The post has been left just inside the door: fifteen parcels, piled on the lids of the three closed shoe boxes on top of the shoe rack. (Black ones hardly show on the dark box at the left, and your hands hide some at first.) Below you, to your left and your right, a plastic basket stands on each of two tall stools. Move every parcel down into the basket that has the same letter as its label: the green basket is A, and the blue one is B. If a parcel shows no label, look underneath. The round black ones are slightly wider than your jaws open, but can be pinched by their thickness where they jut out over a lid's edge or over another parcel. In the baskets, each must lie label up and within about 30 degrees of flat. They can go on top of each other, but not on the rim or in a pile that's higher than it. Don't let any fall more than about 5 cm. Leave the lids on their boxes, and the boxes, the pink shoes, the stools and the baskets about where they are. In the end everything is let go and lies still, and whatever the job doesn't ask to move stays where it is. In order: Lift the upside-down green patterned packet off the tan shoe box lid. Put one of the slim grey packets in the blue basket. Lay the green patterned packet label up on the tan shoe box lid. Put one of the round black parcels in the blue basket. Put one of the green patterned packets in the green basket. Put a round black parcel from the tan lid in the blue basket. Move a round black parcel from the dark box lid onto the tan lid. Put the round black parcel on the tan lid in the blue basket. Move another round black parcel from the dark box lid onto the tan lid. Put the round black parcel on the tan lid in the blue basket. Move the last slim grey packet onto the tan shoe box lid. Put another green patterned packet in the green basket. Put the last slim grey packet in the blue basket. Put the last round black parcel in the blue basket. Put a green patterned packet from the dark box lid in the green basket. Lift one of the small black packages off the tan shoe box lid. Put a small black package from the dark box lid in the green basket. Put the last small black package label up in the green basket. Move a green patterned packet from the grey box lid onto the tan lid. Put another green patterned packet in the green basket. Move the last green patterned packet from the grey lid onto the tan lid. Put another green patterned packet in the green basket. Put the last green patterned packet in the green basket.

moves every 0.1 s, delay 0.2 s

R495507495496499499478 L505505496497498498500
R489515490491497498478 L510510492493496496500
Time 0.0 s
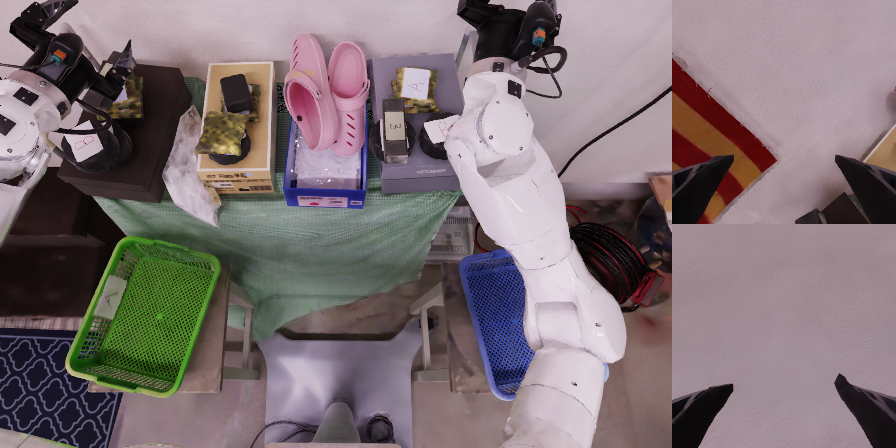C570 R561611388522478595593534486087e586661268 L406630379521522595571563470088e387608238

R485520485488496497487 L515512488492496495500
R484522482487496497500 L516512487492495495500
R482523481487496497500 L517514486490494494500
R482523481486496497500 L518514486490494494500
R482523481486495497500 L519513486490495494500
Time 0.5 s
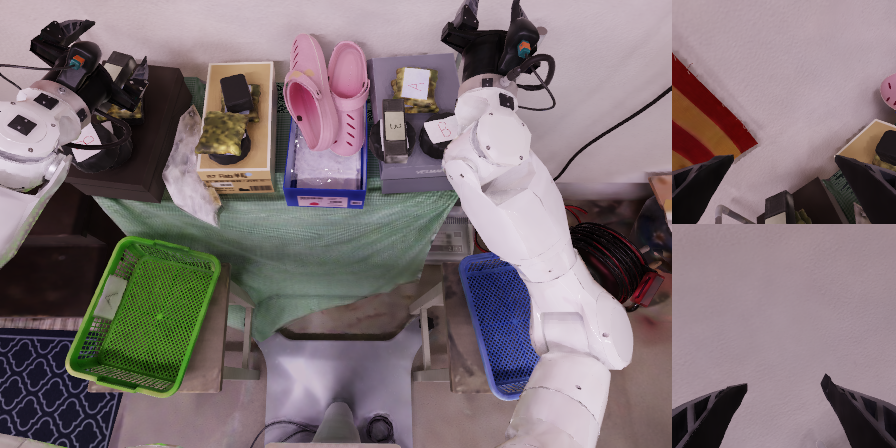C570 R554621382516496599595527486066e588661266 L411636374515534593579553468088e387607237

R482521481487495497500 L520514486490495494500
R482523482486496497500 L519514487490494495500
R481523482486496497500 L519515486490495495500
R480521482487495497500 L519516486490495495500
R481520481487495497500 L519517486489494494500
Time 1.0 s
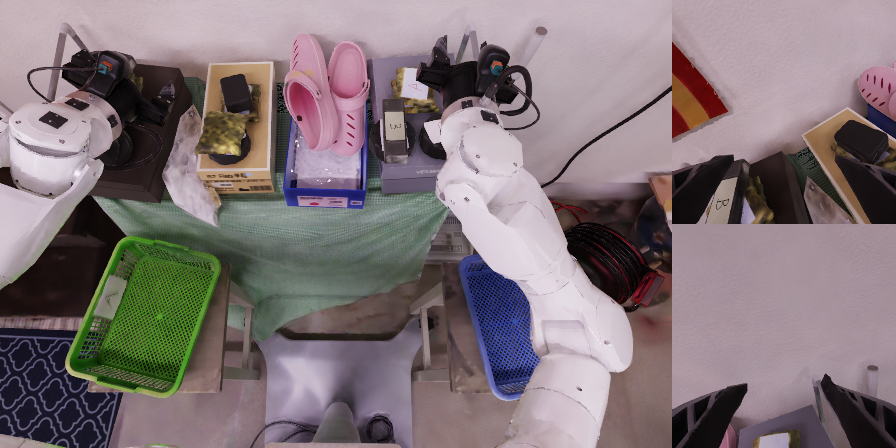C570 R545635372509522597598517488066e588662265 L420644367509549587588537470088e388605237

R481521482487496497500 L520517486489495494500
R480521482487496497500 L519517486489495495500
R479522482486495497500e503484506 L518517486489494495500
R479522482486495497500e506478506 L518517486490494495500
R487518484488497496500 L519518485489495495500
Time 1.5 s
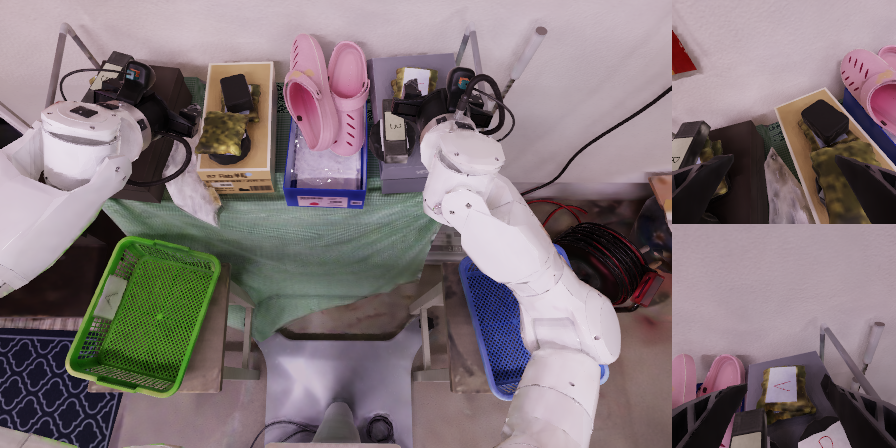C570 R535648362502546589599509492066e585662268 L428652360506564576594521475088e390602240

R488517487490497497500 L518517486489495495500
R490514490492497497500 L515513489492495496500
R497507495495499498500e509477501 L508508494496498498500
R498506496496500498500e507480501 L507507495496499498500
R497507496496499498500 L507508494495497498500
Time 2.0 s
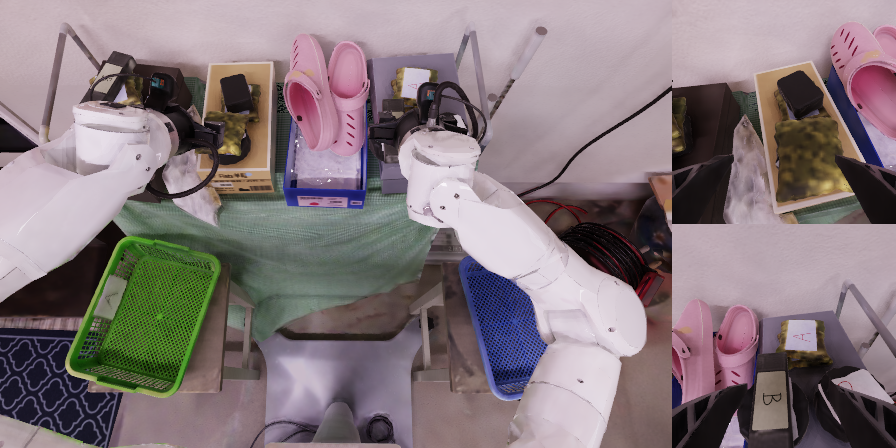C570 R527657355499563578600504498066e587652270 L436660353506575565598508482088e394599244

R496508495496499499500 L507507495495497498500
R497506496497499499500e504485500 L506506496497498498500
R496505497497499499500e505480500 L504505497497498499500
R500503498497500498500 L505505496497499499500
R498504497497500499500 L505505496497499499500
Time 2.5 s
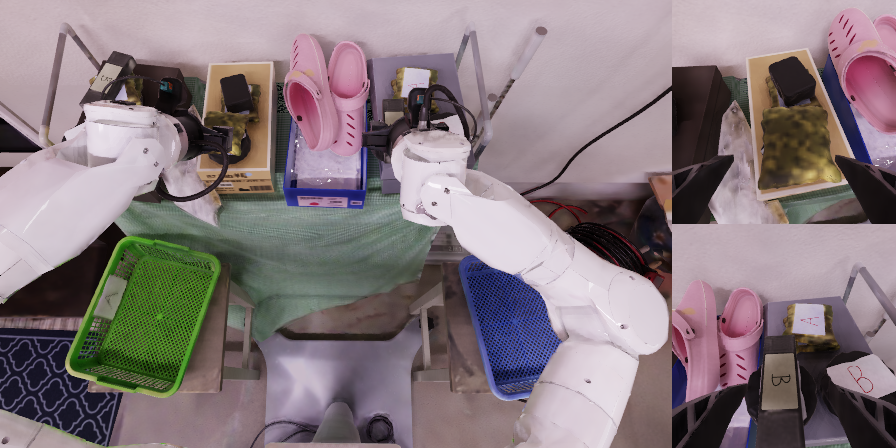C570 R525660352499568574600502500066e589645270 L439663351507579560599503485088e396598245

R497505497497499499500 L505506496497498498500
R498503498e504482499 L503504498
Re505482498
R504499501
hold
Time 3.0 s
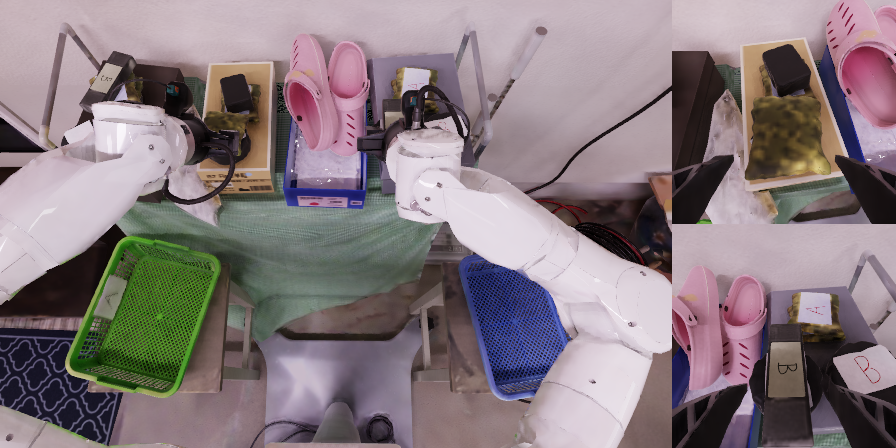C570 R524662351499571570600501501066e590640271 L441665349507582557599500487088e397597246

hold
hold
hold
R501505502
R501511503
R501516507 L500509502500498500500
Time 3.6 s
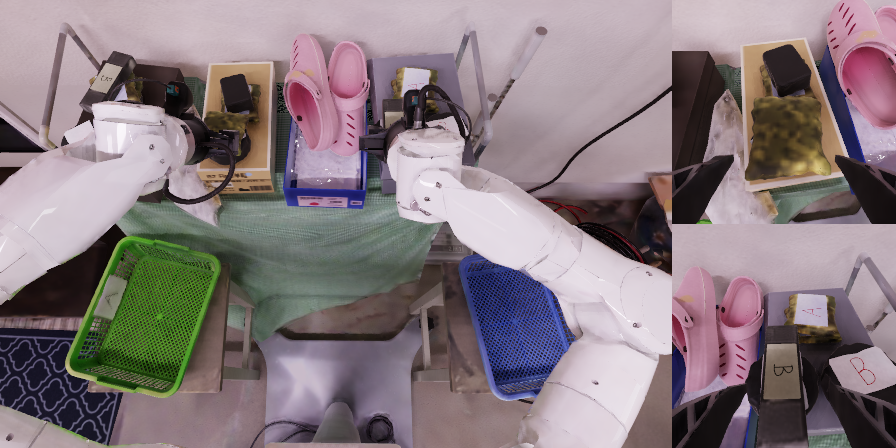C570 R524662351499571571600500501066e590638270 L441665349507582557599500488088e397598247

R501517511e500491500 L500518505500496500500
R500517513e499488502 L501525509
R504513514 L502526513
R502509509 L501517509
R500508505 L500511504
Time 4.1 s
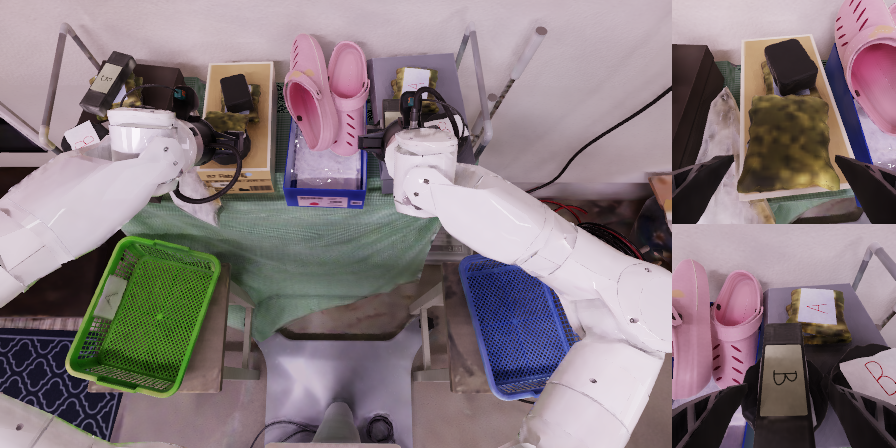C570 R524669356499571571600500501066e590637270 L442671353506581558600499491088e399599250

R499508506 L500507505
R500507504e499492501 L500506503
R499505501e500490501 L500503501
R502500501501501499460 L500501500500501500460
R501500501500501500460 L500500500500501500460
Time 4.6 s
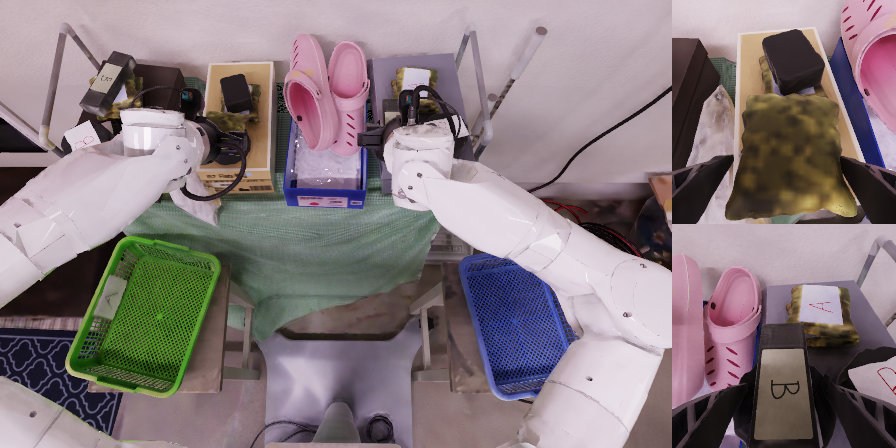C570 R524672359499571570600500501066e590636271 L442676355505582557600500491088e400600253

R500500500500500500460 L500501500499500500460
R500500500500500500460 L500501500499500500460
R500500500500500500460 L500501500500500501460
R500500500500500500460 L500501499500500501460
R500494500 L500495499
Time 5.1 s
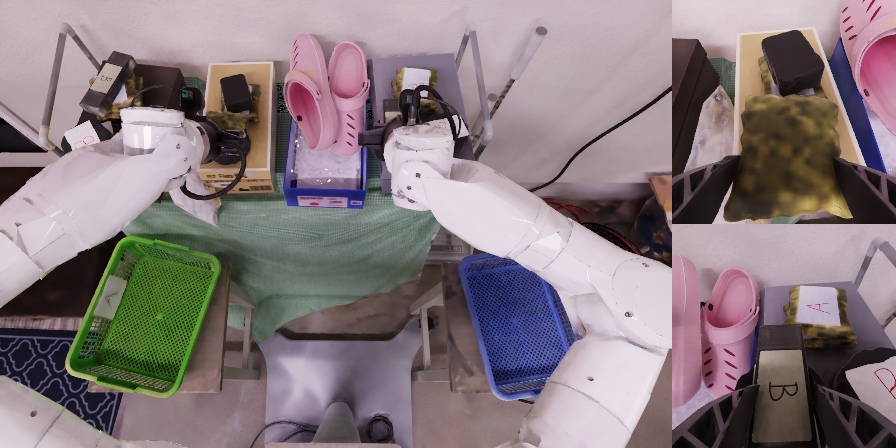C570 R524672359500571571600500500041e590635271 L442676356506582557600500491072e401600253

R500488500 L500488499
R500479501 L500478501
R499473501 L500471503
R499480502 L501479503
R500492502e500491500 L501490502
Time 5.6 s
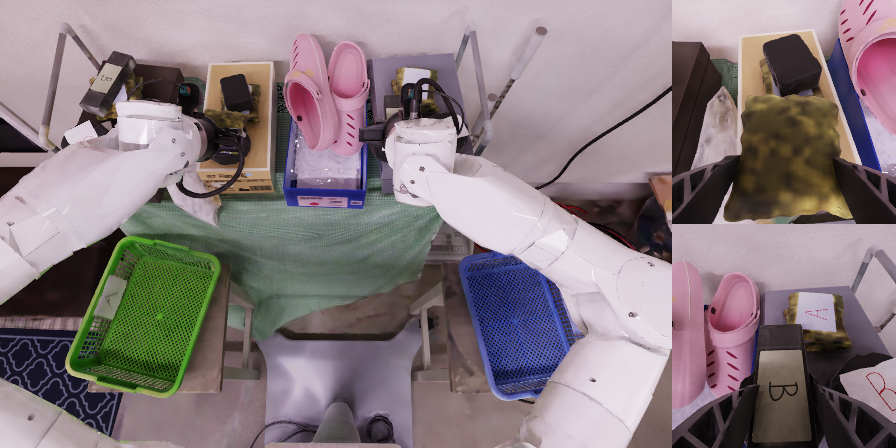C570 R524667358500571570600500501041e589633271 L442671355505583556600500491072e401599253

Re501493499 L500497501
L500498501
L500498501
L500498501
L500498501
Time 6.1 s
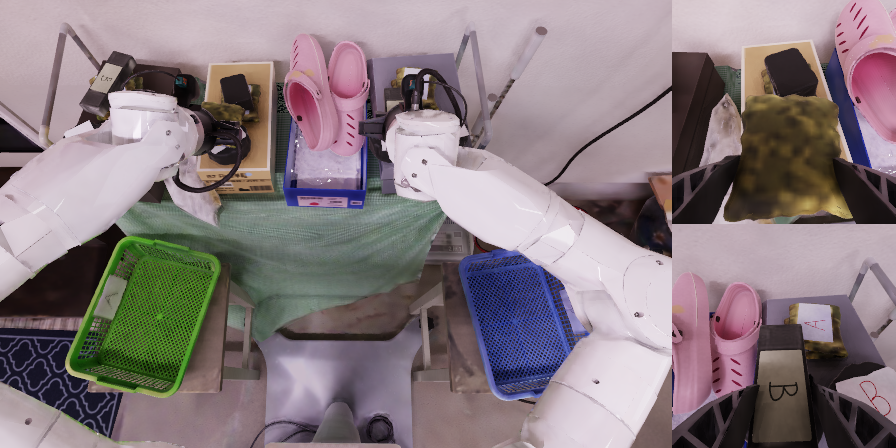C570 R524664359500571571600500501041e590630271 L442668355505582557600500491072e401597251

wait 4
R507499495 L503497497504506503490
R514499491 L506495495508512507490
R521498486 L508496492509514508490
R524497483 L508496491510514509490
R527497482500501500490e523494477 L508496491510515509490
R527497482e522493476 L508496490509515508490
R528498482 L507496491509514508490
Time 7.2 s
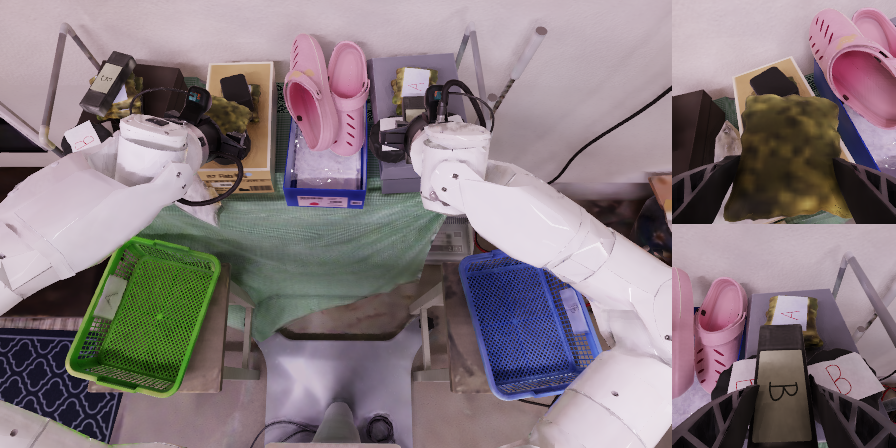C570 R534663353500571570600500500041e597630264 L445665353507573568594518471072e397598247

R528499482 L508495491509514508490
R527498482 L508496491509514508490
R527497482501501500490 L508496491509514508490
R527498482 L508496491509514508490
R527499482 L508496491510514508490
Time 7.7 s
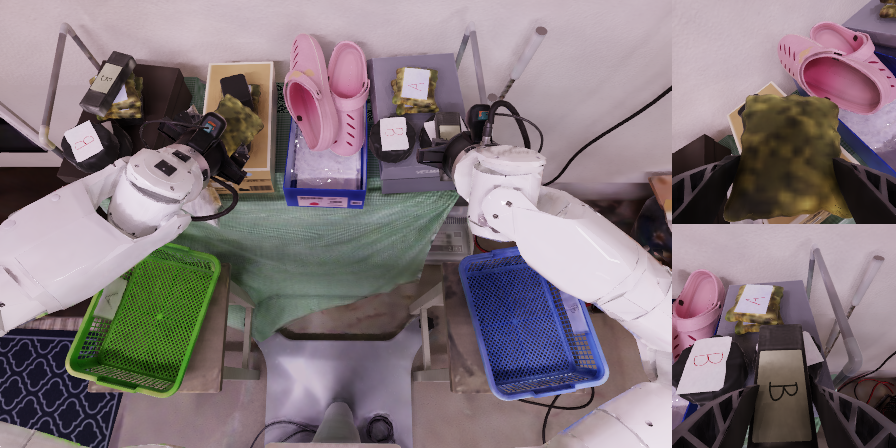C570 R548663345501571570600500499041e608629251 L449662350515562577578540453072e392600241

R527502482 L507496491510514509490
R527504482 L507496491509514509490
R526510482500501499490 L508495491509514508490
R526513483 L508496491509514508490
R523519484 L507496491509514508490
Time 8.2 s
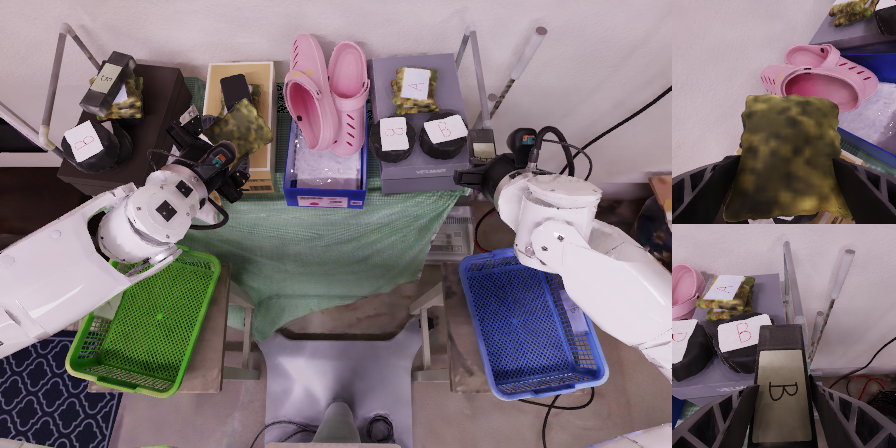C570 R562664336501570571600500498041e615631236 L453659346526551582556562444072e388602235

R522523484499501500490 L507496492509514509490
R519527485 L507496492509514509490
R517528486 L508496491510514509490
R516530487 L507496491510513508490
R516530487498501500490 L508496491510513508490
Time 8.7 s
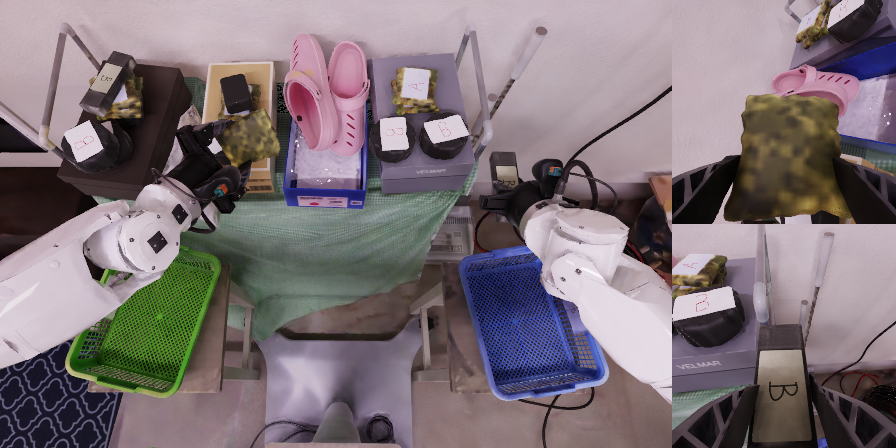C570 R573673330502570572600500497041e618633221 L457656342539542582528579445072e386604230

R516530487 L508496492511513508490
R515530487 L508498492511513508490
R515531487 L507498493511512508490
R515531487499501500490 L507498493512512508490
R516530487 L507498493513512508490
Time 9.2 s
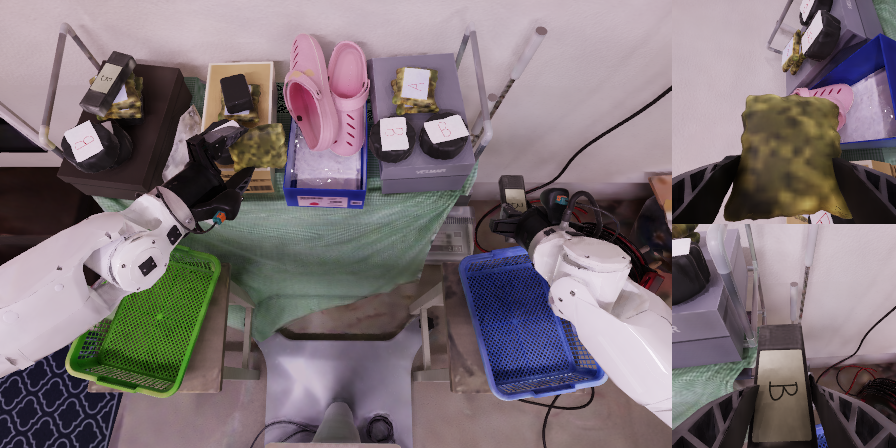C570 R582686325503570571600500496041e619634211 L462654338553534578502591459072e385605227

R516531487 L507499494513511507490
R517531487 L507499494513511507490
R517531486 L507502493513511507490
R517530487499502500490 L507502494513511506490
R517530487 L507503494513510506490
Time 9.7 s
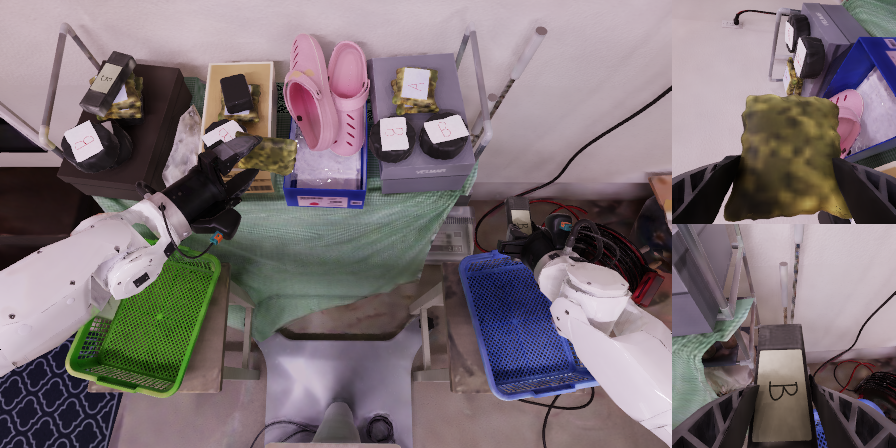C570 R590700320503570572600500496041e618633205 L466652335565524572481597485072e384605227

R516531487 L507504494514510506490
R517531487 L508504494514510506490
R517530486 L508504495514510506490
R517530486498501500490 L508504495515509505490
R517530487 L508505495515509505490
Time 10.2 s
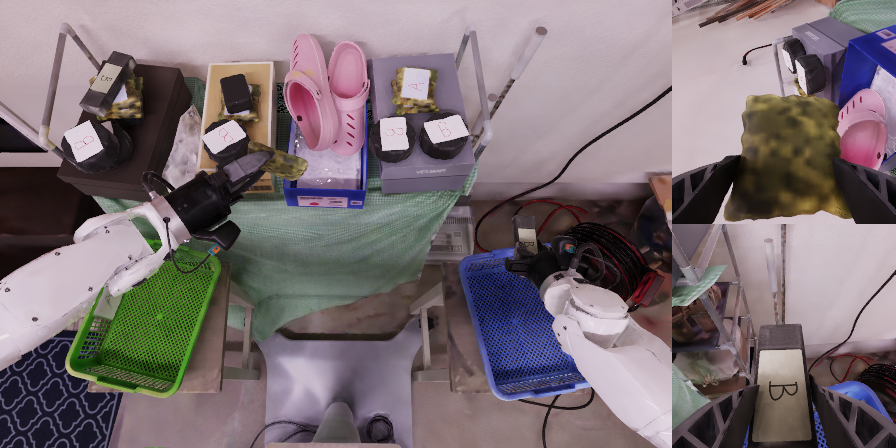C570 R598714315504570572600501494041e618632203 L471651332576513563470594517072e385607231

R516530488 L508506495515509505490
R515531487 L508506496516509504490
R515531487499501499490 L508507495516509504490
R515531487 L508508495515509504490
R514531487 L508506495516509503490
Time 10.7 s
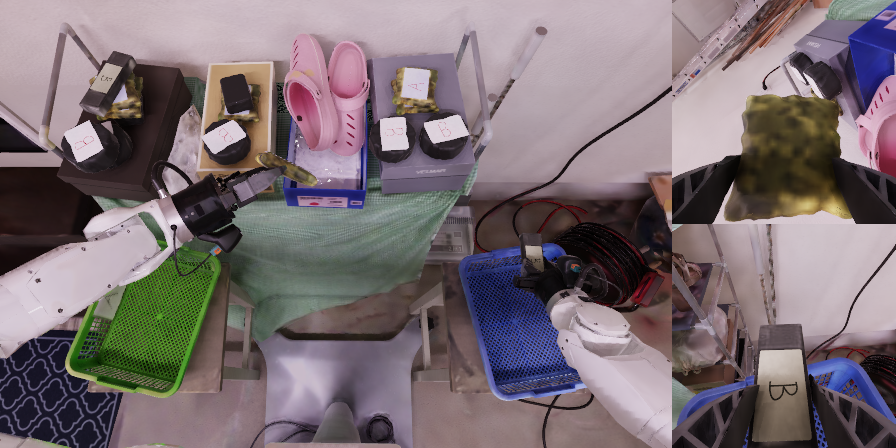C570 R607728309505570571600500493041e618632204 L475652329586503552468581550072e386608238

R515531488 L508507496516508503490
R514532488498501500490 L509508496516508504490
R512532489 L509507495516509504490
R511532489 L509506495516509504490
R510533490 L509506496516509504490
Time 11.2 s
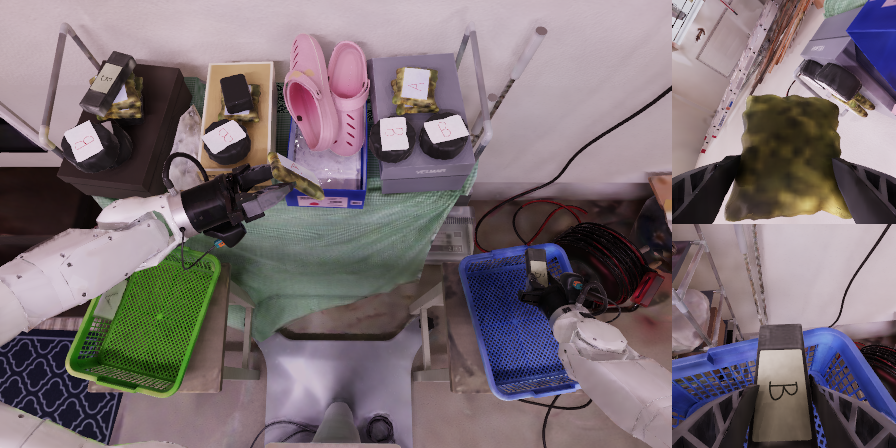C570 R615742305506570571600500491041e619635210 L480653327593495537473559577072e390610247

R510534490 L509506495516509504490
R508535491 L509506495516509504490
R506533492499500500490 L508506496514508503490
R503523494 L506505498509505502490
R501519495 L505504498508505502490
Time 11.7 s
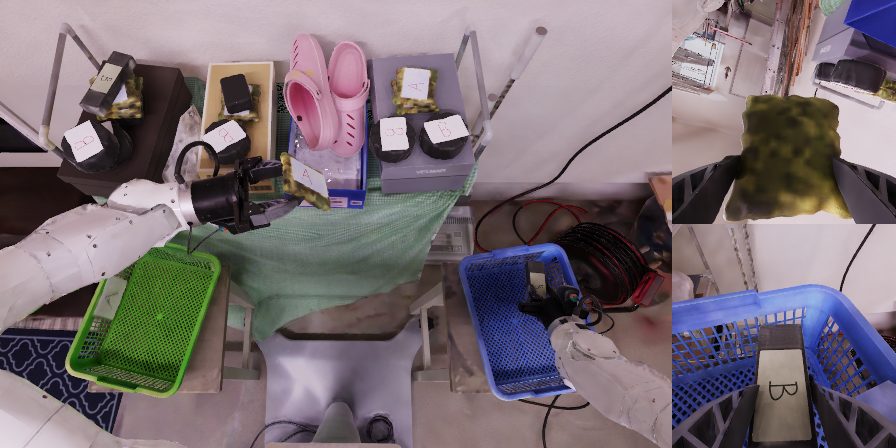C570 R620757301507570571600500490041e618640220 L484654324598493519484531594072e395611255

R502517496 L504503497508505502490
R500517496 L504503498507504501490
R500515496 L504503497506503501490
R499512497 L503503498505503501490
R499508498 L501502499503502501490
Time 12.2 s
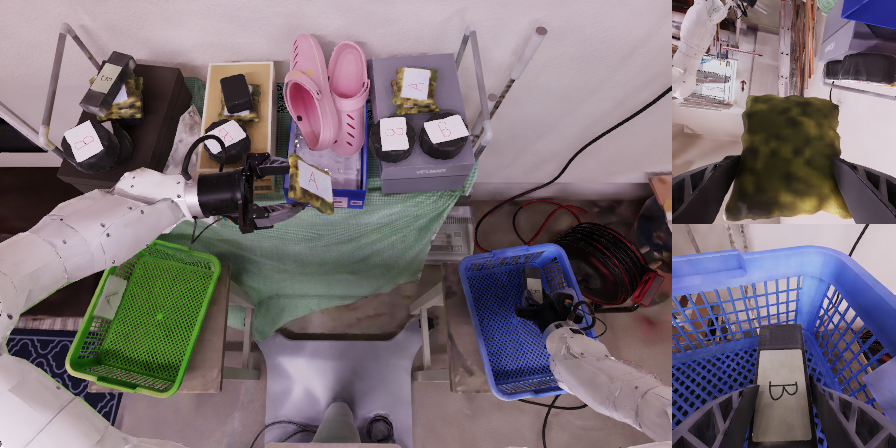C570 R622765300507570571600500490041e617645227 L486655323599494510491516598072e398612259

R499507498 L502503499504502501490
R499508498 L504502498507503501490
R498509498 L505503497508504502490
R498509498 L504503497508505502490
R498507498 L503502498505503501490
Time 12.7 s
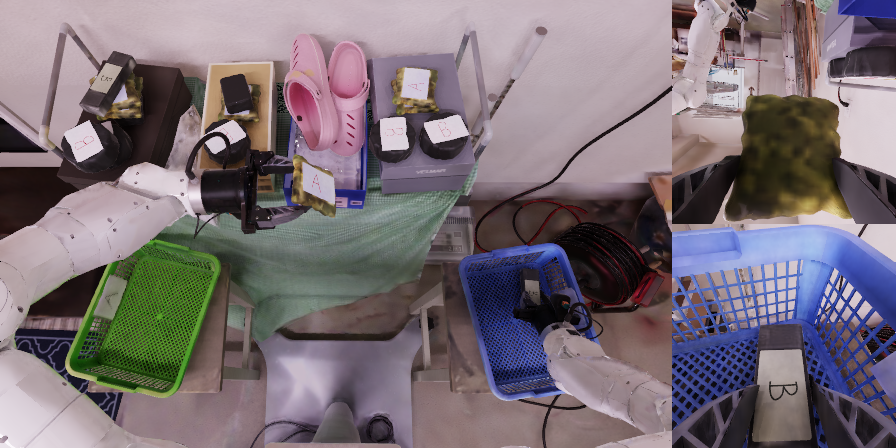C570 R622769300507570571600500490041e616648229 L488656322600495504496506600072e400612261

R499505498 L502502500
R499504497
R498503497
R498503497
R498503497
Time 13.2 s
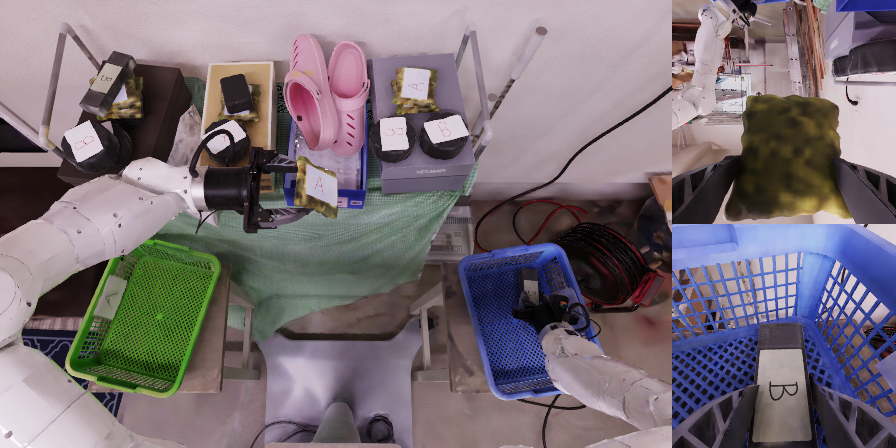C570 R622770300507570571600500490041e615649231 L489656322600496501499500600072e401612262

R498503497
R499502498
R499501498
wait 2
R499501499499501500514
R499501499499501500511
R500500500500500500508
R502497504
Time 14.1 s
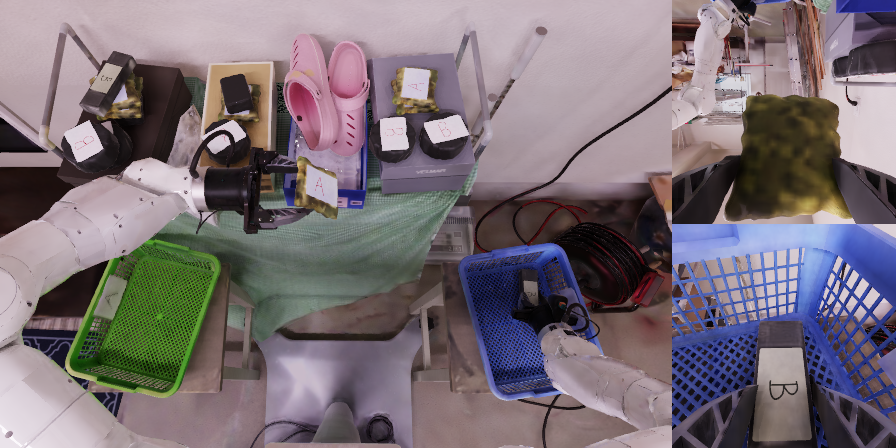C570 R622771299507571570600500490046e615649231 L489656322600496501499500600072e401613262

R502498503
R501499502
R501499502
R500499502
R500491501
R500482501
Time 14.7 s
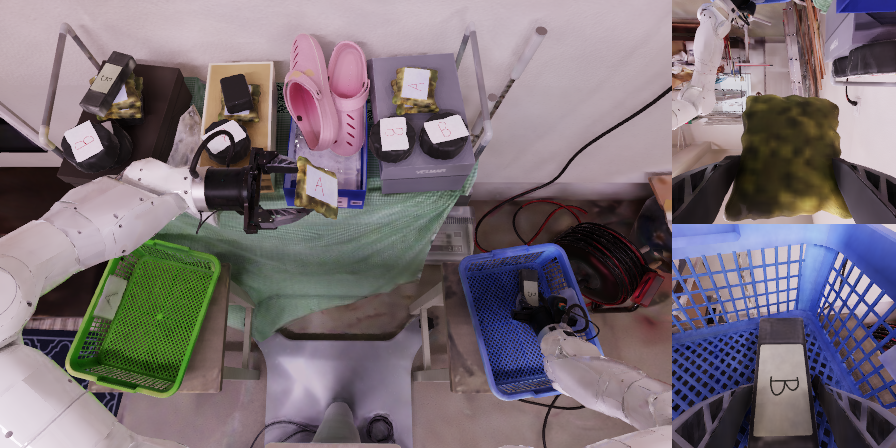C570 R622771299507571570600500490051e615648230 L489656322600496501499500600072e401613262

R499466502
R497454503501499501500
R484450507504494503537
R472451510506490504537
R461457511506486505524
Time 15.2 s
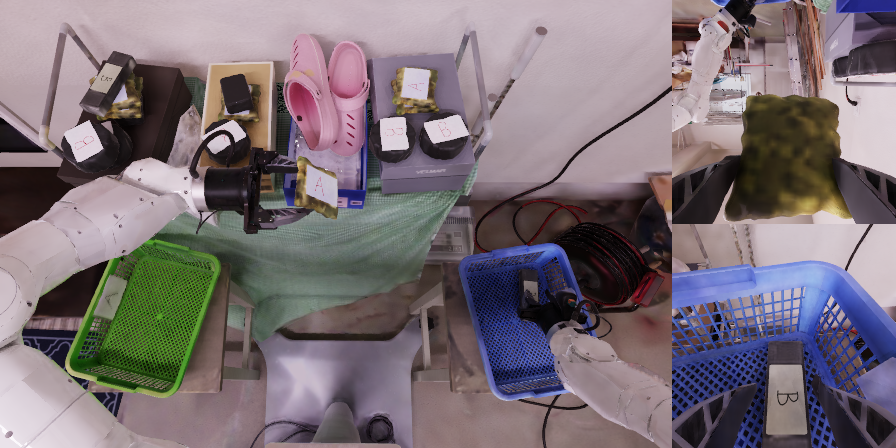C570 R620758299504571570600500493058e618640220 L489656322600496501499500600072e401613262

R458460512507484506505
R456462512507484506500
R457463511507484506500
R456462511507483506500
R457463511507484506500
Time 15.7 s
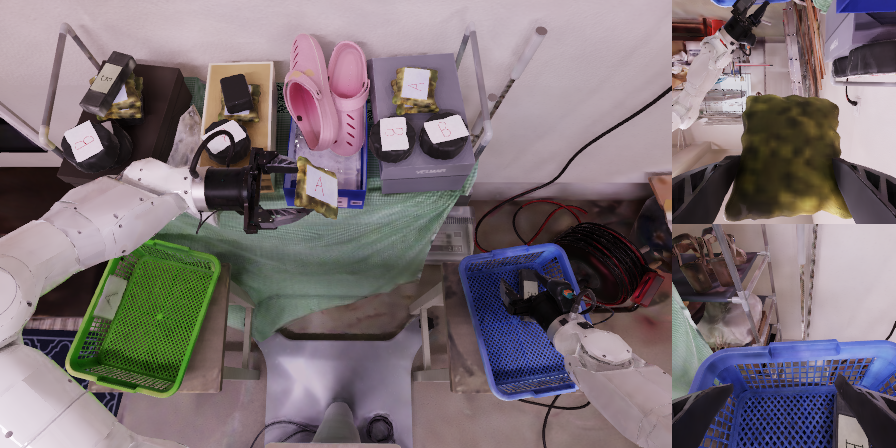C570 R599737304478563575597509521087e618634208 L489656322600496501499500600072e401613262

R456462512507484506500
R456463511507483505500
R457462511507483505500
R456463511507483505500
R455462511507483506500
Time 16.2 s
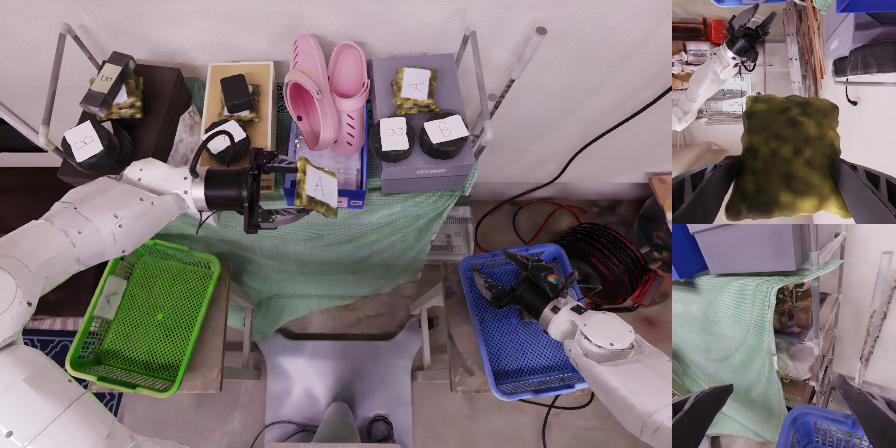C570 R576719308449550570585515550087e618633206 L489656322600496501499500600072e401613262

R454462510507483506500
R455463511507483505500
R454463511507483505500
R455463511507483506500
R456463510507483506500
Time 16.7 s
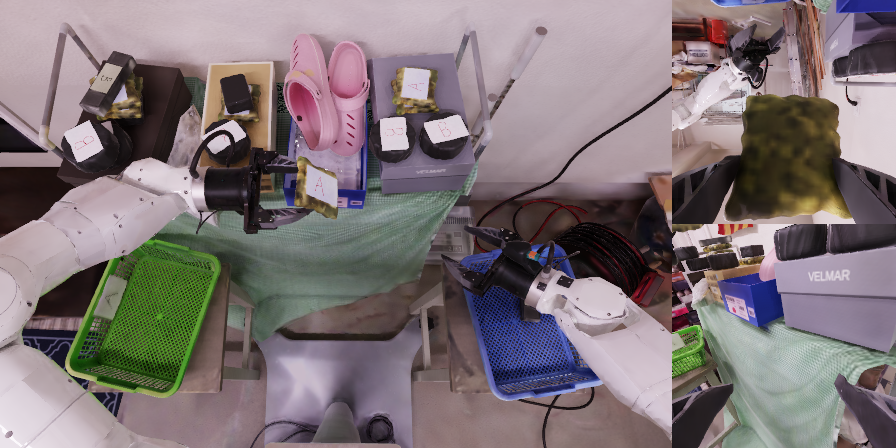C570 R553701312425537556564516575087e619635213 L489656322600496501499500600072e401613262

R456463511507483505500
R456462511507483505500
R456463511507482505500
R456464510507483506500
R456463510507483506500
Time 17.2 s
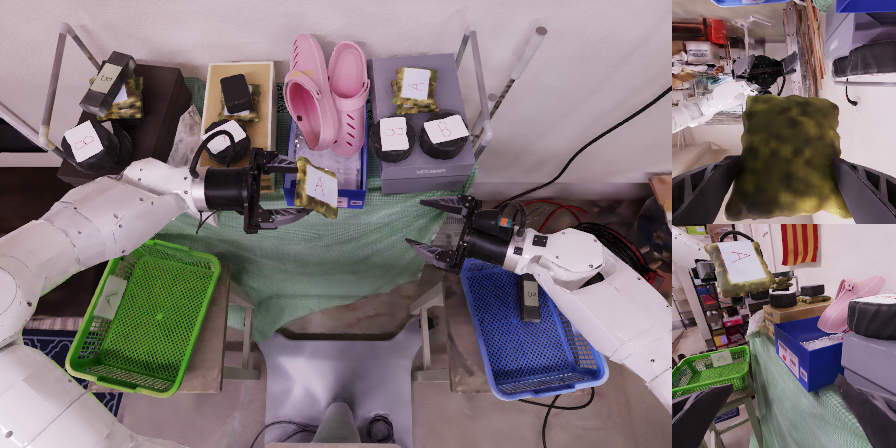C570 R531683317408523533536512593087e617637228 L489656322600496501499500600072e401613262

R456463510507483505500
R456463511507483505500e479509545
R456463510507483506500e474510545
R474478507504490504500
R491493503502497501500
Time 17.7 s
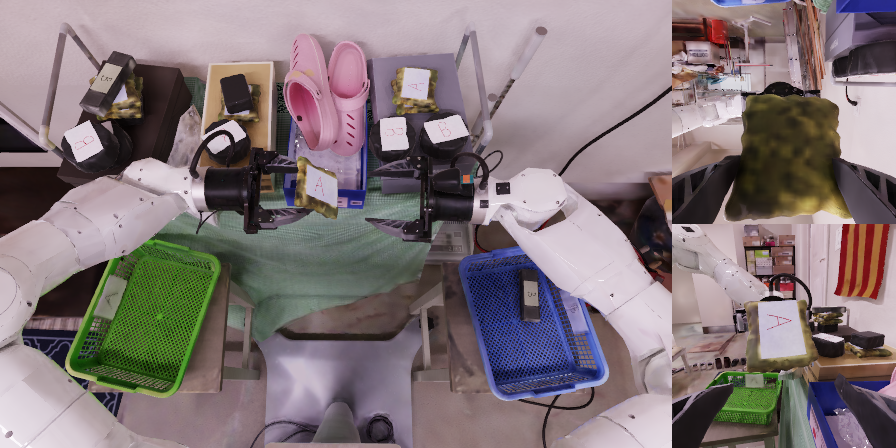C570 R508664321401511505505503600087e609639248 L489656322600496501499500600072e401613262

hold
hold
hold
R491501501
R483503502502499500500
R485502500
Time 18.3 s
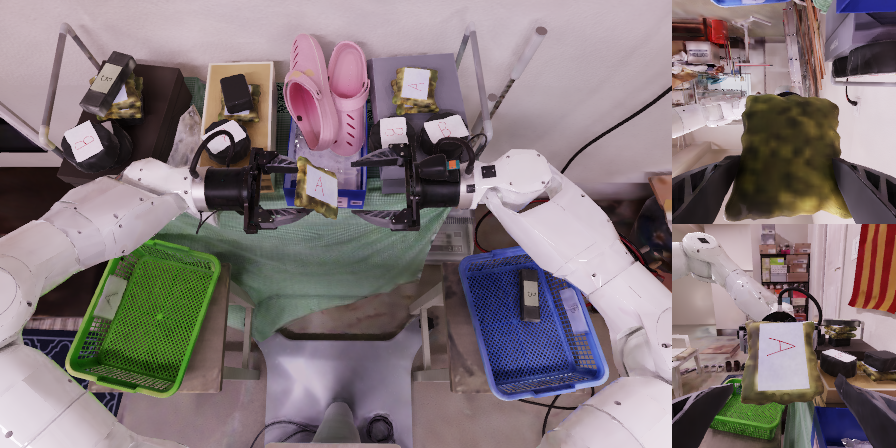C570 R503661322400509499499500600087e605641255 L489656322600496501499500600072e401613262

R488503500
R488503501
R487503499
R489504498
R491504498
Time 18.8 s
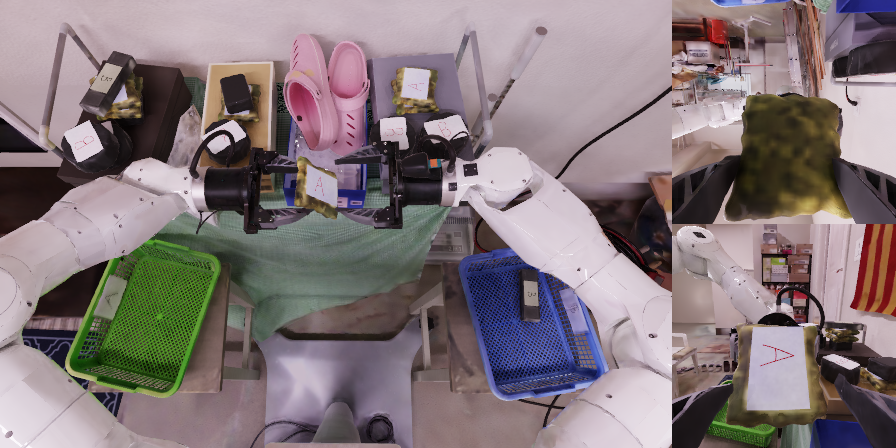C570 R496661323400508499499498600087e602641258 L489656322600496501499500600072e401613262

R493504498
R494503498
R493504499
R493504499
R495504499
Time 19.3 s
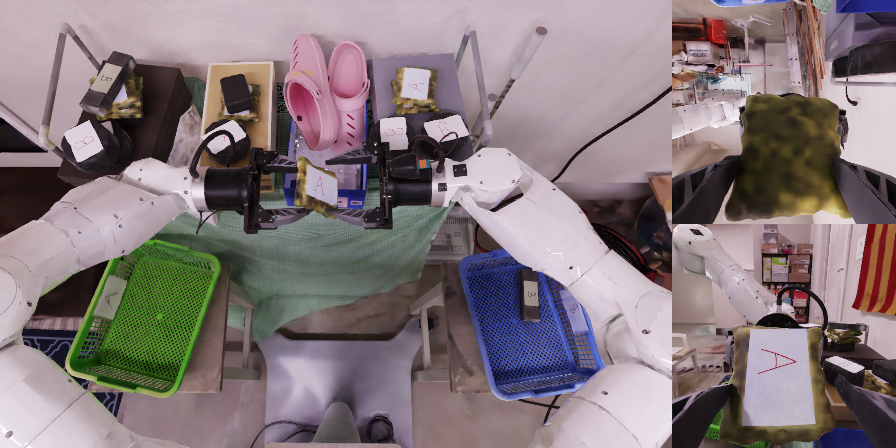C570 R493661323400508499499498600087e601642260 L489656322600496501499500600072e401613262

R497503499
R498503499499500499460
R499503499499500499460
R500502500500500500460
R500502500500500500460
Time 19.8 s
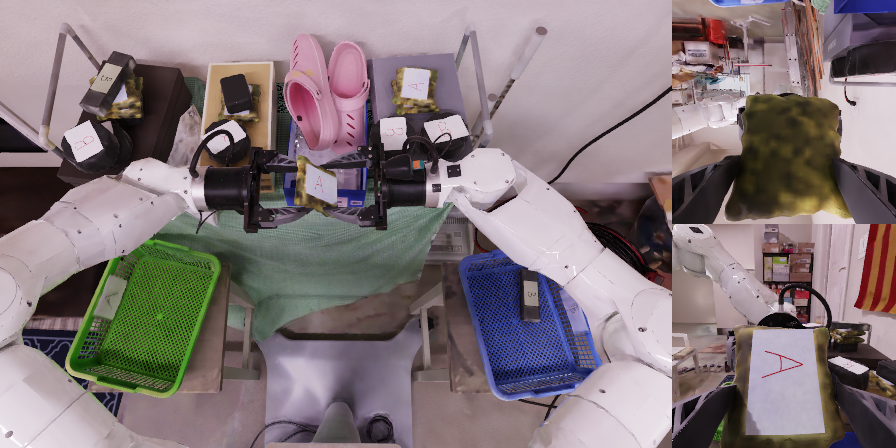C570 R491662322400509498498498600076e600642261 L489656322600497501499500600072e401613262

R500502500500500500460
R500502500
R500502501
R500502501
hold
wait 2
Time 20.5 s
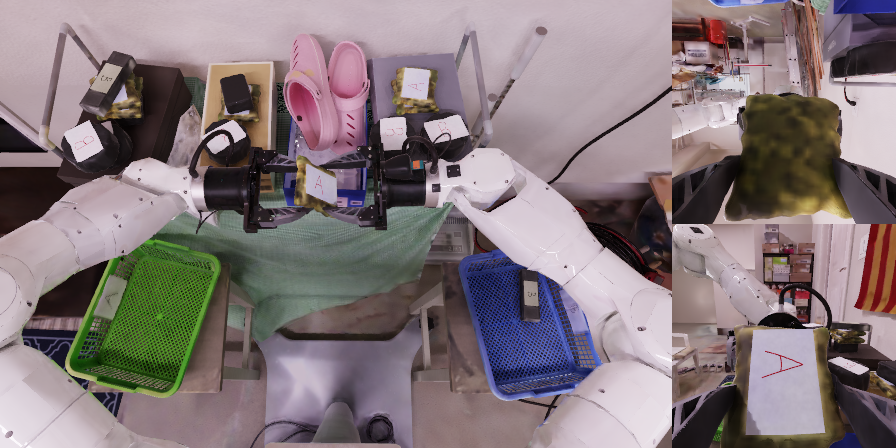C570 R491662322400508498498498600076e600642261 L488656322600497501499500600072e401613262

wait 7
L500500499500501500517
L500500499500501500517
L500500499500500500514
L500500502
L499499502
L499499502
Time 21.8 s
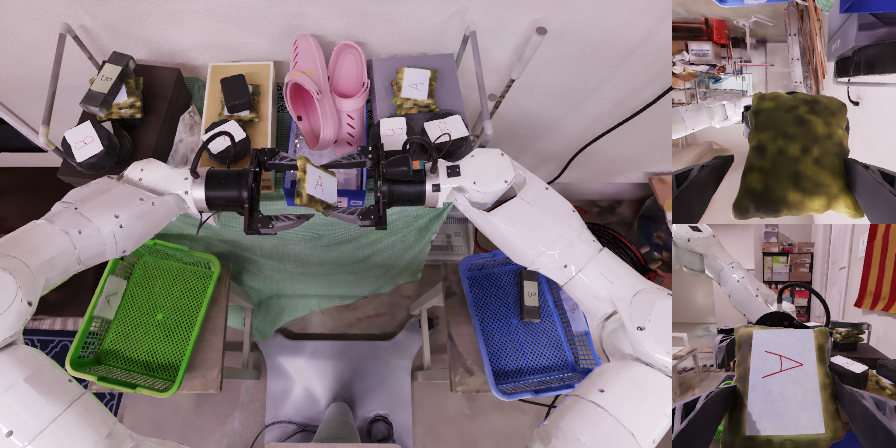C570 R491662322400509498498498600076e600642261 L489656321600496500500500600087e401613262

L499500502
L491500502
L484501502
L479501501
L479501501
L482501502
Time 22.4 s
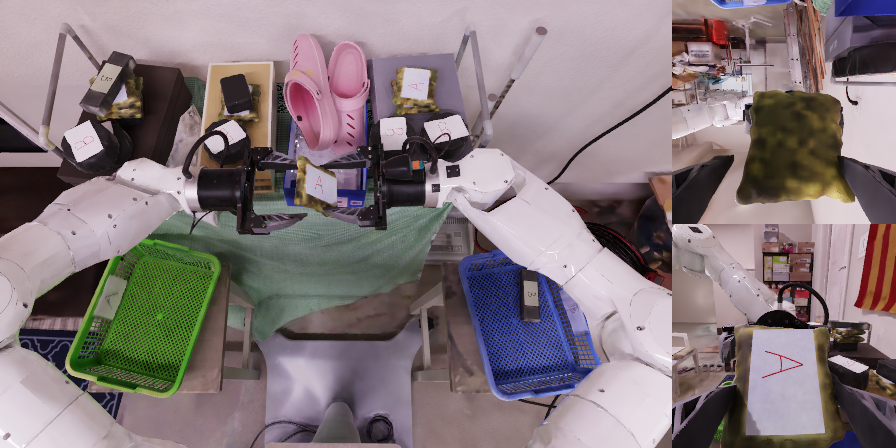C570 R491662322400509498498498600076e600642261 L485656321600497500500500600088e400613261

L489500502
L491500502e493507495
L491500501e492508495
L490501502
L491502501
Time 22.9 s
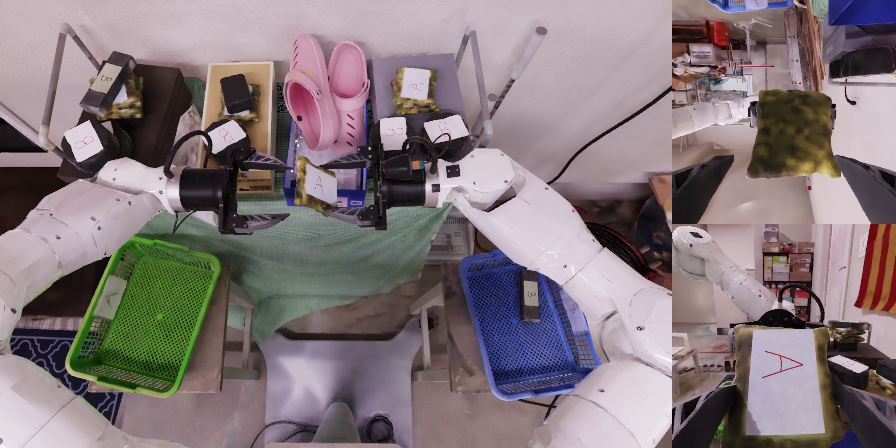C570 R491662322400509498498498600076e600642261 L478656321600497500500500600088e397615259

L492501500
L492501500
L493501501
L496501501
L498501501e496505498
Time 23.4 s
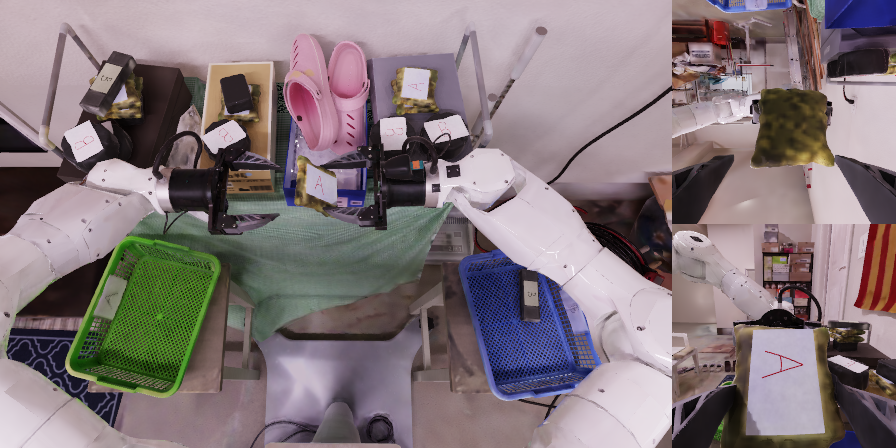C570 R491662322400509498498498600076e600642261 L474657321600496500500499600088e395617257

Le497505498
hold
hold
hold
hold
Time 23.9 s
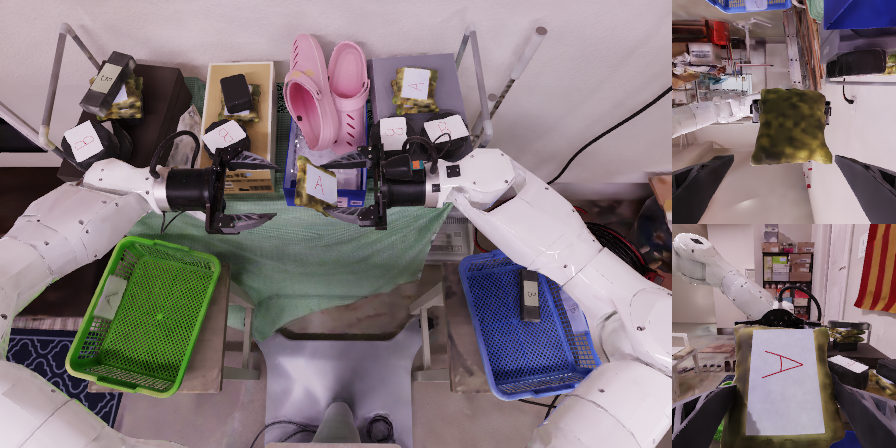C570 R491662322400509498498498600076e600642261 L474657321600496501499500600088e394618256

L495499502492497499500
L489496504485493498500
L486494504483492497500
L486492503483492497500
L487493503483491497500
L487492503483491497500
L486492503483492497500
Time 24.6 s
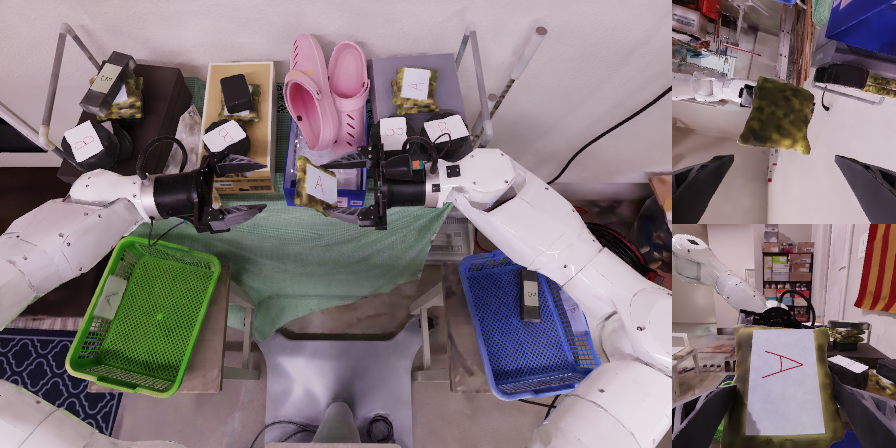C570 R491662322400509498498498600076e600642261 L468656324599495514488528595088e390617250

L486492504484492497500
L487492504484492497500
L487492503484492497500
L487491503484492497500
L487491503483491497500
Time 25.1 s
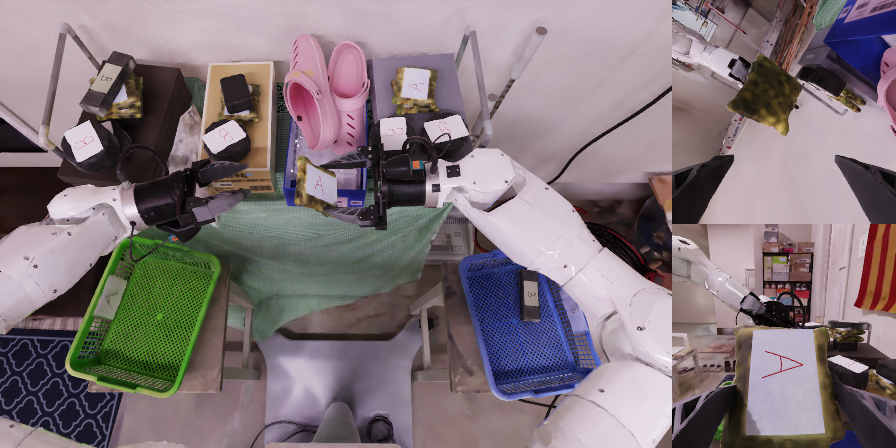C570 R491662322400509498498498600076e600642261 L461654326595498531476558578088e384616240

R496500502498503498490 L487490503484492497500
R493501505497505496490 L487489503485492496500
R491500506498505496490 L487490504484492497500e491512475
R490501506498505496490 L488490503484492497500e492513476
R488502506497506495490 L488487503485492496500
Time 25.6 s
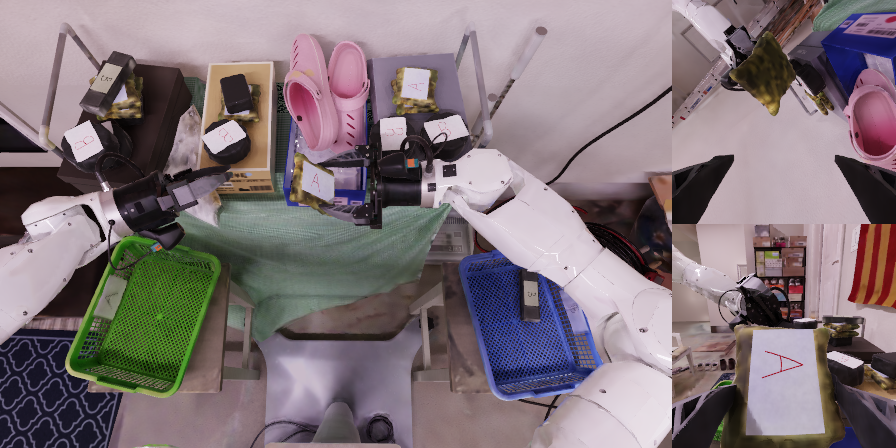C570 R489662324401512503503501600076e600641261 L454652328589506545469581550088e380617228

R487502506497506494490 L488488503485492497500
R487501506497506495490 L488488503485492497500
R487501506497506495490 L489489503485492497500
R488502506497506495490 L488491503484492498500
R487501506497506495490 L487493503484492499500
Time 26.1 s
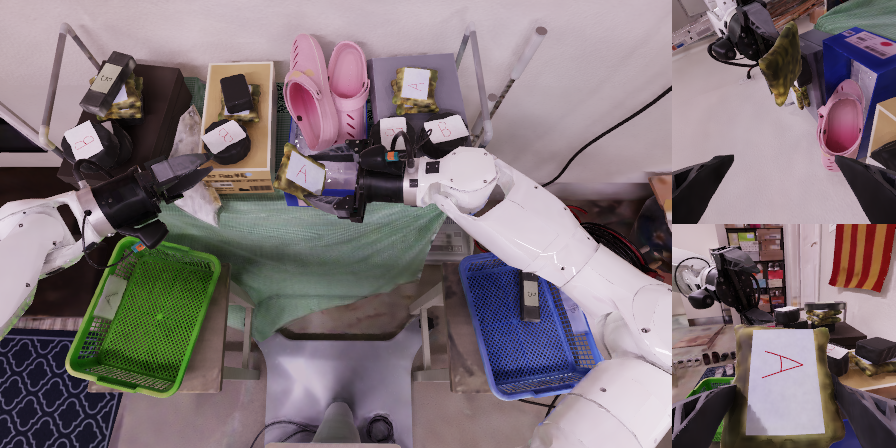C570 R484664328403522514516506599076e599639262 L447649330582516555470594517088e379618219

R487501507496506495490 L487494503484492499500
R487500507497506495490 L487496502484491498500
R487500507497506494490 L486497502484490497500
R487500506497506494490 L486497502484490497500
R486499507498506495490 L486497502485490497500
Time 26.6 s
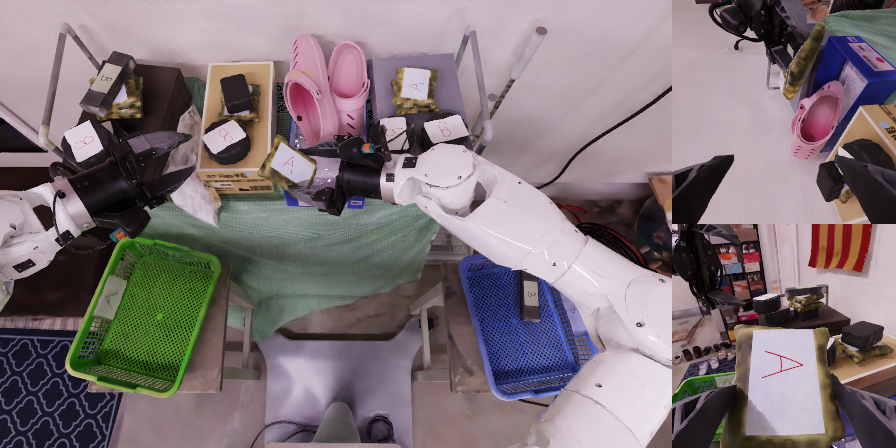C570 R479665332409532524529511595076e596637266 L440646332574528561477596483088e384603217

R486499507498506495490 L485497503486490497500
R487499506497506495490 L485498502486489496500
R487499506497506495490 L484499502486488495500
R487499507497506495490 L484500502486488495500
R487499509497506495490 L484499502487487496500
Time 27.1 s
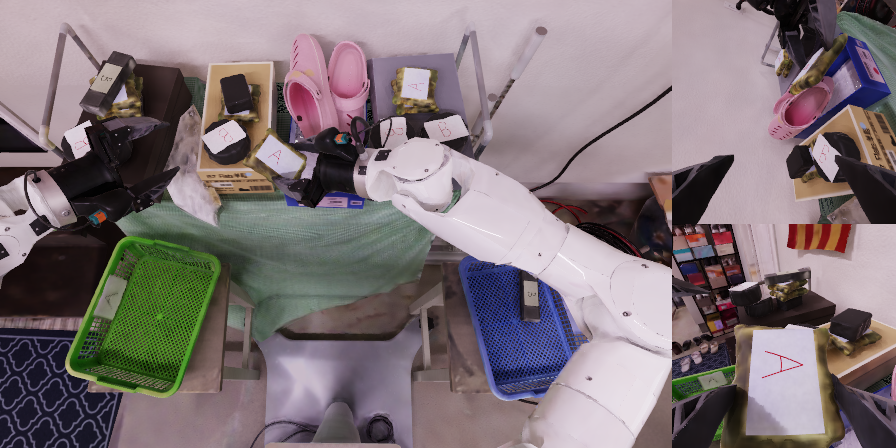C570 R473666336416543533542513590076e591635270 L433645333565539565494589454088e392590217

R487499509498507495490 L484500502487487495500e510490496
R487499509498507495490 L485500501488487494500e507493496
R487500508497506495490 L484499502489486494500
R488499509497506495490 L484499502489485494500
R488499509497507495490 L484499501490485494500
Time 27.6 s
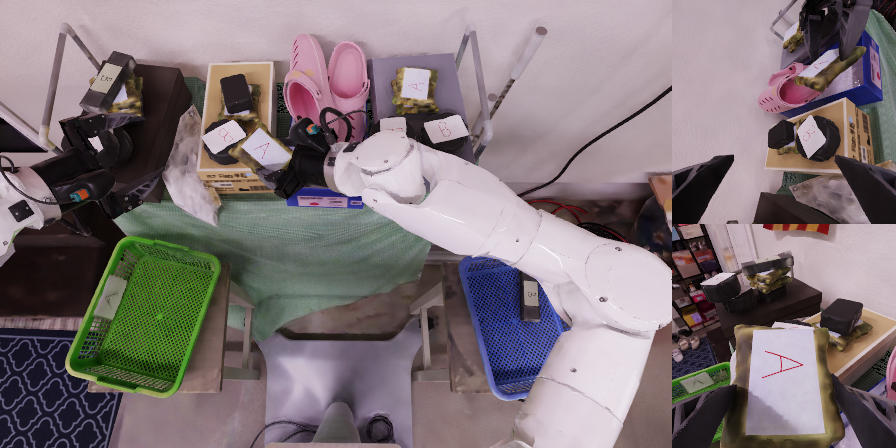C570 R467667340425553540554514583076e583633275 L425646334554548569517574435088e398584216

R488499509498507495490 L485500500491485494500
R487499509498506495490 L485501500491485494500
R487499509497506495490 L486501500491485493500
R488499509497507495490 L486501500491485493500
R488499509497507494490 L485502499492484494500
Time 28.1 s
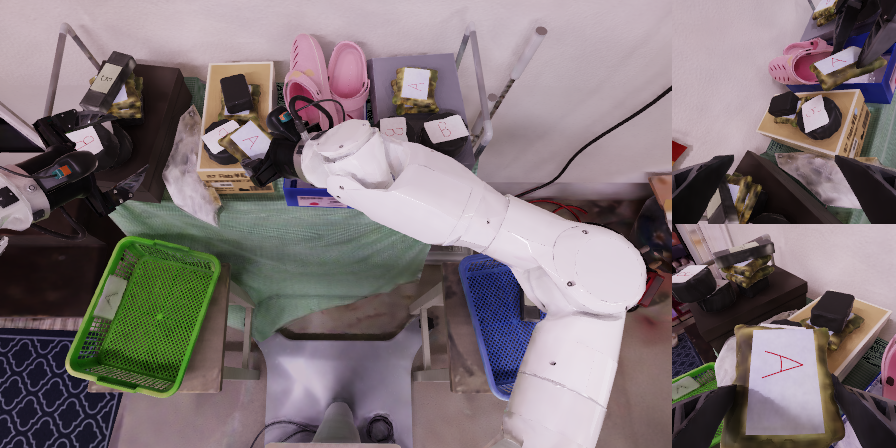C570 R461668344436562545565513575076e572630280 L416646334540554574546558432088e402580214

R487500509497507494490 L485501499492484494500
R487499509498507495490 L486501499492484494500
R488500508498506495490 L486501500492484494500
R489500509497506494490 L485500501493484494500
R489501510497507494490e468484502 L484501501492484494500
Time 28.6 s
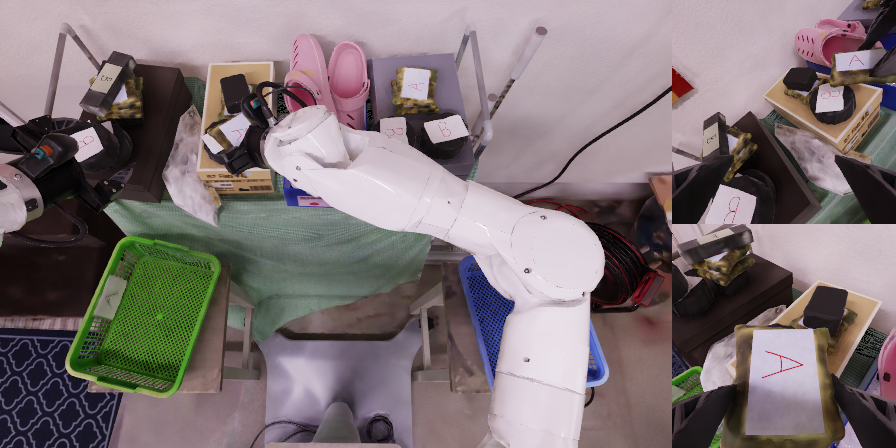C570 R456668348448571548575511565076e559627284 L408647334526562574571540442088e405578214

R488501510497507494490e468484500 L485502500492484493500
R490501510498507494490 L485501501492484494500
R490501510498507494490 L485502501492484494500
R490502509497507494490 L485501501492484494500
R489501509497508494490 L485502500492484494500
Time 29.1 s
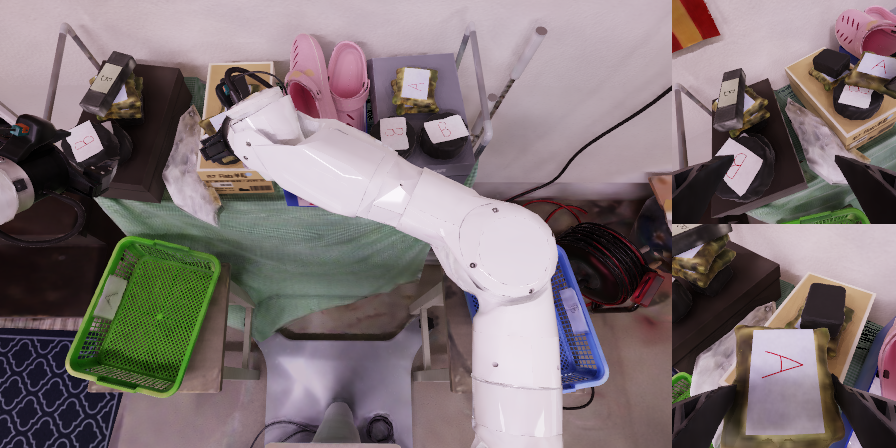C570 R450669352461578549583507555076e543622284 L401648334513570571590521463088e407576216

R489505509498507495490 L487501501493486495500
R490507508498506495490 L490501501495490496500
R494509507498505496490e468498490 L492501500496492497500e499501505
R495508505499504497490e473498490 L493501500496494498500
R500502506501503497490 L497500501498497499500
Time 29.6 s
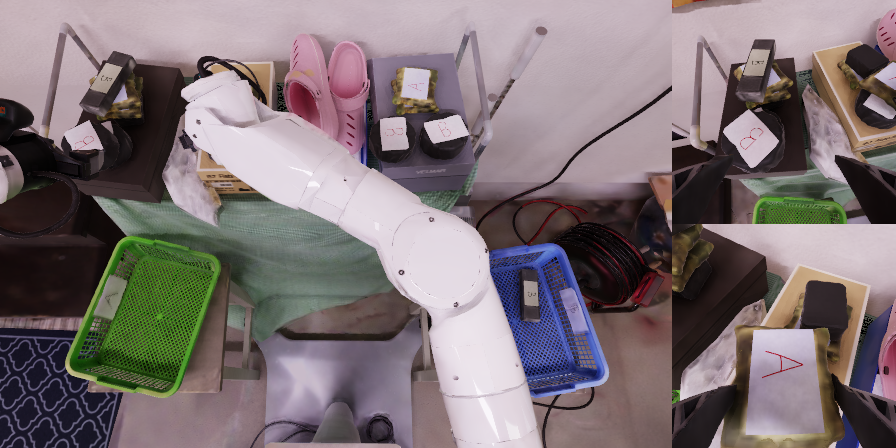C570 R445672355474584547589502545076e526621281 L394649334504577564598508484088e410575220

R500503503 L496501500498495498500
R501506502 L494502499496493497500
R501508501 L492501500496492497500
R500509500 L492501501496492497500
R501506501 L495501500497495499500
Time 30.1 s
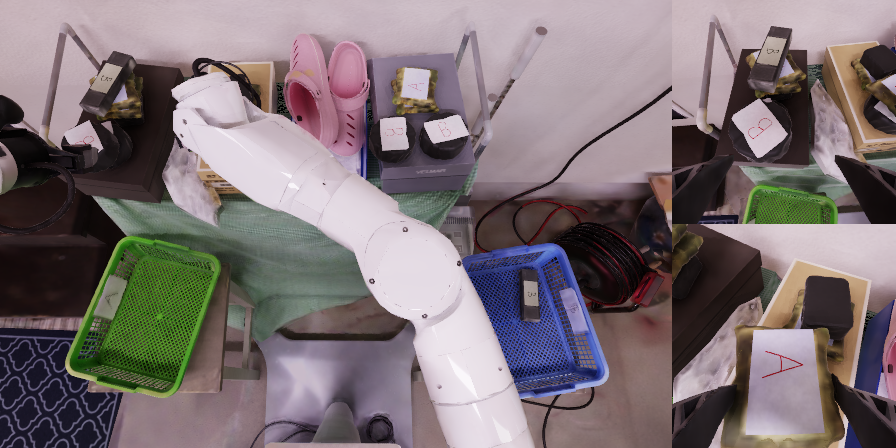C570 R444674357477585548591500542076e520621279 L391650334502580560600502495088e410575222

R501503501 L498500501
R501502501
R501502501
R501502501
R501502501
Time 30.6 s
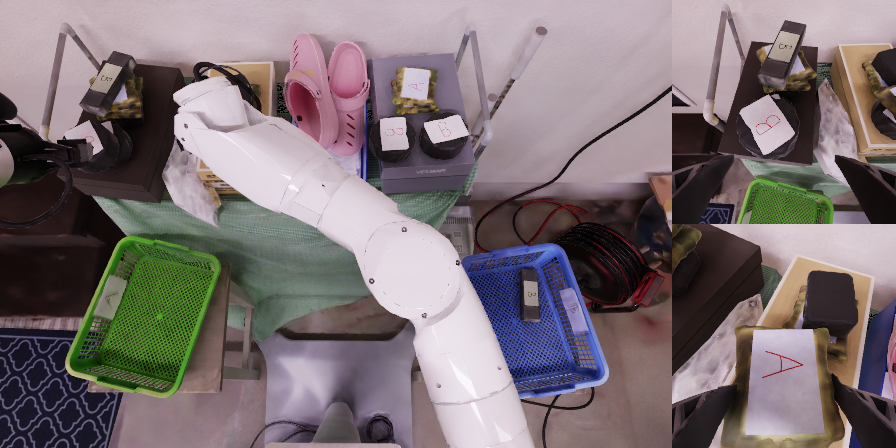C570 R444676357477585548591500542076e520622279 L390650334500582557600500500088e411575224

R501501500
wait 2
R501501500499500499514 L505501501500499500500
R501501500499500500510 L510502503499498499500
R500501500500500500508 L514504504498498499500
L514505504498497500500
R500489500 L516505505498497501500
R500480500 L519506505498497500500
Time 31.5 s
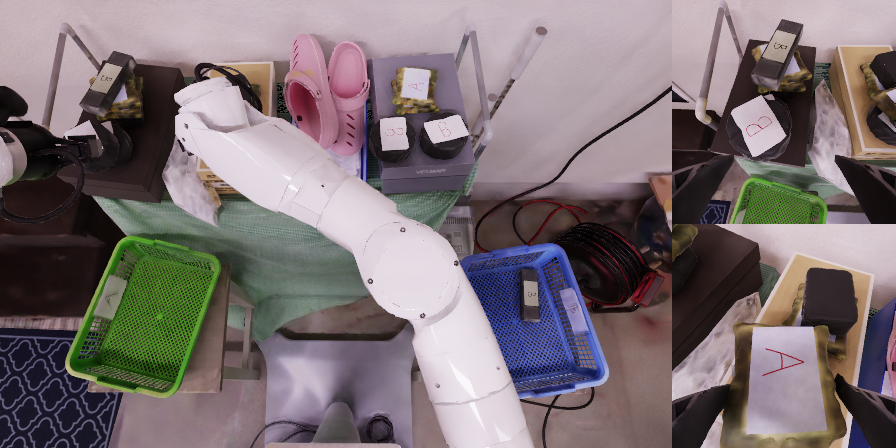C570 R444676357478585548591500542085e520622279 L393650335498583556600499504088e413574226

R511476500500503501500 L519506506498497500500
R522479498499507501500 L519506506498497500500
R532487498499509500500 L519506506498497500500
R532494496499509500500 L519506506498496501500
R533498496499509500500 L519506506499496501500
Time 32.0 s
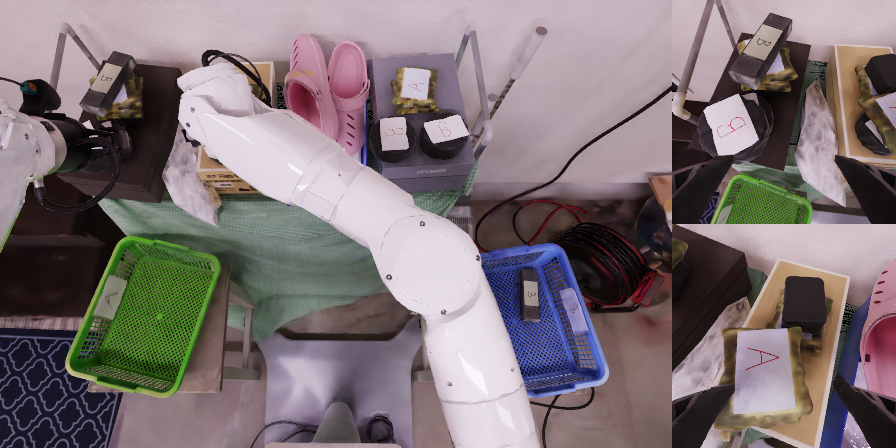C570 R451669356481586548593500536085e525619280 L402653339495584554599498511088e419572231

R534497496499509501500 L519506506499497500500e506500508
R534497496499509501500 L519506505498497500500e503502509
R534497497499510500500 L520506506498497499500
R533498496498510500500 L519505507498497500500
R533498496499509500500 L518505507498496500500
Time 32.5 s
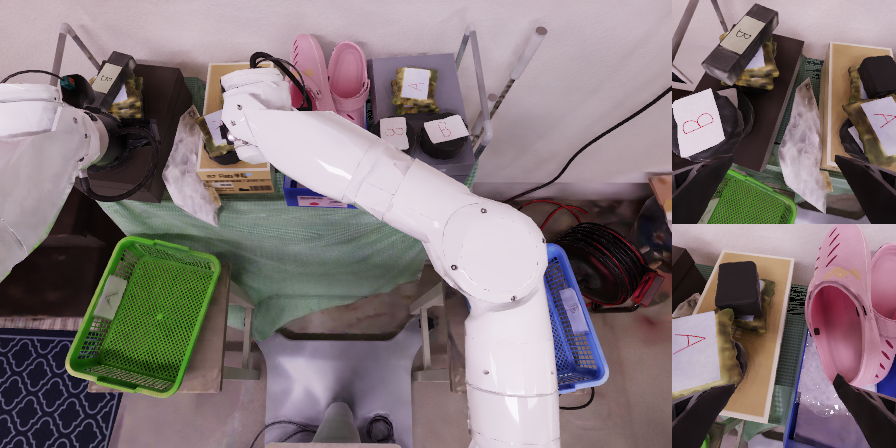C570 R468669354490587549598501519085e541616282 L412655342492586551598499518088e423572236

R534498497499509500500 L518505506498496500500e475513508
R535498496499509500500 L518506506499497500500e444529509
R535499497499510500500e525502498 L523506507499497496500
R535499497499510500500e524503497 L522507507499496496500
R533500496498510501500 L522508508499496496500
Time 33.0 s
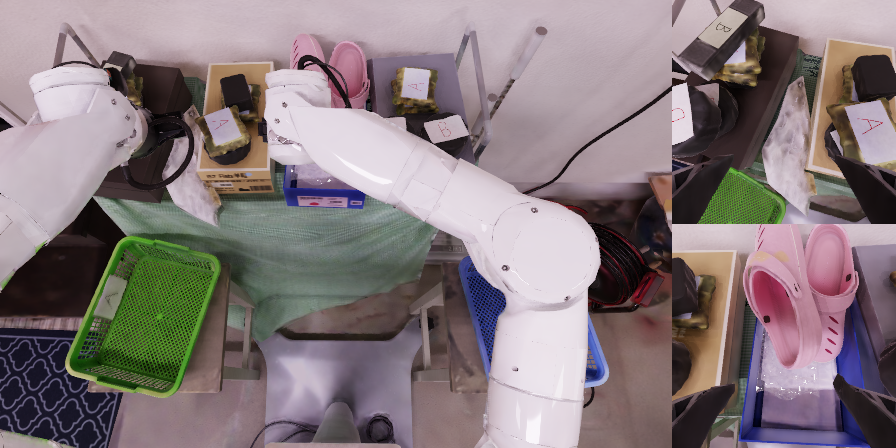C570 R486669352499588547600500501085e553615282 L421657345486587547597502525088e416578241

R534499496498510501500 L521509507498496497500
R534499496499509501500 L520509506498496497500
R534498496499509500500 L520510506498496497500
R532498496499509500500 L521510507498495498500
R526498498499508500500 L523509508498495499500
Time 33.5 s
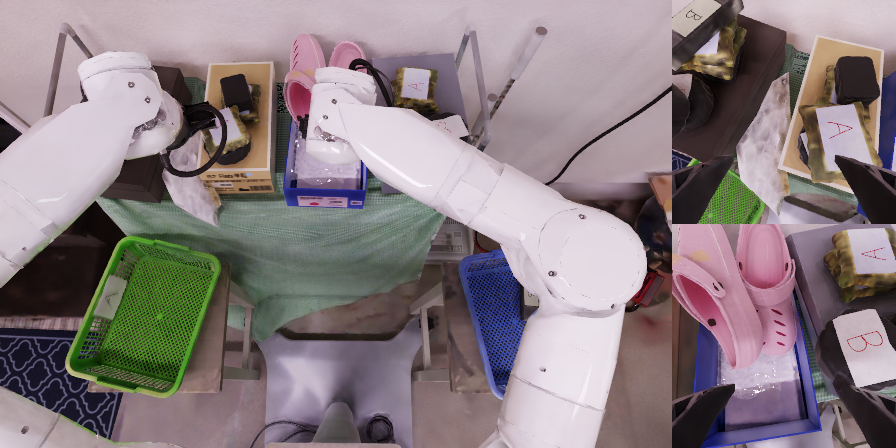C570 R504670350507590544599501483085e565616280 L431659349485588544595500532088e403595252

R522499498499506500500 L522509507498496499500
R512499499500503500500 L513506504
R511499499500503500500e505493496 L510505503499499499500
R511498499500503500500e505492496 L510503503499498500500
R512497501500504500500 L511503503499498500500
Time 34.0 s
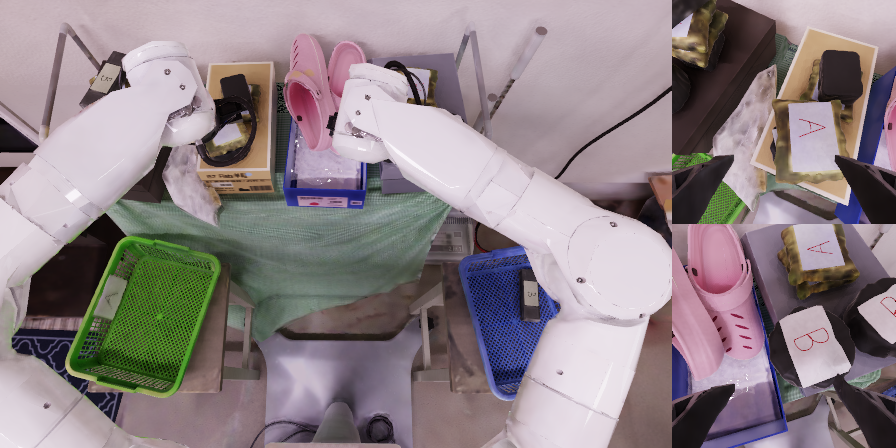C570 R514670349511590541596500473085e571616278 L439662352483590541592500539088e406603261

R509498500 L509503503499498499500
R508499500500502500500 L507503503
R508499500500503500500 L507503502499498500500
R508499499 L507502502
R507498499500502500500 L508502503
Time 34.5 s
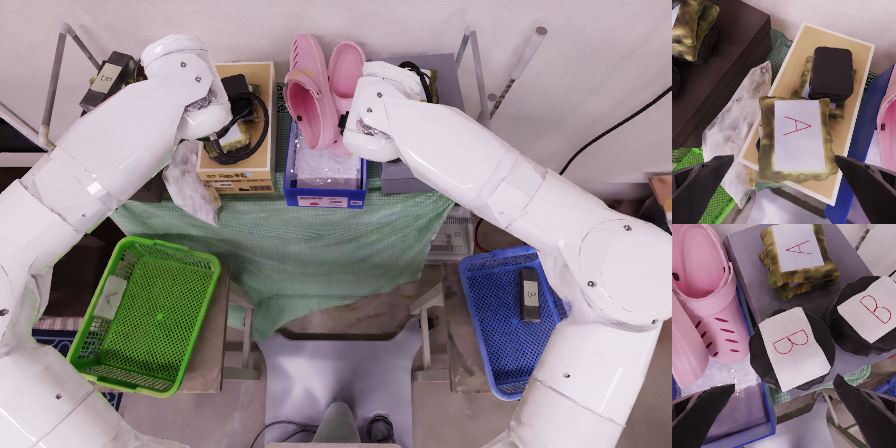C570 R519670349513591540595500468085e573614277 L443663353482590539591500541088e408606265

R505498500 L504501502
R501498501
R501498501
hold
hold
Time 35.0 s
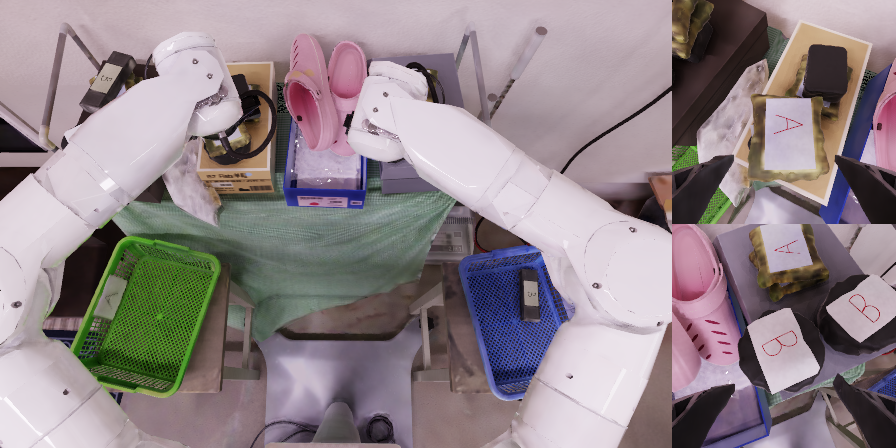C570 R521670349514591539594500466085e574614277 L445664354482591538591500542088e410606267

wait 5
L499505503500499500500
L497510507
R501509504 L496516509
R502518508 L496519509e500515507
R503527509 L496521508e499517507
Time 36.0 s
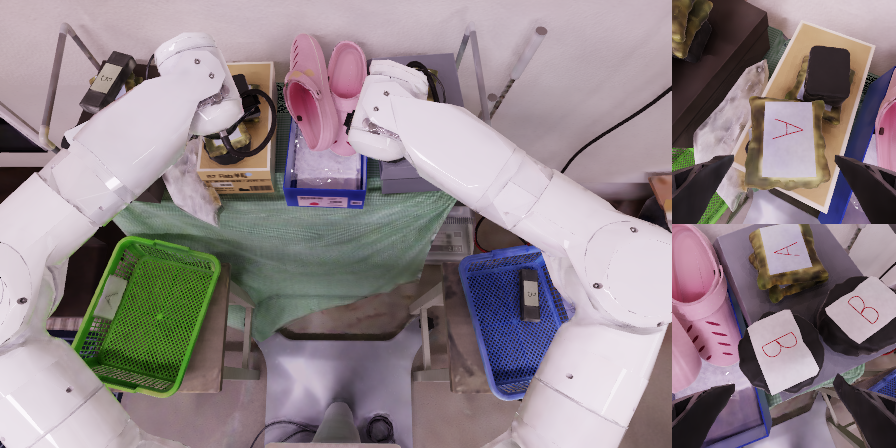C570 R521669349514591540594500466085e574614277 L445666356482590539590500543088e411608268

R503528509 L496522507
R502519505 L497513504
R500512503 L498509502
R499509503 L499508503
R499508502 L498507502
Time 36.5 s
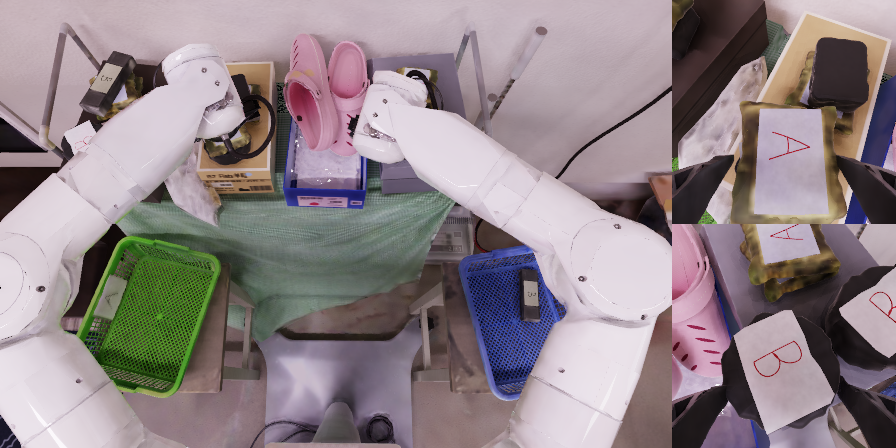C570 R523679353515591540594500466085e574618278 L443674359482591538590500543088e411613270

R499505501 L499503501e499509502
R499503500500500500460 L500501501500500500460e499508502
R499503499500500500460 L500502500499499499460
R499503499500499500460 L498502500500500500460
R498503499500499500460 L499502499500500500460
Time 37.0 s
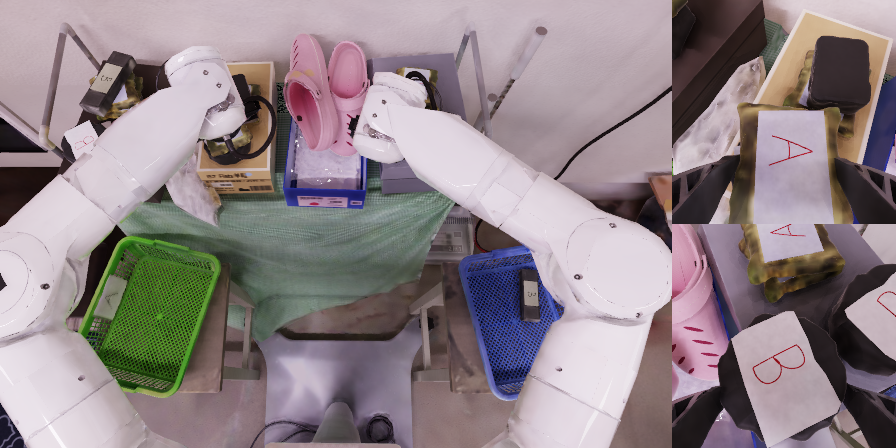C570 R523681354515591540594500466085e574619278 L443676360482590538590500543075e411615271

R499502499500500500460 L500501499499500500460
R499496499 L500495499
R499490499 L500489500
R499480500 L500479501
R499470502 L501470502
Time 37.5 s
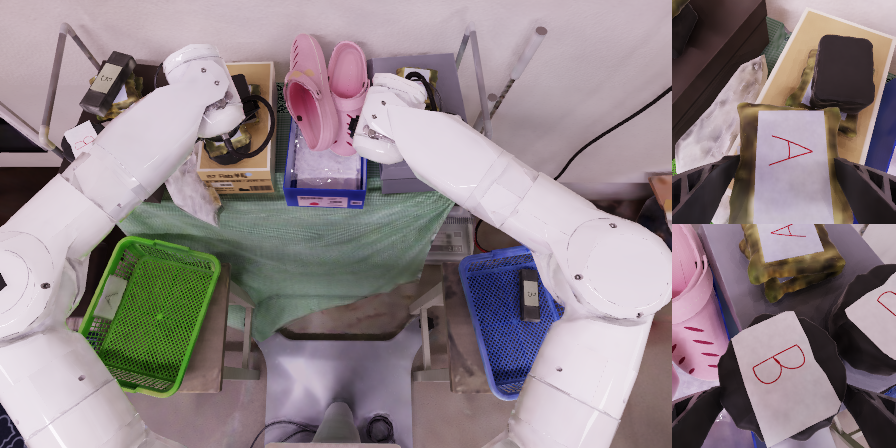C570 R523680354515591539594500466085e574619278 L442675360481591537590501544075e411615271

R499477503 L502478503
R499488503 L502490503
R500495501 L501497501
R500496501 L500497501
R500496501 L500497501
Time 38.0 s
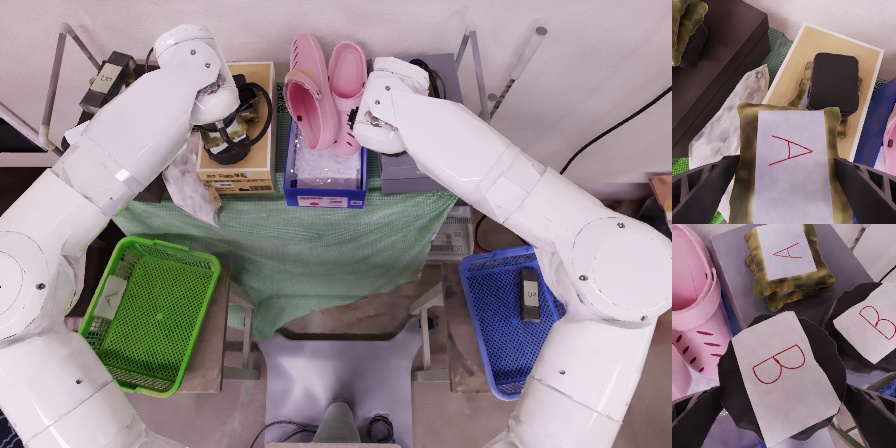C570 R523674354515591539594499466085e573616278 L443668360481591537590500544075e412613271

R500495501 L500497501
R500496501 L500497501
R500498501 L500498501
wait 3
R503491498500498500490 L494500494
R506483495500496500490 L487501488
R515481489500494500490 L479501482
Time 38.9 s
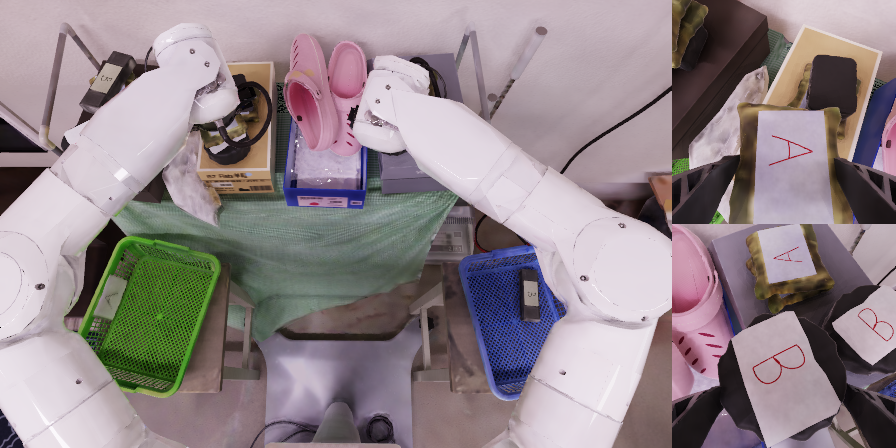C570 R523673354515591540594500467085e574616277 L442668360482591538590500543075e411613270

R522485484500493500490 L474502479
R528492481500494501490 L472503477500498500490
R529497479500493501490 L472504477
R529501478500493500490e533497473 L473506477
R528501478500493500490e530496472 L473507477
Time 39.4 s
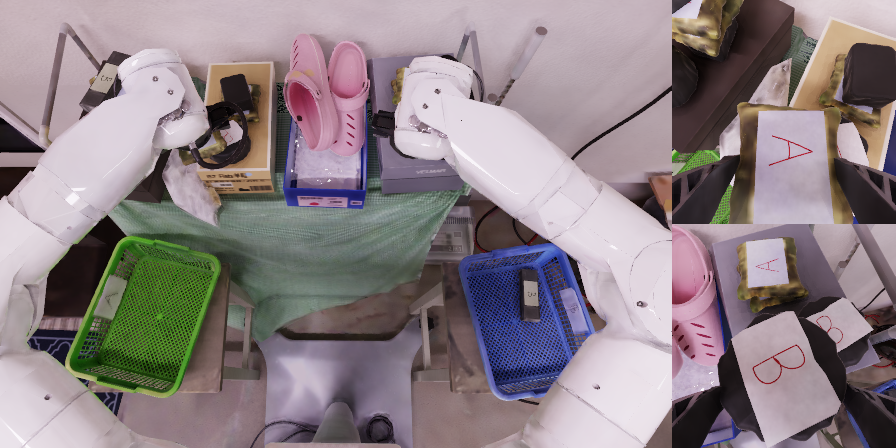C570 R533666347510591541597500477085e585614270 L432668350481591538590500544075e400613262

R529503478500493500490 L473508477500498500490
R529505478500494500490 L473508477e479502472
R528507478500494500490 L474510477e480502471
R528509479499493500490 L474509477
R527514480499493500490e522507469 L474510477
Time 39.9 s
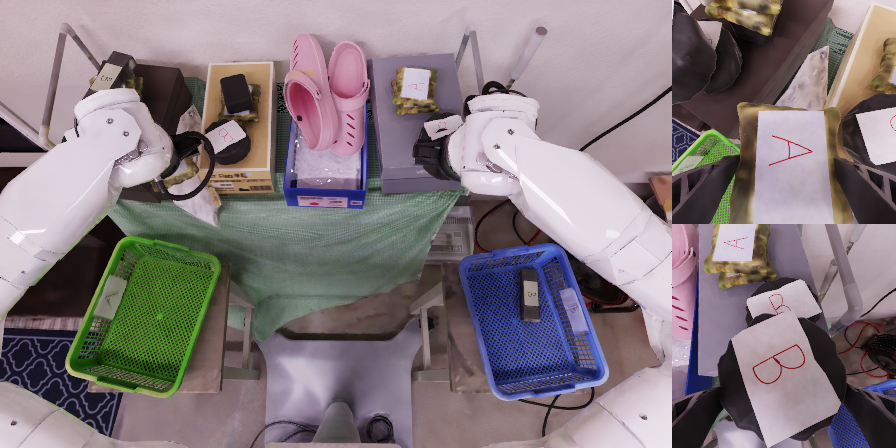C570 R547667337505590543600500490085e601615257 L420672339480591537589501545075e390616250

R525517481500493501490e520508468 L475511477500499499490
R524522481499493500490 L475512477
R522526482499494500490 L476513477
R518530483499494501490 L477516478500498499490e489512472
R517532483498494501490 L478519479e490513474
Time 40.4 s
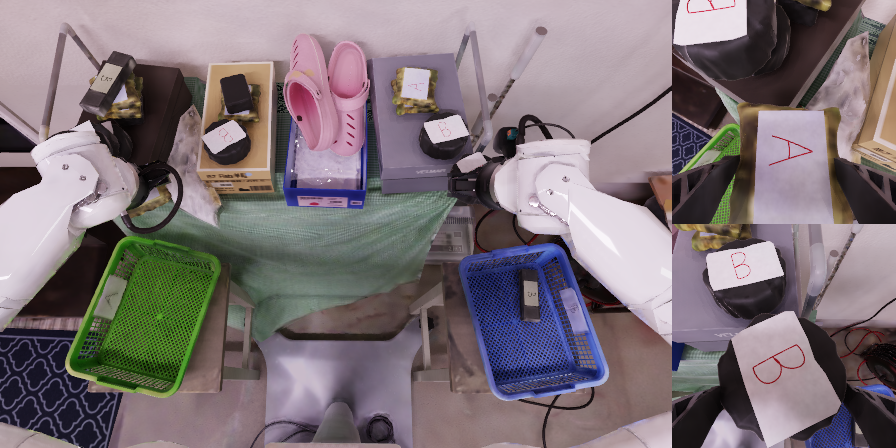C570 R560674328499590543600499504085e611621242 L407677328480590538589500545075e381622236

R516532484498494500490 L481521482
R515533485499493500490 L483525484
R514534485499493501490 L487530485499499499490
R515534484498494501490 L489533486
R514534484498494500490 L492535488
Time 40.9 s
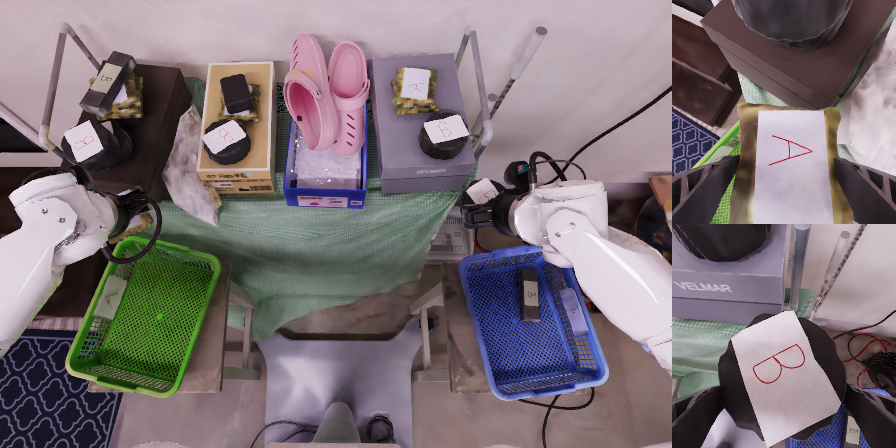C570 R569688323494590543599499517085e616629231 L397687319480590538588500547075e377630224

R514534485498494500490 L493536490499498499490
R513535484498493501490 L494537490
R515534485498494501490 L494536491
R516534485498495501490 L495537490
R515534486498494500490 L494536491
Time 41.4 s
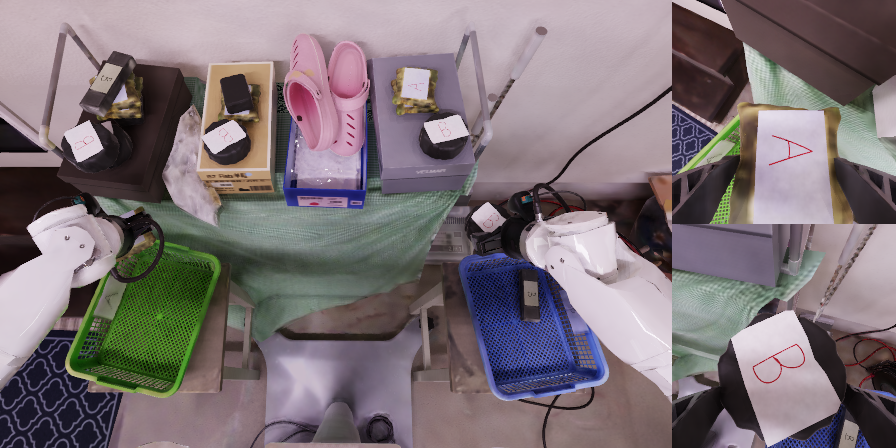C570 R576703317488590542596499529084e618634222 L393703315480590538588499548075e376634219

R515534485498494500490 L493537490498498500490
R515533485499494501490 L493536491
R516534485499494501490 L494536491
R516534485498494500490 L494536491
R515534485498494500490 L494536491
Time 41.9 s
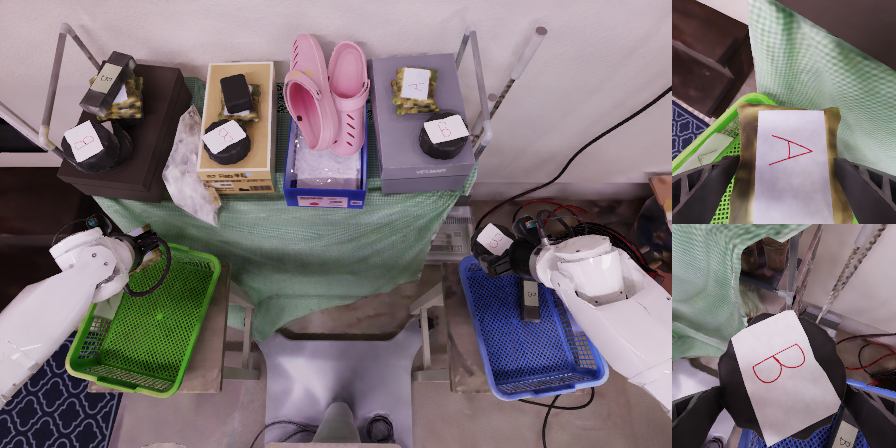C570 R584718311483590540591499541084e619636216 L390720312479590538587499549075e376636219

R515534485498494500490 L494536492499499500490
R514534485498494500490 L494536492
R513534486499493500490 L493536491
R513535486499493501490 L493536490
R513536485498494500490 L493536490499499501490
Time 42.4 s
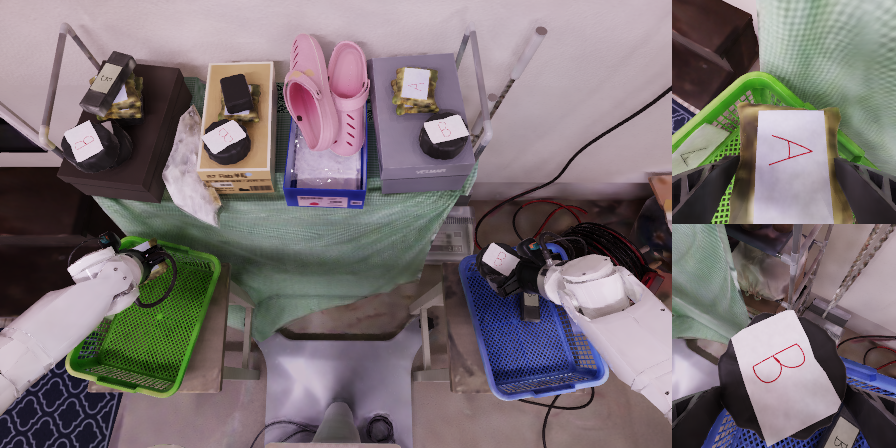C570 R592734306479590538586499552084e619636217 L387737310479590538586499550075e377636224

R510537488498494500490 L494536491
R506537490498494500490 L495536491
R504538492498496500490 L494536491
R502535493 L495533490
R501525494 L497523492
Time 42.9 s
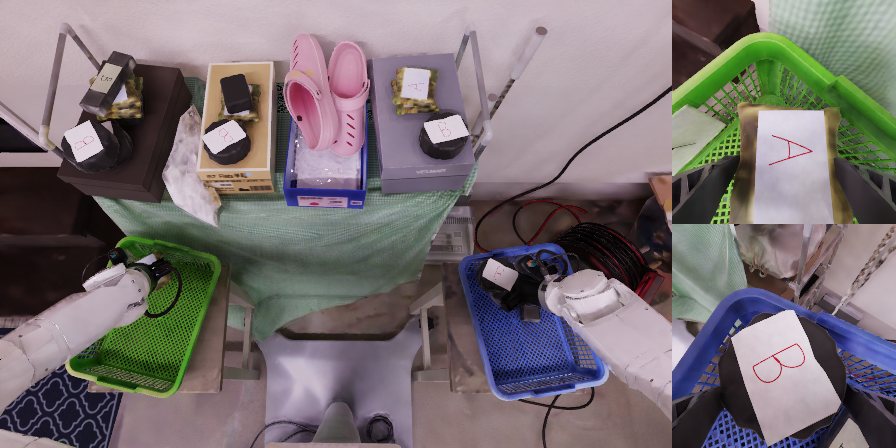C570 R597751303474590535579499561084e618638224 L383753307479590538586499551075e379636232

R501520495 L498519494498499500490
R500519497 L498518497
R500519496 L499517497
R500515496 L500514497
R500512497 L500512497
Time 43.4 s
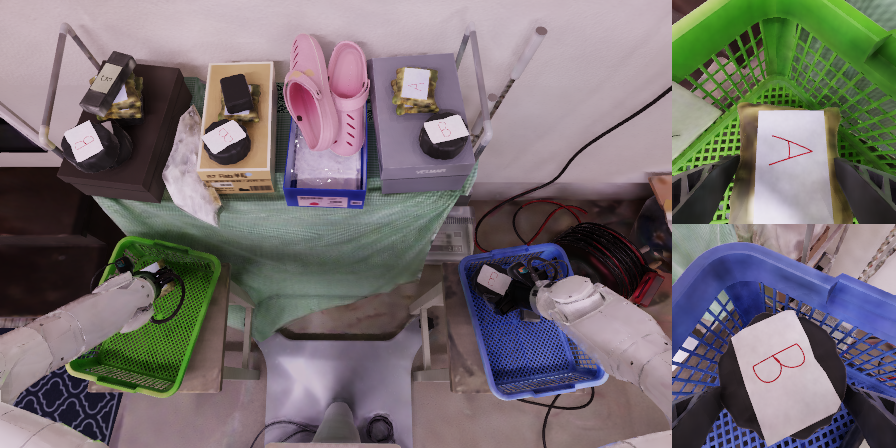C570 R597762302474590534579500561084e616640233 L382764305478591536585500552075e381639239

R500508497 L500507499
R500507497 L501506499
R500508497 L501507500
R499509497 L501509499
R499510497 L500509498
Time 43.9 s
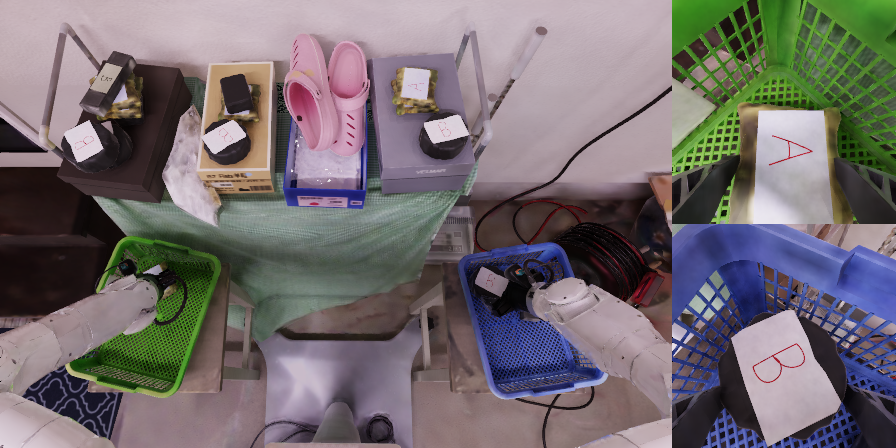C570 R597766302474590534579500561084e615642236 L382768304478591536585500552075e383641242

R500508497 L501507498
R500505497e500505498 L501504499
R500503496e501504497
R500503495 L501501498
R500503495 L501501498
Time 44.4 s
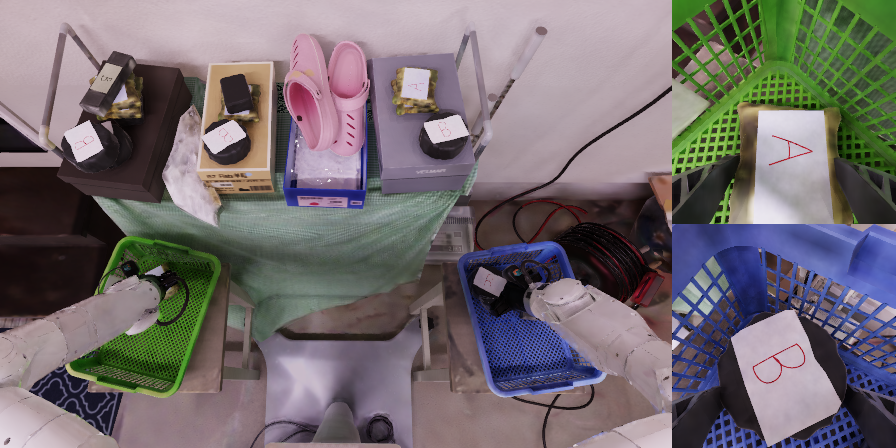C570 R597768302474590534579500561084e614644237 L381771305478591536585500552075e384643244

R500503495 L501501498
R500503495 L501501498
R500503496 L500501498
R500502496
R500502496
R500502496
R500502496
R500502496
R500502496
R500502497
R500502497
R500502497
R500502497
R500502497
R500502497
R500502497
R500502497499499500514 L500500500500500500514
R500502497499499500505 L500500500500500500511
R500502497 L500500500500500500509
R499497504 L501498504
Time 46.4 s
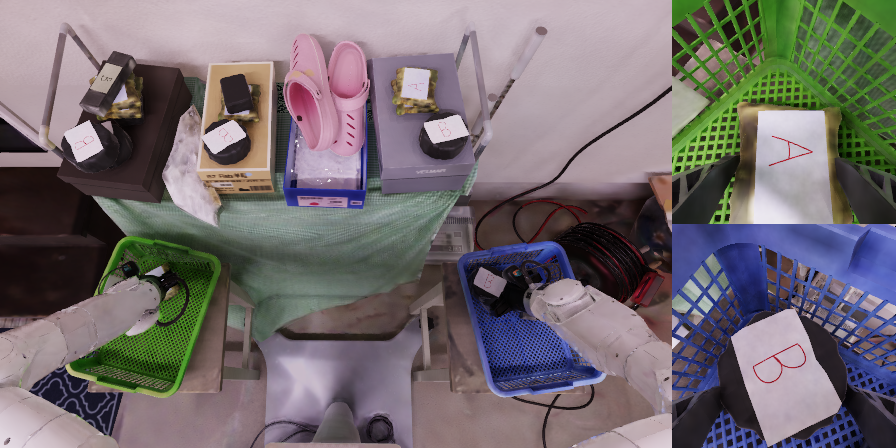C570 R597769301474591533579500562086e614644237 L382771304478591536585500552080e384643244

R499497504 L501498504
R499497504 L501499503
R500498503 L500499503
L500499503
R500490501 L500499502
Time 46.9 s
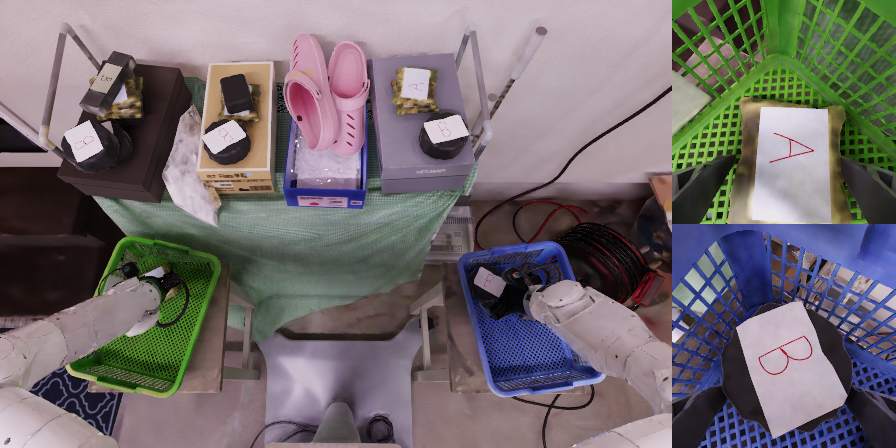C570 R597769301474591533579501562087e614644236 L382771304478591535585500552085e384643244

R500482501
R497472502 L500497501
R493466503 L500494500
R492465504 L500493499
R486468506502501501500 L499494498
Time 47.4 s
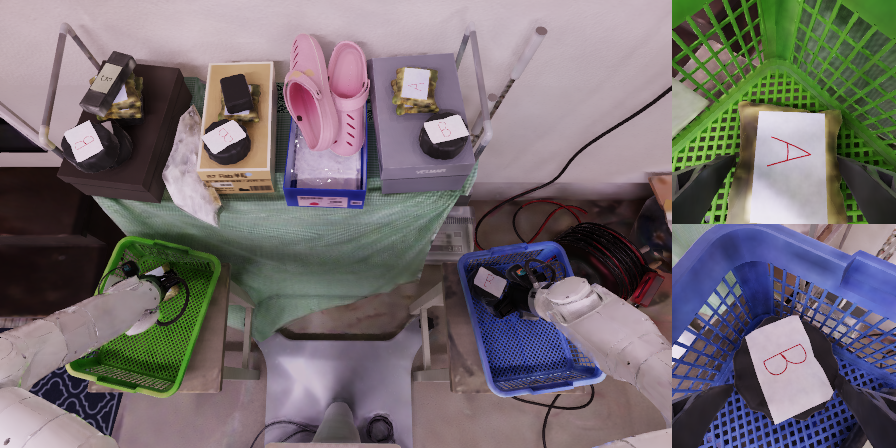C570 R597761301474591532578500562087e616641232 L382770304478591536585500552085e384643244

R481469508 L499494498
R478469509 L499494498
R486478507 L499496499
R483481507502501501500 L499493500
R477480507 L500489500500501500500
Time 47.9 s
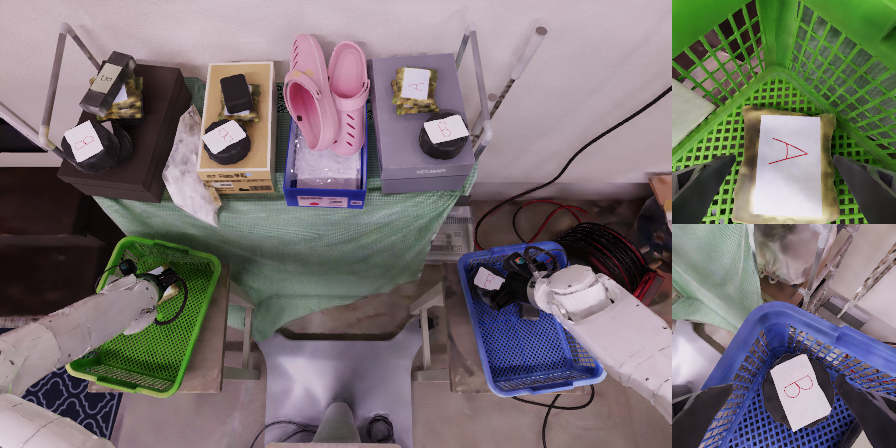C570 R589746303474590534579500561087e618637223 L382767305478591536585500552085e382641242

R471476510 L500486501
R480483508 L499490500
R479484508502500501500 L499490500
R475482508 L499488500500501501500
R469478510501500501500 L499486501
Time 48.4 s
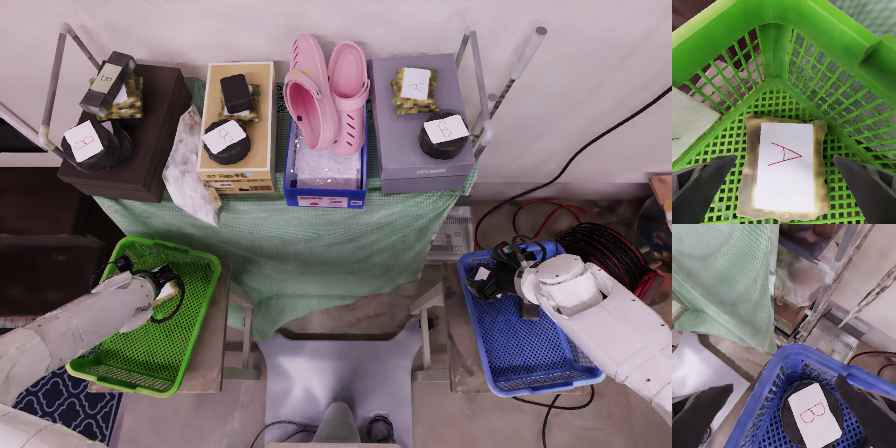C570 R579737307474590535580500560087e618636223 L382762305479591537586499551085e381639238

R478485508 L500490500
R478485507 L500489501
R475482508501501500500 L500486502500502500500
R468478511 L500483505
R478486507 L499488503
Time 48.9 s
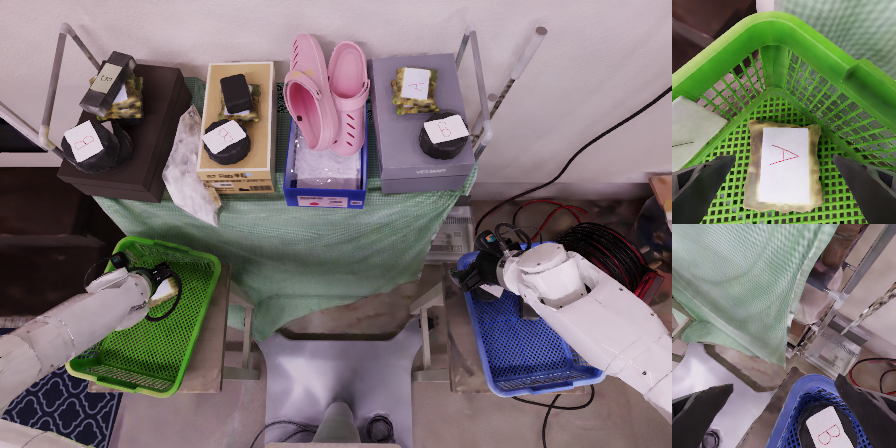C570 R568728310474589537581500559087e618636226 L382756306479590537587500550085e379637234

R478485507501499501500 L500488504501501500500
R475482508 L500486503
R469478510502500501500 L500483505501501500500
R478485507 L500488504
R479486506 L500488503500501500500
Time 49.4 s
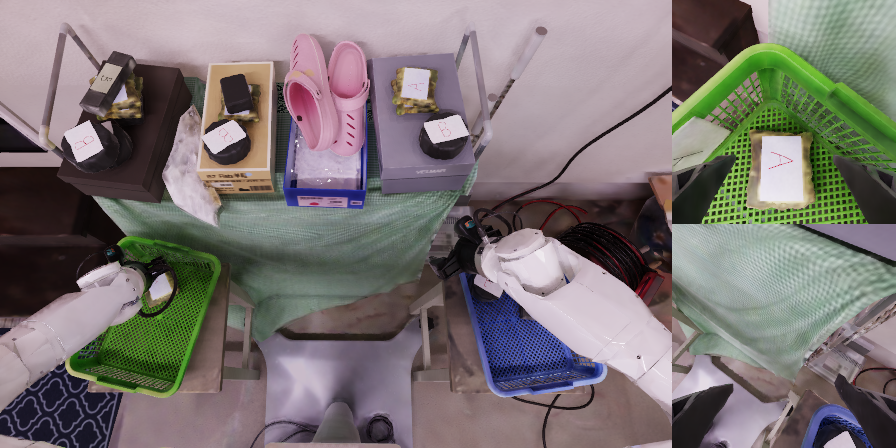C570 R555719315473588538582500558087e616635232 L382749308479590538588500548085e378636230

R475483508 L500486503
R468478510502500500500 L500482505501502500500
R478485507 L500488503
R478486506 L500488503
R475483508 L501486503500501500500
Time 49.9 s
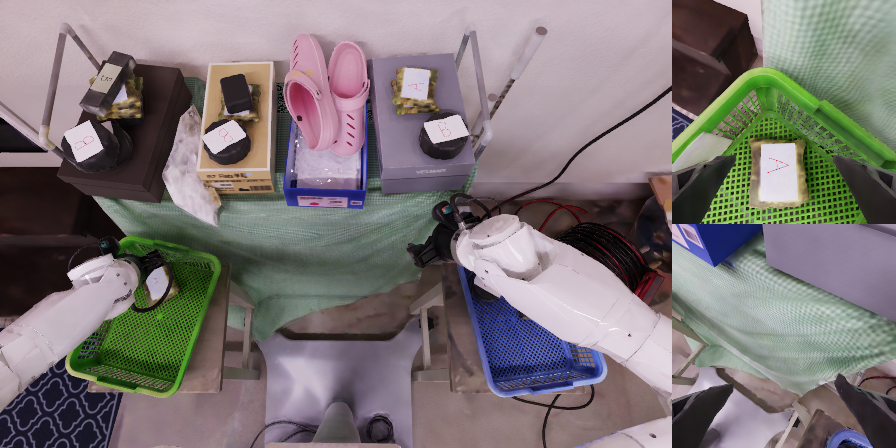C570 R543711318473587540582500557087e613633240 L382742310480590539589500545085e377635225

R470478511501500501500 L501483505
R480485508 L500488503
R481485508 L500488504501501500500
R476482509501501500500 L501486503500502500500
R470478511 L500483505501502500500
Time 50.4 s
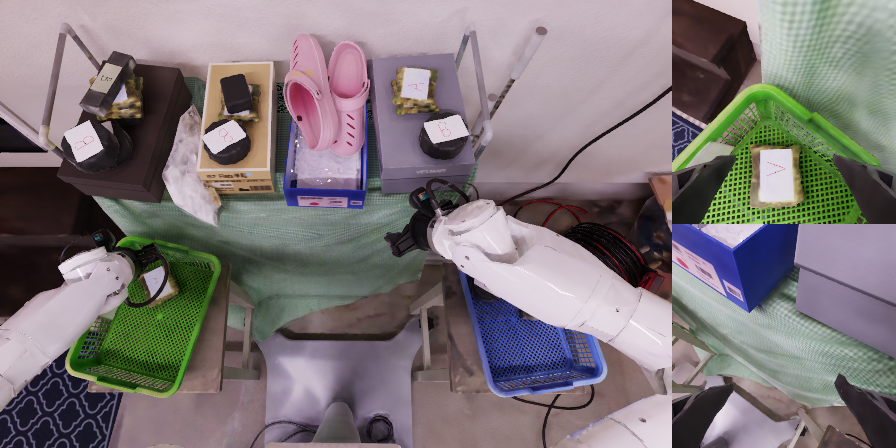C570 R532703322472587540583500556087e609630249 L383736312481590540590500544085e377636222

R479486508 L500488504
R477484510502500501500e485484517 L500484504501501500500
R470479511e480480522 L500478505500502500500
R468479512502500499500 L501473509501502500500
R469483512 L501473508501502500500
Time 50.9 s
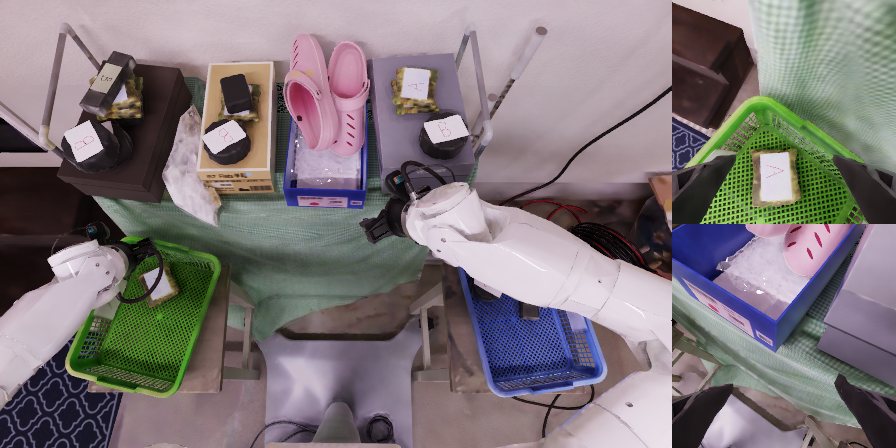C570 R519694326471586542583501555087e602625258 L383728314482589541591500541085e376636219

R469485511501501500500 L501473508501503500500
R469486511 L500472508501503500500
R468488511501500501500 L501472508501502500500
R467489512 L501473508502502500500
R467491512501501500500 L501473508502503501500
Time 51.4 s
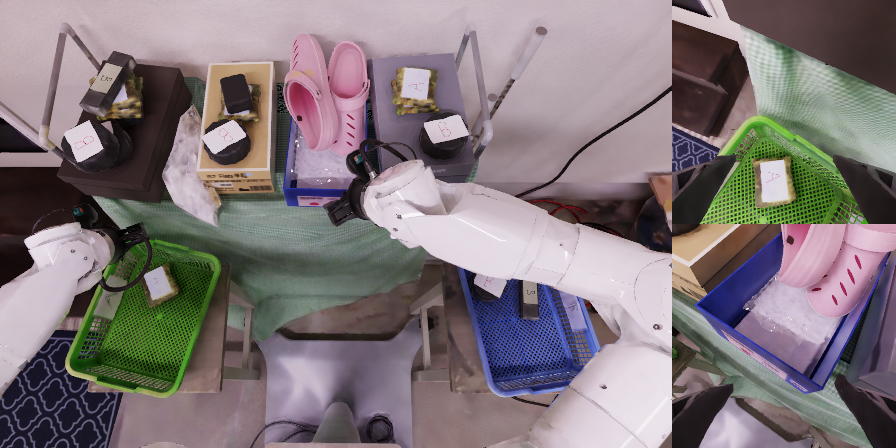C570 R503686331472585544584500554087e590619269 L383715318484589542593500536085e376636217

R467492512 L501473508501503501500
R467493511502501501500 L501473509
R467493511 L500473509501502500500
R467494510 L500472509501503500500
R466495511 L500472509501503501500
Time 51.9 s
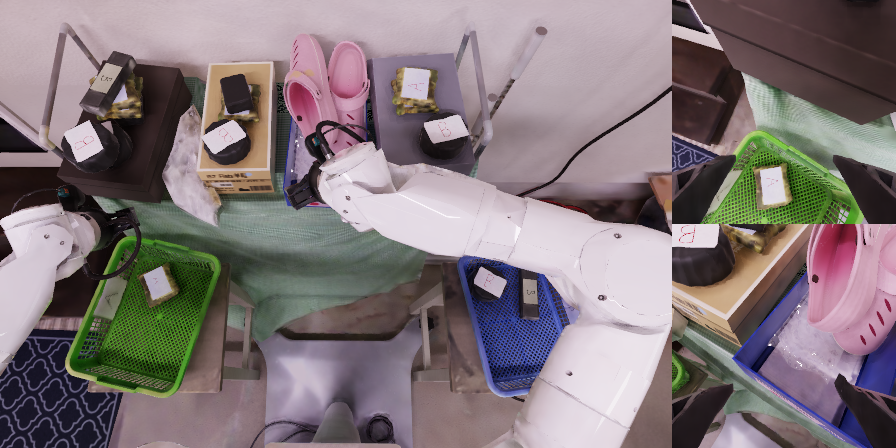C570 R486681337471584546585500553087e575617277 L384701322485588544595500532085e376635217

R466495511501501500500 L500472510501503501500
R467495510 L501473510
R466494510 L500473511501502501500
R467495511500501501500 L501473511501503501500
R471496509 L501470513501503500500
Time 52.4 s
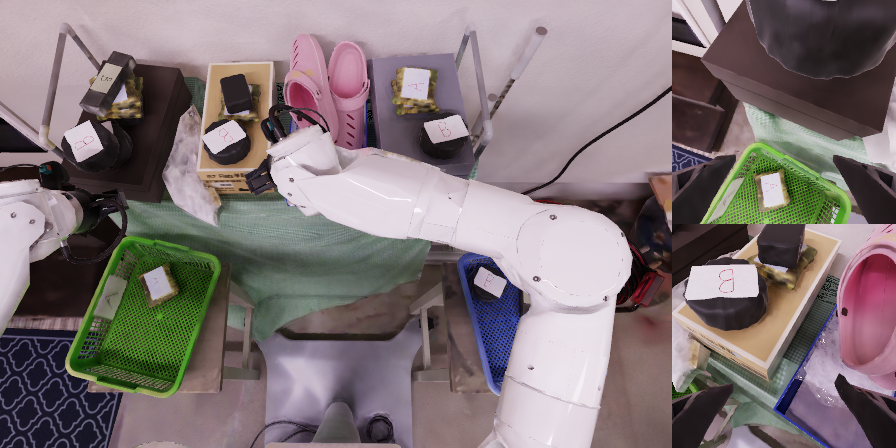C570 R469678342471583548585500552087e559616281 L385688326487588546596499528085e377633220

R476497507 L501466515502504501500
R479497506501500500500 L501467515502504501500
R486499503 L501479510
R489500502 L500483508
R489499504 L501484507500502501500
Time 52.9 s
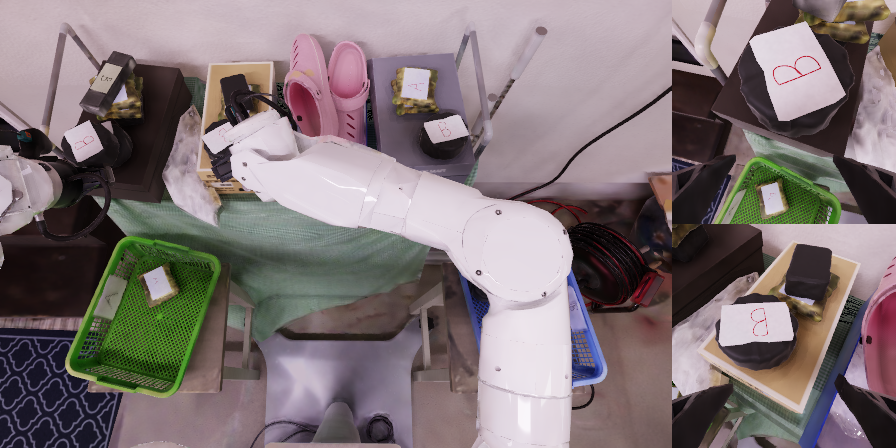C570 R457675346471582549586500551087e546616283 L385673332490587548598499522085e378627225

R488499503 L501483508e504485506
R491500502 L501487507e503485504
R493501501500501500500 L499487506501501500500
R494501501 L500490505
R495501501 L498493503
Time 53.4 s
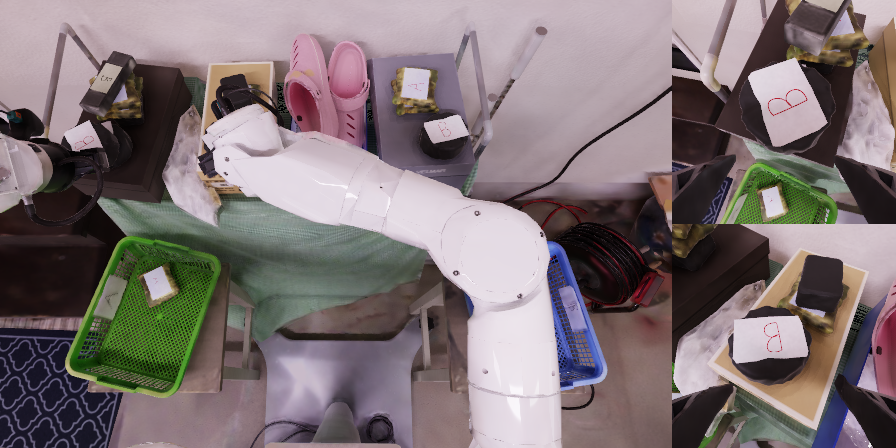C570 R452674348471582549586499551087e540616282 L386667336491587549598500520085e379622228

R496501501 L500493503
R495501500 L500492503500501501500
R494501500 L500493503
R496501500 L498495501
L499498500
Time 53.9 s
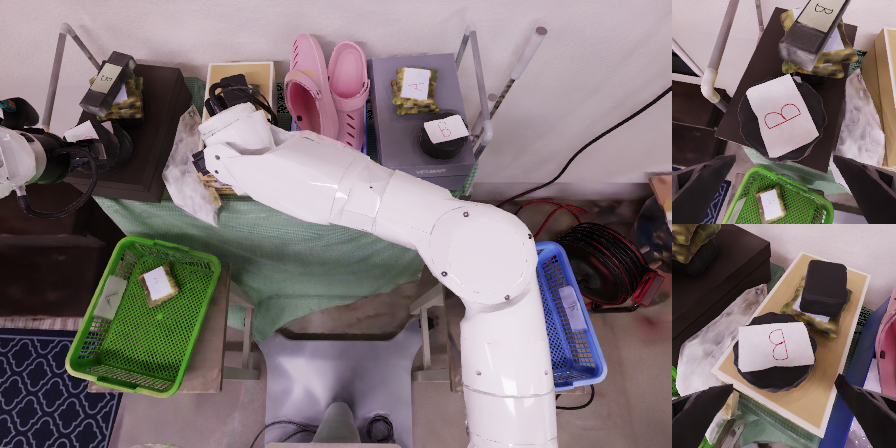C570 R450674348472582550586499550087e538616282 L386663338492587549598499518085e380618229

hold
hold
R500502499
hold
hold
hold
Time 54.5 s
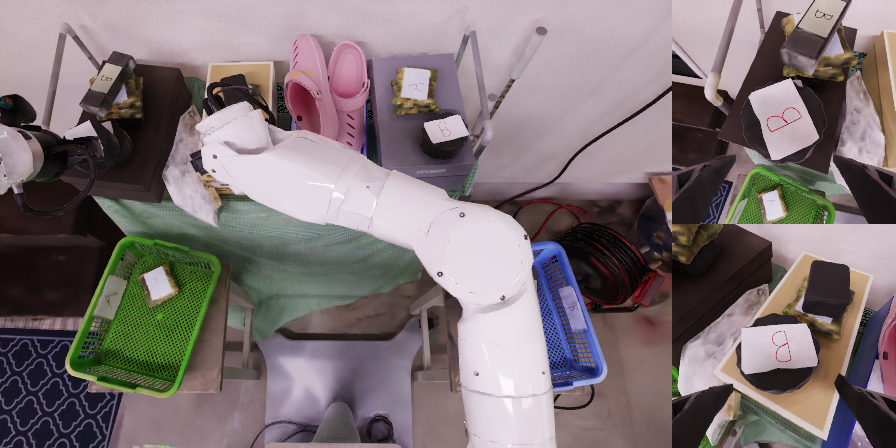C570 R449674348472582550586499550087e536617282 L386662338491587549598500518085e381616230

hold
R498505502 L498505502
R496511505 L496510505
R495516507 L496516507
R496518509 L496518508
R496518510 L497519509e504493507
R496518510 L498519510e505490508
R497515508 L497513508
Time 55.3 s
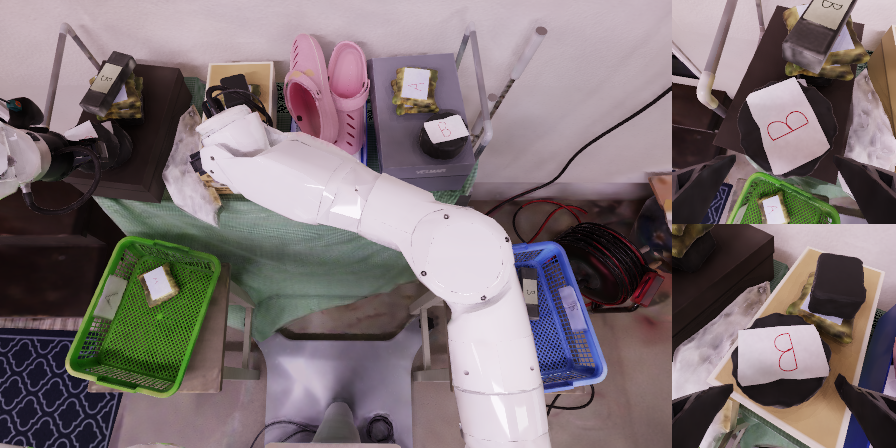C570 R446680351471582549586500551087e533620282 L385668341491586549598500518085e381617231

R498512506 L498510506
R499506504 L498507503
R500503502 L499504501
R500501501500500500460 L499502501500500500460e503493500
R501501501500500500460 L499501501500500500460e503493500
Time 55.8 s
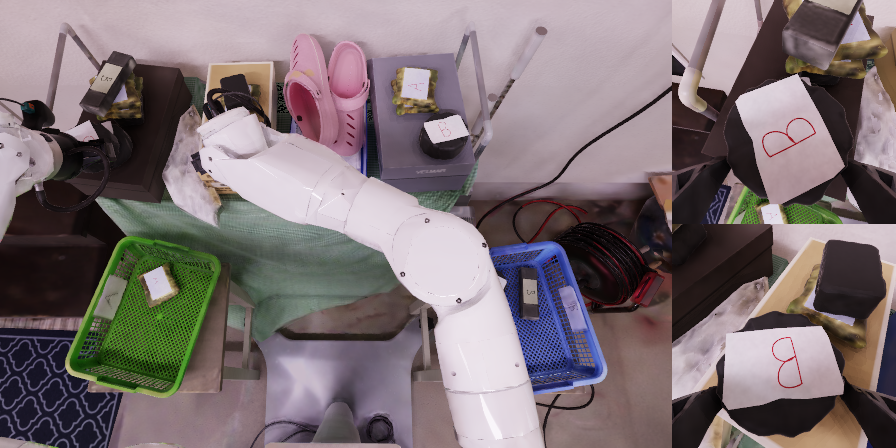C570 R445685354471582549586500551087e529624282 L384673344491587549598500518085e383614234

R501501501500500500460 L499500500500500501460
R501501500500500500460 L499500500500500500460
R501501500500500500460 L500501500500500499460
R501495501 L500494500
R501489501 L500488500
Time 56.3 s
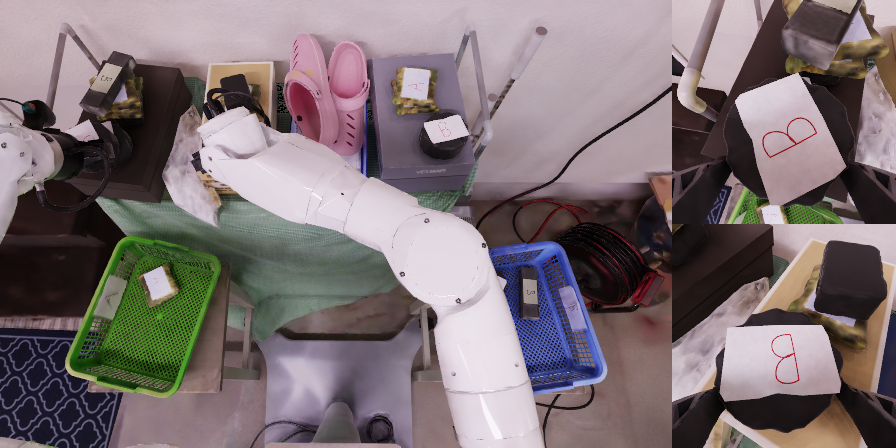C570 R445685354471582549586500551082e529624282 L384674344491587549598500518081e383613234

R500479501 L500478501
R499470502 L500472501
R499478502 L500479502e506483499
R498489501 L500491502e505487499
R499497500 L498496501
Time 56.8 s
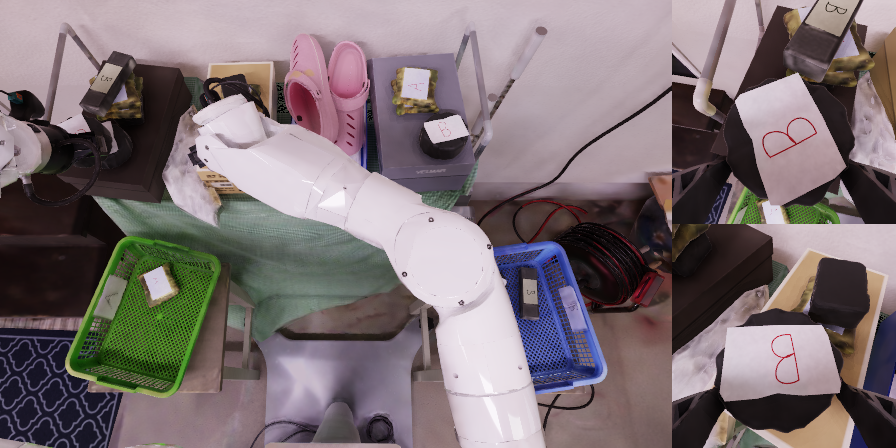C570 R445679354471583549586500551082e529621282 L384667343492587549598499518081e384611234

R499497500 L500497502
R499497500 L500498501
R499497500 L500498501
R499497501
R500498501
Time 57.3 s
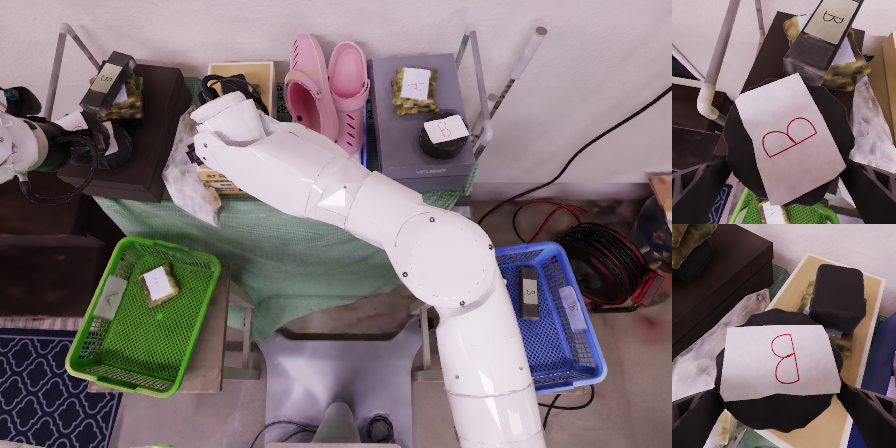C570 R445678354471582549586500551082e529620281 L384666344491587549598500518081e385608234

hold
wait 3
R508498497
R517497493
R527496490500501500490
R531496488 Le504490500
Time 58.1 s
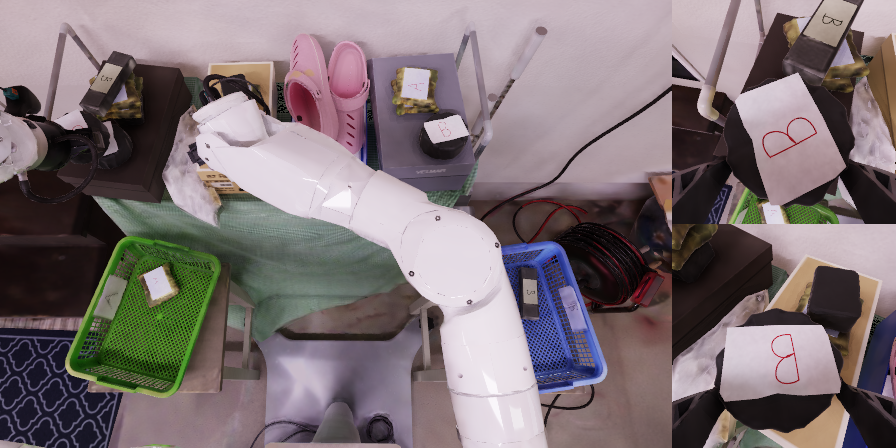C570 R447677354471582549586500551082e532619282 L384665344491587549598500518081e385607234

R533496487 Le506488500
R534496486 L499498500
R534497486
R534498487500501500490 L500502499
R534500486 L500502499e507487500
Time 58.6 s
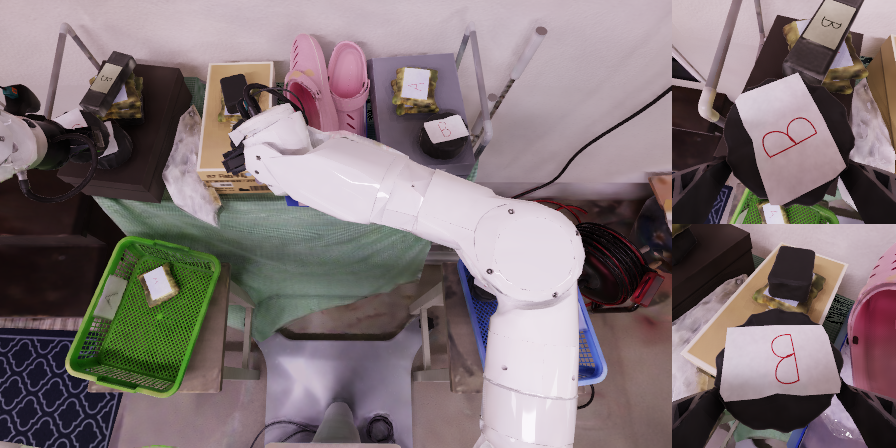C570 R463675348471582550587500550082e551616282 L384665344491586549598500518081e387605234

R534501486 Le508485500
R535503486 L498497500
R535503487
R535504487500501499490
R535503487 Le508486500
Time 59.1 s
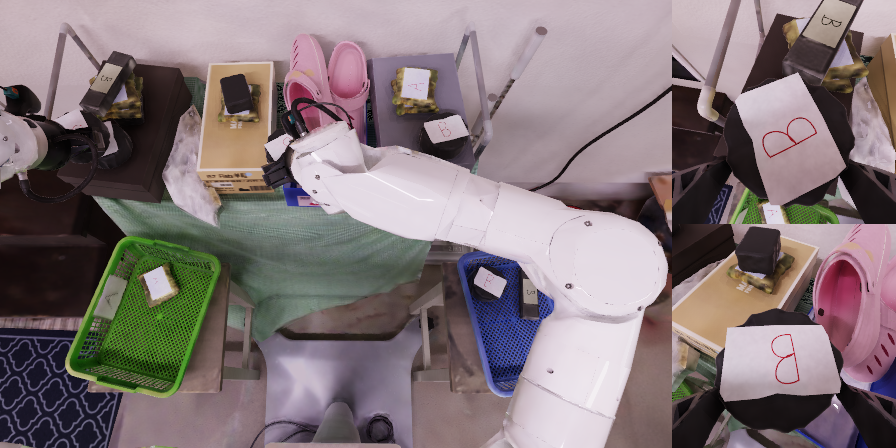C570 R480674342471582550587500549082e569614278 L384665344491587549598500518081e388602234

R534504486 Le510484501
R535504486 L498498500
R534504486499501500490 L505500501
R534503486 L508503500
R534503486 L512504500
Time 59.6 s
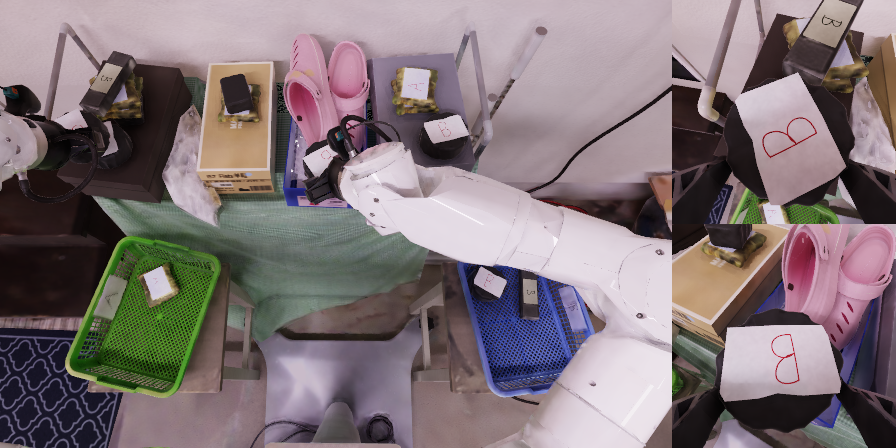C570 R497675336472582551588500548082e586615271 L384665344491587549598500518081e390599235

R534504486 L511504500e513484503
R534505486 L514504501e515482505
R534505486 L514503500
R534507486499501500490 L516503501
R533510486 L516504501
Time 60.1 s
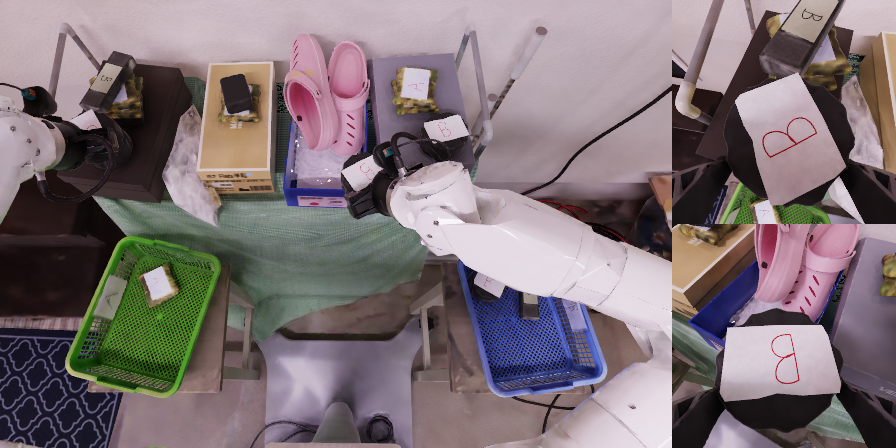C570 R515676330473582551588500548082e600618259 L390667345492587549598499518081e393595236

R532514486 L516505501
R531518486499501500490 L516506500
R529522486 L516506500e513488505
R527524486 L516505500e513488506
R526527486 L514505500
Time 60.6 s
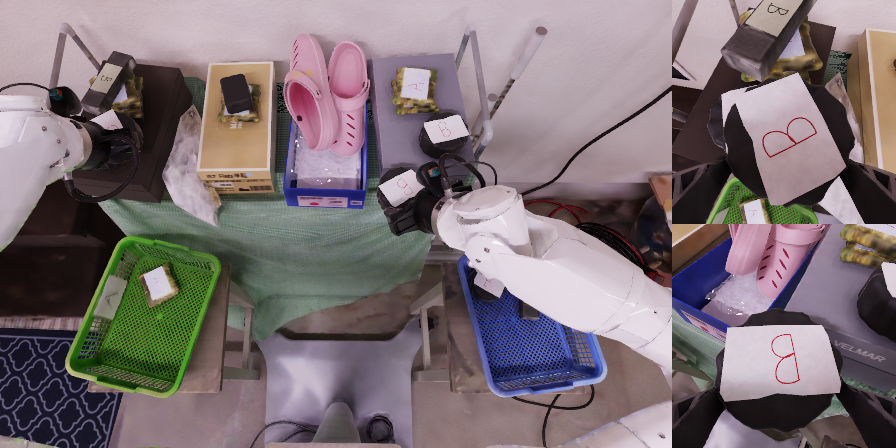C570 R531681324473581552589499546082e610624245 L399668346492587549598499518081e396593238

R525529487498501500490 L514505501
R525530486 L515506501
R524529487 L515506501
R524528487498502501490 L515506500
R524528487 L515505500
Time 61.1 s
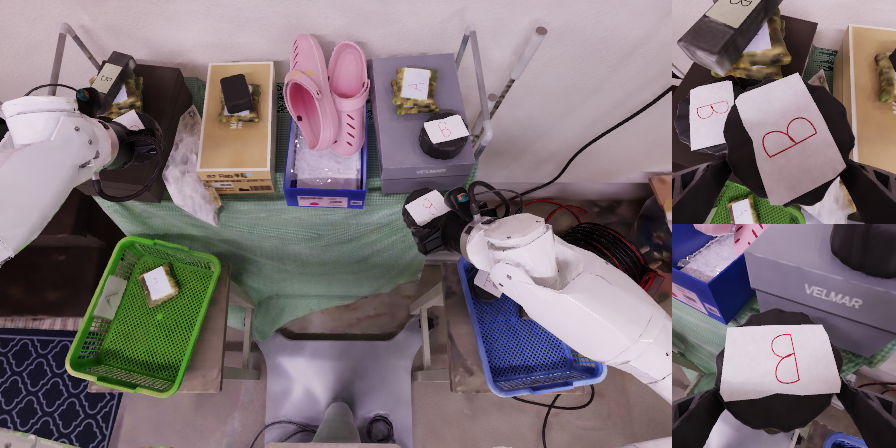C570 R544693320474581552589499546082e616631232 L407669346492587549598499518081e400590241

R525529486 L515506501
R525529486 L515506501
R526529487 L515506500e504500506
R525528488499502500490 L515506501e502502506
R525528487 L515507501
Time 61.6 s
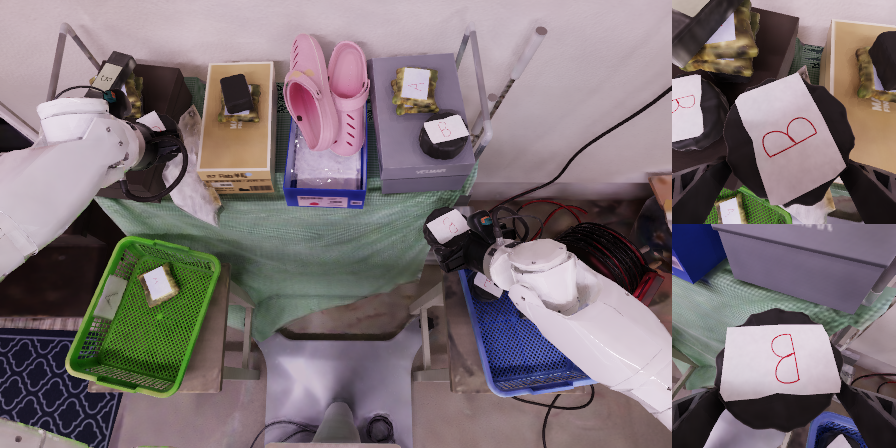C570 R557705315474581552589500545082e618635220 L416671347491587549598500518081e403588244

R525529486 L514507500
R526529487 L515506501
R526529487 L515506501
R526529487 L515507501e503503508
R526529486498502500490 L515507501e501505508
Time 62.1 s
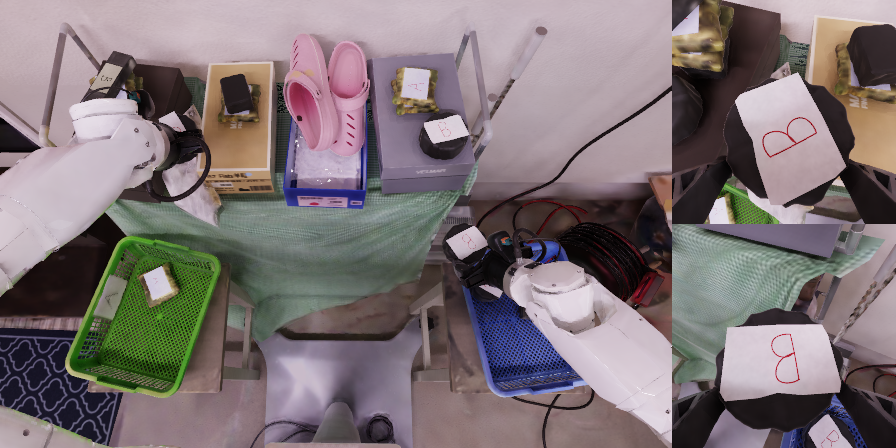C570 R569718310475581553590499544082e619636212 L424673348492587549598499518081e405589247

R526528487 L515508501
R525528487 L515508501
R526529487 L515507501
R526529486 L515507501e503505509
R516520489 L508506500e497508507
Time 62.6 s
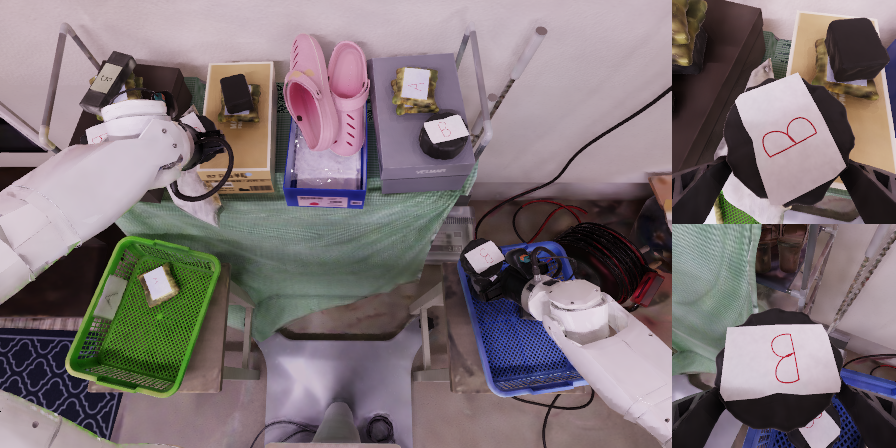C570 R582730306475581553590499543082e618636209 L432674349492587549598499518081e406591250

R514520490498501500490 L509508500
R517524491 L512509501
R521532488 L516508501
R517531489498501499490 L514507501e503507510
R510523491 L509506502e498511508
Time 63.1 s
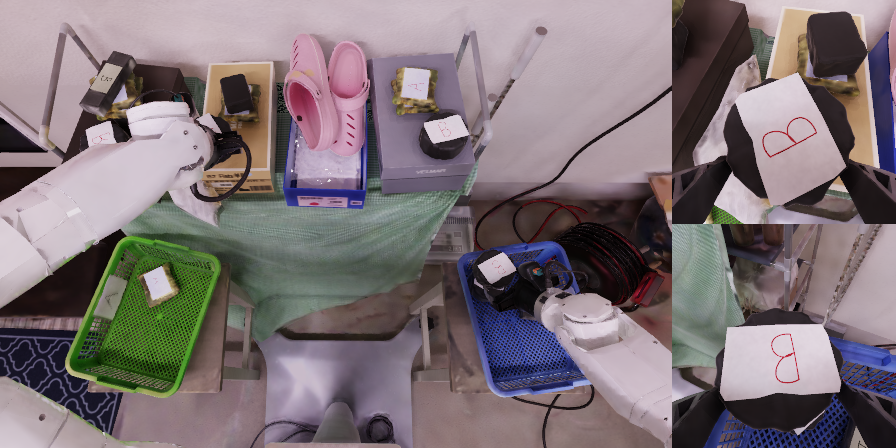C570 R592741303476581553591500542082e619636210 L439676349492587549598499518081e407593254

R506520493 L509511502
R503519496 L509514501
R503519495 L510514500
R502516495 L509512500e501510509
R502513495 L507511500e498512508
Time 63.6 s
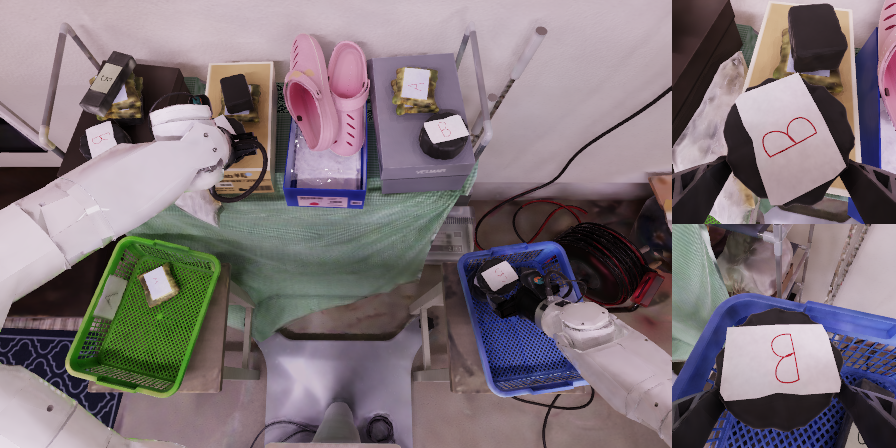C570 R596751301476581553591500541082e619637217 L445678350492586549598499518081e407597257

R501511496 L504513500
R501510497 L500513500
R500510497 L499512500
R500510496 L500513500e496511504
R500509496 L500512499e495512504
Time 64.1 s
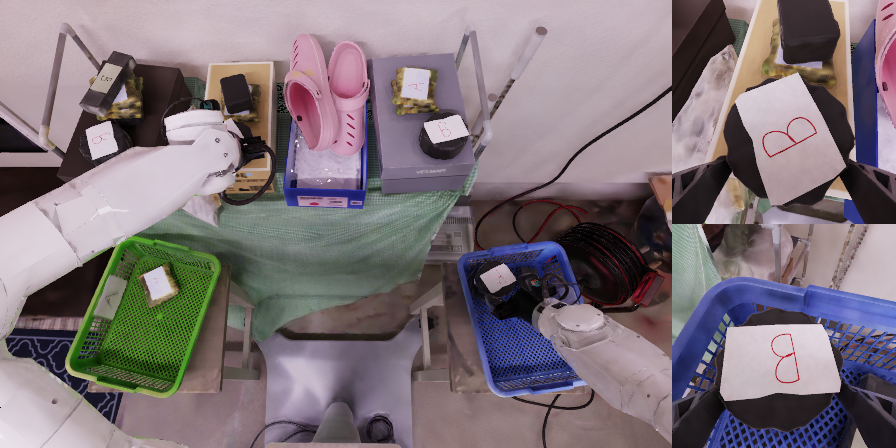C570 R597755301476582553591500541082e618638221 L447681350491587549598500518081e407600260

R500506497 L501511498
R500503497 L501508499
R500502497 L501506499
R500502497 L500505499
R500502497 L500505500
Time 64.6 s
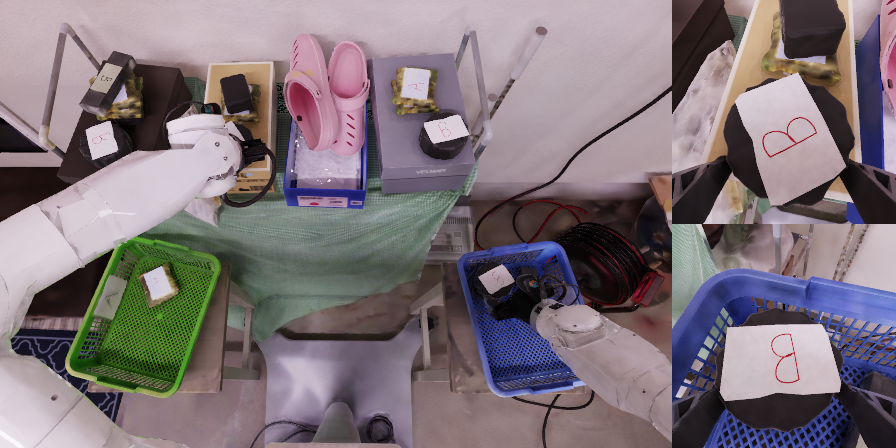C570 R597757300476582553591500541082e618639223 L447683350491587549598500518081e405604261

R500502497 L500505500
R500502498 L501503500
L501502500
hold
hold
hold
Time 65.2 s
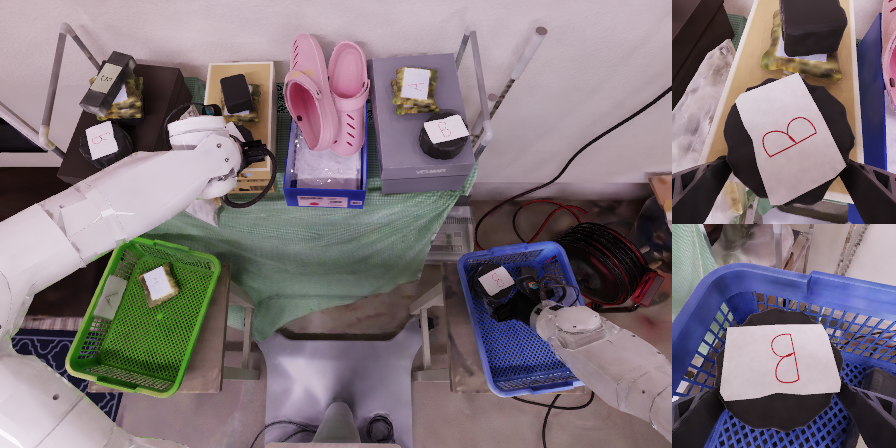C570 R597758299477582552591500541082e618639223 L447684350491586549598500518081e405603261

hold
hold
R500500500500500500514 L500501499500500500514
R500500500500500500507 L500501499500500500508
R500500500500500500506 L500500499500500500506
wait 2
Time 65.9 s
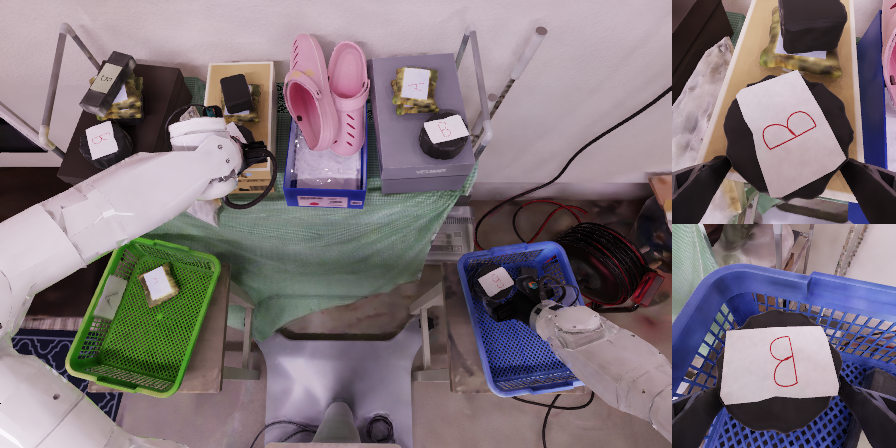C570 R597758300476582552591500541087e618639223 L447685350491587549598500518087e405603261

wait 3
R500491500 L500495501
R500482500 L500490501
R497469504 L500488500
R494463506 L500489500
R493463507 L500492500e495507500
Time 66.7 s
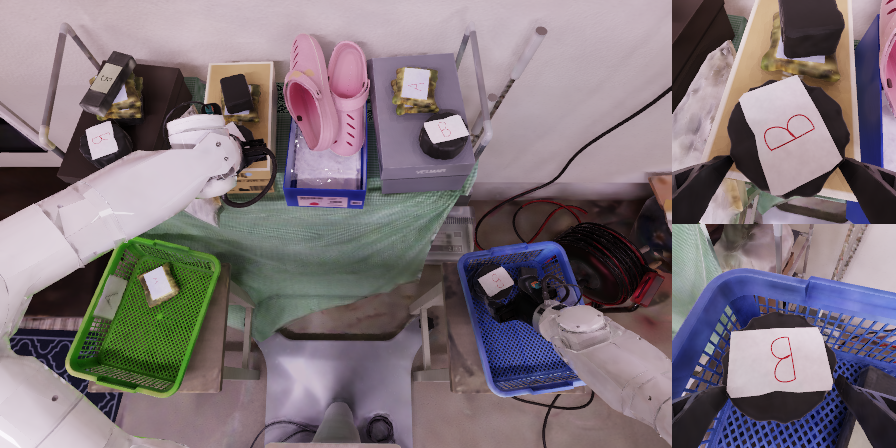C570 R597754299477583551591500542087e618638219 L447682350491587549598500518087e405603260

R484469509 L499489501e494508500
R475472511502499501500 L499488500
R470473512502497501500 L498485500
R481481509 L498488501
R480482509 L498487501
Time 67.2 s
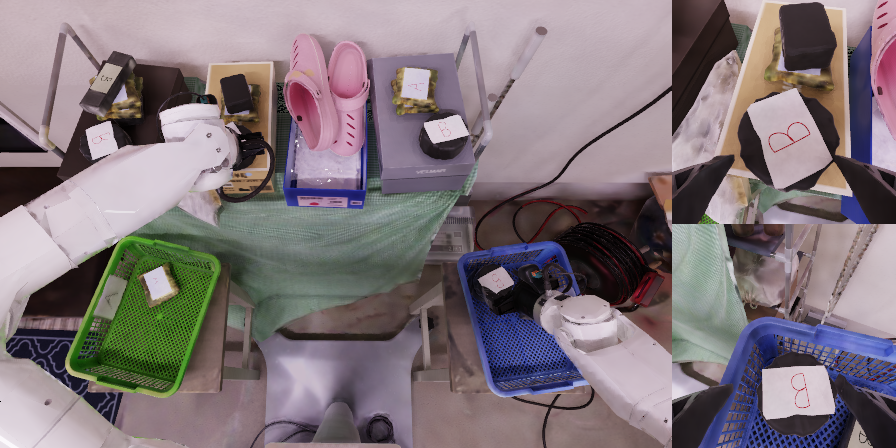C570 R590739301476583551591500542087e619636209 L447677350491587549598500518087e403604259

R475481510500499500500 L498486500e496505499
R468477513 L498482501e495506499
R478483510 L499491500
R477483509501497501500 L496495500
R474481510 L492496499
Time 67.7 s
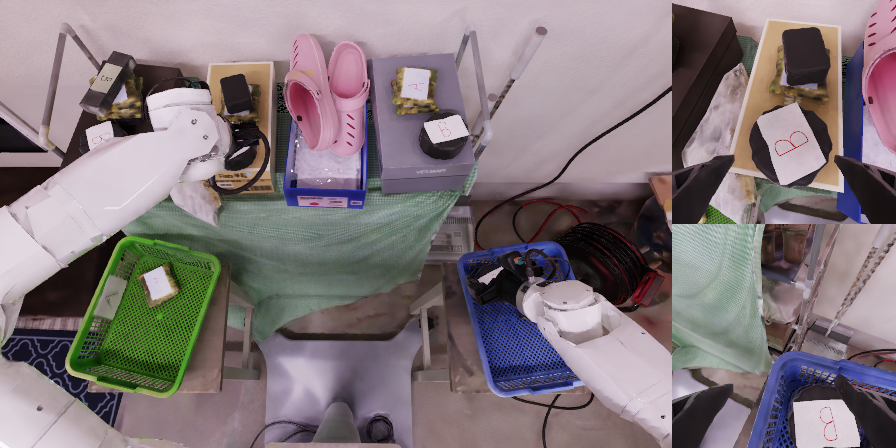C570 R578731305475583551590500544087e619636211 L446669350491586550598500518087e402604258

R468477513502497500500 L489494500
R477484509 L491496500e493508498
R477484509 L491496500e493509499
R474481510500498500500 L491497499
R467476512501496500500 L489496499
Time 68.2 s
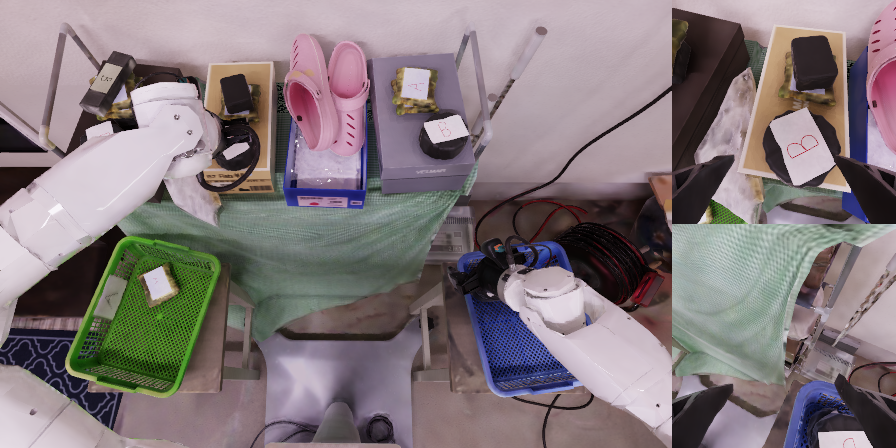C570 R567723309474582550589500546087e619636216 L443667350491586550598500518087e400605257

R478483509 L492496500
R478484508 L491497500
R474481510500498500500 L489499500
R467476512501497501500 L488500499e493509497
R478483509 L492501499e494509499
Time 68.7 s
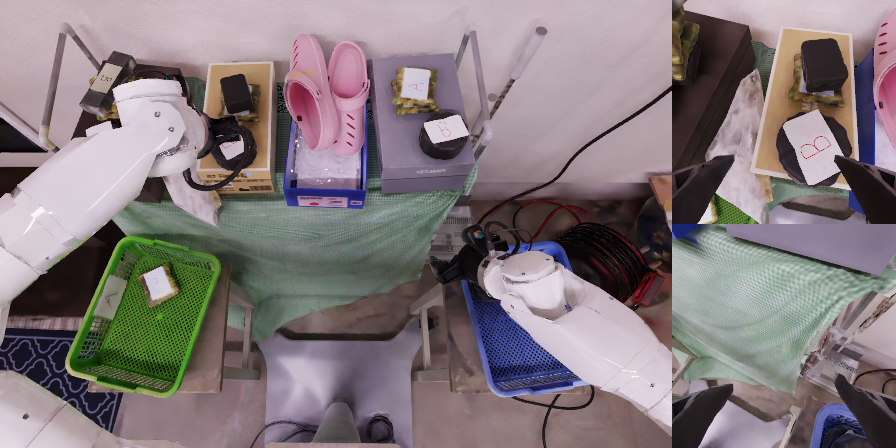C570 R555715313473583549588500548087e618635224 L438665350491586550598500518087e397607255

R478484508501497500500 L493502499
R474481509 L490502499
R469477512502497500500 L488501499
R478484508 L492501499
R478484508 L492501499
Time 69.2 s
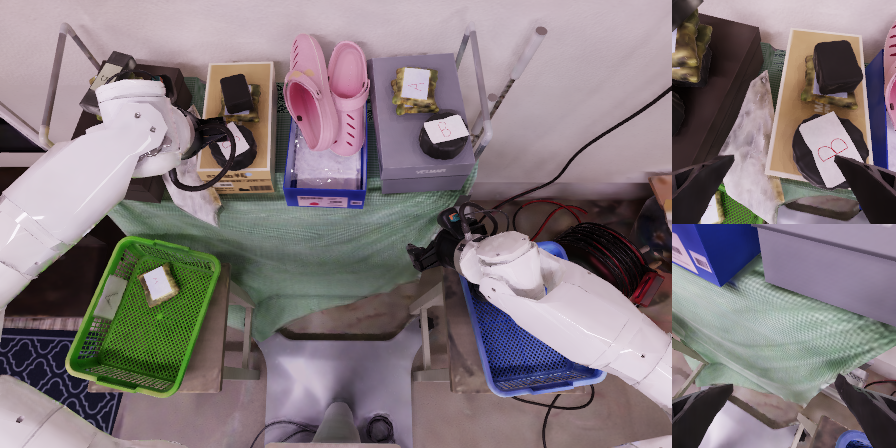C570 R542707317471582548586501550087e615633234 L434665349491586550598500518087e395609253

R474481509500498500500 L490500499
R469477512501497500500e488496527 L488500499
R480483510e492499518 L492500500
R478485508501498500500 L491501500
R475482509 L489500499
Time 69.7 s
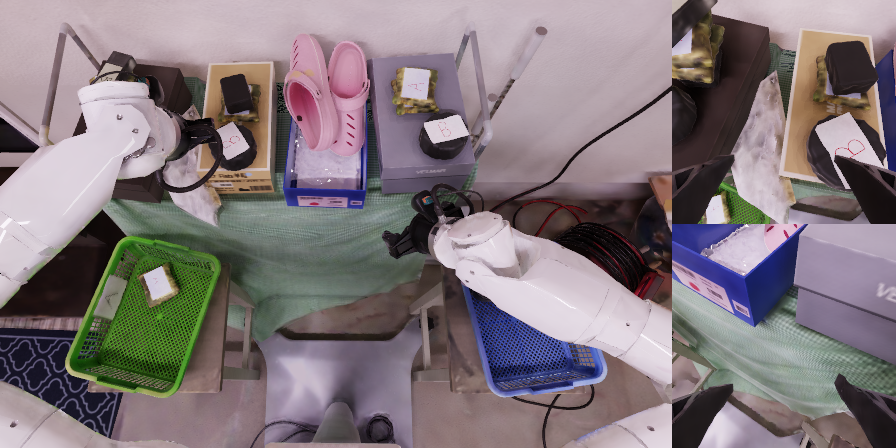C570 R530698321469582548585501553087e611630246 L429665349491586550598500518087e392611251

R470478511501497500500 L487500499
R471479512501497500500 L485500500
R471479512 L482501499
R470480512502498500500 L481500499
R469481512 L481500499
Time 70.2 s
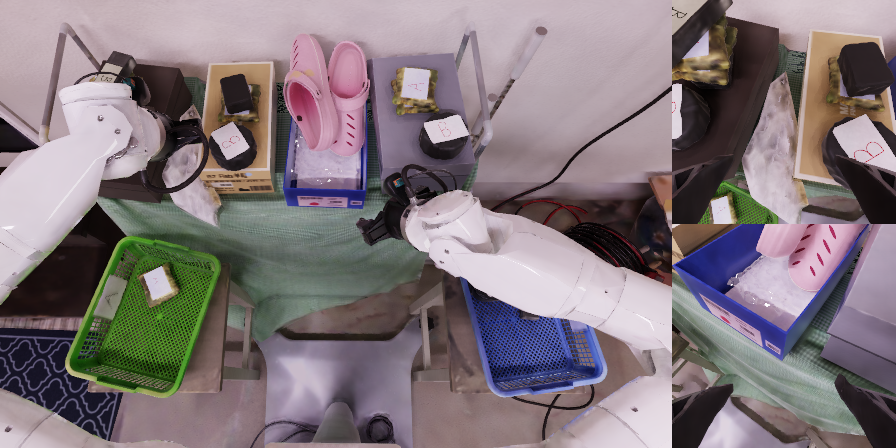C570 R517690325468583546583501555087e604626256 L423665348491586550598500518087e390612249

R468484512501498500500 L481500499
R467485512 L480501498
R467487512501498500500 L481500498
R466488513 L481500499
R467489513501498500500e471488518 L481500499
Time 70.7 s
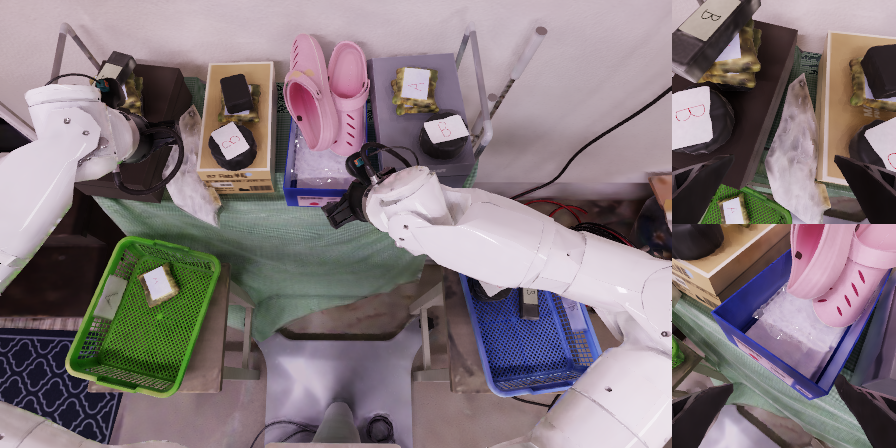C570 R501683330467582546582500558087e592622268 L414665347491586550598500518087e387614245

R466490512501497500500e471488516 L480501498
R467492512 L481501498
R467493512500498500500 L481500499
R466492512 L481500499
R465492511500498501500 L481500499
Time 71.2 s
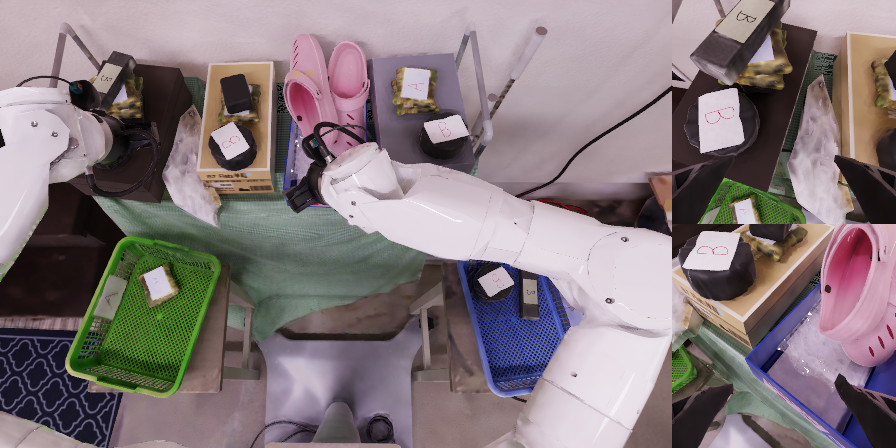C570 R484679336466582546580500560087e577618276 L405666347491586549598500518087e385617241

R466493511 L482501499e498497494
R466493511500498500500 L482501498e499496494
R468494509 L476500498
R473494508 L475502499
R479496507500499501500e478493502 L477504498
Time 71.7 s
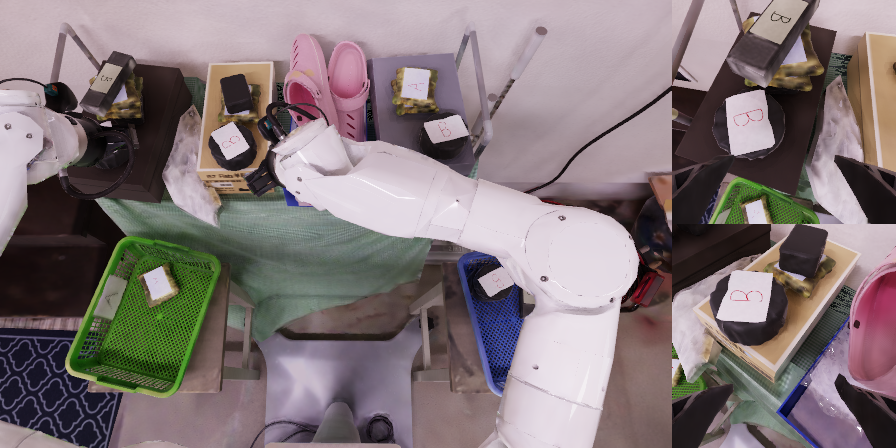C570 R468676341465582545578499563087e562616281 L396666346491586550598500517087e383617239

R487497503e487491499 L487504498
R492497504 L492507499
R490497505 L494510499e500496498
R489497503500499500500 L494511498e500495498
R491497503 L494506499
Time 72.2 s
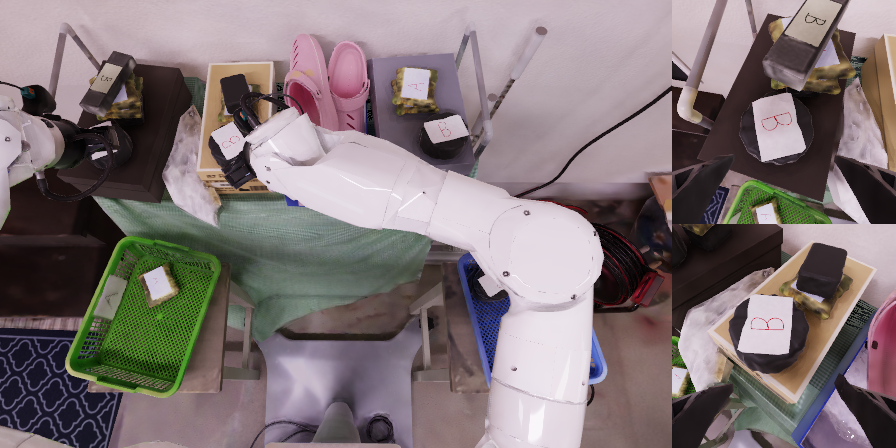C570 R459675344464582544577500563087e553614282 L388668346492586550598499518087e382619237

R492498503 L497504501
R492498502e491492498 L496507500
R492498501e491491497 L495509499
R494497504501499500500 L495509499
R496498502 L497505499e501494500
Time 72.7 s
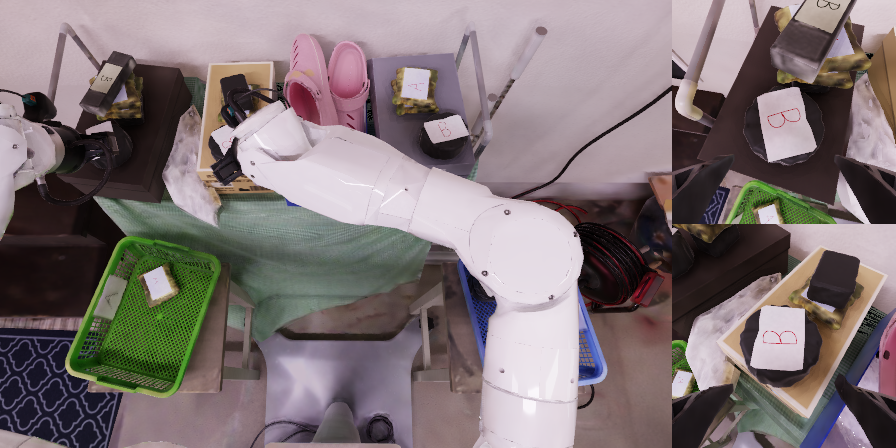C570 R455674345463582544577501564087e548613282 L386671345491586550598500518087e382618236

L499503499e502493500
L500498500
L501498501
hold
hold
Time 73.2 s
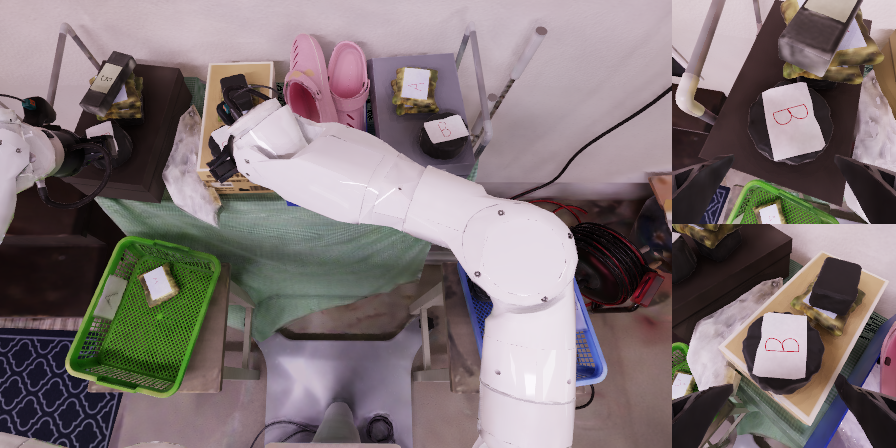C570 R454674346463582544576500564087e546613282 L385673345491586550598500518087e382617235

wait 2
R499505503
R498510506
R497516508 L499509505
R495517509 L498519509
R494518509 L497526511e507494514
R493517508e485505500 L497528512e509492516
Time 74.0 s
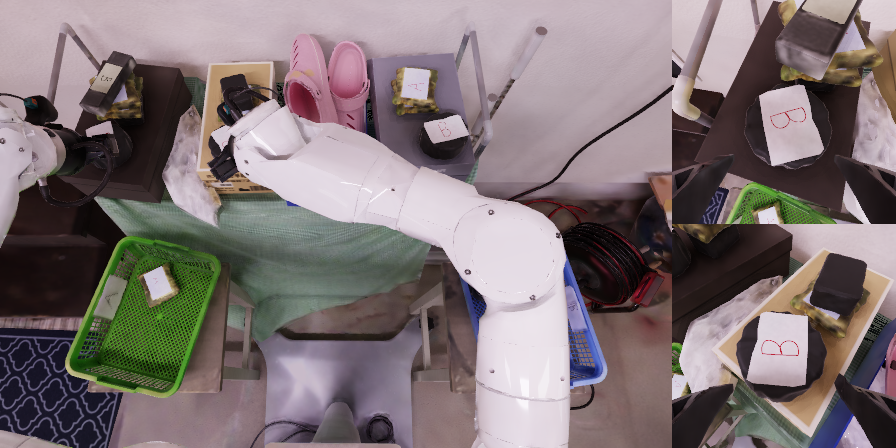C570 R452677348463582544576500565087e544615282 L385674347492586550598499518087e383617237

R496511505e489500499 L497515508
R498507505 L498509504
R497505506 L499508504
R498505503 L499507503
R499503502 L499505501
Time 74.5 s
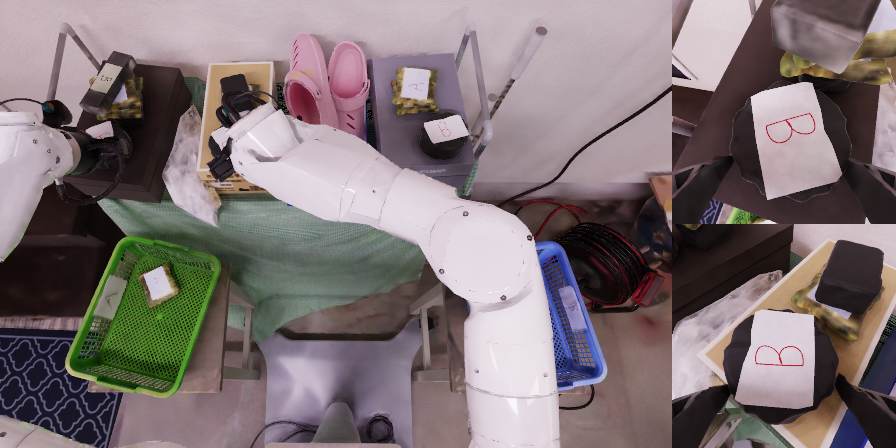C570 R450683351463582544576500565087e539617282 L384683351492586550598499518087e385615241

R500501502500500500460 L499502501500500501460e503494502
R500501501500500500460 L499501500500500501460e503494502
R500501500500500500460 L499500500500500501460
R500501500500500500460 L500500500500500500460
R500501500500500500460 L500500500500500500460
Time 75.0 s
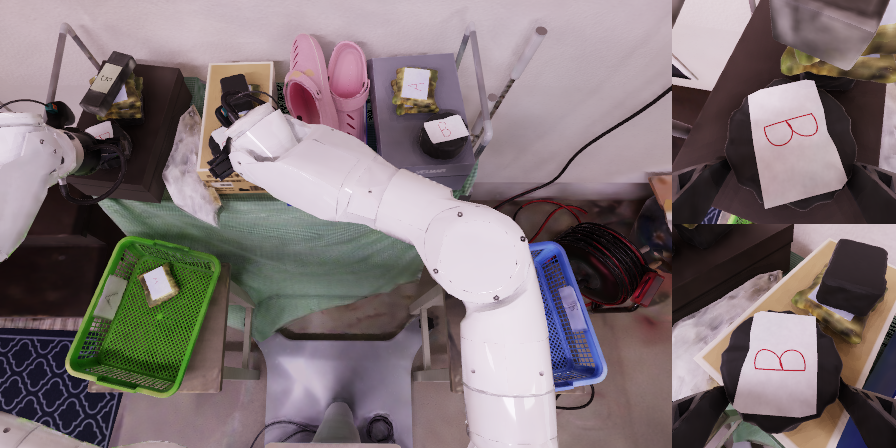C570 R450684351463582544576500565082e538617283 L384685351491586549598500518084e386614243

R500495500 L500494500
R500489500 L500488500
R500479500 L500479501
R499470502e497481494 L500472502
R499478503e497485495 L500480502e504488499
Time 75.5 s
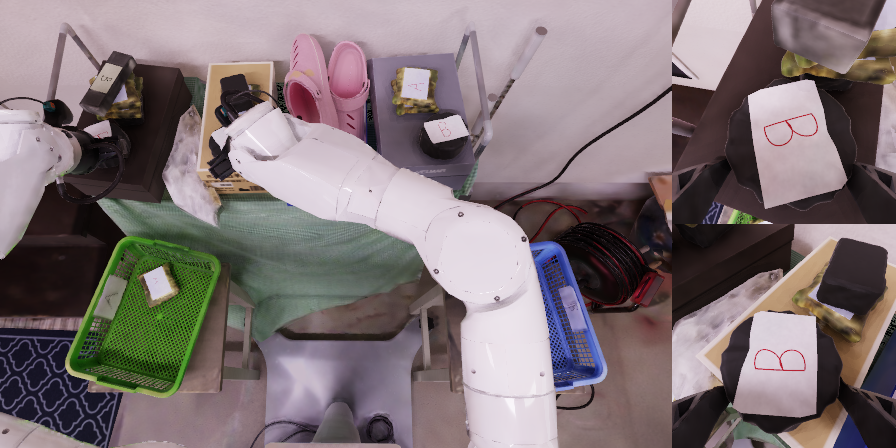C570 R450683351463582543576500565082e538617282 L384682351491587549598500518084e386613242

R501490503 L500490502e504491500
R500498501 L499497501
R499497500 L501498501
R499497500
R500497500
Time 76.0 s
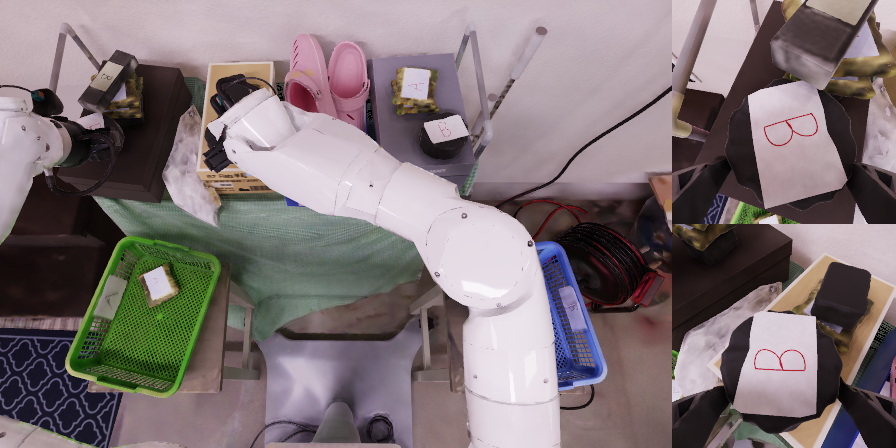C570 R450677351463582544576500565082e538612281 L384676351491587549598500518084e387610242

R500497500
hold
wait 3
R507501496
R515502491
R524503487
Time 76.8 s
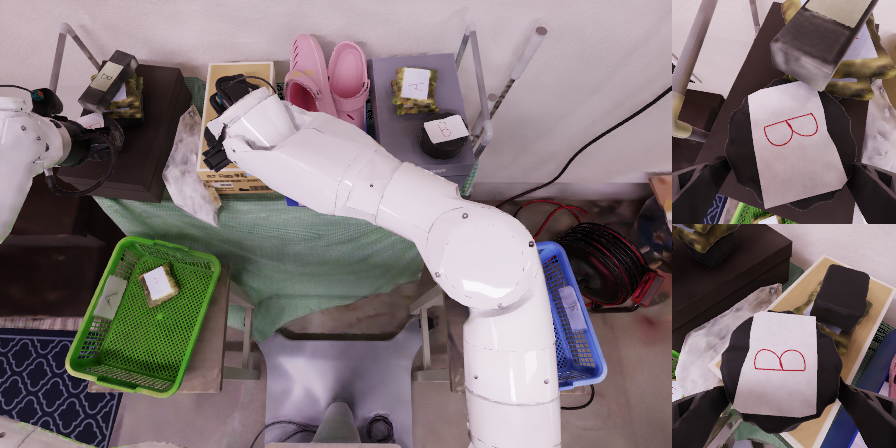C570 R450676351463582544576500565082e539612281 L384676351491586549598500518084e387610242

R529503484
R532504483 Le505491502
R533505483 Le506489502
R532506482 L499498501
R532505483
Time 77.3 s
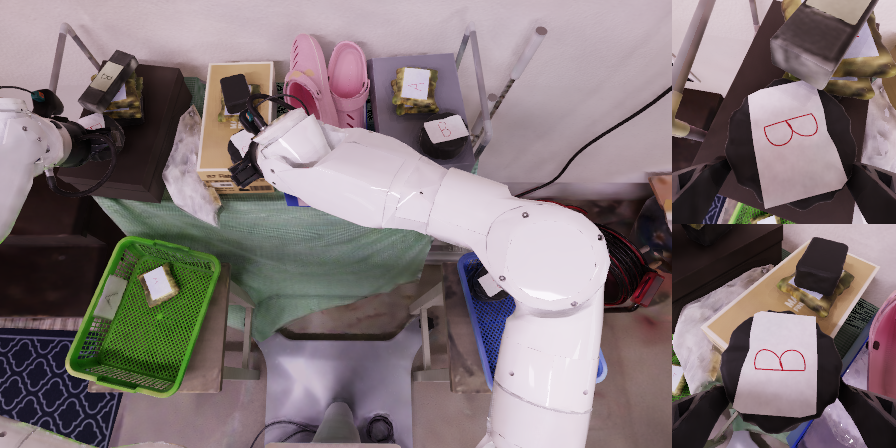C570 R463678344462582544576500565082e554609280 L384677351491587549598500518084e388608242

R532505483 L499497499
R532505483 L499493499
R532505482 L500488501e508486501
R532505483 L499488501e509484501
R532505483 L498480501
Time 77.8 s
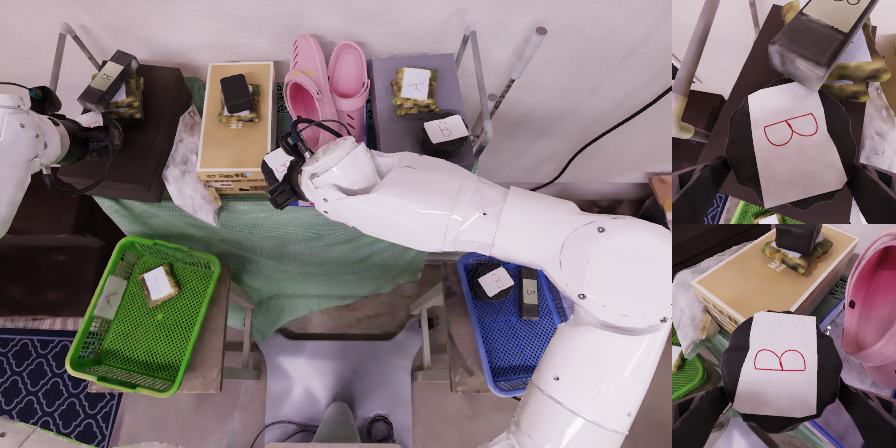C570 R478680335462582544576500565082e571607275 L384675351491587549598500518084e389607242

R532505483 L499474501
R532505483 L499472501
R531505483 L499472502
R531506482499501500490 L502473501e514479500
R531506482e530514479 L505473501e517476500
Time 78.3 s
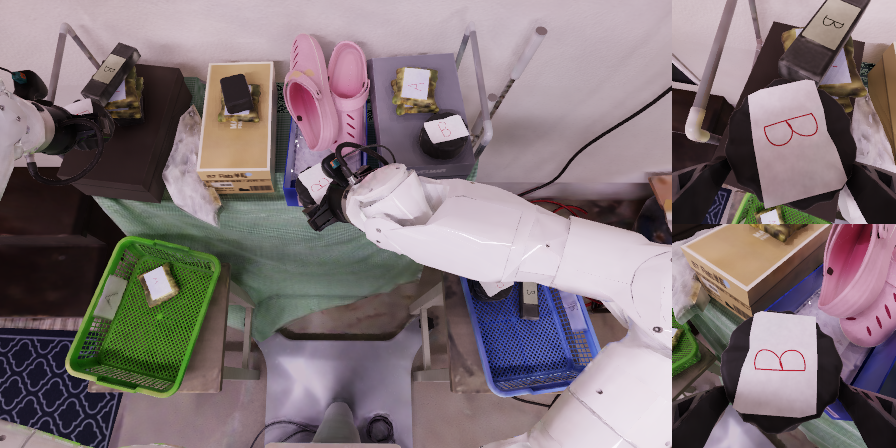C570 R495682327463582544576500565082e587608267 L384665351491587549598500518084e392601242

R531508482e530517478 L504472501
R529510482 L505473501
R529513482 L508483500
R529515482 L513491500e515483500
R528516482 L516497500e517482500
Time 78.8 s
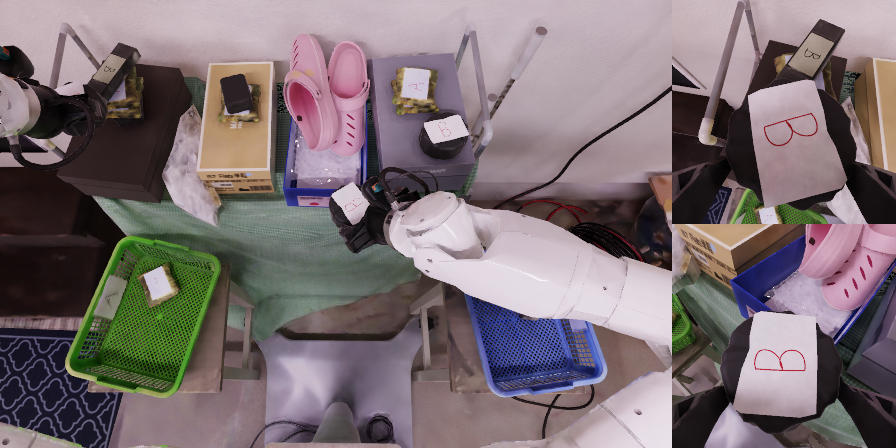C570 R510685319463582544576500565082e601614256 L387654351491587549598500518084e397594242

R527517482 L514496499
R527518483 L513498499
R527520483 L513501499
R527521482 L514503499e513488501
R527521481 L514503499e514488501
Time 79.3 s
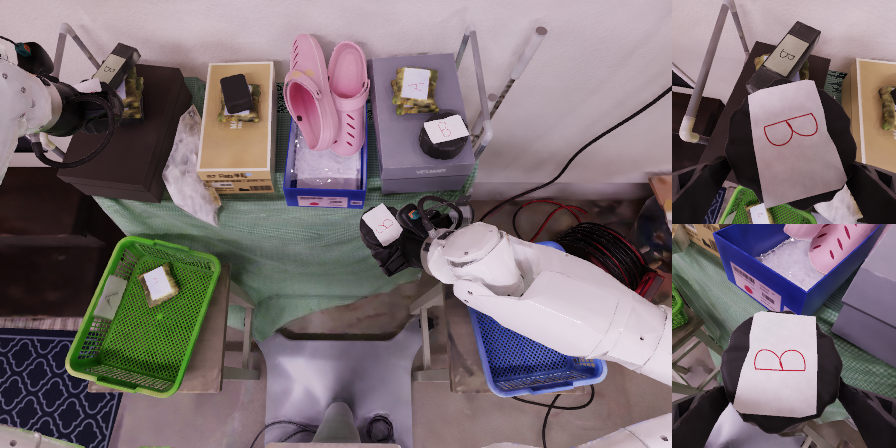C570 R524692311463582544576499565082e612622241 L396653351491587549598500517084e402588242

R526520482 L512503499
R526520482 L512504499
R526521482 L512505499
R526521482 L513505499
R526520482 L513505500
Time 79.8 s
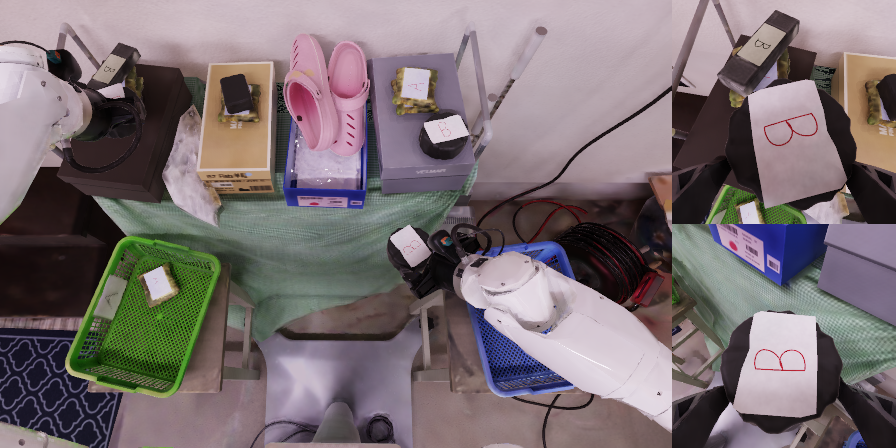C570 R538702304463582544576499565082e618632224 L404656351491587549598500517084e406585243

R526520482 L513506500
R526520482 L512506499
R527520482 L512507499
R528520483 L512507500
R528520484 L512507499
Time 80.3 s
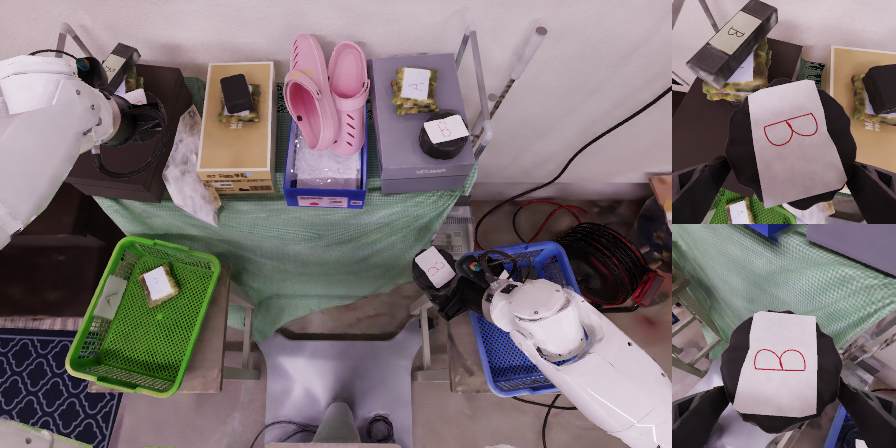C570 R552711296463582544576500565082e618641205 L412659351491587549598500517084e409584244

R528520484e494494475 L512507499
R528519483499502500490e494491478 L512507499e499503504
R529520482 L512507500e497505504
R529520483 L513508500
R529520483 L512509499
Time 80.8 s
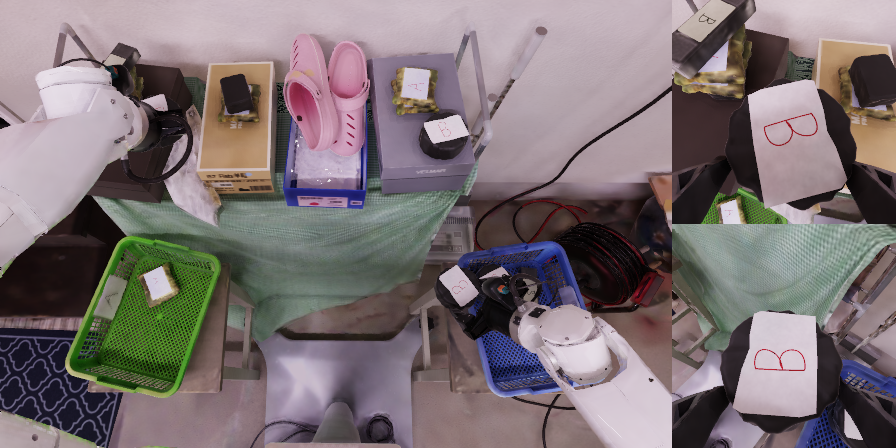C570 R565720288463582544576500564082e615641191 L420663351491587549599501517084e410584245

R528520483 L512508499
R528520482 L512508499e498505505
R528520481 L512508500e496507506
R528521481 L513509500
R528521482 L512509499
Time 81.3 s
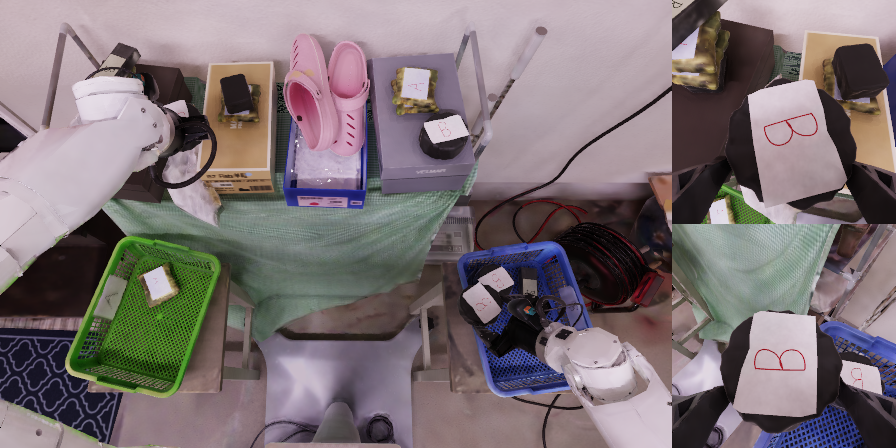C570 R579729281463581545577500564082e612639184 L427666351491586549599501517084e410585248

R527523482 L512509499
R526524482e502494504 L512509499e497508507
R523527483e504494509 L512508500e494511508
R521529484 L513510500
R517532486 L513511499
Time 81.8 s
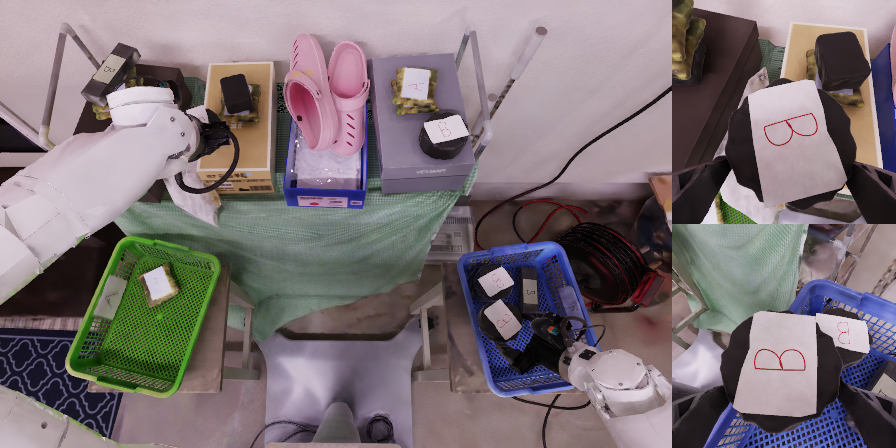C570 R592739274463581545577500564082e612638184 L435670350491586550599501517084e410588251

R514534489 L513510499
R510535492 L512509499e498510509
R507533493 L510509500e494514509
R504524495 L507509500
R503519496 L505512499
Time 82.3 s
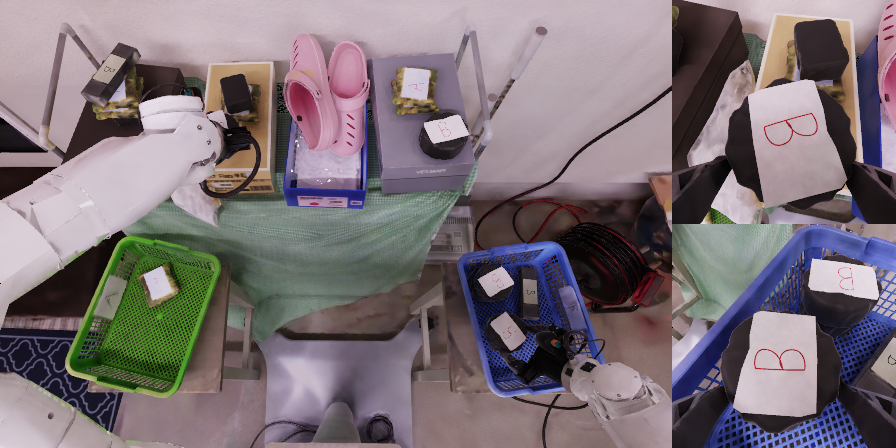C570 R600754270463581545577500563082e615639193 L443674350491586550599501517084e410591255

R502517497 L505514500
R502517496e505497529 L505515499e496514508
R502514497e505496529 L504512500e493516508
R501512495 L502511499
R501510495 L499511499
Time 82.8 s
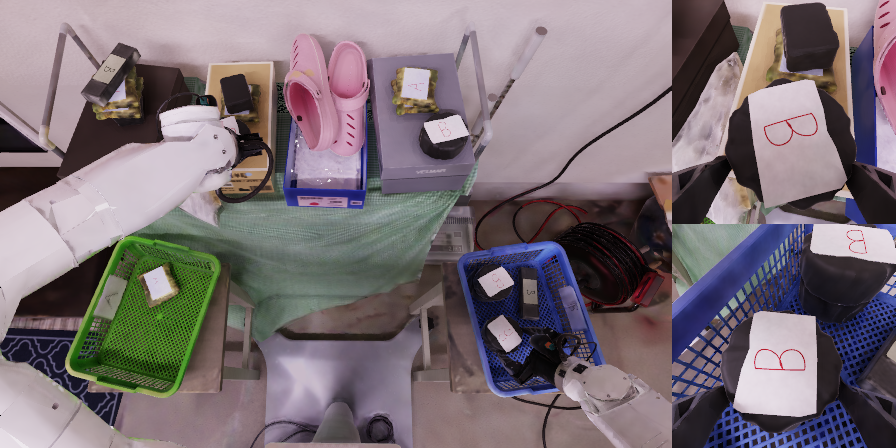C570 R601763269463581545578500563082e618639205 L446679350491586550599501517084e409596258

R501508498 L498509500
R501508497 L498510500e494512504
R501508497 L497510500e493514504
R500508495 L498511499
R500505495 L498507499
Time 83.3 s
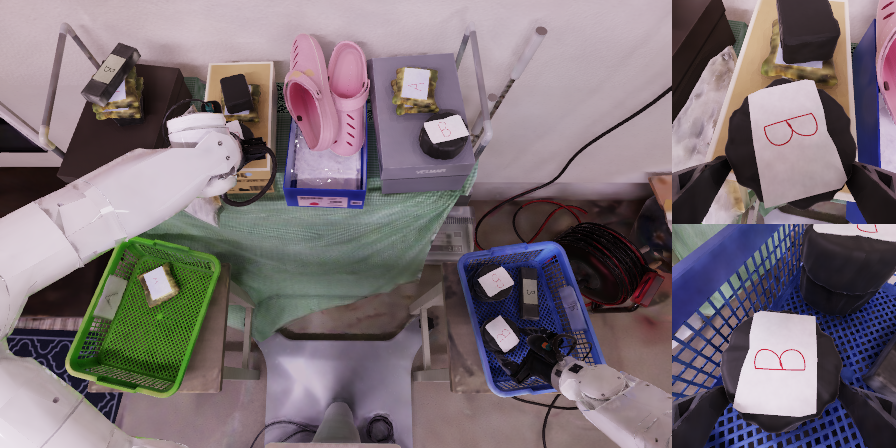C570 R601766269463581545578500563082e618638216 L447682350491586550599500517084e407600260

R501503495 L498503500
R501502496 L498502501
R501502497 L498502501
R501502497 L498502500
R501501497
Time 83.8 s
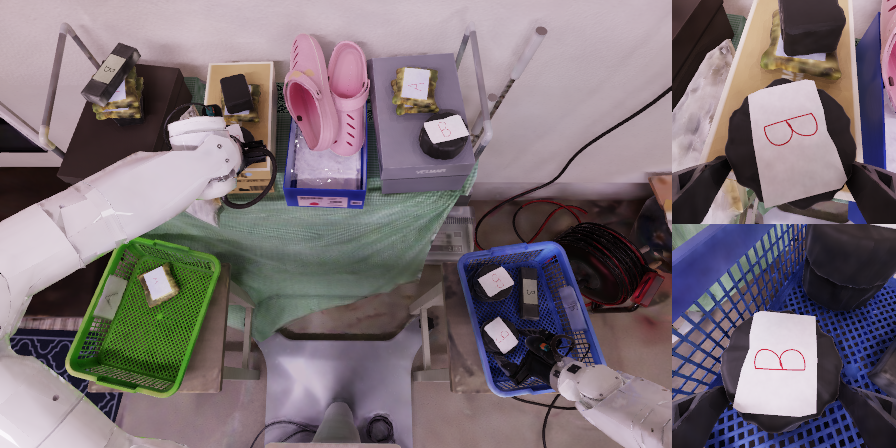C570 R601768269463582545577500564082e618638221 L447684350491587549598500517084e406603261

R501501497
R501501497
R500501498
R500501498
R500501498
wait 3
R500500499500501500514 L500500500500500500514
R500500500500501500507 L500500500500500500505
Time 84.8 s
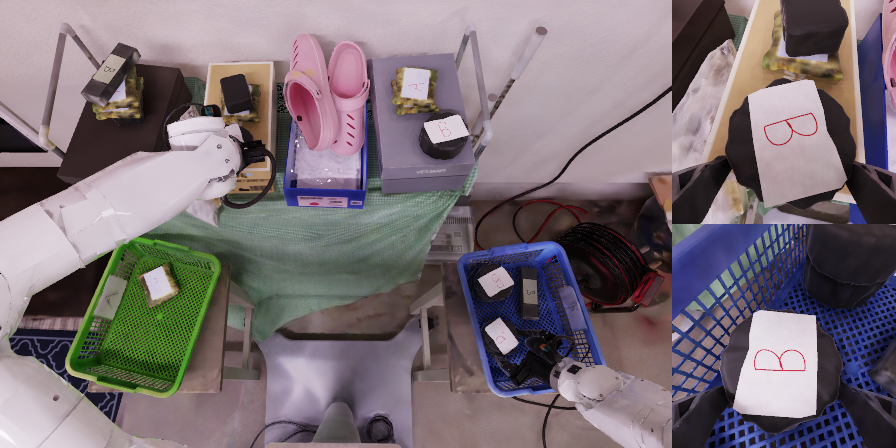C570 R601768268463582544577500564082e618638222 L447684350491586550598500518084e406602261

R500500500500500500506
R499498504 L501499501
R499499504 L501499501
R499499503
R500499502
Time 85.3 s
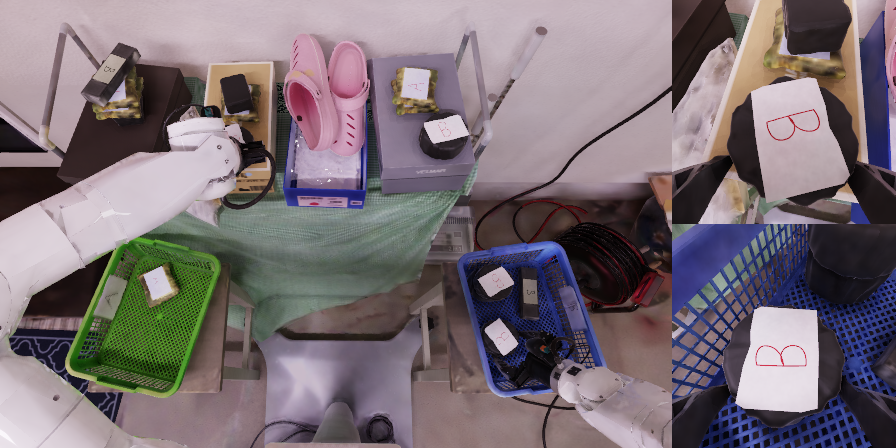C570 R601768267464582544577501563087e618638221 L446685350491586549598500518087e406602261

hold
R500491501
R500482501
R497469509503503501500
R495462512504503501500
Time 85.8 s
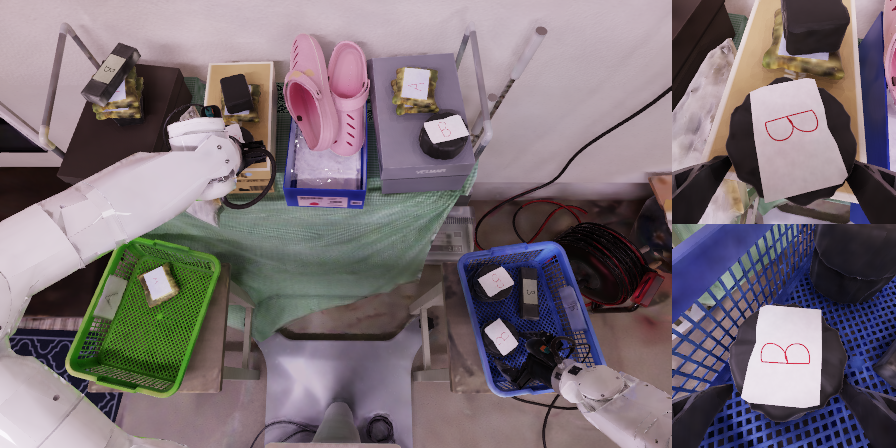C570 R601767266463584541576501565087e618638214 L446684350491586549598500518087e406602261

R494465508 Le494510501
R489470508 Le493511502
R483471511 L500502499
R479470512
R485480507
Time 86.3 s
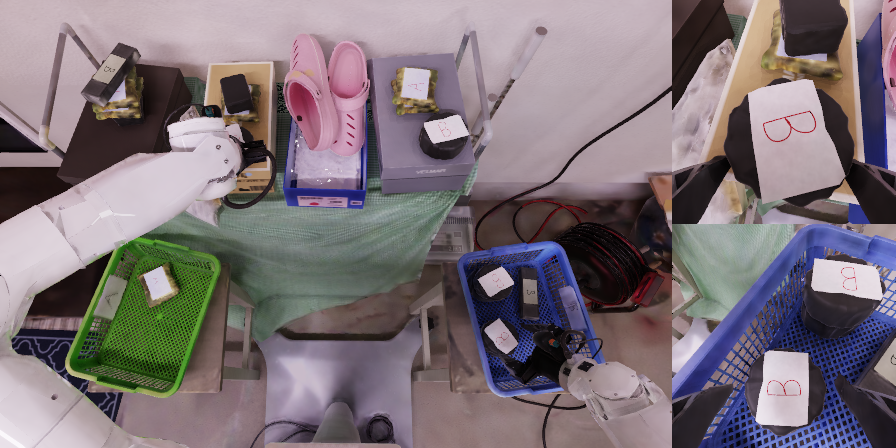C570 R597751270464582544578500563087e615639190 L447684350491586550598500518087e404605261

R483483508
R478482510e500494500 Le494511501
R477482513e501495503 Le494512501
R476484512 L500502499
R474484513
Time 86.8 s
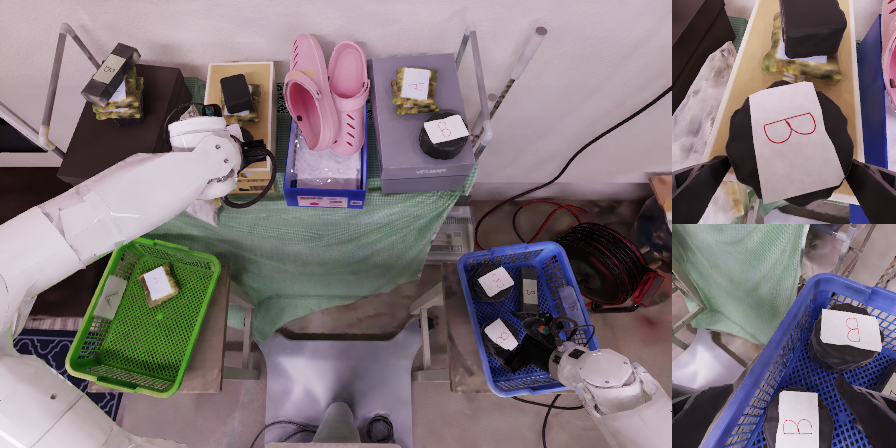C570 R588740275464582545578500563087e613637187 L447684350491586550598500518087e404606261

R471482516
R471483516
R471483517
R470482517 Le496509501
R470482516 L500495500e496508500
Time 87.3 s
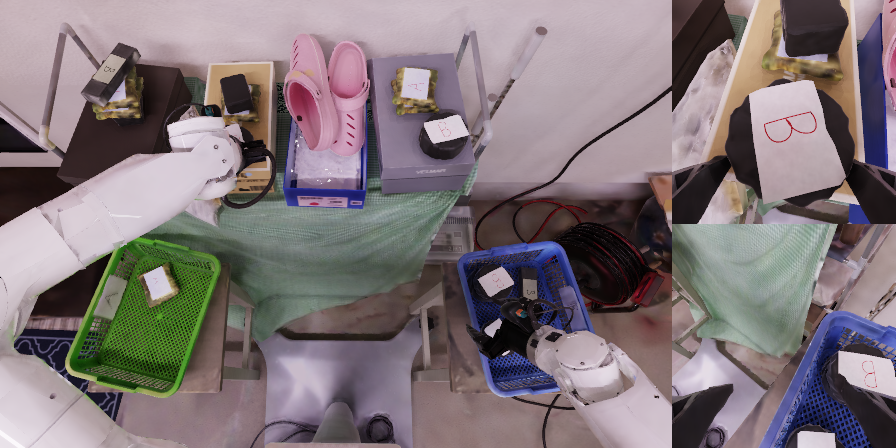C570 R575733282464582544578500562087e614637190 L447684350491586550598500518087e403607261

R470482516500498500500 L500492499
R471483516 L500488500
R471482517 L499486501
R471483516 L497480503
R470483515 L494474504501501500500
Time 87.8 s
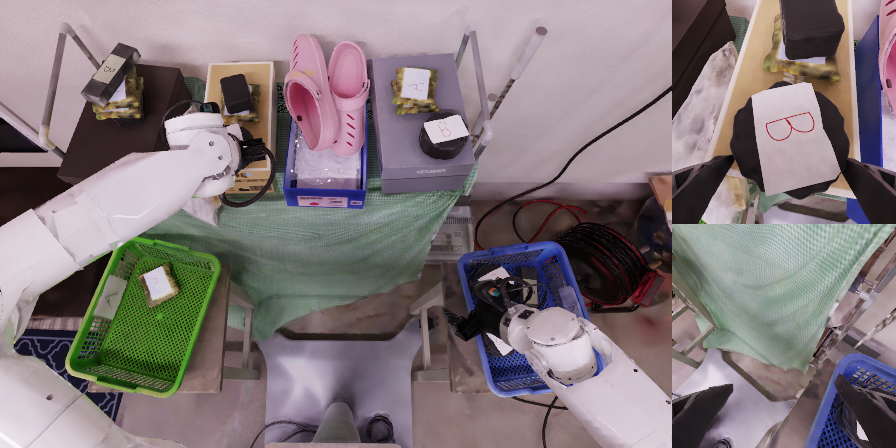C570 R561724289464582544578501563087e617638199 L447682350491587549598500518087e402608261

R470484514 L493471505502501500482e494500494
R470484514 L493472505502500500482e494502495
R471484514 L490481506502501500489
R471484515 L485487507503502500500
R471483516 L482489508504502499500
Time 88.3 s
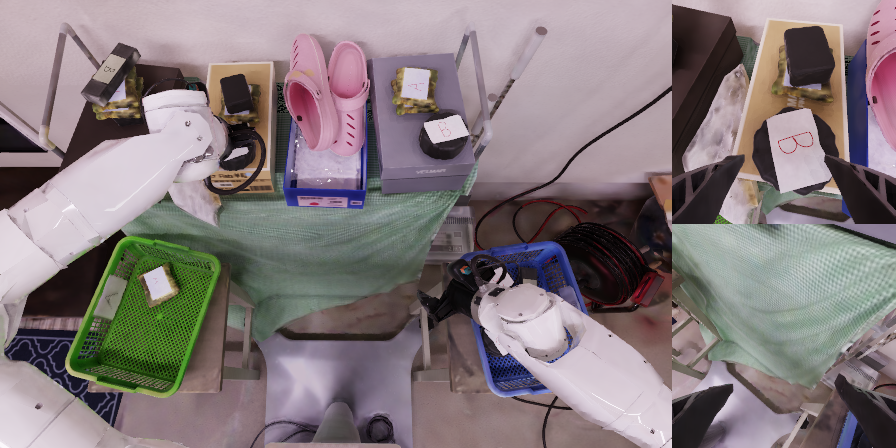C570 R547716297464582544578501563087e618637214 L444670351492586550599500516070e400607258

R471483515 L482489508503502499500
R472483515 L482490508503502500500
R472483516 L482491508503502500500
R472483517 L483492507503502500500
R472483517e488495533 L482492508503502500500
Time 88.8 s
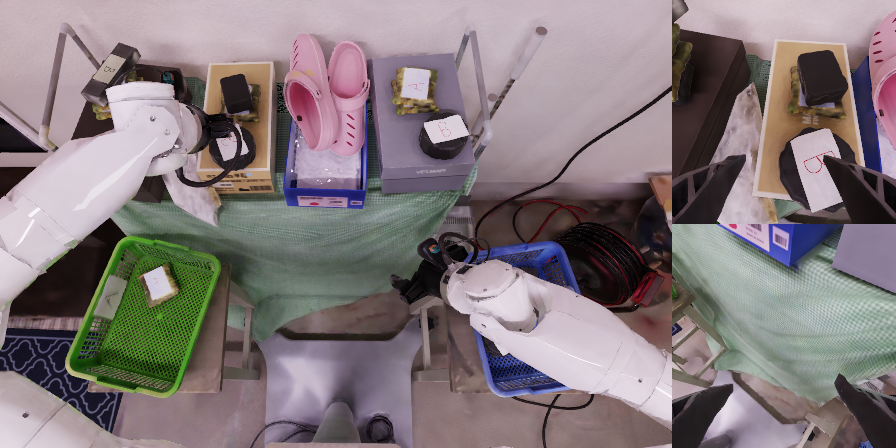C570 R532708303463582543578501563087e616632232 L436666354495584555599499510069e396609255

R473483517e487496531 L483492508503502500500
R472484516 L482492508503502499500
R472484516 L482492507503502499500
R472483517 L481493507503501500500
R472482517 L482494507503502500500
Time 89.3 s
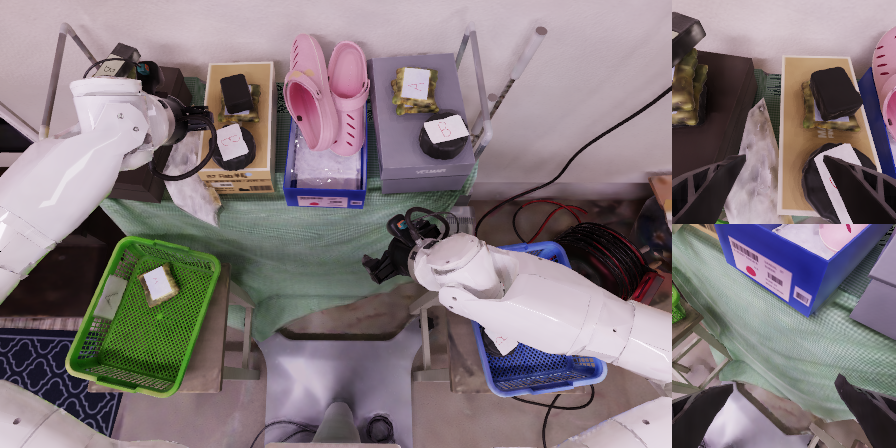C570 R518700311464583543577501563087e609627249 L429663358498581558600499505069e393611251

R472482517 L483494507503502500500
R472483517 L481494507503502500500
R472483517 L482494507503502500500
R471484517 L481494507503501500500e498497495
R471484518 L482494507503502500500e499496495
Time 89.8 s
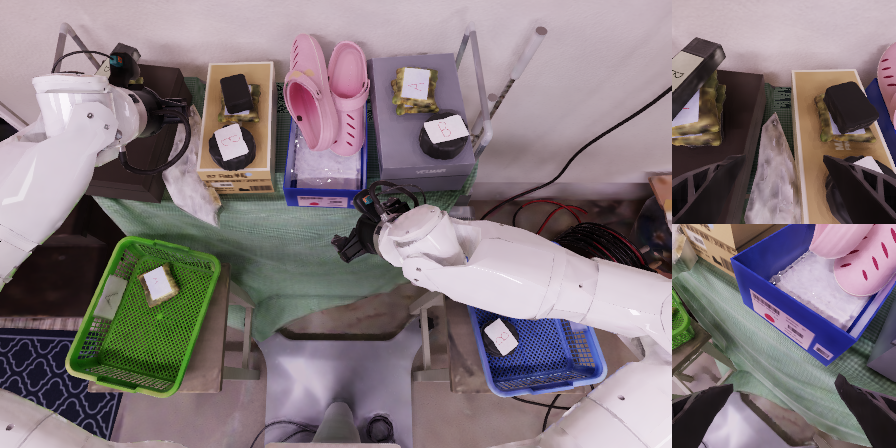C570 R504692318463583543577501564087e598622262 L420660361501578563600499500069e390613249

R471486518501499500500 L481491508503502500500
R471486518 L481492508503501500500
R471488517 L480494508503501500500
R471488517 L482495507503502500500
R470489517 L481495507503502500500e500496497
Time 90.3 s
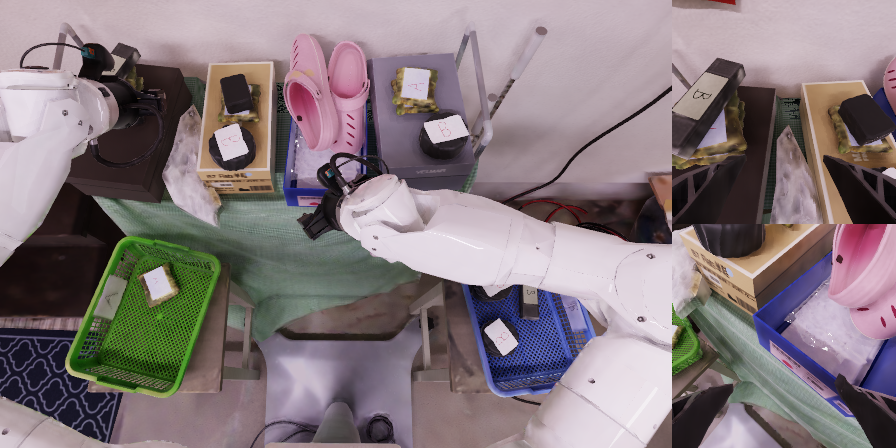C570 R490685326463582543577501564087e585618272 L412658365504575566600498495069e389613247

R470489517 L481495507502502500500e501494498
R470489517 L480492508503501501500
R470489517 L483493508503502501500
R469489517 L482496508503502500500
R469490517 L480497508503501500500
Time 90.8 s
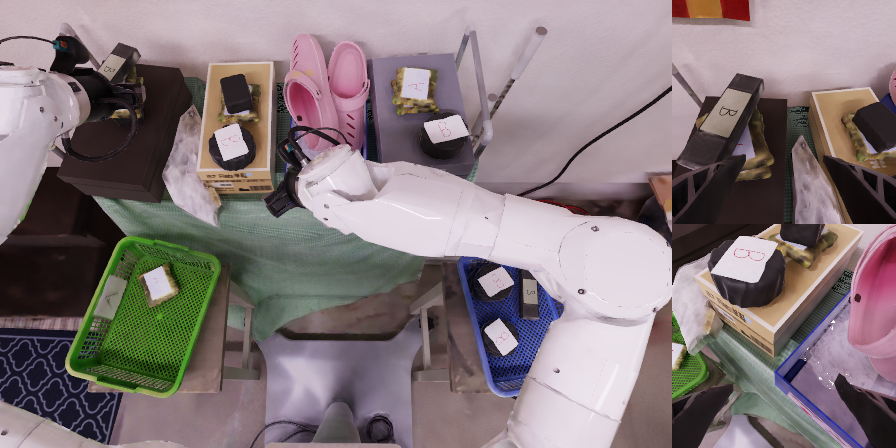C570 R475680334463582543577500564087e570616278 L404656368508572569599498490069e389612246

R472491515 L477498509504502500500e502496501
R477493512 L475499510504503500500e503495503
R481495510 L476497509503502501500
R489498505 L486497506
R491498504 L490503505502501501500
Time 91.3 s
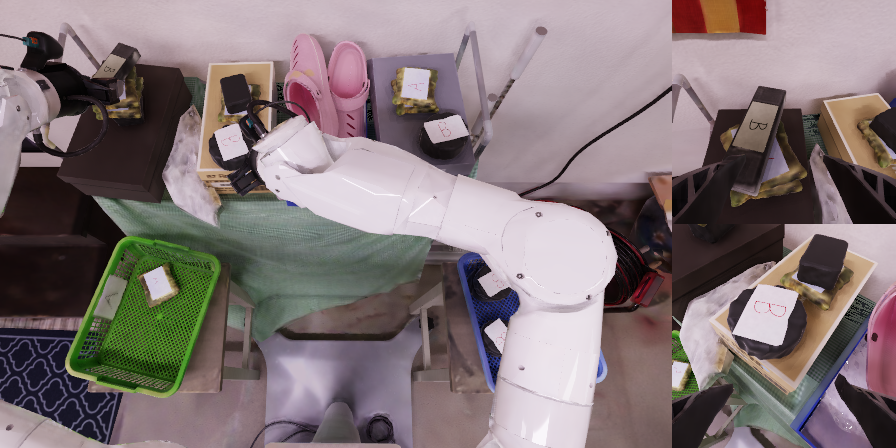C570 R461676342463582544577500564087e556615282 L394655372513568572599498484069e389612246

R491498505 L491505505
R490498505e487493499 L490506504502501501500
R492499504e488491498 L492504504
R495498505 L492504503501501500500
R495498505 L492503503
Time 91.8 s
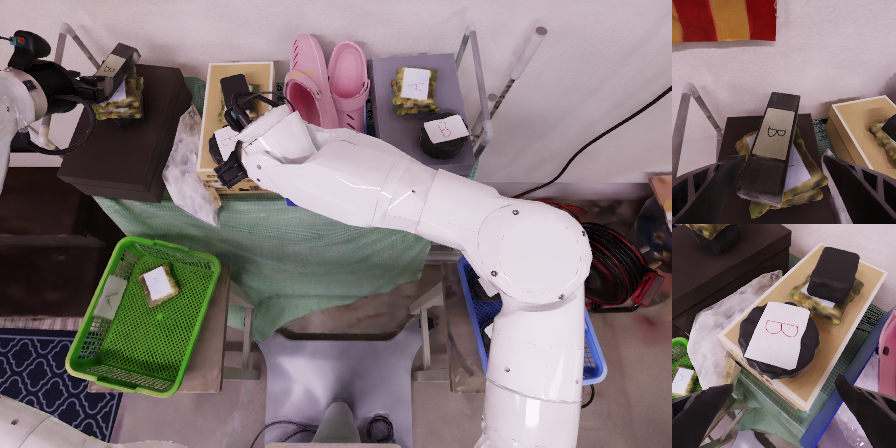C570 R456674344463582543576501564087e550614282 L390656374514566574598500482069e390612248

R494498504 L493503503501501501500
R494498504 L494503504
R496499502 L496503502
Re497495498 L498501501
Re499495498
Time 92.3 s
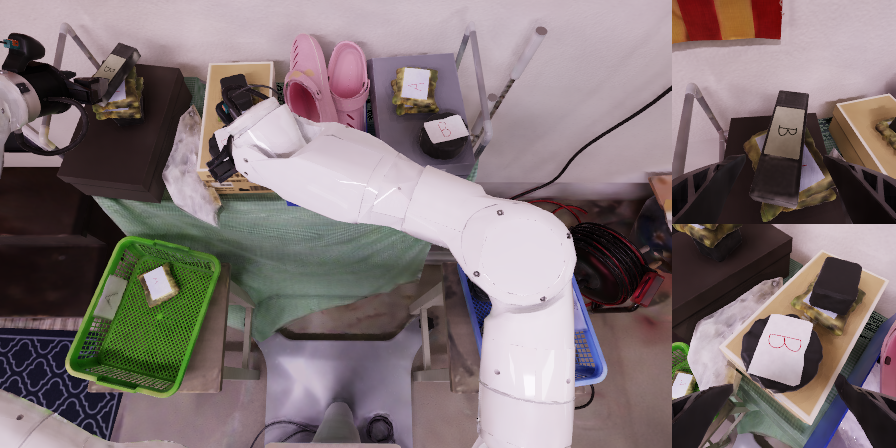C570 R453673345463582544577500564087e546612282 L387657375516565574598500480069e390613249

R502500501
hold
hold
R499506503
R498512505
R496517507 L501507508501499500500
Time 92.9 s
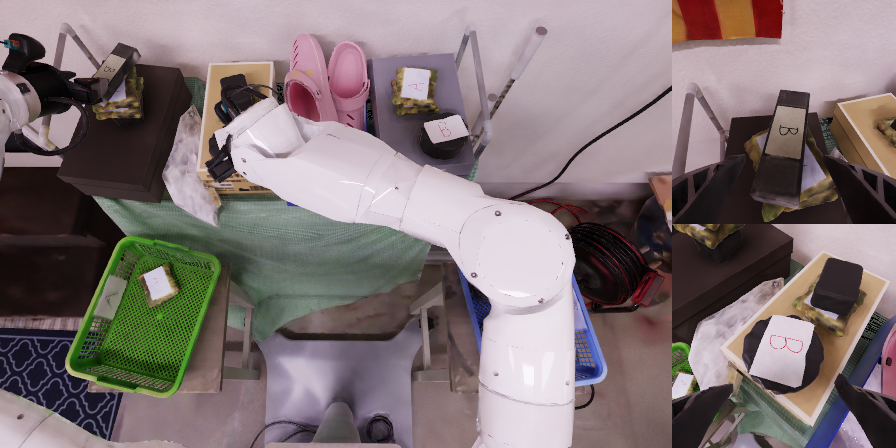C570 R453673346463582544577500564087e545612281 L387657375515565574598500480069e390614250

R494519508 L502514515501498500500
R493519508 L506520519
R493518507 L507520521
R496511505e490501499 L506514513
R497509503e492498499 L504509508
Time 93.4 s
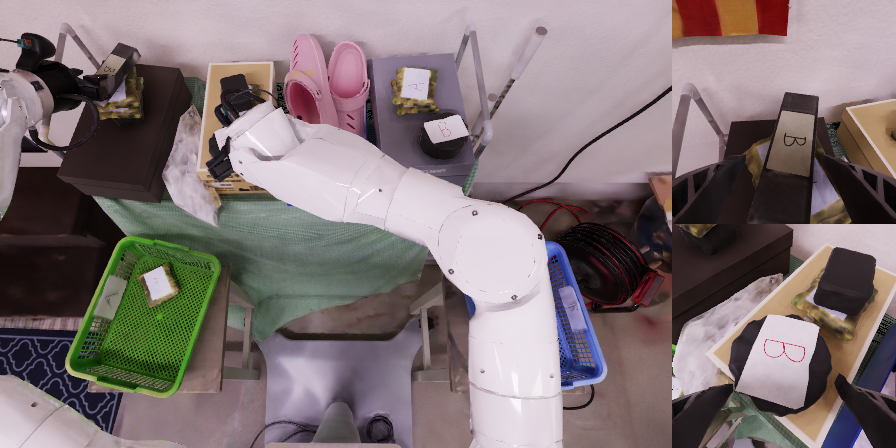C570 R450681349463582544577500564087e541616282 L387662381514564576598500482069e393615254

R498507505 L503505507
R498505503 L503504505
R499504501 L503503502
R499502500500499500460 L502500501500500499460
R499502500500499500460 L502500501500500499460
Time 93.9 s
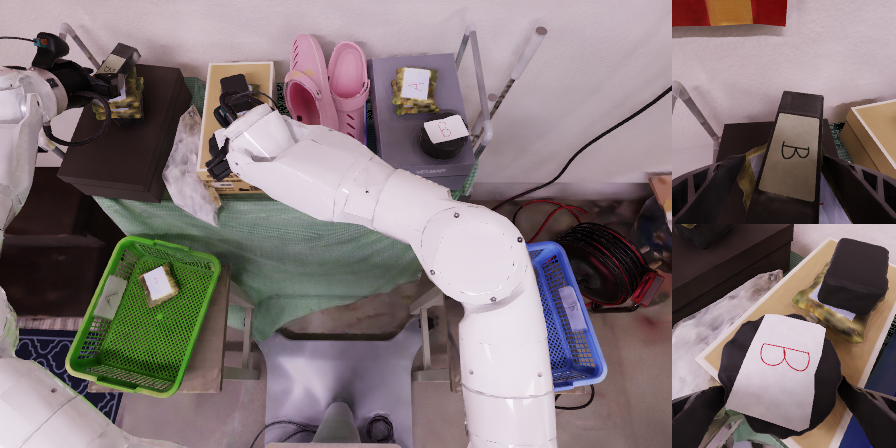C570 R449684351463582544577500564087e537617282 L388666384514564575598501482069e396617259

R500501500500500500460 L501500501500500500460
R500501500500500500460 L502500500500500500460
R500501500500500500460 L501500500500500500460
L501500500500500500460
R500495500 L500494500
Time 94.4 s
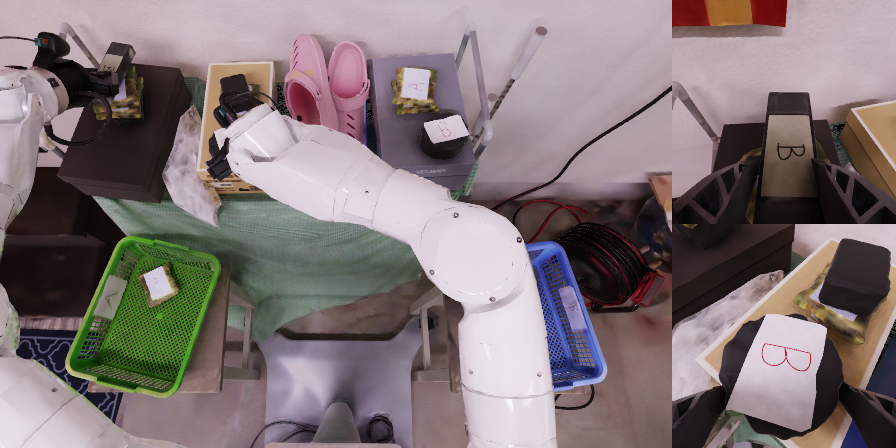C570 R449684351463582544576500565083e537617282 L388666385514564575598500482041e396617260

R500489500 L500488500
R500479500 L500478501
R499470502 L500472501
R499478502 L499480501
R499489502e498491497 L499491501
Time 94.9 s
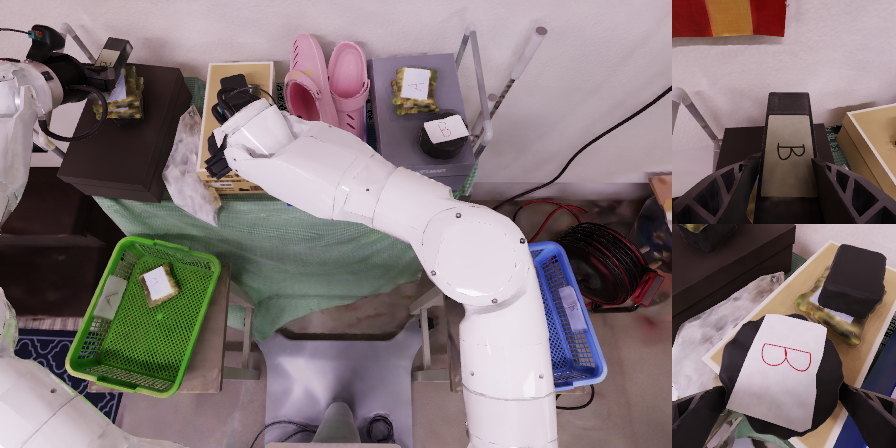C570 R449681351463583543576500565083e537615282 L388661385514565575598500482041e397616259

R500496501e498494498
R500496501
R499497501
R499497501
R499497500
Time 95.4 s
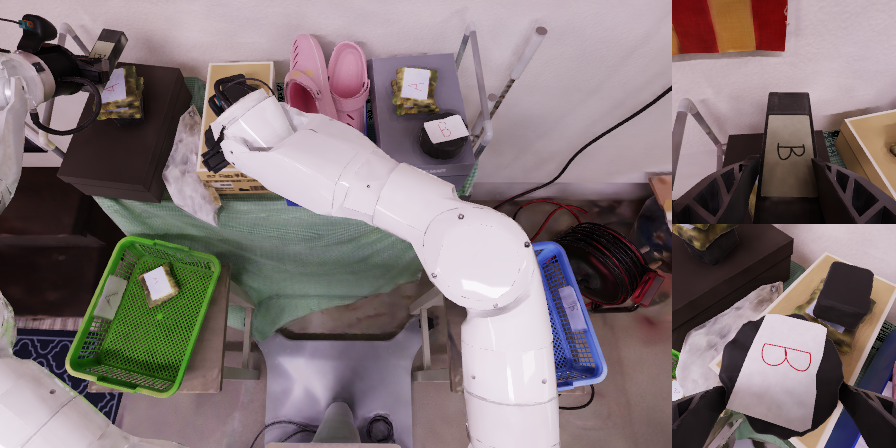C570 R449677351463582543576500565083e537612281 L388658385514564575598500482041e398615259

R500498500
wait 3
R507500496
R515502491
R525503487
R530504484
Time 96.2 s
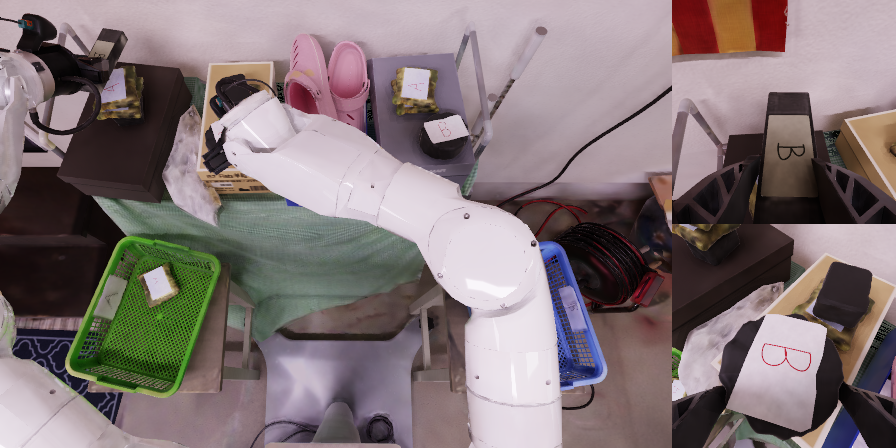C570 R451677350462582544576500565083e540611281 L388658385514564575598500482041e398615259

R533504483
R533505483
R532505483
R532506483
R533505483
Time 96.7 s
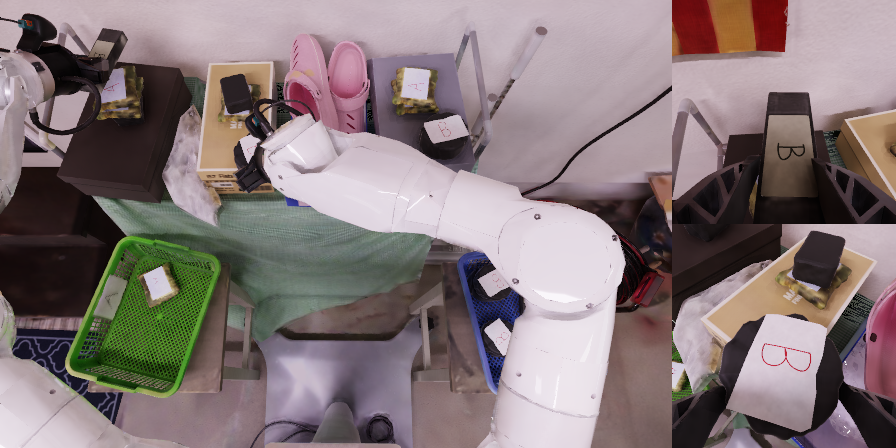C570 R465678342462582544576501565083e557608279 L388658385514564575598500482041e398615259

R533505483
R533505483 L504501498
R532506483 L508502496500498500490
R532505483 L511502494
R532505483 L511501494500498499490
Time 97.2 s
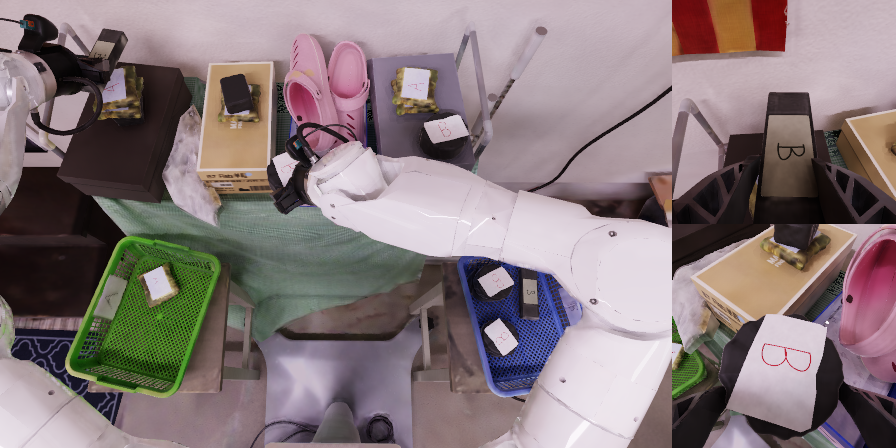C570 R481680334462582544576501565083e573606274 L389658385512564576599501483041e397614259

R533505483 L512501493500497499490
R533505483e532510482 L516502492500497499490
R532506482e531512481 L516502491500497499490
R530507482 L516502491500497499490
R530509482 L516502491500497499490
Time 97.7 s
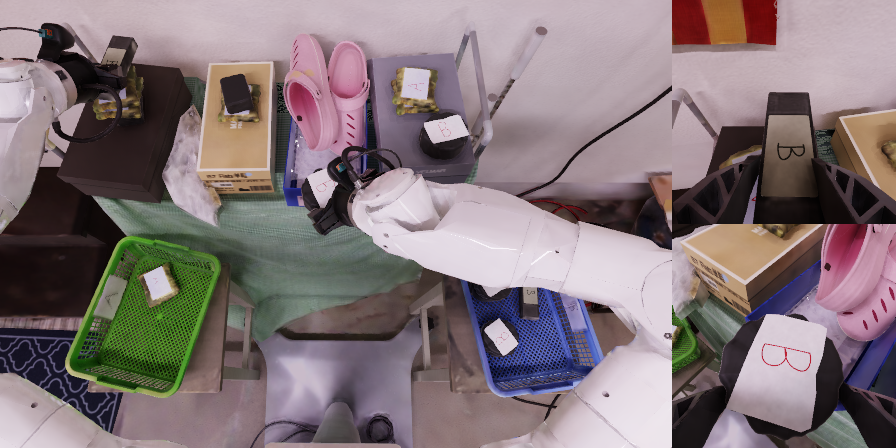C570 R497682325463582544576500565083e589608265 L395659382508565576599501489041e393613254

R531510482 L517502491500497499490
R530512482 L517502492501497499490
R530513482 L517502493501497499490
R529515482 L517503492500497499490
R528517483 L517502492500497499490
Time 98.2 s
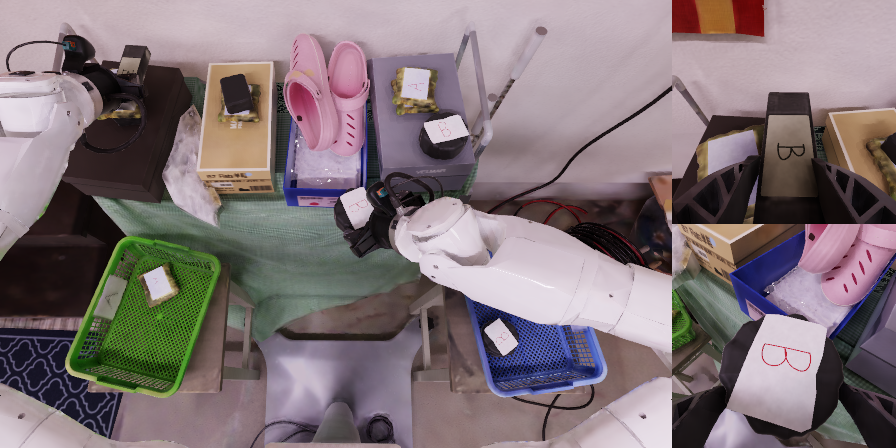C570 R512686317463582544576500565083e603614254 L402661378503564576600501496041e391613250

R528519483499501500490 L516501492501497499490
R528520483 L516501492501497499490
R527521482 L516502491500497499490
R526521482 L517502492500497499490
R527521481 L517502492501497500490
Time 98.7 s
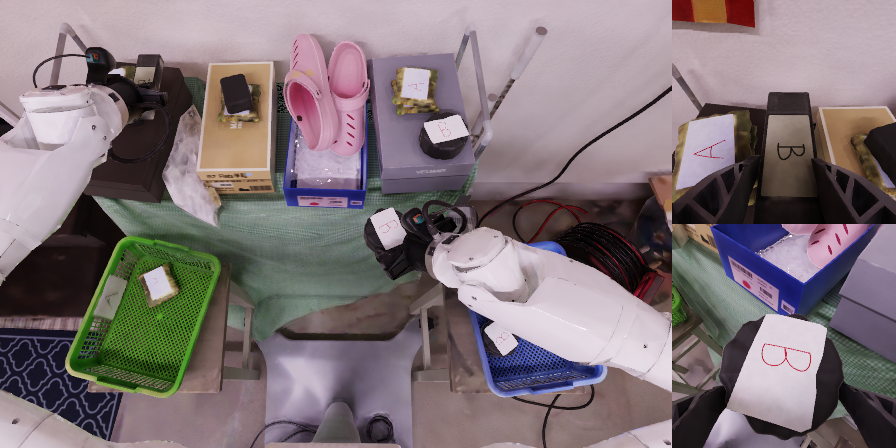C570 R526694310463581545576499565083e613623239 L409662374498564576600500503041e390613249

R527521481 L517502492500497500490
R526520482 L518502492500497499490
R526520482 L518501493501497499490
R526520482 L518503492500497500490
R526521482 L518503492500497500490
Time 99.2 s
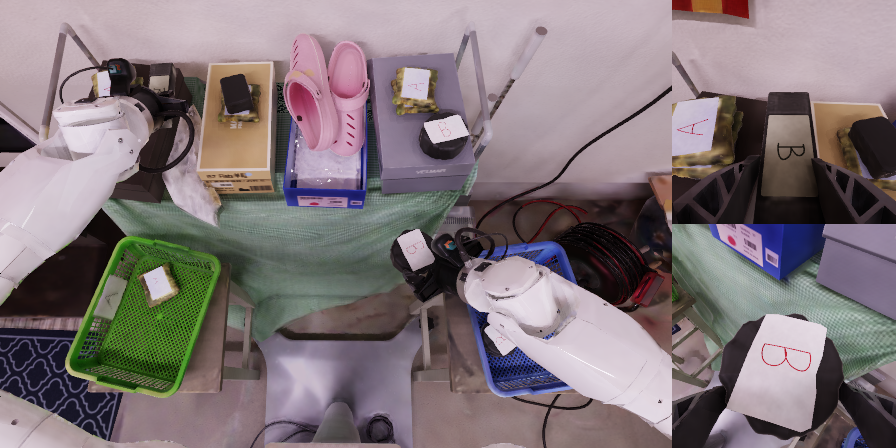C570 R540703303463581545576499565083e618634221 L417663370492564576600500510041e390613249

R526520482 L519502492500498500490
R527520482 L518503492500498499490
R528520483 L518503492500497499490
R528520484e494498472 L517503492500497500490
R528520484e494493475 L518504492500497500490
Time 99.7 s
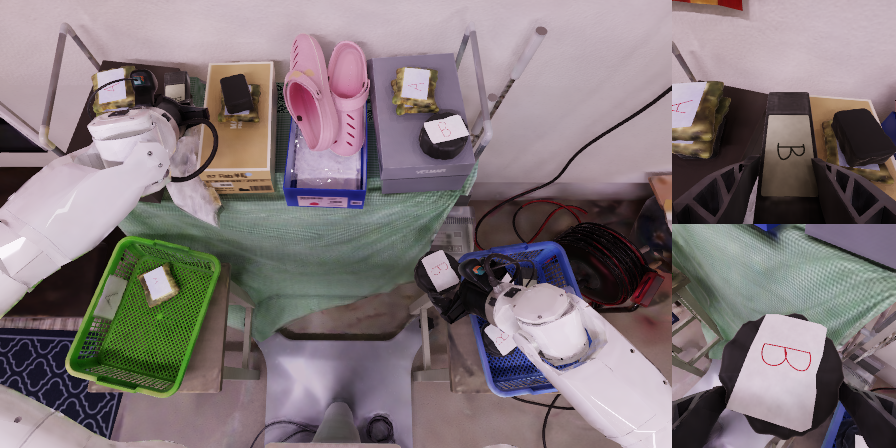C570 R553712295463582544576500565083e617642202 L424665366488564576599500516041e392612251

R530520483 L518504491500497500490
R529520483 L519505491500497500490
R529519483 L518504492500497500490
R528519483499502499490 L518505492499497500490
R529520483 L518505491499497499490
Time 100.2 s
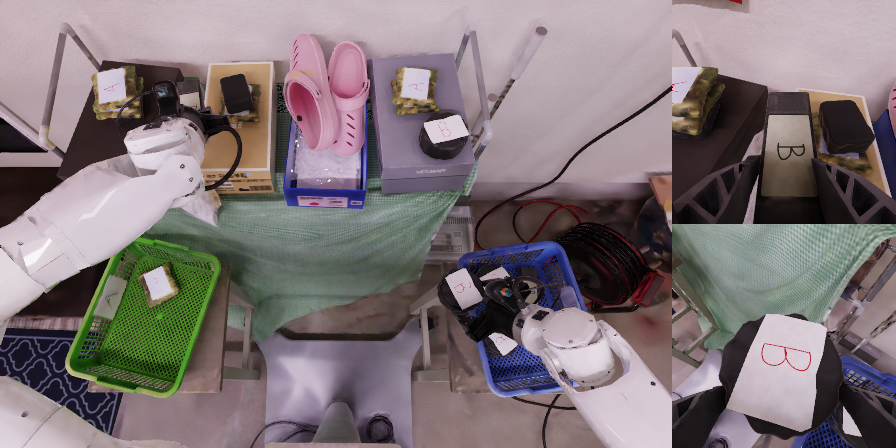C570 R567721287462581544576500565083e614641190 L432666362482564575597500523041e395610254

R528520482 L518505491500497499490
R528521481 L517505492500497500490
R528521482e498491495 L518507492500497500490
R527520482e500491498 L518507492500497500490
R528521482 L517508491499497500490
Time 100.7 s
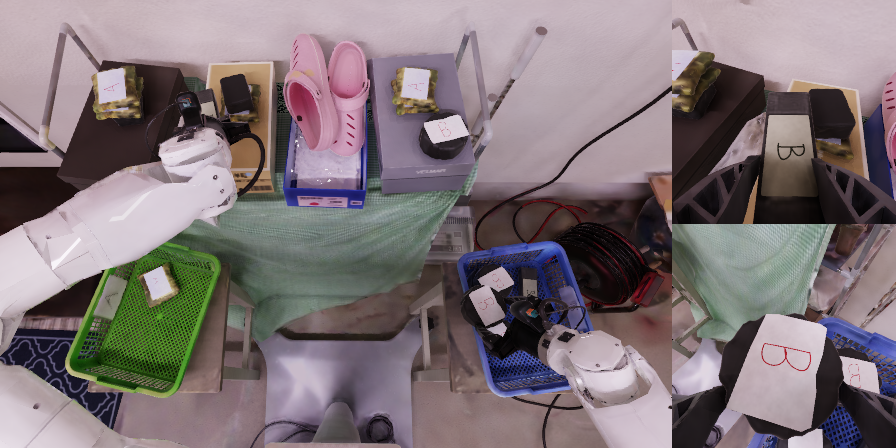C570 R580729280463581545577499564083e612639183 L439667358477564573595500530041e399608258

R528521482 L517508491499497500490
R527523481 L515511493500497500490
R526524482 L514513494500497500490
R522528484 L512515493499497500490
R517528487 L511514494499497499490e514495508
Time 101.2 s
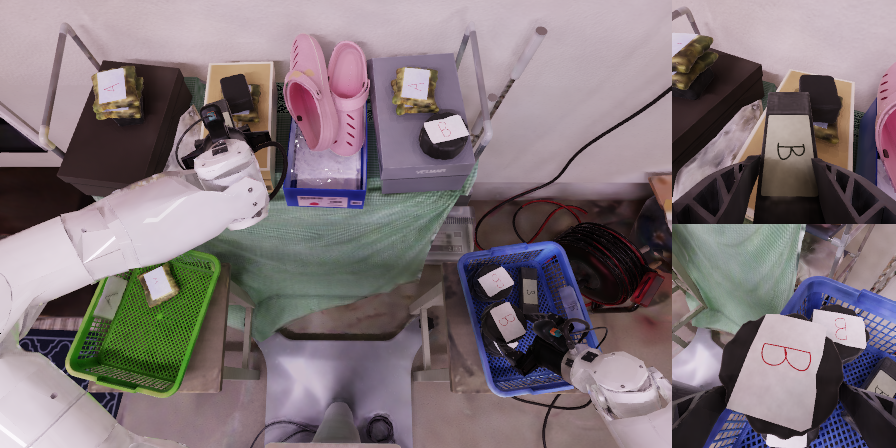C570 R594739273464581545577499564083e612637183 L446671355471564572593500537041e404608262

R511520492 L508510496e511493505
R506517495 L505510498500499501490
R504516497 L504514499501498500490
R503516496 L503517498
R503513497e505498514 L502515498
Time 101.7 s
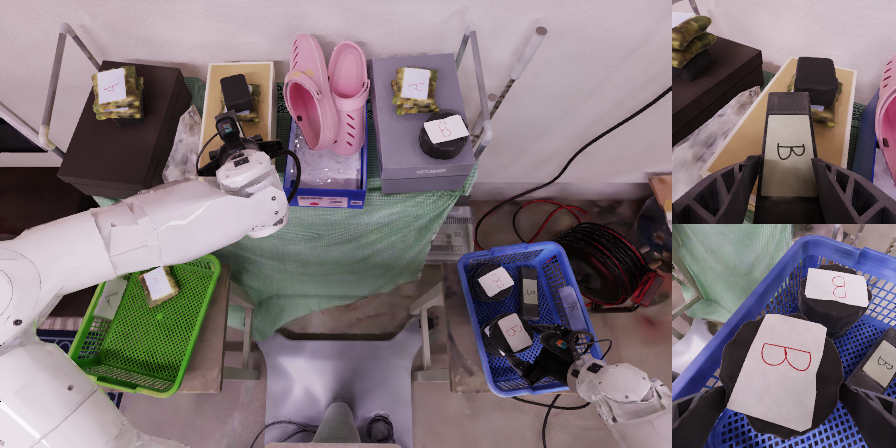C570 R600749269464582545577499564083e614638188 L449677353469564570591500541041e409607266

R502510497e505498513 L502511498499499500490e508498504
R501510496 L502510498e508496503
R500509496 L502506501
R500508498 L501507500
R500508499 L501509500
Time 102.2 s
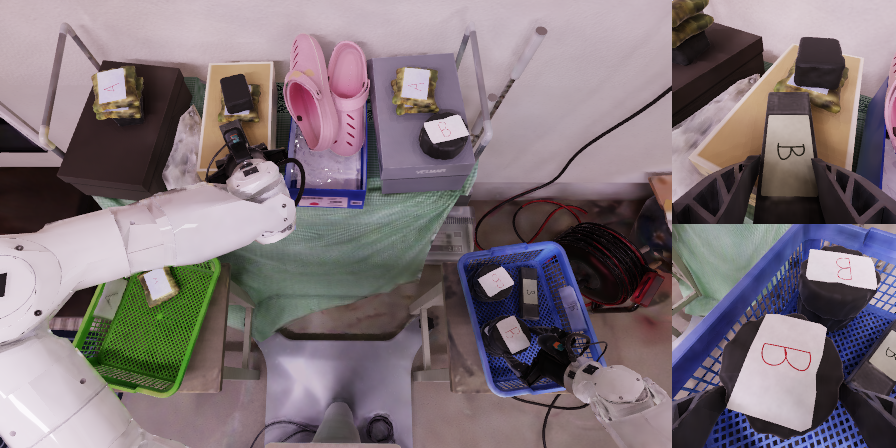C570 R601754269464582545577499564083e616638193 L450683352467564569590500543041e412607268

R500507499 L501509499
R500504499 L501505500
R501502499 L501502500
hold
hold
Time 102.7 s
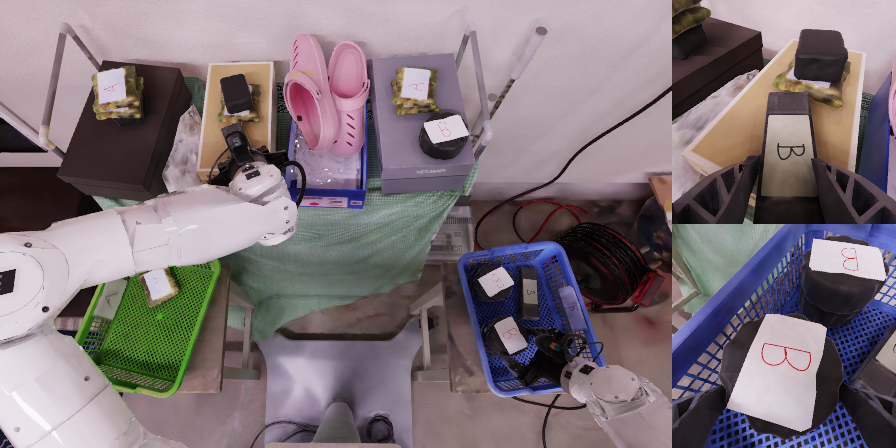C570 R601757269464582545577500564083e616639196 L450685352467564569590500543041e413608269

hold
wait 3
R500501499500501500514 L500500500500500500514
R500500499500501500507 L500500500500500500510
R500500499499500500506 L500500500500500500508
hold
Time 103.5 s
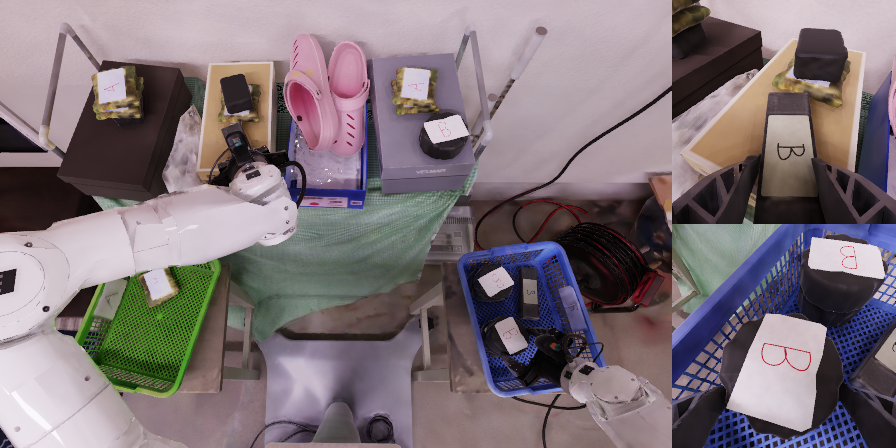C570 R602757268464582545578499563085e616639196 L450685352467564569590500543046e413608269

hold
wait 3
R499491500
R499483500
R498472503
R496466504
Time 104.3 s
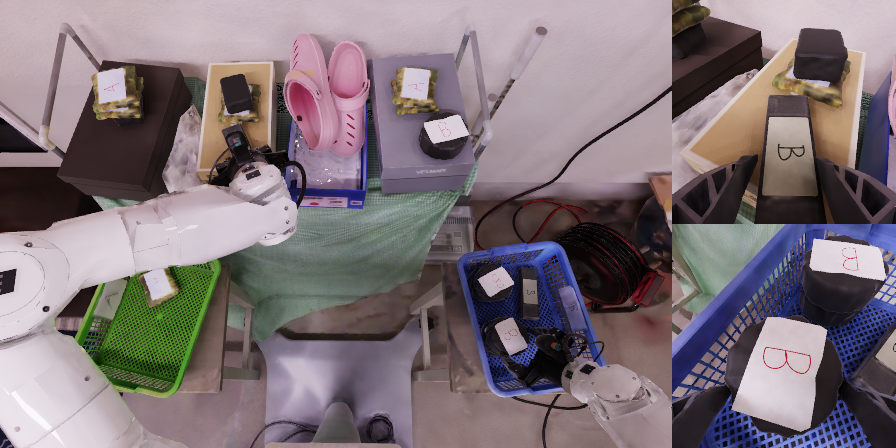C570 R601755268464583543577500564087e616638194 L450685352467564569590500543050e413608269

R496466505
R489472508502501500478
R480476512501502500478
R475476514501501500487
R483483510
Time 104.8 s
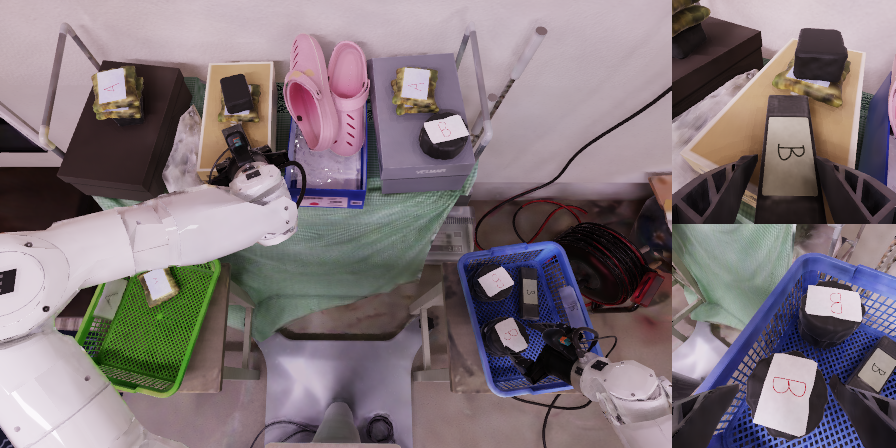C570 R597741270464582544578500563073e612636184 L450685352467564569590500543050e413608269

R483485510501501500500e501495501 Le503494499
R479483513e501495503 Le504494499
R472480516500501500500
R481486511
R480485512
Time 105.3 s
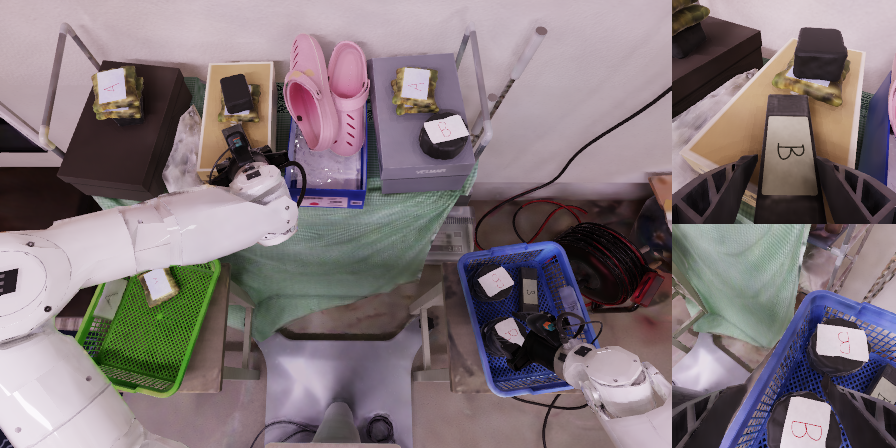C570 R586732276466582545580500561066e612634183 L450685352467564569590500543050e414607269

R477483514501501500500
R471479518
R481485512
R481485513501501500500
R478483515
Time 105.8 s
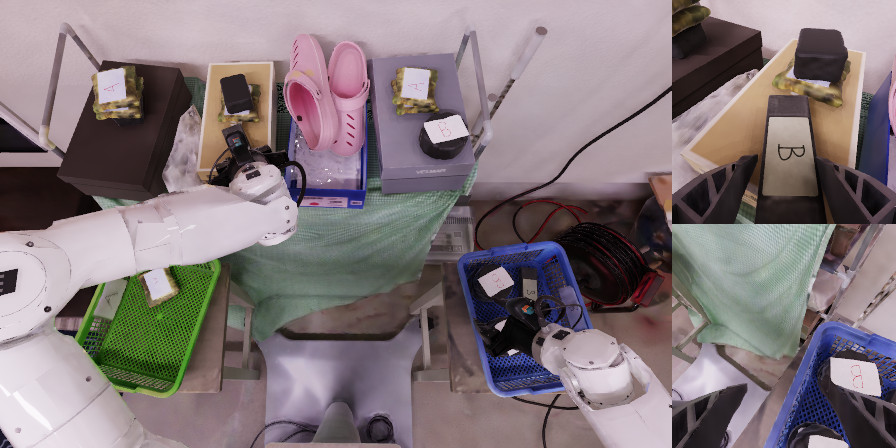C570 R575724282466582546580500560066e613636185 L450685352467564569590500543050e414607269

R471478517
R481485512
R481485512501501500500
R477483514
R479485512e506497519
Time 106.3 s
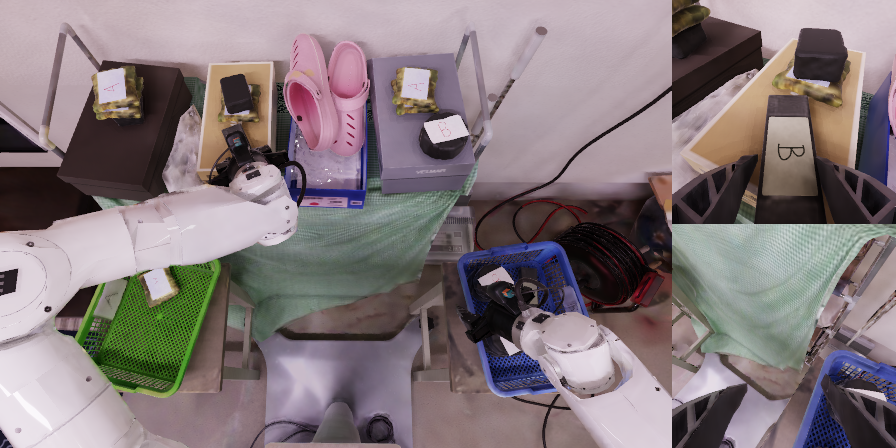C570 R565716287467582546582500558066e615638190 L450685352467564569590500543050e414607269

R480486511e506496521 L500496500
R477484513501501500500 L500491500
R472481516 L500488500
R472482516501500499500 L499487500
R472482516501501499500 L492484502
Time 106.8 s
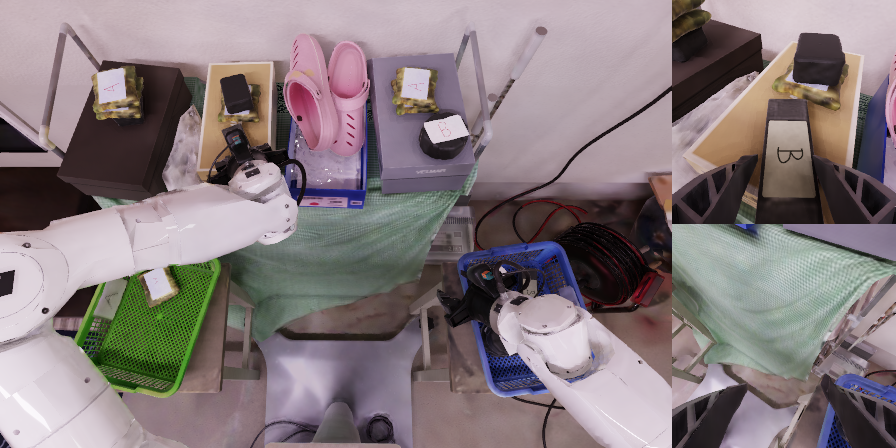C570 R553709293468582547583501555066e617637202 L451683352467564569590500543050e413606268

R472482516 L486481504499501499500
R472482517 L482480506499502499537
R472483517501501500500 L481479507499501499537
R473483518 L480482507499501499524
R473483518 L480484507499501499506
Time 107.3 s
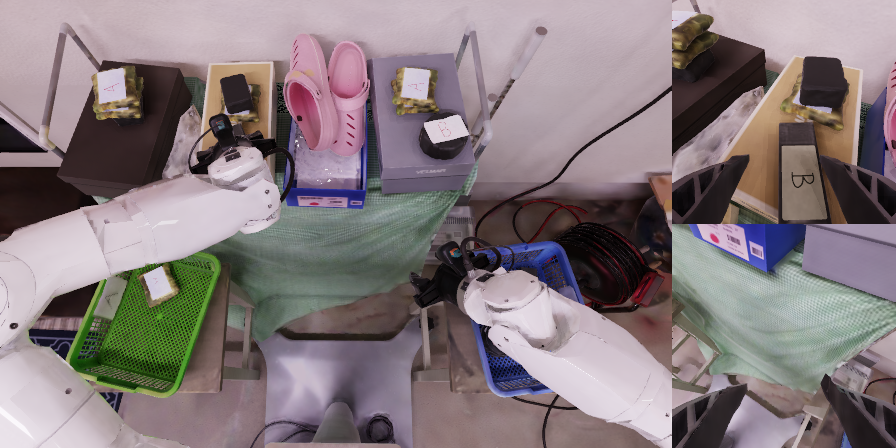C570 R539701300469582548584501554066e618634221 L446675354469566569592501540073e409603264

R473483519501501499500 L479486507
R473483518 L480486507499501499500
R473482518502501499500 L481489506
R473482518e483492535 L481489506499500499500
R472483518501501500500e481493533 L483491505
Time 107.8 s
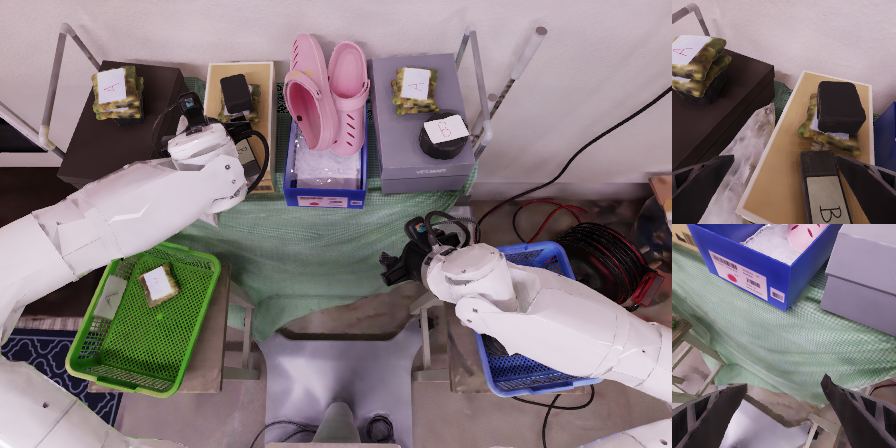C570 R525693308470583548586501552066e612628242 L437668357472568568593500538087e403602258

R471484517 L483490506499501499500
R472484518 L483492506
R473484518501502500500 L481491506499501500500
R473484518 L482493505
R471484518 L482492506499500499500
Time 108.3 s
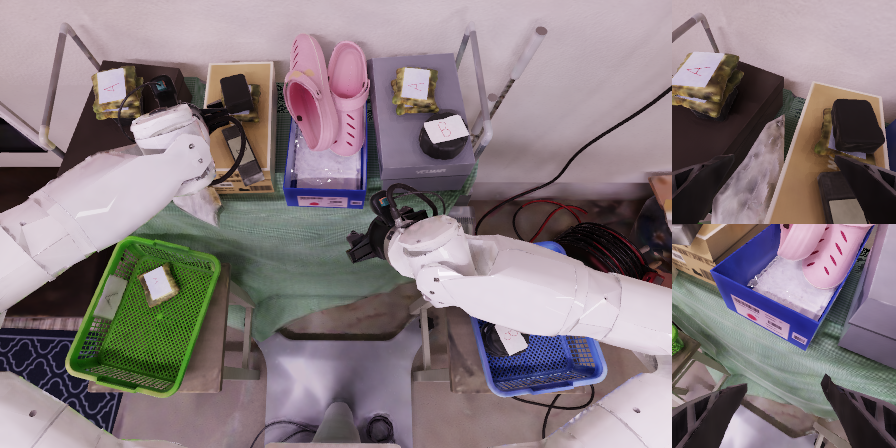C570 R511685315471582549587501550066e602623258 L429664360474569567593500535087e400602255

R471485519501502500500 L482494506499501499500
R472486519 L481494506
R471487518 L481495505499501500500
R471487519501502500500 L482495505
R470489518 L481496506499500499500
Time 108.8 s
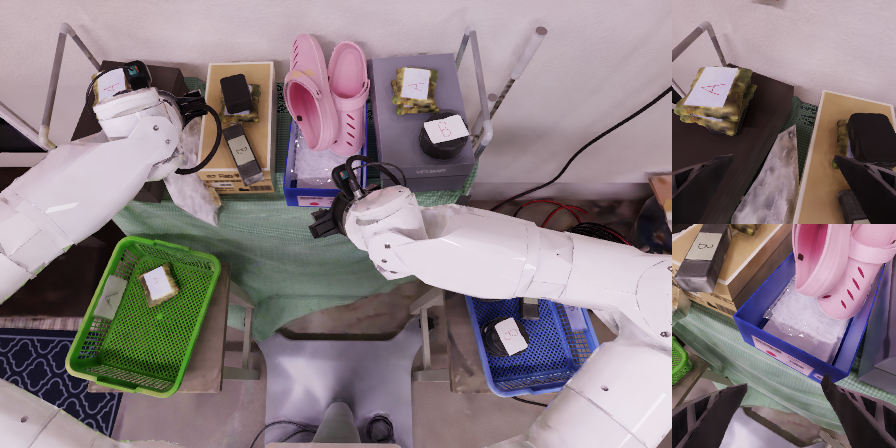C570 R496679323472582549588501548066e588618269 L421661362476571567594500533087e397603252

R470490518 L481498506498501499500
R470491519501502500500 L480498506
R471492519 L480499505499501500500
R470493518501502500500e467503513 L481502505
R470494518e466505512 L480503505498500499500
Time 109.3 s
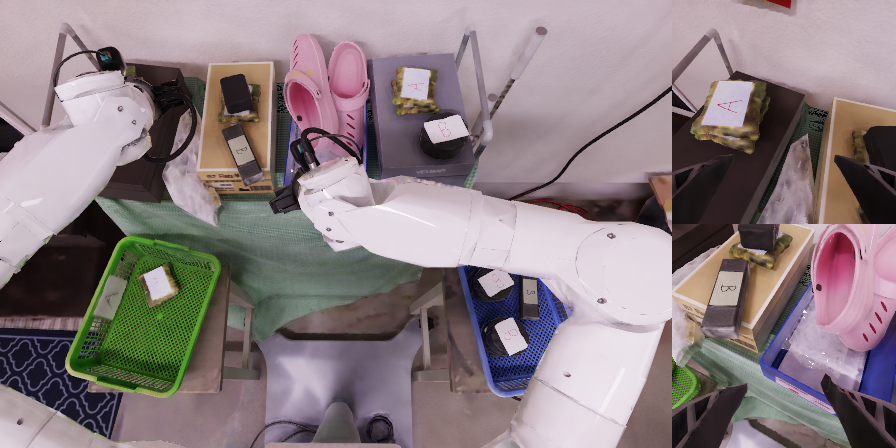C570 R481675332474582551589500546066e572615277 L413658365479572566595500531087e396604251

R469497517500502500500 L481503505497501499500
R470498518 L480502506
R472500516 L476505507498501500500
R477502513500501500500 L475507507
R482502511 L476506506498500500500
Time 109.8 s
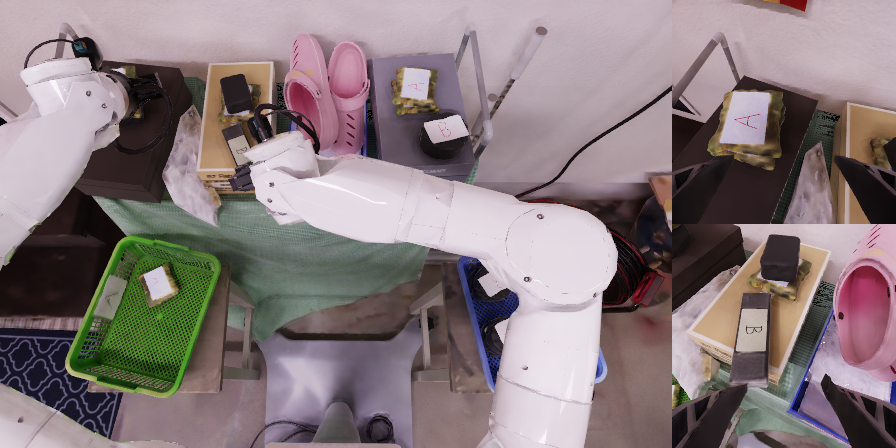C570 R465673340475582552590500543066e556616282 L404659369481574565596500528087e395605251

R490501507 L486505503
R492502506500501500500 L488504502
R491503506 L490504503499501500500
R491504505 L488504503
R494503506 L490504502499501500500
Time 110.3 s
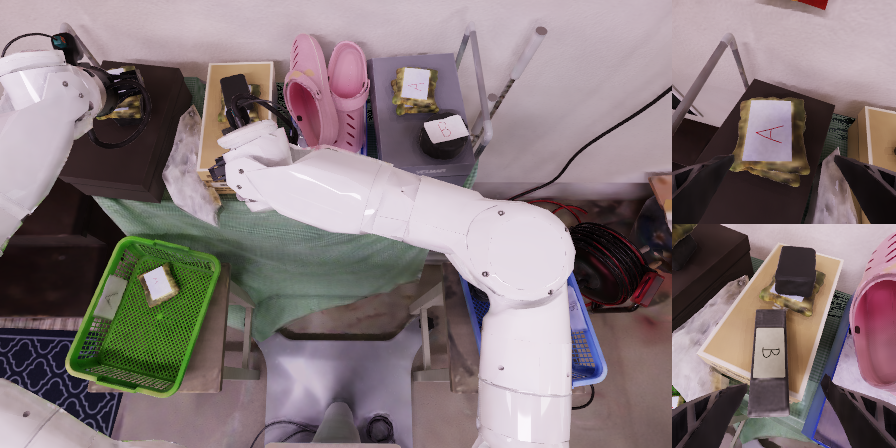C570 R458673344475582552591500543066e547617283 L396660371482575564596500527087e395607253

R495503505500501500500 L492504501
R495503505 L492504501
R495503505 L492504501498500500500
R495502505 L492504502
R498502503 L495503501
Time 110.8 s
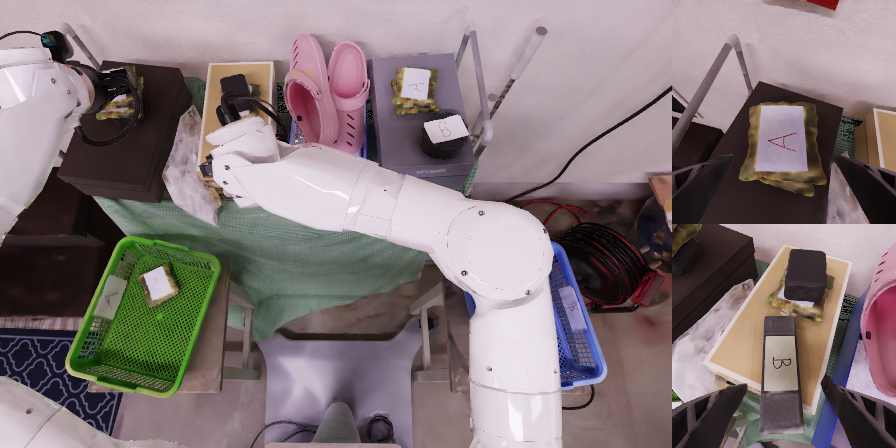C570 R454674346475582552591501542066e542618283 L391661372484576563597499526087e395608253

R500501502 L498503499
R501501502 L499503499e502496500
R501501501 L499502499e502496500
R501501501
R502501501
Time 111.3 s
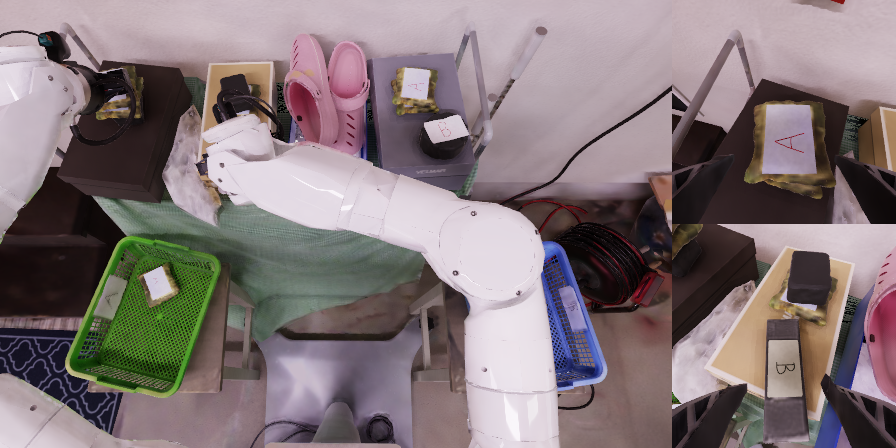C570 R453674346475582552591501542066e540619283 L390662373484577562597500526087e396608254

L499501499
L499501500
hold
hold
hold
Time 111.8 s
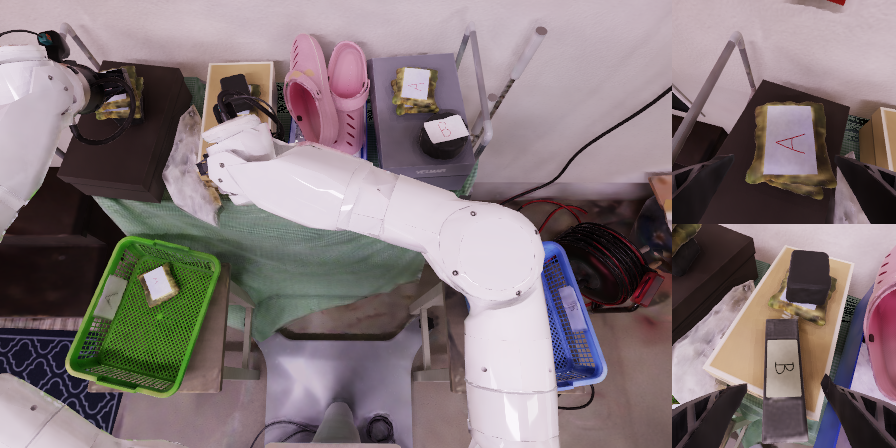C570 R453675346476582552591500542066e540619283 L390662373483577562597500526087e397607254

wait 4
R499506503
R499511506
R498516508 L499509505
R496517509500499500500 L498517511
R495518509 L496524515
R496517509 L496525517
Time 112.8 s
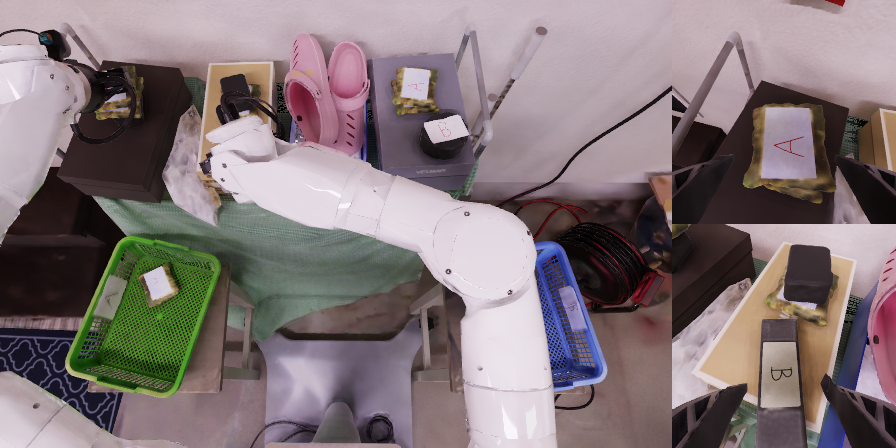C570 R452679349475582552591500542066e539621283 L390663374484576563597499526087e397608256

R497510506 L497517510
R498507504 L499511506
R497507504 L498507506
R498506503 L499506505
R499503501 L500504502
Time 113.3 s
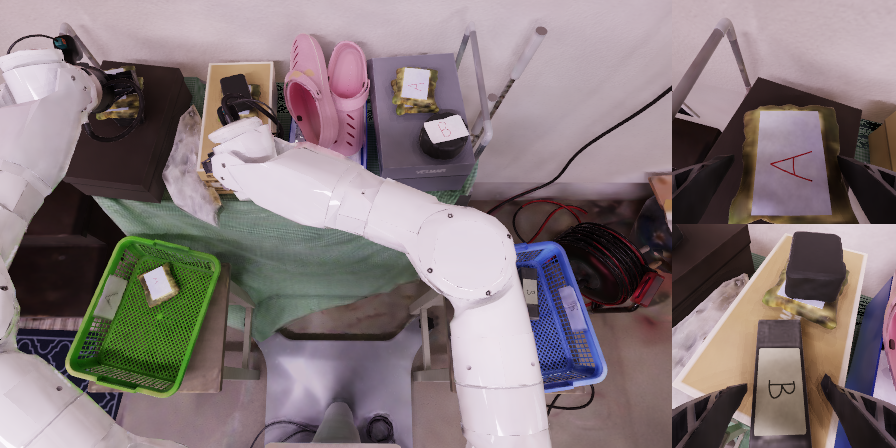C570 R451685353475581552590500543066e536624284 L388671380484577562597500526087e401612261

R499500500500500499460 L500502501500499500460
R499500500499500499460 L500501501500499500460
R499500500499500500460 L500501500500500500460
R500499501500500500460 L500501500500500500460
R500500500500500500460 L500501500500500500460
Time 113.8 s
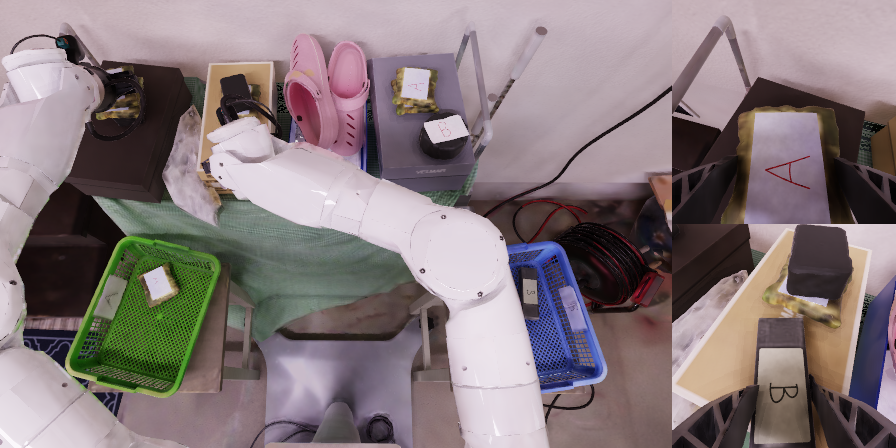C570 R450686353476582552590500543041e534625283 L388672381483577562596500526074e402612263

R500500500500500500460
R500494500 L500495500
R500488500 L500489500
R500478501 L500478500
R500472501 L500471501
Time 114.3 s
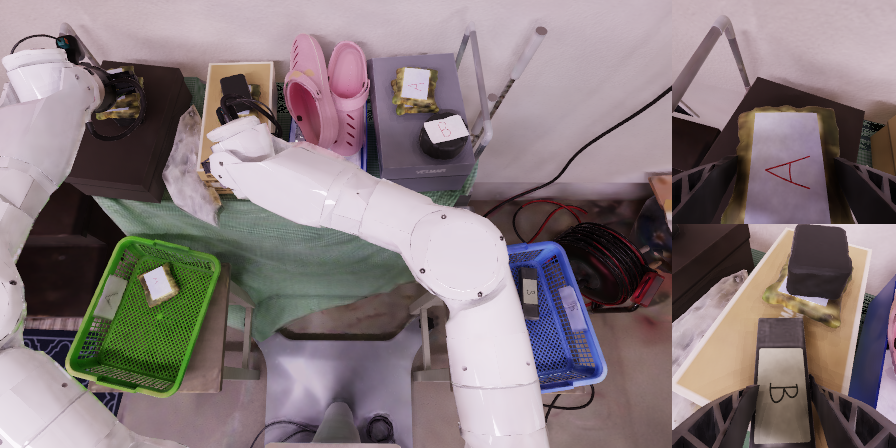C570 R450686353476582551590500543041e534625283 L388672380483577562596500526074e402612263

R500480502 L500479502
R500491502 L500490502e504493500
L500498500e503494500
L499496501
L501496501
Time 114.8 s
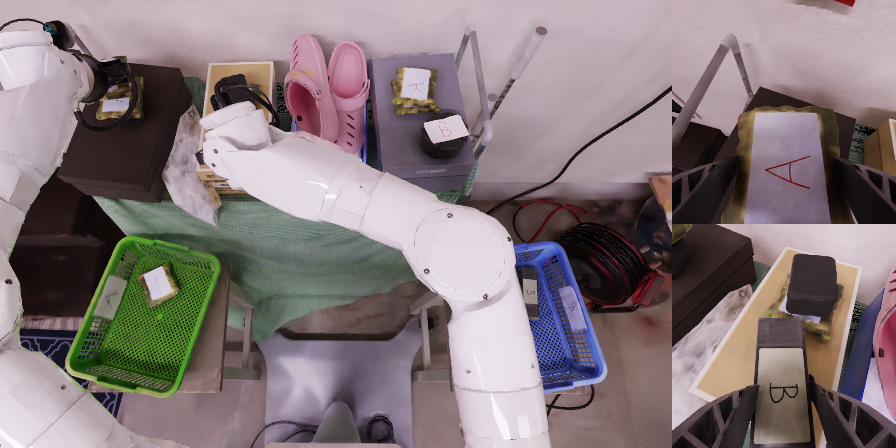C570 R450678353476582552590500543041e534621283 L388665380484577562596500526074e403609262

L501497501
hold
hold
hold
hold
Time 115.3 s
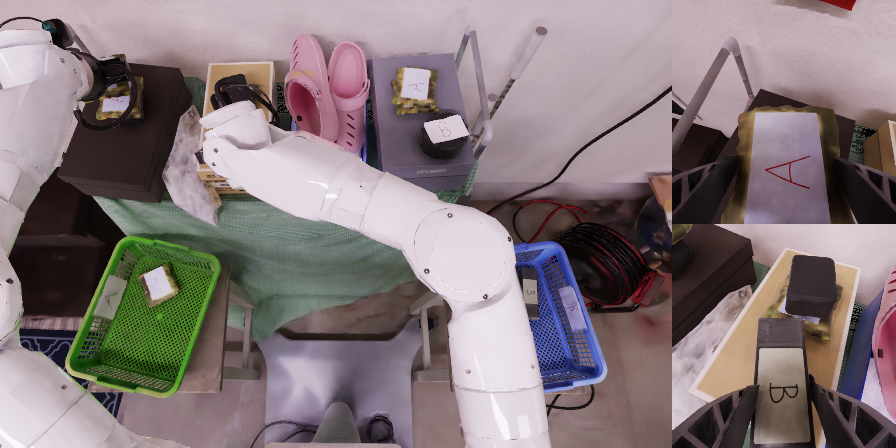C570 R450678353476582552590500543041e535621283 L388664381483577562596500526074e403609262

hold
R508498497 L500501494
R516496494 L499502489
R526492492500501500490 L497503484
R530491490500502500490 L497504482
R533491489 L497504479
R533493488 L496504477
R534495488500501500490 L496504476
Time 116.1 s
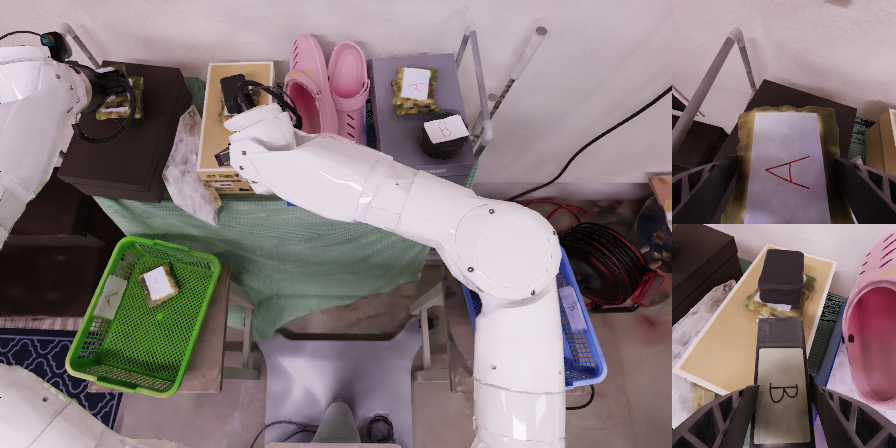C570 R462675350477582552591500541041e547618283 L388665374483577562597500526074e398607256

R533497488 L497505476
R533499488500501500490 L497505477
R534500488 L497505477
R534502488500502500490e535507490 L497506477
R535503488e534508489 L497506477
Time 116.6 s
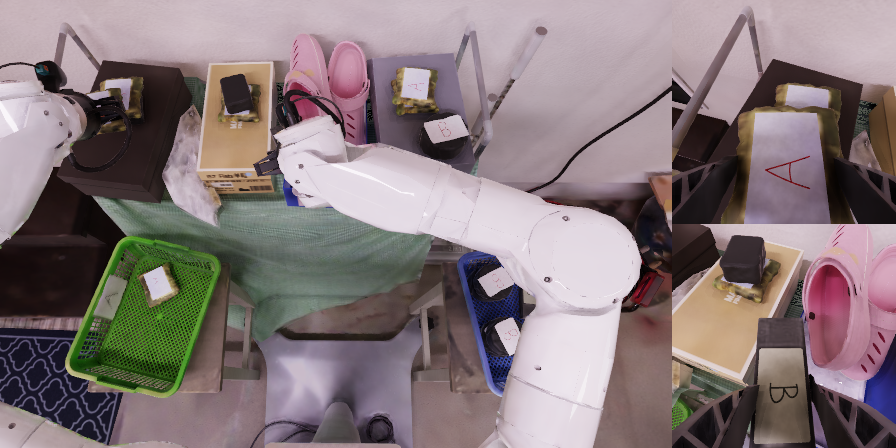C570 R479673344478582552592500539041e565616280 L387668363483577562597500526074e390608245

R533504487 L497507478
R534503487500501501490 L498507478
R533504487 L498508478
R533503488500501500490 L498508478
R534504488 L498508478
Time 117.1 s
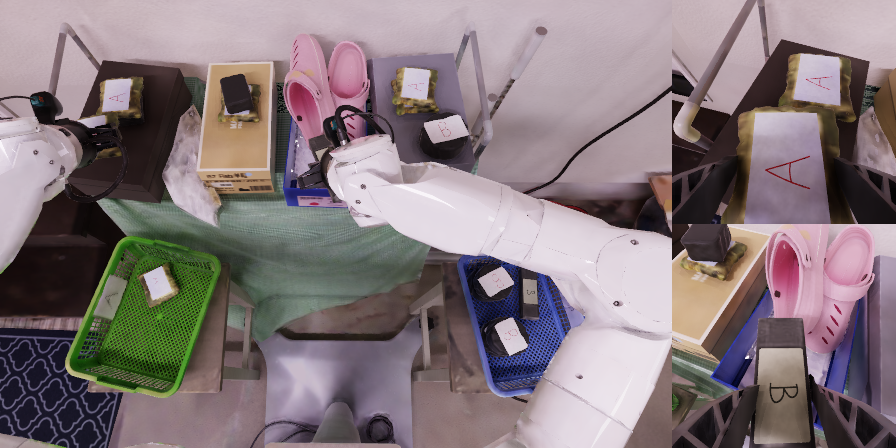C570 R496673339479582553593500537041e581619274 L386671351483577562597501526074e383613235

R534504488500502500490 L499509478
R535504487 L499509478
R534503487 L499509478
R534503487500501500490 L499509478
R534504487 L499510479
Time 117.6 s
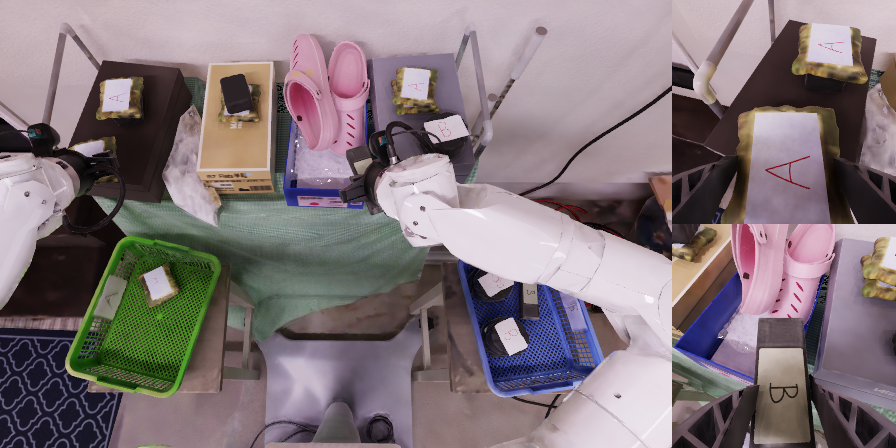C570 R514674334480582554594500535041e596621264 L385675340482577562596501526074e378623224

R534504487499502500490 L500511479
R534504488 L500511479
R533504488 L500512481
R534505487500501500490 L500513482
R533507487500502500490 L500515482
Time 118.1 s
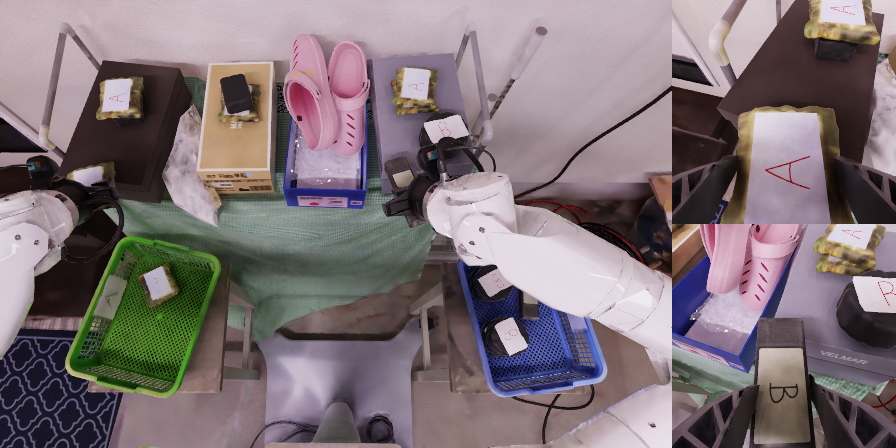C570 R531675328481582554595500533041e607624250 L384680330482577562597501526074e376639215

R532510487 L500518483
R531515487499502500490 L500520484
R531518487 L500521485
R529521487 L501523488
R528523487499502501490 L501524489e502500485
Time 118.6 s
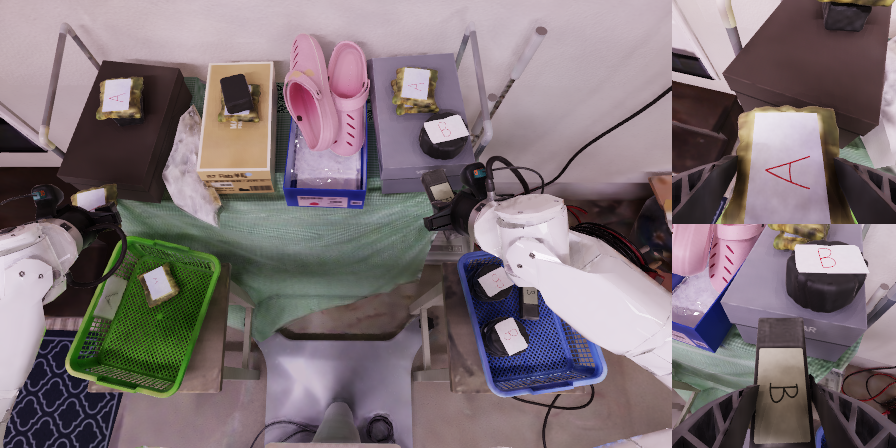C570 R548679323483581556595499530041e615629235 L383688322483576562596501526074e379653207

R526526487 L501525490e500494486
R525528488 L499526490
R524529488498502500490 L500526491
R524528488498502500490 L500525493
R524528489499502500490 L501525493e499494493
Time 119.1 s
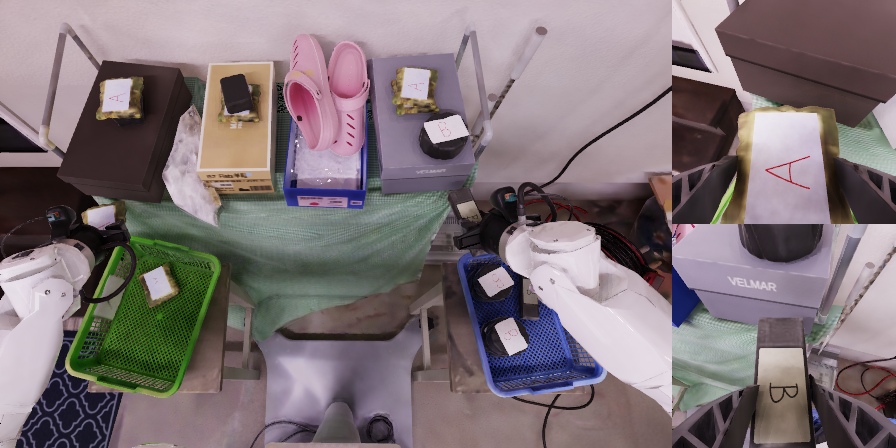C570 R562689319484581556596499528041e618634221 L383699318483576562597500526074e380656201

R525529489 L500525493e498491494
R524530488 L499526492
R524529489498502501490 L499526493
R524529489498502501490 L499525494
R524529489499502500490 L499525493
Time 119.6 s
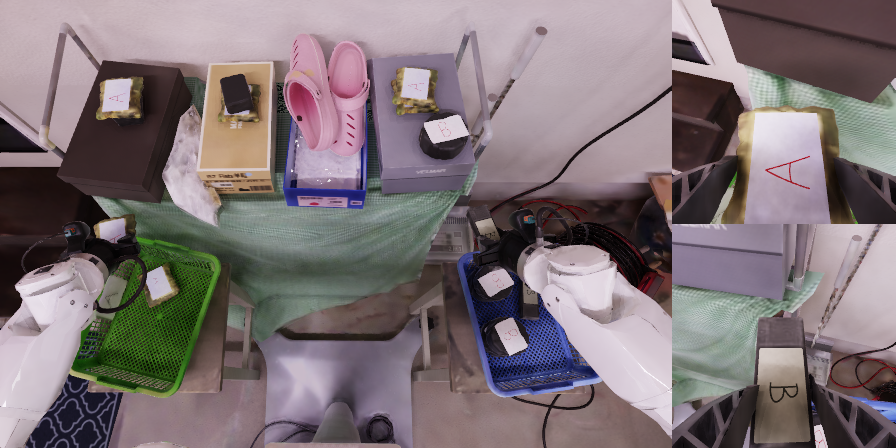C570 R574702315486581556597499526041e619635211 L383710315483576562597500526074e381655198

R524530488 L499525493
R523531488498502501490 L500525493
R523531489 L499525493
R523531489 L499525493
R523531488499502500490 L499524494
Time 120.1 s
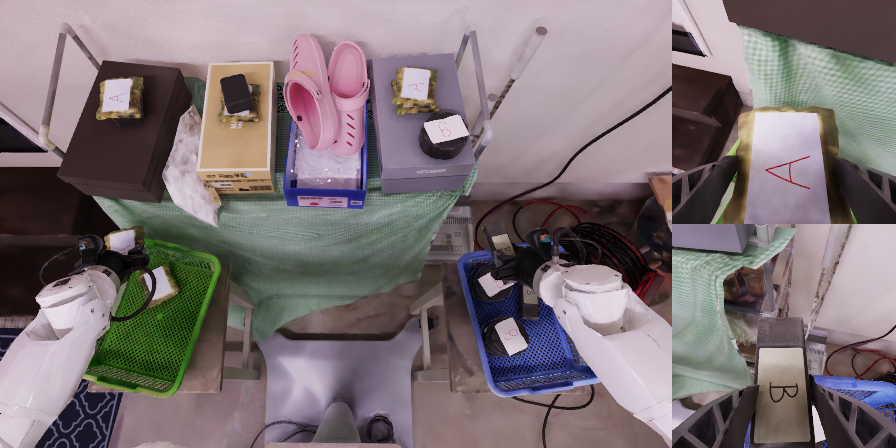C570 R586715311487581557597500523041e618636206 L383722313483576562596500526074e381655197

R523531488 L500524494
R522531488 L500523495
R523530488498502500490 L499522495
R522530489 L499522496
R521531489 L499522496e497497509
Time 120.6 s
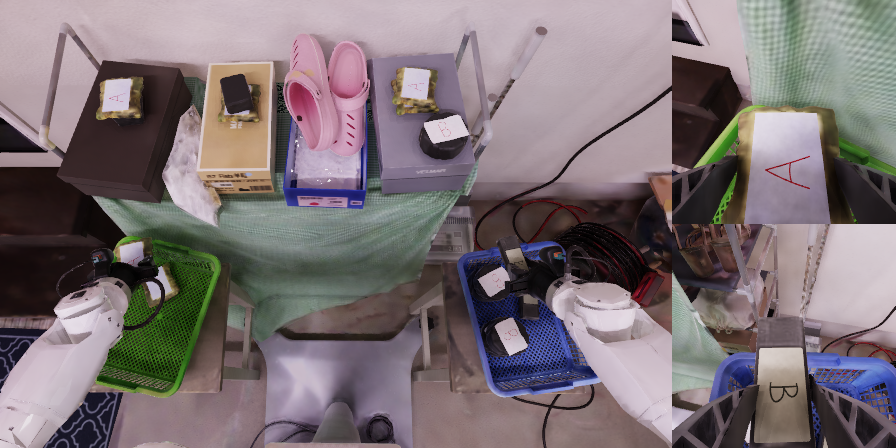C570 R598729308488581557598500521041e618635206 L383734310483577562596500526074e380655198

R521531488499501500490 L500522496e498498509
R522531488 L499522495
R522531488498501500490 L499522496
R522530488 L499521497
R521530488499501500490 L500521497
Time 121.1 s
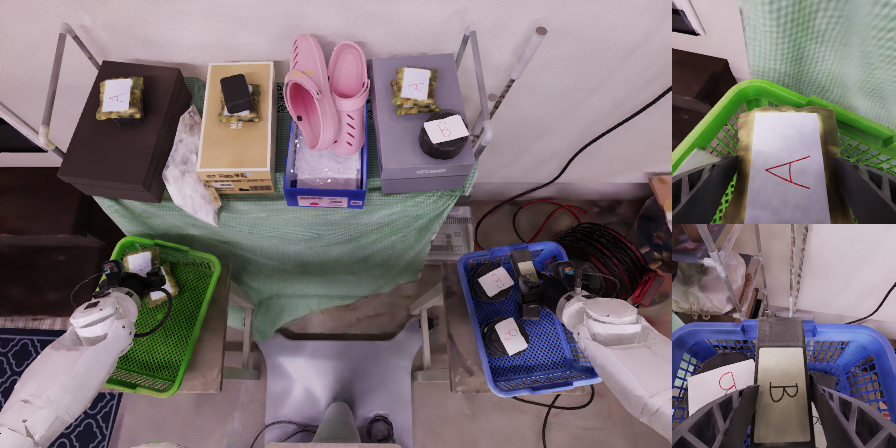C570 R610743304489581558598500518041e619636211 L382746308483577562597500526074e380655201

R519528489 L500519497501499500490
R512521490 L501513498
R508518493498500500490 L501514499
R505517495 L501515499
R504516495 L501515498
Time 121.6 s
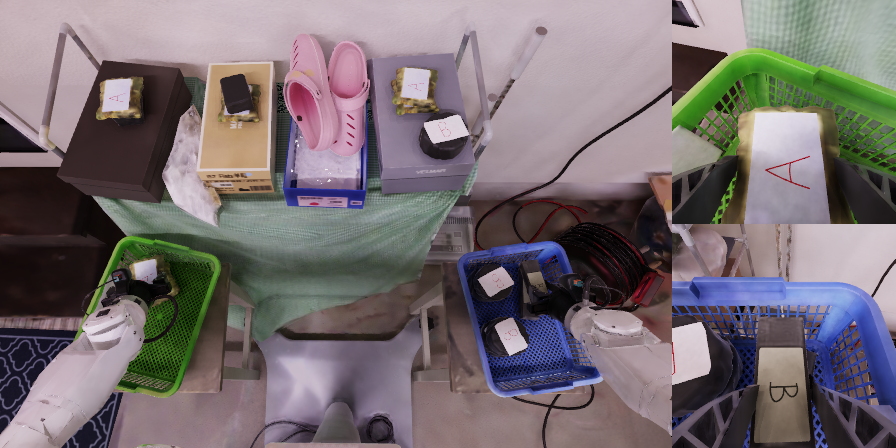C570 R619754301491581558599500516041e618638218 L382755306483577562596501526074e382661202

R503514494 L501511500
R502511495 L501509500
R500507496 L501505500
R499507497 L501505500
R498509497 L500506501
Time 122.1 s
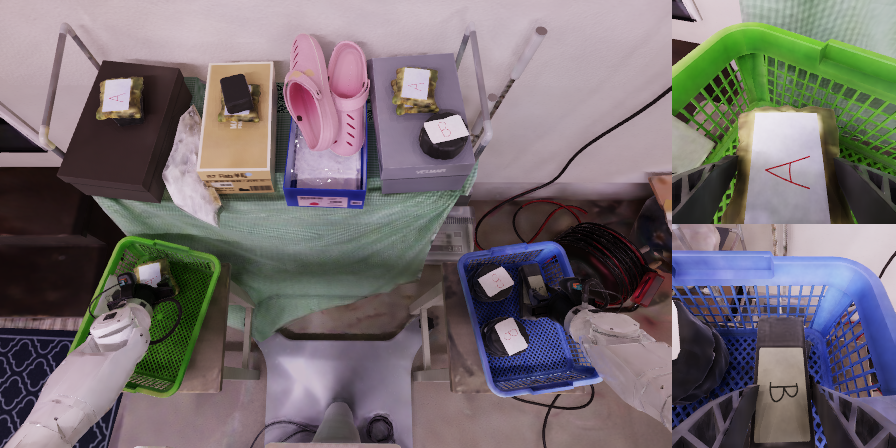C570 R622759300491582557599500516041e618640223 L382761305482577562596500527074e384665202

R498510496 L501508500
R498510496 L501507501
R498508496 L501505501
R498505497 L501502501
R499503497
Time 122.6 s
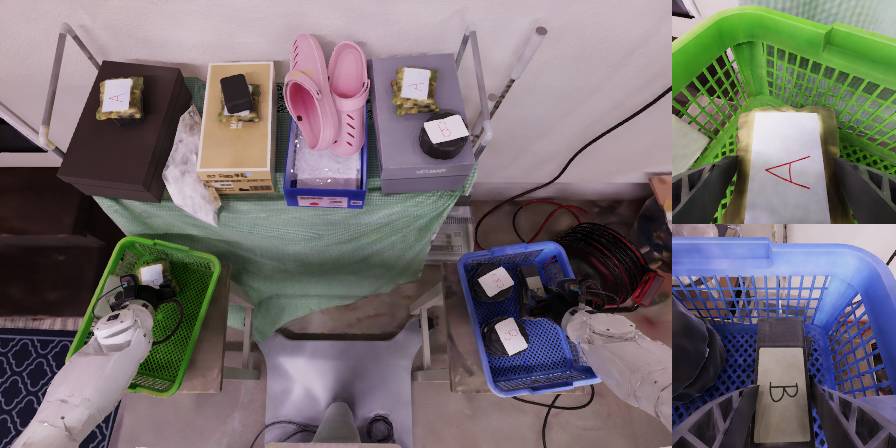C570 R622763300491582557599500516041e617641226 L382764305482577562596500527074e385668202

R498502497
R498502497
R498502497
R498502498
R498501499
hold
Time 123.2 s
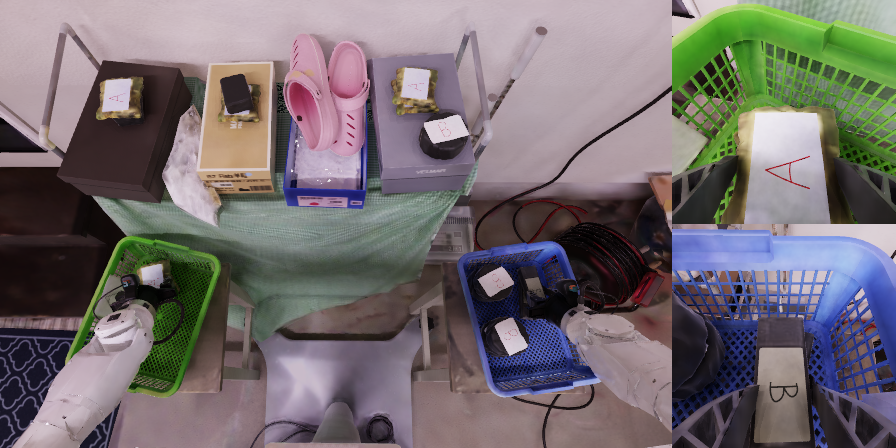C570 R622763300491582557599500516041e617641226 L382764305483576562596500527074e385668202

hold
hold
hold
R500500500500501500514 L500500500500500500514
R500500500500501500511 L500500500500500500512
R501500500500501500509 L500500500500500500509
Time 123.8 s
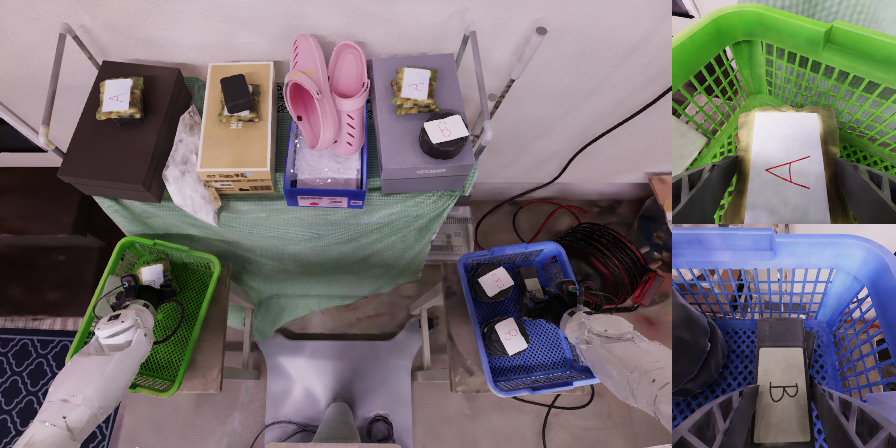C570 R621763300490582556599500516042e617641227 L382764305483576562596500527075e385668202

hold
hold
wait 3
R501491500 L500491500
R500482500 L500483500
R498464505 L499468503
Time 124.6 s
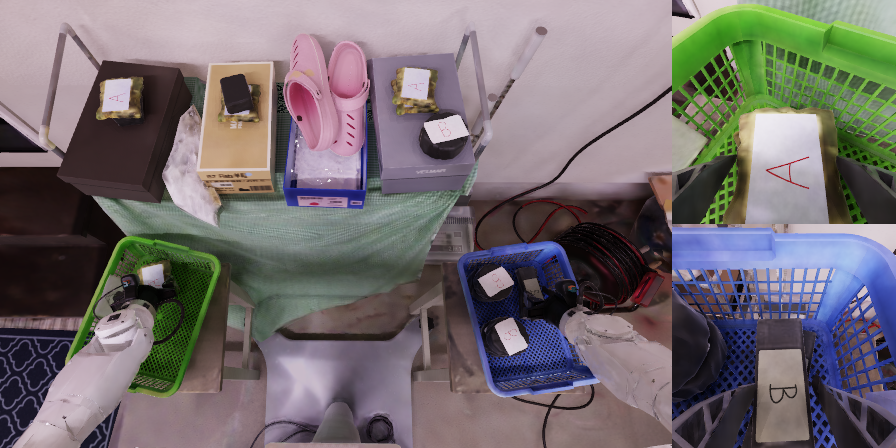C570 R621763299491582556599500516051e617641225 L382764305483576562596500527085e385667202

R496452507 L500458505
R487446516502504500537 L501449512499503501500
R476447522501506501537 L501449514499504501500
R466449527501506502523 L501448516500504501500
R466452528501507501505 L502449515499503501500
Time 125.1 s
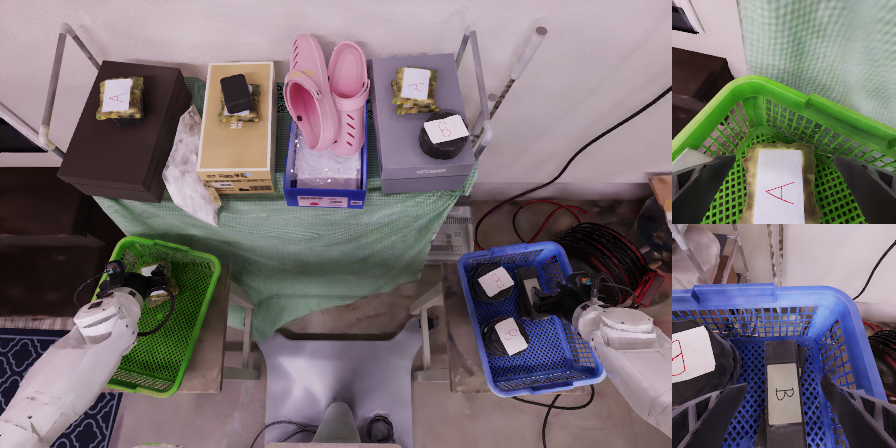C570 R619745300494584554599500512074e619636211 L383744310484576563596499526085e380656202

R464454528500507501500 L502448515499502501500
R464454528500507501500 L502446518500503500500
R463453529500507500500 L502446519
R463453528500506500500 L501444520502502500500
R462454528500506501500 L502443521502503501500
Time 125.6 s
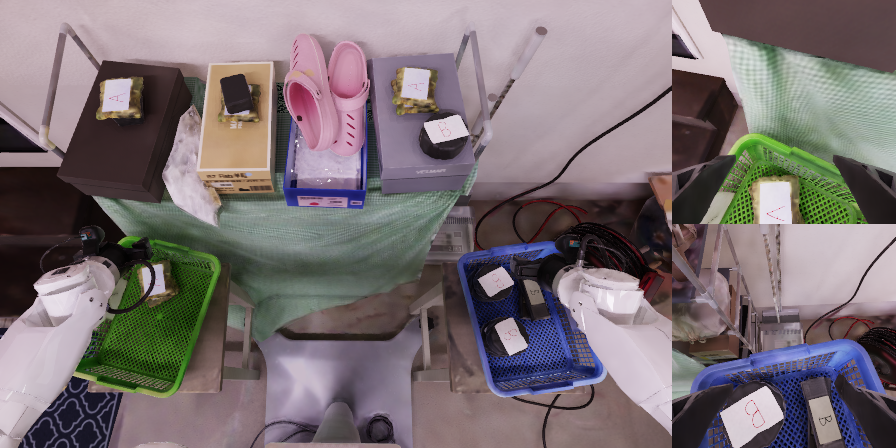C570 R603723311502586552600501495087e618636209 L384718318487578562598500521085e378650203

R464454528500507501500 L501443521501503501500
R463454528500506500500 L501445527501503501500
R464454528500506500500 L501447531
R468460524500505500500 L501460529501502502500
R475466521501505500500 L502472526501503502500
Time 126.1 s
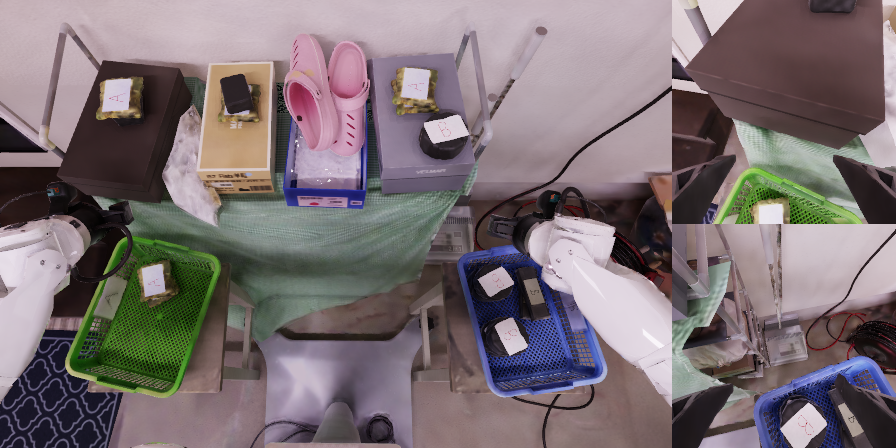C570 R586702322508588547598501480087e618634224 L385691328490577563598499517085e377643210

R478470519500505500500 L502481523
R485479514 L501488515
R485478514501502500500e493497519 L501492514
R483475514500505500500e490494524 L502494517
R476471517500505501500 L501492520499501501500
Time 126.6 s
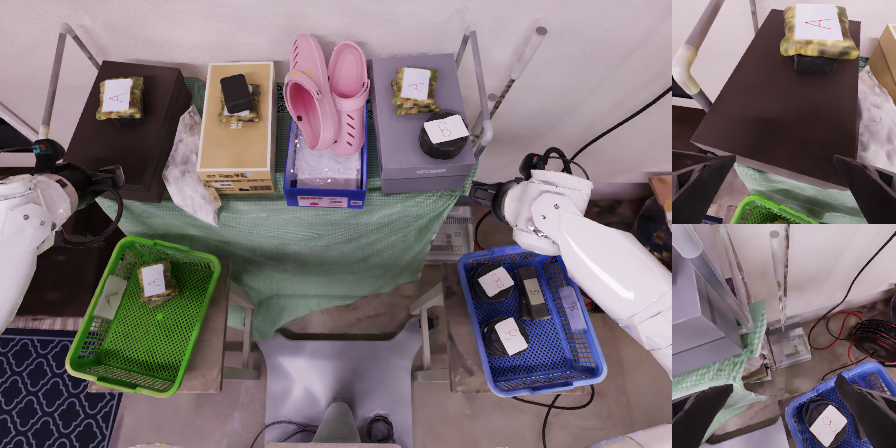C570 R575688330512588545596501472087e614629239 L386680339491576564599500515085e377630221

R484480512 L501495513
R485480513501503500500 L501496514499501501500
R481478515499505500500 L502495518
R474472519500505500500 L502492521500501500500
R484482513501503500500e486481515 L502495513
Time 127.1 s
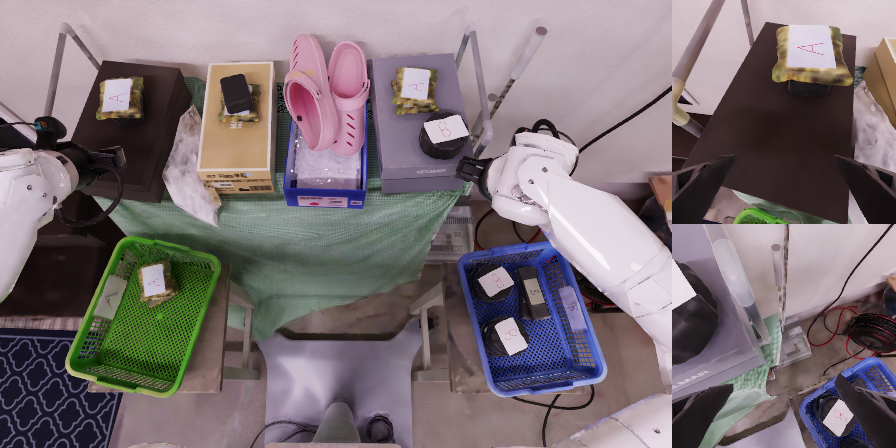C570 R567679335516589542593501464087e608625250 L386676347491577564599500514085e379622229

R483486513500503500500e484479515 L502494518
R481486516499505500500 L503492526500501500500
R484488513 L503493520
R485493511500503500500 L502495518499501501500
R483495513500504500500 L503494520
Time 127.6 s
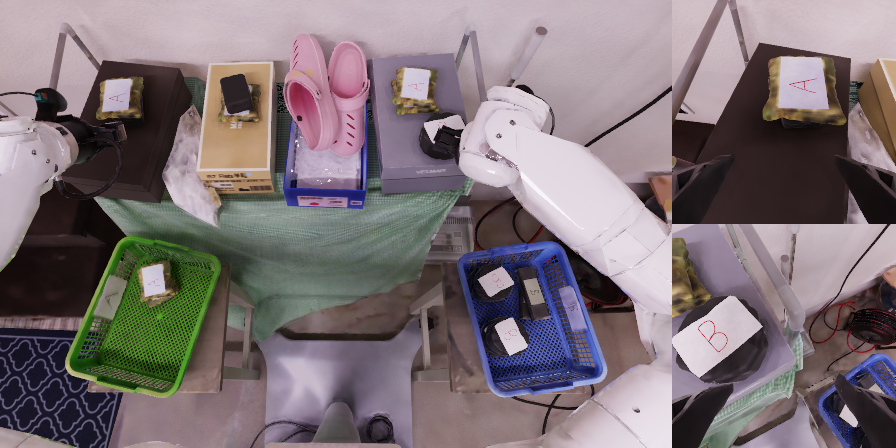C570 R557671342518590540591500458087e599617260 L387673357493576564599499512085e384616238

R480495513500502500500e479487515 L503492520500501501500
R489498507e487488507 L503497511
R493497507500502500500 L501499509
R492498507 L502498510e510491511
R490498507500502500500 L502497510499501500500e511490511
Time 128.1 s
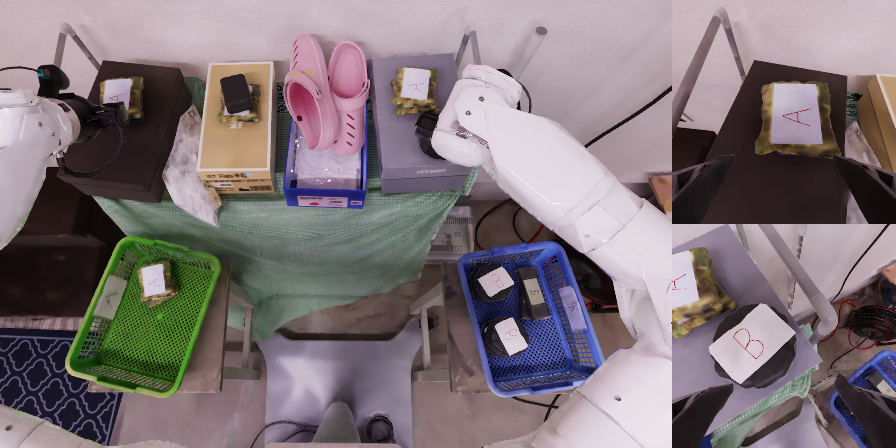C570 R550669347520590538589500454087e591613266 L387670365493576564599500511085e388612245

R492499506 L501496509
R493500505 L501496508
R493500505500501500500 L502499506
R492499505 L502498507
R493499504500501500500 L502499506
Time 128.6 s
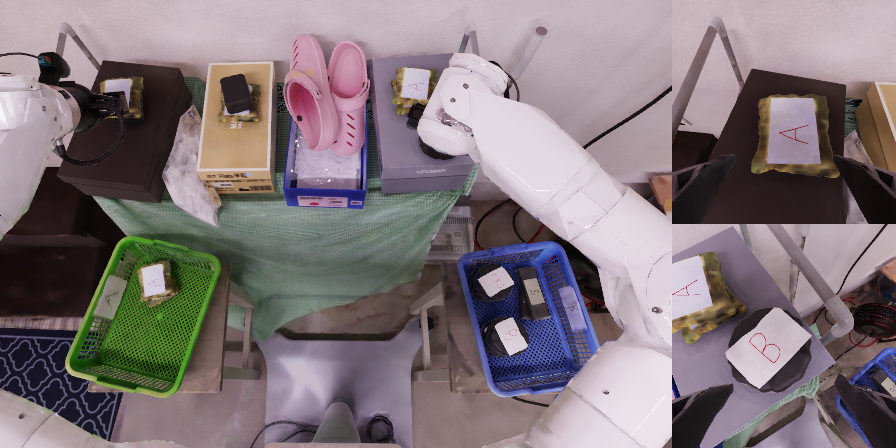C570 R547669349520591537587500451087e587612269 L388668369493576564599500511085e392610250

R496499502 L502500504
R498499501 L502501501
R498499501
R498499501
hold
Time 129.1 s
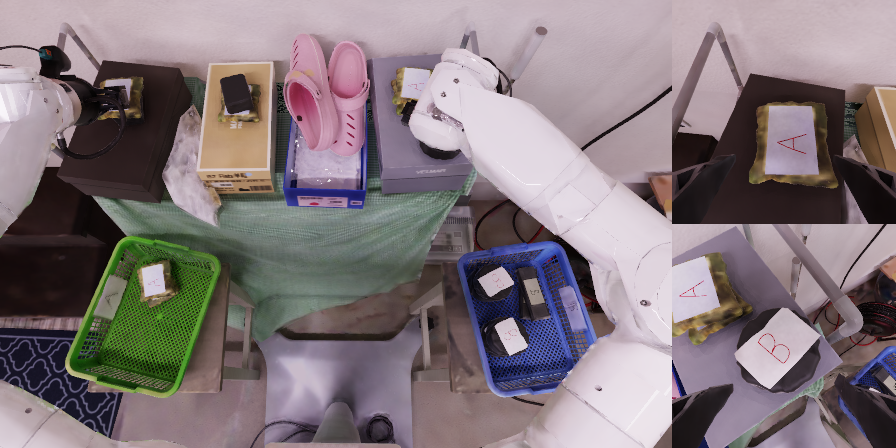C570 R545668351521591537587500451087e585612270 L388667371493577564599500510085e394609252

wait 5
L500505504
L500510507
R502509504 L500514510
R503519508 L500515512
R505526509 L499516513
R506527509 L498516513
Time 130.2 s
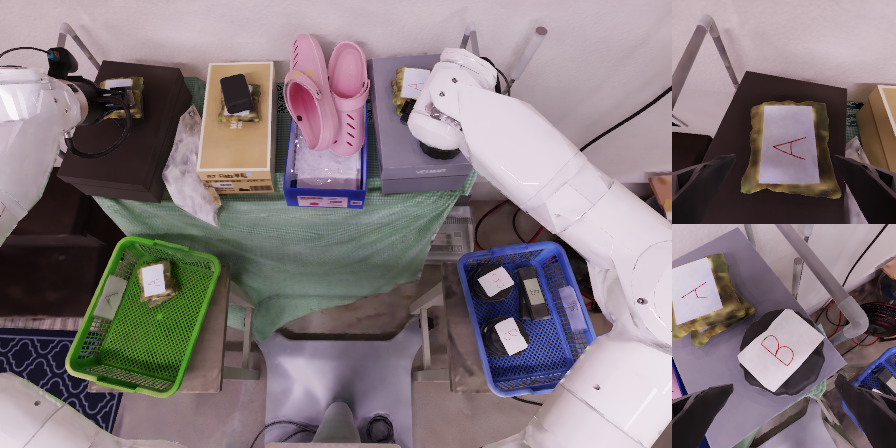C570 R545670352521590537587501450087e585613271 L389672374494577564599499510085e395611255

R505517505 L499510508
R503511503 L499507505
R503508504 L499505506
R503507502 L499505505
R502504501 L499502503
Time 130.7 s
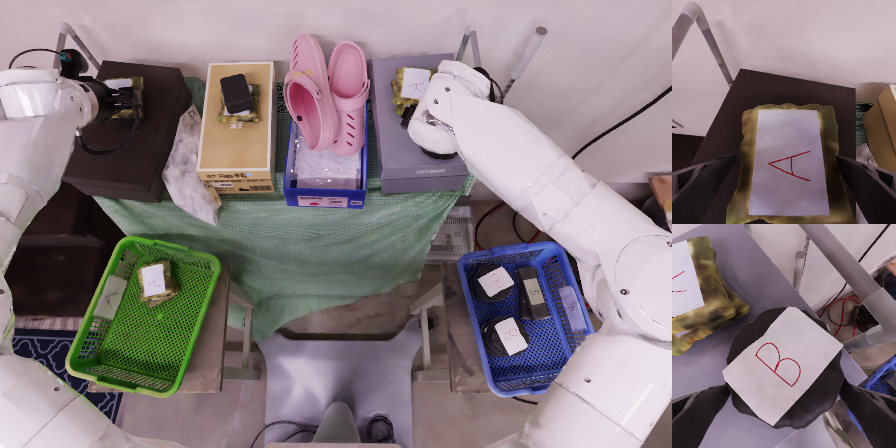C570 R546679355521591537587501450087e584616272 L388677378494577564599500510085e399614260

R501502501500500500460 L499500502501500500460
R501501500500500500460 L499499501501500500460
R500501500500500499460 L499499500500500500460
R500501500500500499460 L499499500500500500460
R500501500500500500460 L499499500500500500460
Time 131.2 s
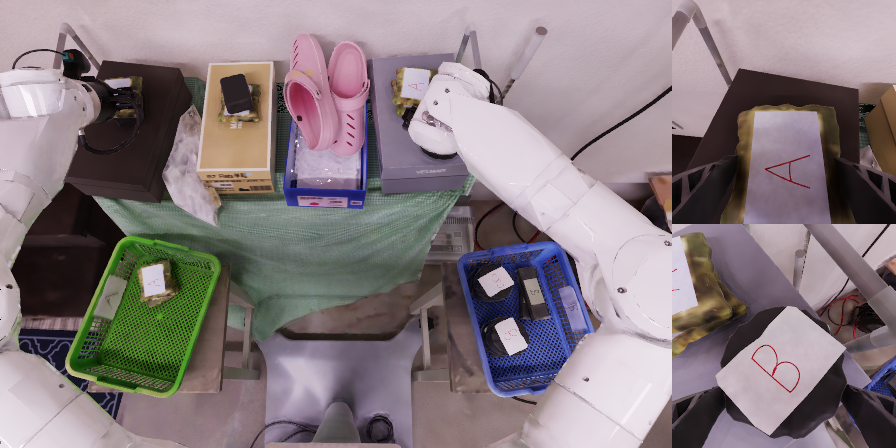C570 R547680356521591537587500450083e584617272 L388678379494577564599500510074e399614261

R501495500 L500494500
R501489500 L500488500
R501479500 L499478501
R500471501 L500472502
R499478502 L501479502e505489499
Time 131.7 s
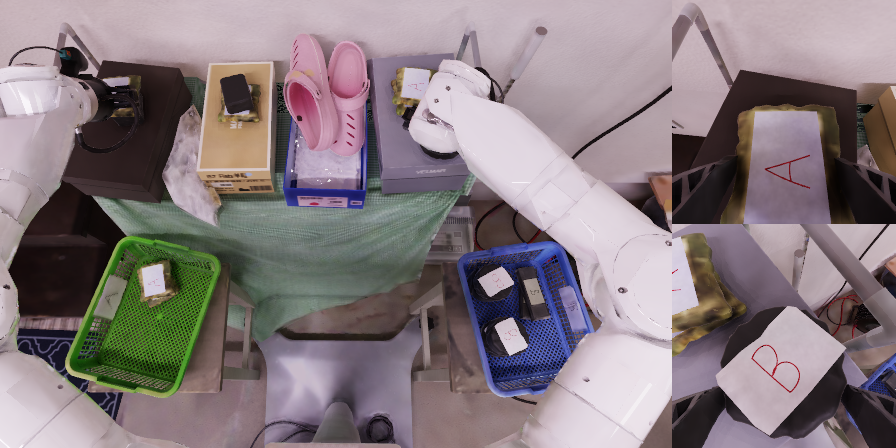C570 R547678355521591536587500450083e584616272 L388676379494577563599500510074e400613261

R499490502 L501491502e504492500
R499497501 L499498501
R499497501 L500498501
R499497501 L500497501
R500498501 L500498501
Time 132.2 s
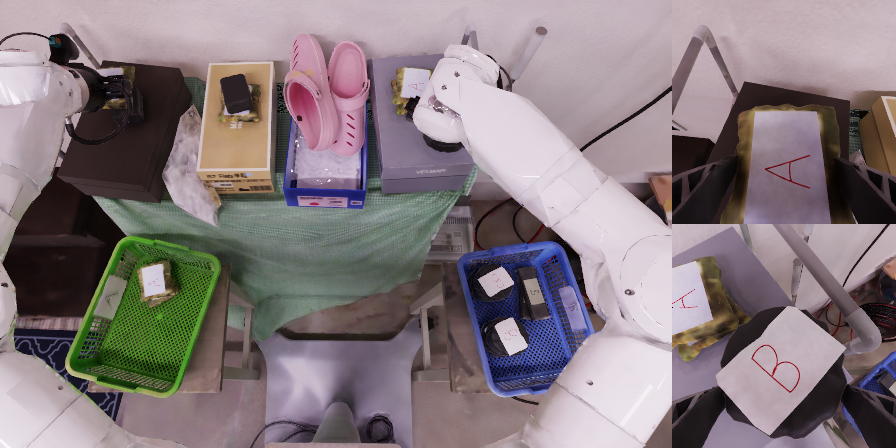C570 R547673355521591536587500450083e583614272 L388670379494577563599500510074e401610261

hold
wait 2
R502491498500501500490 L500500493
R504483496499503500490 L499500486
R508473493500504501490 L497501480
R511469490500505501490 L496501478
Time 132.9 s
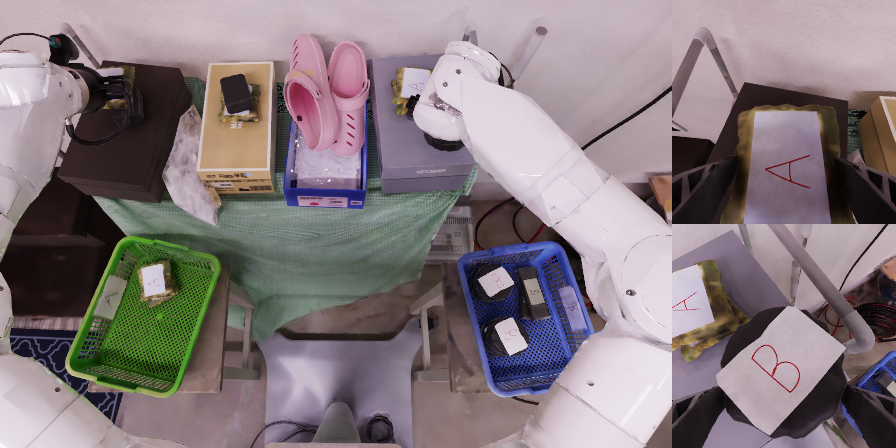C570 R547670355522591536586500449083e583613271 L388670378494577564599500510074e400610259

R510475492500504501490 L497501483
R515489488500504501490 L497501481
R524497480500505501490 L497502476
R529501475499506500490 L496502472
R528502475499506500490 L497502472501501500490
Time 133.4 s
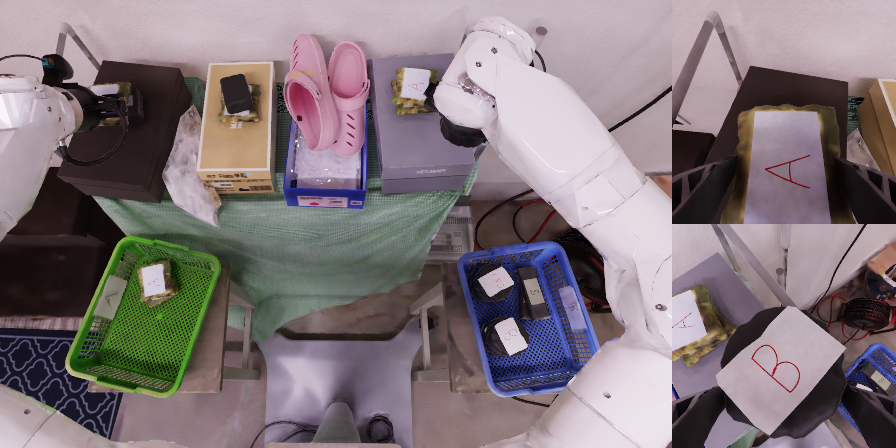C570 R553659350523591534582501443083e587609267 L387671368493577564599500510074e393609249

R527505475498506501490 L497503472
R527508475498506501490 L497505472e485505472
R525513476497506501490 L497505472e487507472
R524516477497506501490 L498504472
R523520478497506501490 L499505472
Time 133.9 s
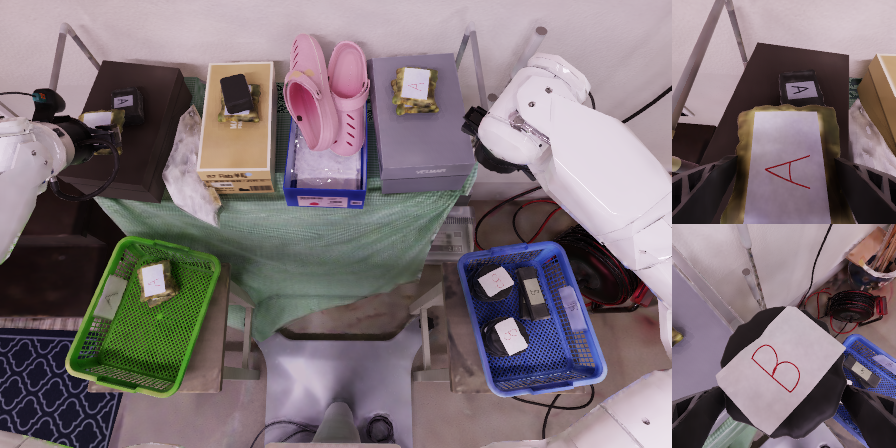C570 R567661338525591532576502435083e599610256 L386673354494577564600501509074e384612236

R522523479498506501490 L499506472500501499490
R520526480499506501490 L499506473
R518528481499505501490 L499506474
R517530481498505501490 L500506474
R516530480499505501490 L501506475501501498490
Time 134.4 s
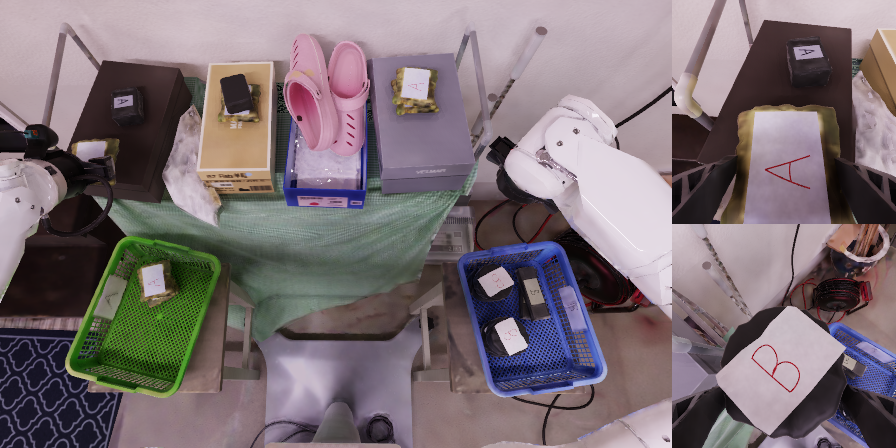C570 R578671329527592528569502427083e607614247 L384676340493577563600502509074e378624222

R516530479499505501490 L502507476502501497490
R515530479498505501490 L502510477502501497490
R515529479498505501490 L499520474
R514529478499505501490 L498527473
R513529477499506501490 L498527477
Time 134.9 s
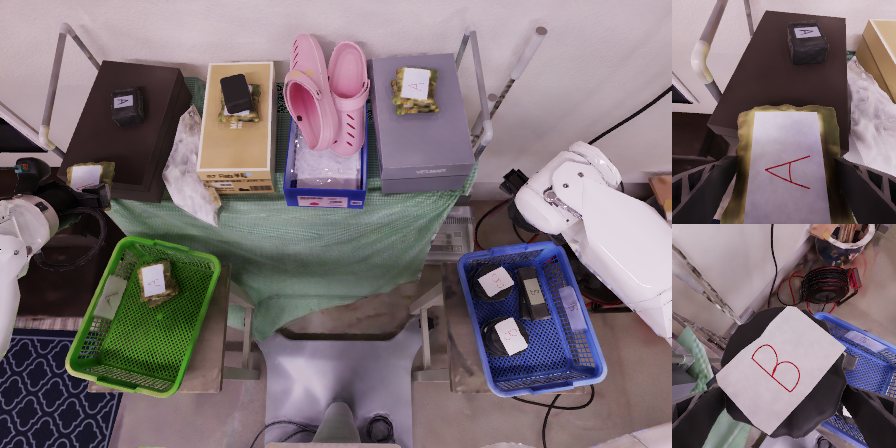C570 R587684320528593524562502421083e613621239 L384678329495575566600500507074e377646210

R512530476498506501490 L498527480
R512529476498505502490 L499527483e503504481
R513529476499505502490 L500527486499501499490e502497482
R513529477499505501490 L499531487
R512530476498505501490 L499531489
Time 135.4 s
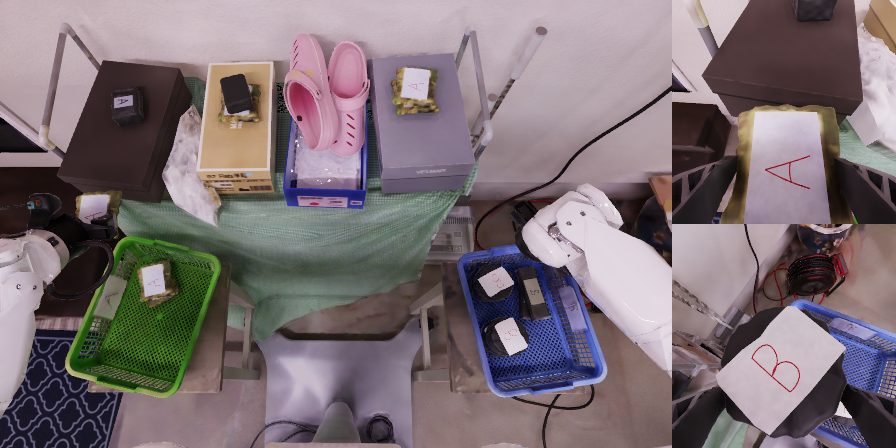C570 R594697310529593521554502416083e616628230 L384689320496576565600500506074e379651200

R512529476498505501490 L500530490
R512529476499505501490 L500530491e500492492
R512529476499506502490 L500530491e499489494
R512529475498506502490 L499532490498501501490
R512529476498505501490 L499531491
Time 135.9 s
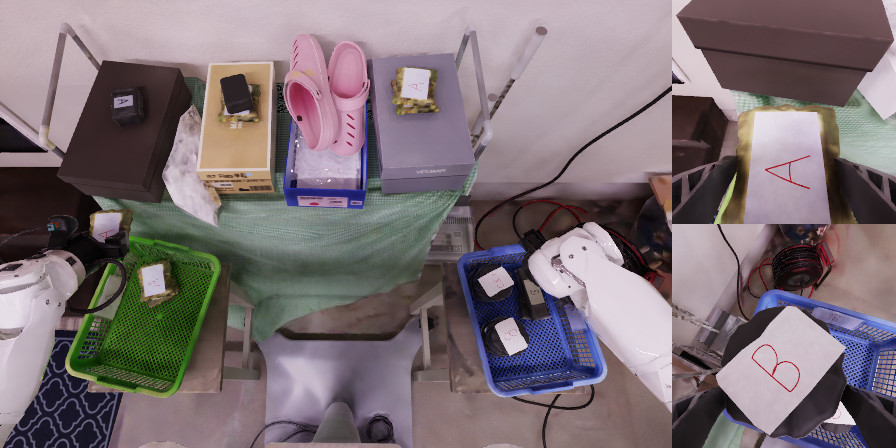C570 R601710299530594518546502411083e618634220 L383703316497576565600499506074e380650196

R511529476499505501490 L499530492
R512529475499505501490 L499529492
R512529475498506501490 L500529492499501500490
R512528475498506501490 L500529492
R513528476498505501490 L499530492
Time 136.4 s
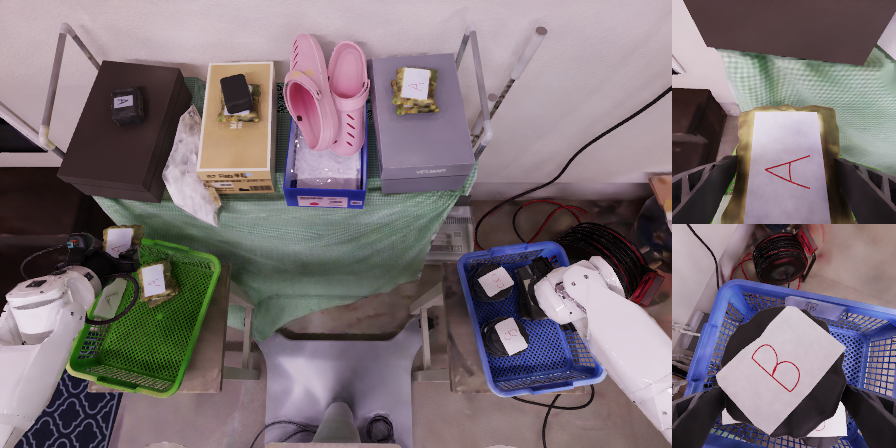C570 R608723289530594514537502407083e618638211 L383717313497576565600500505074e380648195

R513529475498506501490 L499529492
R514529475499506501490 L499529492499501500490
R513529475499506501490 L500529492
R513529475498506501490 L499529492
R512530477498505501490 L500529492499501501490
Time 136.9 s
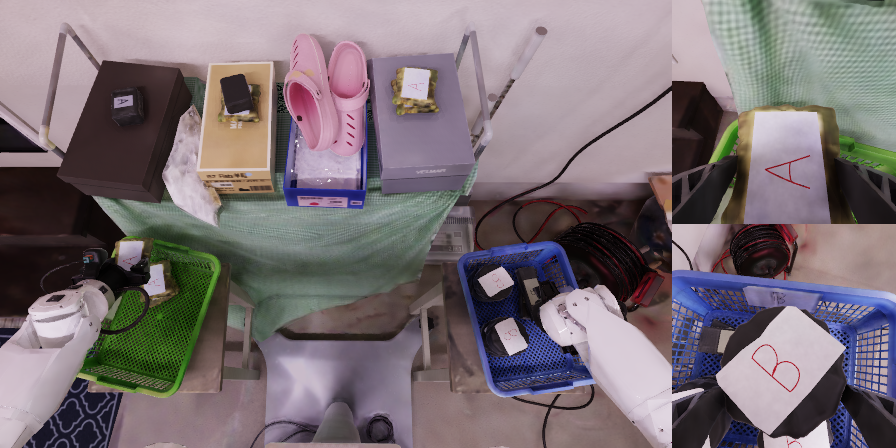C570 R615737279530595511528502404083e618640206 L383731310498576565600499504074e379647198

R511531478498506501490 L500528493
R510532480498506501490 L500527494
R508530483498504500490 L499525495
R506521487498503500490 L499517496499502501490
R503518490 L499515498
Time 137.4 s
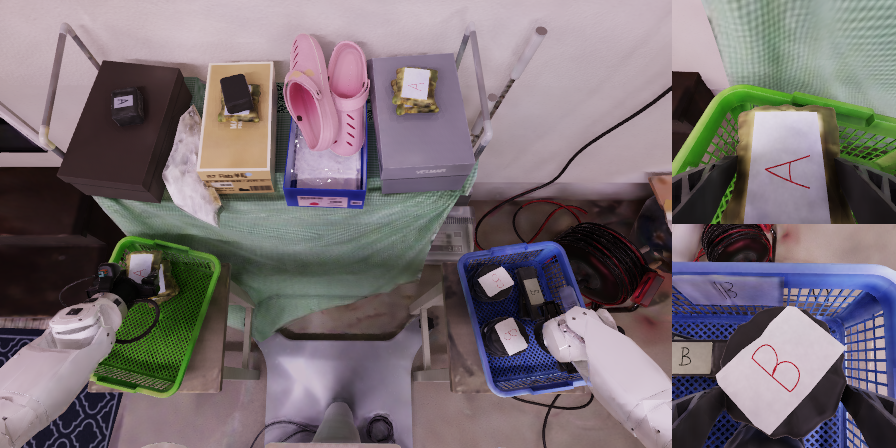C570 R620751271529595507519501402083e618639207 L383745307498576565600499504074e377643206

R503517493 L500515499
R502516492499501500490 L500515498
R502513493 L501515496498502501490
R502511494 L501514495
R501510494 L501511496
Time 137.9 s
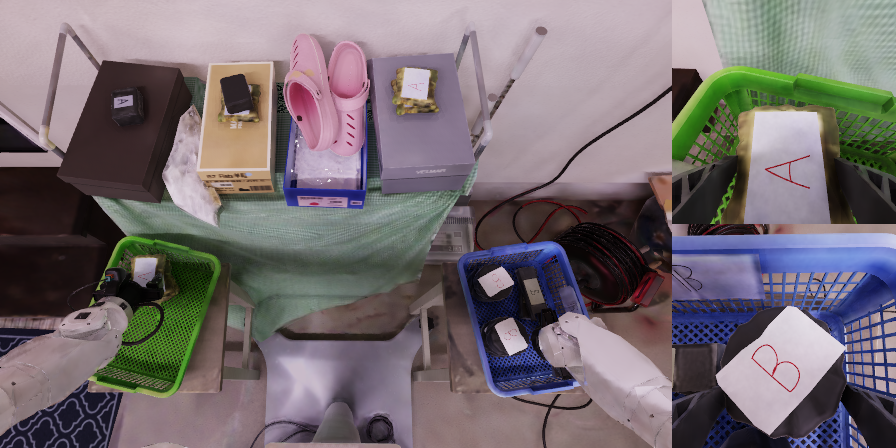C570 R622759268529596506516501401083e619638214 L382752306498576565600499503074e377636222

R501509495 L501510497
R501508496 L501509498
R501508496 L501509498
R500507496 L501507498
R500505495 L500505498
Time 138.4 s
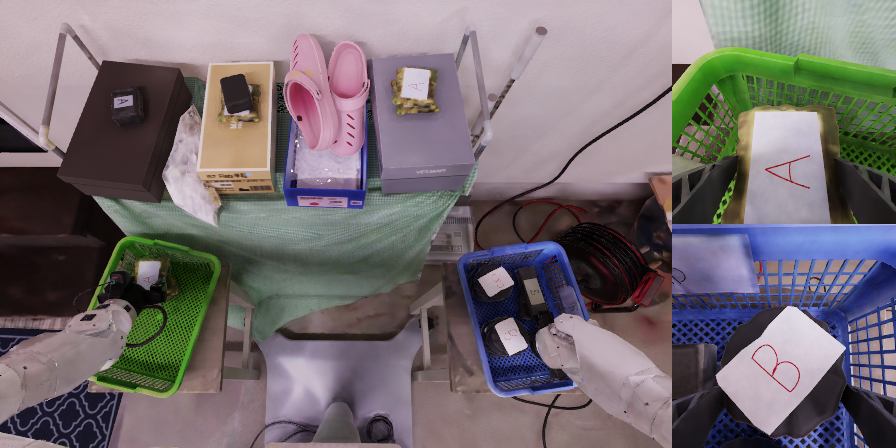C570 R622763268529596506516501401083e618637219 L383757306499576565600499503074e378636230

R501502496 L500502499
R501502496
R501501496
R500501496
R500501497
hold
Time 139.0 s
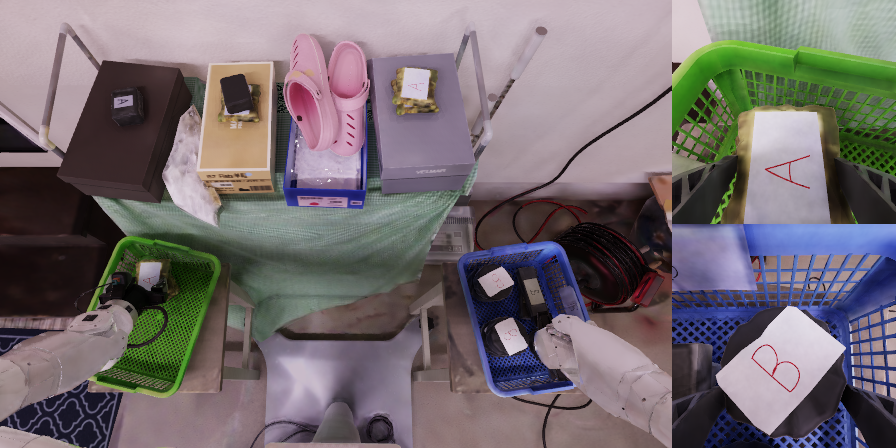C570 R622764267529596505516501401083e618637221 L383758306499576564600500502074e379636232

hold
hold
hold
R500500500500501500514 L500501499500500500514
R500500500500501500506 L500501499500500500512
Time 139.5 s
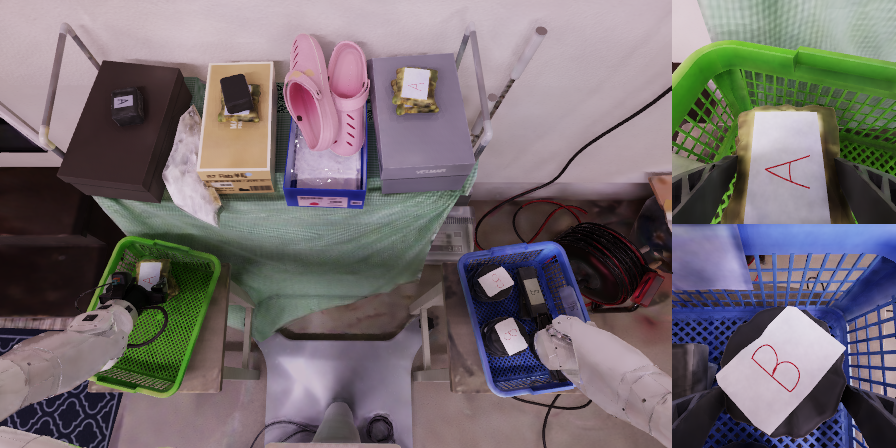C570 R622764267529596505516500401083e618637221 L383758306499576564600500502074e379636232

R500500501500500500505 L500500500500500500509
hold
hold
hold
hold
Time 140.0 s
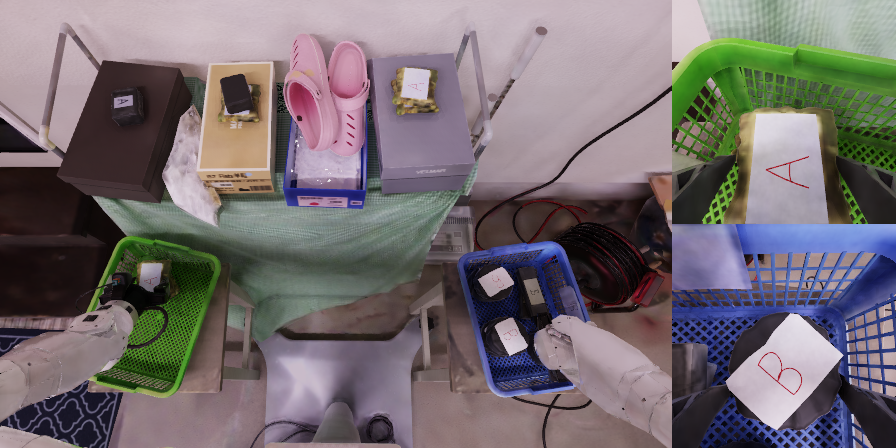C570 R622765267529596505515500401087e618637220 L383758305499577564600500502085e379636232

hold
R500491500
R500482500
R491474507502499500500
R484470513503497500500
R482472514503496500500
R480476515504495499490
R475478517504493499490
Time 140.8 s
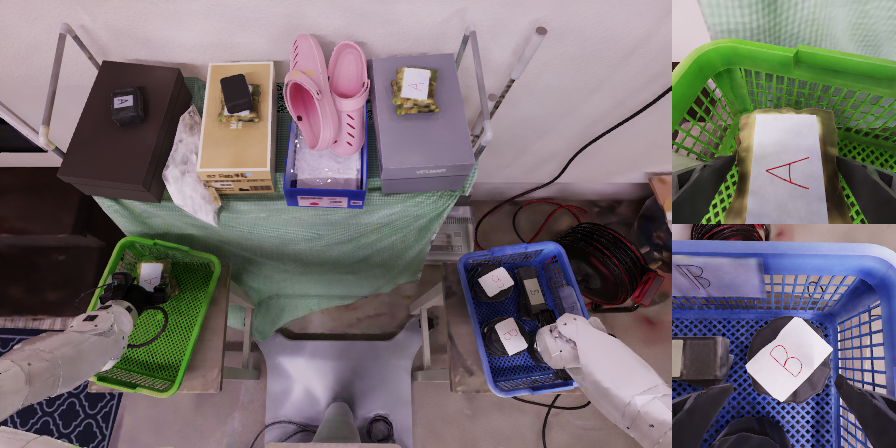C570 R619754268530595506519500402087e618639209 L383758305499577564600500502085e379636232

R472478518504493499494
R481484513503495499500
R481484513503494499500
R478480516503493498500
R473477519504492498500
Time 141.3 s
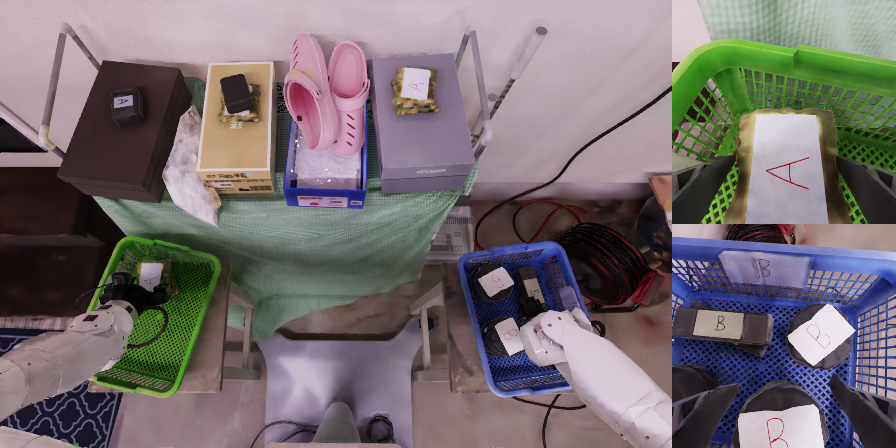C570 R609745275531594514529505405078e618639207 L383758305499577564600500502085e379636232

R481484514503495499500
R481484513503495499500 L500497500
R477480515504493498500 L500494500
R472477519504492498500 L500493500
R481484513503495499500 L499495500
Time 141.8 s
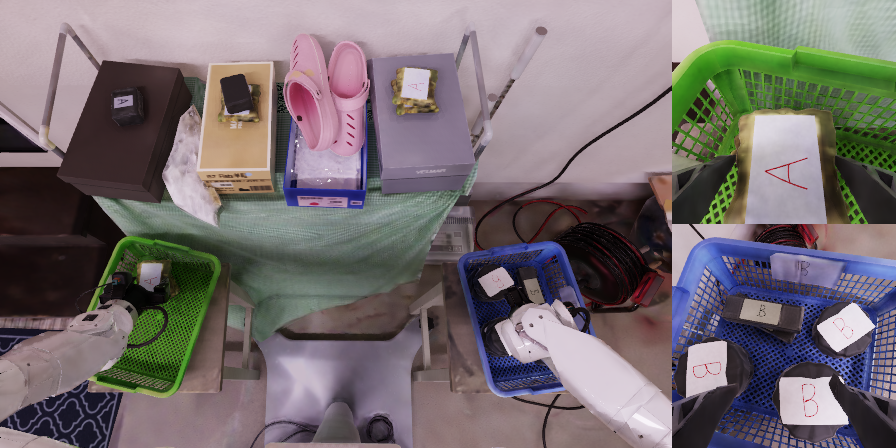C570 R599736281532592522540508409078e618638210 L383758305499577564600500502085e379636231

R481484514503494499500 L499495500
R478481515503493499500 L499494499
R473476519504491498500 L500492500
R482483513503495498500 L499494501
R481484513503494499500 L500491502
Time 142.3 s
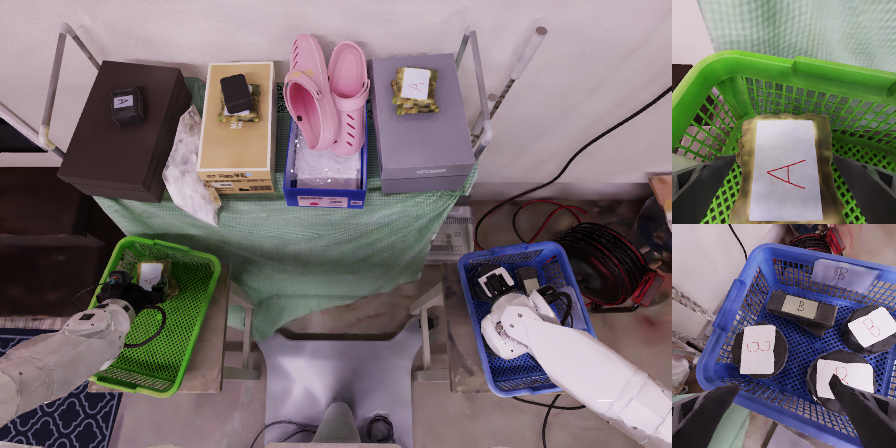C570 R587727288531590530551511414078e618637217 L383755305499577564600500502085e377636226

R477481515503493499500 L500487502
R473476518504492498500 L500483505
R481483513503494498500 L500486506502498499500
R481484512503494499500 L500486506503497499492
R477481514503494498500 L500485504501498500492
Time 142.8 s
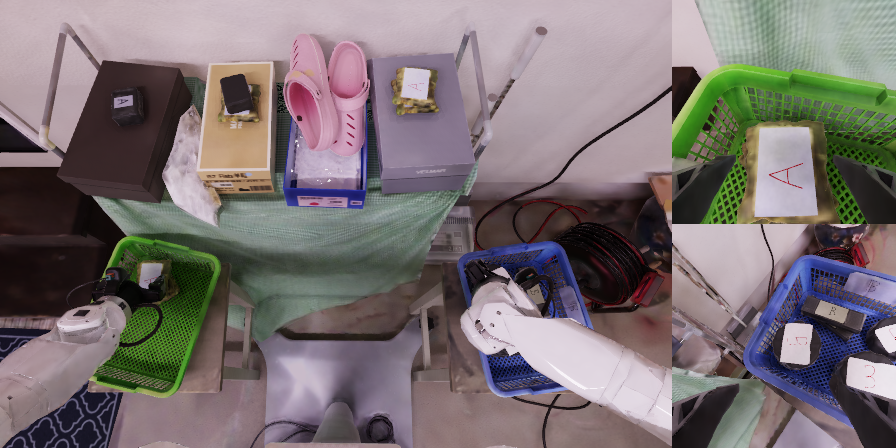C570 R577718295530587538560514421078e617633227 L383750306499578563600501501085e376640214

R473477518504492498500 L500484503500498499495
R482485512503494499500 L500490501
R483486512503495499500 L500486504
R477483515503494498500 L501479506500499500500
R472479518504492498500 L501472510
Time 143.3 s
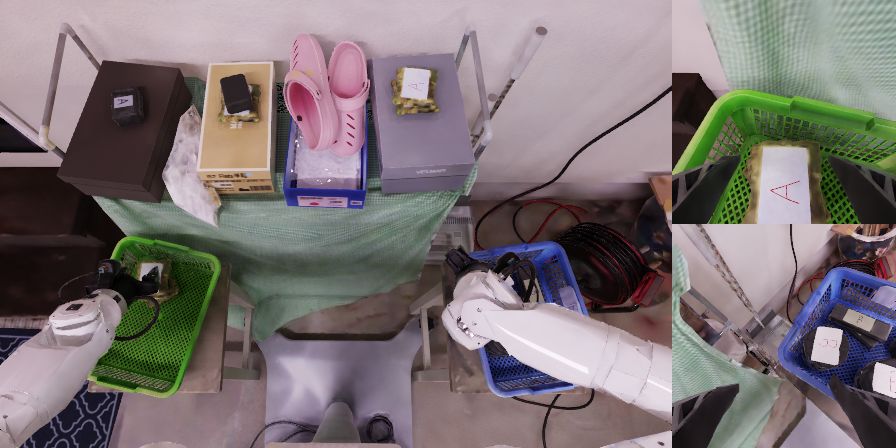C570 R567710301528585545568516429078e614629237 L383743308498577564600500503077e377645204

R473479518504492498500 L501473509501498499500
R475479518504492498500 L500473510
R474480519504493498500 L501472510501498500500
R474480518504493497500 L501471511
R474480518504492497500 L502471511500498500500
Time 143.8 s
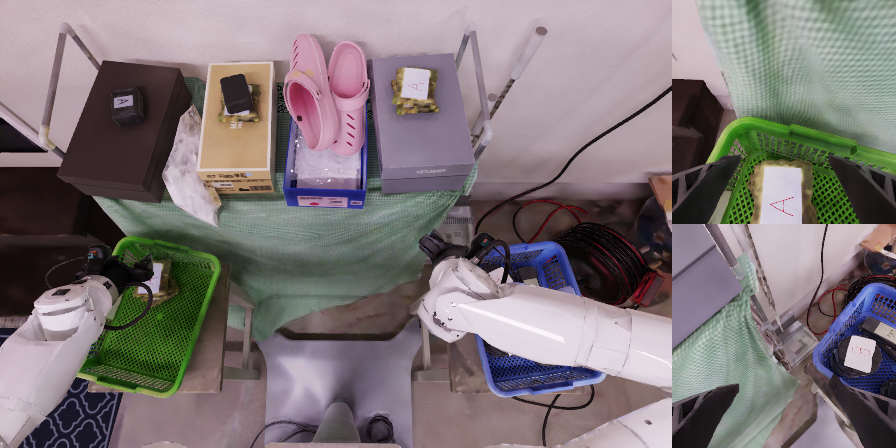C570 R553701309524581553578517439078e609623248 L383730312497577564600500505077e378647200

R474480518504492498500 L501471511
R474480518504493498500e481478517 L502470512501499500500
R473480518504493498500e479476516 L501470512
R475479519505493498500 L501470512501499500500
R475480518504493498500 L501470512
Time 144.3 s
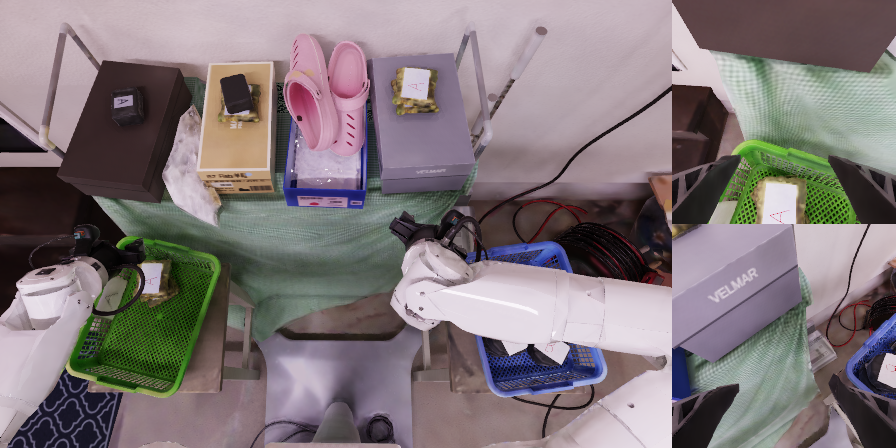C570 R540692317519577561586517451078e600616258 L384716317495577563600500508077e378647201

R474480518504492498500 L502470512501499500500
R473480518504492498500 L502471512501498500500
R473481518504493498500e479483510 L502471512
R471483519504493498500e477483511 L502471514501499501500
R473485519504493497500 L501471515
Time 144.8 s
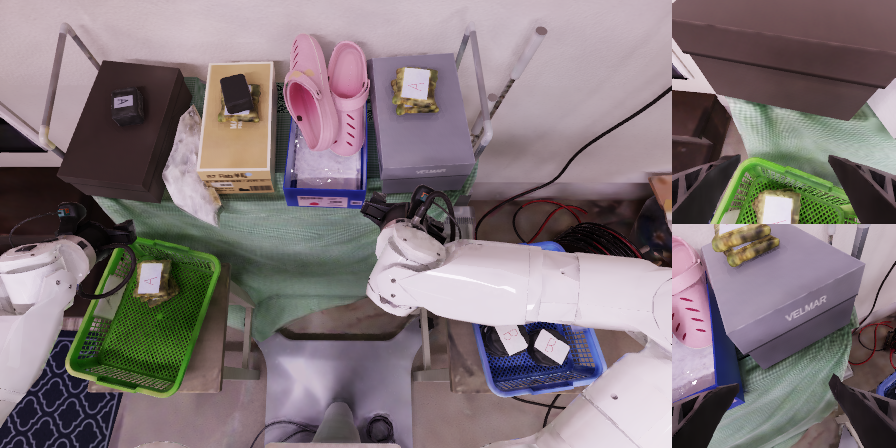C570 R526683326513573568592517465078e591610264 L385702323493577563599500511077e377645204

R472488519504492498500 L501472515501499500500
R471488519504492499500 L501472515501498500500
R471491518503493498500 L501477517
R470492519504493498500 L502482519
R469494519504493498500 L501484519500499501500
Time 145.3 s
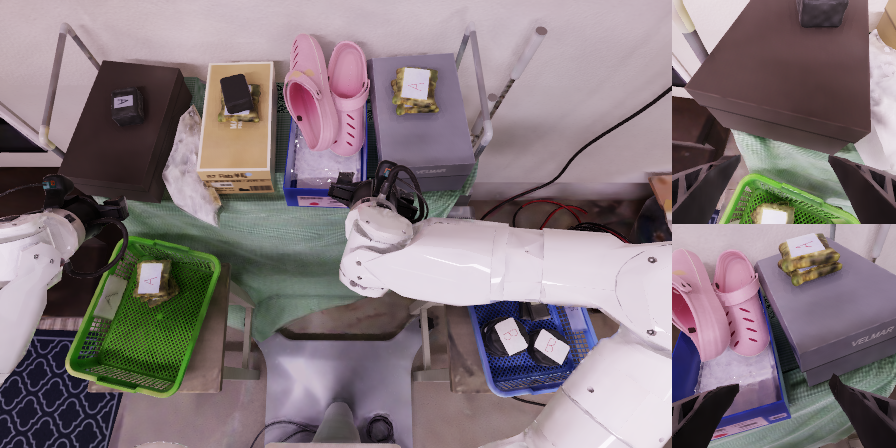C570 R512677335506568573596515479078e580605270 L385689329492577564599499514077e376640211

R470495519503493498500 L501484519
R469495519503492498500 L502488519500499501500
R470494519504493498500 L501491518
R470495519504493498500 L501494517500499500500
R470495519503493498500 L502495517
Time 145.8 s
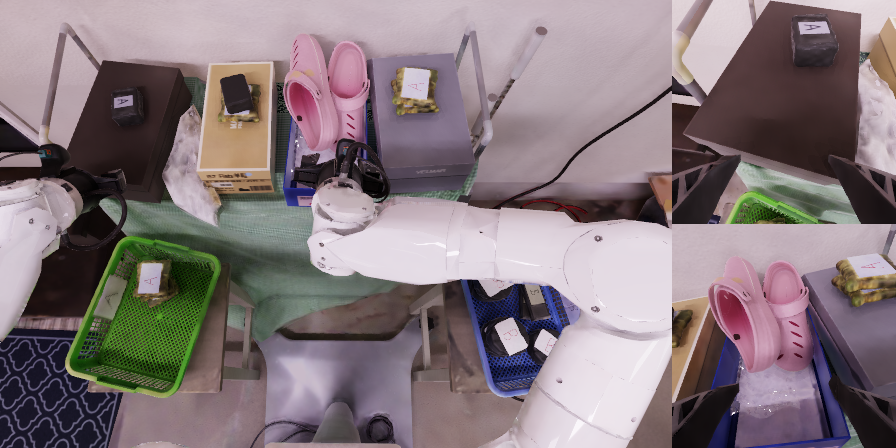C570 R496674344498563578599512493078e569605275 L386682339490576564599500515077e377632221

R470495519503493499500 L502497517500499501500
R470494519503493499500e482509508 L502498517
R471495518503493498500e481510508 L502498517499499500500
R470495518503493498500 L502498517
R469495519504493498500 L502497518
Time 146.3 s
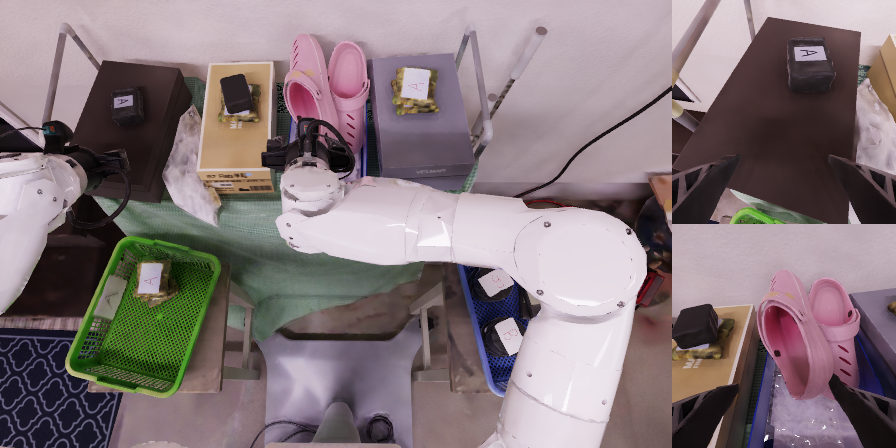C570 R481672354489559580599509507078e558607279 L387679347489576564599500517077e379626229

R470495519504493499500 L503497518500499501500
R471497519503493498500 L503497518
R472499520503493498500 L503498517
R483500512502496499500 L501499510
R487503510502497499500 L502498515500499500500
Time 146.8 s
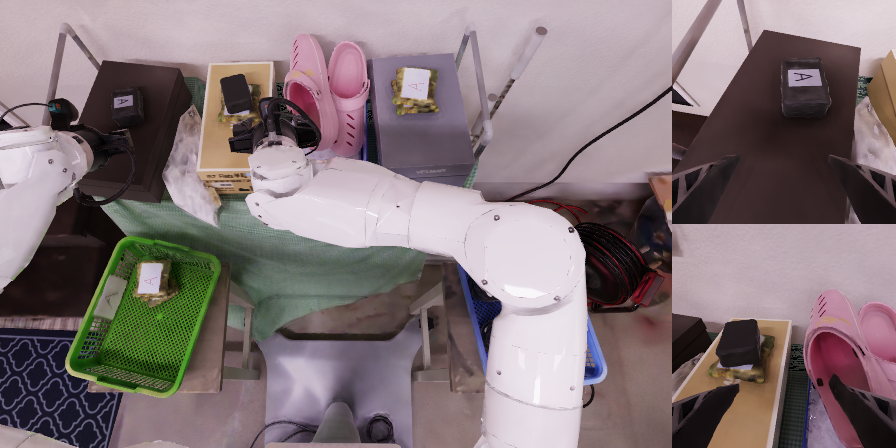C570 R464670363480554581598505521078e547610281 L388678356488577563598500518077e382621238

R484504512503496498500 L503497521
R483505511502496498500 L504496522500499500500
R491503506e493509502 L502499513
R494503506501498499500e496509502 L502499510
R493505506 L502499511
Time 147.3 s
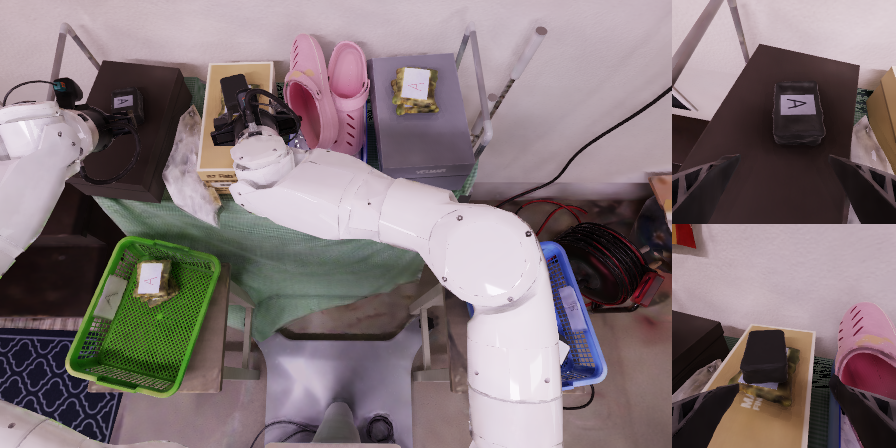C570 R456671368475552582596502528078e540614282 L389676364487577563598500519077e387618246

R492505505501498500500 L502498511
R493504504 L502500508500499500500
R496504504501499499500 L501500507
R495503504501498499500 L501500508
R495504504 L501499508e508494508
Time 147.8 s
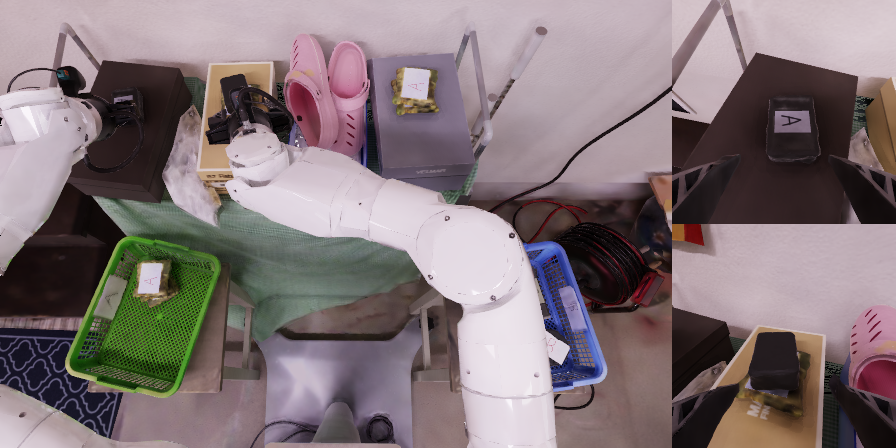C570 R452673370472551581595501531078e537617282 L389675369487576563598500520077e390616250

R496504505501499499500 L502500507e508494508
R498503502 L500498505
L500498502
hold
hold
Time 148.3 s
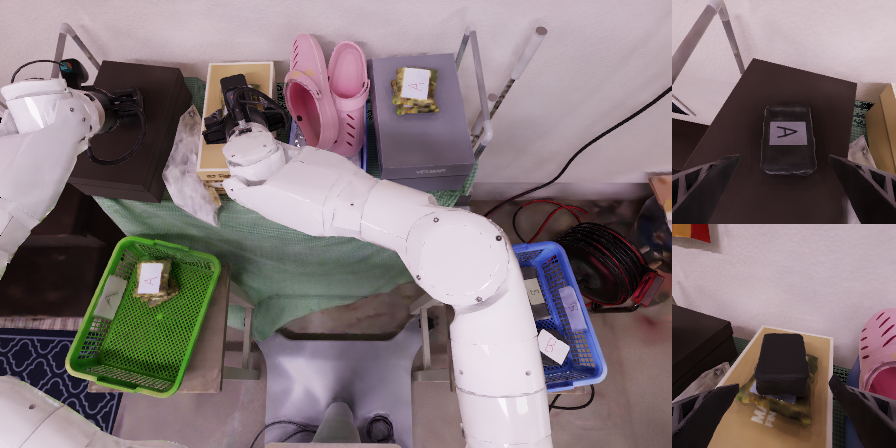C570 R450674372471550581594500534078e534619282 L390675372487577563598500520077e392615253

R500505504
R499511508500501500500
R497514513 L499508507
R495514516 L498516513500499500500
R495512518 L497524516
R495511518 L498525517
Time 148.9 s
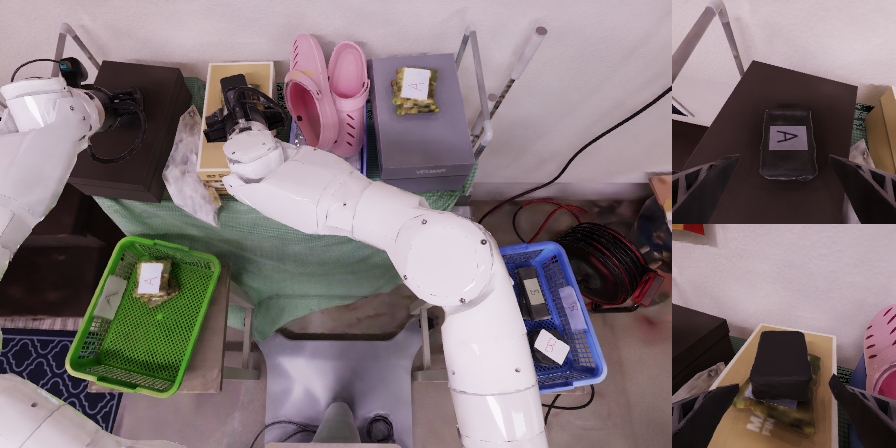C570 R449678375471550581594500533078e531623282 L389676374487576564598499521077e393615255

R497507511 L498517510
R499505507 L499511506
R498504507 L499508506
R499503506 L500507504
R499502503 L501505501
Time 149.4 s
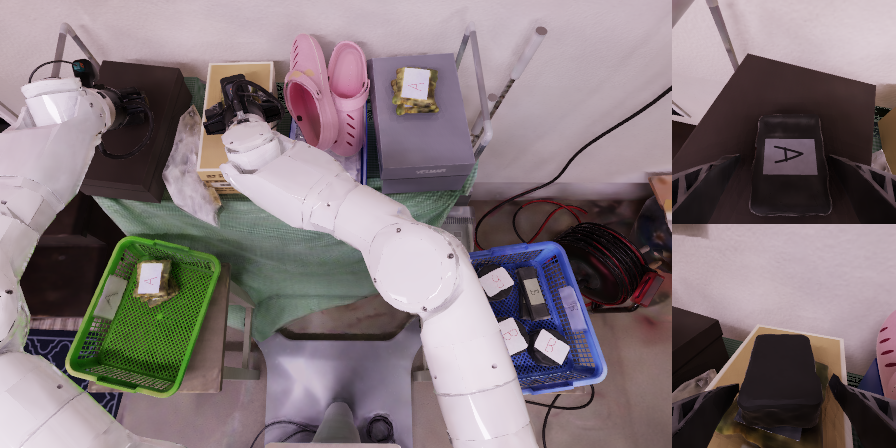C570 R447682381471550582594500533078e524629281 L388684379486576563598500521077e398619261

R500501501500501500460e500506500 L500502500500500500460
R500500500500501500460e501505501 L500501500500500500460
R500500500500501501460 L500501500500500500460
R502499501500500500460 L500501500500500500460
R501499501500500500460 L500501500500500500460
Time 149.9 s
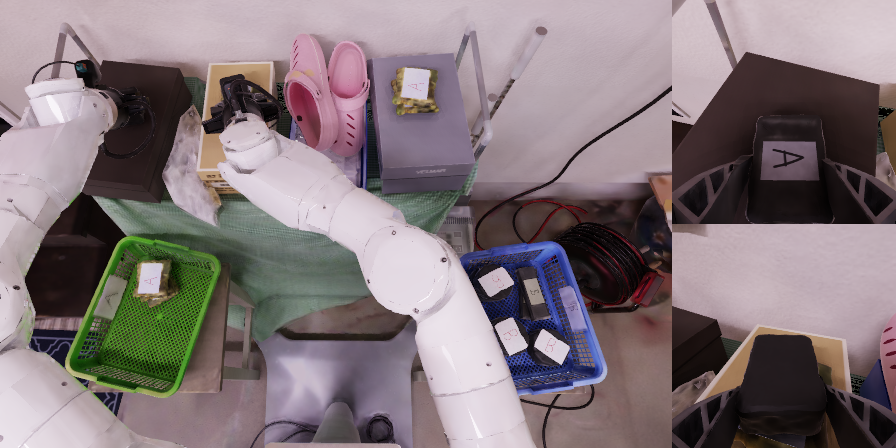C570 R446683382472550582595500532053e523631281 L388685380486576563598500521053e399619262

R500499500500500500460 L500501500500500500460
R499493500 L500495500
R500488500 L500489500
R500479500 L500479500
R500473500 L500471501
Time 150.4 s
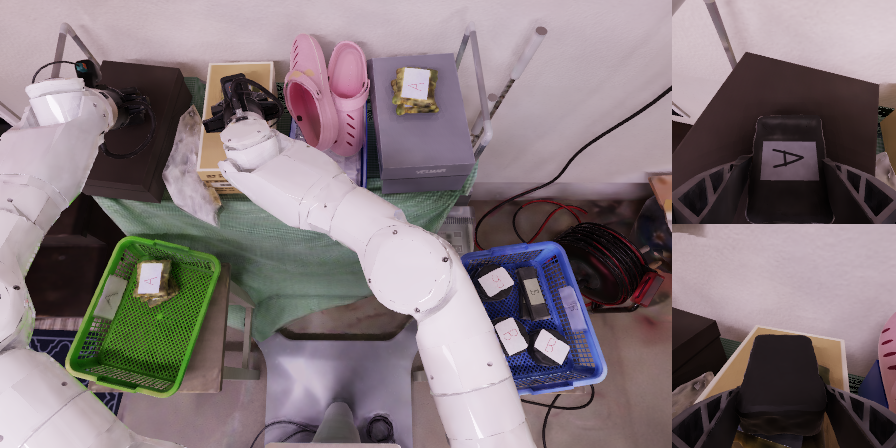C570 R446682382472551582595500532053e523630281 L388684380486577563598500521053e399619262

R499481501 L500478502
R499492501 L500489502
L501497501
L501498501
hold
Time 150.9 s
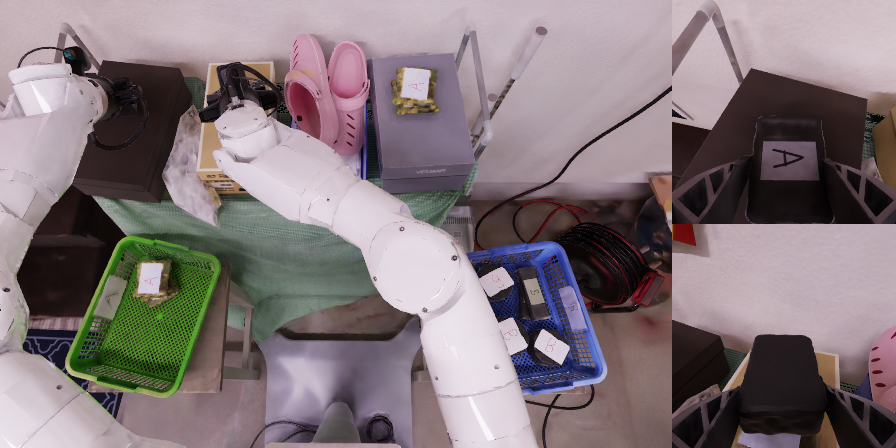C570 R447674383472550582595500532053e525626281 L388677380486576563598500521053e398617261

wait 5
R504496493504496495490 L498500492500498500490
R509493486508491490490 L496501484
R514491483509489487490 L494502476500496499490
R515492482509489486490 L492502470500495499490
R514491481510489486490 L493502468500495499490
R514492481510489487490 L492502468501495499490
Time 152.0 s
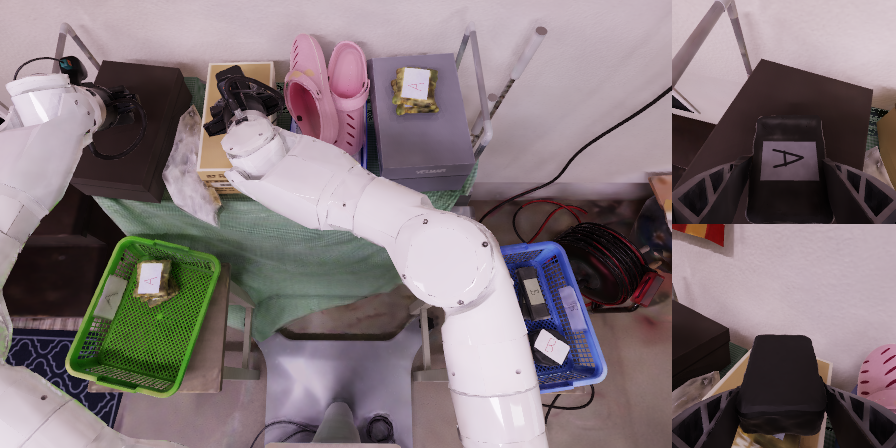C570 R449671377468545583589483543053e533619282 L387677373483577562597501526053e394616256

R515491482510489487490 L492503468501495500490
R515492482509489487490 L492503467500495499490
R514492481509489487490 L494503468500495499490
R514492481509489487490e519482493 L493502469501494499490
R514492481509489486490e519483492 L494503468500495499490
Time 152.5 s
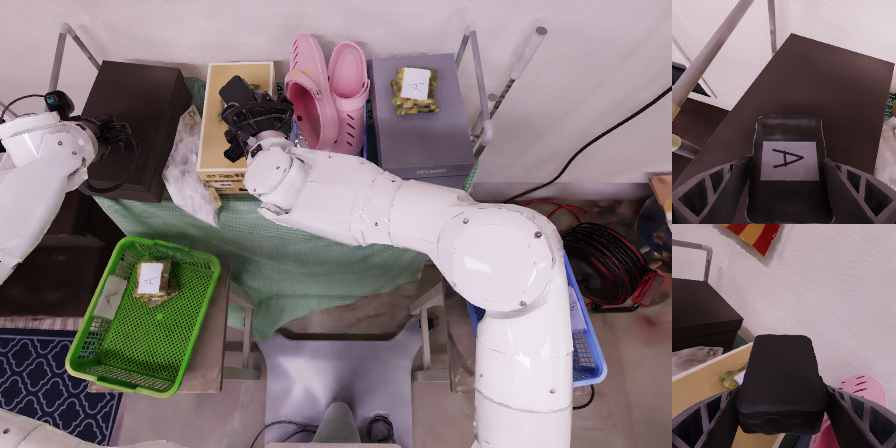C570 R455667367460538583571455554053e543608280 L383678357477577560594501534053e385618242

R515492482509490487490 L493503468500495499490
R514492481510489487490 L494503468501495499490
R514492481510489487490 L494504468501495499490
R515493482509490487490 L494505468500495499490
R515492482509490487490 L494506469500494499490
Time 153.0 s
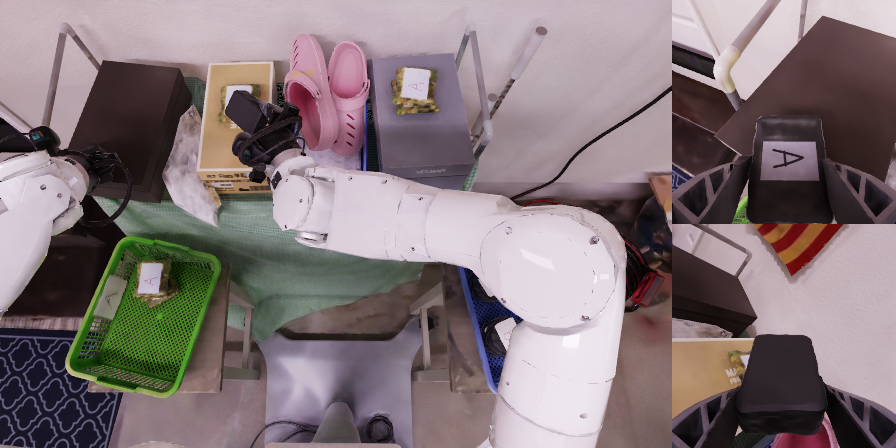C570 R461662358452533581546431556053e551598275 L380679341471576558590501543053e379625228

R515492482510490487490 L495509470501494499490
R514493483511490488490 L495511471501494499490
R515494484511490488490 L495516472500495498490
R516494484511490488490 L495518474501495499490
R516494485512490489490 L495523475501494499490
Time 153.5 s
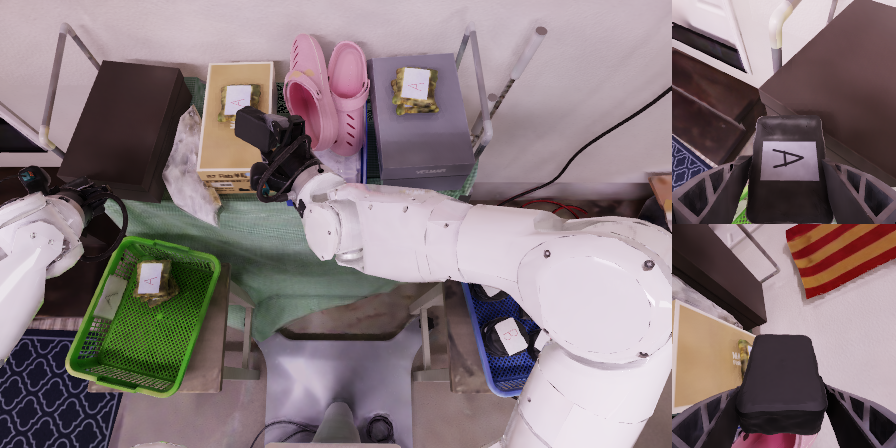C570 R467658348443530577517413547053e555588268 L377683326466577555585501552053e376636216

R515495486512491489490 L497527476500494499490
R516497487512492489490 L497530478499494499490
R515496487513491490490e508492490 L498530480499495499490
R516497487514491490490e508494492 L497531481499495499490
R516497489514492491490 L498531481499495499490
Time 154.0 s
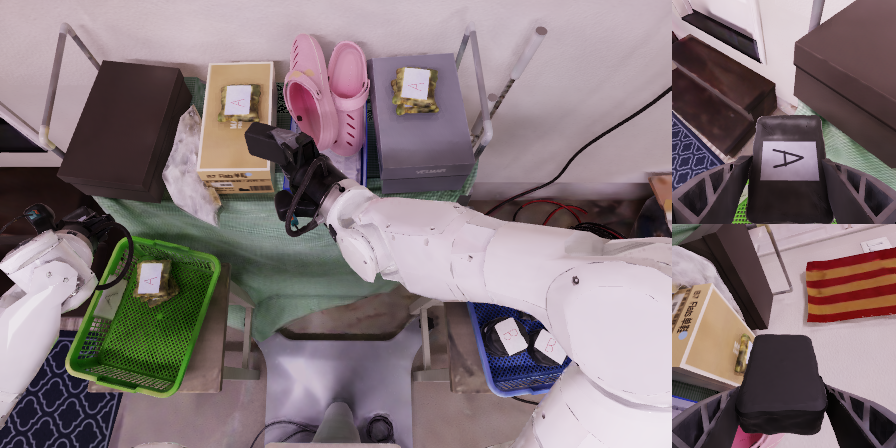C570 R473655341434525571492404526053e558582261 L375694315461576552580500560053e377645206

R516499490514492492490 L498531480499495499490
R516499490514492492490 L498530481500495499490
R516501491514492492490 L498531481500495499490
R515500491515492492490 L498531480499495500490
R515502492515492493490 L498530480499495500490
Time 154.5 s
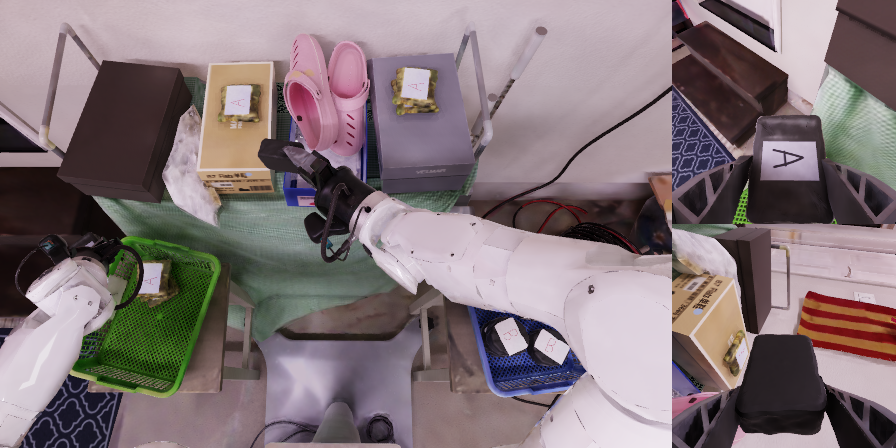C570 R479653335426516565475403496053e559580258 L373708306456576548574499567053e379650201

R514502493516492494490 L499530481499495499490
R515504495516492494490 L498530480499495499490
R515505495515492494490 L497530480499495500490
R515505496516493495490 L497530480499495500490
R515505497516492496490 L497530481499495499490e503506495
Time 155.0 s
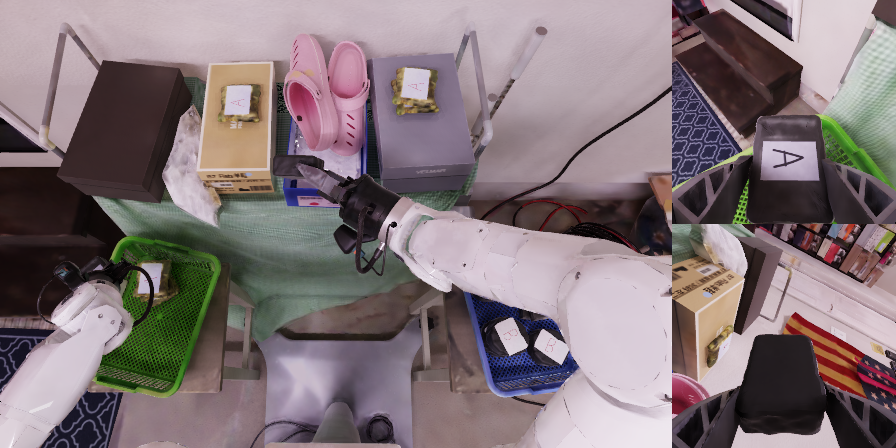C570 R485652330417507555468413463053e558581260 L371722297452576544567500574053e380651197

R514506497516492496490 L497530481499495499490e503507496
R515505498516492496490 L497529482500494500490
R514505497516492496490e516515510 L497528482500494500490
R515504498516493496490e521516508 L497527483500495500490
R515503499516493497490 L497527484500496500490
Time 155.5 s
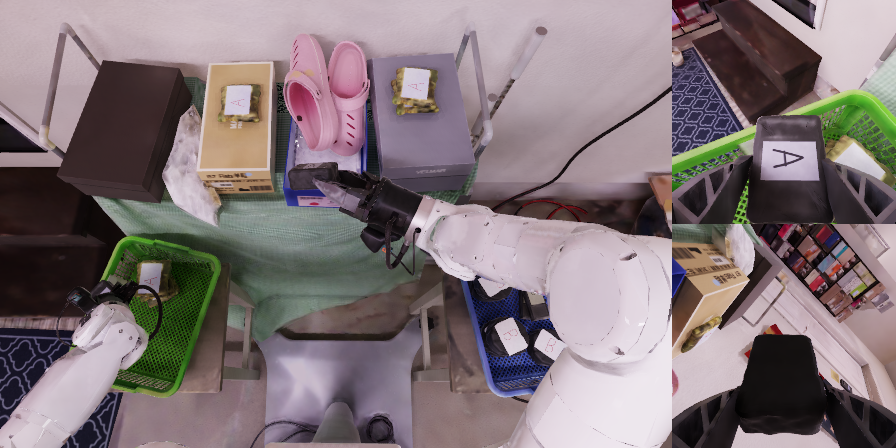C570 R490654327409498541472432433053e559586265 L369737288448577538560500580053e381653196

R514503498517492497490 L497528483500495500490
R515505498516492497490 L497528483500495500490
R515505497516492496490e522516504 L498528484500495499490
R514505497516492496490e526516501 L498528485500495499490
R513500500515493498490 L498527487501496500490
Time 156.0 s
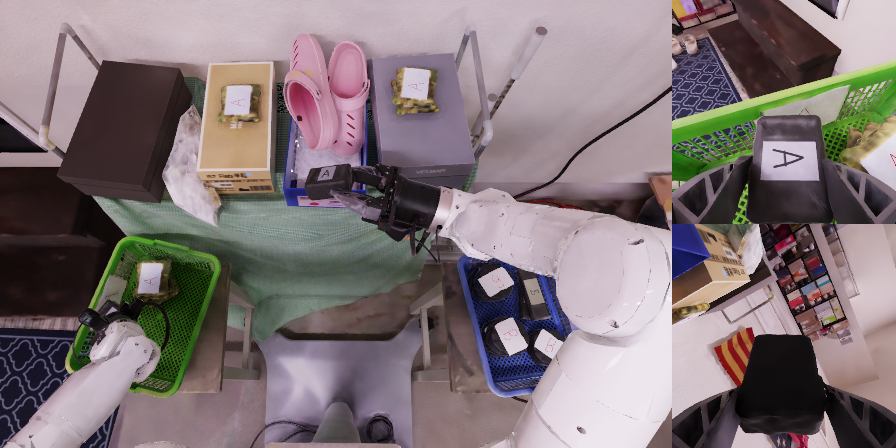C570 R496655325403494524481458411053e565593269 L368751279445576533553501585053e382657196

R508500499510496499490 L500518492
R507501499508497499490 L501516496
R507502497508496499490e518511498 L501515500
R507502499507496499490e521512497 L501516499500499499490
R506498502506498500490 L501513500
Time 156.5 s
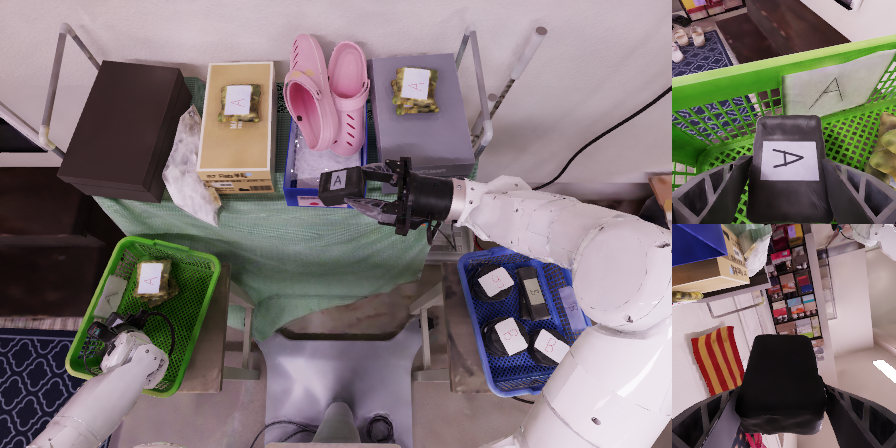C570 R501656323401494511490479403053e572598270 L367761275443576532549500587053e385663195

R504500501505498500490 L501510500
R503500499e513507497 L502506500
R504501498504498499490e516509495 L502506500
R506499500507498499490 L502507500
R506500500508497499490 L502509499
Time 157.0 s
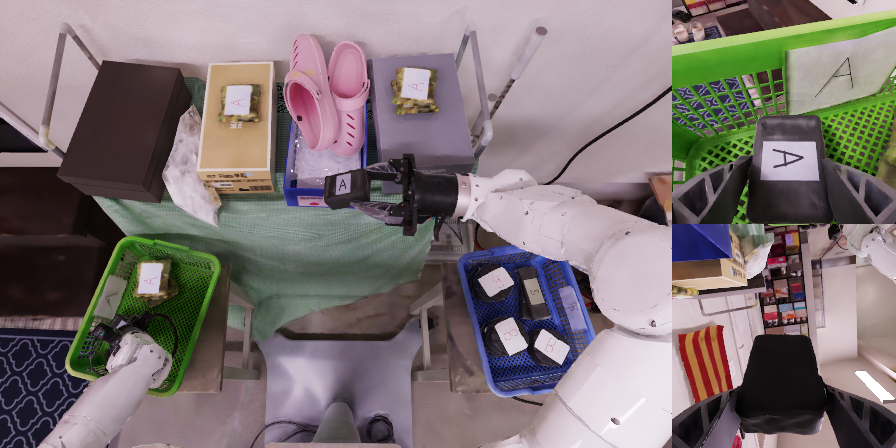C570 R503657322400495505495488401053e579602269 L367766275444577531548500588053e386668195

R506501498508496499490 L502509500
R505501499505497499490e515511496 L501506500
R502501500e514509496 L502503500
R502497502
hold
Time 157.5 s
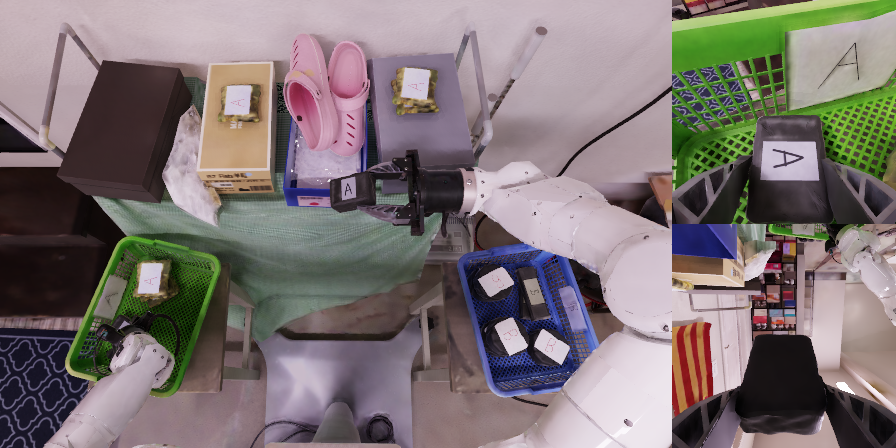C570 R505658321400498499501500400053e583605268 L367769275444577531548500588053e388670195

hold
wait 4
L500500500500500500514
L500500500500500500511
L500500500500500500508
hold
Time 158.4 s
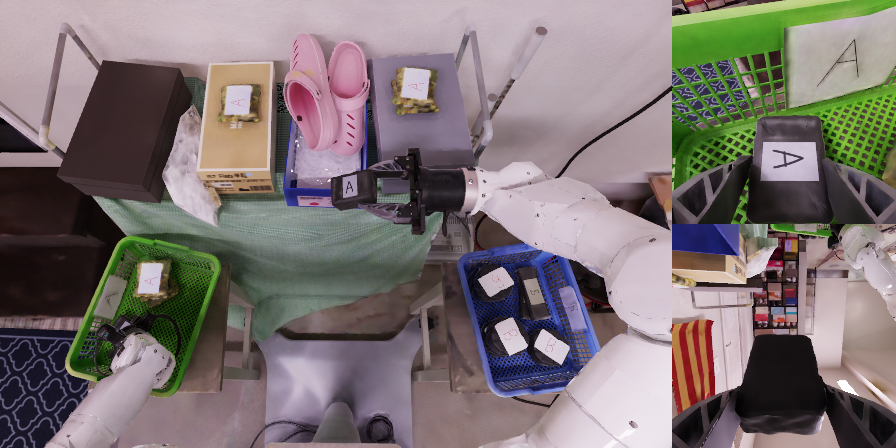C570 R505657322400497500500500400053e584606268 L367769275444577531548500588058e388670195

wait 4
L500491500
L500482500
L506469503501504501500
L513461505501509500500
L523463507502515500515
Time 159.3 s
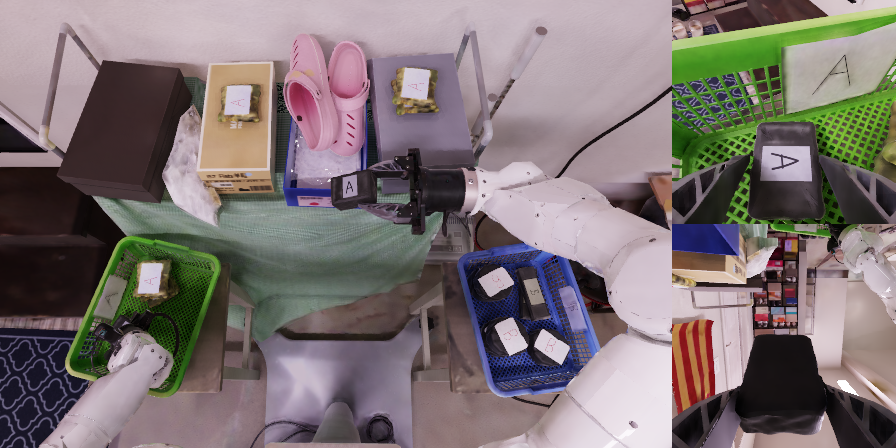C570 R505657322400497500500500400053e584606268 L368764275444577532549499587062e386666195

L529469509502519500515
L533474507502520500509
L533474508502520500500
L533477506501519499500
L532476507502518499500
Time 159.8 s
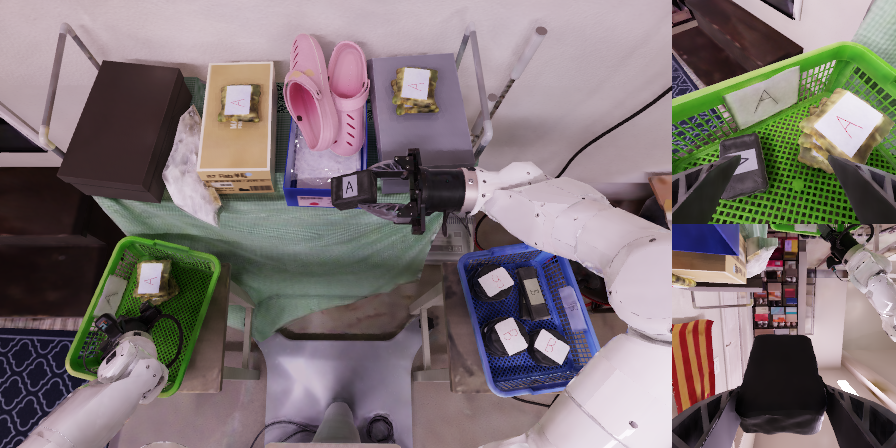C570 R505657322400497500500500400053e584606268 L381746282457574551572494569077e381651193

L531475507503518499500
L532475508503518499500
L531475508502518499500
L531474509503519499500
L530473510503518499500
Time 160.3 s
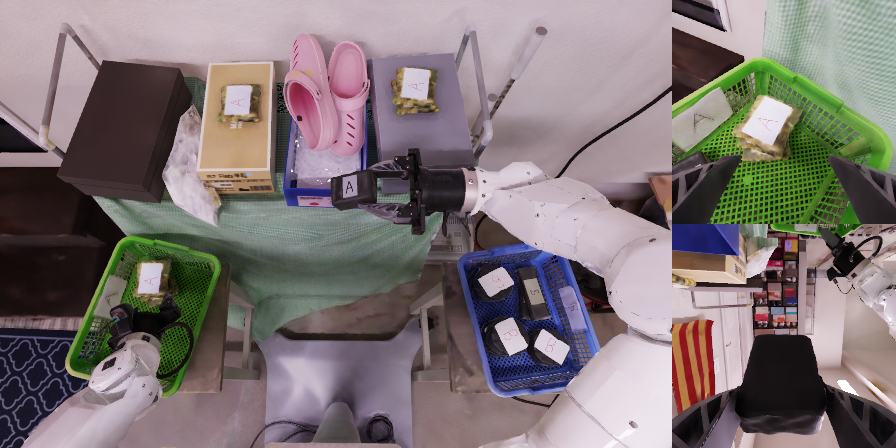C570 R505657322400497500500500400053e584606268 L398733288479572567591490540077e383645185

L530474509503518499500
L531472511504518499500
L530473510503518500500
L531473511503519500500
L531473512504519499500
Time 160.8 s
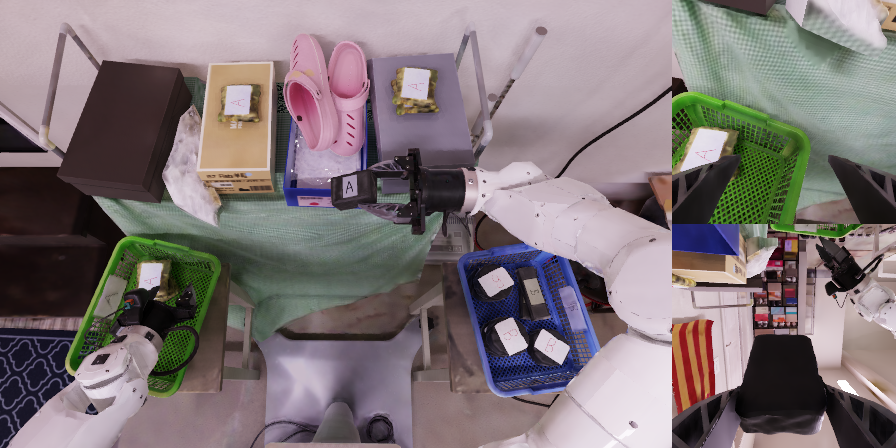C570 R505657322400497500500500400053e584606268 L415719294505567574599487506077e384642181

L531473512504518499500
L531472512503518500500
L533471513504519500500
L533470514505520500500
L531472514504519500500
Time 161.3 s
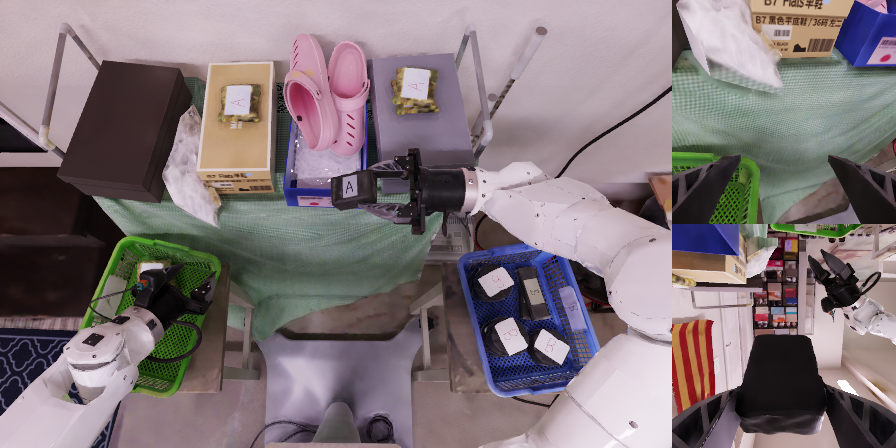C570 R505657322400497500500500400053e584606268 L431705300531563571595486472077e382641184

L531472514504519500500
L532471514504519499500
L532471514504519500500
L532472514504519500500
L533472513505520500500
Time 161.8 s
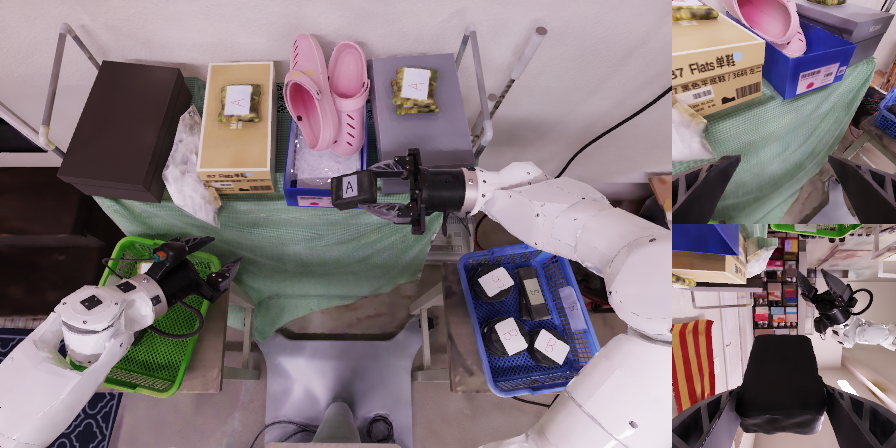C570 R505657322400497500500500400053e584606268 L448691306555558560579487440077e378640197

L533472514505520500500
L533471514504519499500
L533471514504519499500
L533471513504519500500
L534472513505520500500
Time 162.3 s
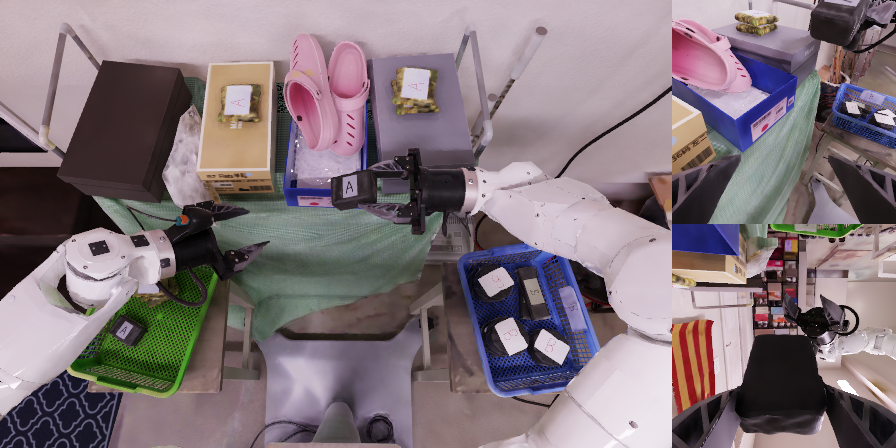C570 R505657322400497500500500400053e584606268 L464677312574553541553490416077e377635218

L534471514505520500500
L534472514504519500500
L535471513504519499500
L535473512504519499500
L534473513504519500500
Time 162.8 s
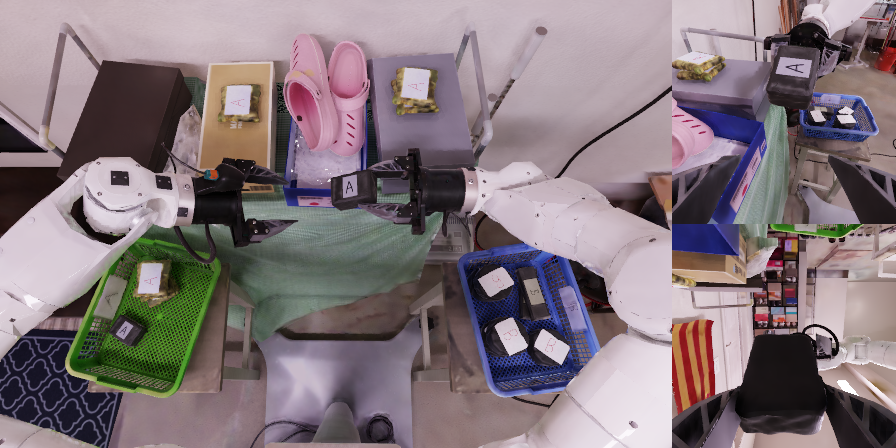C570 R505657322400497500500500400053e584606268 L480663318585550516521496402077e382627240

L522484509503512500500
L510494504502503500500
L501501500
L500501500
hold
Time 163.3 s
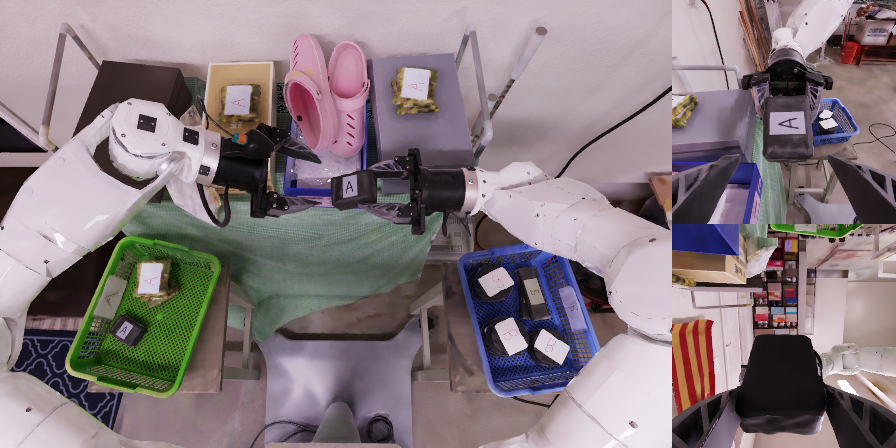C570 R505657322400497500500500400053e584606268 L491655321587549501501501400077e392621255

hold
L506504501
L511507501
L517510499
L518510498
L513508498
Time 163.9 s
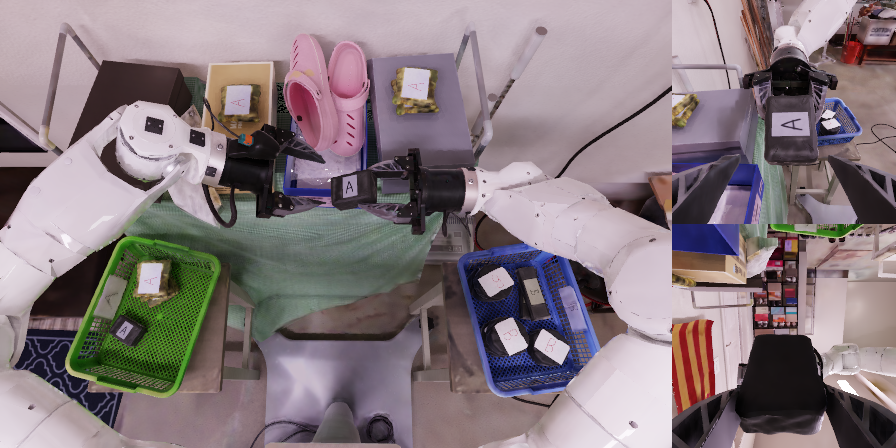C570 R505657322400497500500500400053e584606268 L493656322587549502502501400077e392621256

L511506498
L510505499
L510505498
L509505498
L506504498
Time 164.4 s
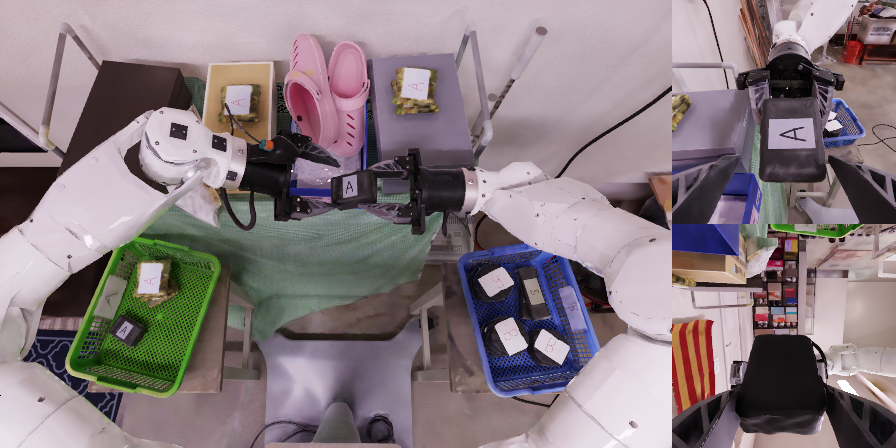C570 R505657322400497500500500400053e584606268 L499659322587549502502501400077e395622259

L506503499
L507504499
L507504499
L505502499
L503501499
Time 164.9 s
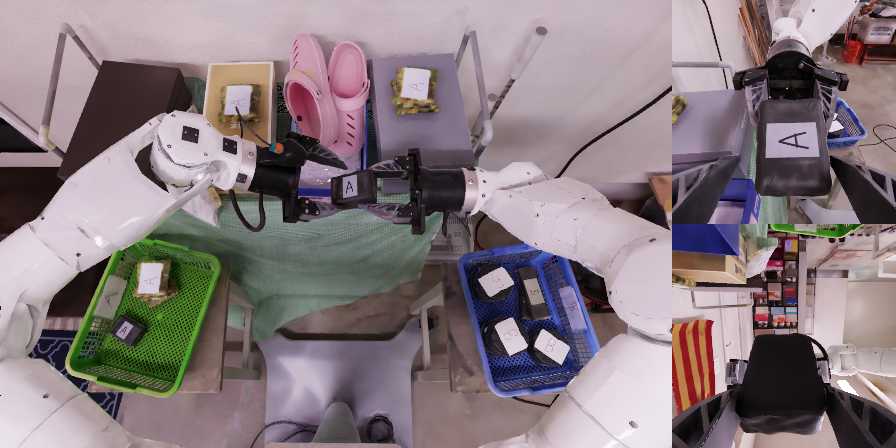C570 R505657322400497500500500400053e584606268 L502661322587549502502501400077e396622260

L502501499500501500460
L501500499500501500460
L501500499500500500460
L500500500500500500460
L500500501500500500460
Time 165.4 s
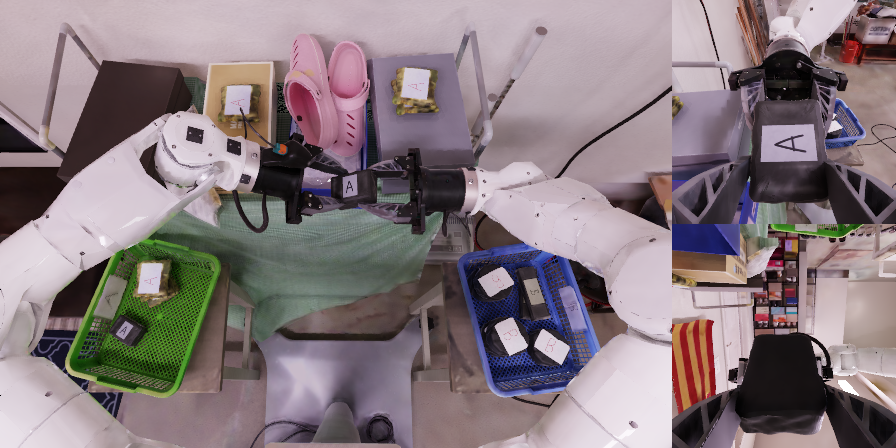C570 R505657322400497500500500400053e584606268 L503662322587549501501500400053e396622261

L500500501500500500460
hold
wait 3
R499500500500500500515
R499500500500500500515
R500500500500500500513
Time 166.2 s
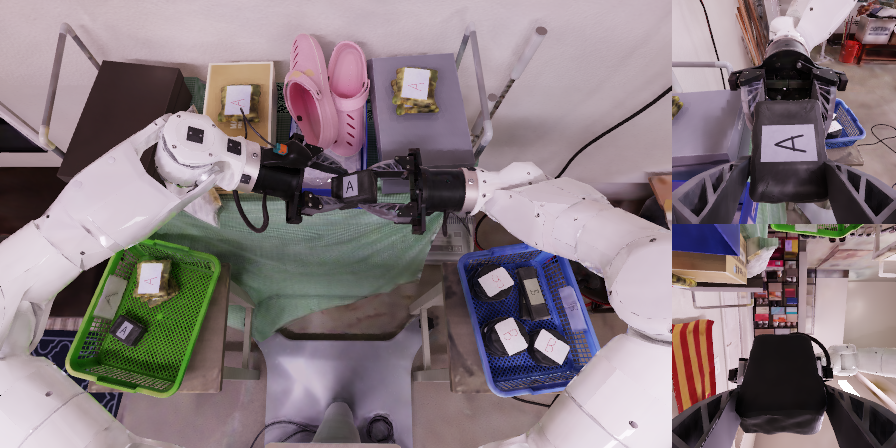C570 R506657322400497500500500400054e584606268 L503662322587549501500500400053e396622261

hold
hold
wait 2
R507500500
R515501500
R521501501e520512490
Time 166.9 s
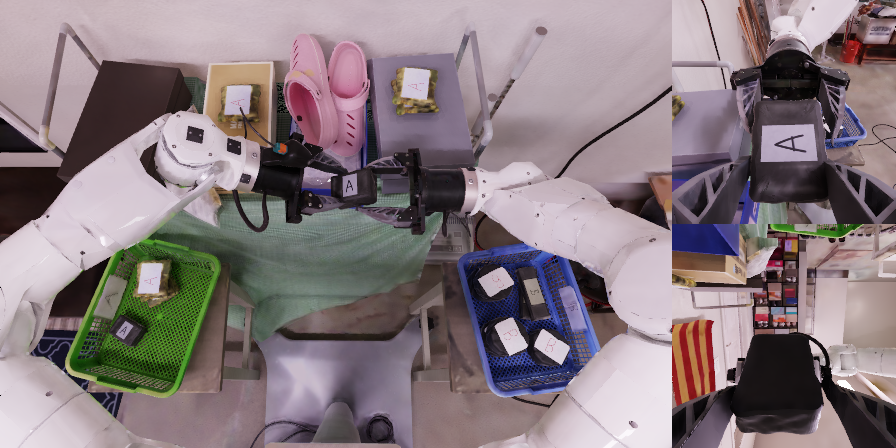C570 R506657322400497499501500400067e585606267 L503662322587549501501501400053e396622261

R522502502e523514488
R519498504
R510499502
R508501501
R509501500e513511492
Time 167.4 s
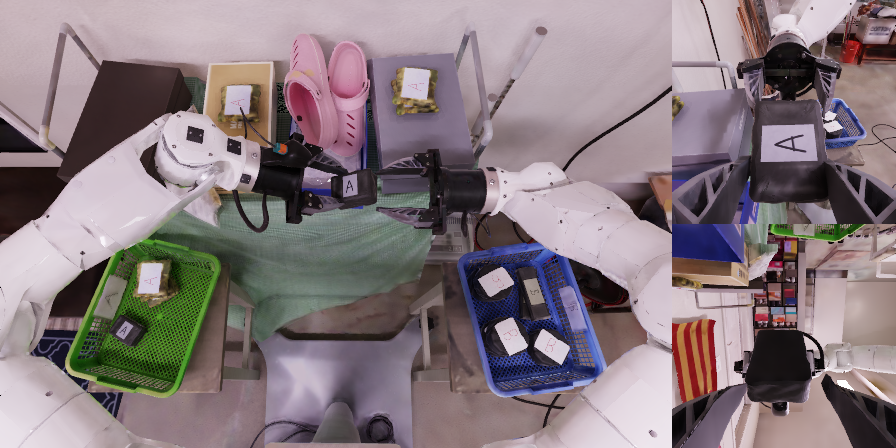C570 R514657322400497500500500400067e592610264 L503662322587549501501501400053e396622261

R510501501e515513491
R510498503
R508499501
R508501500
R508501501e509509494
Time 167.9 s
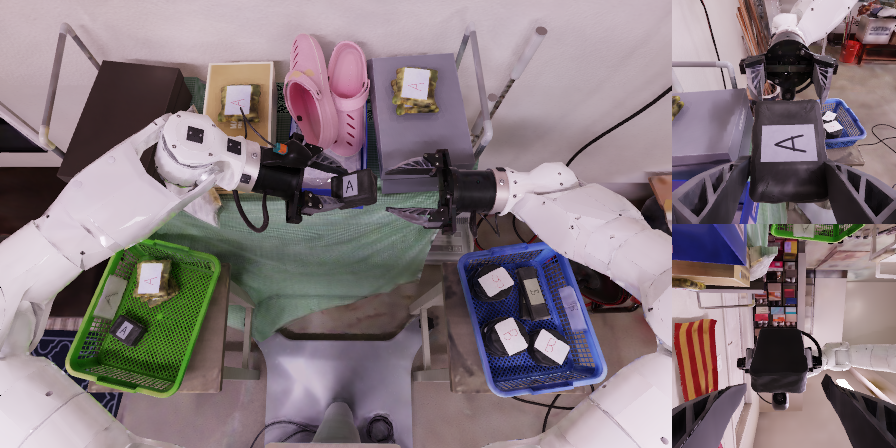C570 R518658322400497499501500400067e596614261 L503662322587549501501501400053e396622261

R506501501e508509495
R503499503
hold
hold
hold
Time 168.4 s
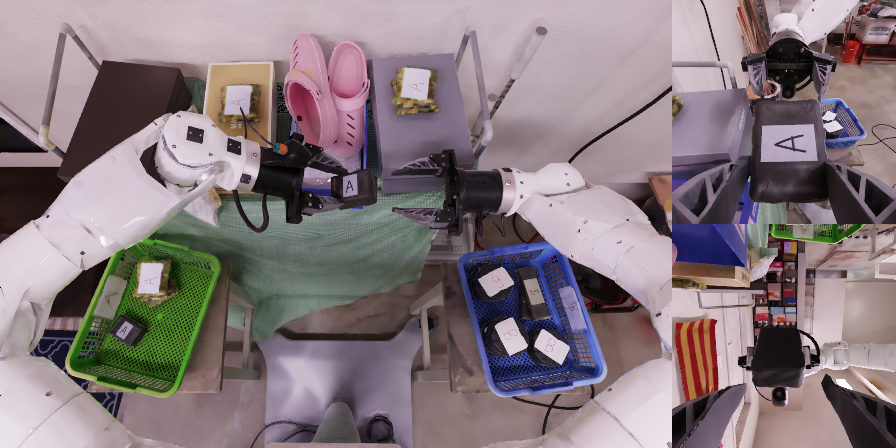C570 R520658322400497499501500400067e599616259 L503662322587549501501501400053e396622261

hold
R501499503493504502500 L494504497500499501490
R502497504485508504500 L489509494499498502490
R503497503483509504500 L482513493499496502490
R503497503483509504500 L478515493499495502490
R503497503483509504500 L476516491499495502490
R504497502483509504500 L475516491499495502490
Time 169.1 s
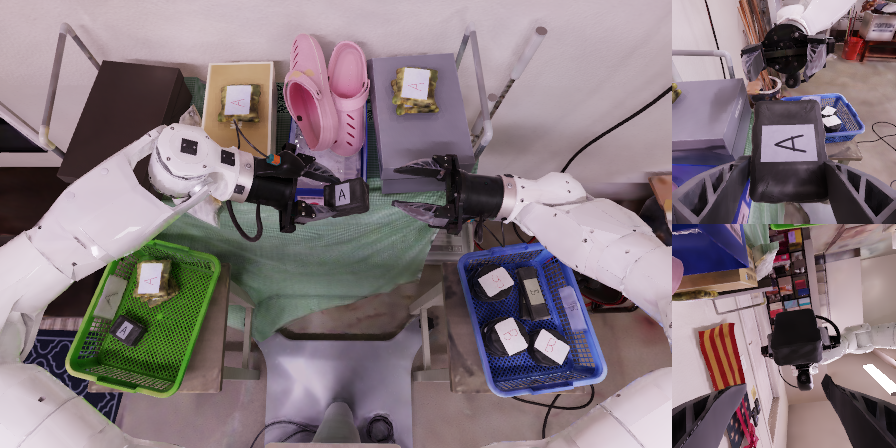C570 R521657324401494512490480403067e601615256 L498666319586551503503499400053e393623257

R504496502483509504500 L475516491499495503490
R503496503483509504500 L475517491499495503490
R502496503483508504500 L476516490499495502490
R502496503483508504500e511501480 L475516491499495502490
R503496503483509504500e511502479 L475516491499495502490
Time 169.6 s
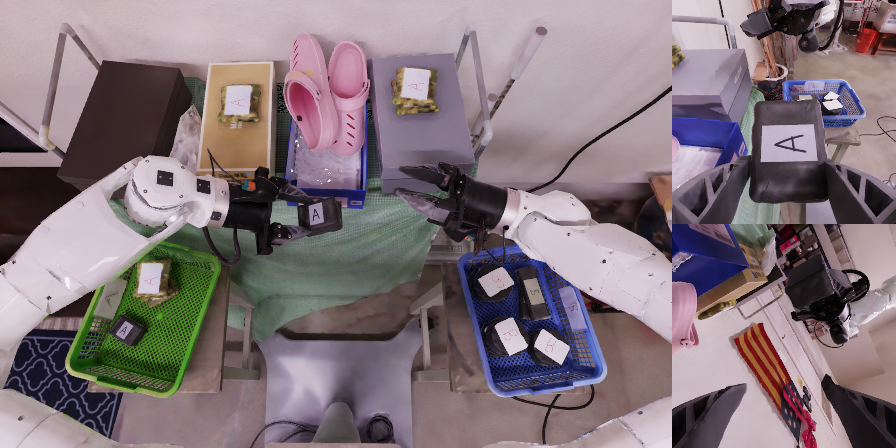C570 R522656327405494530477449417067e606613248 L487674313583555508511498401053e386626247

R503494503484509505500 L476516491499495502490
R502495502484509504500 L476517490499494503490
R502496502484509504500 L476517490499494503490
R502495502484508505500 L476516490499495502490
R502496503483509505500 L475516491499495502490
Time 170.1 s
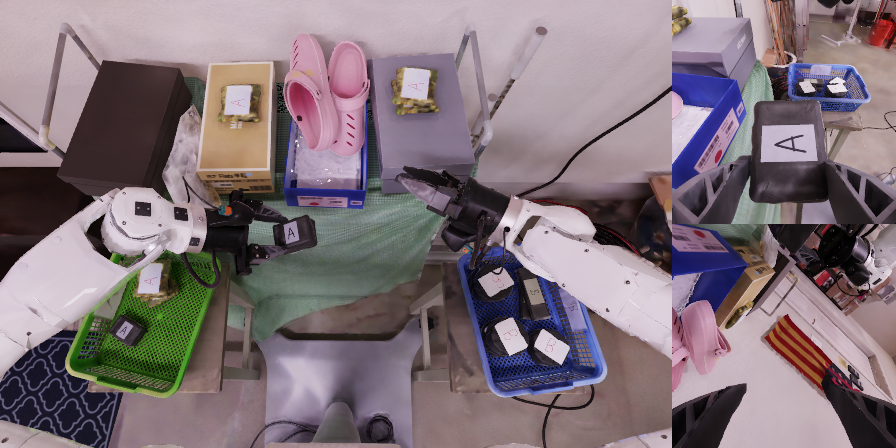C570 R524655329412501547468425442067e610612239 L476683308579559513518497402053e380630236

R502496503484509505500 L476516490499495502490
R501495502485509505500 L476516490498495502490
R502497504484509505500 L476517489498495502490
R501497504485509506500 L476517490499495502490
R502498506485510507500 L476518489499495502490
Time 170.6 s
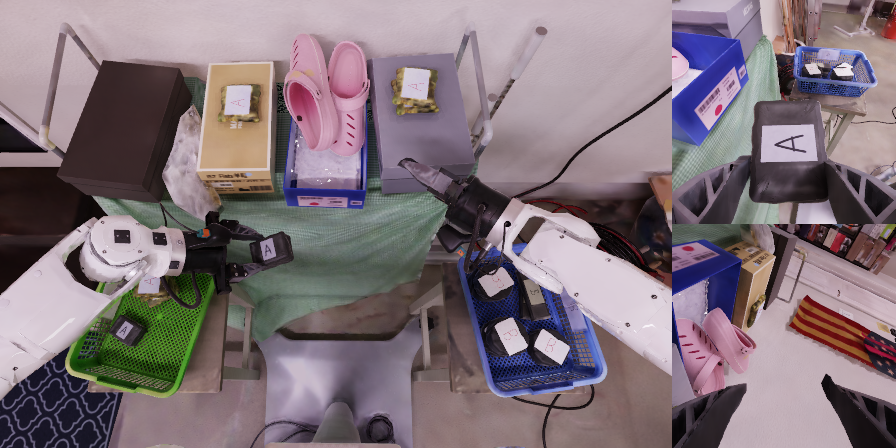C570 R526653332421511560468409474067e612612232 L464692302576563518526496403053e377634224

R501498506485510507500 L476518489498495502490
R501497507486510507500 L477517488498495502490
R500497507487510507500 L477517489499495502490
R501498507488511507521 L477518488499495502490
R500499508488511508521e499498504 L477518488498495502490
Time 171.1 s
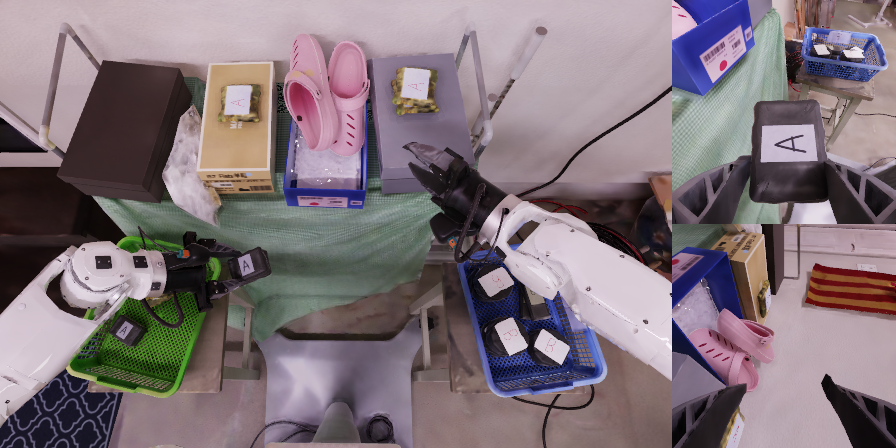C570 R528653336432521570478403507067e612610230 L453700297571567522533496406053e376638213

R500500508488511508512 L477517488498495502490
R500501509488511508500 L477517489499495502490
R500502509488511509500 L476518489499494502490
R500503510489512509500 L476518488498494502490
R501503512490513509500 L476518488498495502490
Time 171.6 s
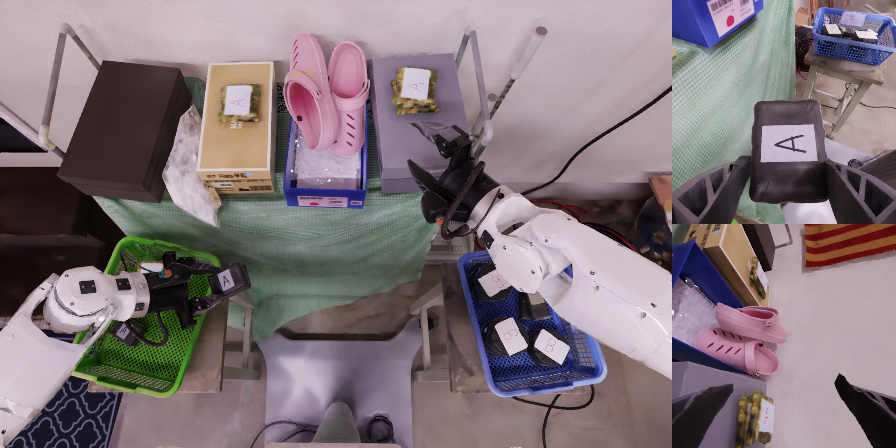C570 R529654341444528578498406533087e611608233 L441709291566570526540496409053e377641202

R501502512490513509500 L476518488499495502490
R502503513490513509500 L476518488499495502490
R501502513492513509500 L476518488498495502490
R501503514492514510500 L476519488498495502490
R501504514492514510500 L476519488498495502490
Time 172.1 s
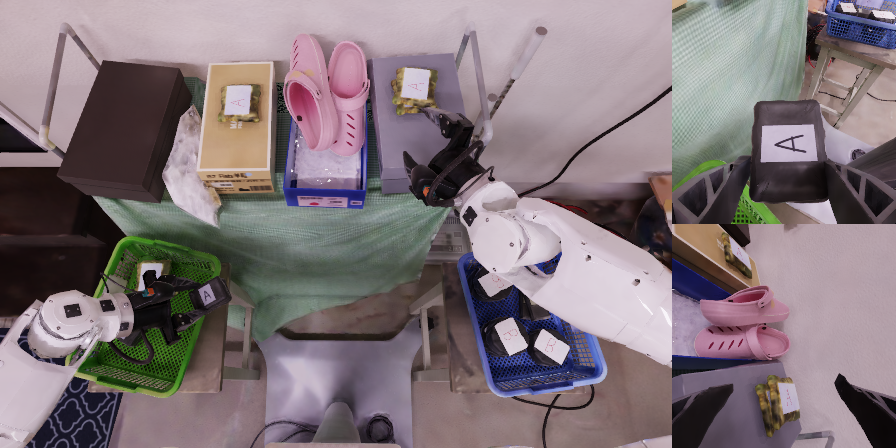C570 R530656347459536584524416548087e607605240 L430717285561573530548496412053e379642193

R501504514493514509500 L476519488498495502490
R501504514493514509500 L476518489499495503490
R501504514492514510500 L476518488499494503490
R502504514492515510500 L476518488499494502490
R502503515493515509500 L476519488498495502490
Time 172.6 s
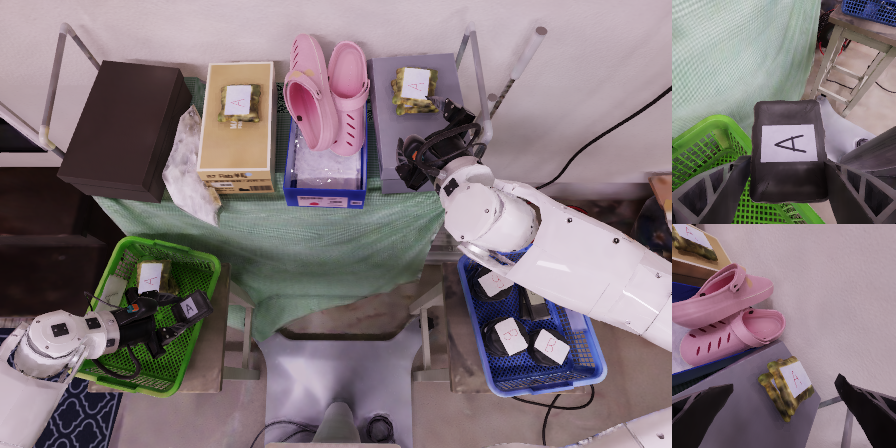C570 R531658354474543586552431550087e602604248 L419726280555577532554497416053e381642188

R501504515493514509500 L475519488498495503490
R501504514493514510500e489505518 L476519488499495503490
R502504514492514510500e489506517 L477520488499495502490
R502504515492515510500 L479522489498495502490
R502503515493515509500 L480523490498495503490
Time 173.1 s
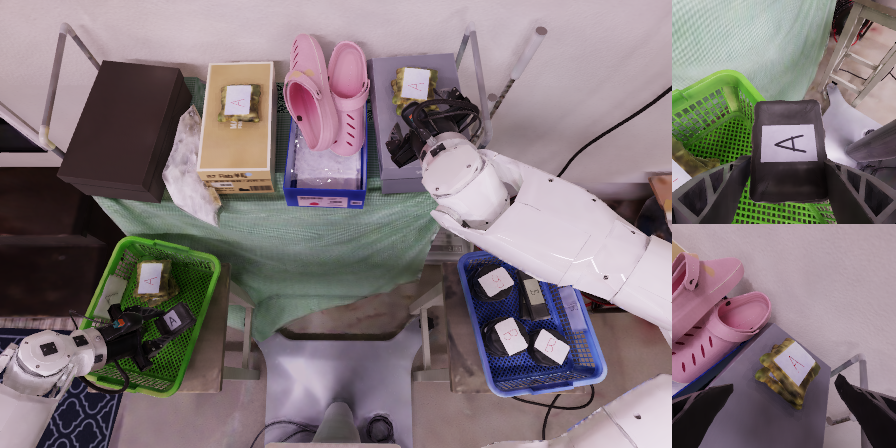C570 R533661361489553584576450542087e595605257 L407735274549579535561497421053e382642185

R501504514493514509500 L483525491499495503490
R502504515492514510500 L485526492499495503490
R503504515492515510500 L489528493498496503490
R503503515493515509500 L491528496498496502490
R502504515493515509500 L494529498499496502490
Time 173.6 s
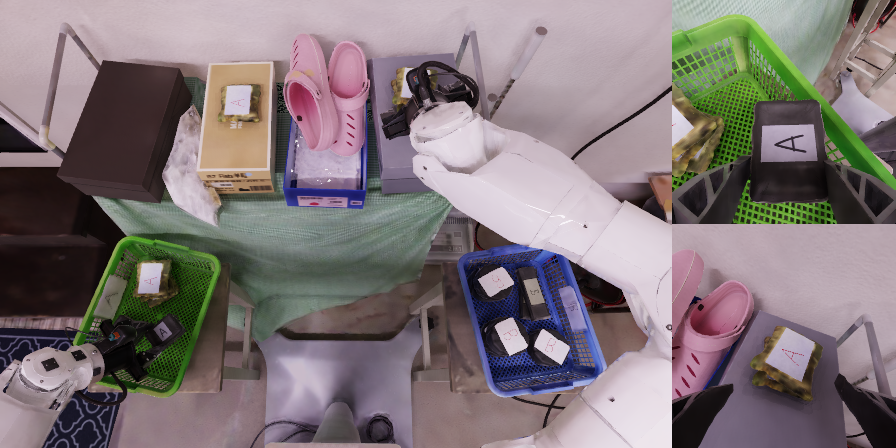C570 R534663368500565576593471525087e588605265 L399748269542583537568499427053e382642186

R502504514493514509500 L495528499499497503490
R501502509495508505500 L498518499
R501501507497507504500 L498514501e498505510
R502502507496508505500 L498515502501499500490e498505511
R501502507496507504500 L498514502
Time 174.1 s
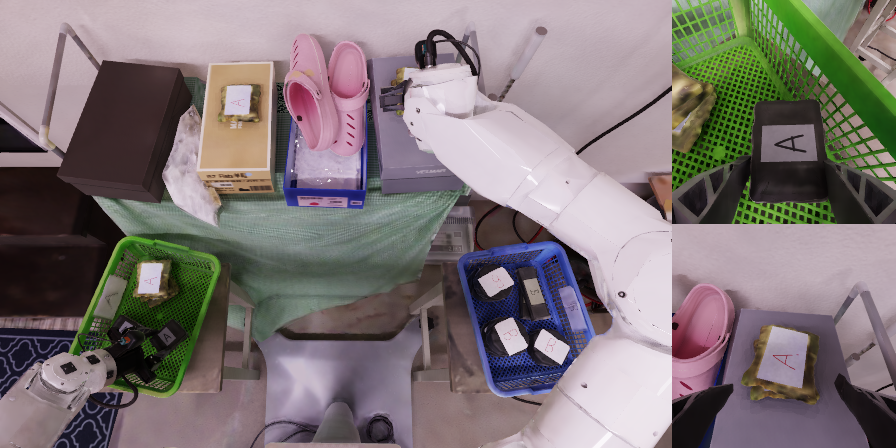C570 R535665374506574567599487506087e580607271 L396760268538585537571499430053e379644194

R502501506498505503500 L498511502
R501501504498504502500 L498509502500499501490
R501501502499503501500 L498505502
R500501504498503502500 L499505501
R501503505496506504500 L499507501
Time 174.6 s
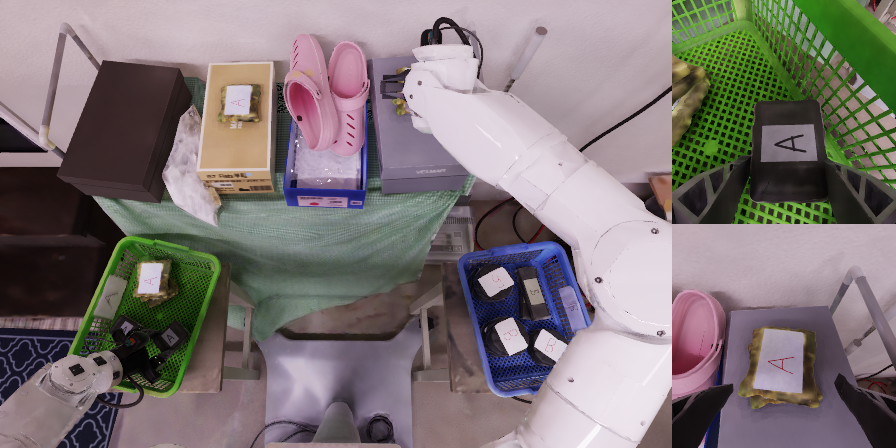C570 R535666377508578563600493496087e575608274 L396766268537585538572500431053e378645199

R502502507496508505500 L499507502
R501502507497507505500 L499506503
R501502505498504503500 L498504503
L498501503
Re500505502 L499500502
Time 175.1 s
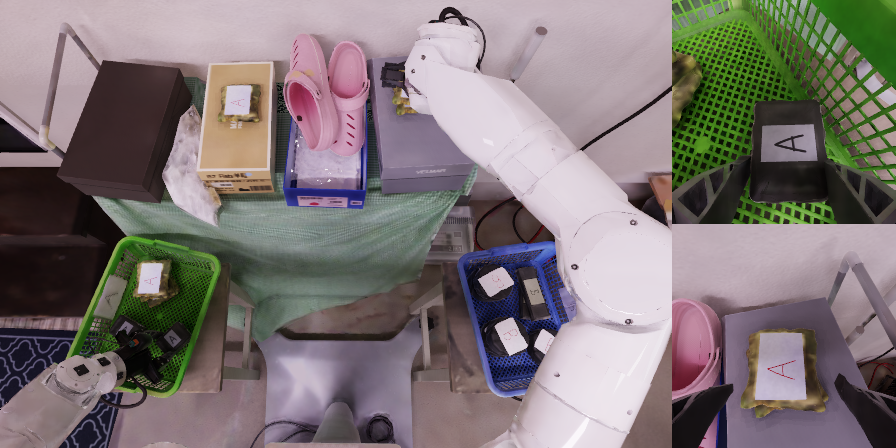C570 R536667379508581557599500486087e571609276 L396769268537585538572500431053e378647201

Re501505501
hold
hold
hold
L499501500500500500514
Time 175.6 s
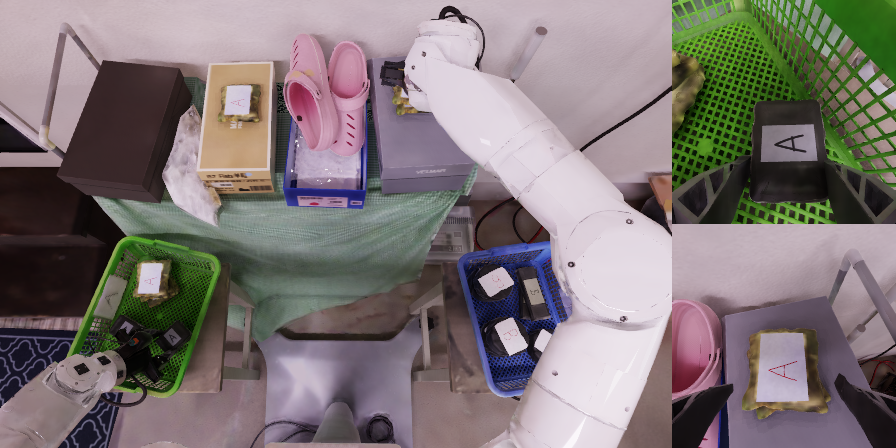C570 R535667380508582557599501486087e571611277 L396769268537585539572500431053e378647202

L499501499500500500511
L499500500500500500509
hold
hold
hold
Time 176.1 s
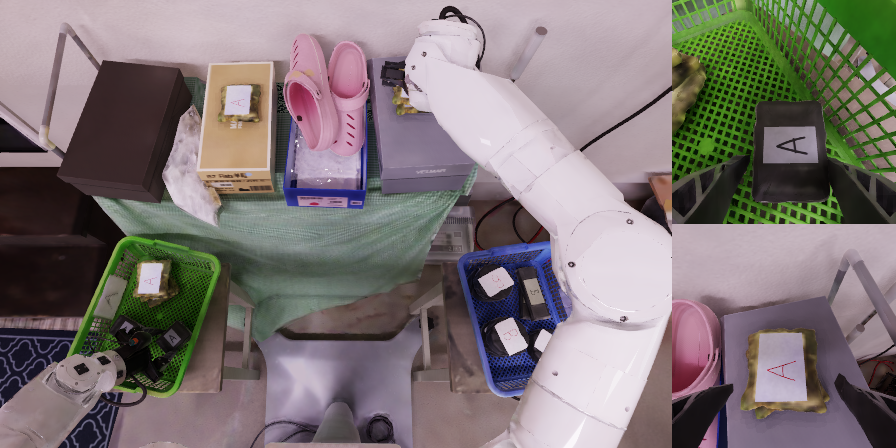C570 R536667380508582557599500486087e571611277 L396769268536585539573500431063e378647201

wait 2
L500491499
L500483500
L505471503499500500500
L507462506499497500500
L511456519501493500525
L514456527501492499525
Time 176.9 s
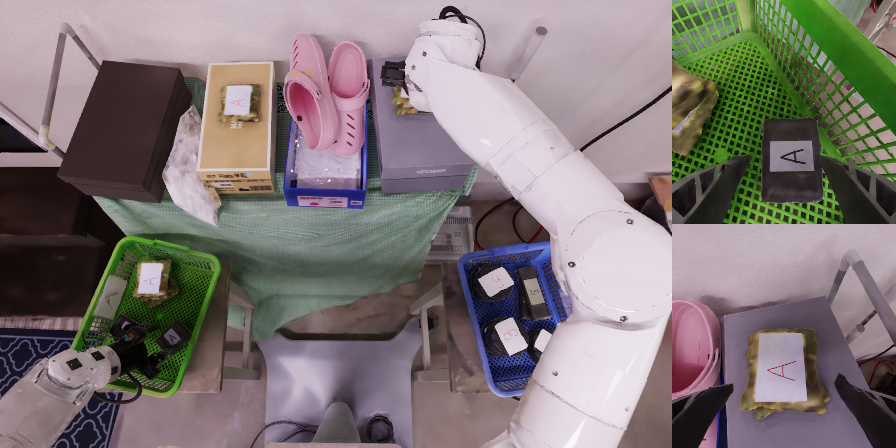C570 R536667380508582557599500486087e571611277 L396760271536585538573500431063e378644197

L518454533501492499514
L517454534501492500500
L518453536502493499500
L518453536503493499500
L517454537503493500500
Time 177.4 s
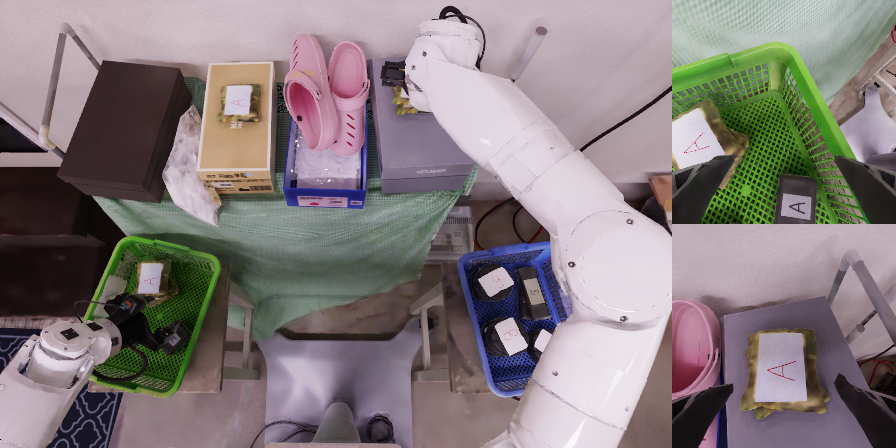C570 R536667380508582557599500486087e571611277 L403738284530585543582499443087e381644189

L519453537502493500500
L518453537502493500500
L519452537503494501500
L518452538502494501500
L519452537502494500500
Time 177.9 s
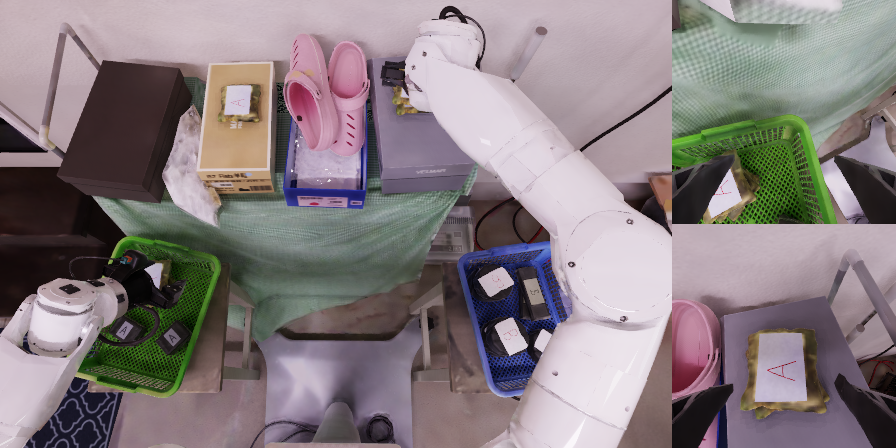C570 R536667380508582557599500486087e571611277 L411716301524584548590499456087e379645196

L518452537502494501500
L517453536502494502500
L517458537502494502500
L517463537502495501500
L516472534501496502500
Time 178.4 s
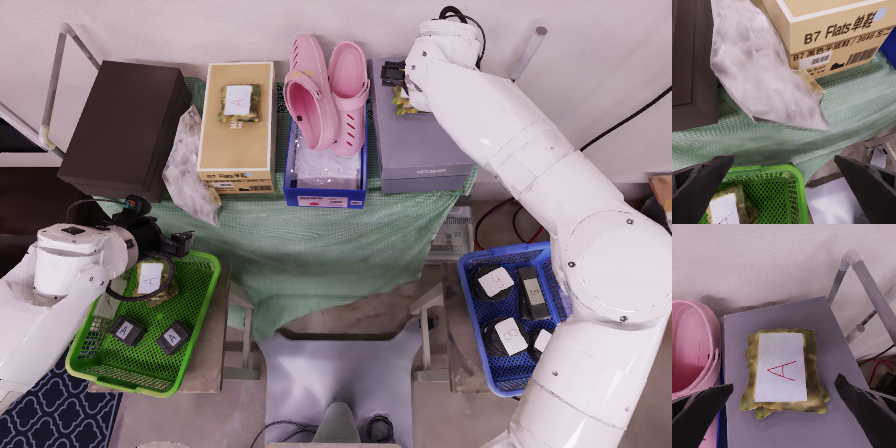C570 R536667380508582557599500486087e571611277 L419694319518583552595499470087e377638214

L515479531501496502500
L515486530501496501500
L515489530501496501500
L515493530500496501500
L516495530500496501500
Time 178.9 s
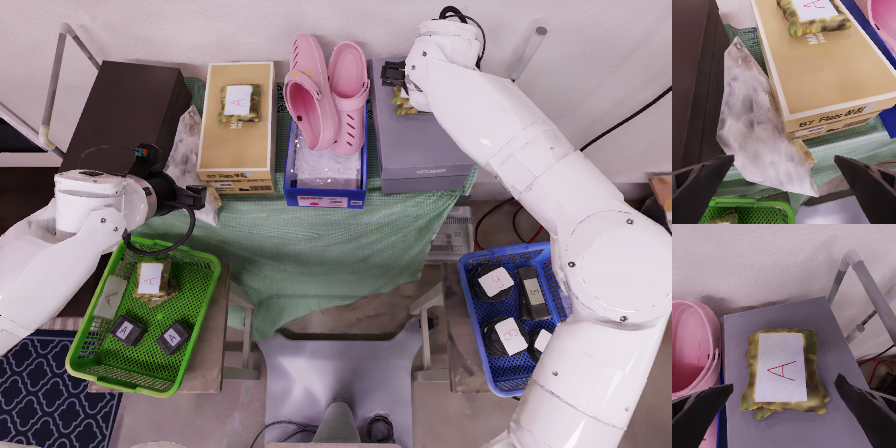C570 R536667380508582557599500486087e571611277 L426682336512583555598499479087e380624232

L516496531500496501500
L517497531500496501500
L517497531500496501500
L517497530500496501500
L517496531500496501500
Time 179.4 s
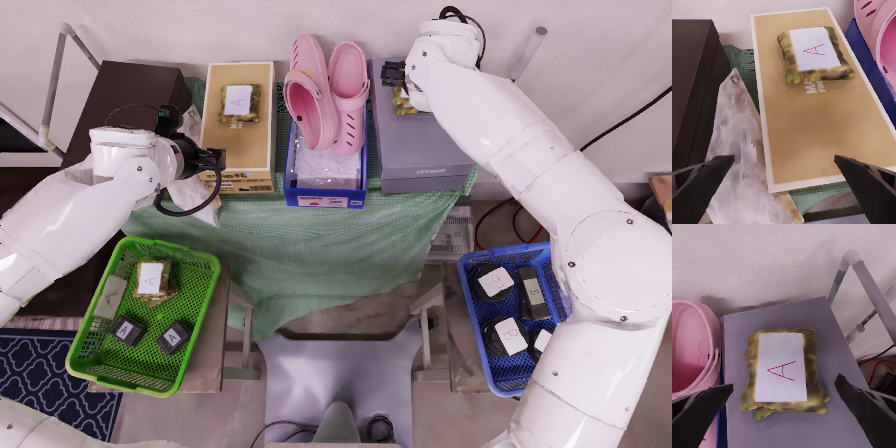C570 R536667380508582557599500486087e571611277 L433680351507582556599499488087e389615248

L517497531500496501500
L516497528501496501500
L514498523500497501500
L512498519500498501500
L507499511
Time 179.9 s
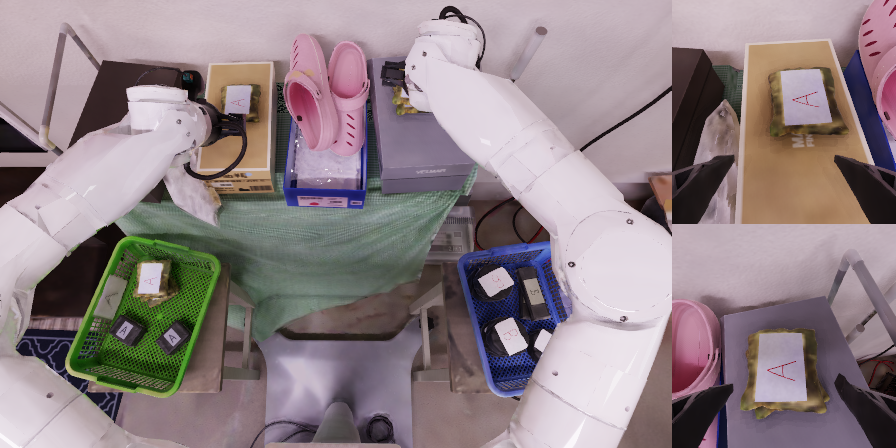C570 R536667380508582557599500486087e571611277 L440678366502582557600500496087e401612261

L506500508500499500500
L506500509
L506499509500499500500
L506500507
L505500506500499500500
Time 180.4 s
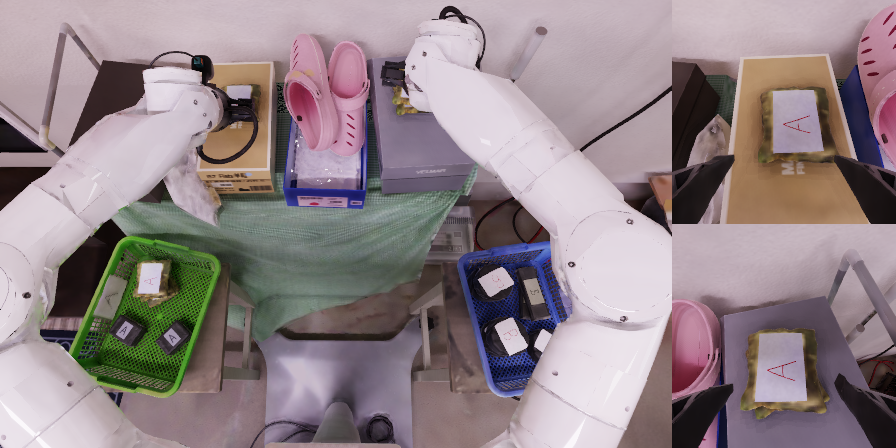C570 R536667380508582557599500486087e571611277 L443677373501582558600500499087e407612267

L505500506
L504500506500499500500
L505500506
L504501503
L502501500
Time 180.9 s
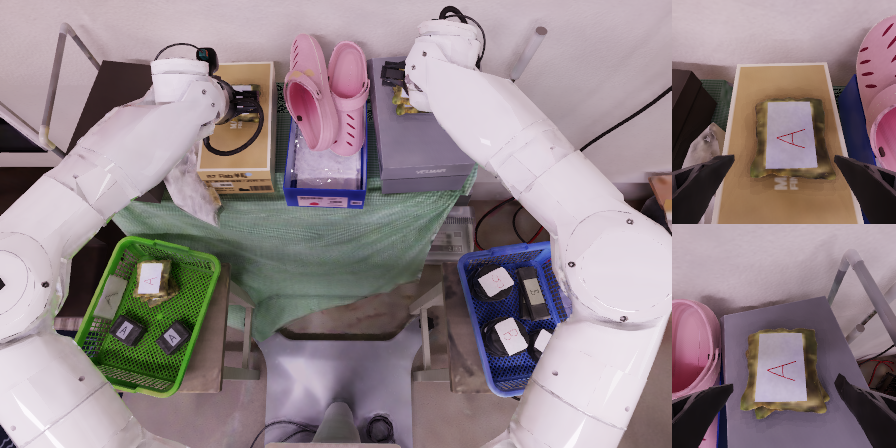C570 R536667380508582557599500486087e571611277 L445676376500581558600500501087e410612269

hold
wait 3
R500505503 L501506503499499500500
R501510506 L501510507
R500517509499501500500 L501515510500498501500
R501520511 L500518512
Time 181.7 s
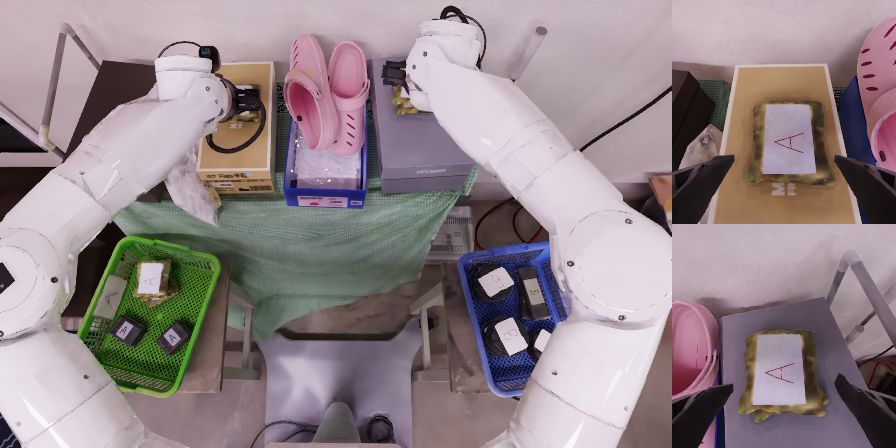C570 R536668381508582557599500485087e571612277 L445678377499582557600499502087e412613271

R501520511 L500519512
R501519511 L499518512
R501514509 L499514509
R500511506 L500511507
R500506503 L500506504
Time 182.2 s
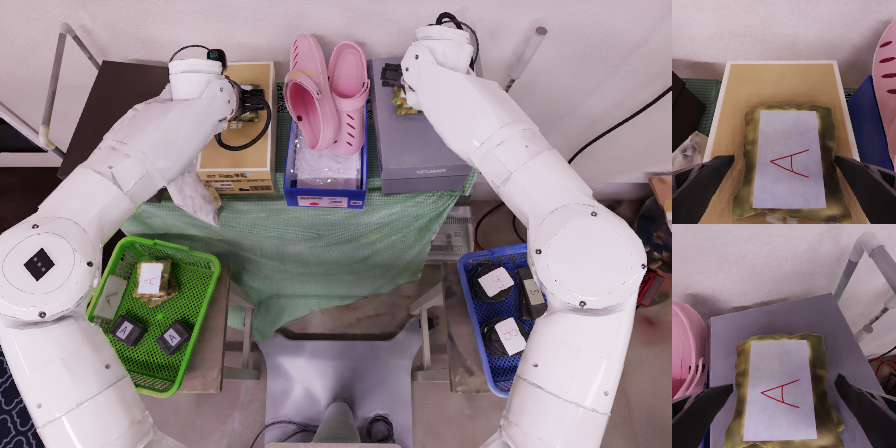C570 R537676386509582556599500484087e566616280 L445686383498582557600500503087e417617275

R499504501 L500503502
R499502501500499500460 L500500501500500500460
R499501500500499499460 L500500501500500500460
R499501499500500499460 L499500501500500500460
R499501499500500500460 L500500501500500500460
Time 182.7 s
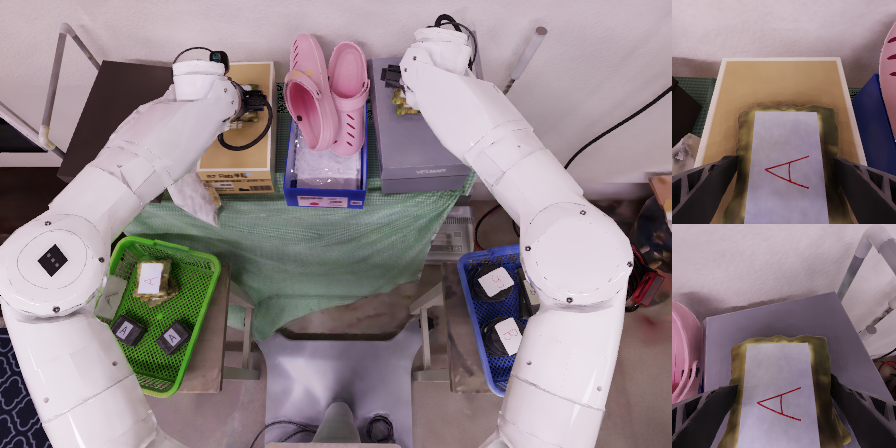C570 R537678387508582556599500485075e565618281 L445688384498582557600500503075e418619276

R498501500500500500460 L500500500500500500460
R499495500 L500494500
R499489500 L500488500
R500479500 L500478501
R500471501 L500471502
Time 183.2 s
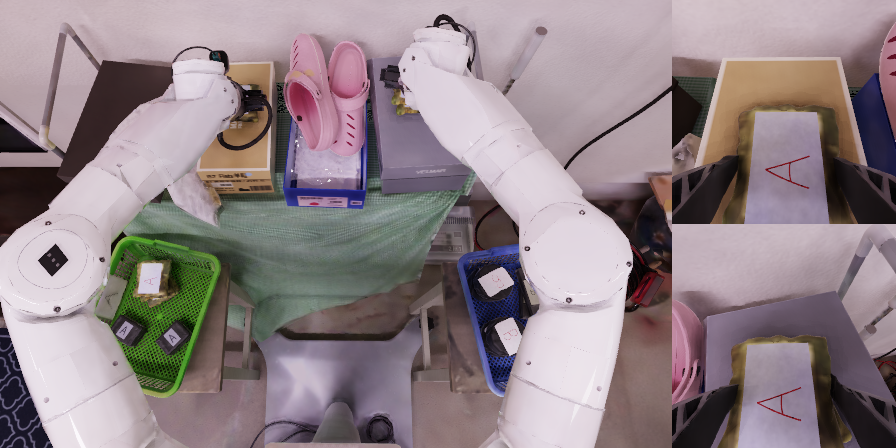C570 R537678387509582556599500485074e564618281 L445687384498582557600500503074e418618276

R499479502 L500479502
R499490502 L500490502
R500498501
R500498501
hold
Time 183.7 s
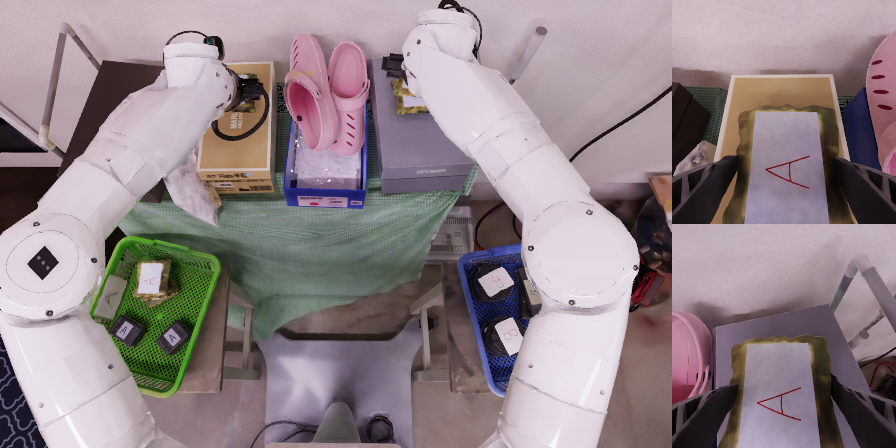C570 R537671387509582556599500485074e564615280 L445680384498582557600500503074e418615275

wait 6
R495499498500499500490 L495501493
R490498497500498500490 L490501485
R485498495500497500490 L481501477
R484498495500497500490 L478501473
R481498494500496500490 L476502471
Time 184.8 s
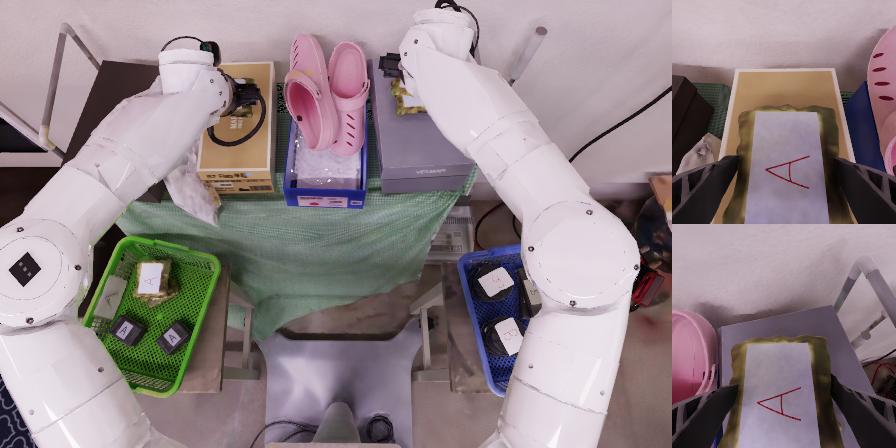C570 R535670387508582557599500486074e563614280 L443680380499582557600500503074e414614272

R480498493500496500490 L476502471
R479498492500496500490 L476501471
R479497493500496501490 L476501471
R478497493500496501490 L477501471
R479497493500497500490 L477502471
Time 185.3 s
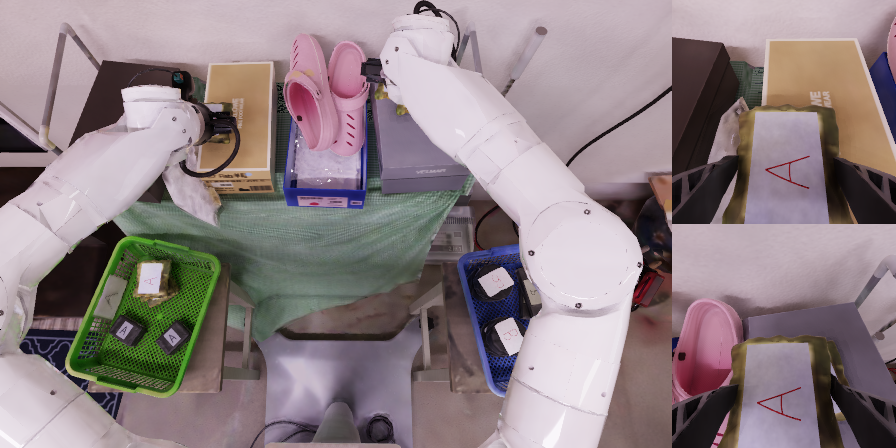C570 R526668383505582557600500492074e562613280 L433681366498582557600500503074e399613260

R478498493499496500490 L477501471
R478498493500496500490 L477502471
R479498493500496500490 L477502471
R479498492500496500490 L478502470
R479498492500496500490 L478501470
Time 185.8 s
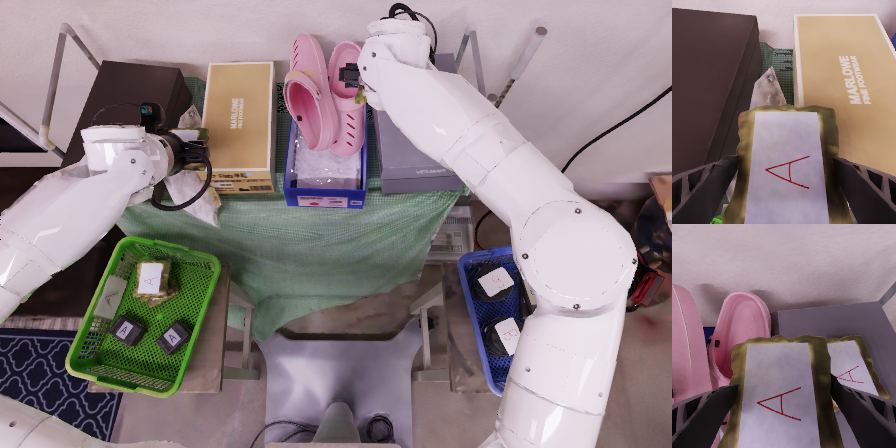C570 R516667380501582558600500498074e560611280 L422681351498582557600500503074e387616246

R478498492500496500490 L478502470
R478498492499496500490 L478502471
R479499493499496500490 L478502471
R480499493500496500490e496505502 L479502471
R480499493500496500490e496505502 L479503470
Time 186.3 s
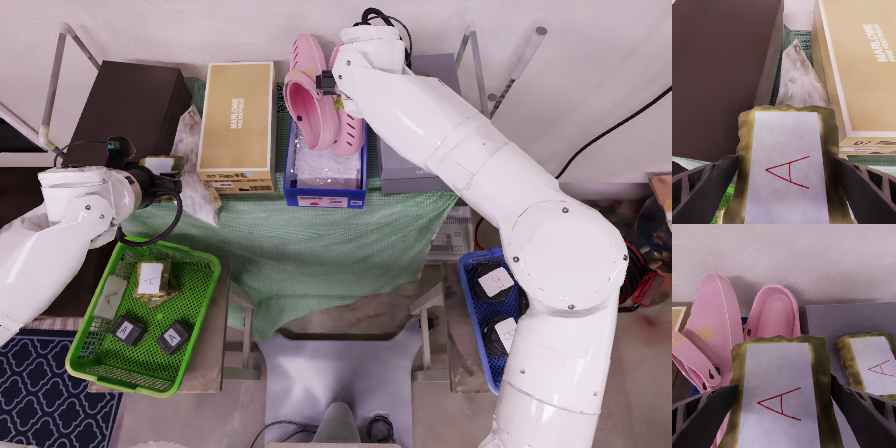C570 R505666376498582557600500504074e557610280 L412682336498582557600501503074e379625229

R477502491499496501490 L479507471
R479502492499496500490 L480509472
R479502492500496500490 L482513473
R479502492500496500490 L483516474
R478502492500496500490 L484522476
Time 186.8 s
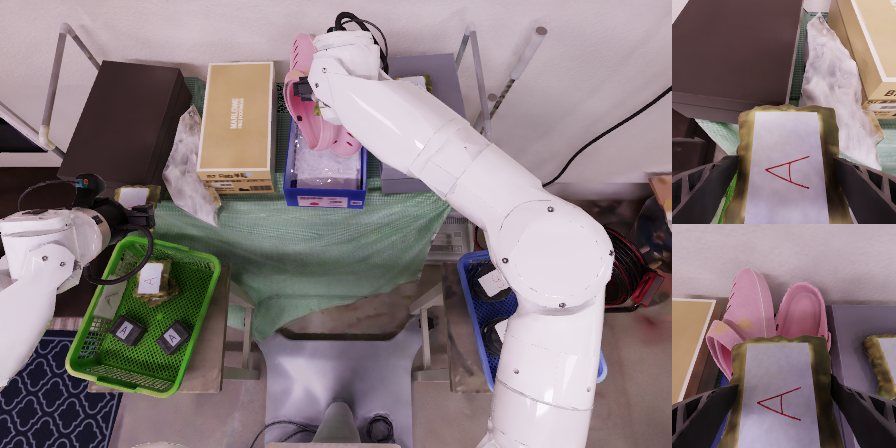C570 R496665373494582557599500511074e554611281 L402685321498582557600501503074e377640212

R478502492499496501490 L485526477
R478502492499496501490 L487530478
R479502493500496500490 L488531479e507506474
R479503493500496500490 L489532480e506499475
R479503493499496500490 L487533479
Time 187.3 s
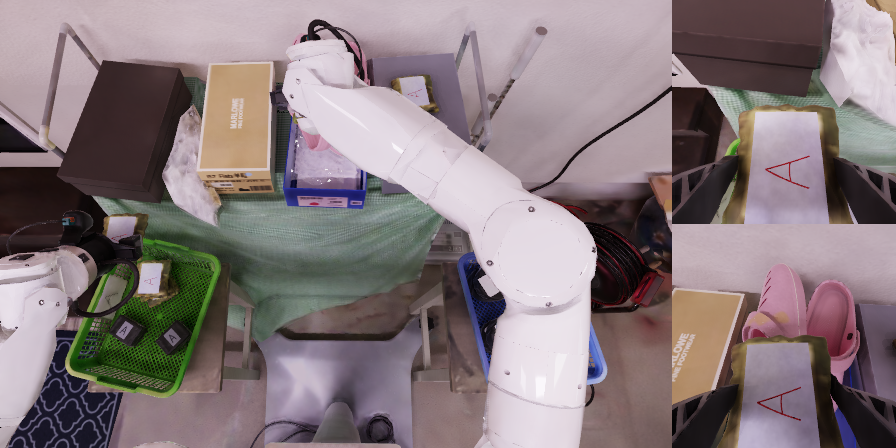C570 R485665369491582557599500517074e549611281 L394696311498581558600500503074e380652197

R479504493499496501490 L487533479
R479505492500496501490e492506502 L487532479
R480506493500497500490 L487532479e503485482
R478507491499496500490 L487532479e501480485
R479506492499496500490 L487534477
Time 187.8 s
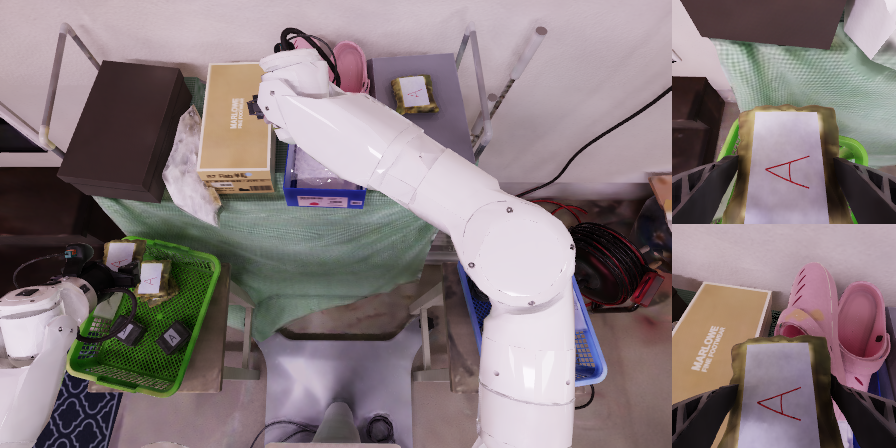C570 R475666366487582556597500523074e545612281 L388710302499581559600500503074e383653187

R481507493499496500490 L487533478
R481508493500496500490 L487532479
R481509493500497500490 L487531479
R481510493499497501490 L487531479
R480511493499496501490 L487531479
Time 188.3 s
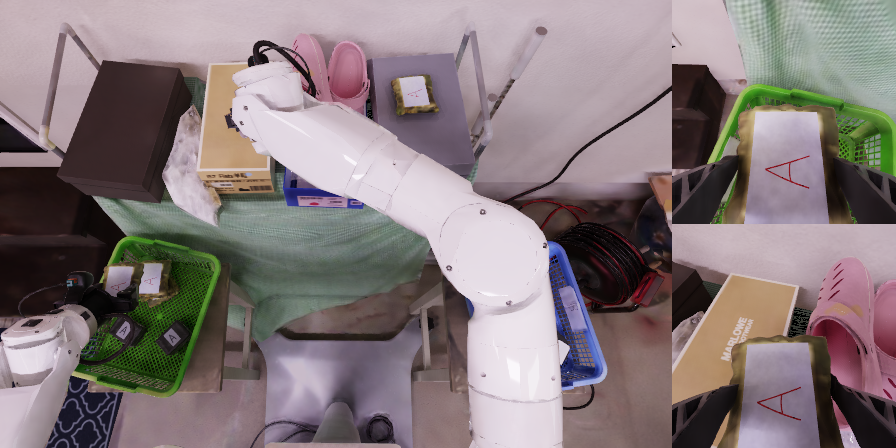C570 R466668363484582555596499529074e539613282 L382725293498581558600500503074e385648181

R482511494500496500490 L487531479
R481512493499496500490 L487531479
R482513493499496500490 L487531479
R484513493500497500490 L487531480
R484513493500497500490 L488530481
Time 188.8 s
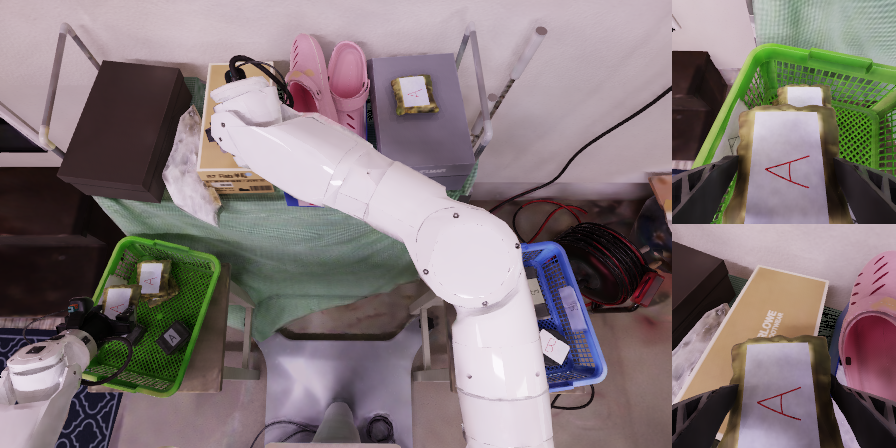C570 R456673359479582554593500536074e534616281 L376740284498581558600500503074e385647179

R485512494499497499490 L489526484499501501490
R490510496 L493518489
R491512497500498500490 L496515493
R492514497 L497515496
R492515496499498500490 L497514496
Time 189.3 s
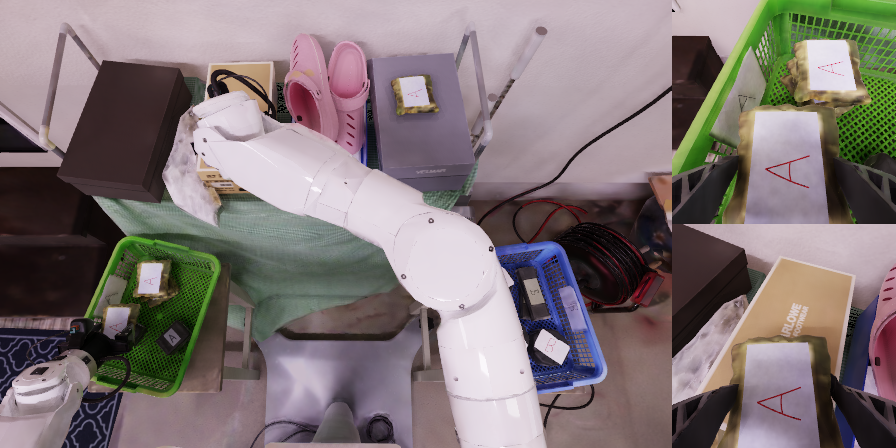C570 R449677357477582553592500540074e529618281 L370753276498582557600500503074e385648181

R493512496 L498511498
R496509498 L499508498
R498509499 L500506500
R500510500 L500506501
R501511499 L500506501
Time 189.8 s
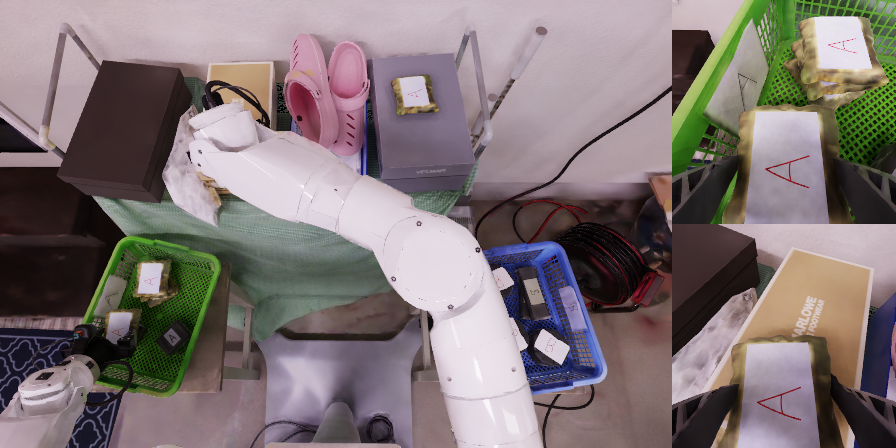C570 R445681356476582552591500542074e527621281 L369758274498582557600500503074e384649183

R500510499 L500506501
R500509499 L501506501
R500507499 L500503501
R501504499
R501503499
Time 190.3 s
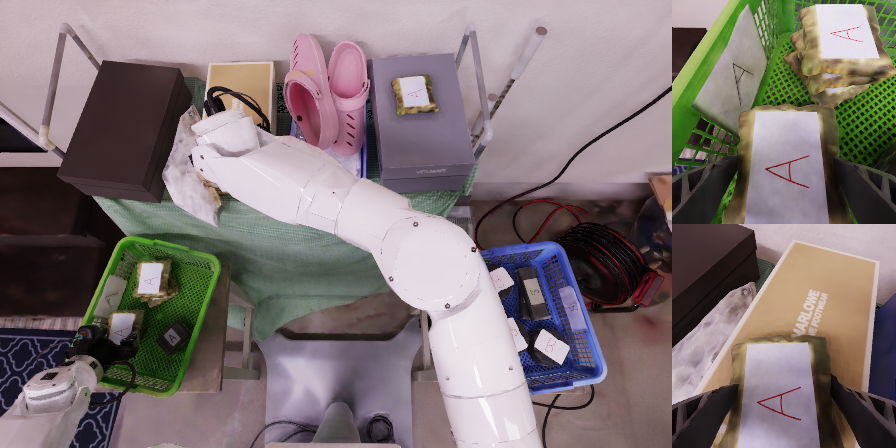C570 R445685356476582552591500542074e526622281 L369761274498582557600500503074e384650184

R501503499
R501502500
R501502500
R501502500
hold
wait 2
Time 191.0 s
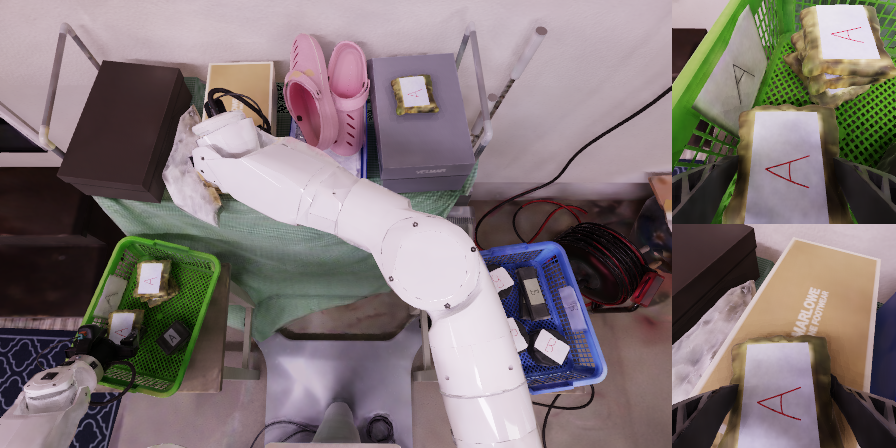C570 R445685355476582552591500542074e526623281 L369761274498582557600501502074e384651185

hold
R500500500500499500514 L501500500500500500514
R500500500500499500512 L500500500500500500512
R500500500500500500510 L501500500500500499509
hold
hold
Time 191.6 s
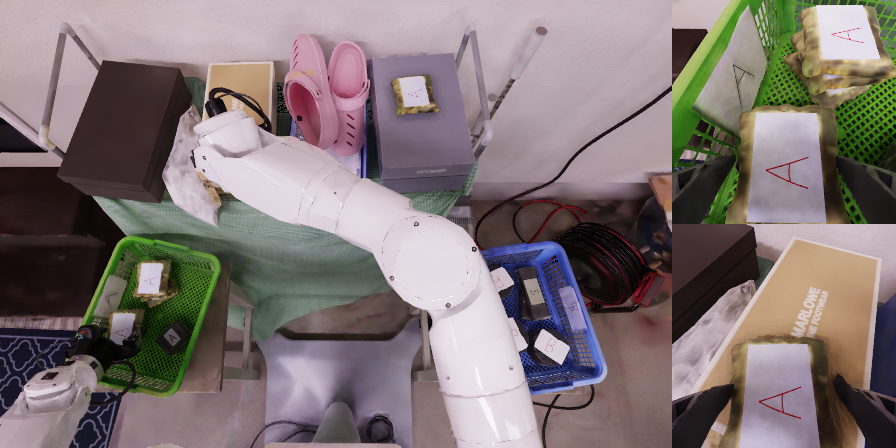C570 R446686356476582552591500542085e527622281 L369761274498582557600500502085e384650185

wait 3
R500492500 L500491500
R500483500 L500481500
R507478503 L506474503
R515479506501502500500 L511471506499498500500
R518483506 L512471508
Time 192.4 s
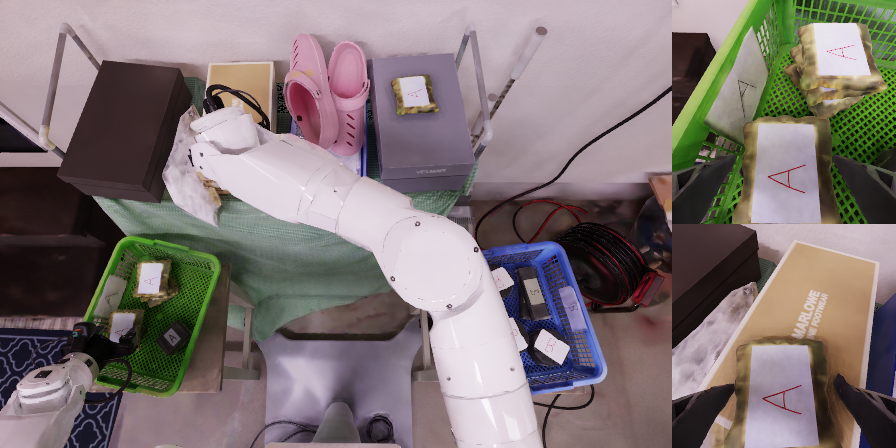C570 R446682355476582551590500543085e527621281 L370756275499582557600500502085e384649183

R517488505500502500500 L515474511499498500500
R520492505 L517476513499497500500
R521493506500502501500 L521473518500497499500
R515494504 L515481513
R514495504500502500500 L515481514500498500500
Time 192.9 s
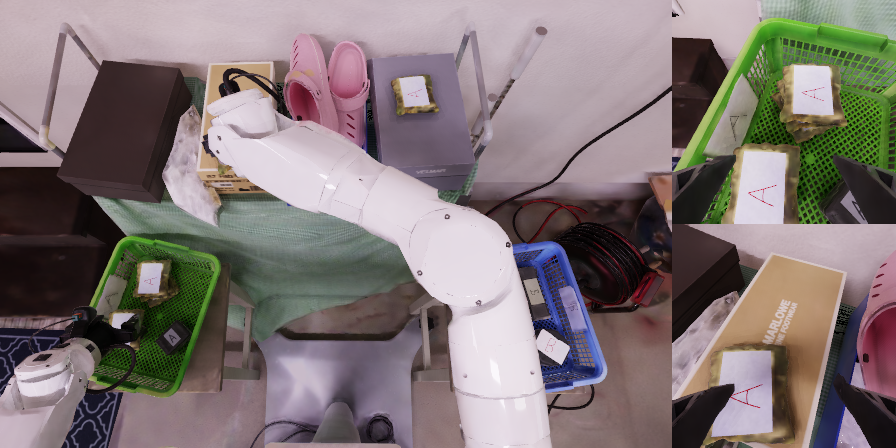C570 R455677358478582552592500540085e534617282 L376743281496583555600500507085e386647179

R517495504 L517478515498497500500
R521494506501502500500 L521472521500498499500
R515495505 L515480516
R515496505500502500500 L515480515500499500500
R519496505 L518477516499497500500
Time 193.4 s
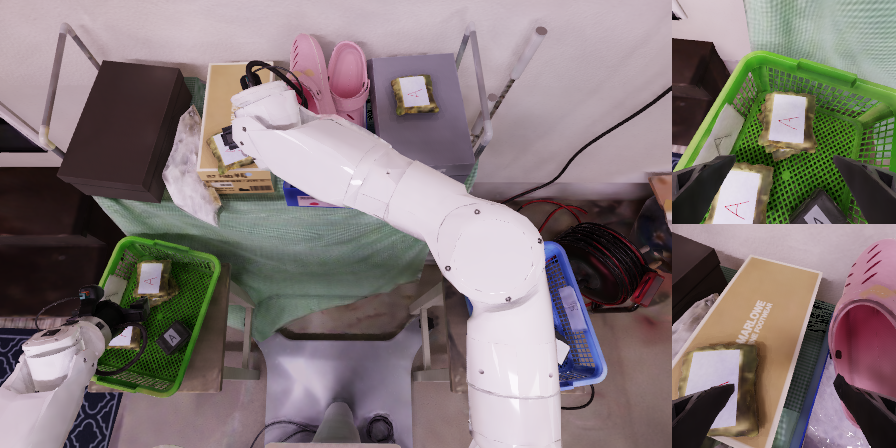C570 R463675360479582553593500537085e541616282 L384732289494584554599499512085e385649181

R523495506500503500500 L522471522500498500500
R516496504 L515480515e492494516
R515496504 L515479516500499501500e491491518
R518496505501502500500 L517479515
R522495507 L522473520500499500500
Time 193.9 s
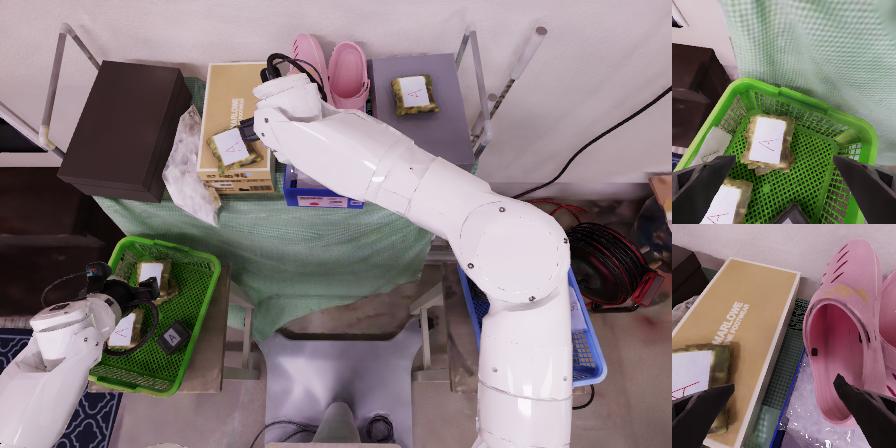C570 R471674362480582553594500534085e546614282 L392722296492585552599499517085e382649188

R516497505 L515480514
R516497504500502500500 L515480515500499500500
R518497504 L517477517499497500500
R522496506500503500500 L521471522
R516497505 L516480515500500501500
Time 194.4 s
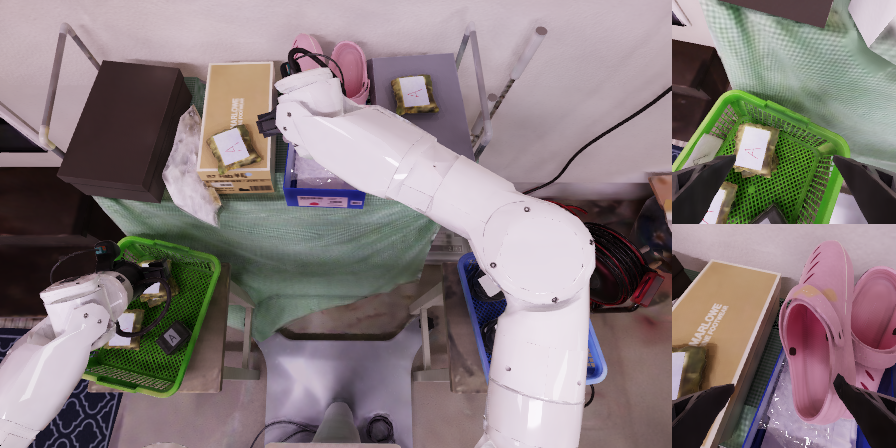C570 R479672364482582554595500532085e552614282 L399712303490587549597498522085e379646198

R516498504 L515481515500499501500
R519498505500501500500 L518478517499498500500
R523498506500503500500 L520473521500498501500
R515498504 L514480516
R515498504 L515482516500499501500
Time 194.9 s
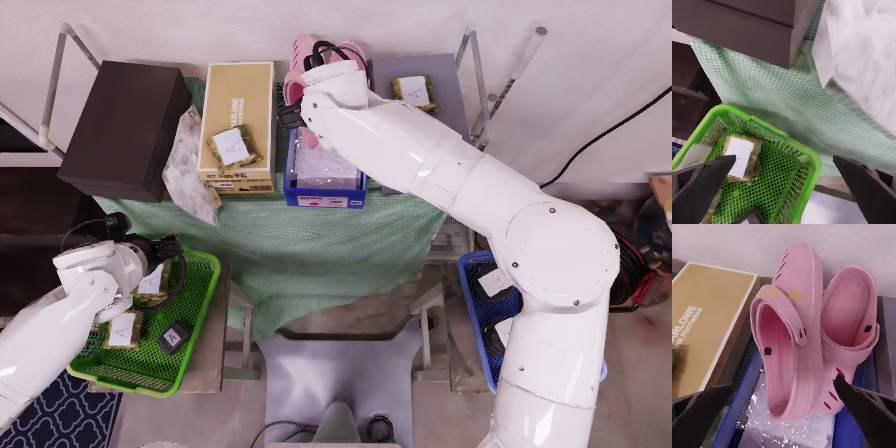C570 R488672366483582554596500529085e558613281 L408701311489587547596498526085e376638213

R519498505501502500500 L518480518499497500500
R523499506501503500500 L522475522499498501500
R516499504 L515482516
R518499504500502500500 L515484516500499501500
R523499505 L519483518499497500500
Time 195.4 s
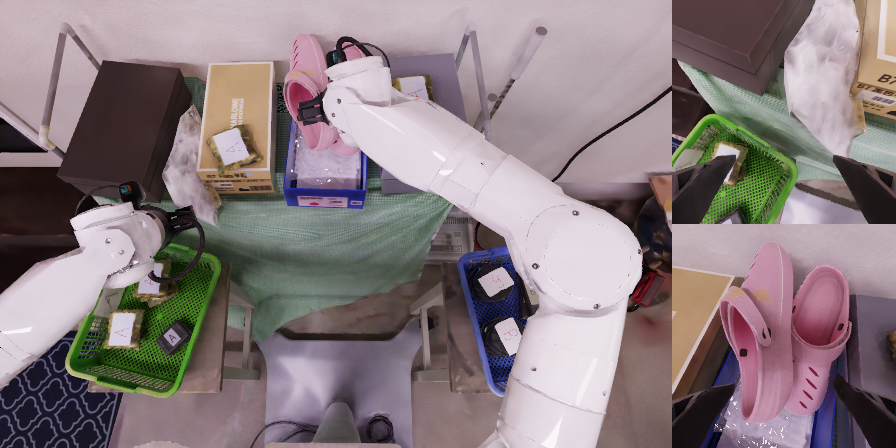C570 R496672369485582555597500526085e563613280 L417691319487588545595499530085e378628228

R523499506500502500500 L519482518
R526500507500503500500 L519483519500498501500
R530500508500503500500 L521484520499497500500
R536500509500504500500 L524484523499498500500
R536500509500504500500 L524486523499497501500
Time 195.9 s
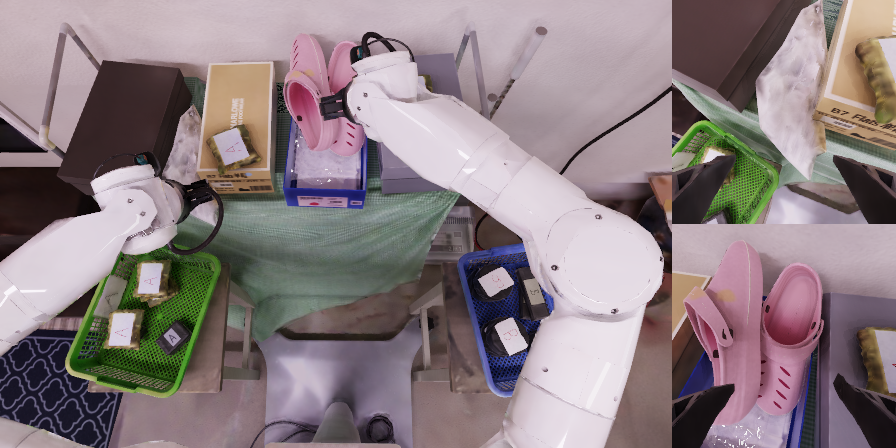C570 R507672371487582556597500523085e568614279 L426683328485589543594499535085e384619241

R536500509500504500500 L526488523499497501500
R536500509500504500500 L527490523498498500500
R533501508500504501500 L524493522498498500500
R528501507500503501500 L521495519
R523502505500503500500e505495496 L517498514499498501500
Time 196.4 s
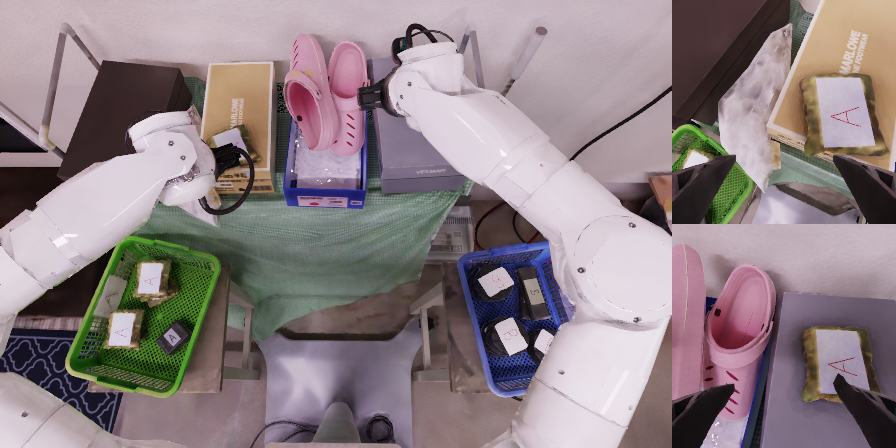C570 R523672376491582556599500517085e574614277 L437676340483590540592499540085e396611255

R514501503e501493497 L510499507
R513498503 L508500506
R511498504 L508499507
R513499504500502500500 L509499507
R511499503 L507500505499499500500
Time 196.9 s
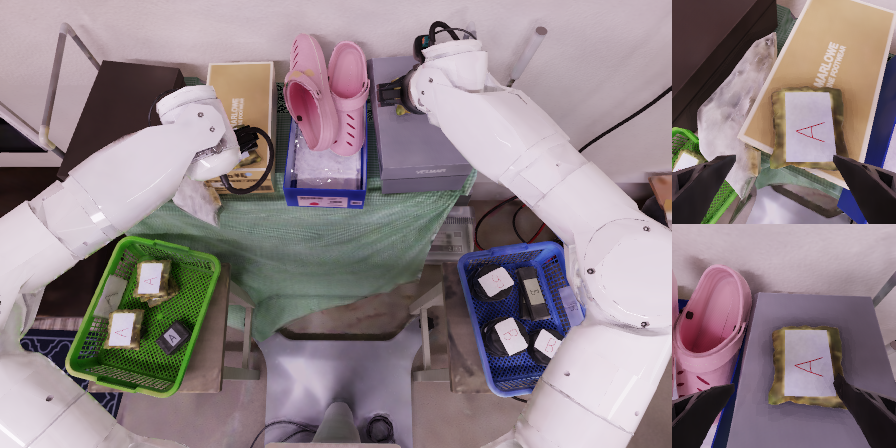C570 R531673378492582556599500514085e577613275 L444675346482590539591500542085e403609262

R510500502 L506500504e505507507
R510500502 L506500505e504508507
R510501502e500494498 L506502504
R509501502500502500500e499493498 L505501504
R507498502 L503500502
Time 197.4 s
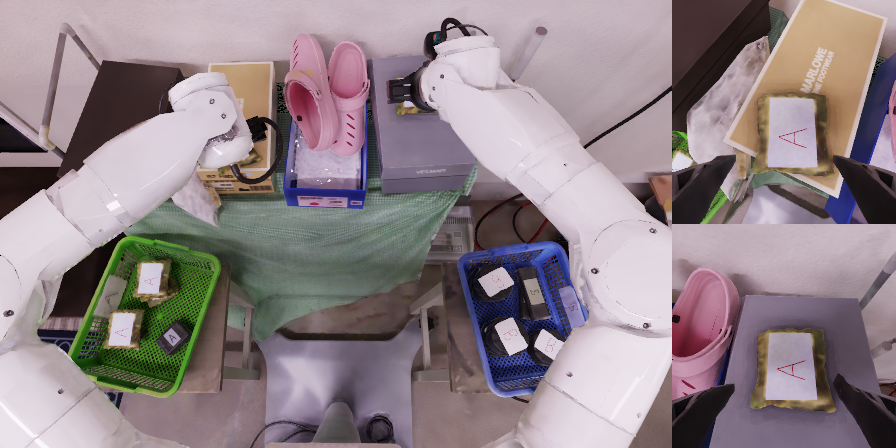C570 R536673379492582556599500513085e578613275 L447674349482590539590500543085e407610266

R502498501
R501498501
R501498501
R501498501
R501498501
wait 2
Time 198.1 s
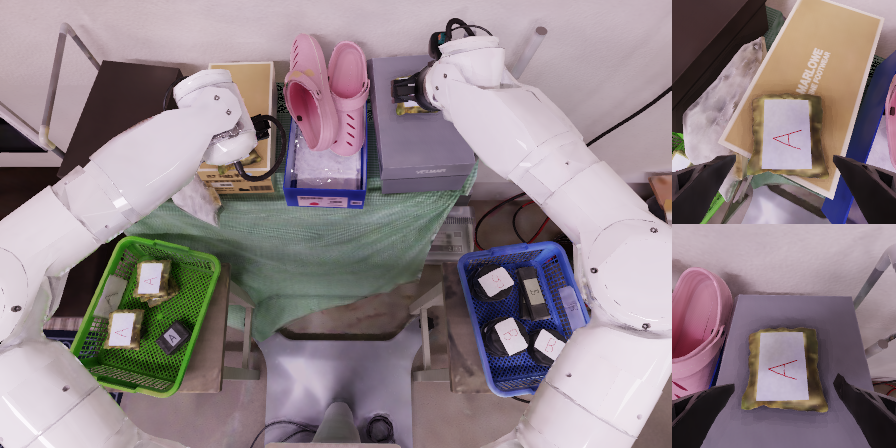C570 R537673379494582557599500511085e577612275 L448674350482590539590500543085e408610267

hold
R500505504 L498506503
R500511507 L496511507
R500518509 L494517509
R500521510 L494519509
R499521511 L495520508
R499520511 L496520508e500516506
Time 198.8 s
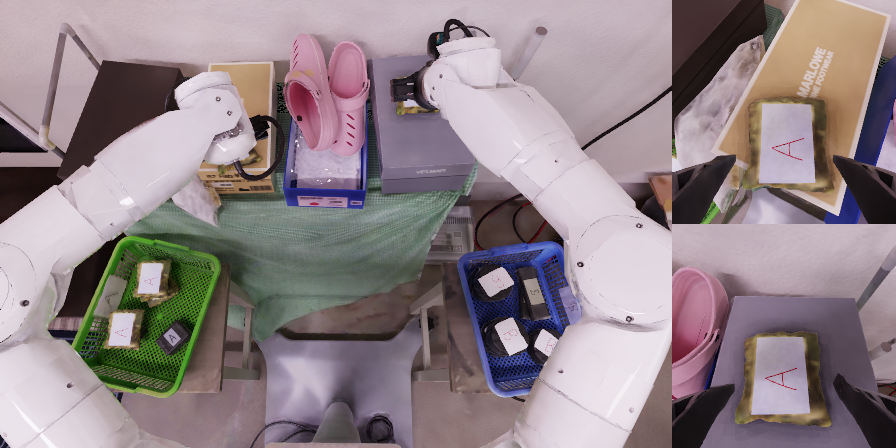C570 R538676382494582557599500511085e575614276 L447678352482590539590500543085e408612268

R499515509 L497516506e500516505
R499512506 L498514503
R499507503 L497507503
R500505501 L498503502
R500503500500500500460e497496500 L499501501500499500460
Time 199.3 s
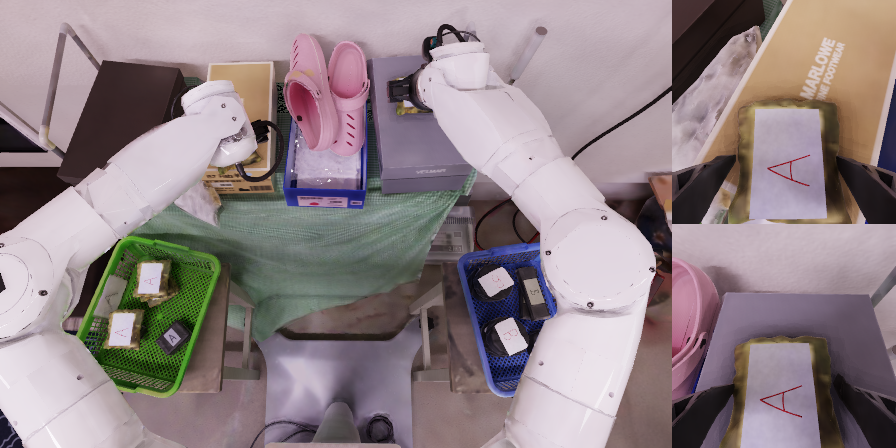C570 R537683387494582557599500511085e571618279 L445686355482591538590500543085e408618270

R500503500500500500460e498495500 L499501501500499500460
R500501499500500500460 L499500500500500500460
R500501499500500500460 L499500500500500500460
R500501500500500500460 L500500500500500500460
R500495500 L500494500
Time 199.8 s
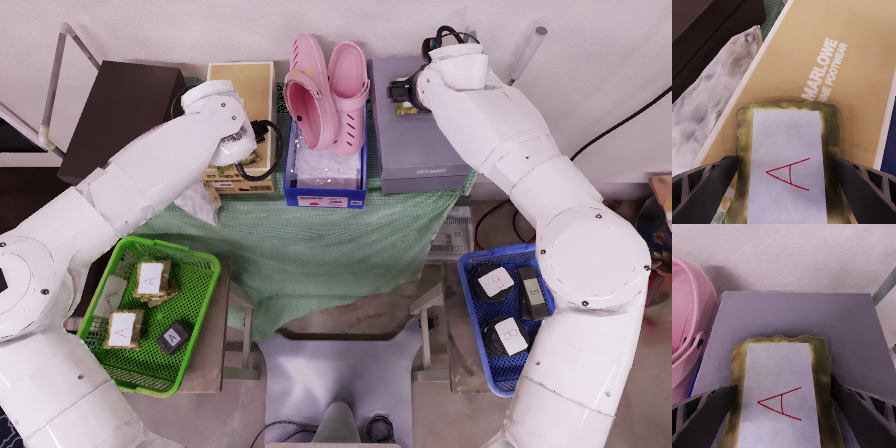C570 R537684387494582557599500511075e570618279 L445686355481591538590500543074e409618270

R500489500 L500488500
R500479501 L500478501
R500472501 L500472502
R499479502 L501480502e499498499
R499490502 L501491502
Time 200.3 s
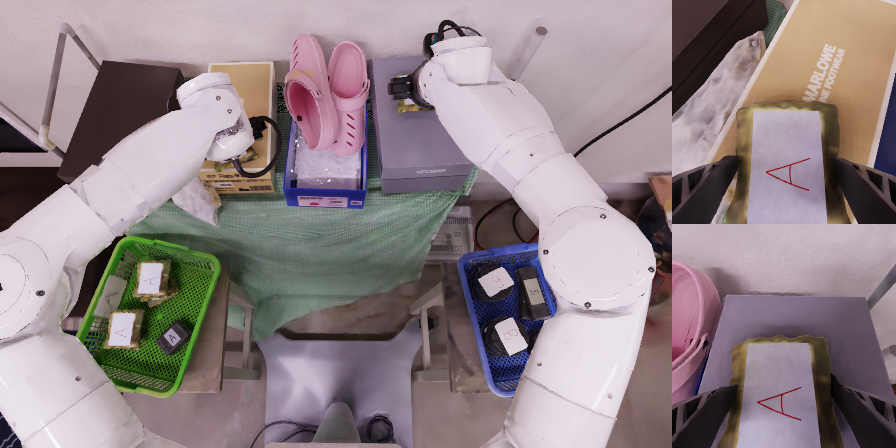C570 R537680387494583556599500511075e570616279 L445681355481591537590501543074e409617270

R499498501
R499498501
R500498501
hold
hold
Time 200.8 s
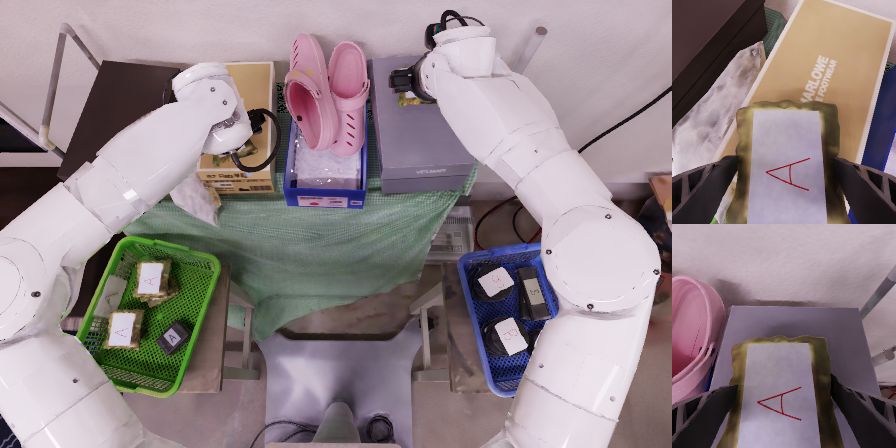C570 R537676387494582557599500511075e569614279 L445678355482591538590500543074e408616269

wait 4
R494498498 L494501493
R488495496500499500490 L488502487500501500490
R481493494500497500490 L480502480500502499490
R479492493 L476503476500503499490
R477492492500497500490 L473503474500503500490
R475491492500497500490 L474503473500503500490
R475491492500497500490 L474503474501502499490
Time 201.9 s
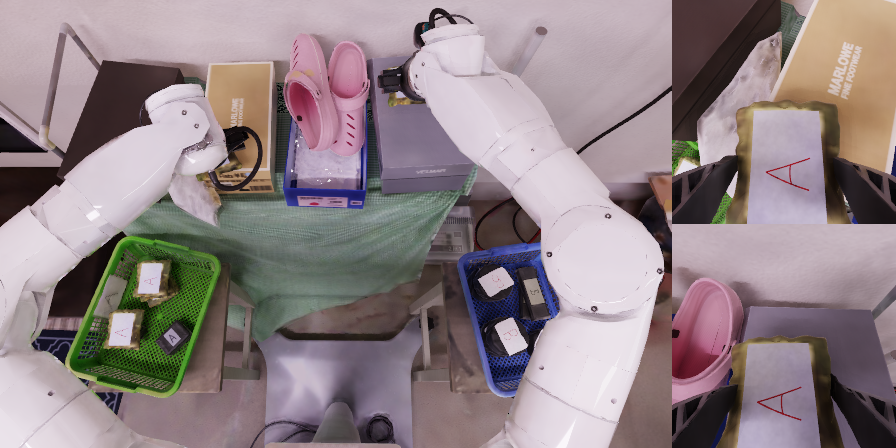C570 R531673385493582557599500513075e568612278 L437679347483591538592500540074e399617261

R474491493500497500490 L475503474501502499490
R475491492500497500490e490489499 L475503473500503500490e478502467
R474492492500497500490e490489498 L475503474500503500490e480503467
R477493492501497499490 L474501475501502499490
R477495492 L475502474501502499490
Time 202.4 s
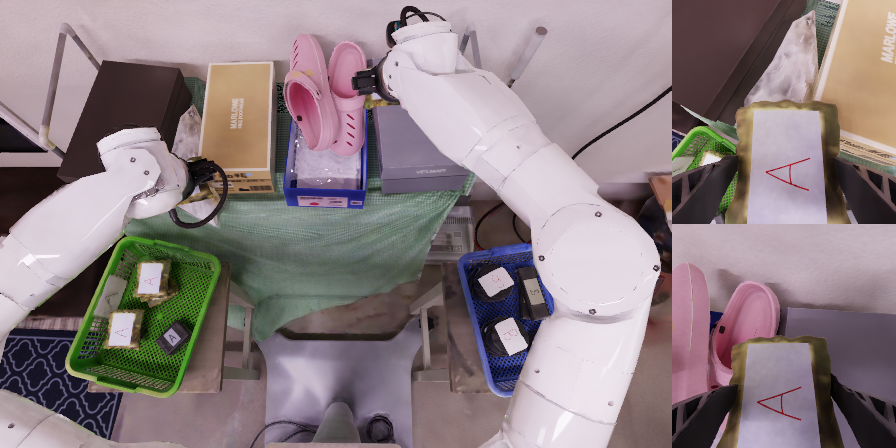C570 R518669381490582556598501518075e564609278 L425682333485591539594501534074e386621246

R475495491500497500490 L476506474500503499490
R474494491500497500490 L476508474
R474495491500497500490 L477511474500502499490
R474496492500497500490 L478514475500503499490
R474498492500497500490 L479518477500503499490
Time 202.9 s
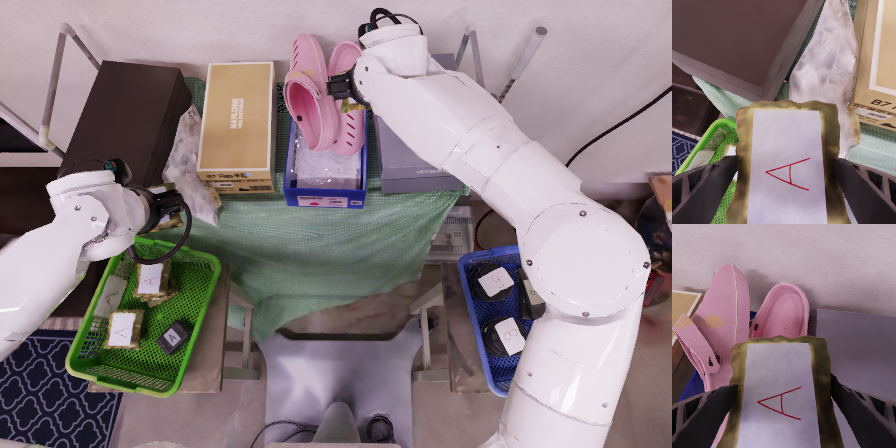C570 R507666376488582556598500521075e560606278 L412684320487591540596501529074e379628229

R474498492 L480521478500502499490
R474498491500497500490 L483525478499502499490
R474499491500496500490 L484528479499502499490
R474500491 L485529480500503499490
R474500491500498500490 L485529479
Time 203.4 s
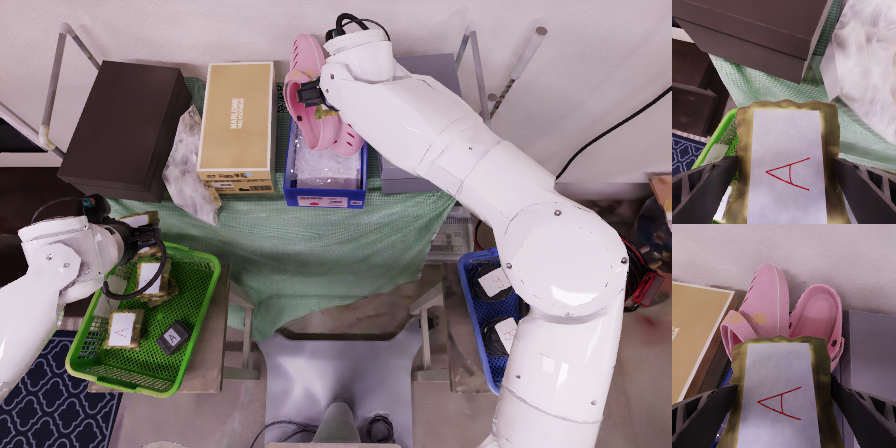C570 R494665372485582555597500526075e554605278 L402694310489590541597501524074e376638212

R474501491500497500490 L485529479499502499490
R475501492500497500490 L486529480499503499490
R475502492 L486529480499502498490
R475503491500498500490 L485530480499502498490
R475504491500497500490 L484529481499502499490
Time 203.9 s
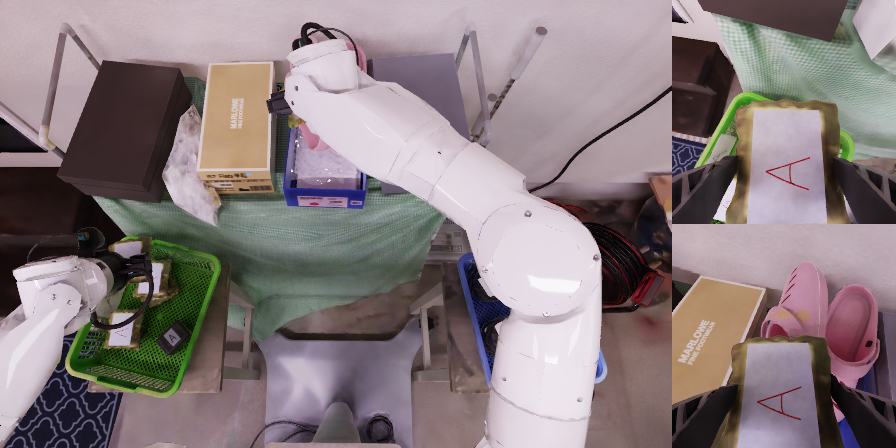C570 R482666368483582555595500530075e548605279 L394707301491590542598501518074e378645199

R475505492500497500490 L485529480499502499490
R475507492500497500490 L485529480499502499490e504493483
R475507491 L484530480499502499490e502487487
R476509492500498500490 L483530479498502500490
R476510492500497500490e489512504 L484530479498502500490
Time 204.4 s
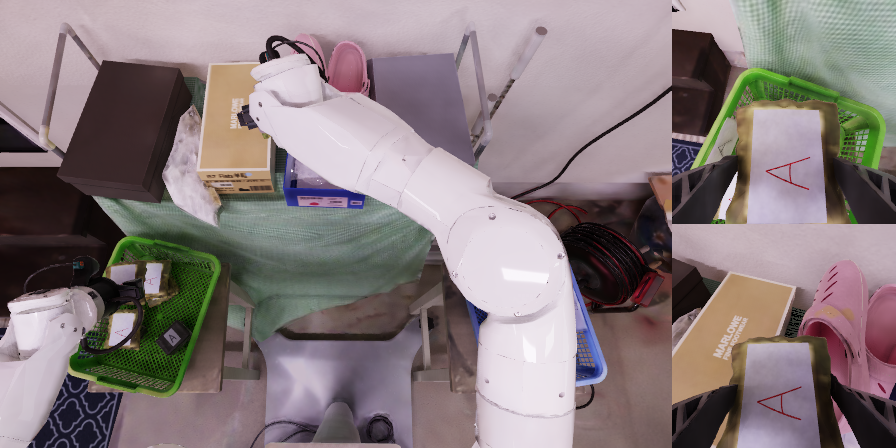C570 R470668364481582554594500534075e541606279 L386721293495590543599500513074e381647189

R477511492e490513504 L485529480499502500490
R476512491499497501490 L485529480500502499490
R477512491499497501490 L485529480500503499490e499488499
R478513492499498501490 L484529480499503500490e498489502
R478513492500498500490 L485529480498503500490
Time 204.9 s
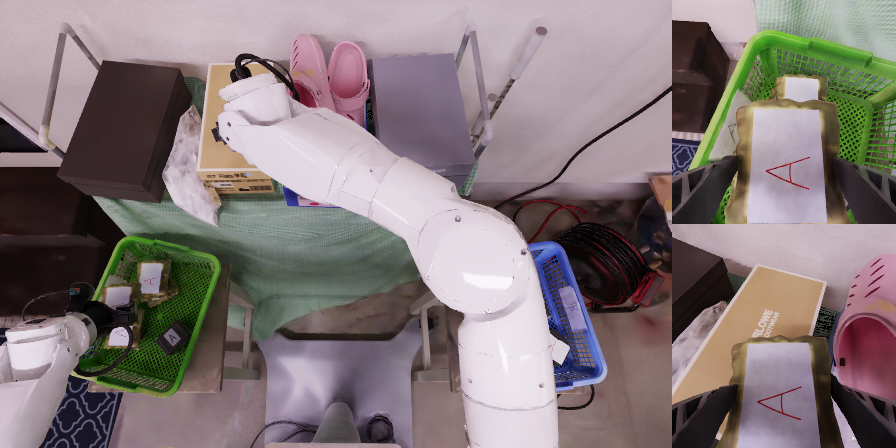C570 R458672360478582553592500538075e534610280 L378735284497590543600500508074e383644185

R480512493500497500490 L487526484
R486509495 L491518489499502500490
R490511497 L495515493
R491513497 L497515495
R492514496500499500490 L497515495
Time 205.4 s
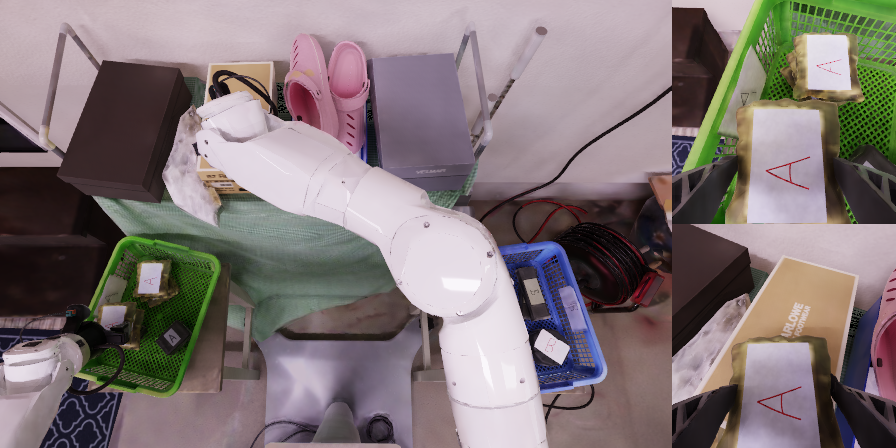C570 R449677356476582552591500542075e528614280 L371747276498591542600500504074e382641186

R494511497 L498511497
R496509498 L499508500500502500490
R497509498 L501507501
R500509500e501510503 L502506502
R500509500e502511503 L502507502
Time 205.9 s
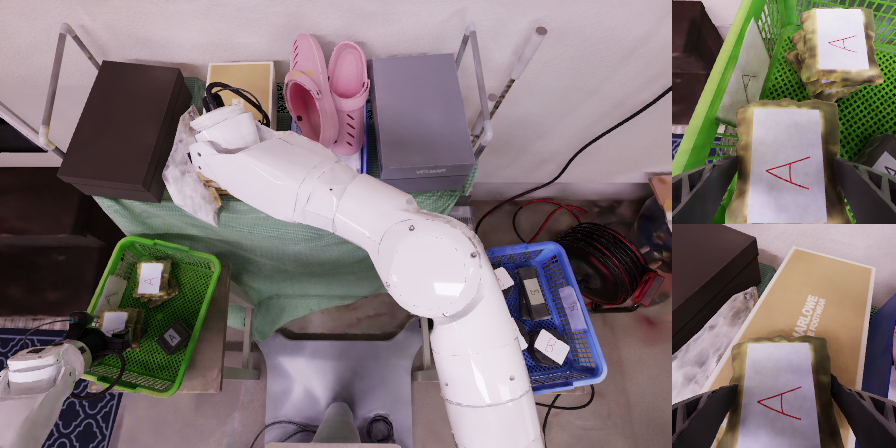C570 R446682355475582552591500542075e526617280 L369753273498591542600501503074e381641188

R500509498 L501507503
R501507499 L501505503
R501504500 L502502503
R500503500 L502500502
L501500502
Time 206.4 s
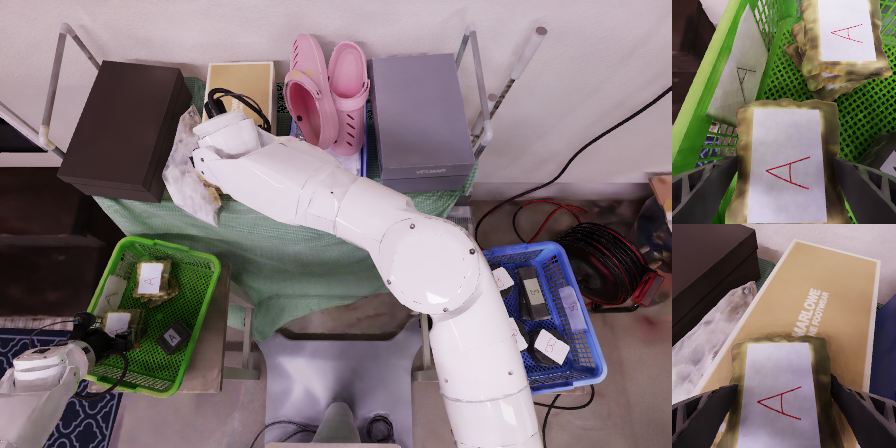C570 R445685355475582552591500542075e526620280 L369756273498591541600501502074e380642191

L501500502
L502499502
L502499502
hold
hold
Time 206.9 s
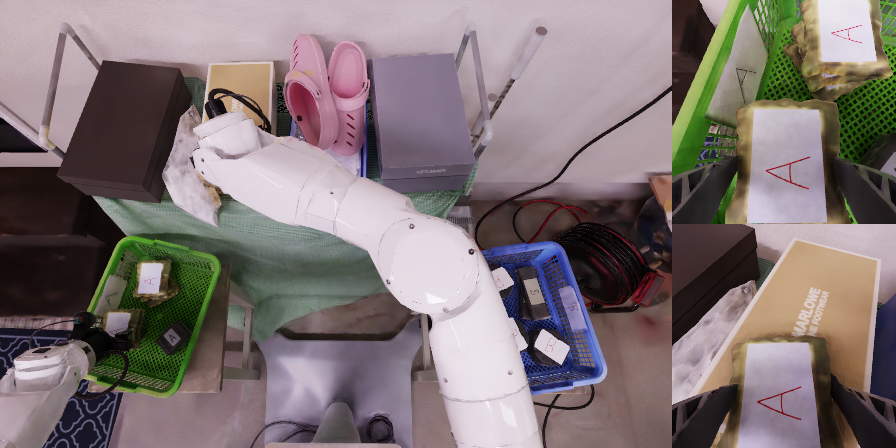C570 R445685355475582552591500542075e526620280 L369756273498591542600501502074e380642191

hold
hold
R500500500500499500514 L500500500500500499514
R500500500500499500512 L500500500500500500512
R501500500500500500509 L499500500500499500509
hold
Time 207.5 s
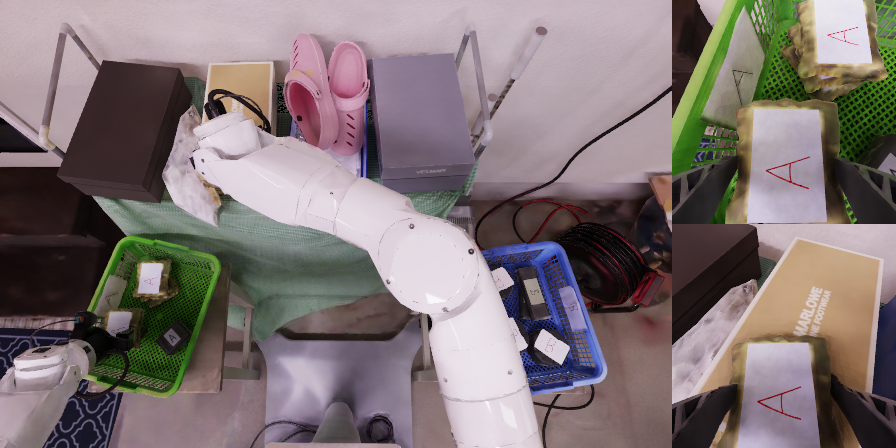C570 R445686355475582552590500543080e526620280 L370756274499591542600500502080e380642191

hold
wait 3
R500490500 L499493499
R500481500 L499486499
R511474499500501500500 L505477504
R522473498500503500500 L510472508501499500500
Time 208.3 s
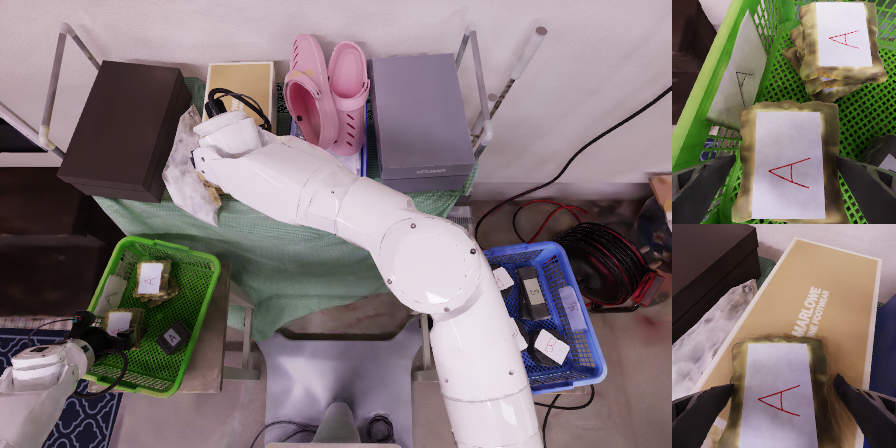C570 R446684355475582552590500543085e527619280 L369754274499591542600500503085e380642190

R529479498500503500500 L514470514501498501500
R528487496500502500500 L517472515501497500500
R521493496500502500500 L515478514
R519493496500502500500e522498501 L514479515501498500500
R522493495500502500500e525499501 L517477517500497500500
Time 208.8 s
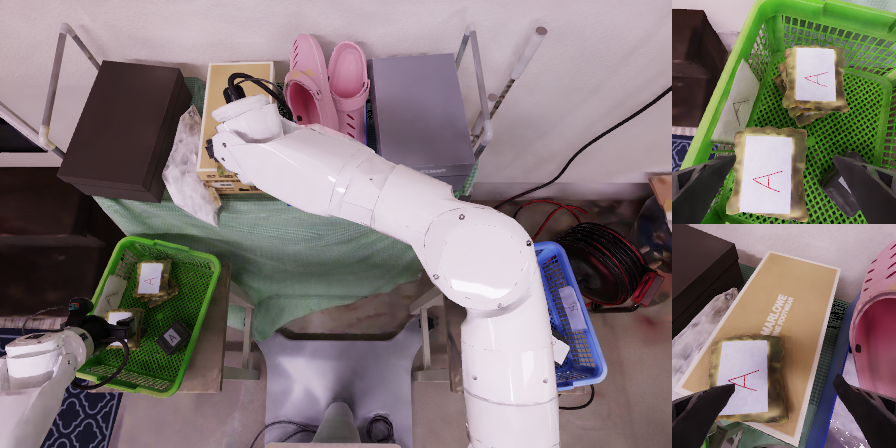C570 R457675354478582553592500539085e538612281 L375741279498591542600500506085e382642185

R521495497 L518477519501498500500
R522495496500502501500 L518477520501498501500
R524492496500503500500 L520476521501498501500
R522493497 L519478520502499500500
R521493497501502500500 L519478519501499500500e494493515
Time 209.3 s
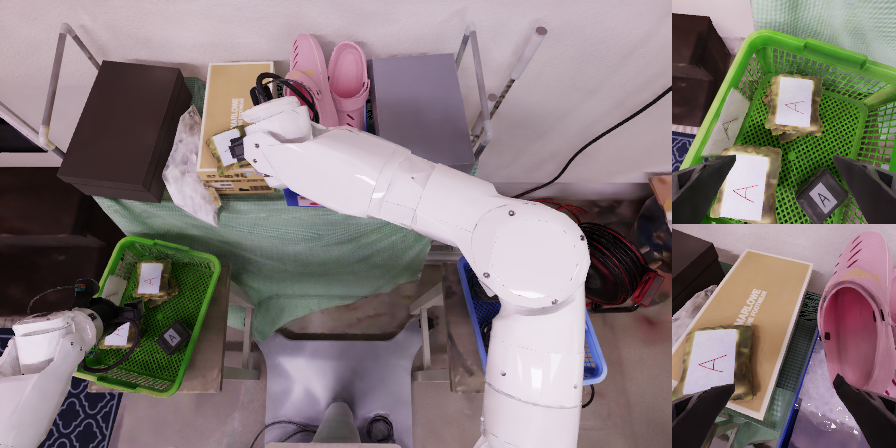C570 R468672352480582553594500535085e549610281 L383731286495591541599500512085e381643187

R524493496501503500500 L520476519501498500500e493491519
R522494497 L519479517501499501500
R523494497500502500500e521502496 L518480516500499501500
R526494496500503500500e524503496 L520476520500498500500
R521495496 L518477520
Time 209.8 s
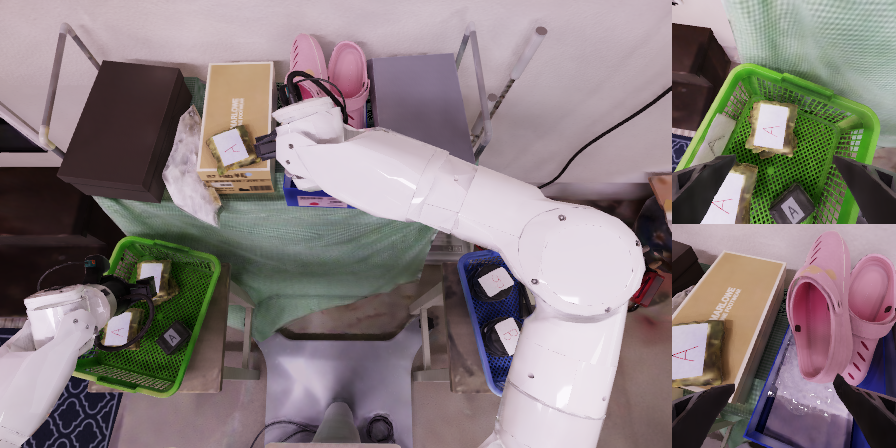C570 R480669351483582555595499531085e559608279 L391721294493591541599500517085e379641194

R521495496499502501500 L518477520502499501500
R524493496500503500500 L520476520501497501500
R523492498 L520478518
R522493496500502500500 L519478519501499500500
R525494496 L520476520501497500500
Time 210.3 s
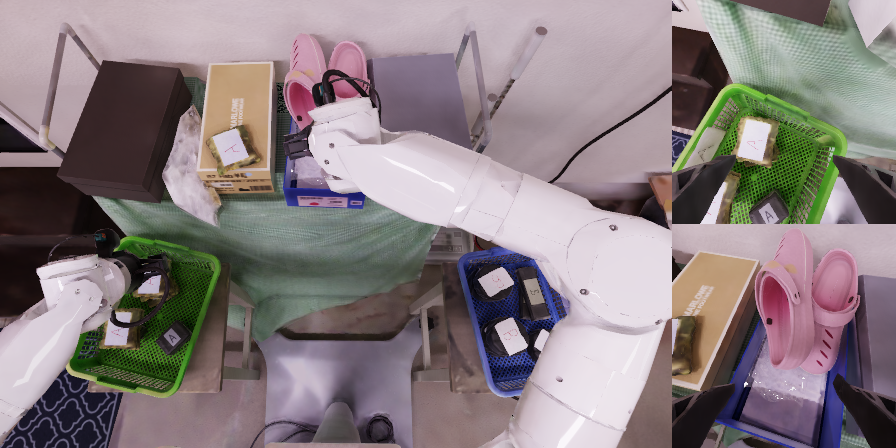C570 R492666349485582555596500527085e570608276 L400710303491591541598500521085e377639205

R523495497500502500500 L518478519
R523495497500503500500e518505493 L519479519501499501500
R525494496500503500500e519506492 L519477520500497500500
R521494496 L518478519
R522494496500502500500 L519479520501498501500
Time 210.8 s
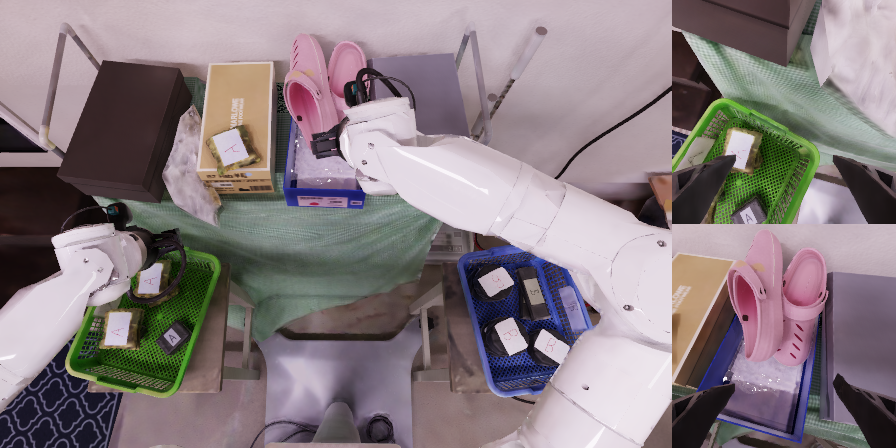C570 R504663348487582556597500522085e579608272 L409700311490591540596500526085e377635218

R524492496500503500500 L521479521501497501500
R522493497 L520480520
R526494497500502500500 L519481519501499501500
R531493496500503500500 L520481520501497500500
R536491495501504500500 L522481521501497500500
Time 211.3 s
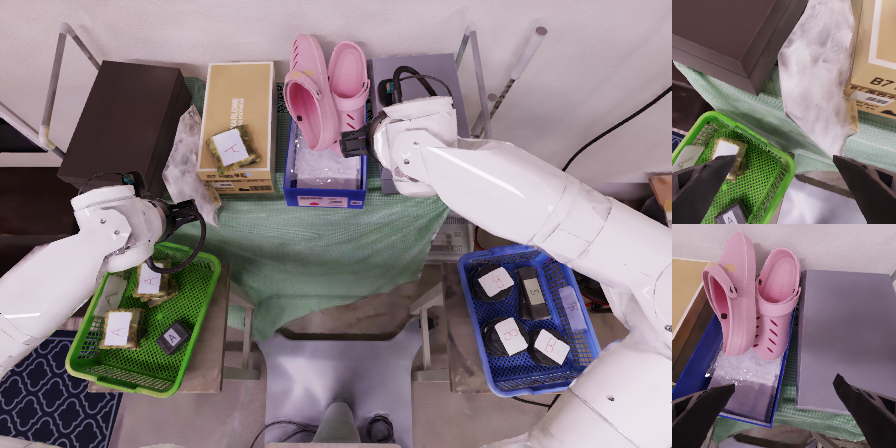C570 R515660346489582556598500519085e587609267 L418690321488591540595500530085e379629233

R535491495501504500500e521508484 L521483520
R535492495500504500500e519508484 L521485519500498501500
R533491495500504500500 L520486519e518479525
R534490495500504500500 L521487519501498501500e519478523
R535491495500503500500 L520486520
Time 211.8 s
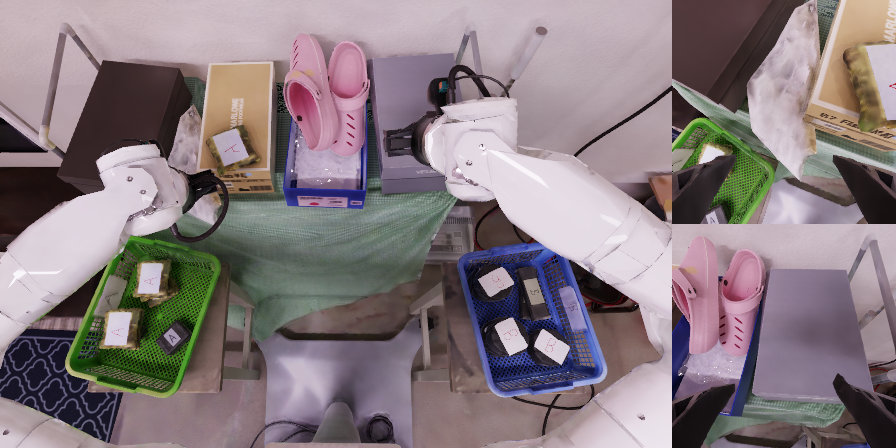C570 R533656344493582557599500512085e597611259 L428682330486591539594499535085e386623246

R536492495500504500500 L521489519500498501500
R536492495500504500500 L521491519500497500500
R532492495500503500500 L522493519
R527493496500503500500 L520495517500498500500
R521494497 L517497514
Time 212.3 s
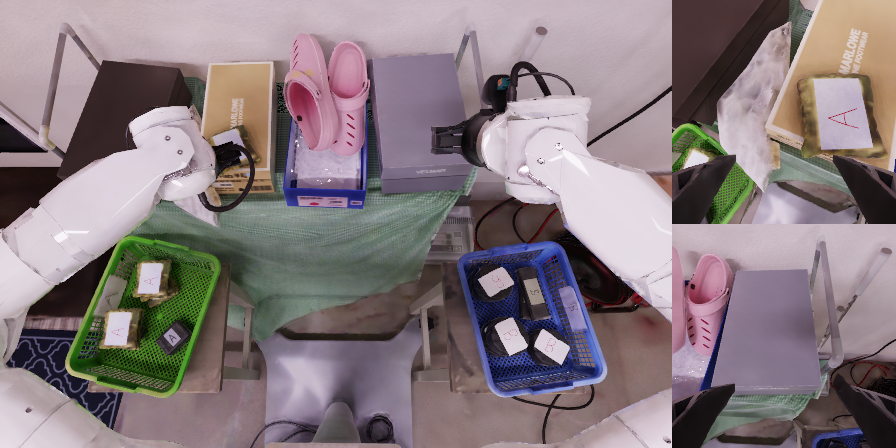C570 R550652341497582557600500506085e605613250 L438676340484591539592499539085e395615257

R513497499 L511499508e513493509
R511497499500502500500 L509499506500499501500e511494507
R511497499 L508497508
R512497499 L509497507
R510498499500502500500e502495492 L507499505499499500500
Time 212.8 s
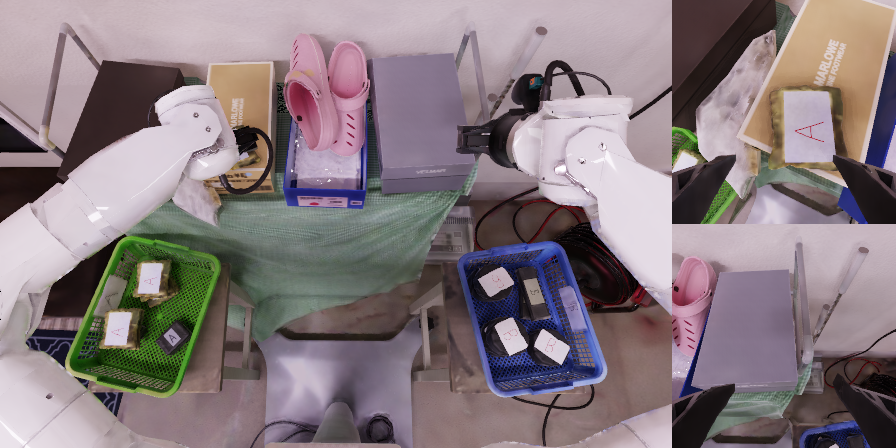C570 R559650340498582557600500503085e608614246 L444675346483590539591500541085e402612263

R509497499e501493493 L506499505
R508497500 L506499505
R508498500 L506500504
R508498499 L506500504500499500500
R505498500 L504500502
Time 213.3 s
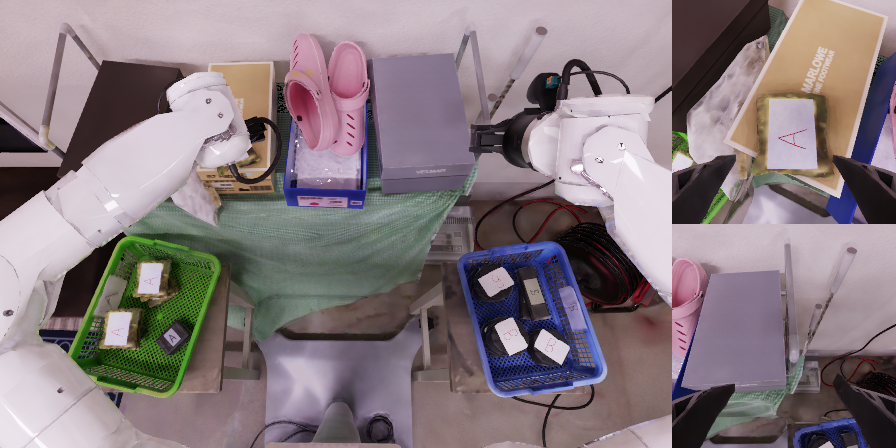C570 R563649340499582557600500502085e609613243 L447674349482591538590500543085e406612266

R502499501 L502501500
hold
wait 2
L498506503
L496510506
L494516507
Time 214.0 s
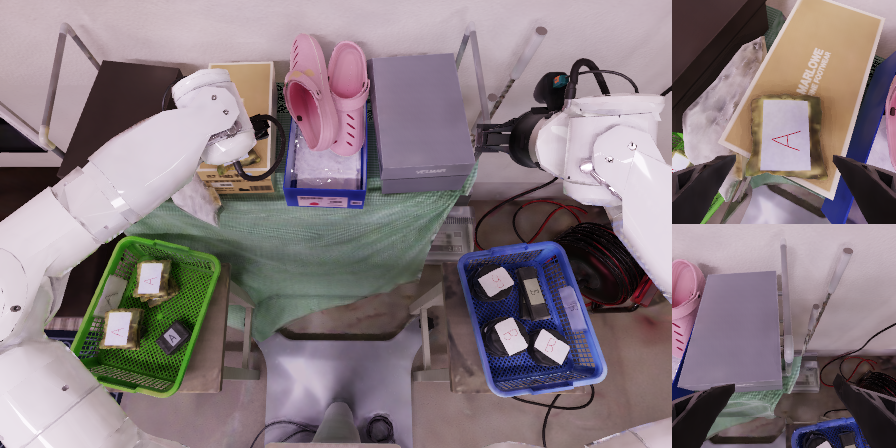C570 R565648340499582557600500501085e609614242 L448674350482591538590500543085e407612267

L495519508
L495521508
L496521507
L497516505
L498512504
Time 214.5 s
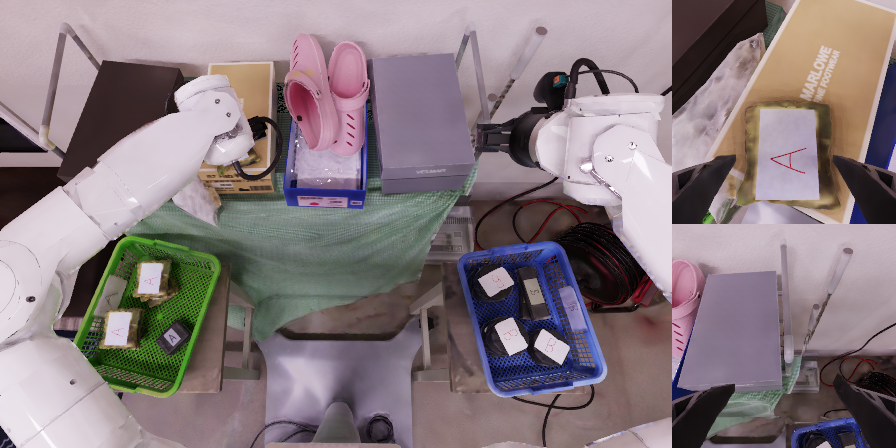C570 R565649340499582557600500501085e609614242 L445682354482590539590499543085e408615269

L499507503e499510503
L499504501e498510502
L500503499499500500460
L499501500500500500460
L499500500500500500460
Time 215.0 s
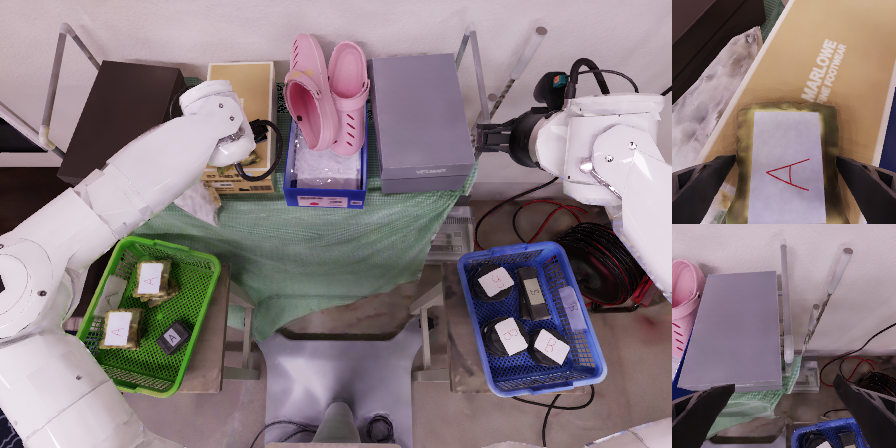C570 R565649340499582557600500501085e609614242 L445686355482591538590500543079e408619270

L499500500500500500460
L499500500500500500460
L500494500
L500488500
L500478501
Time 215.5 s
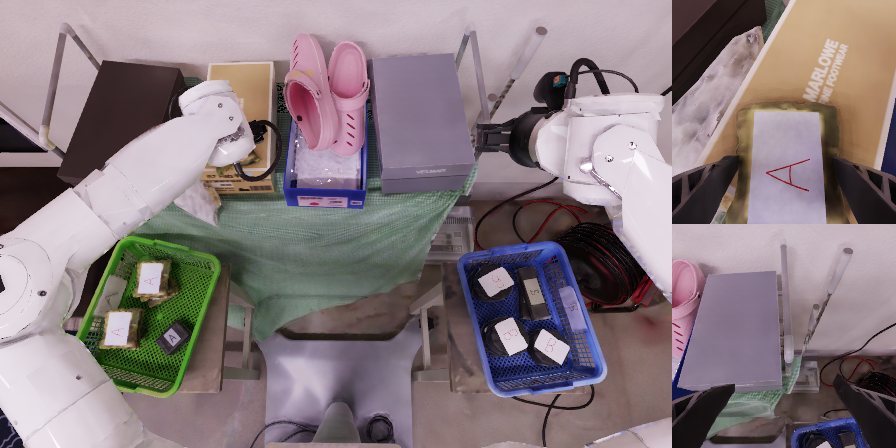C570 R565649340499582557600500501085e609614242 L445686355482591538590500543074e408619270

L500472501
L501480502
L501492502
hold
hold
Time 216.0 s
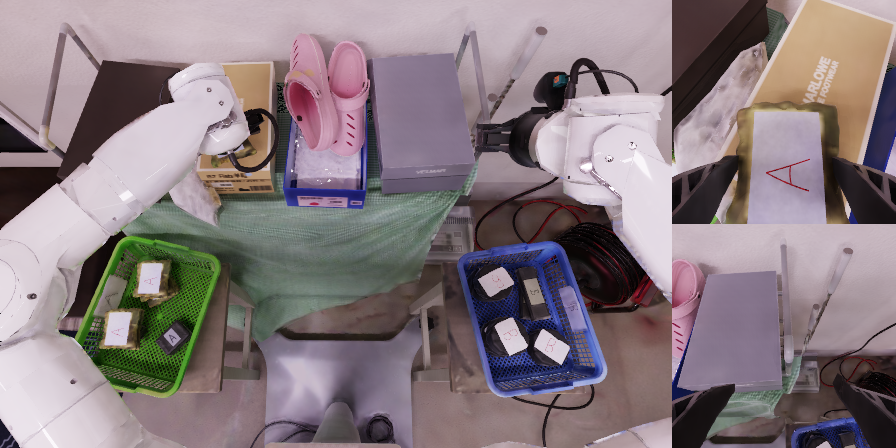C570 R565649340499582557600500501085e609614242 L444678355482591538590500543074e408616269

L496500492500498500490
L491501484500496500490
L485502476500495500490
L481503472500494500490
L480503470500493500490
L480503469500492500490
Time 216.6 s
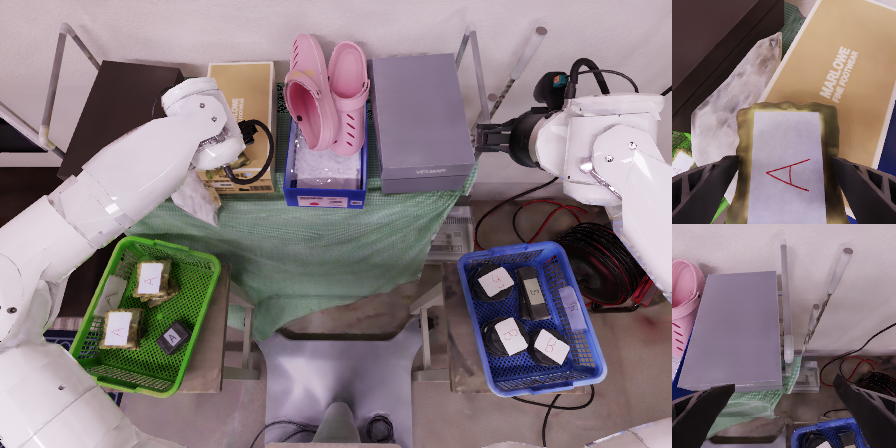C570 R565649340499582557600500501085e609614242 L441679348480591537588500548074e403616265

L481505470501493500490
L481506470501493500490
L480508470500493500490e482499477
L481508470500493499490e484498477
L481509471500492499490
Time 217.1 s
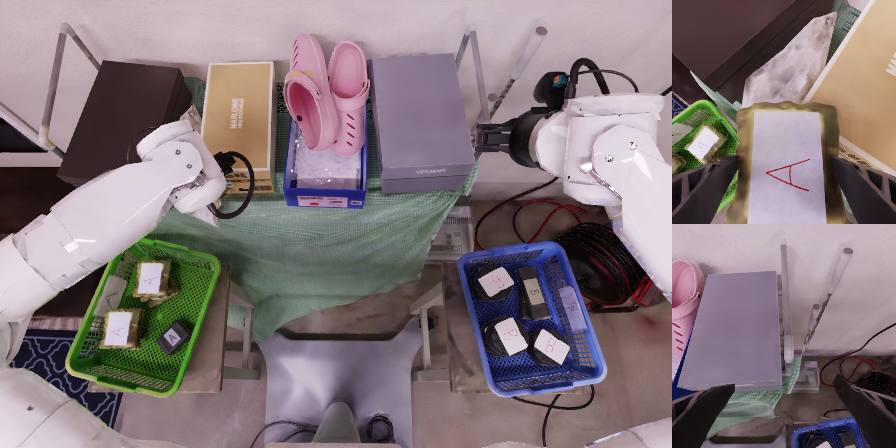C570 R565649340499582557600500501085e609614242 L432682332475591534581500559074e393618255

L482511472500492500490
L482514472500493500490
L483516472500493500490
L483518473500492500490
L485520473500493500490e490505480
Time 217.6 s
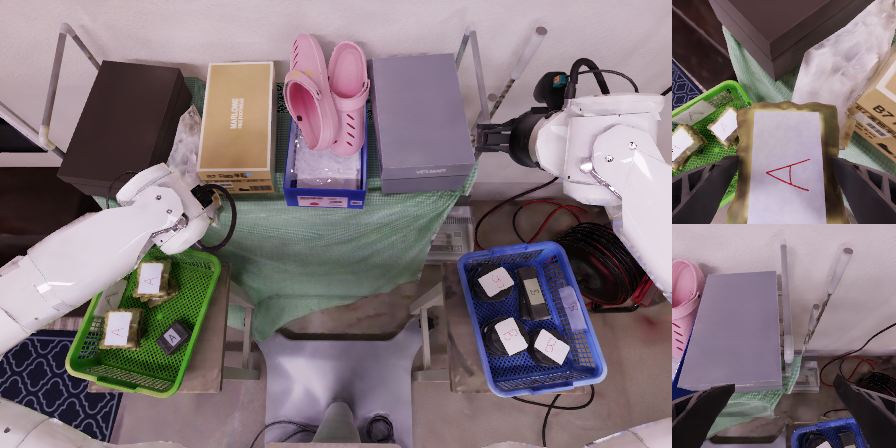C570 R565649340499582557600500501085e609614242 L423688318471591530572500569074e386620245

L485523474500493499490e491505480
L486521477501493500490
L487523478500492500490
L488526477499493499490
L488529478499493499490
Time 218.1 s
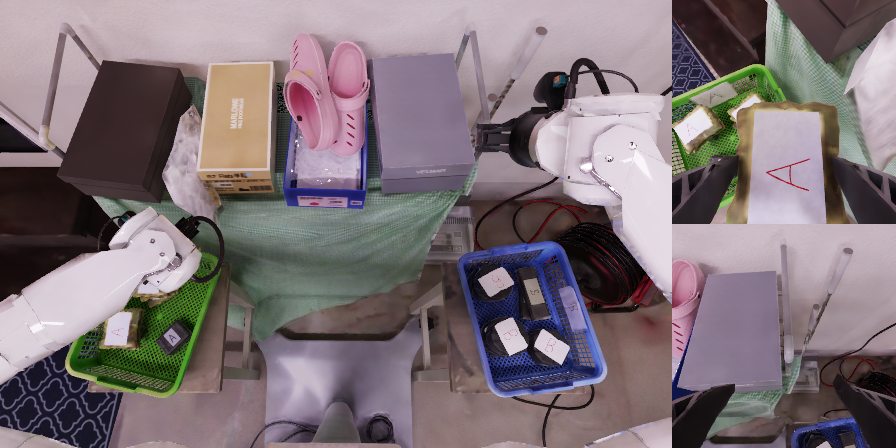C570 R565649340499582557600500501085e609614242 L416699305467590527563500578074e381624235

L489530479500493500490
L489530479500493500490
L490530478499493499490e497504492
L489530478499492499490e498502493
L489527481500493500490
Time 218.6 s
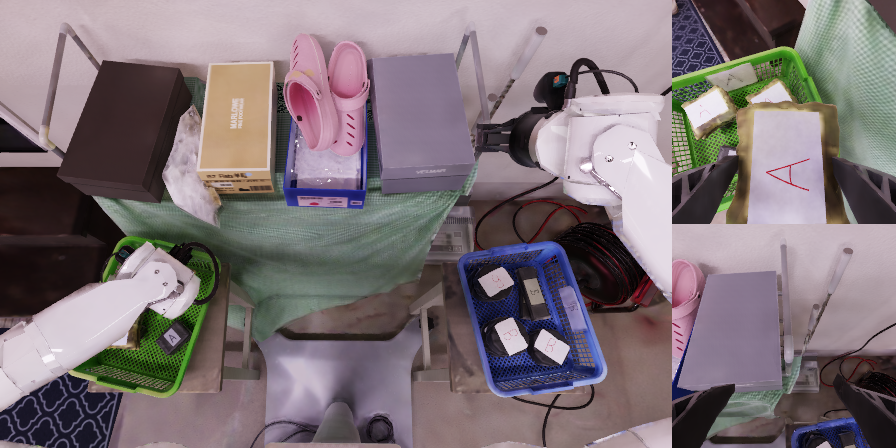C570 R565649340499582557600500501085e609614242 L410713295464590523553500585074e378630229

L489527482500493500490
L489529479499493500490
L488530479499493500490
L488530479499492500490
L488530479499492500490
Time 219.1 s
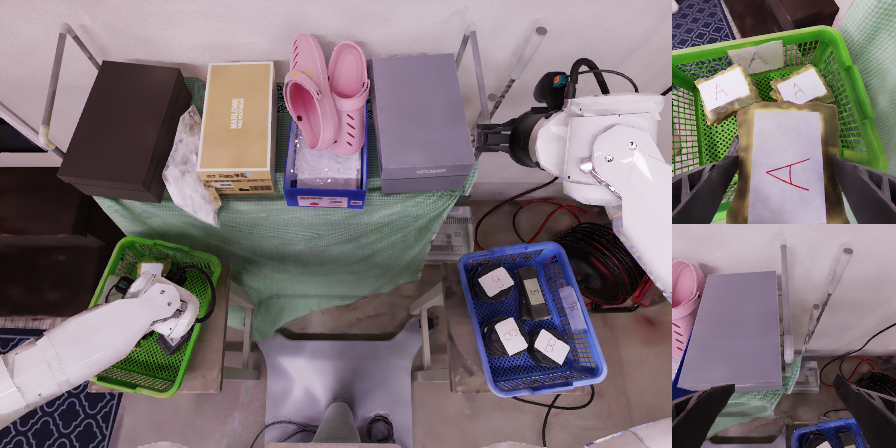C570 R565649340499582557600500501085e609614242 L404727286462591518542499591074e378632226

L489530479499493500490
L488530478499493500490
L488530478499493501490
L490531481499494501490
L492530485499496501490
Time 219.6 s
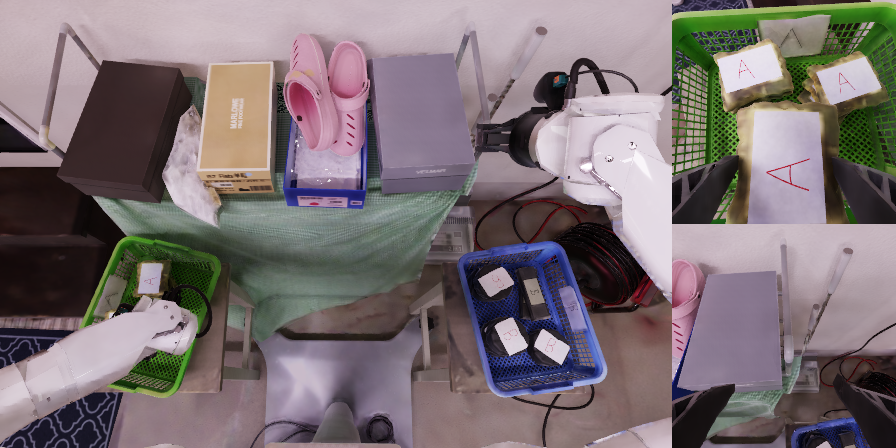C570 R565649340499582557600500501085e609614242 L399742276460591513529499596074e377635226

L494520490
L497517494
L499517499
L499516499
L499513499
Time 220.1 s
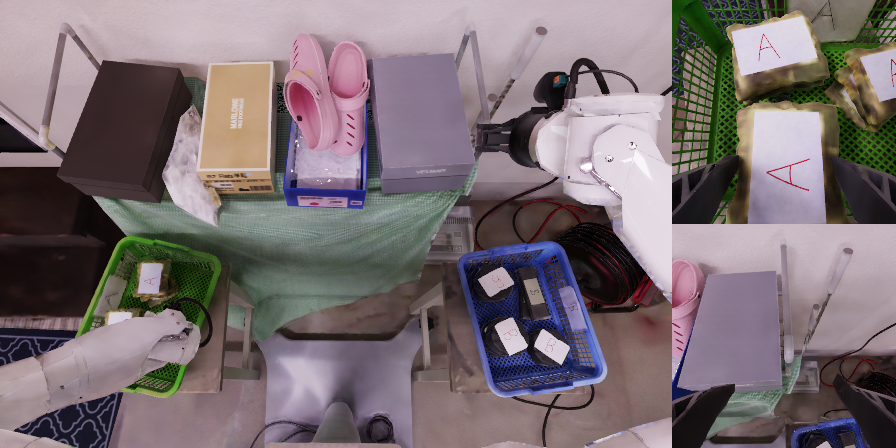C570 R565649340499582557600500501085e609614242 L396754271459591511524499597074e379637232

L500510499e501509500
L500505499e499508496
L499506496
L499507497
L500508500
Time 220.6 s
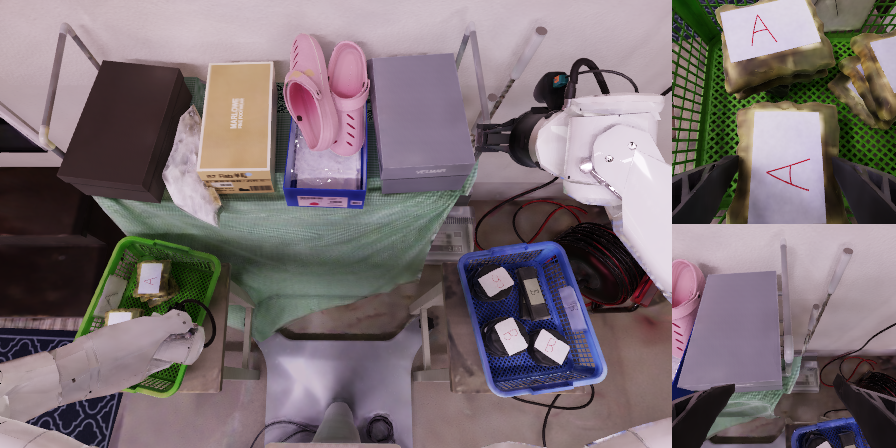C570 R565649340499582557600500501085e609614242 L396758271459590511524500597074e380640235

L500508500
L499506500e500507498
L499503500e499506496
L499502497
L499501498
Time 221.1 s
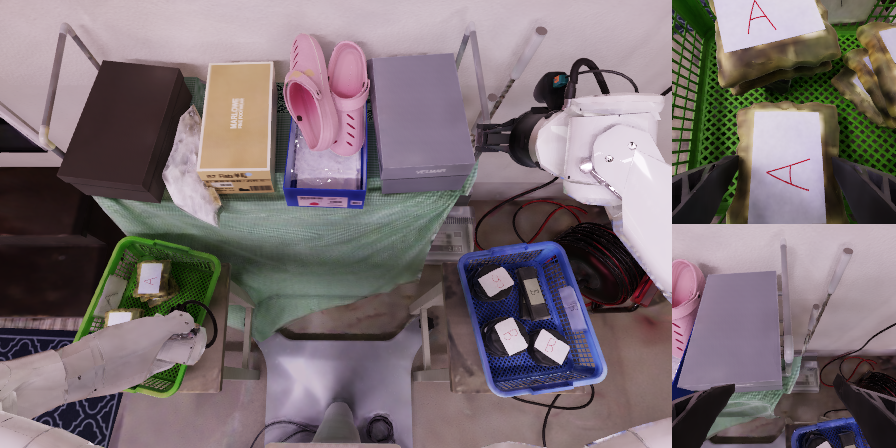C570 R565649340499582557600500501085e609614242 L396762271459590511525499597074e380642236

hold
hold
L500500499499499500514
L500500499499499500512
L500500500500500500510
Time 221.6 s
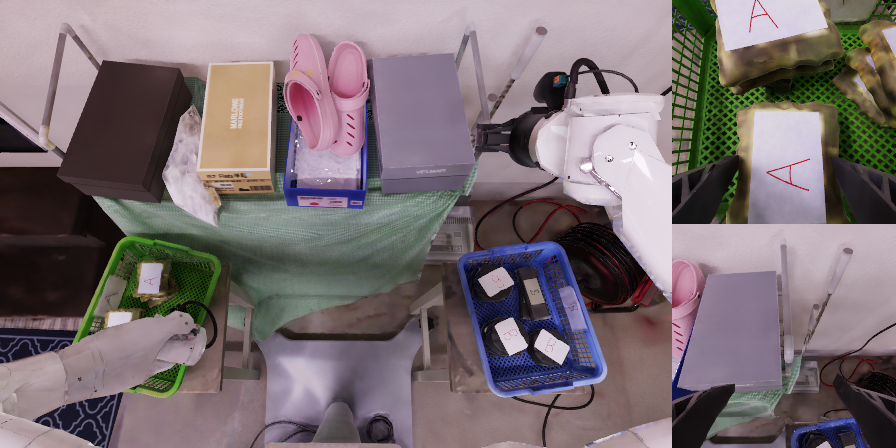C570 R565649340499582557600500501085e609614242 L396762271459590511524500597075e380643235

hold
hold
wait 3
L500491500
L500483500
L500469501
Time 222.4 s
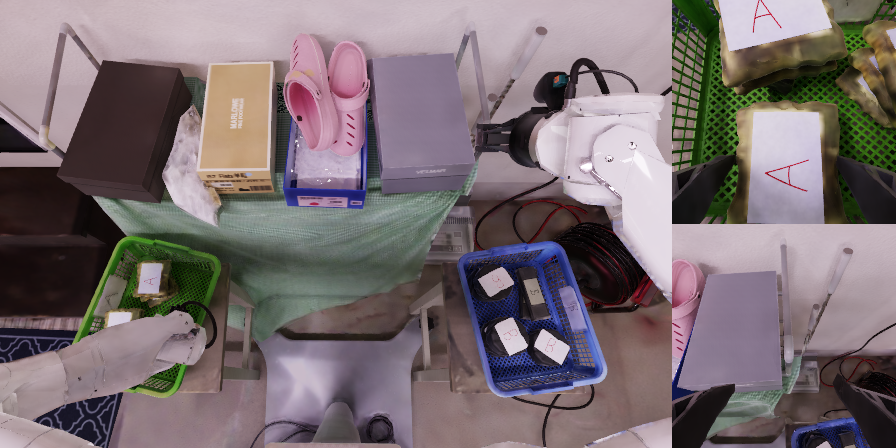C570 R565649340499582557600500501085e609614242 L396761271459591510524500597085e380642234

L500459502
L500451504
L499448503
L499446504502498499500
L500446504502498499500
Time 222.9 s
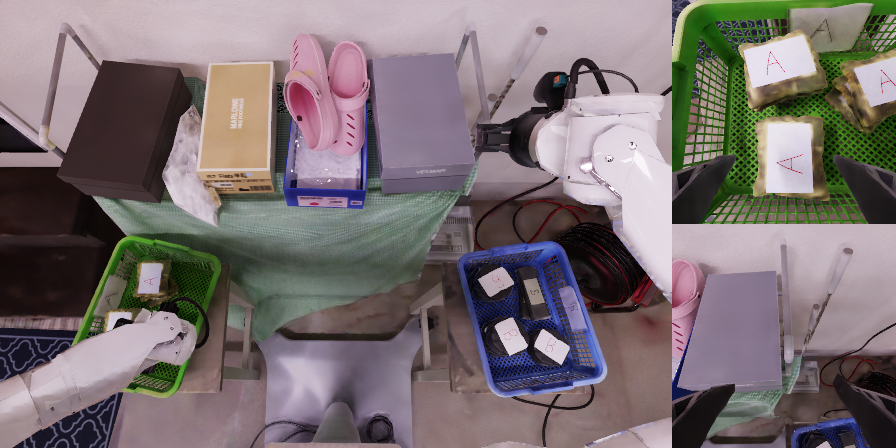C570 R565649340499582557600500501085e609614242 L396743270458590509525502597085e377638221

L500468504503498499500
L500490503
hold
hold
hold
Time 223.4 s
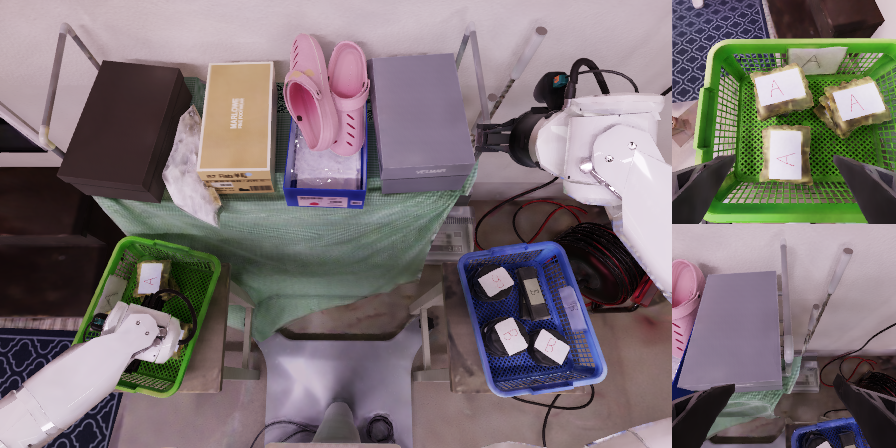C570 R565649340499582557600500501085e609614242 L396727270459591510524500597085e376639207

hold
hold
hold
hold
hold
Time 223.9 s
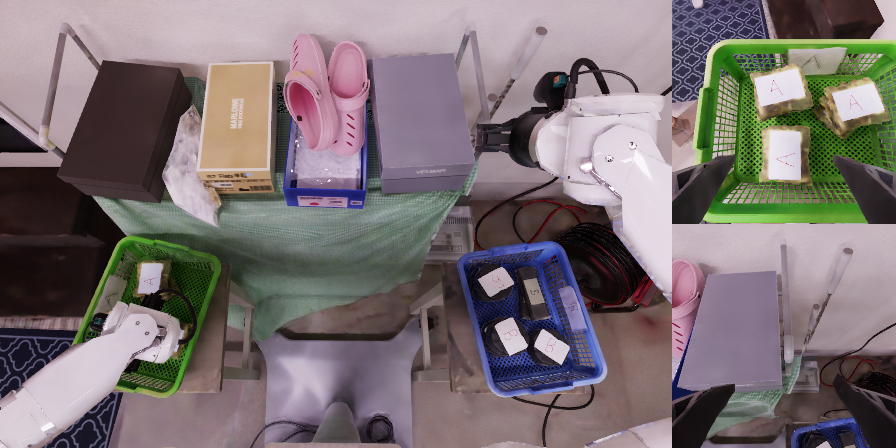C570 R565649340499582557600500501085e609614242 L396727271459591510523500597085e376640207

hold
hold
hold
hold
hold
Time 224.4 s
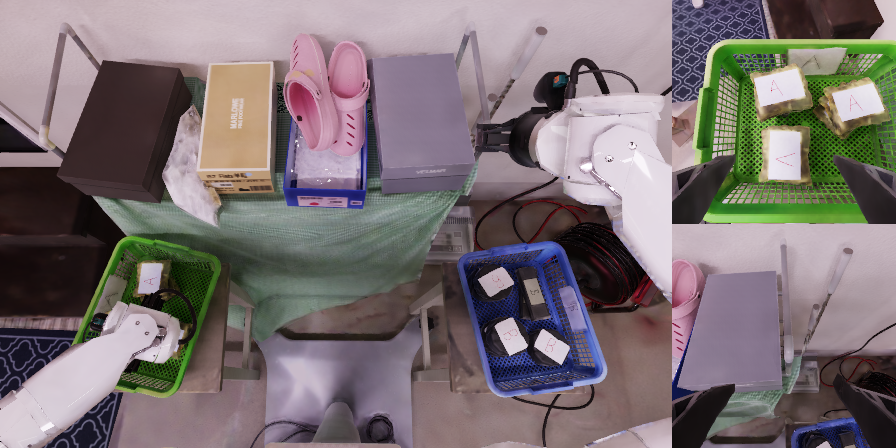C570 R565649340499582557600500501085e609614242 L396727271459591510523500597085e376640207

done
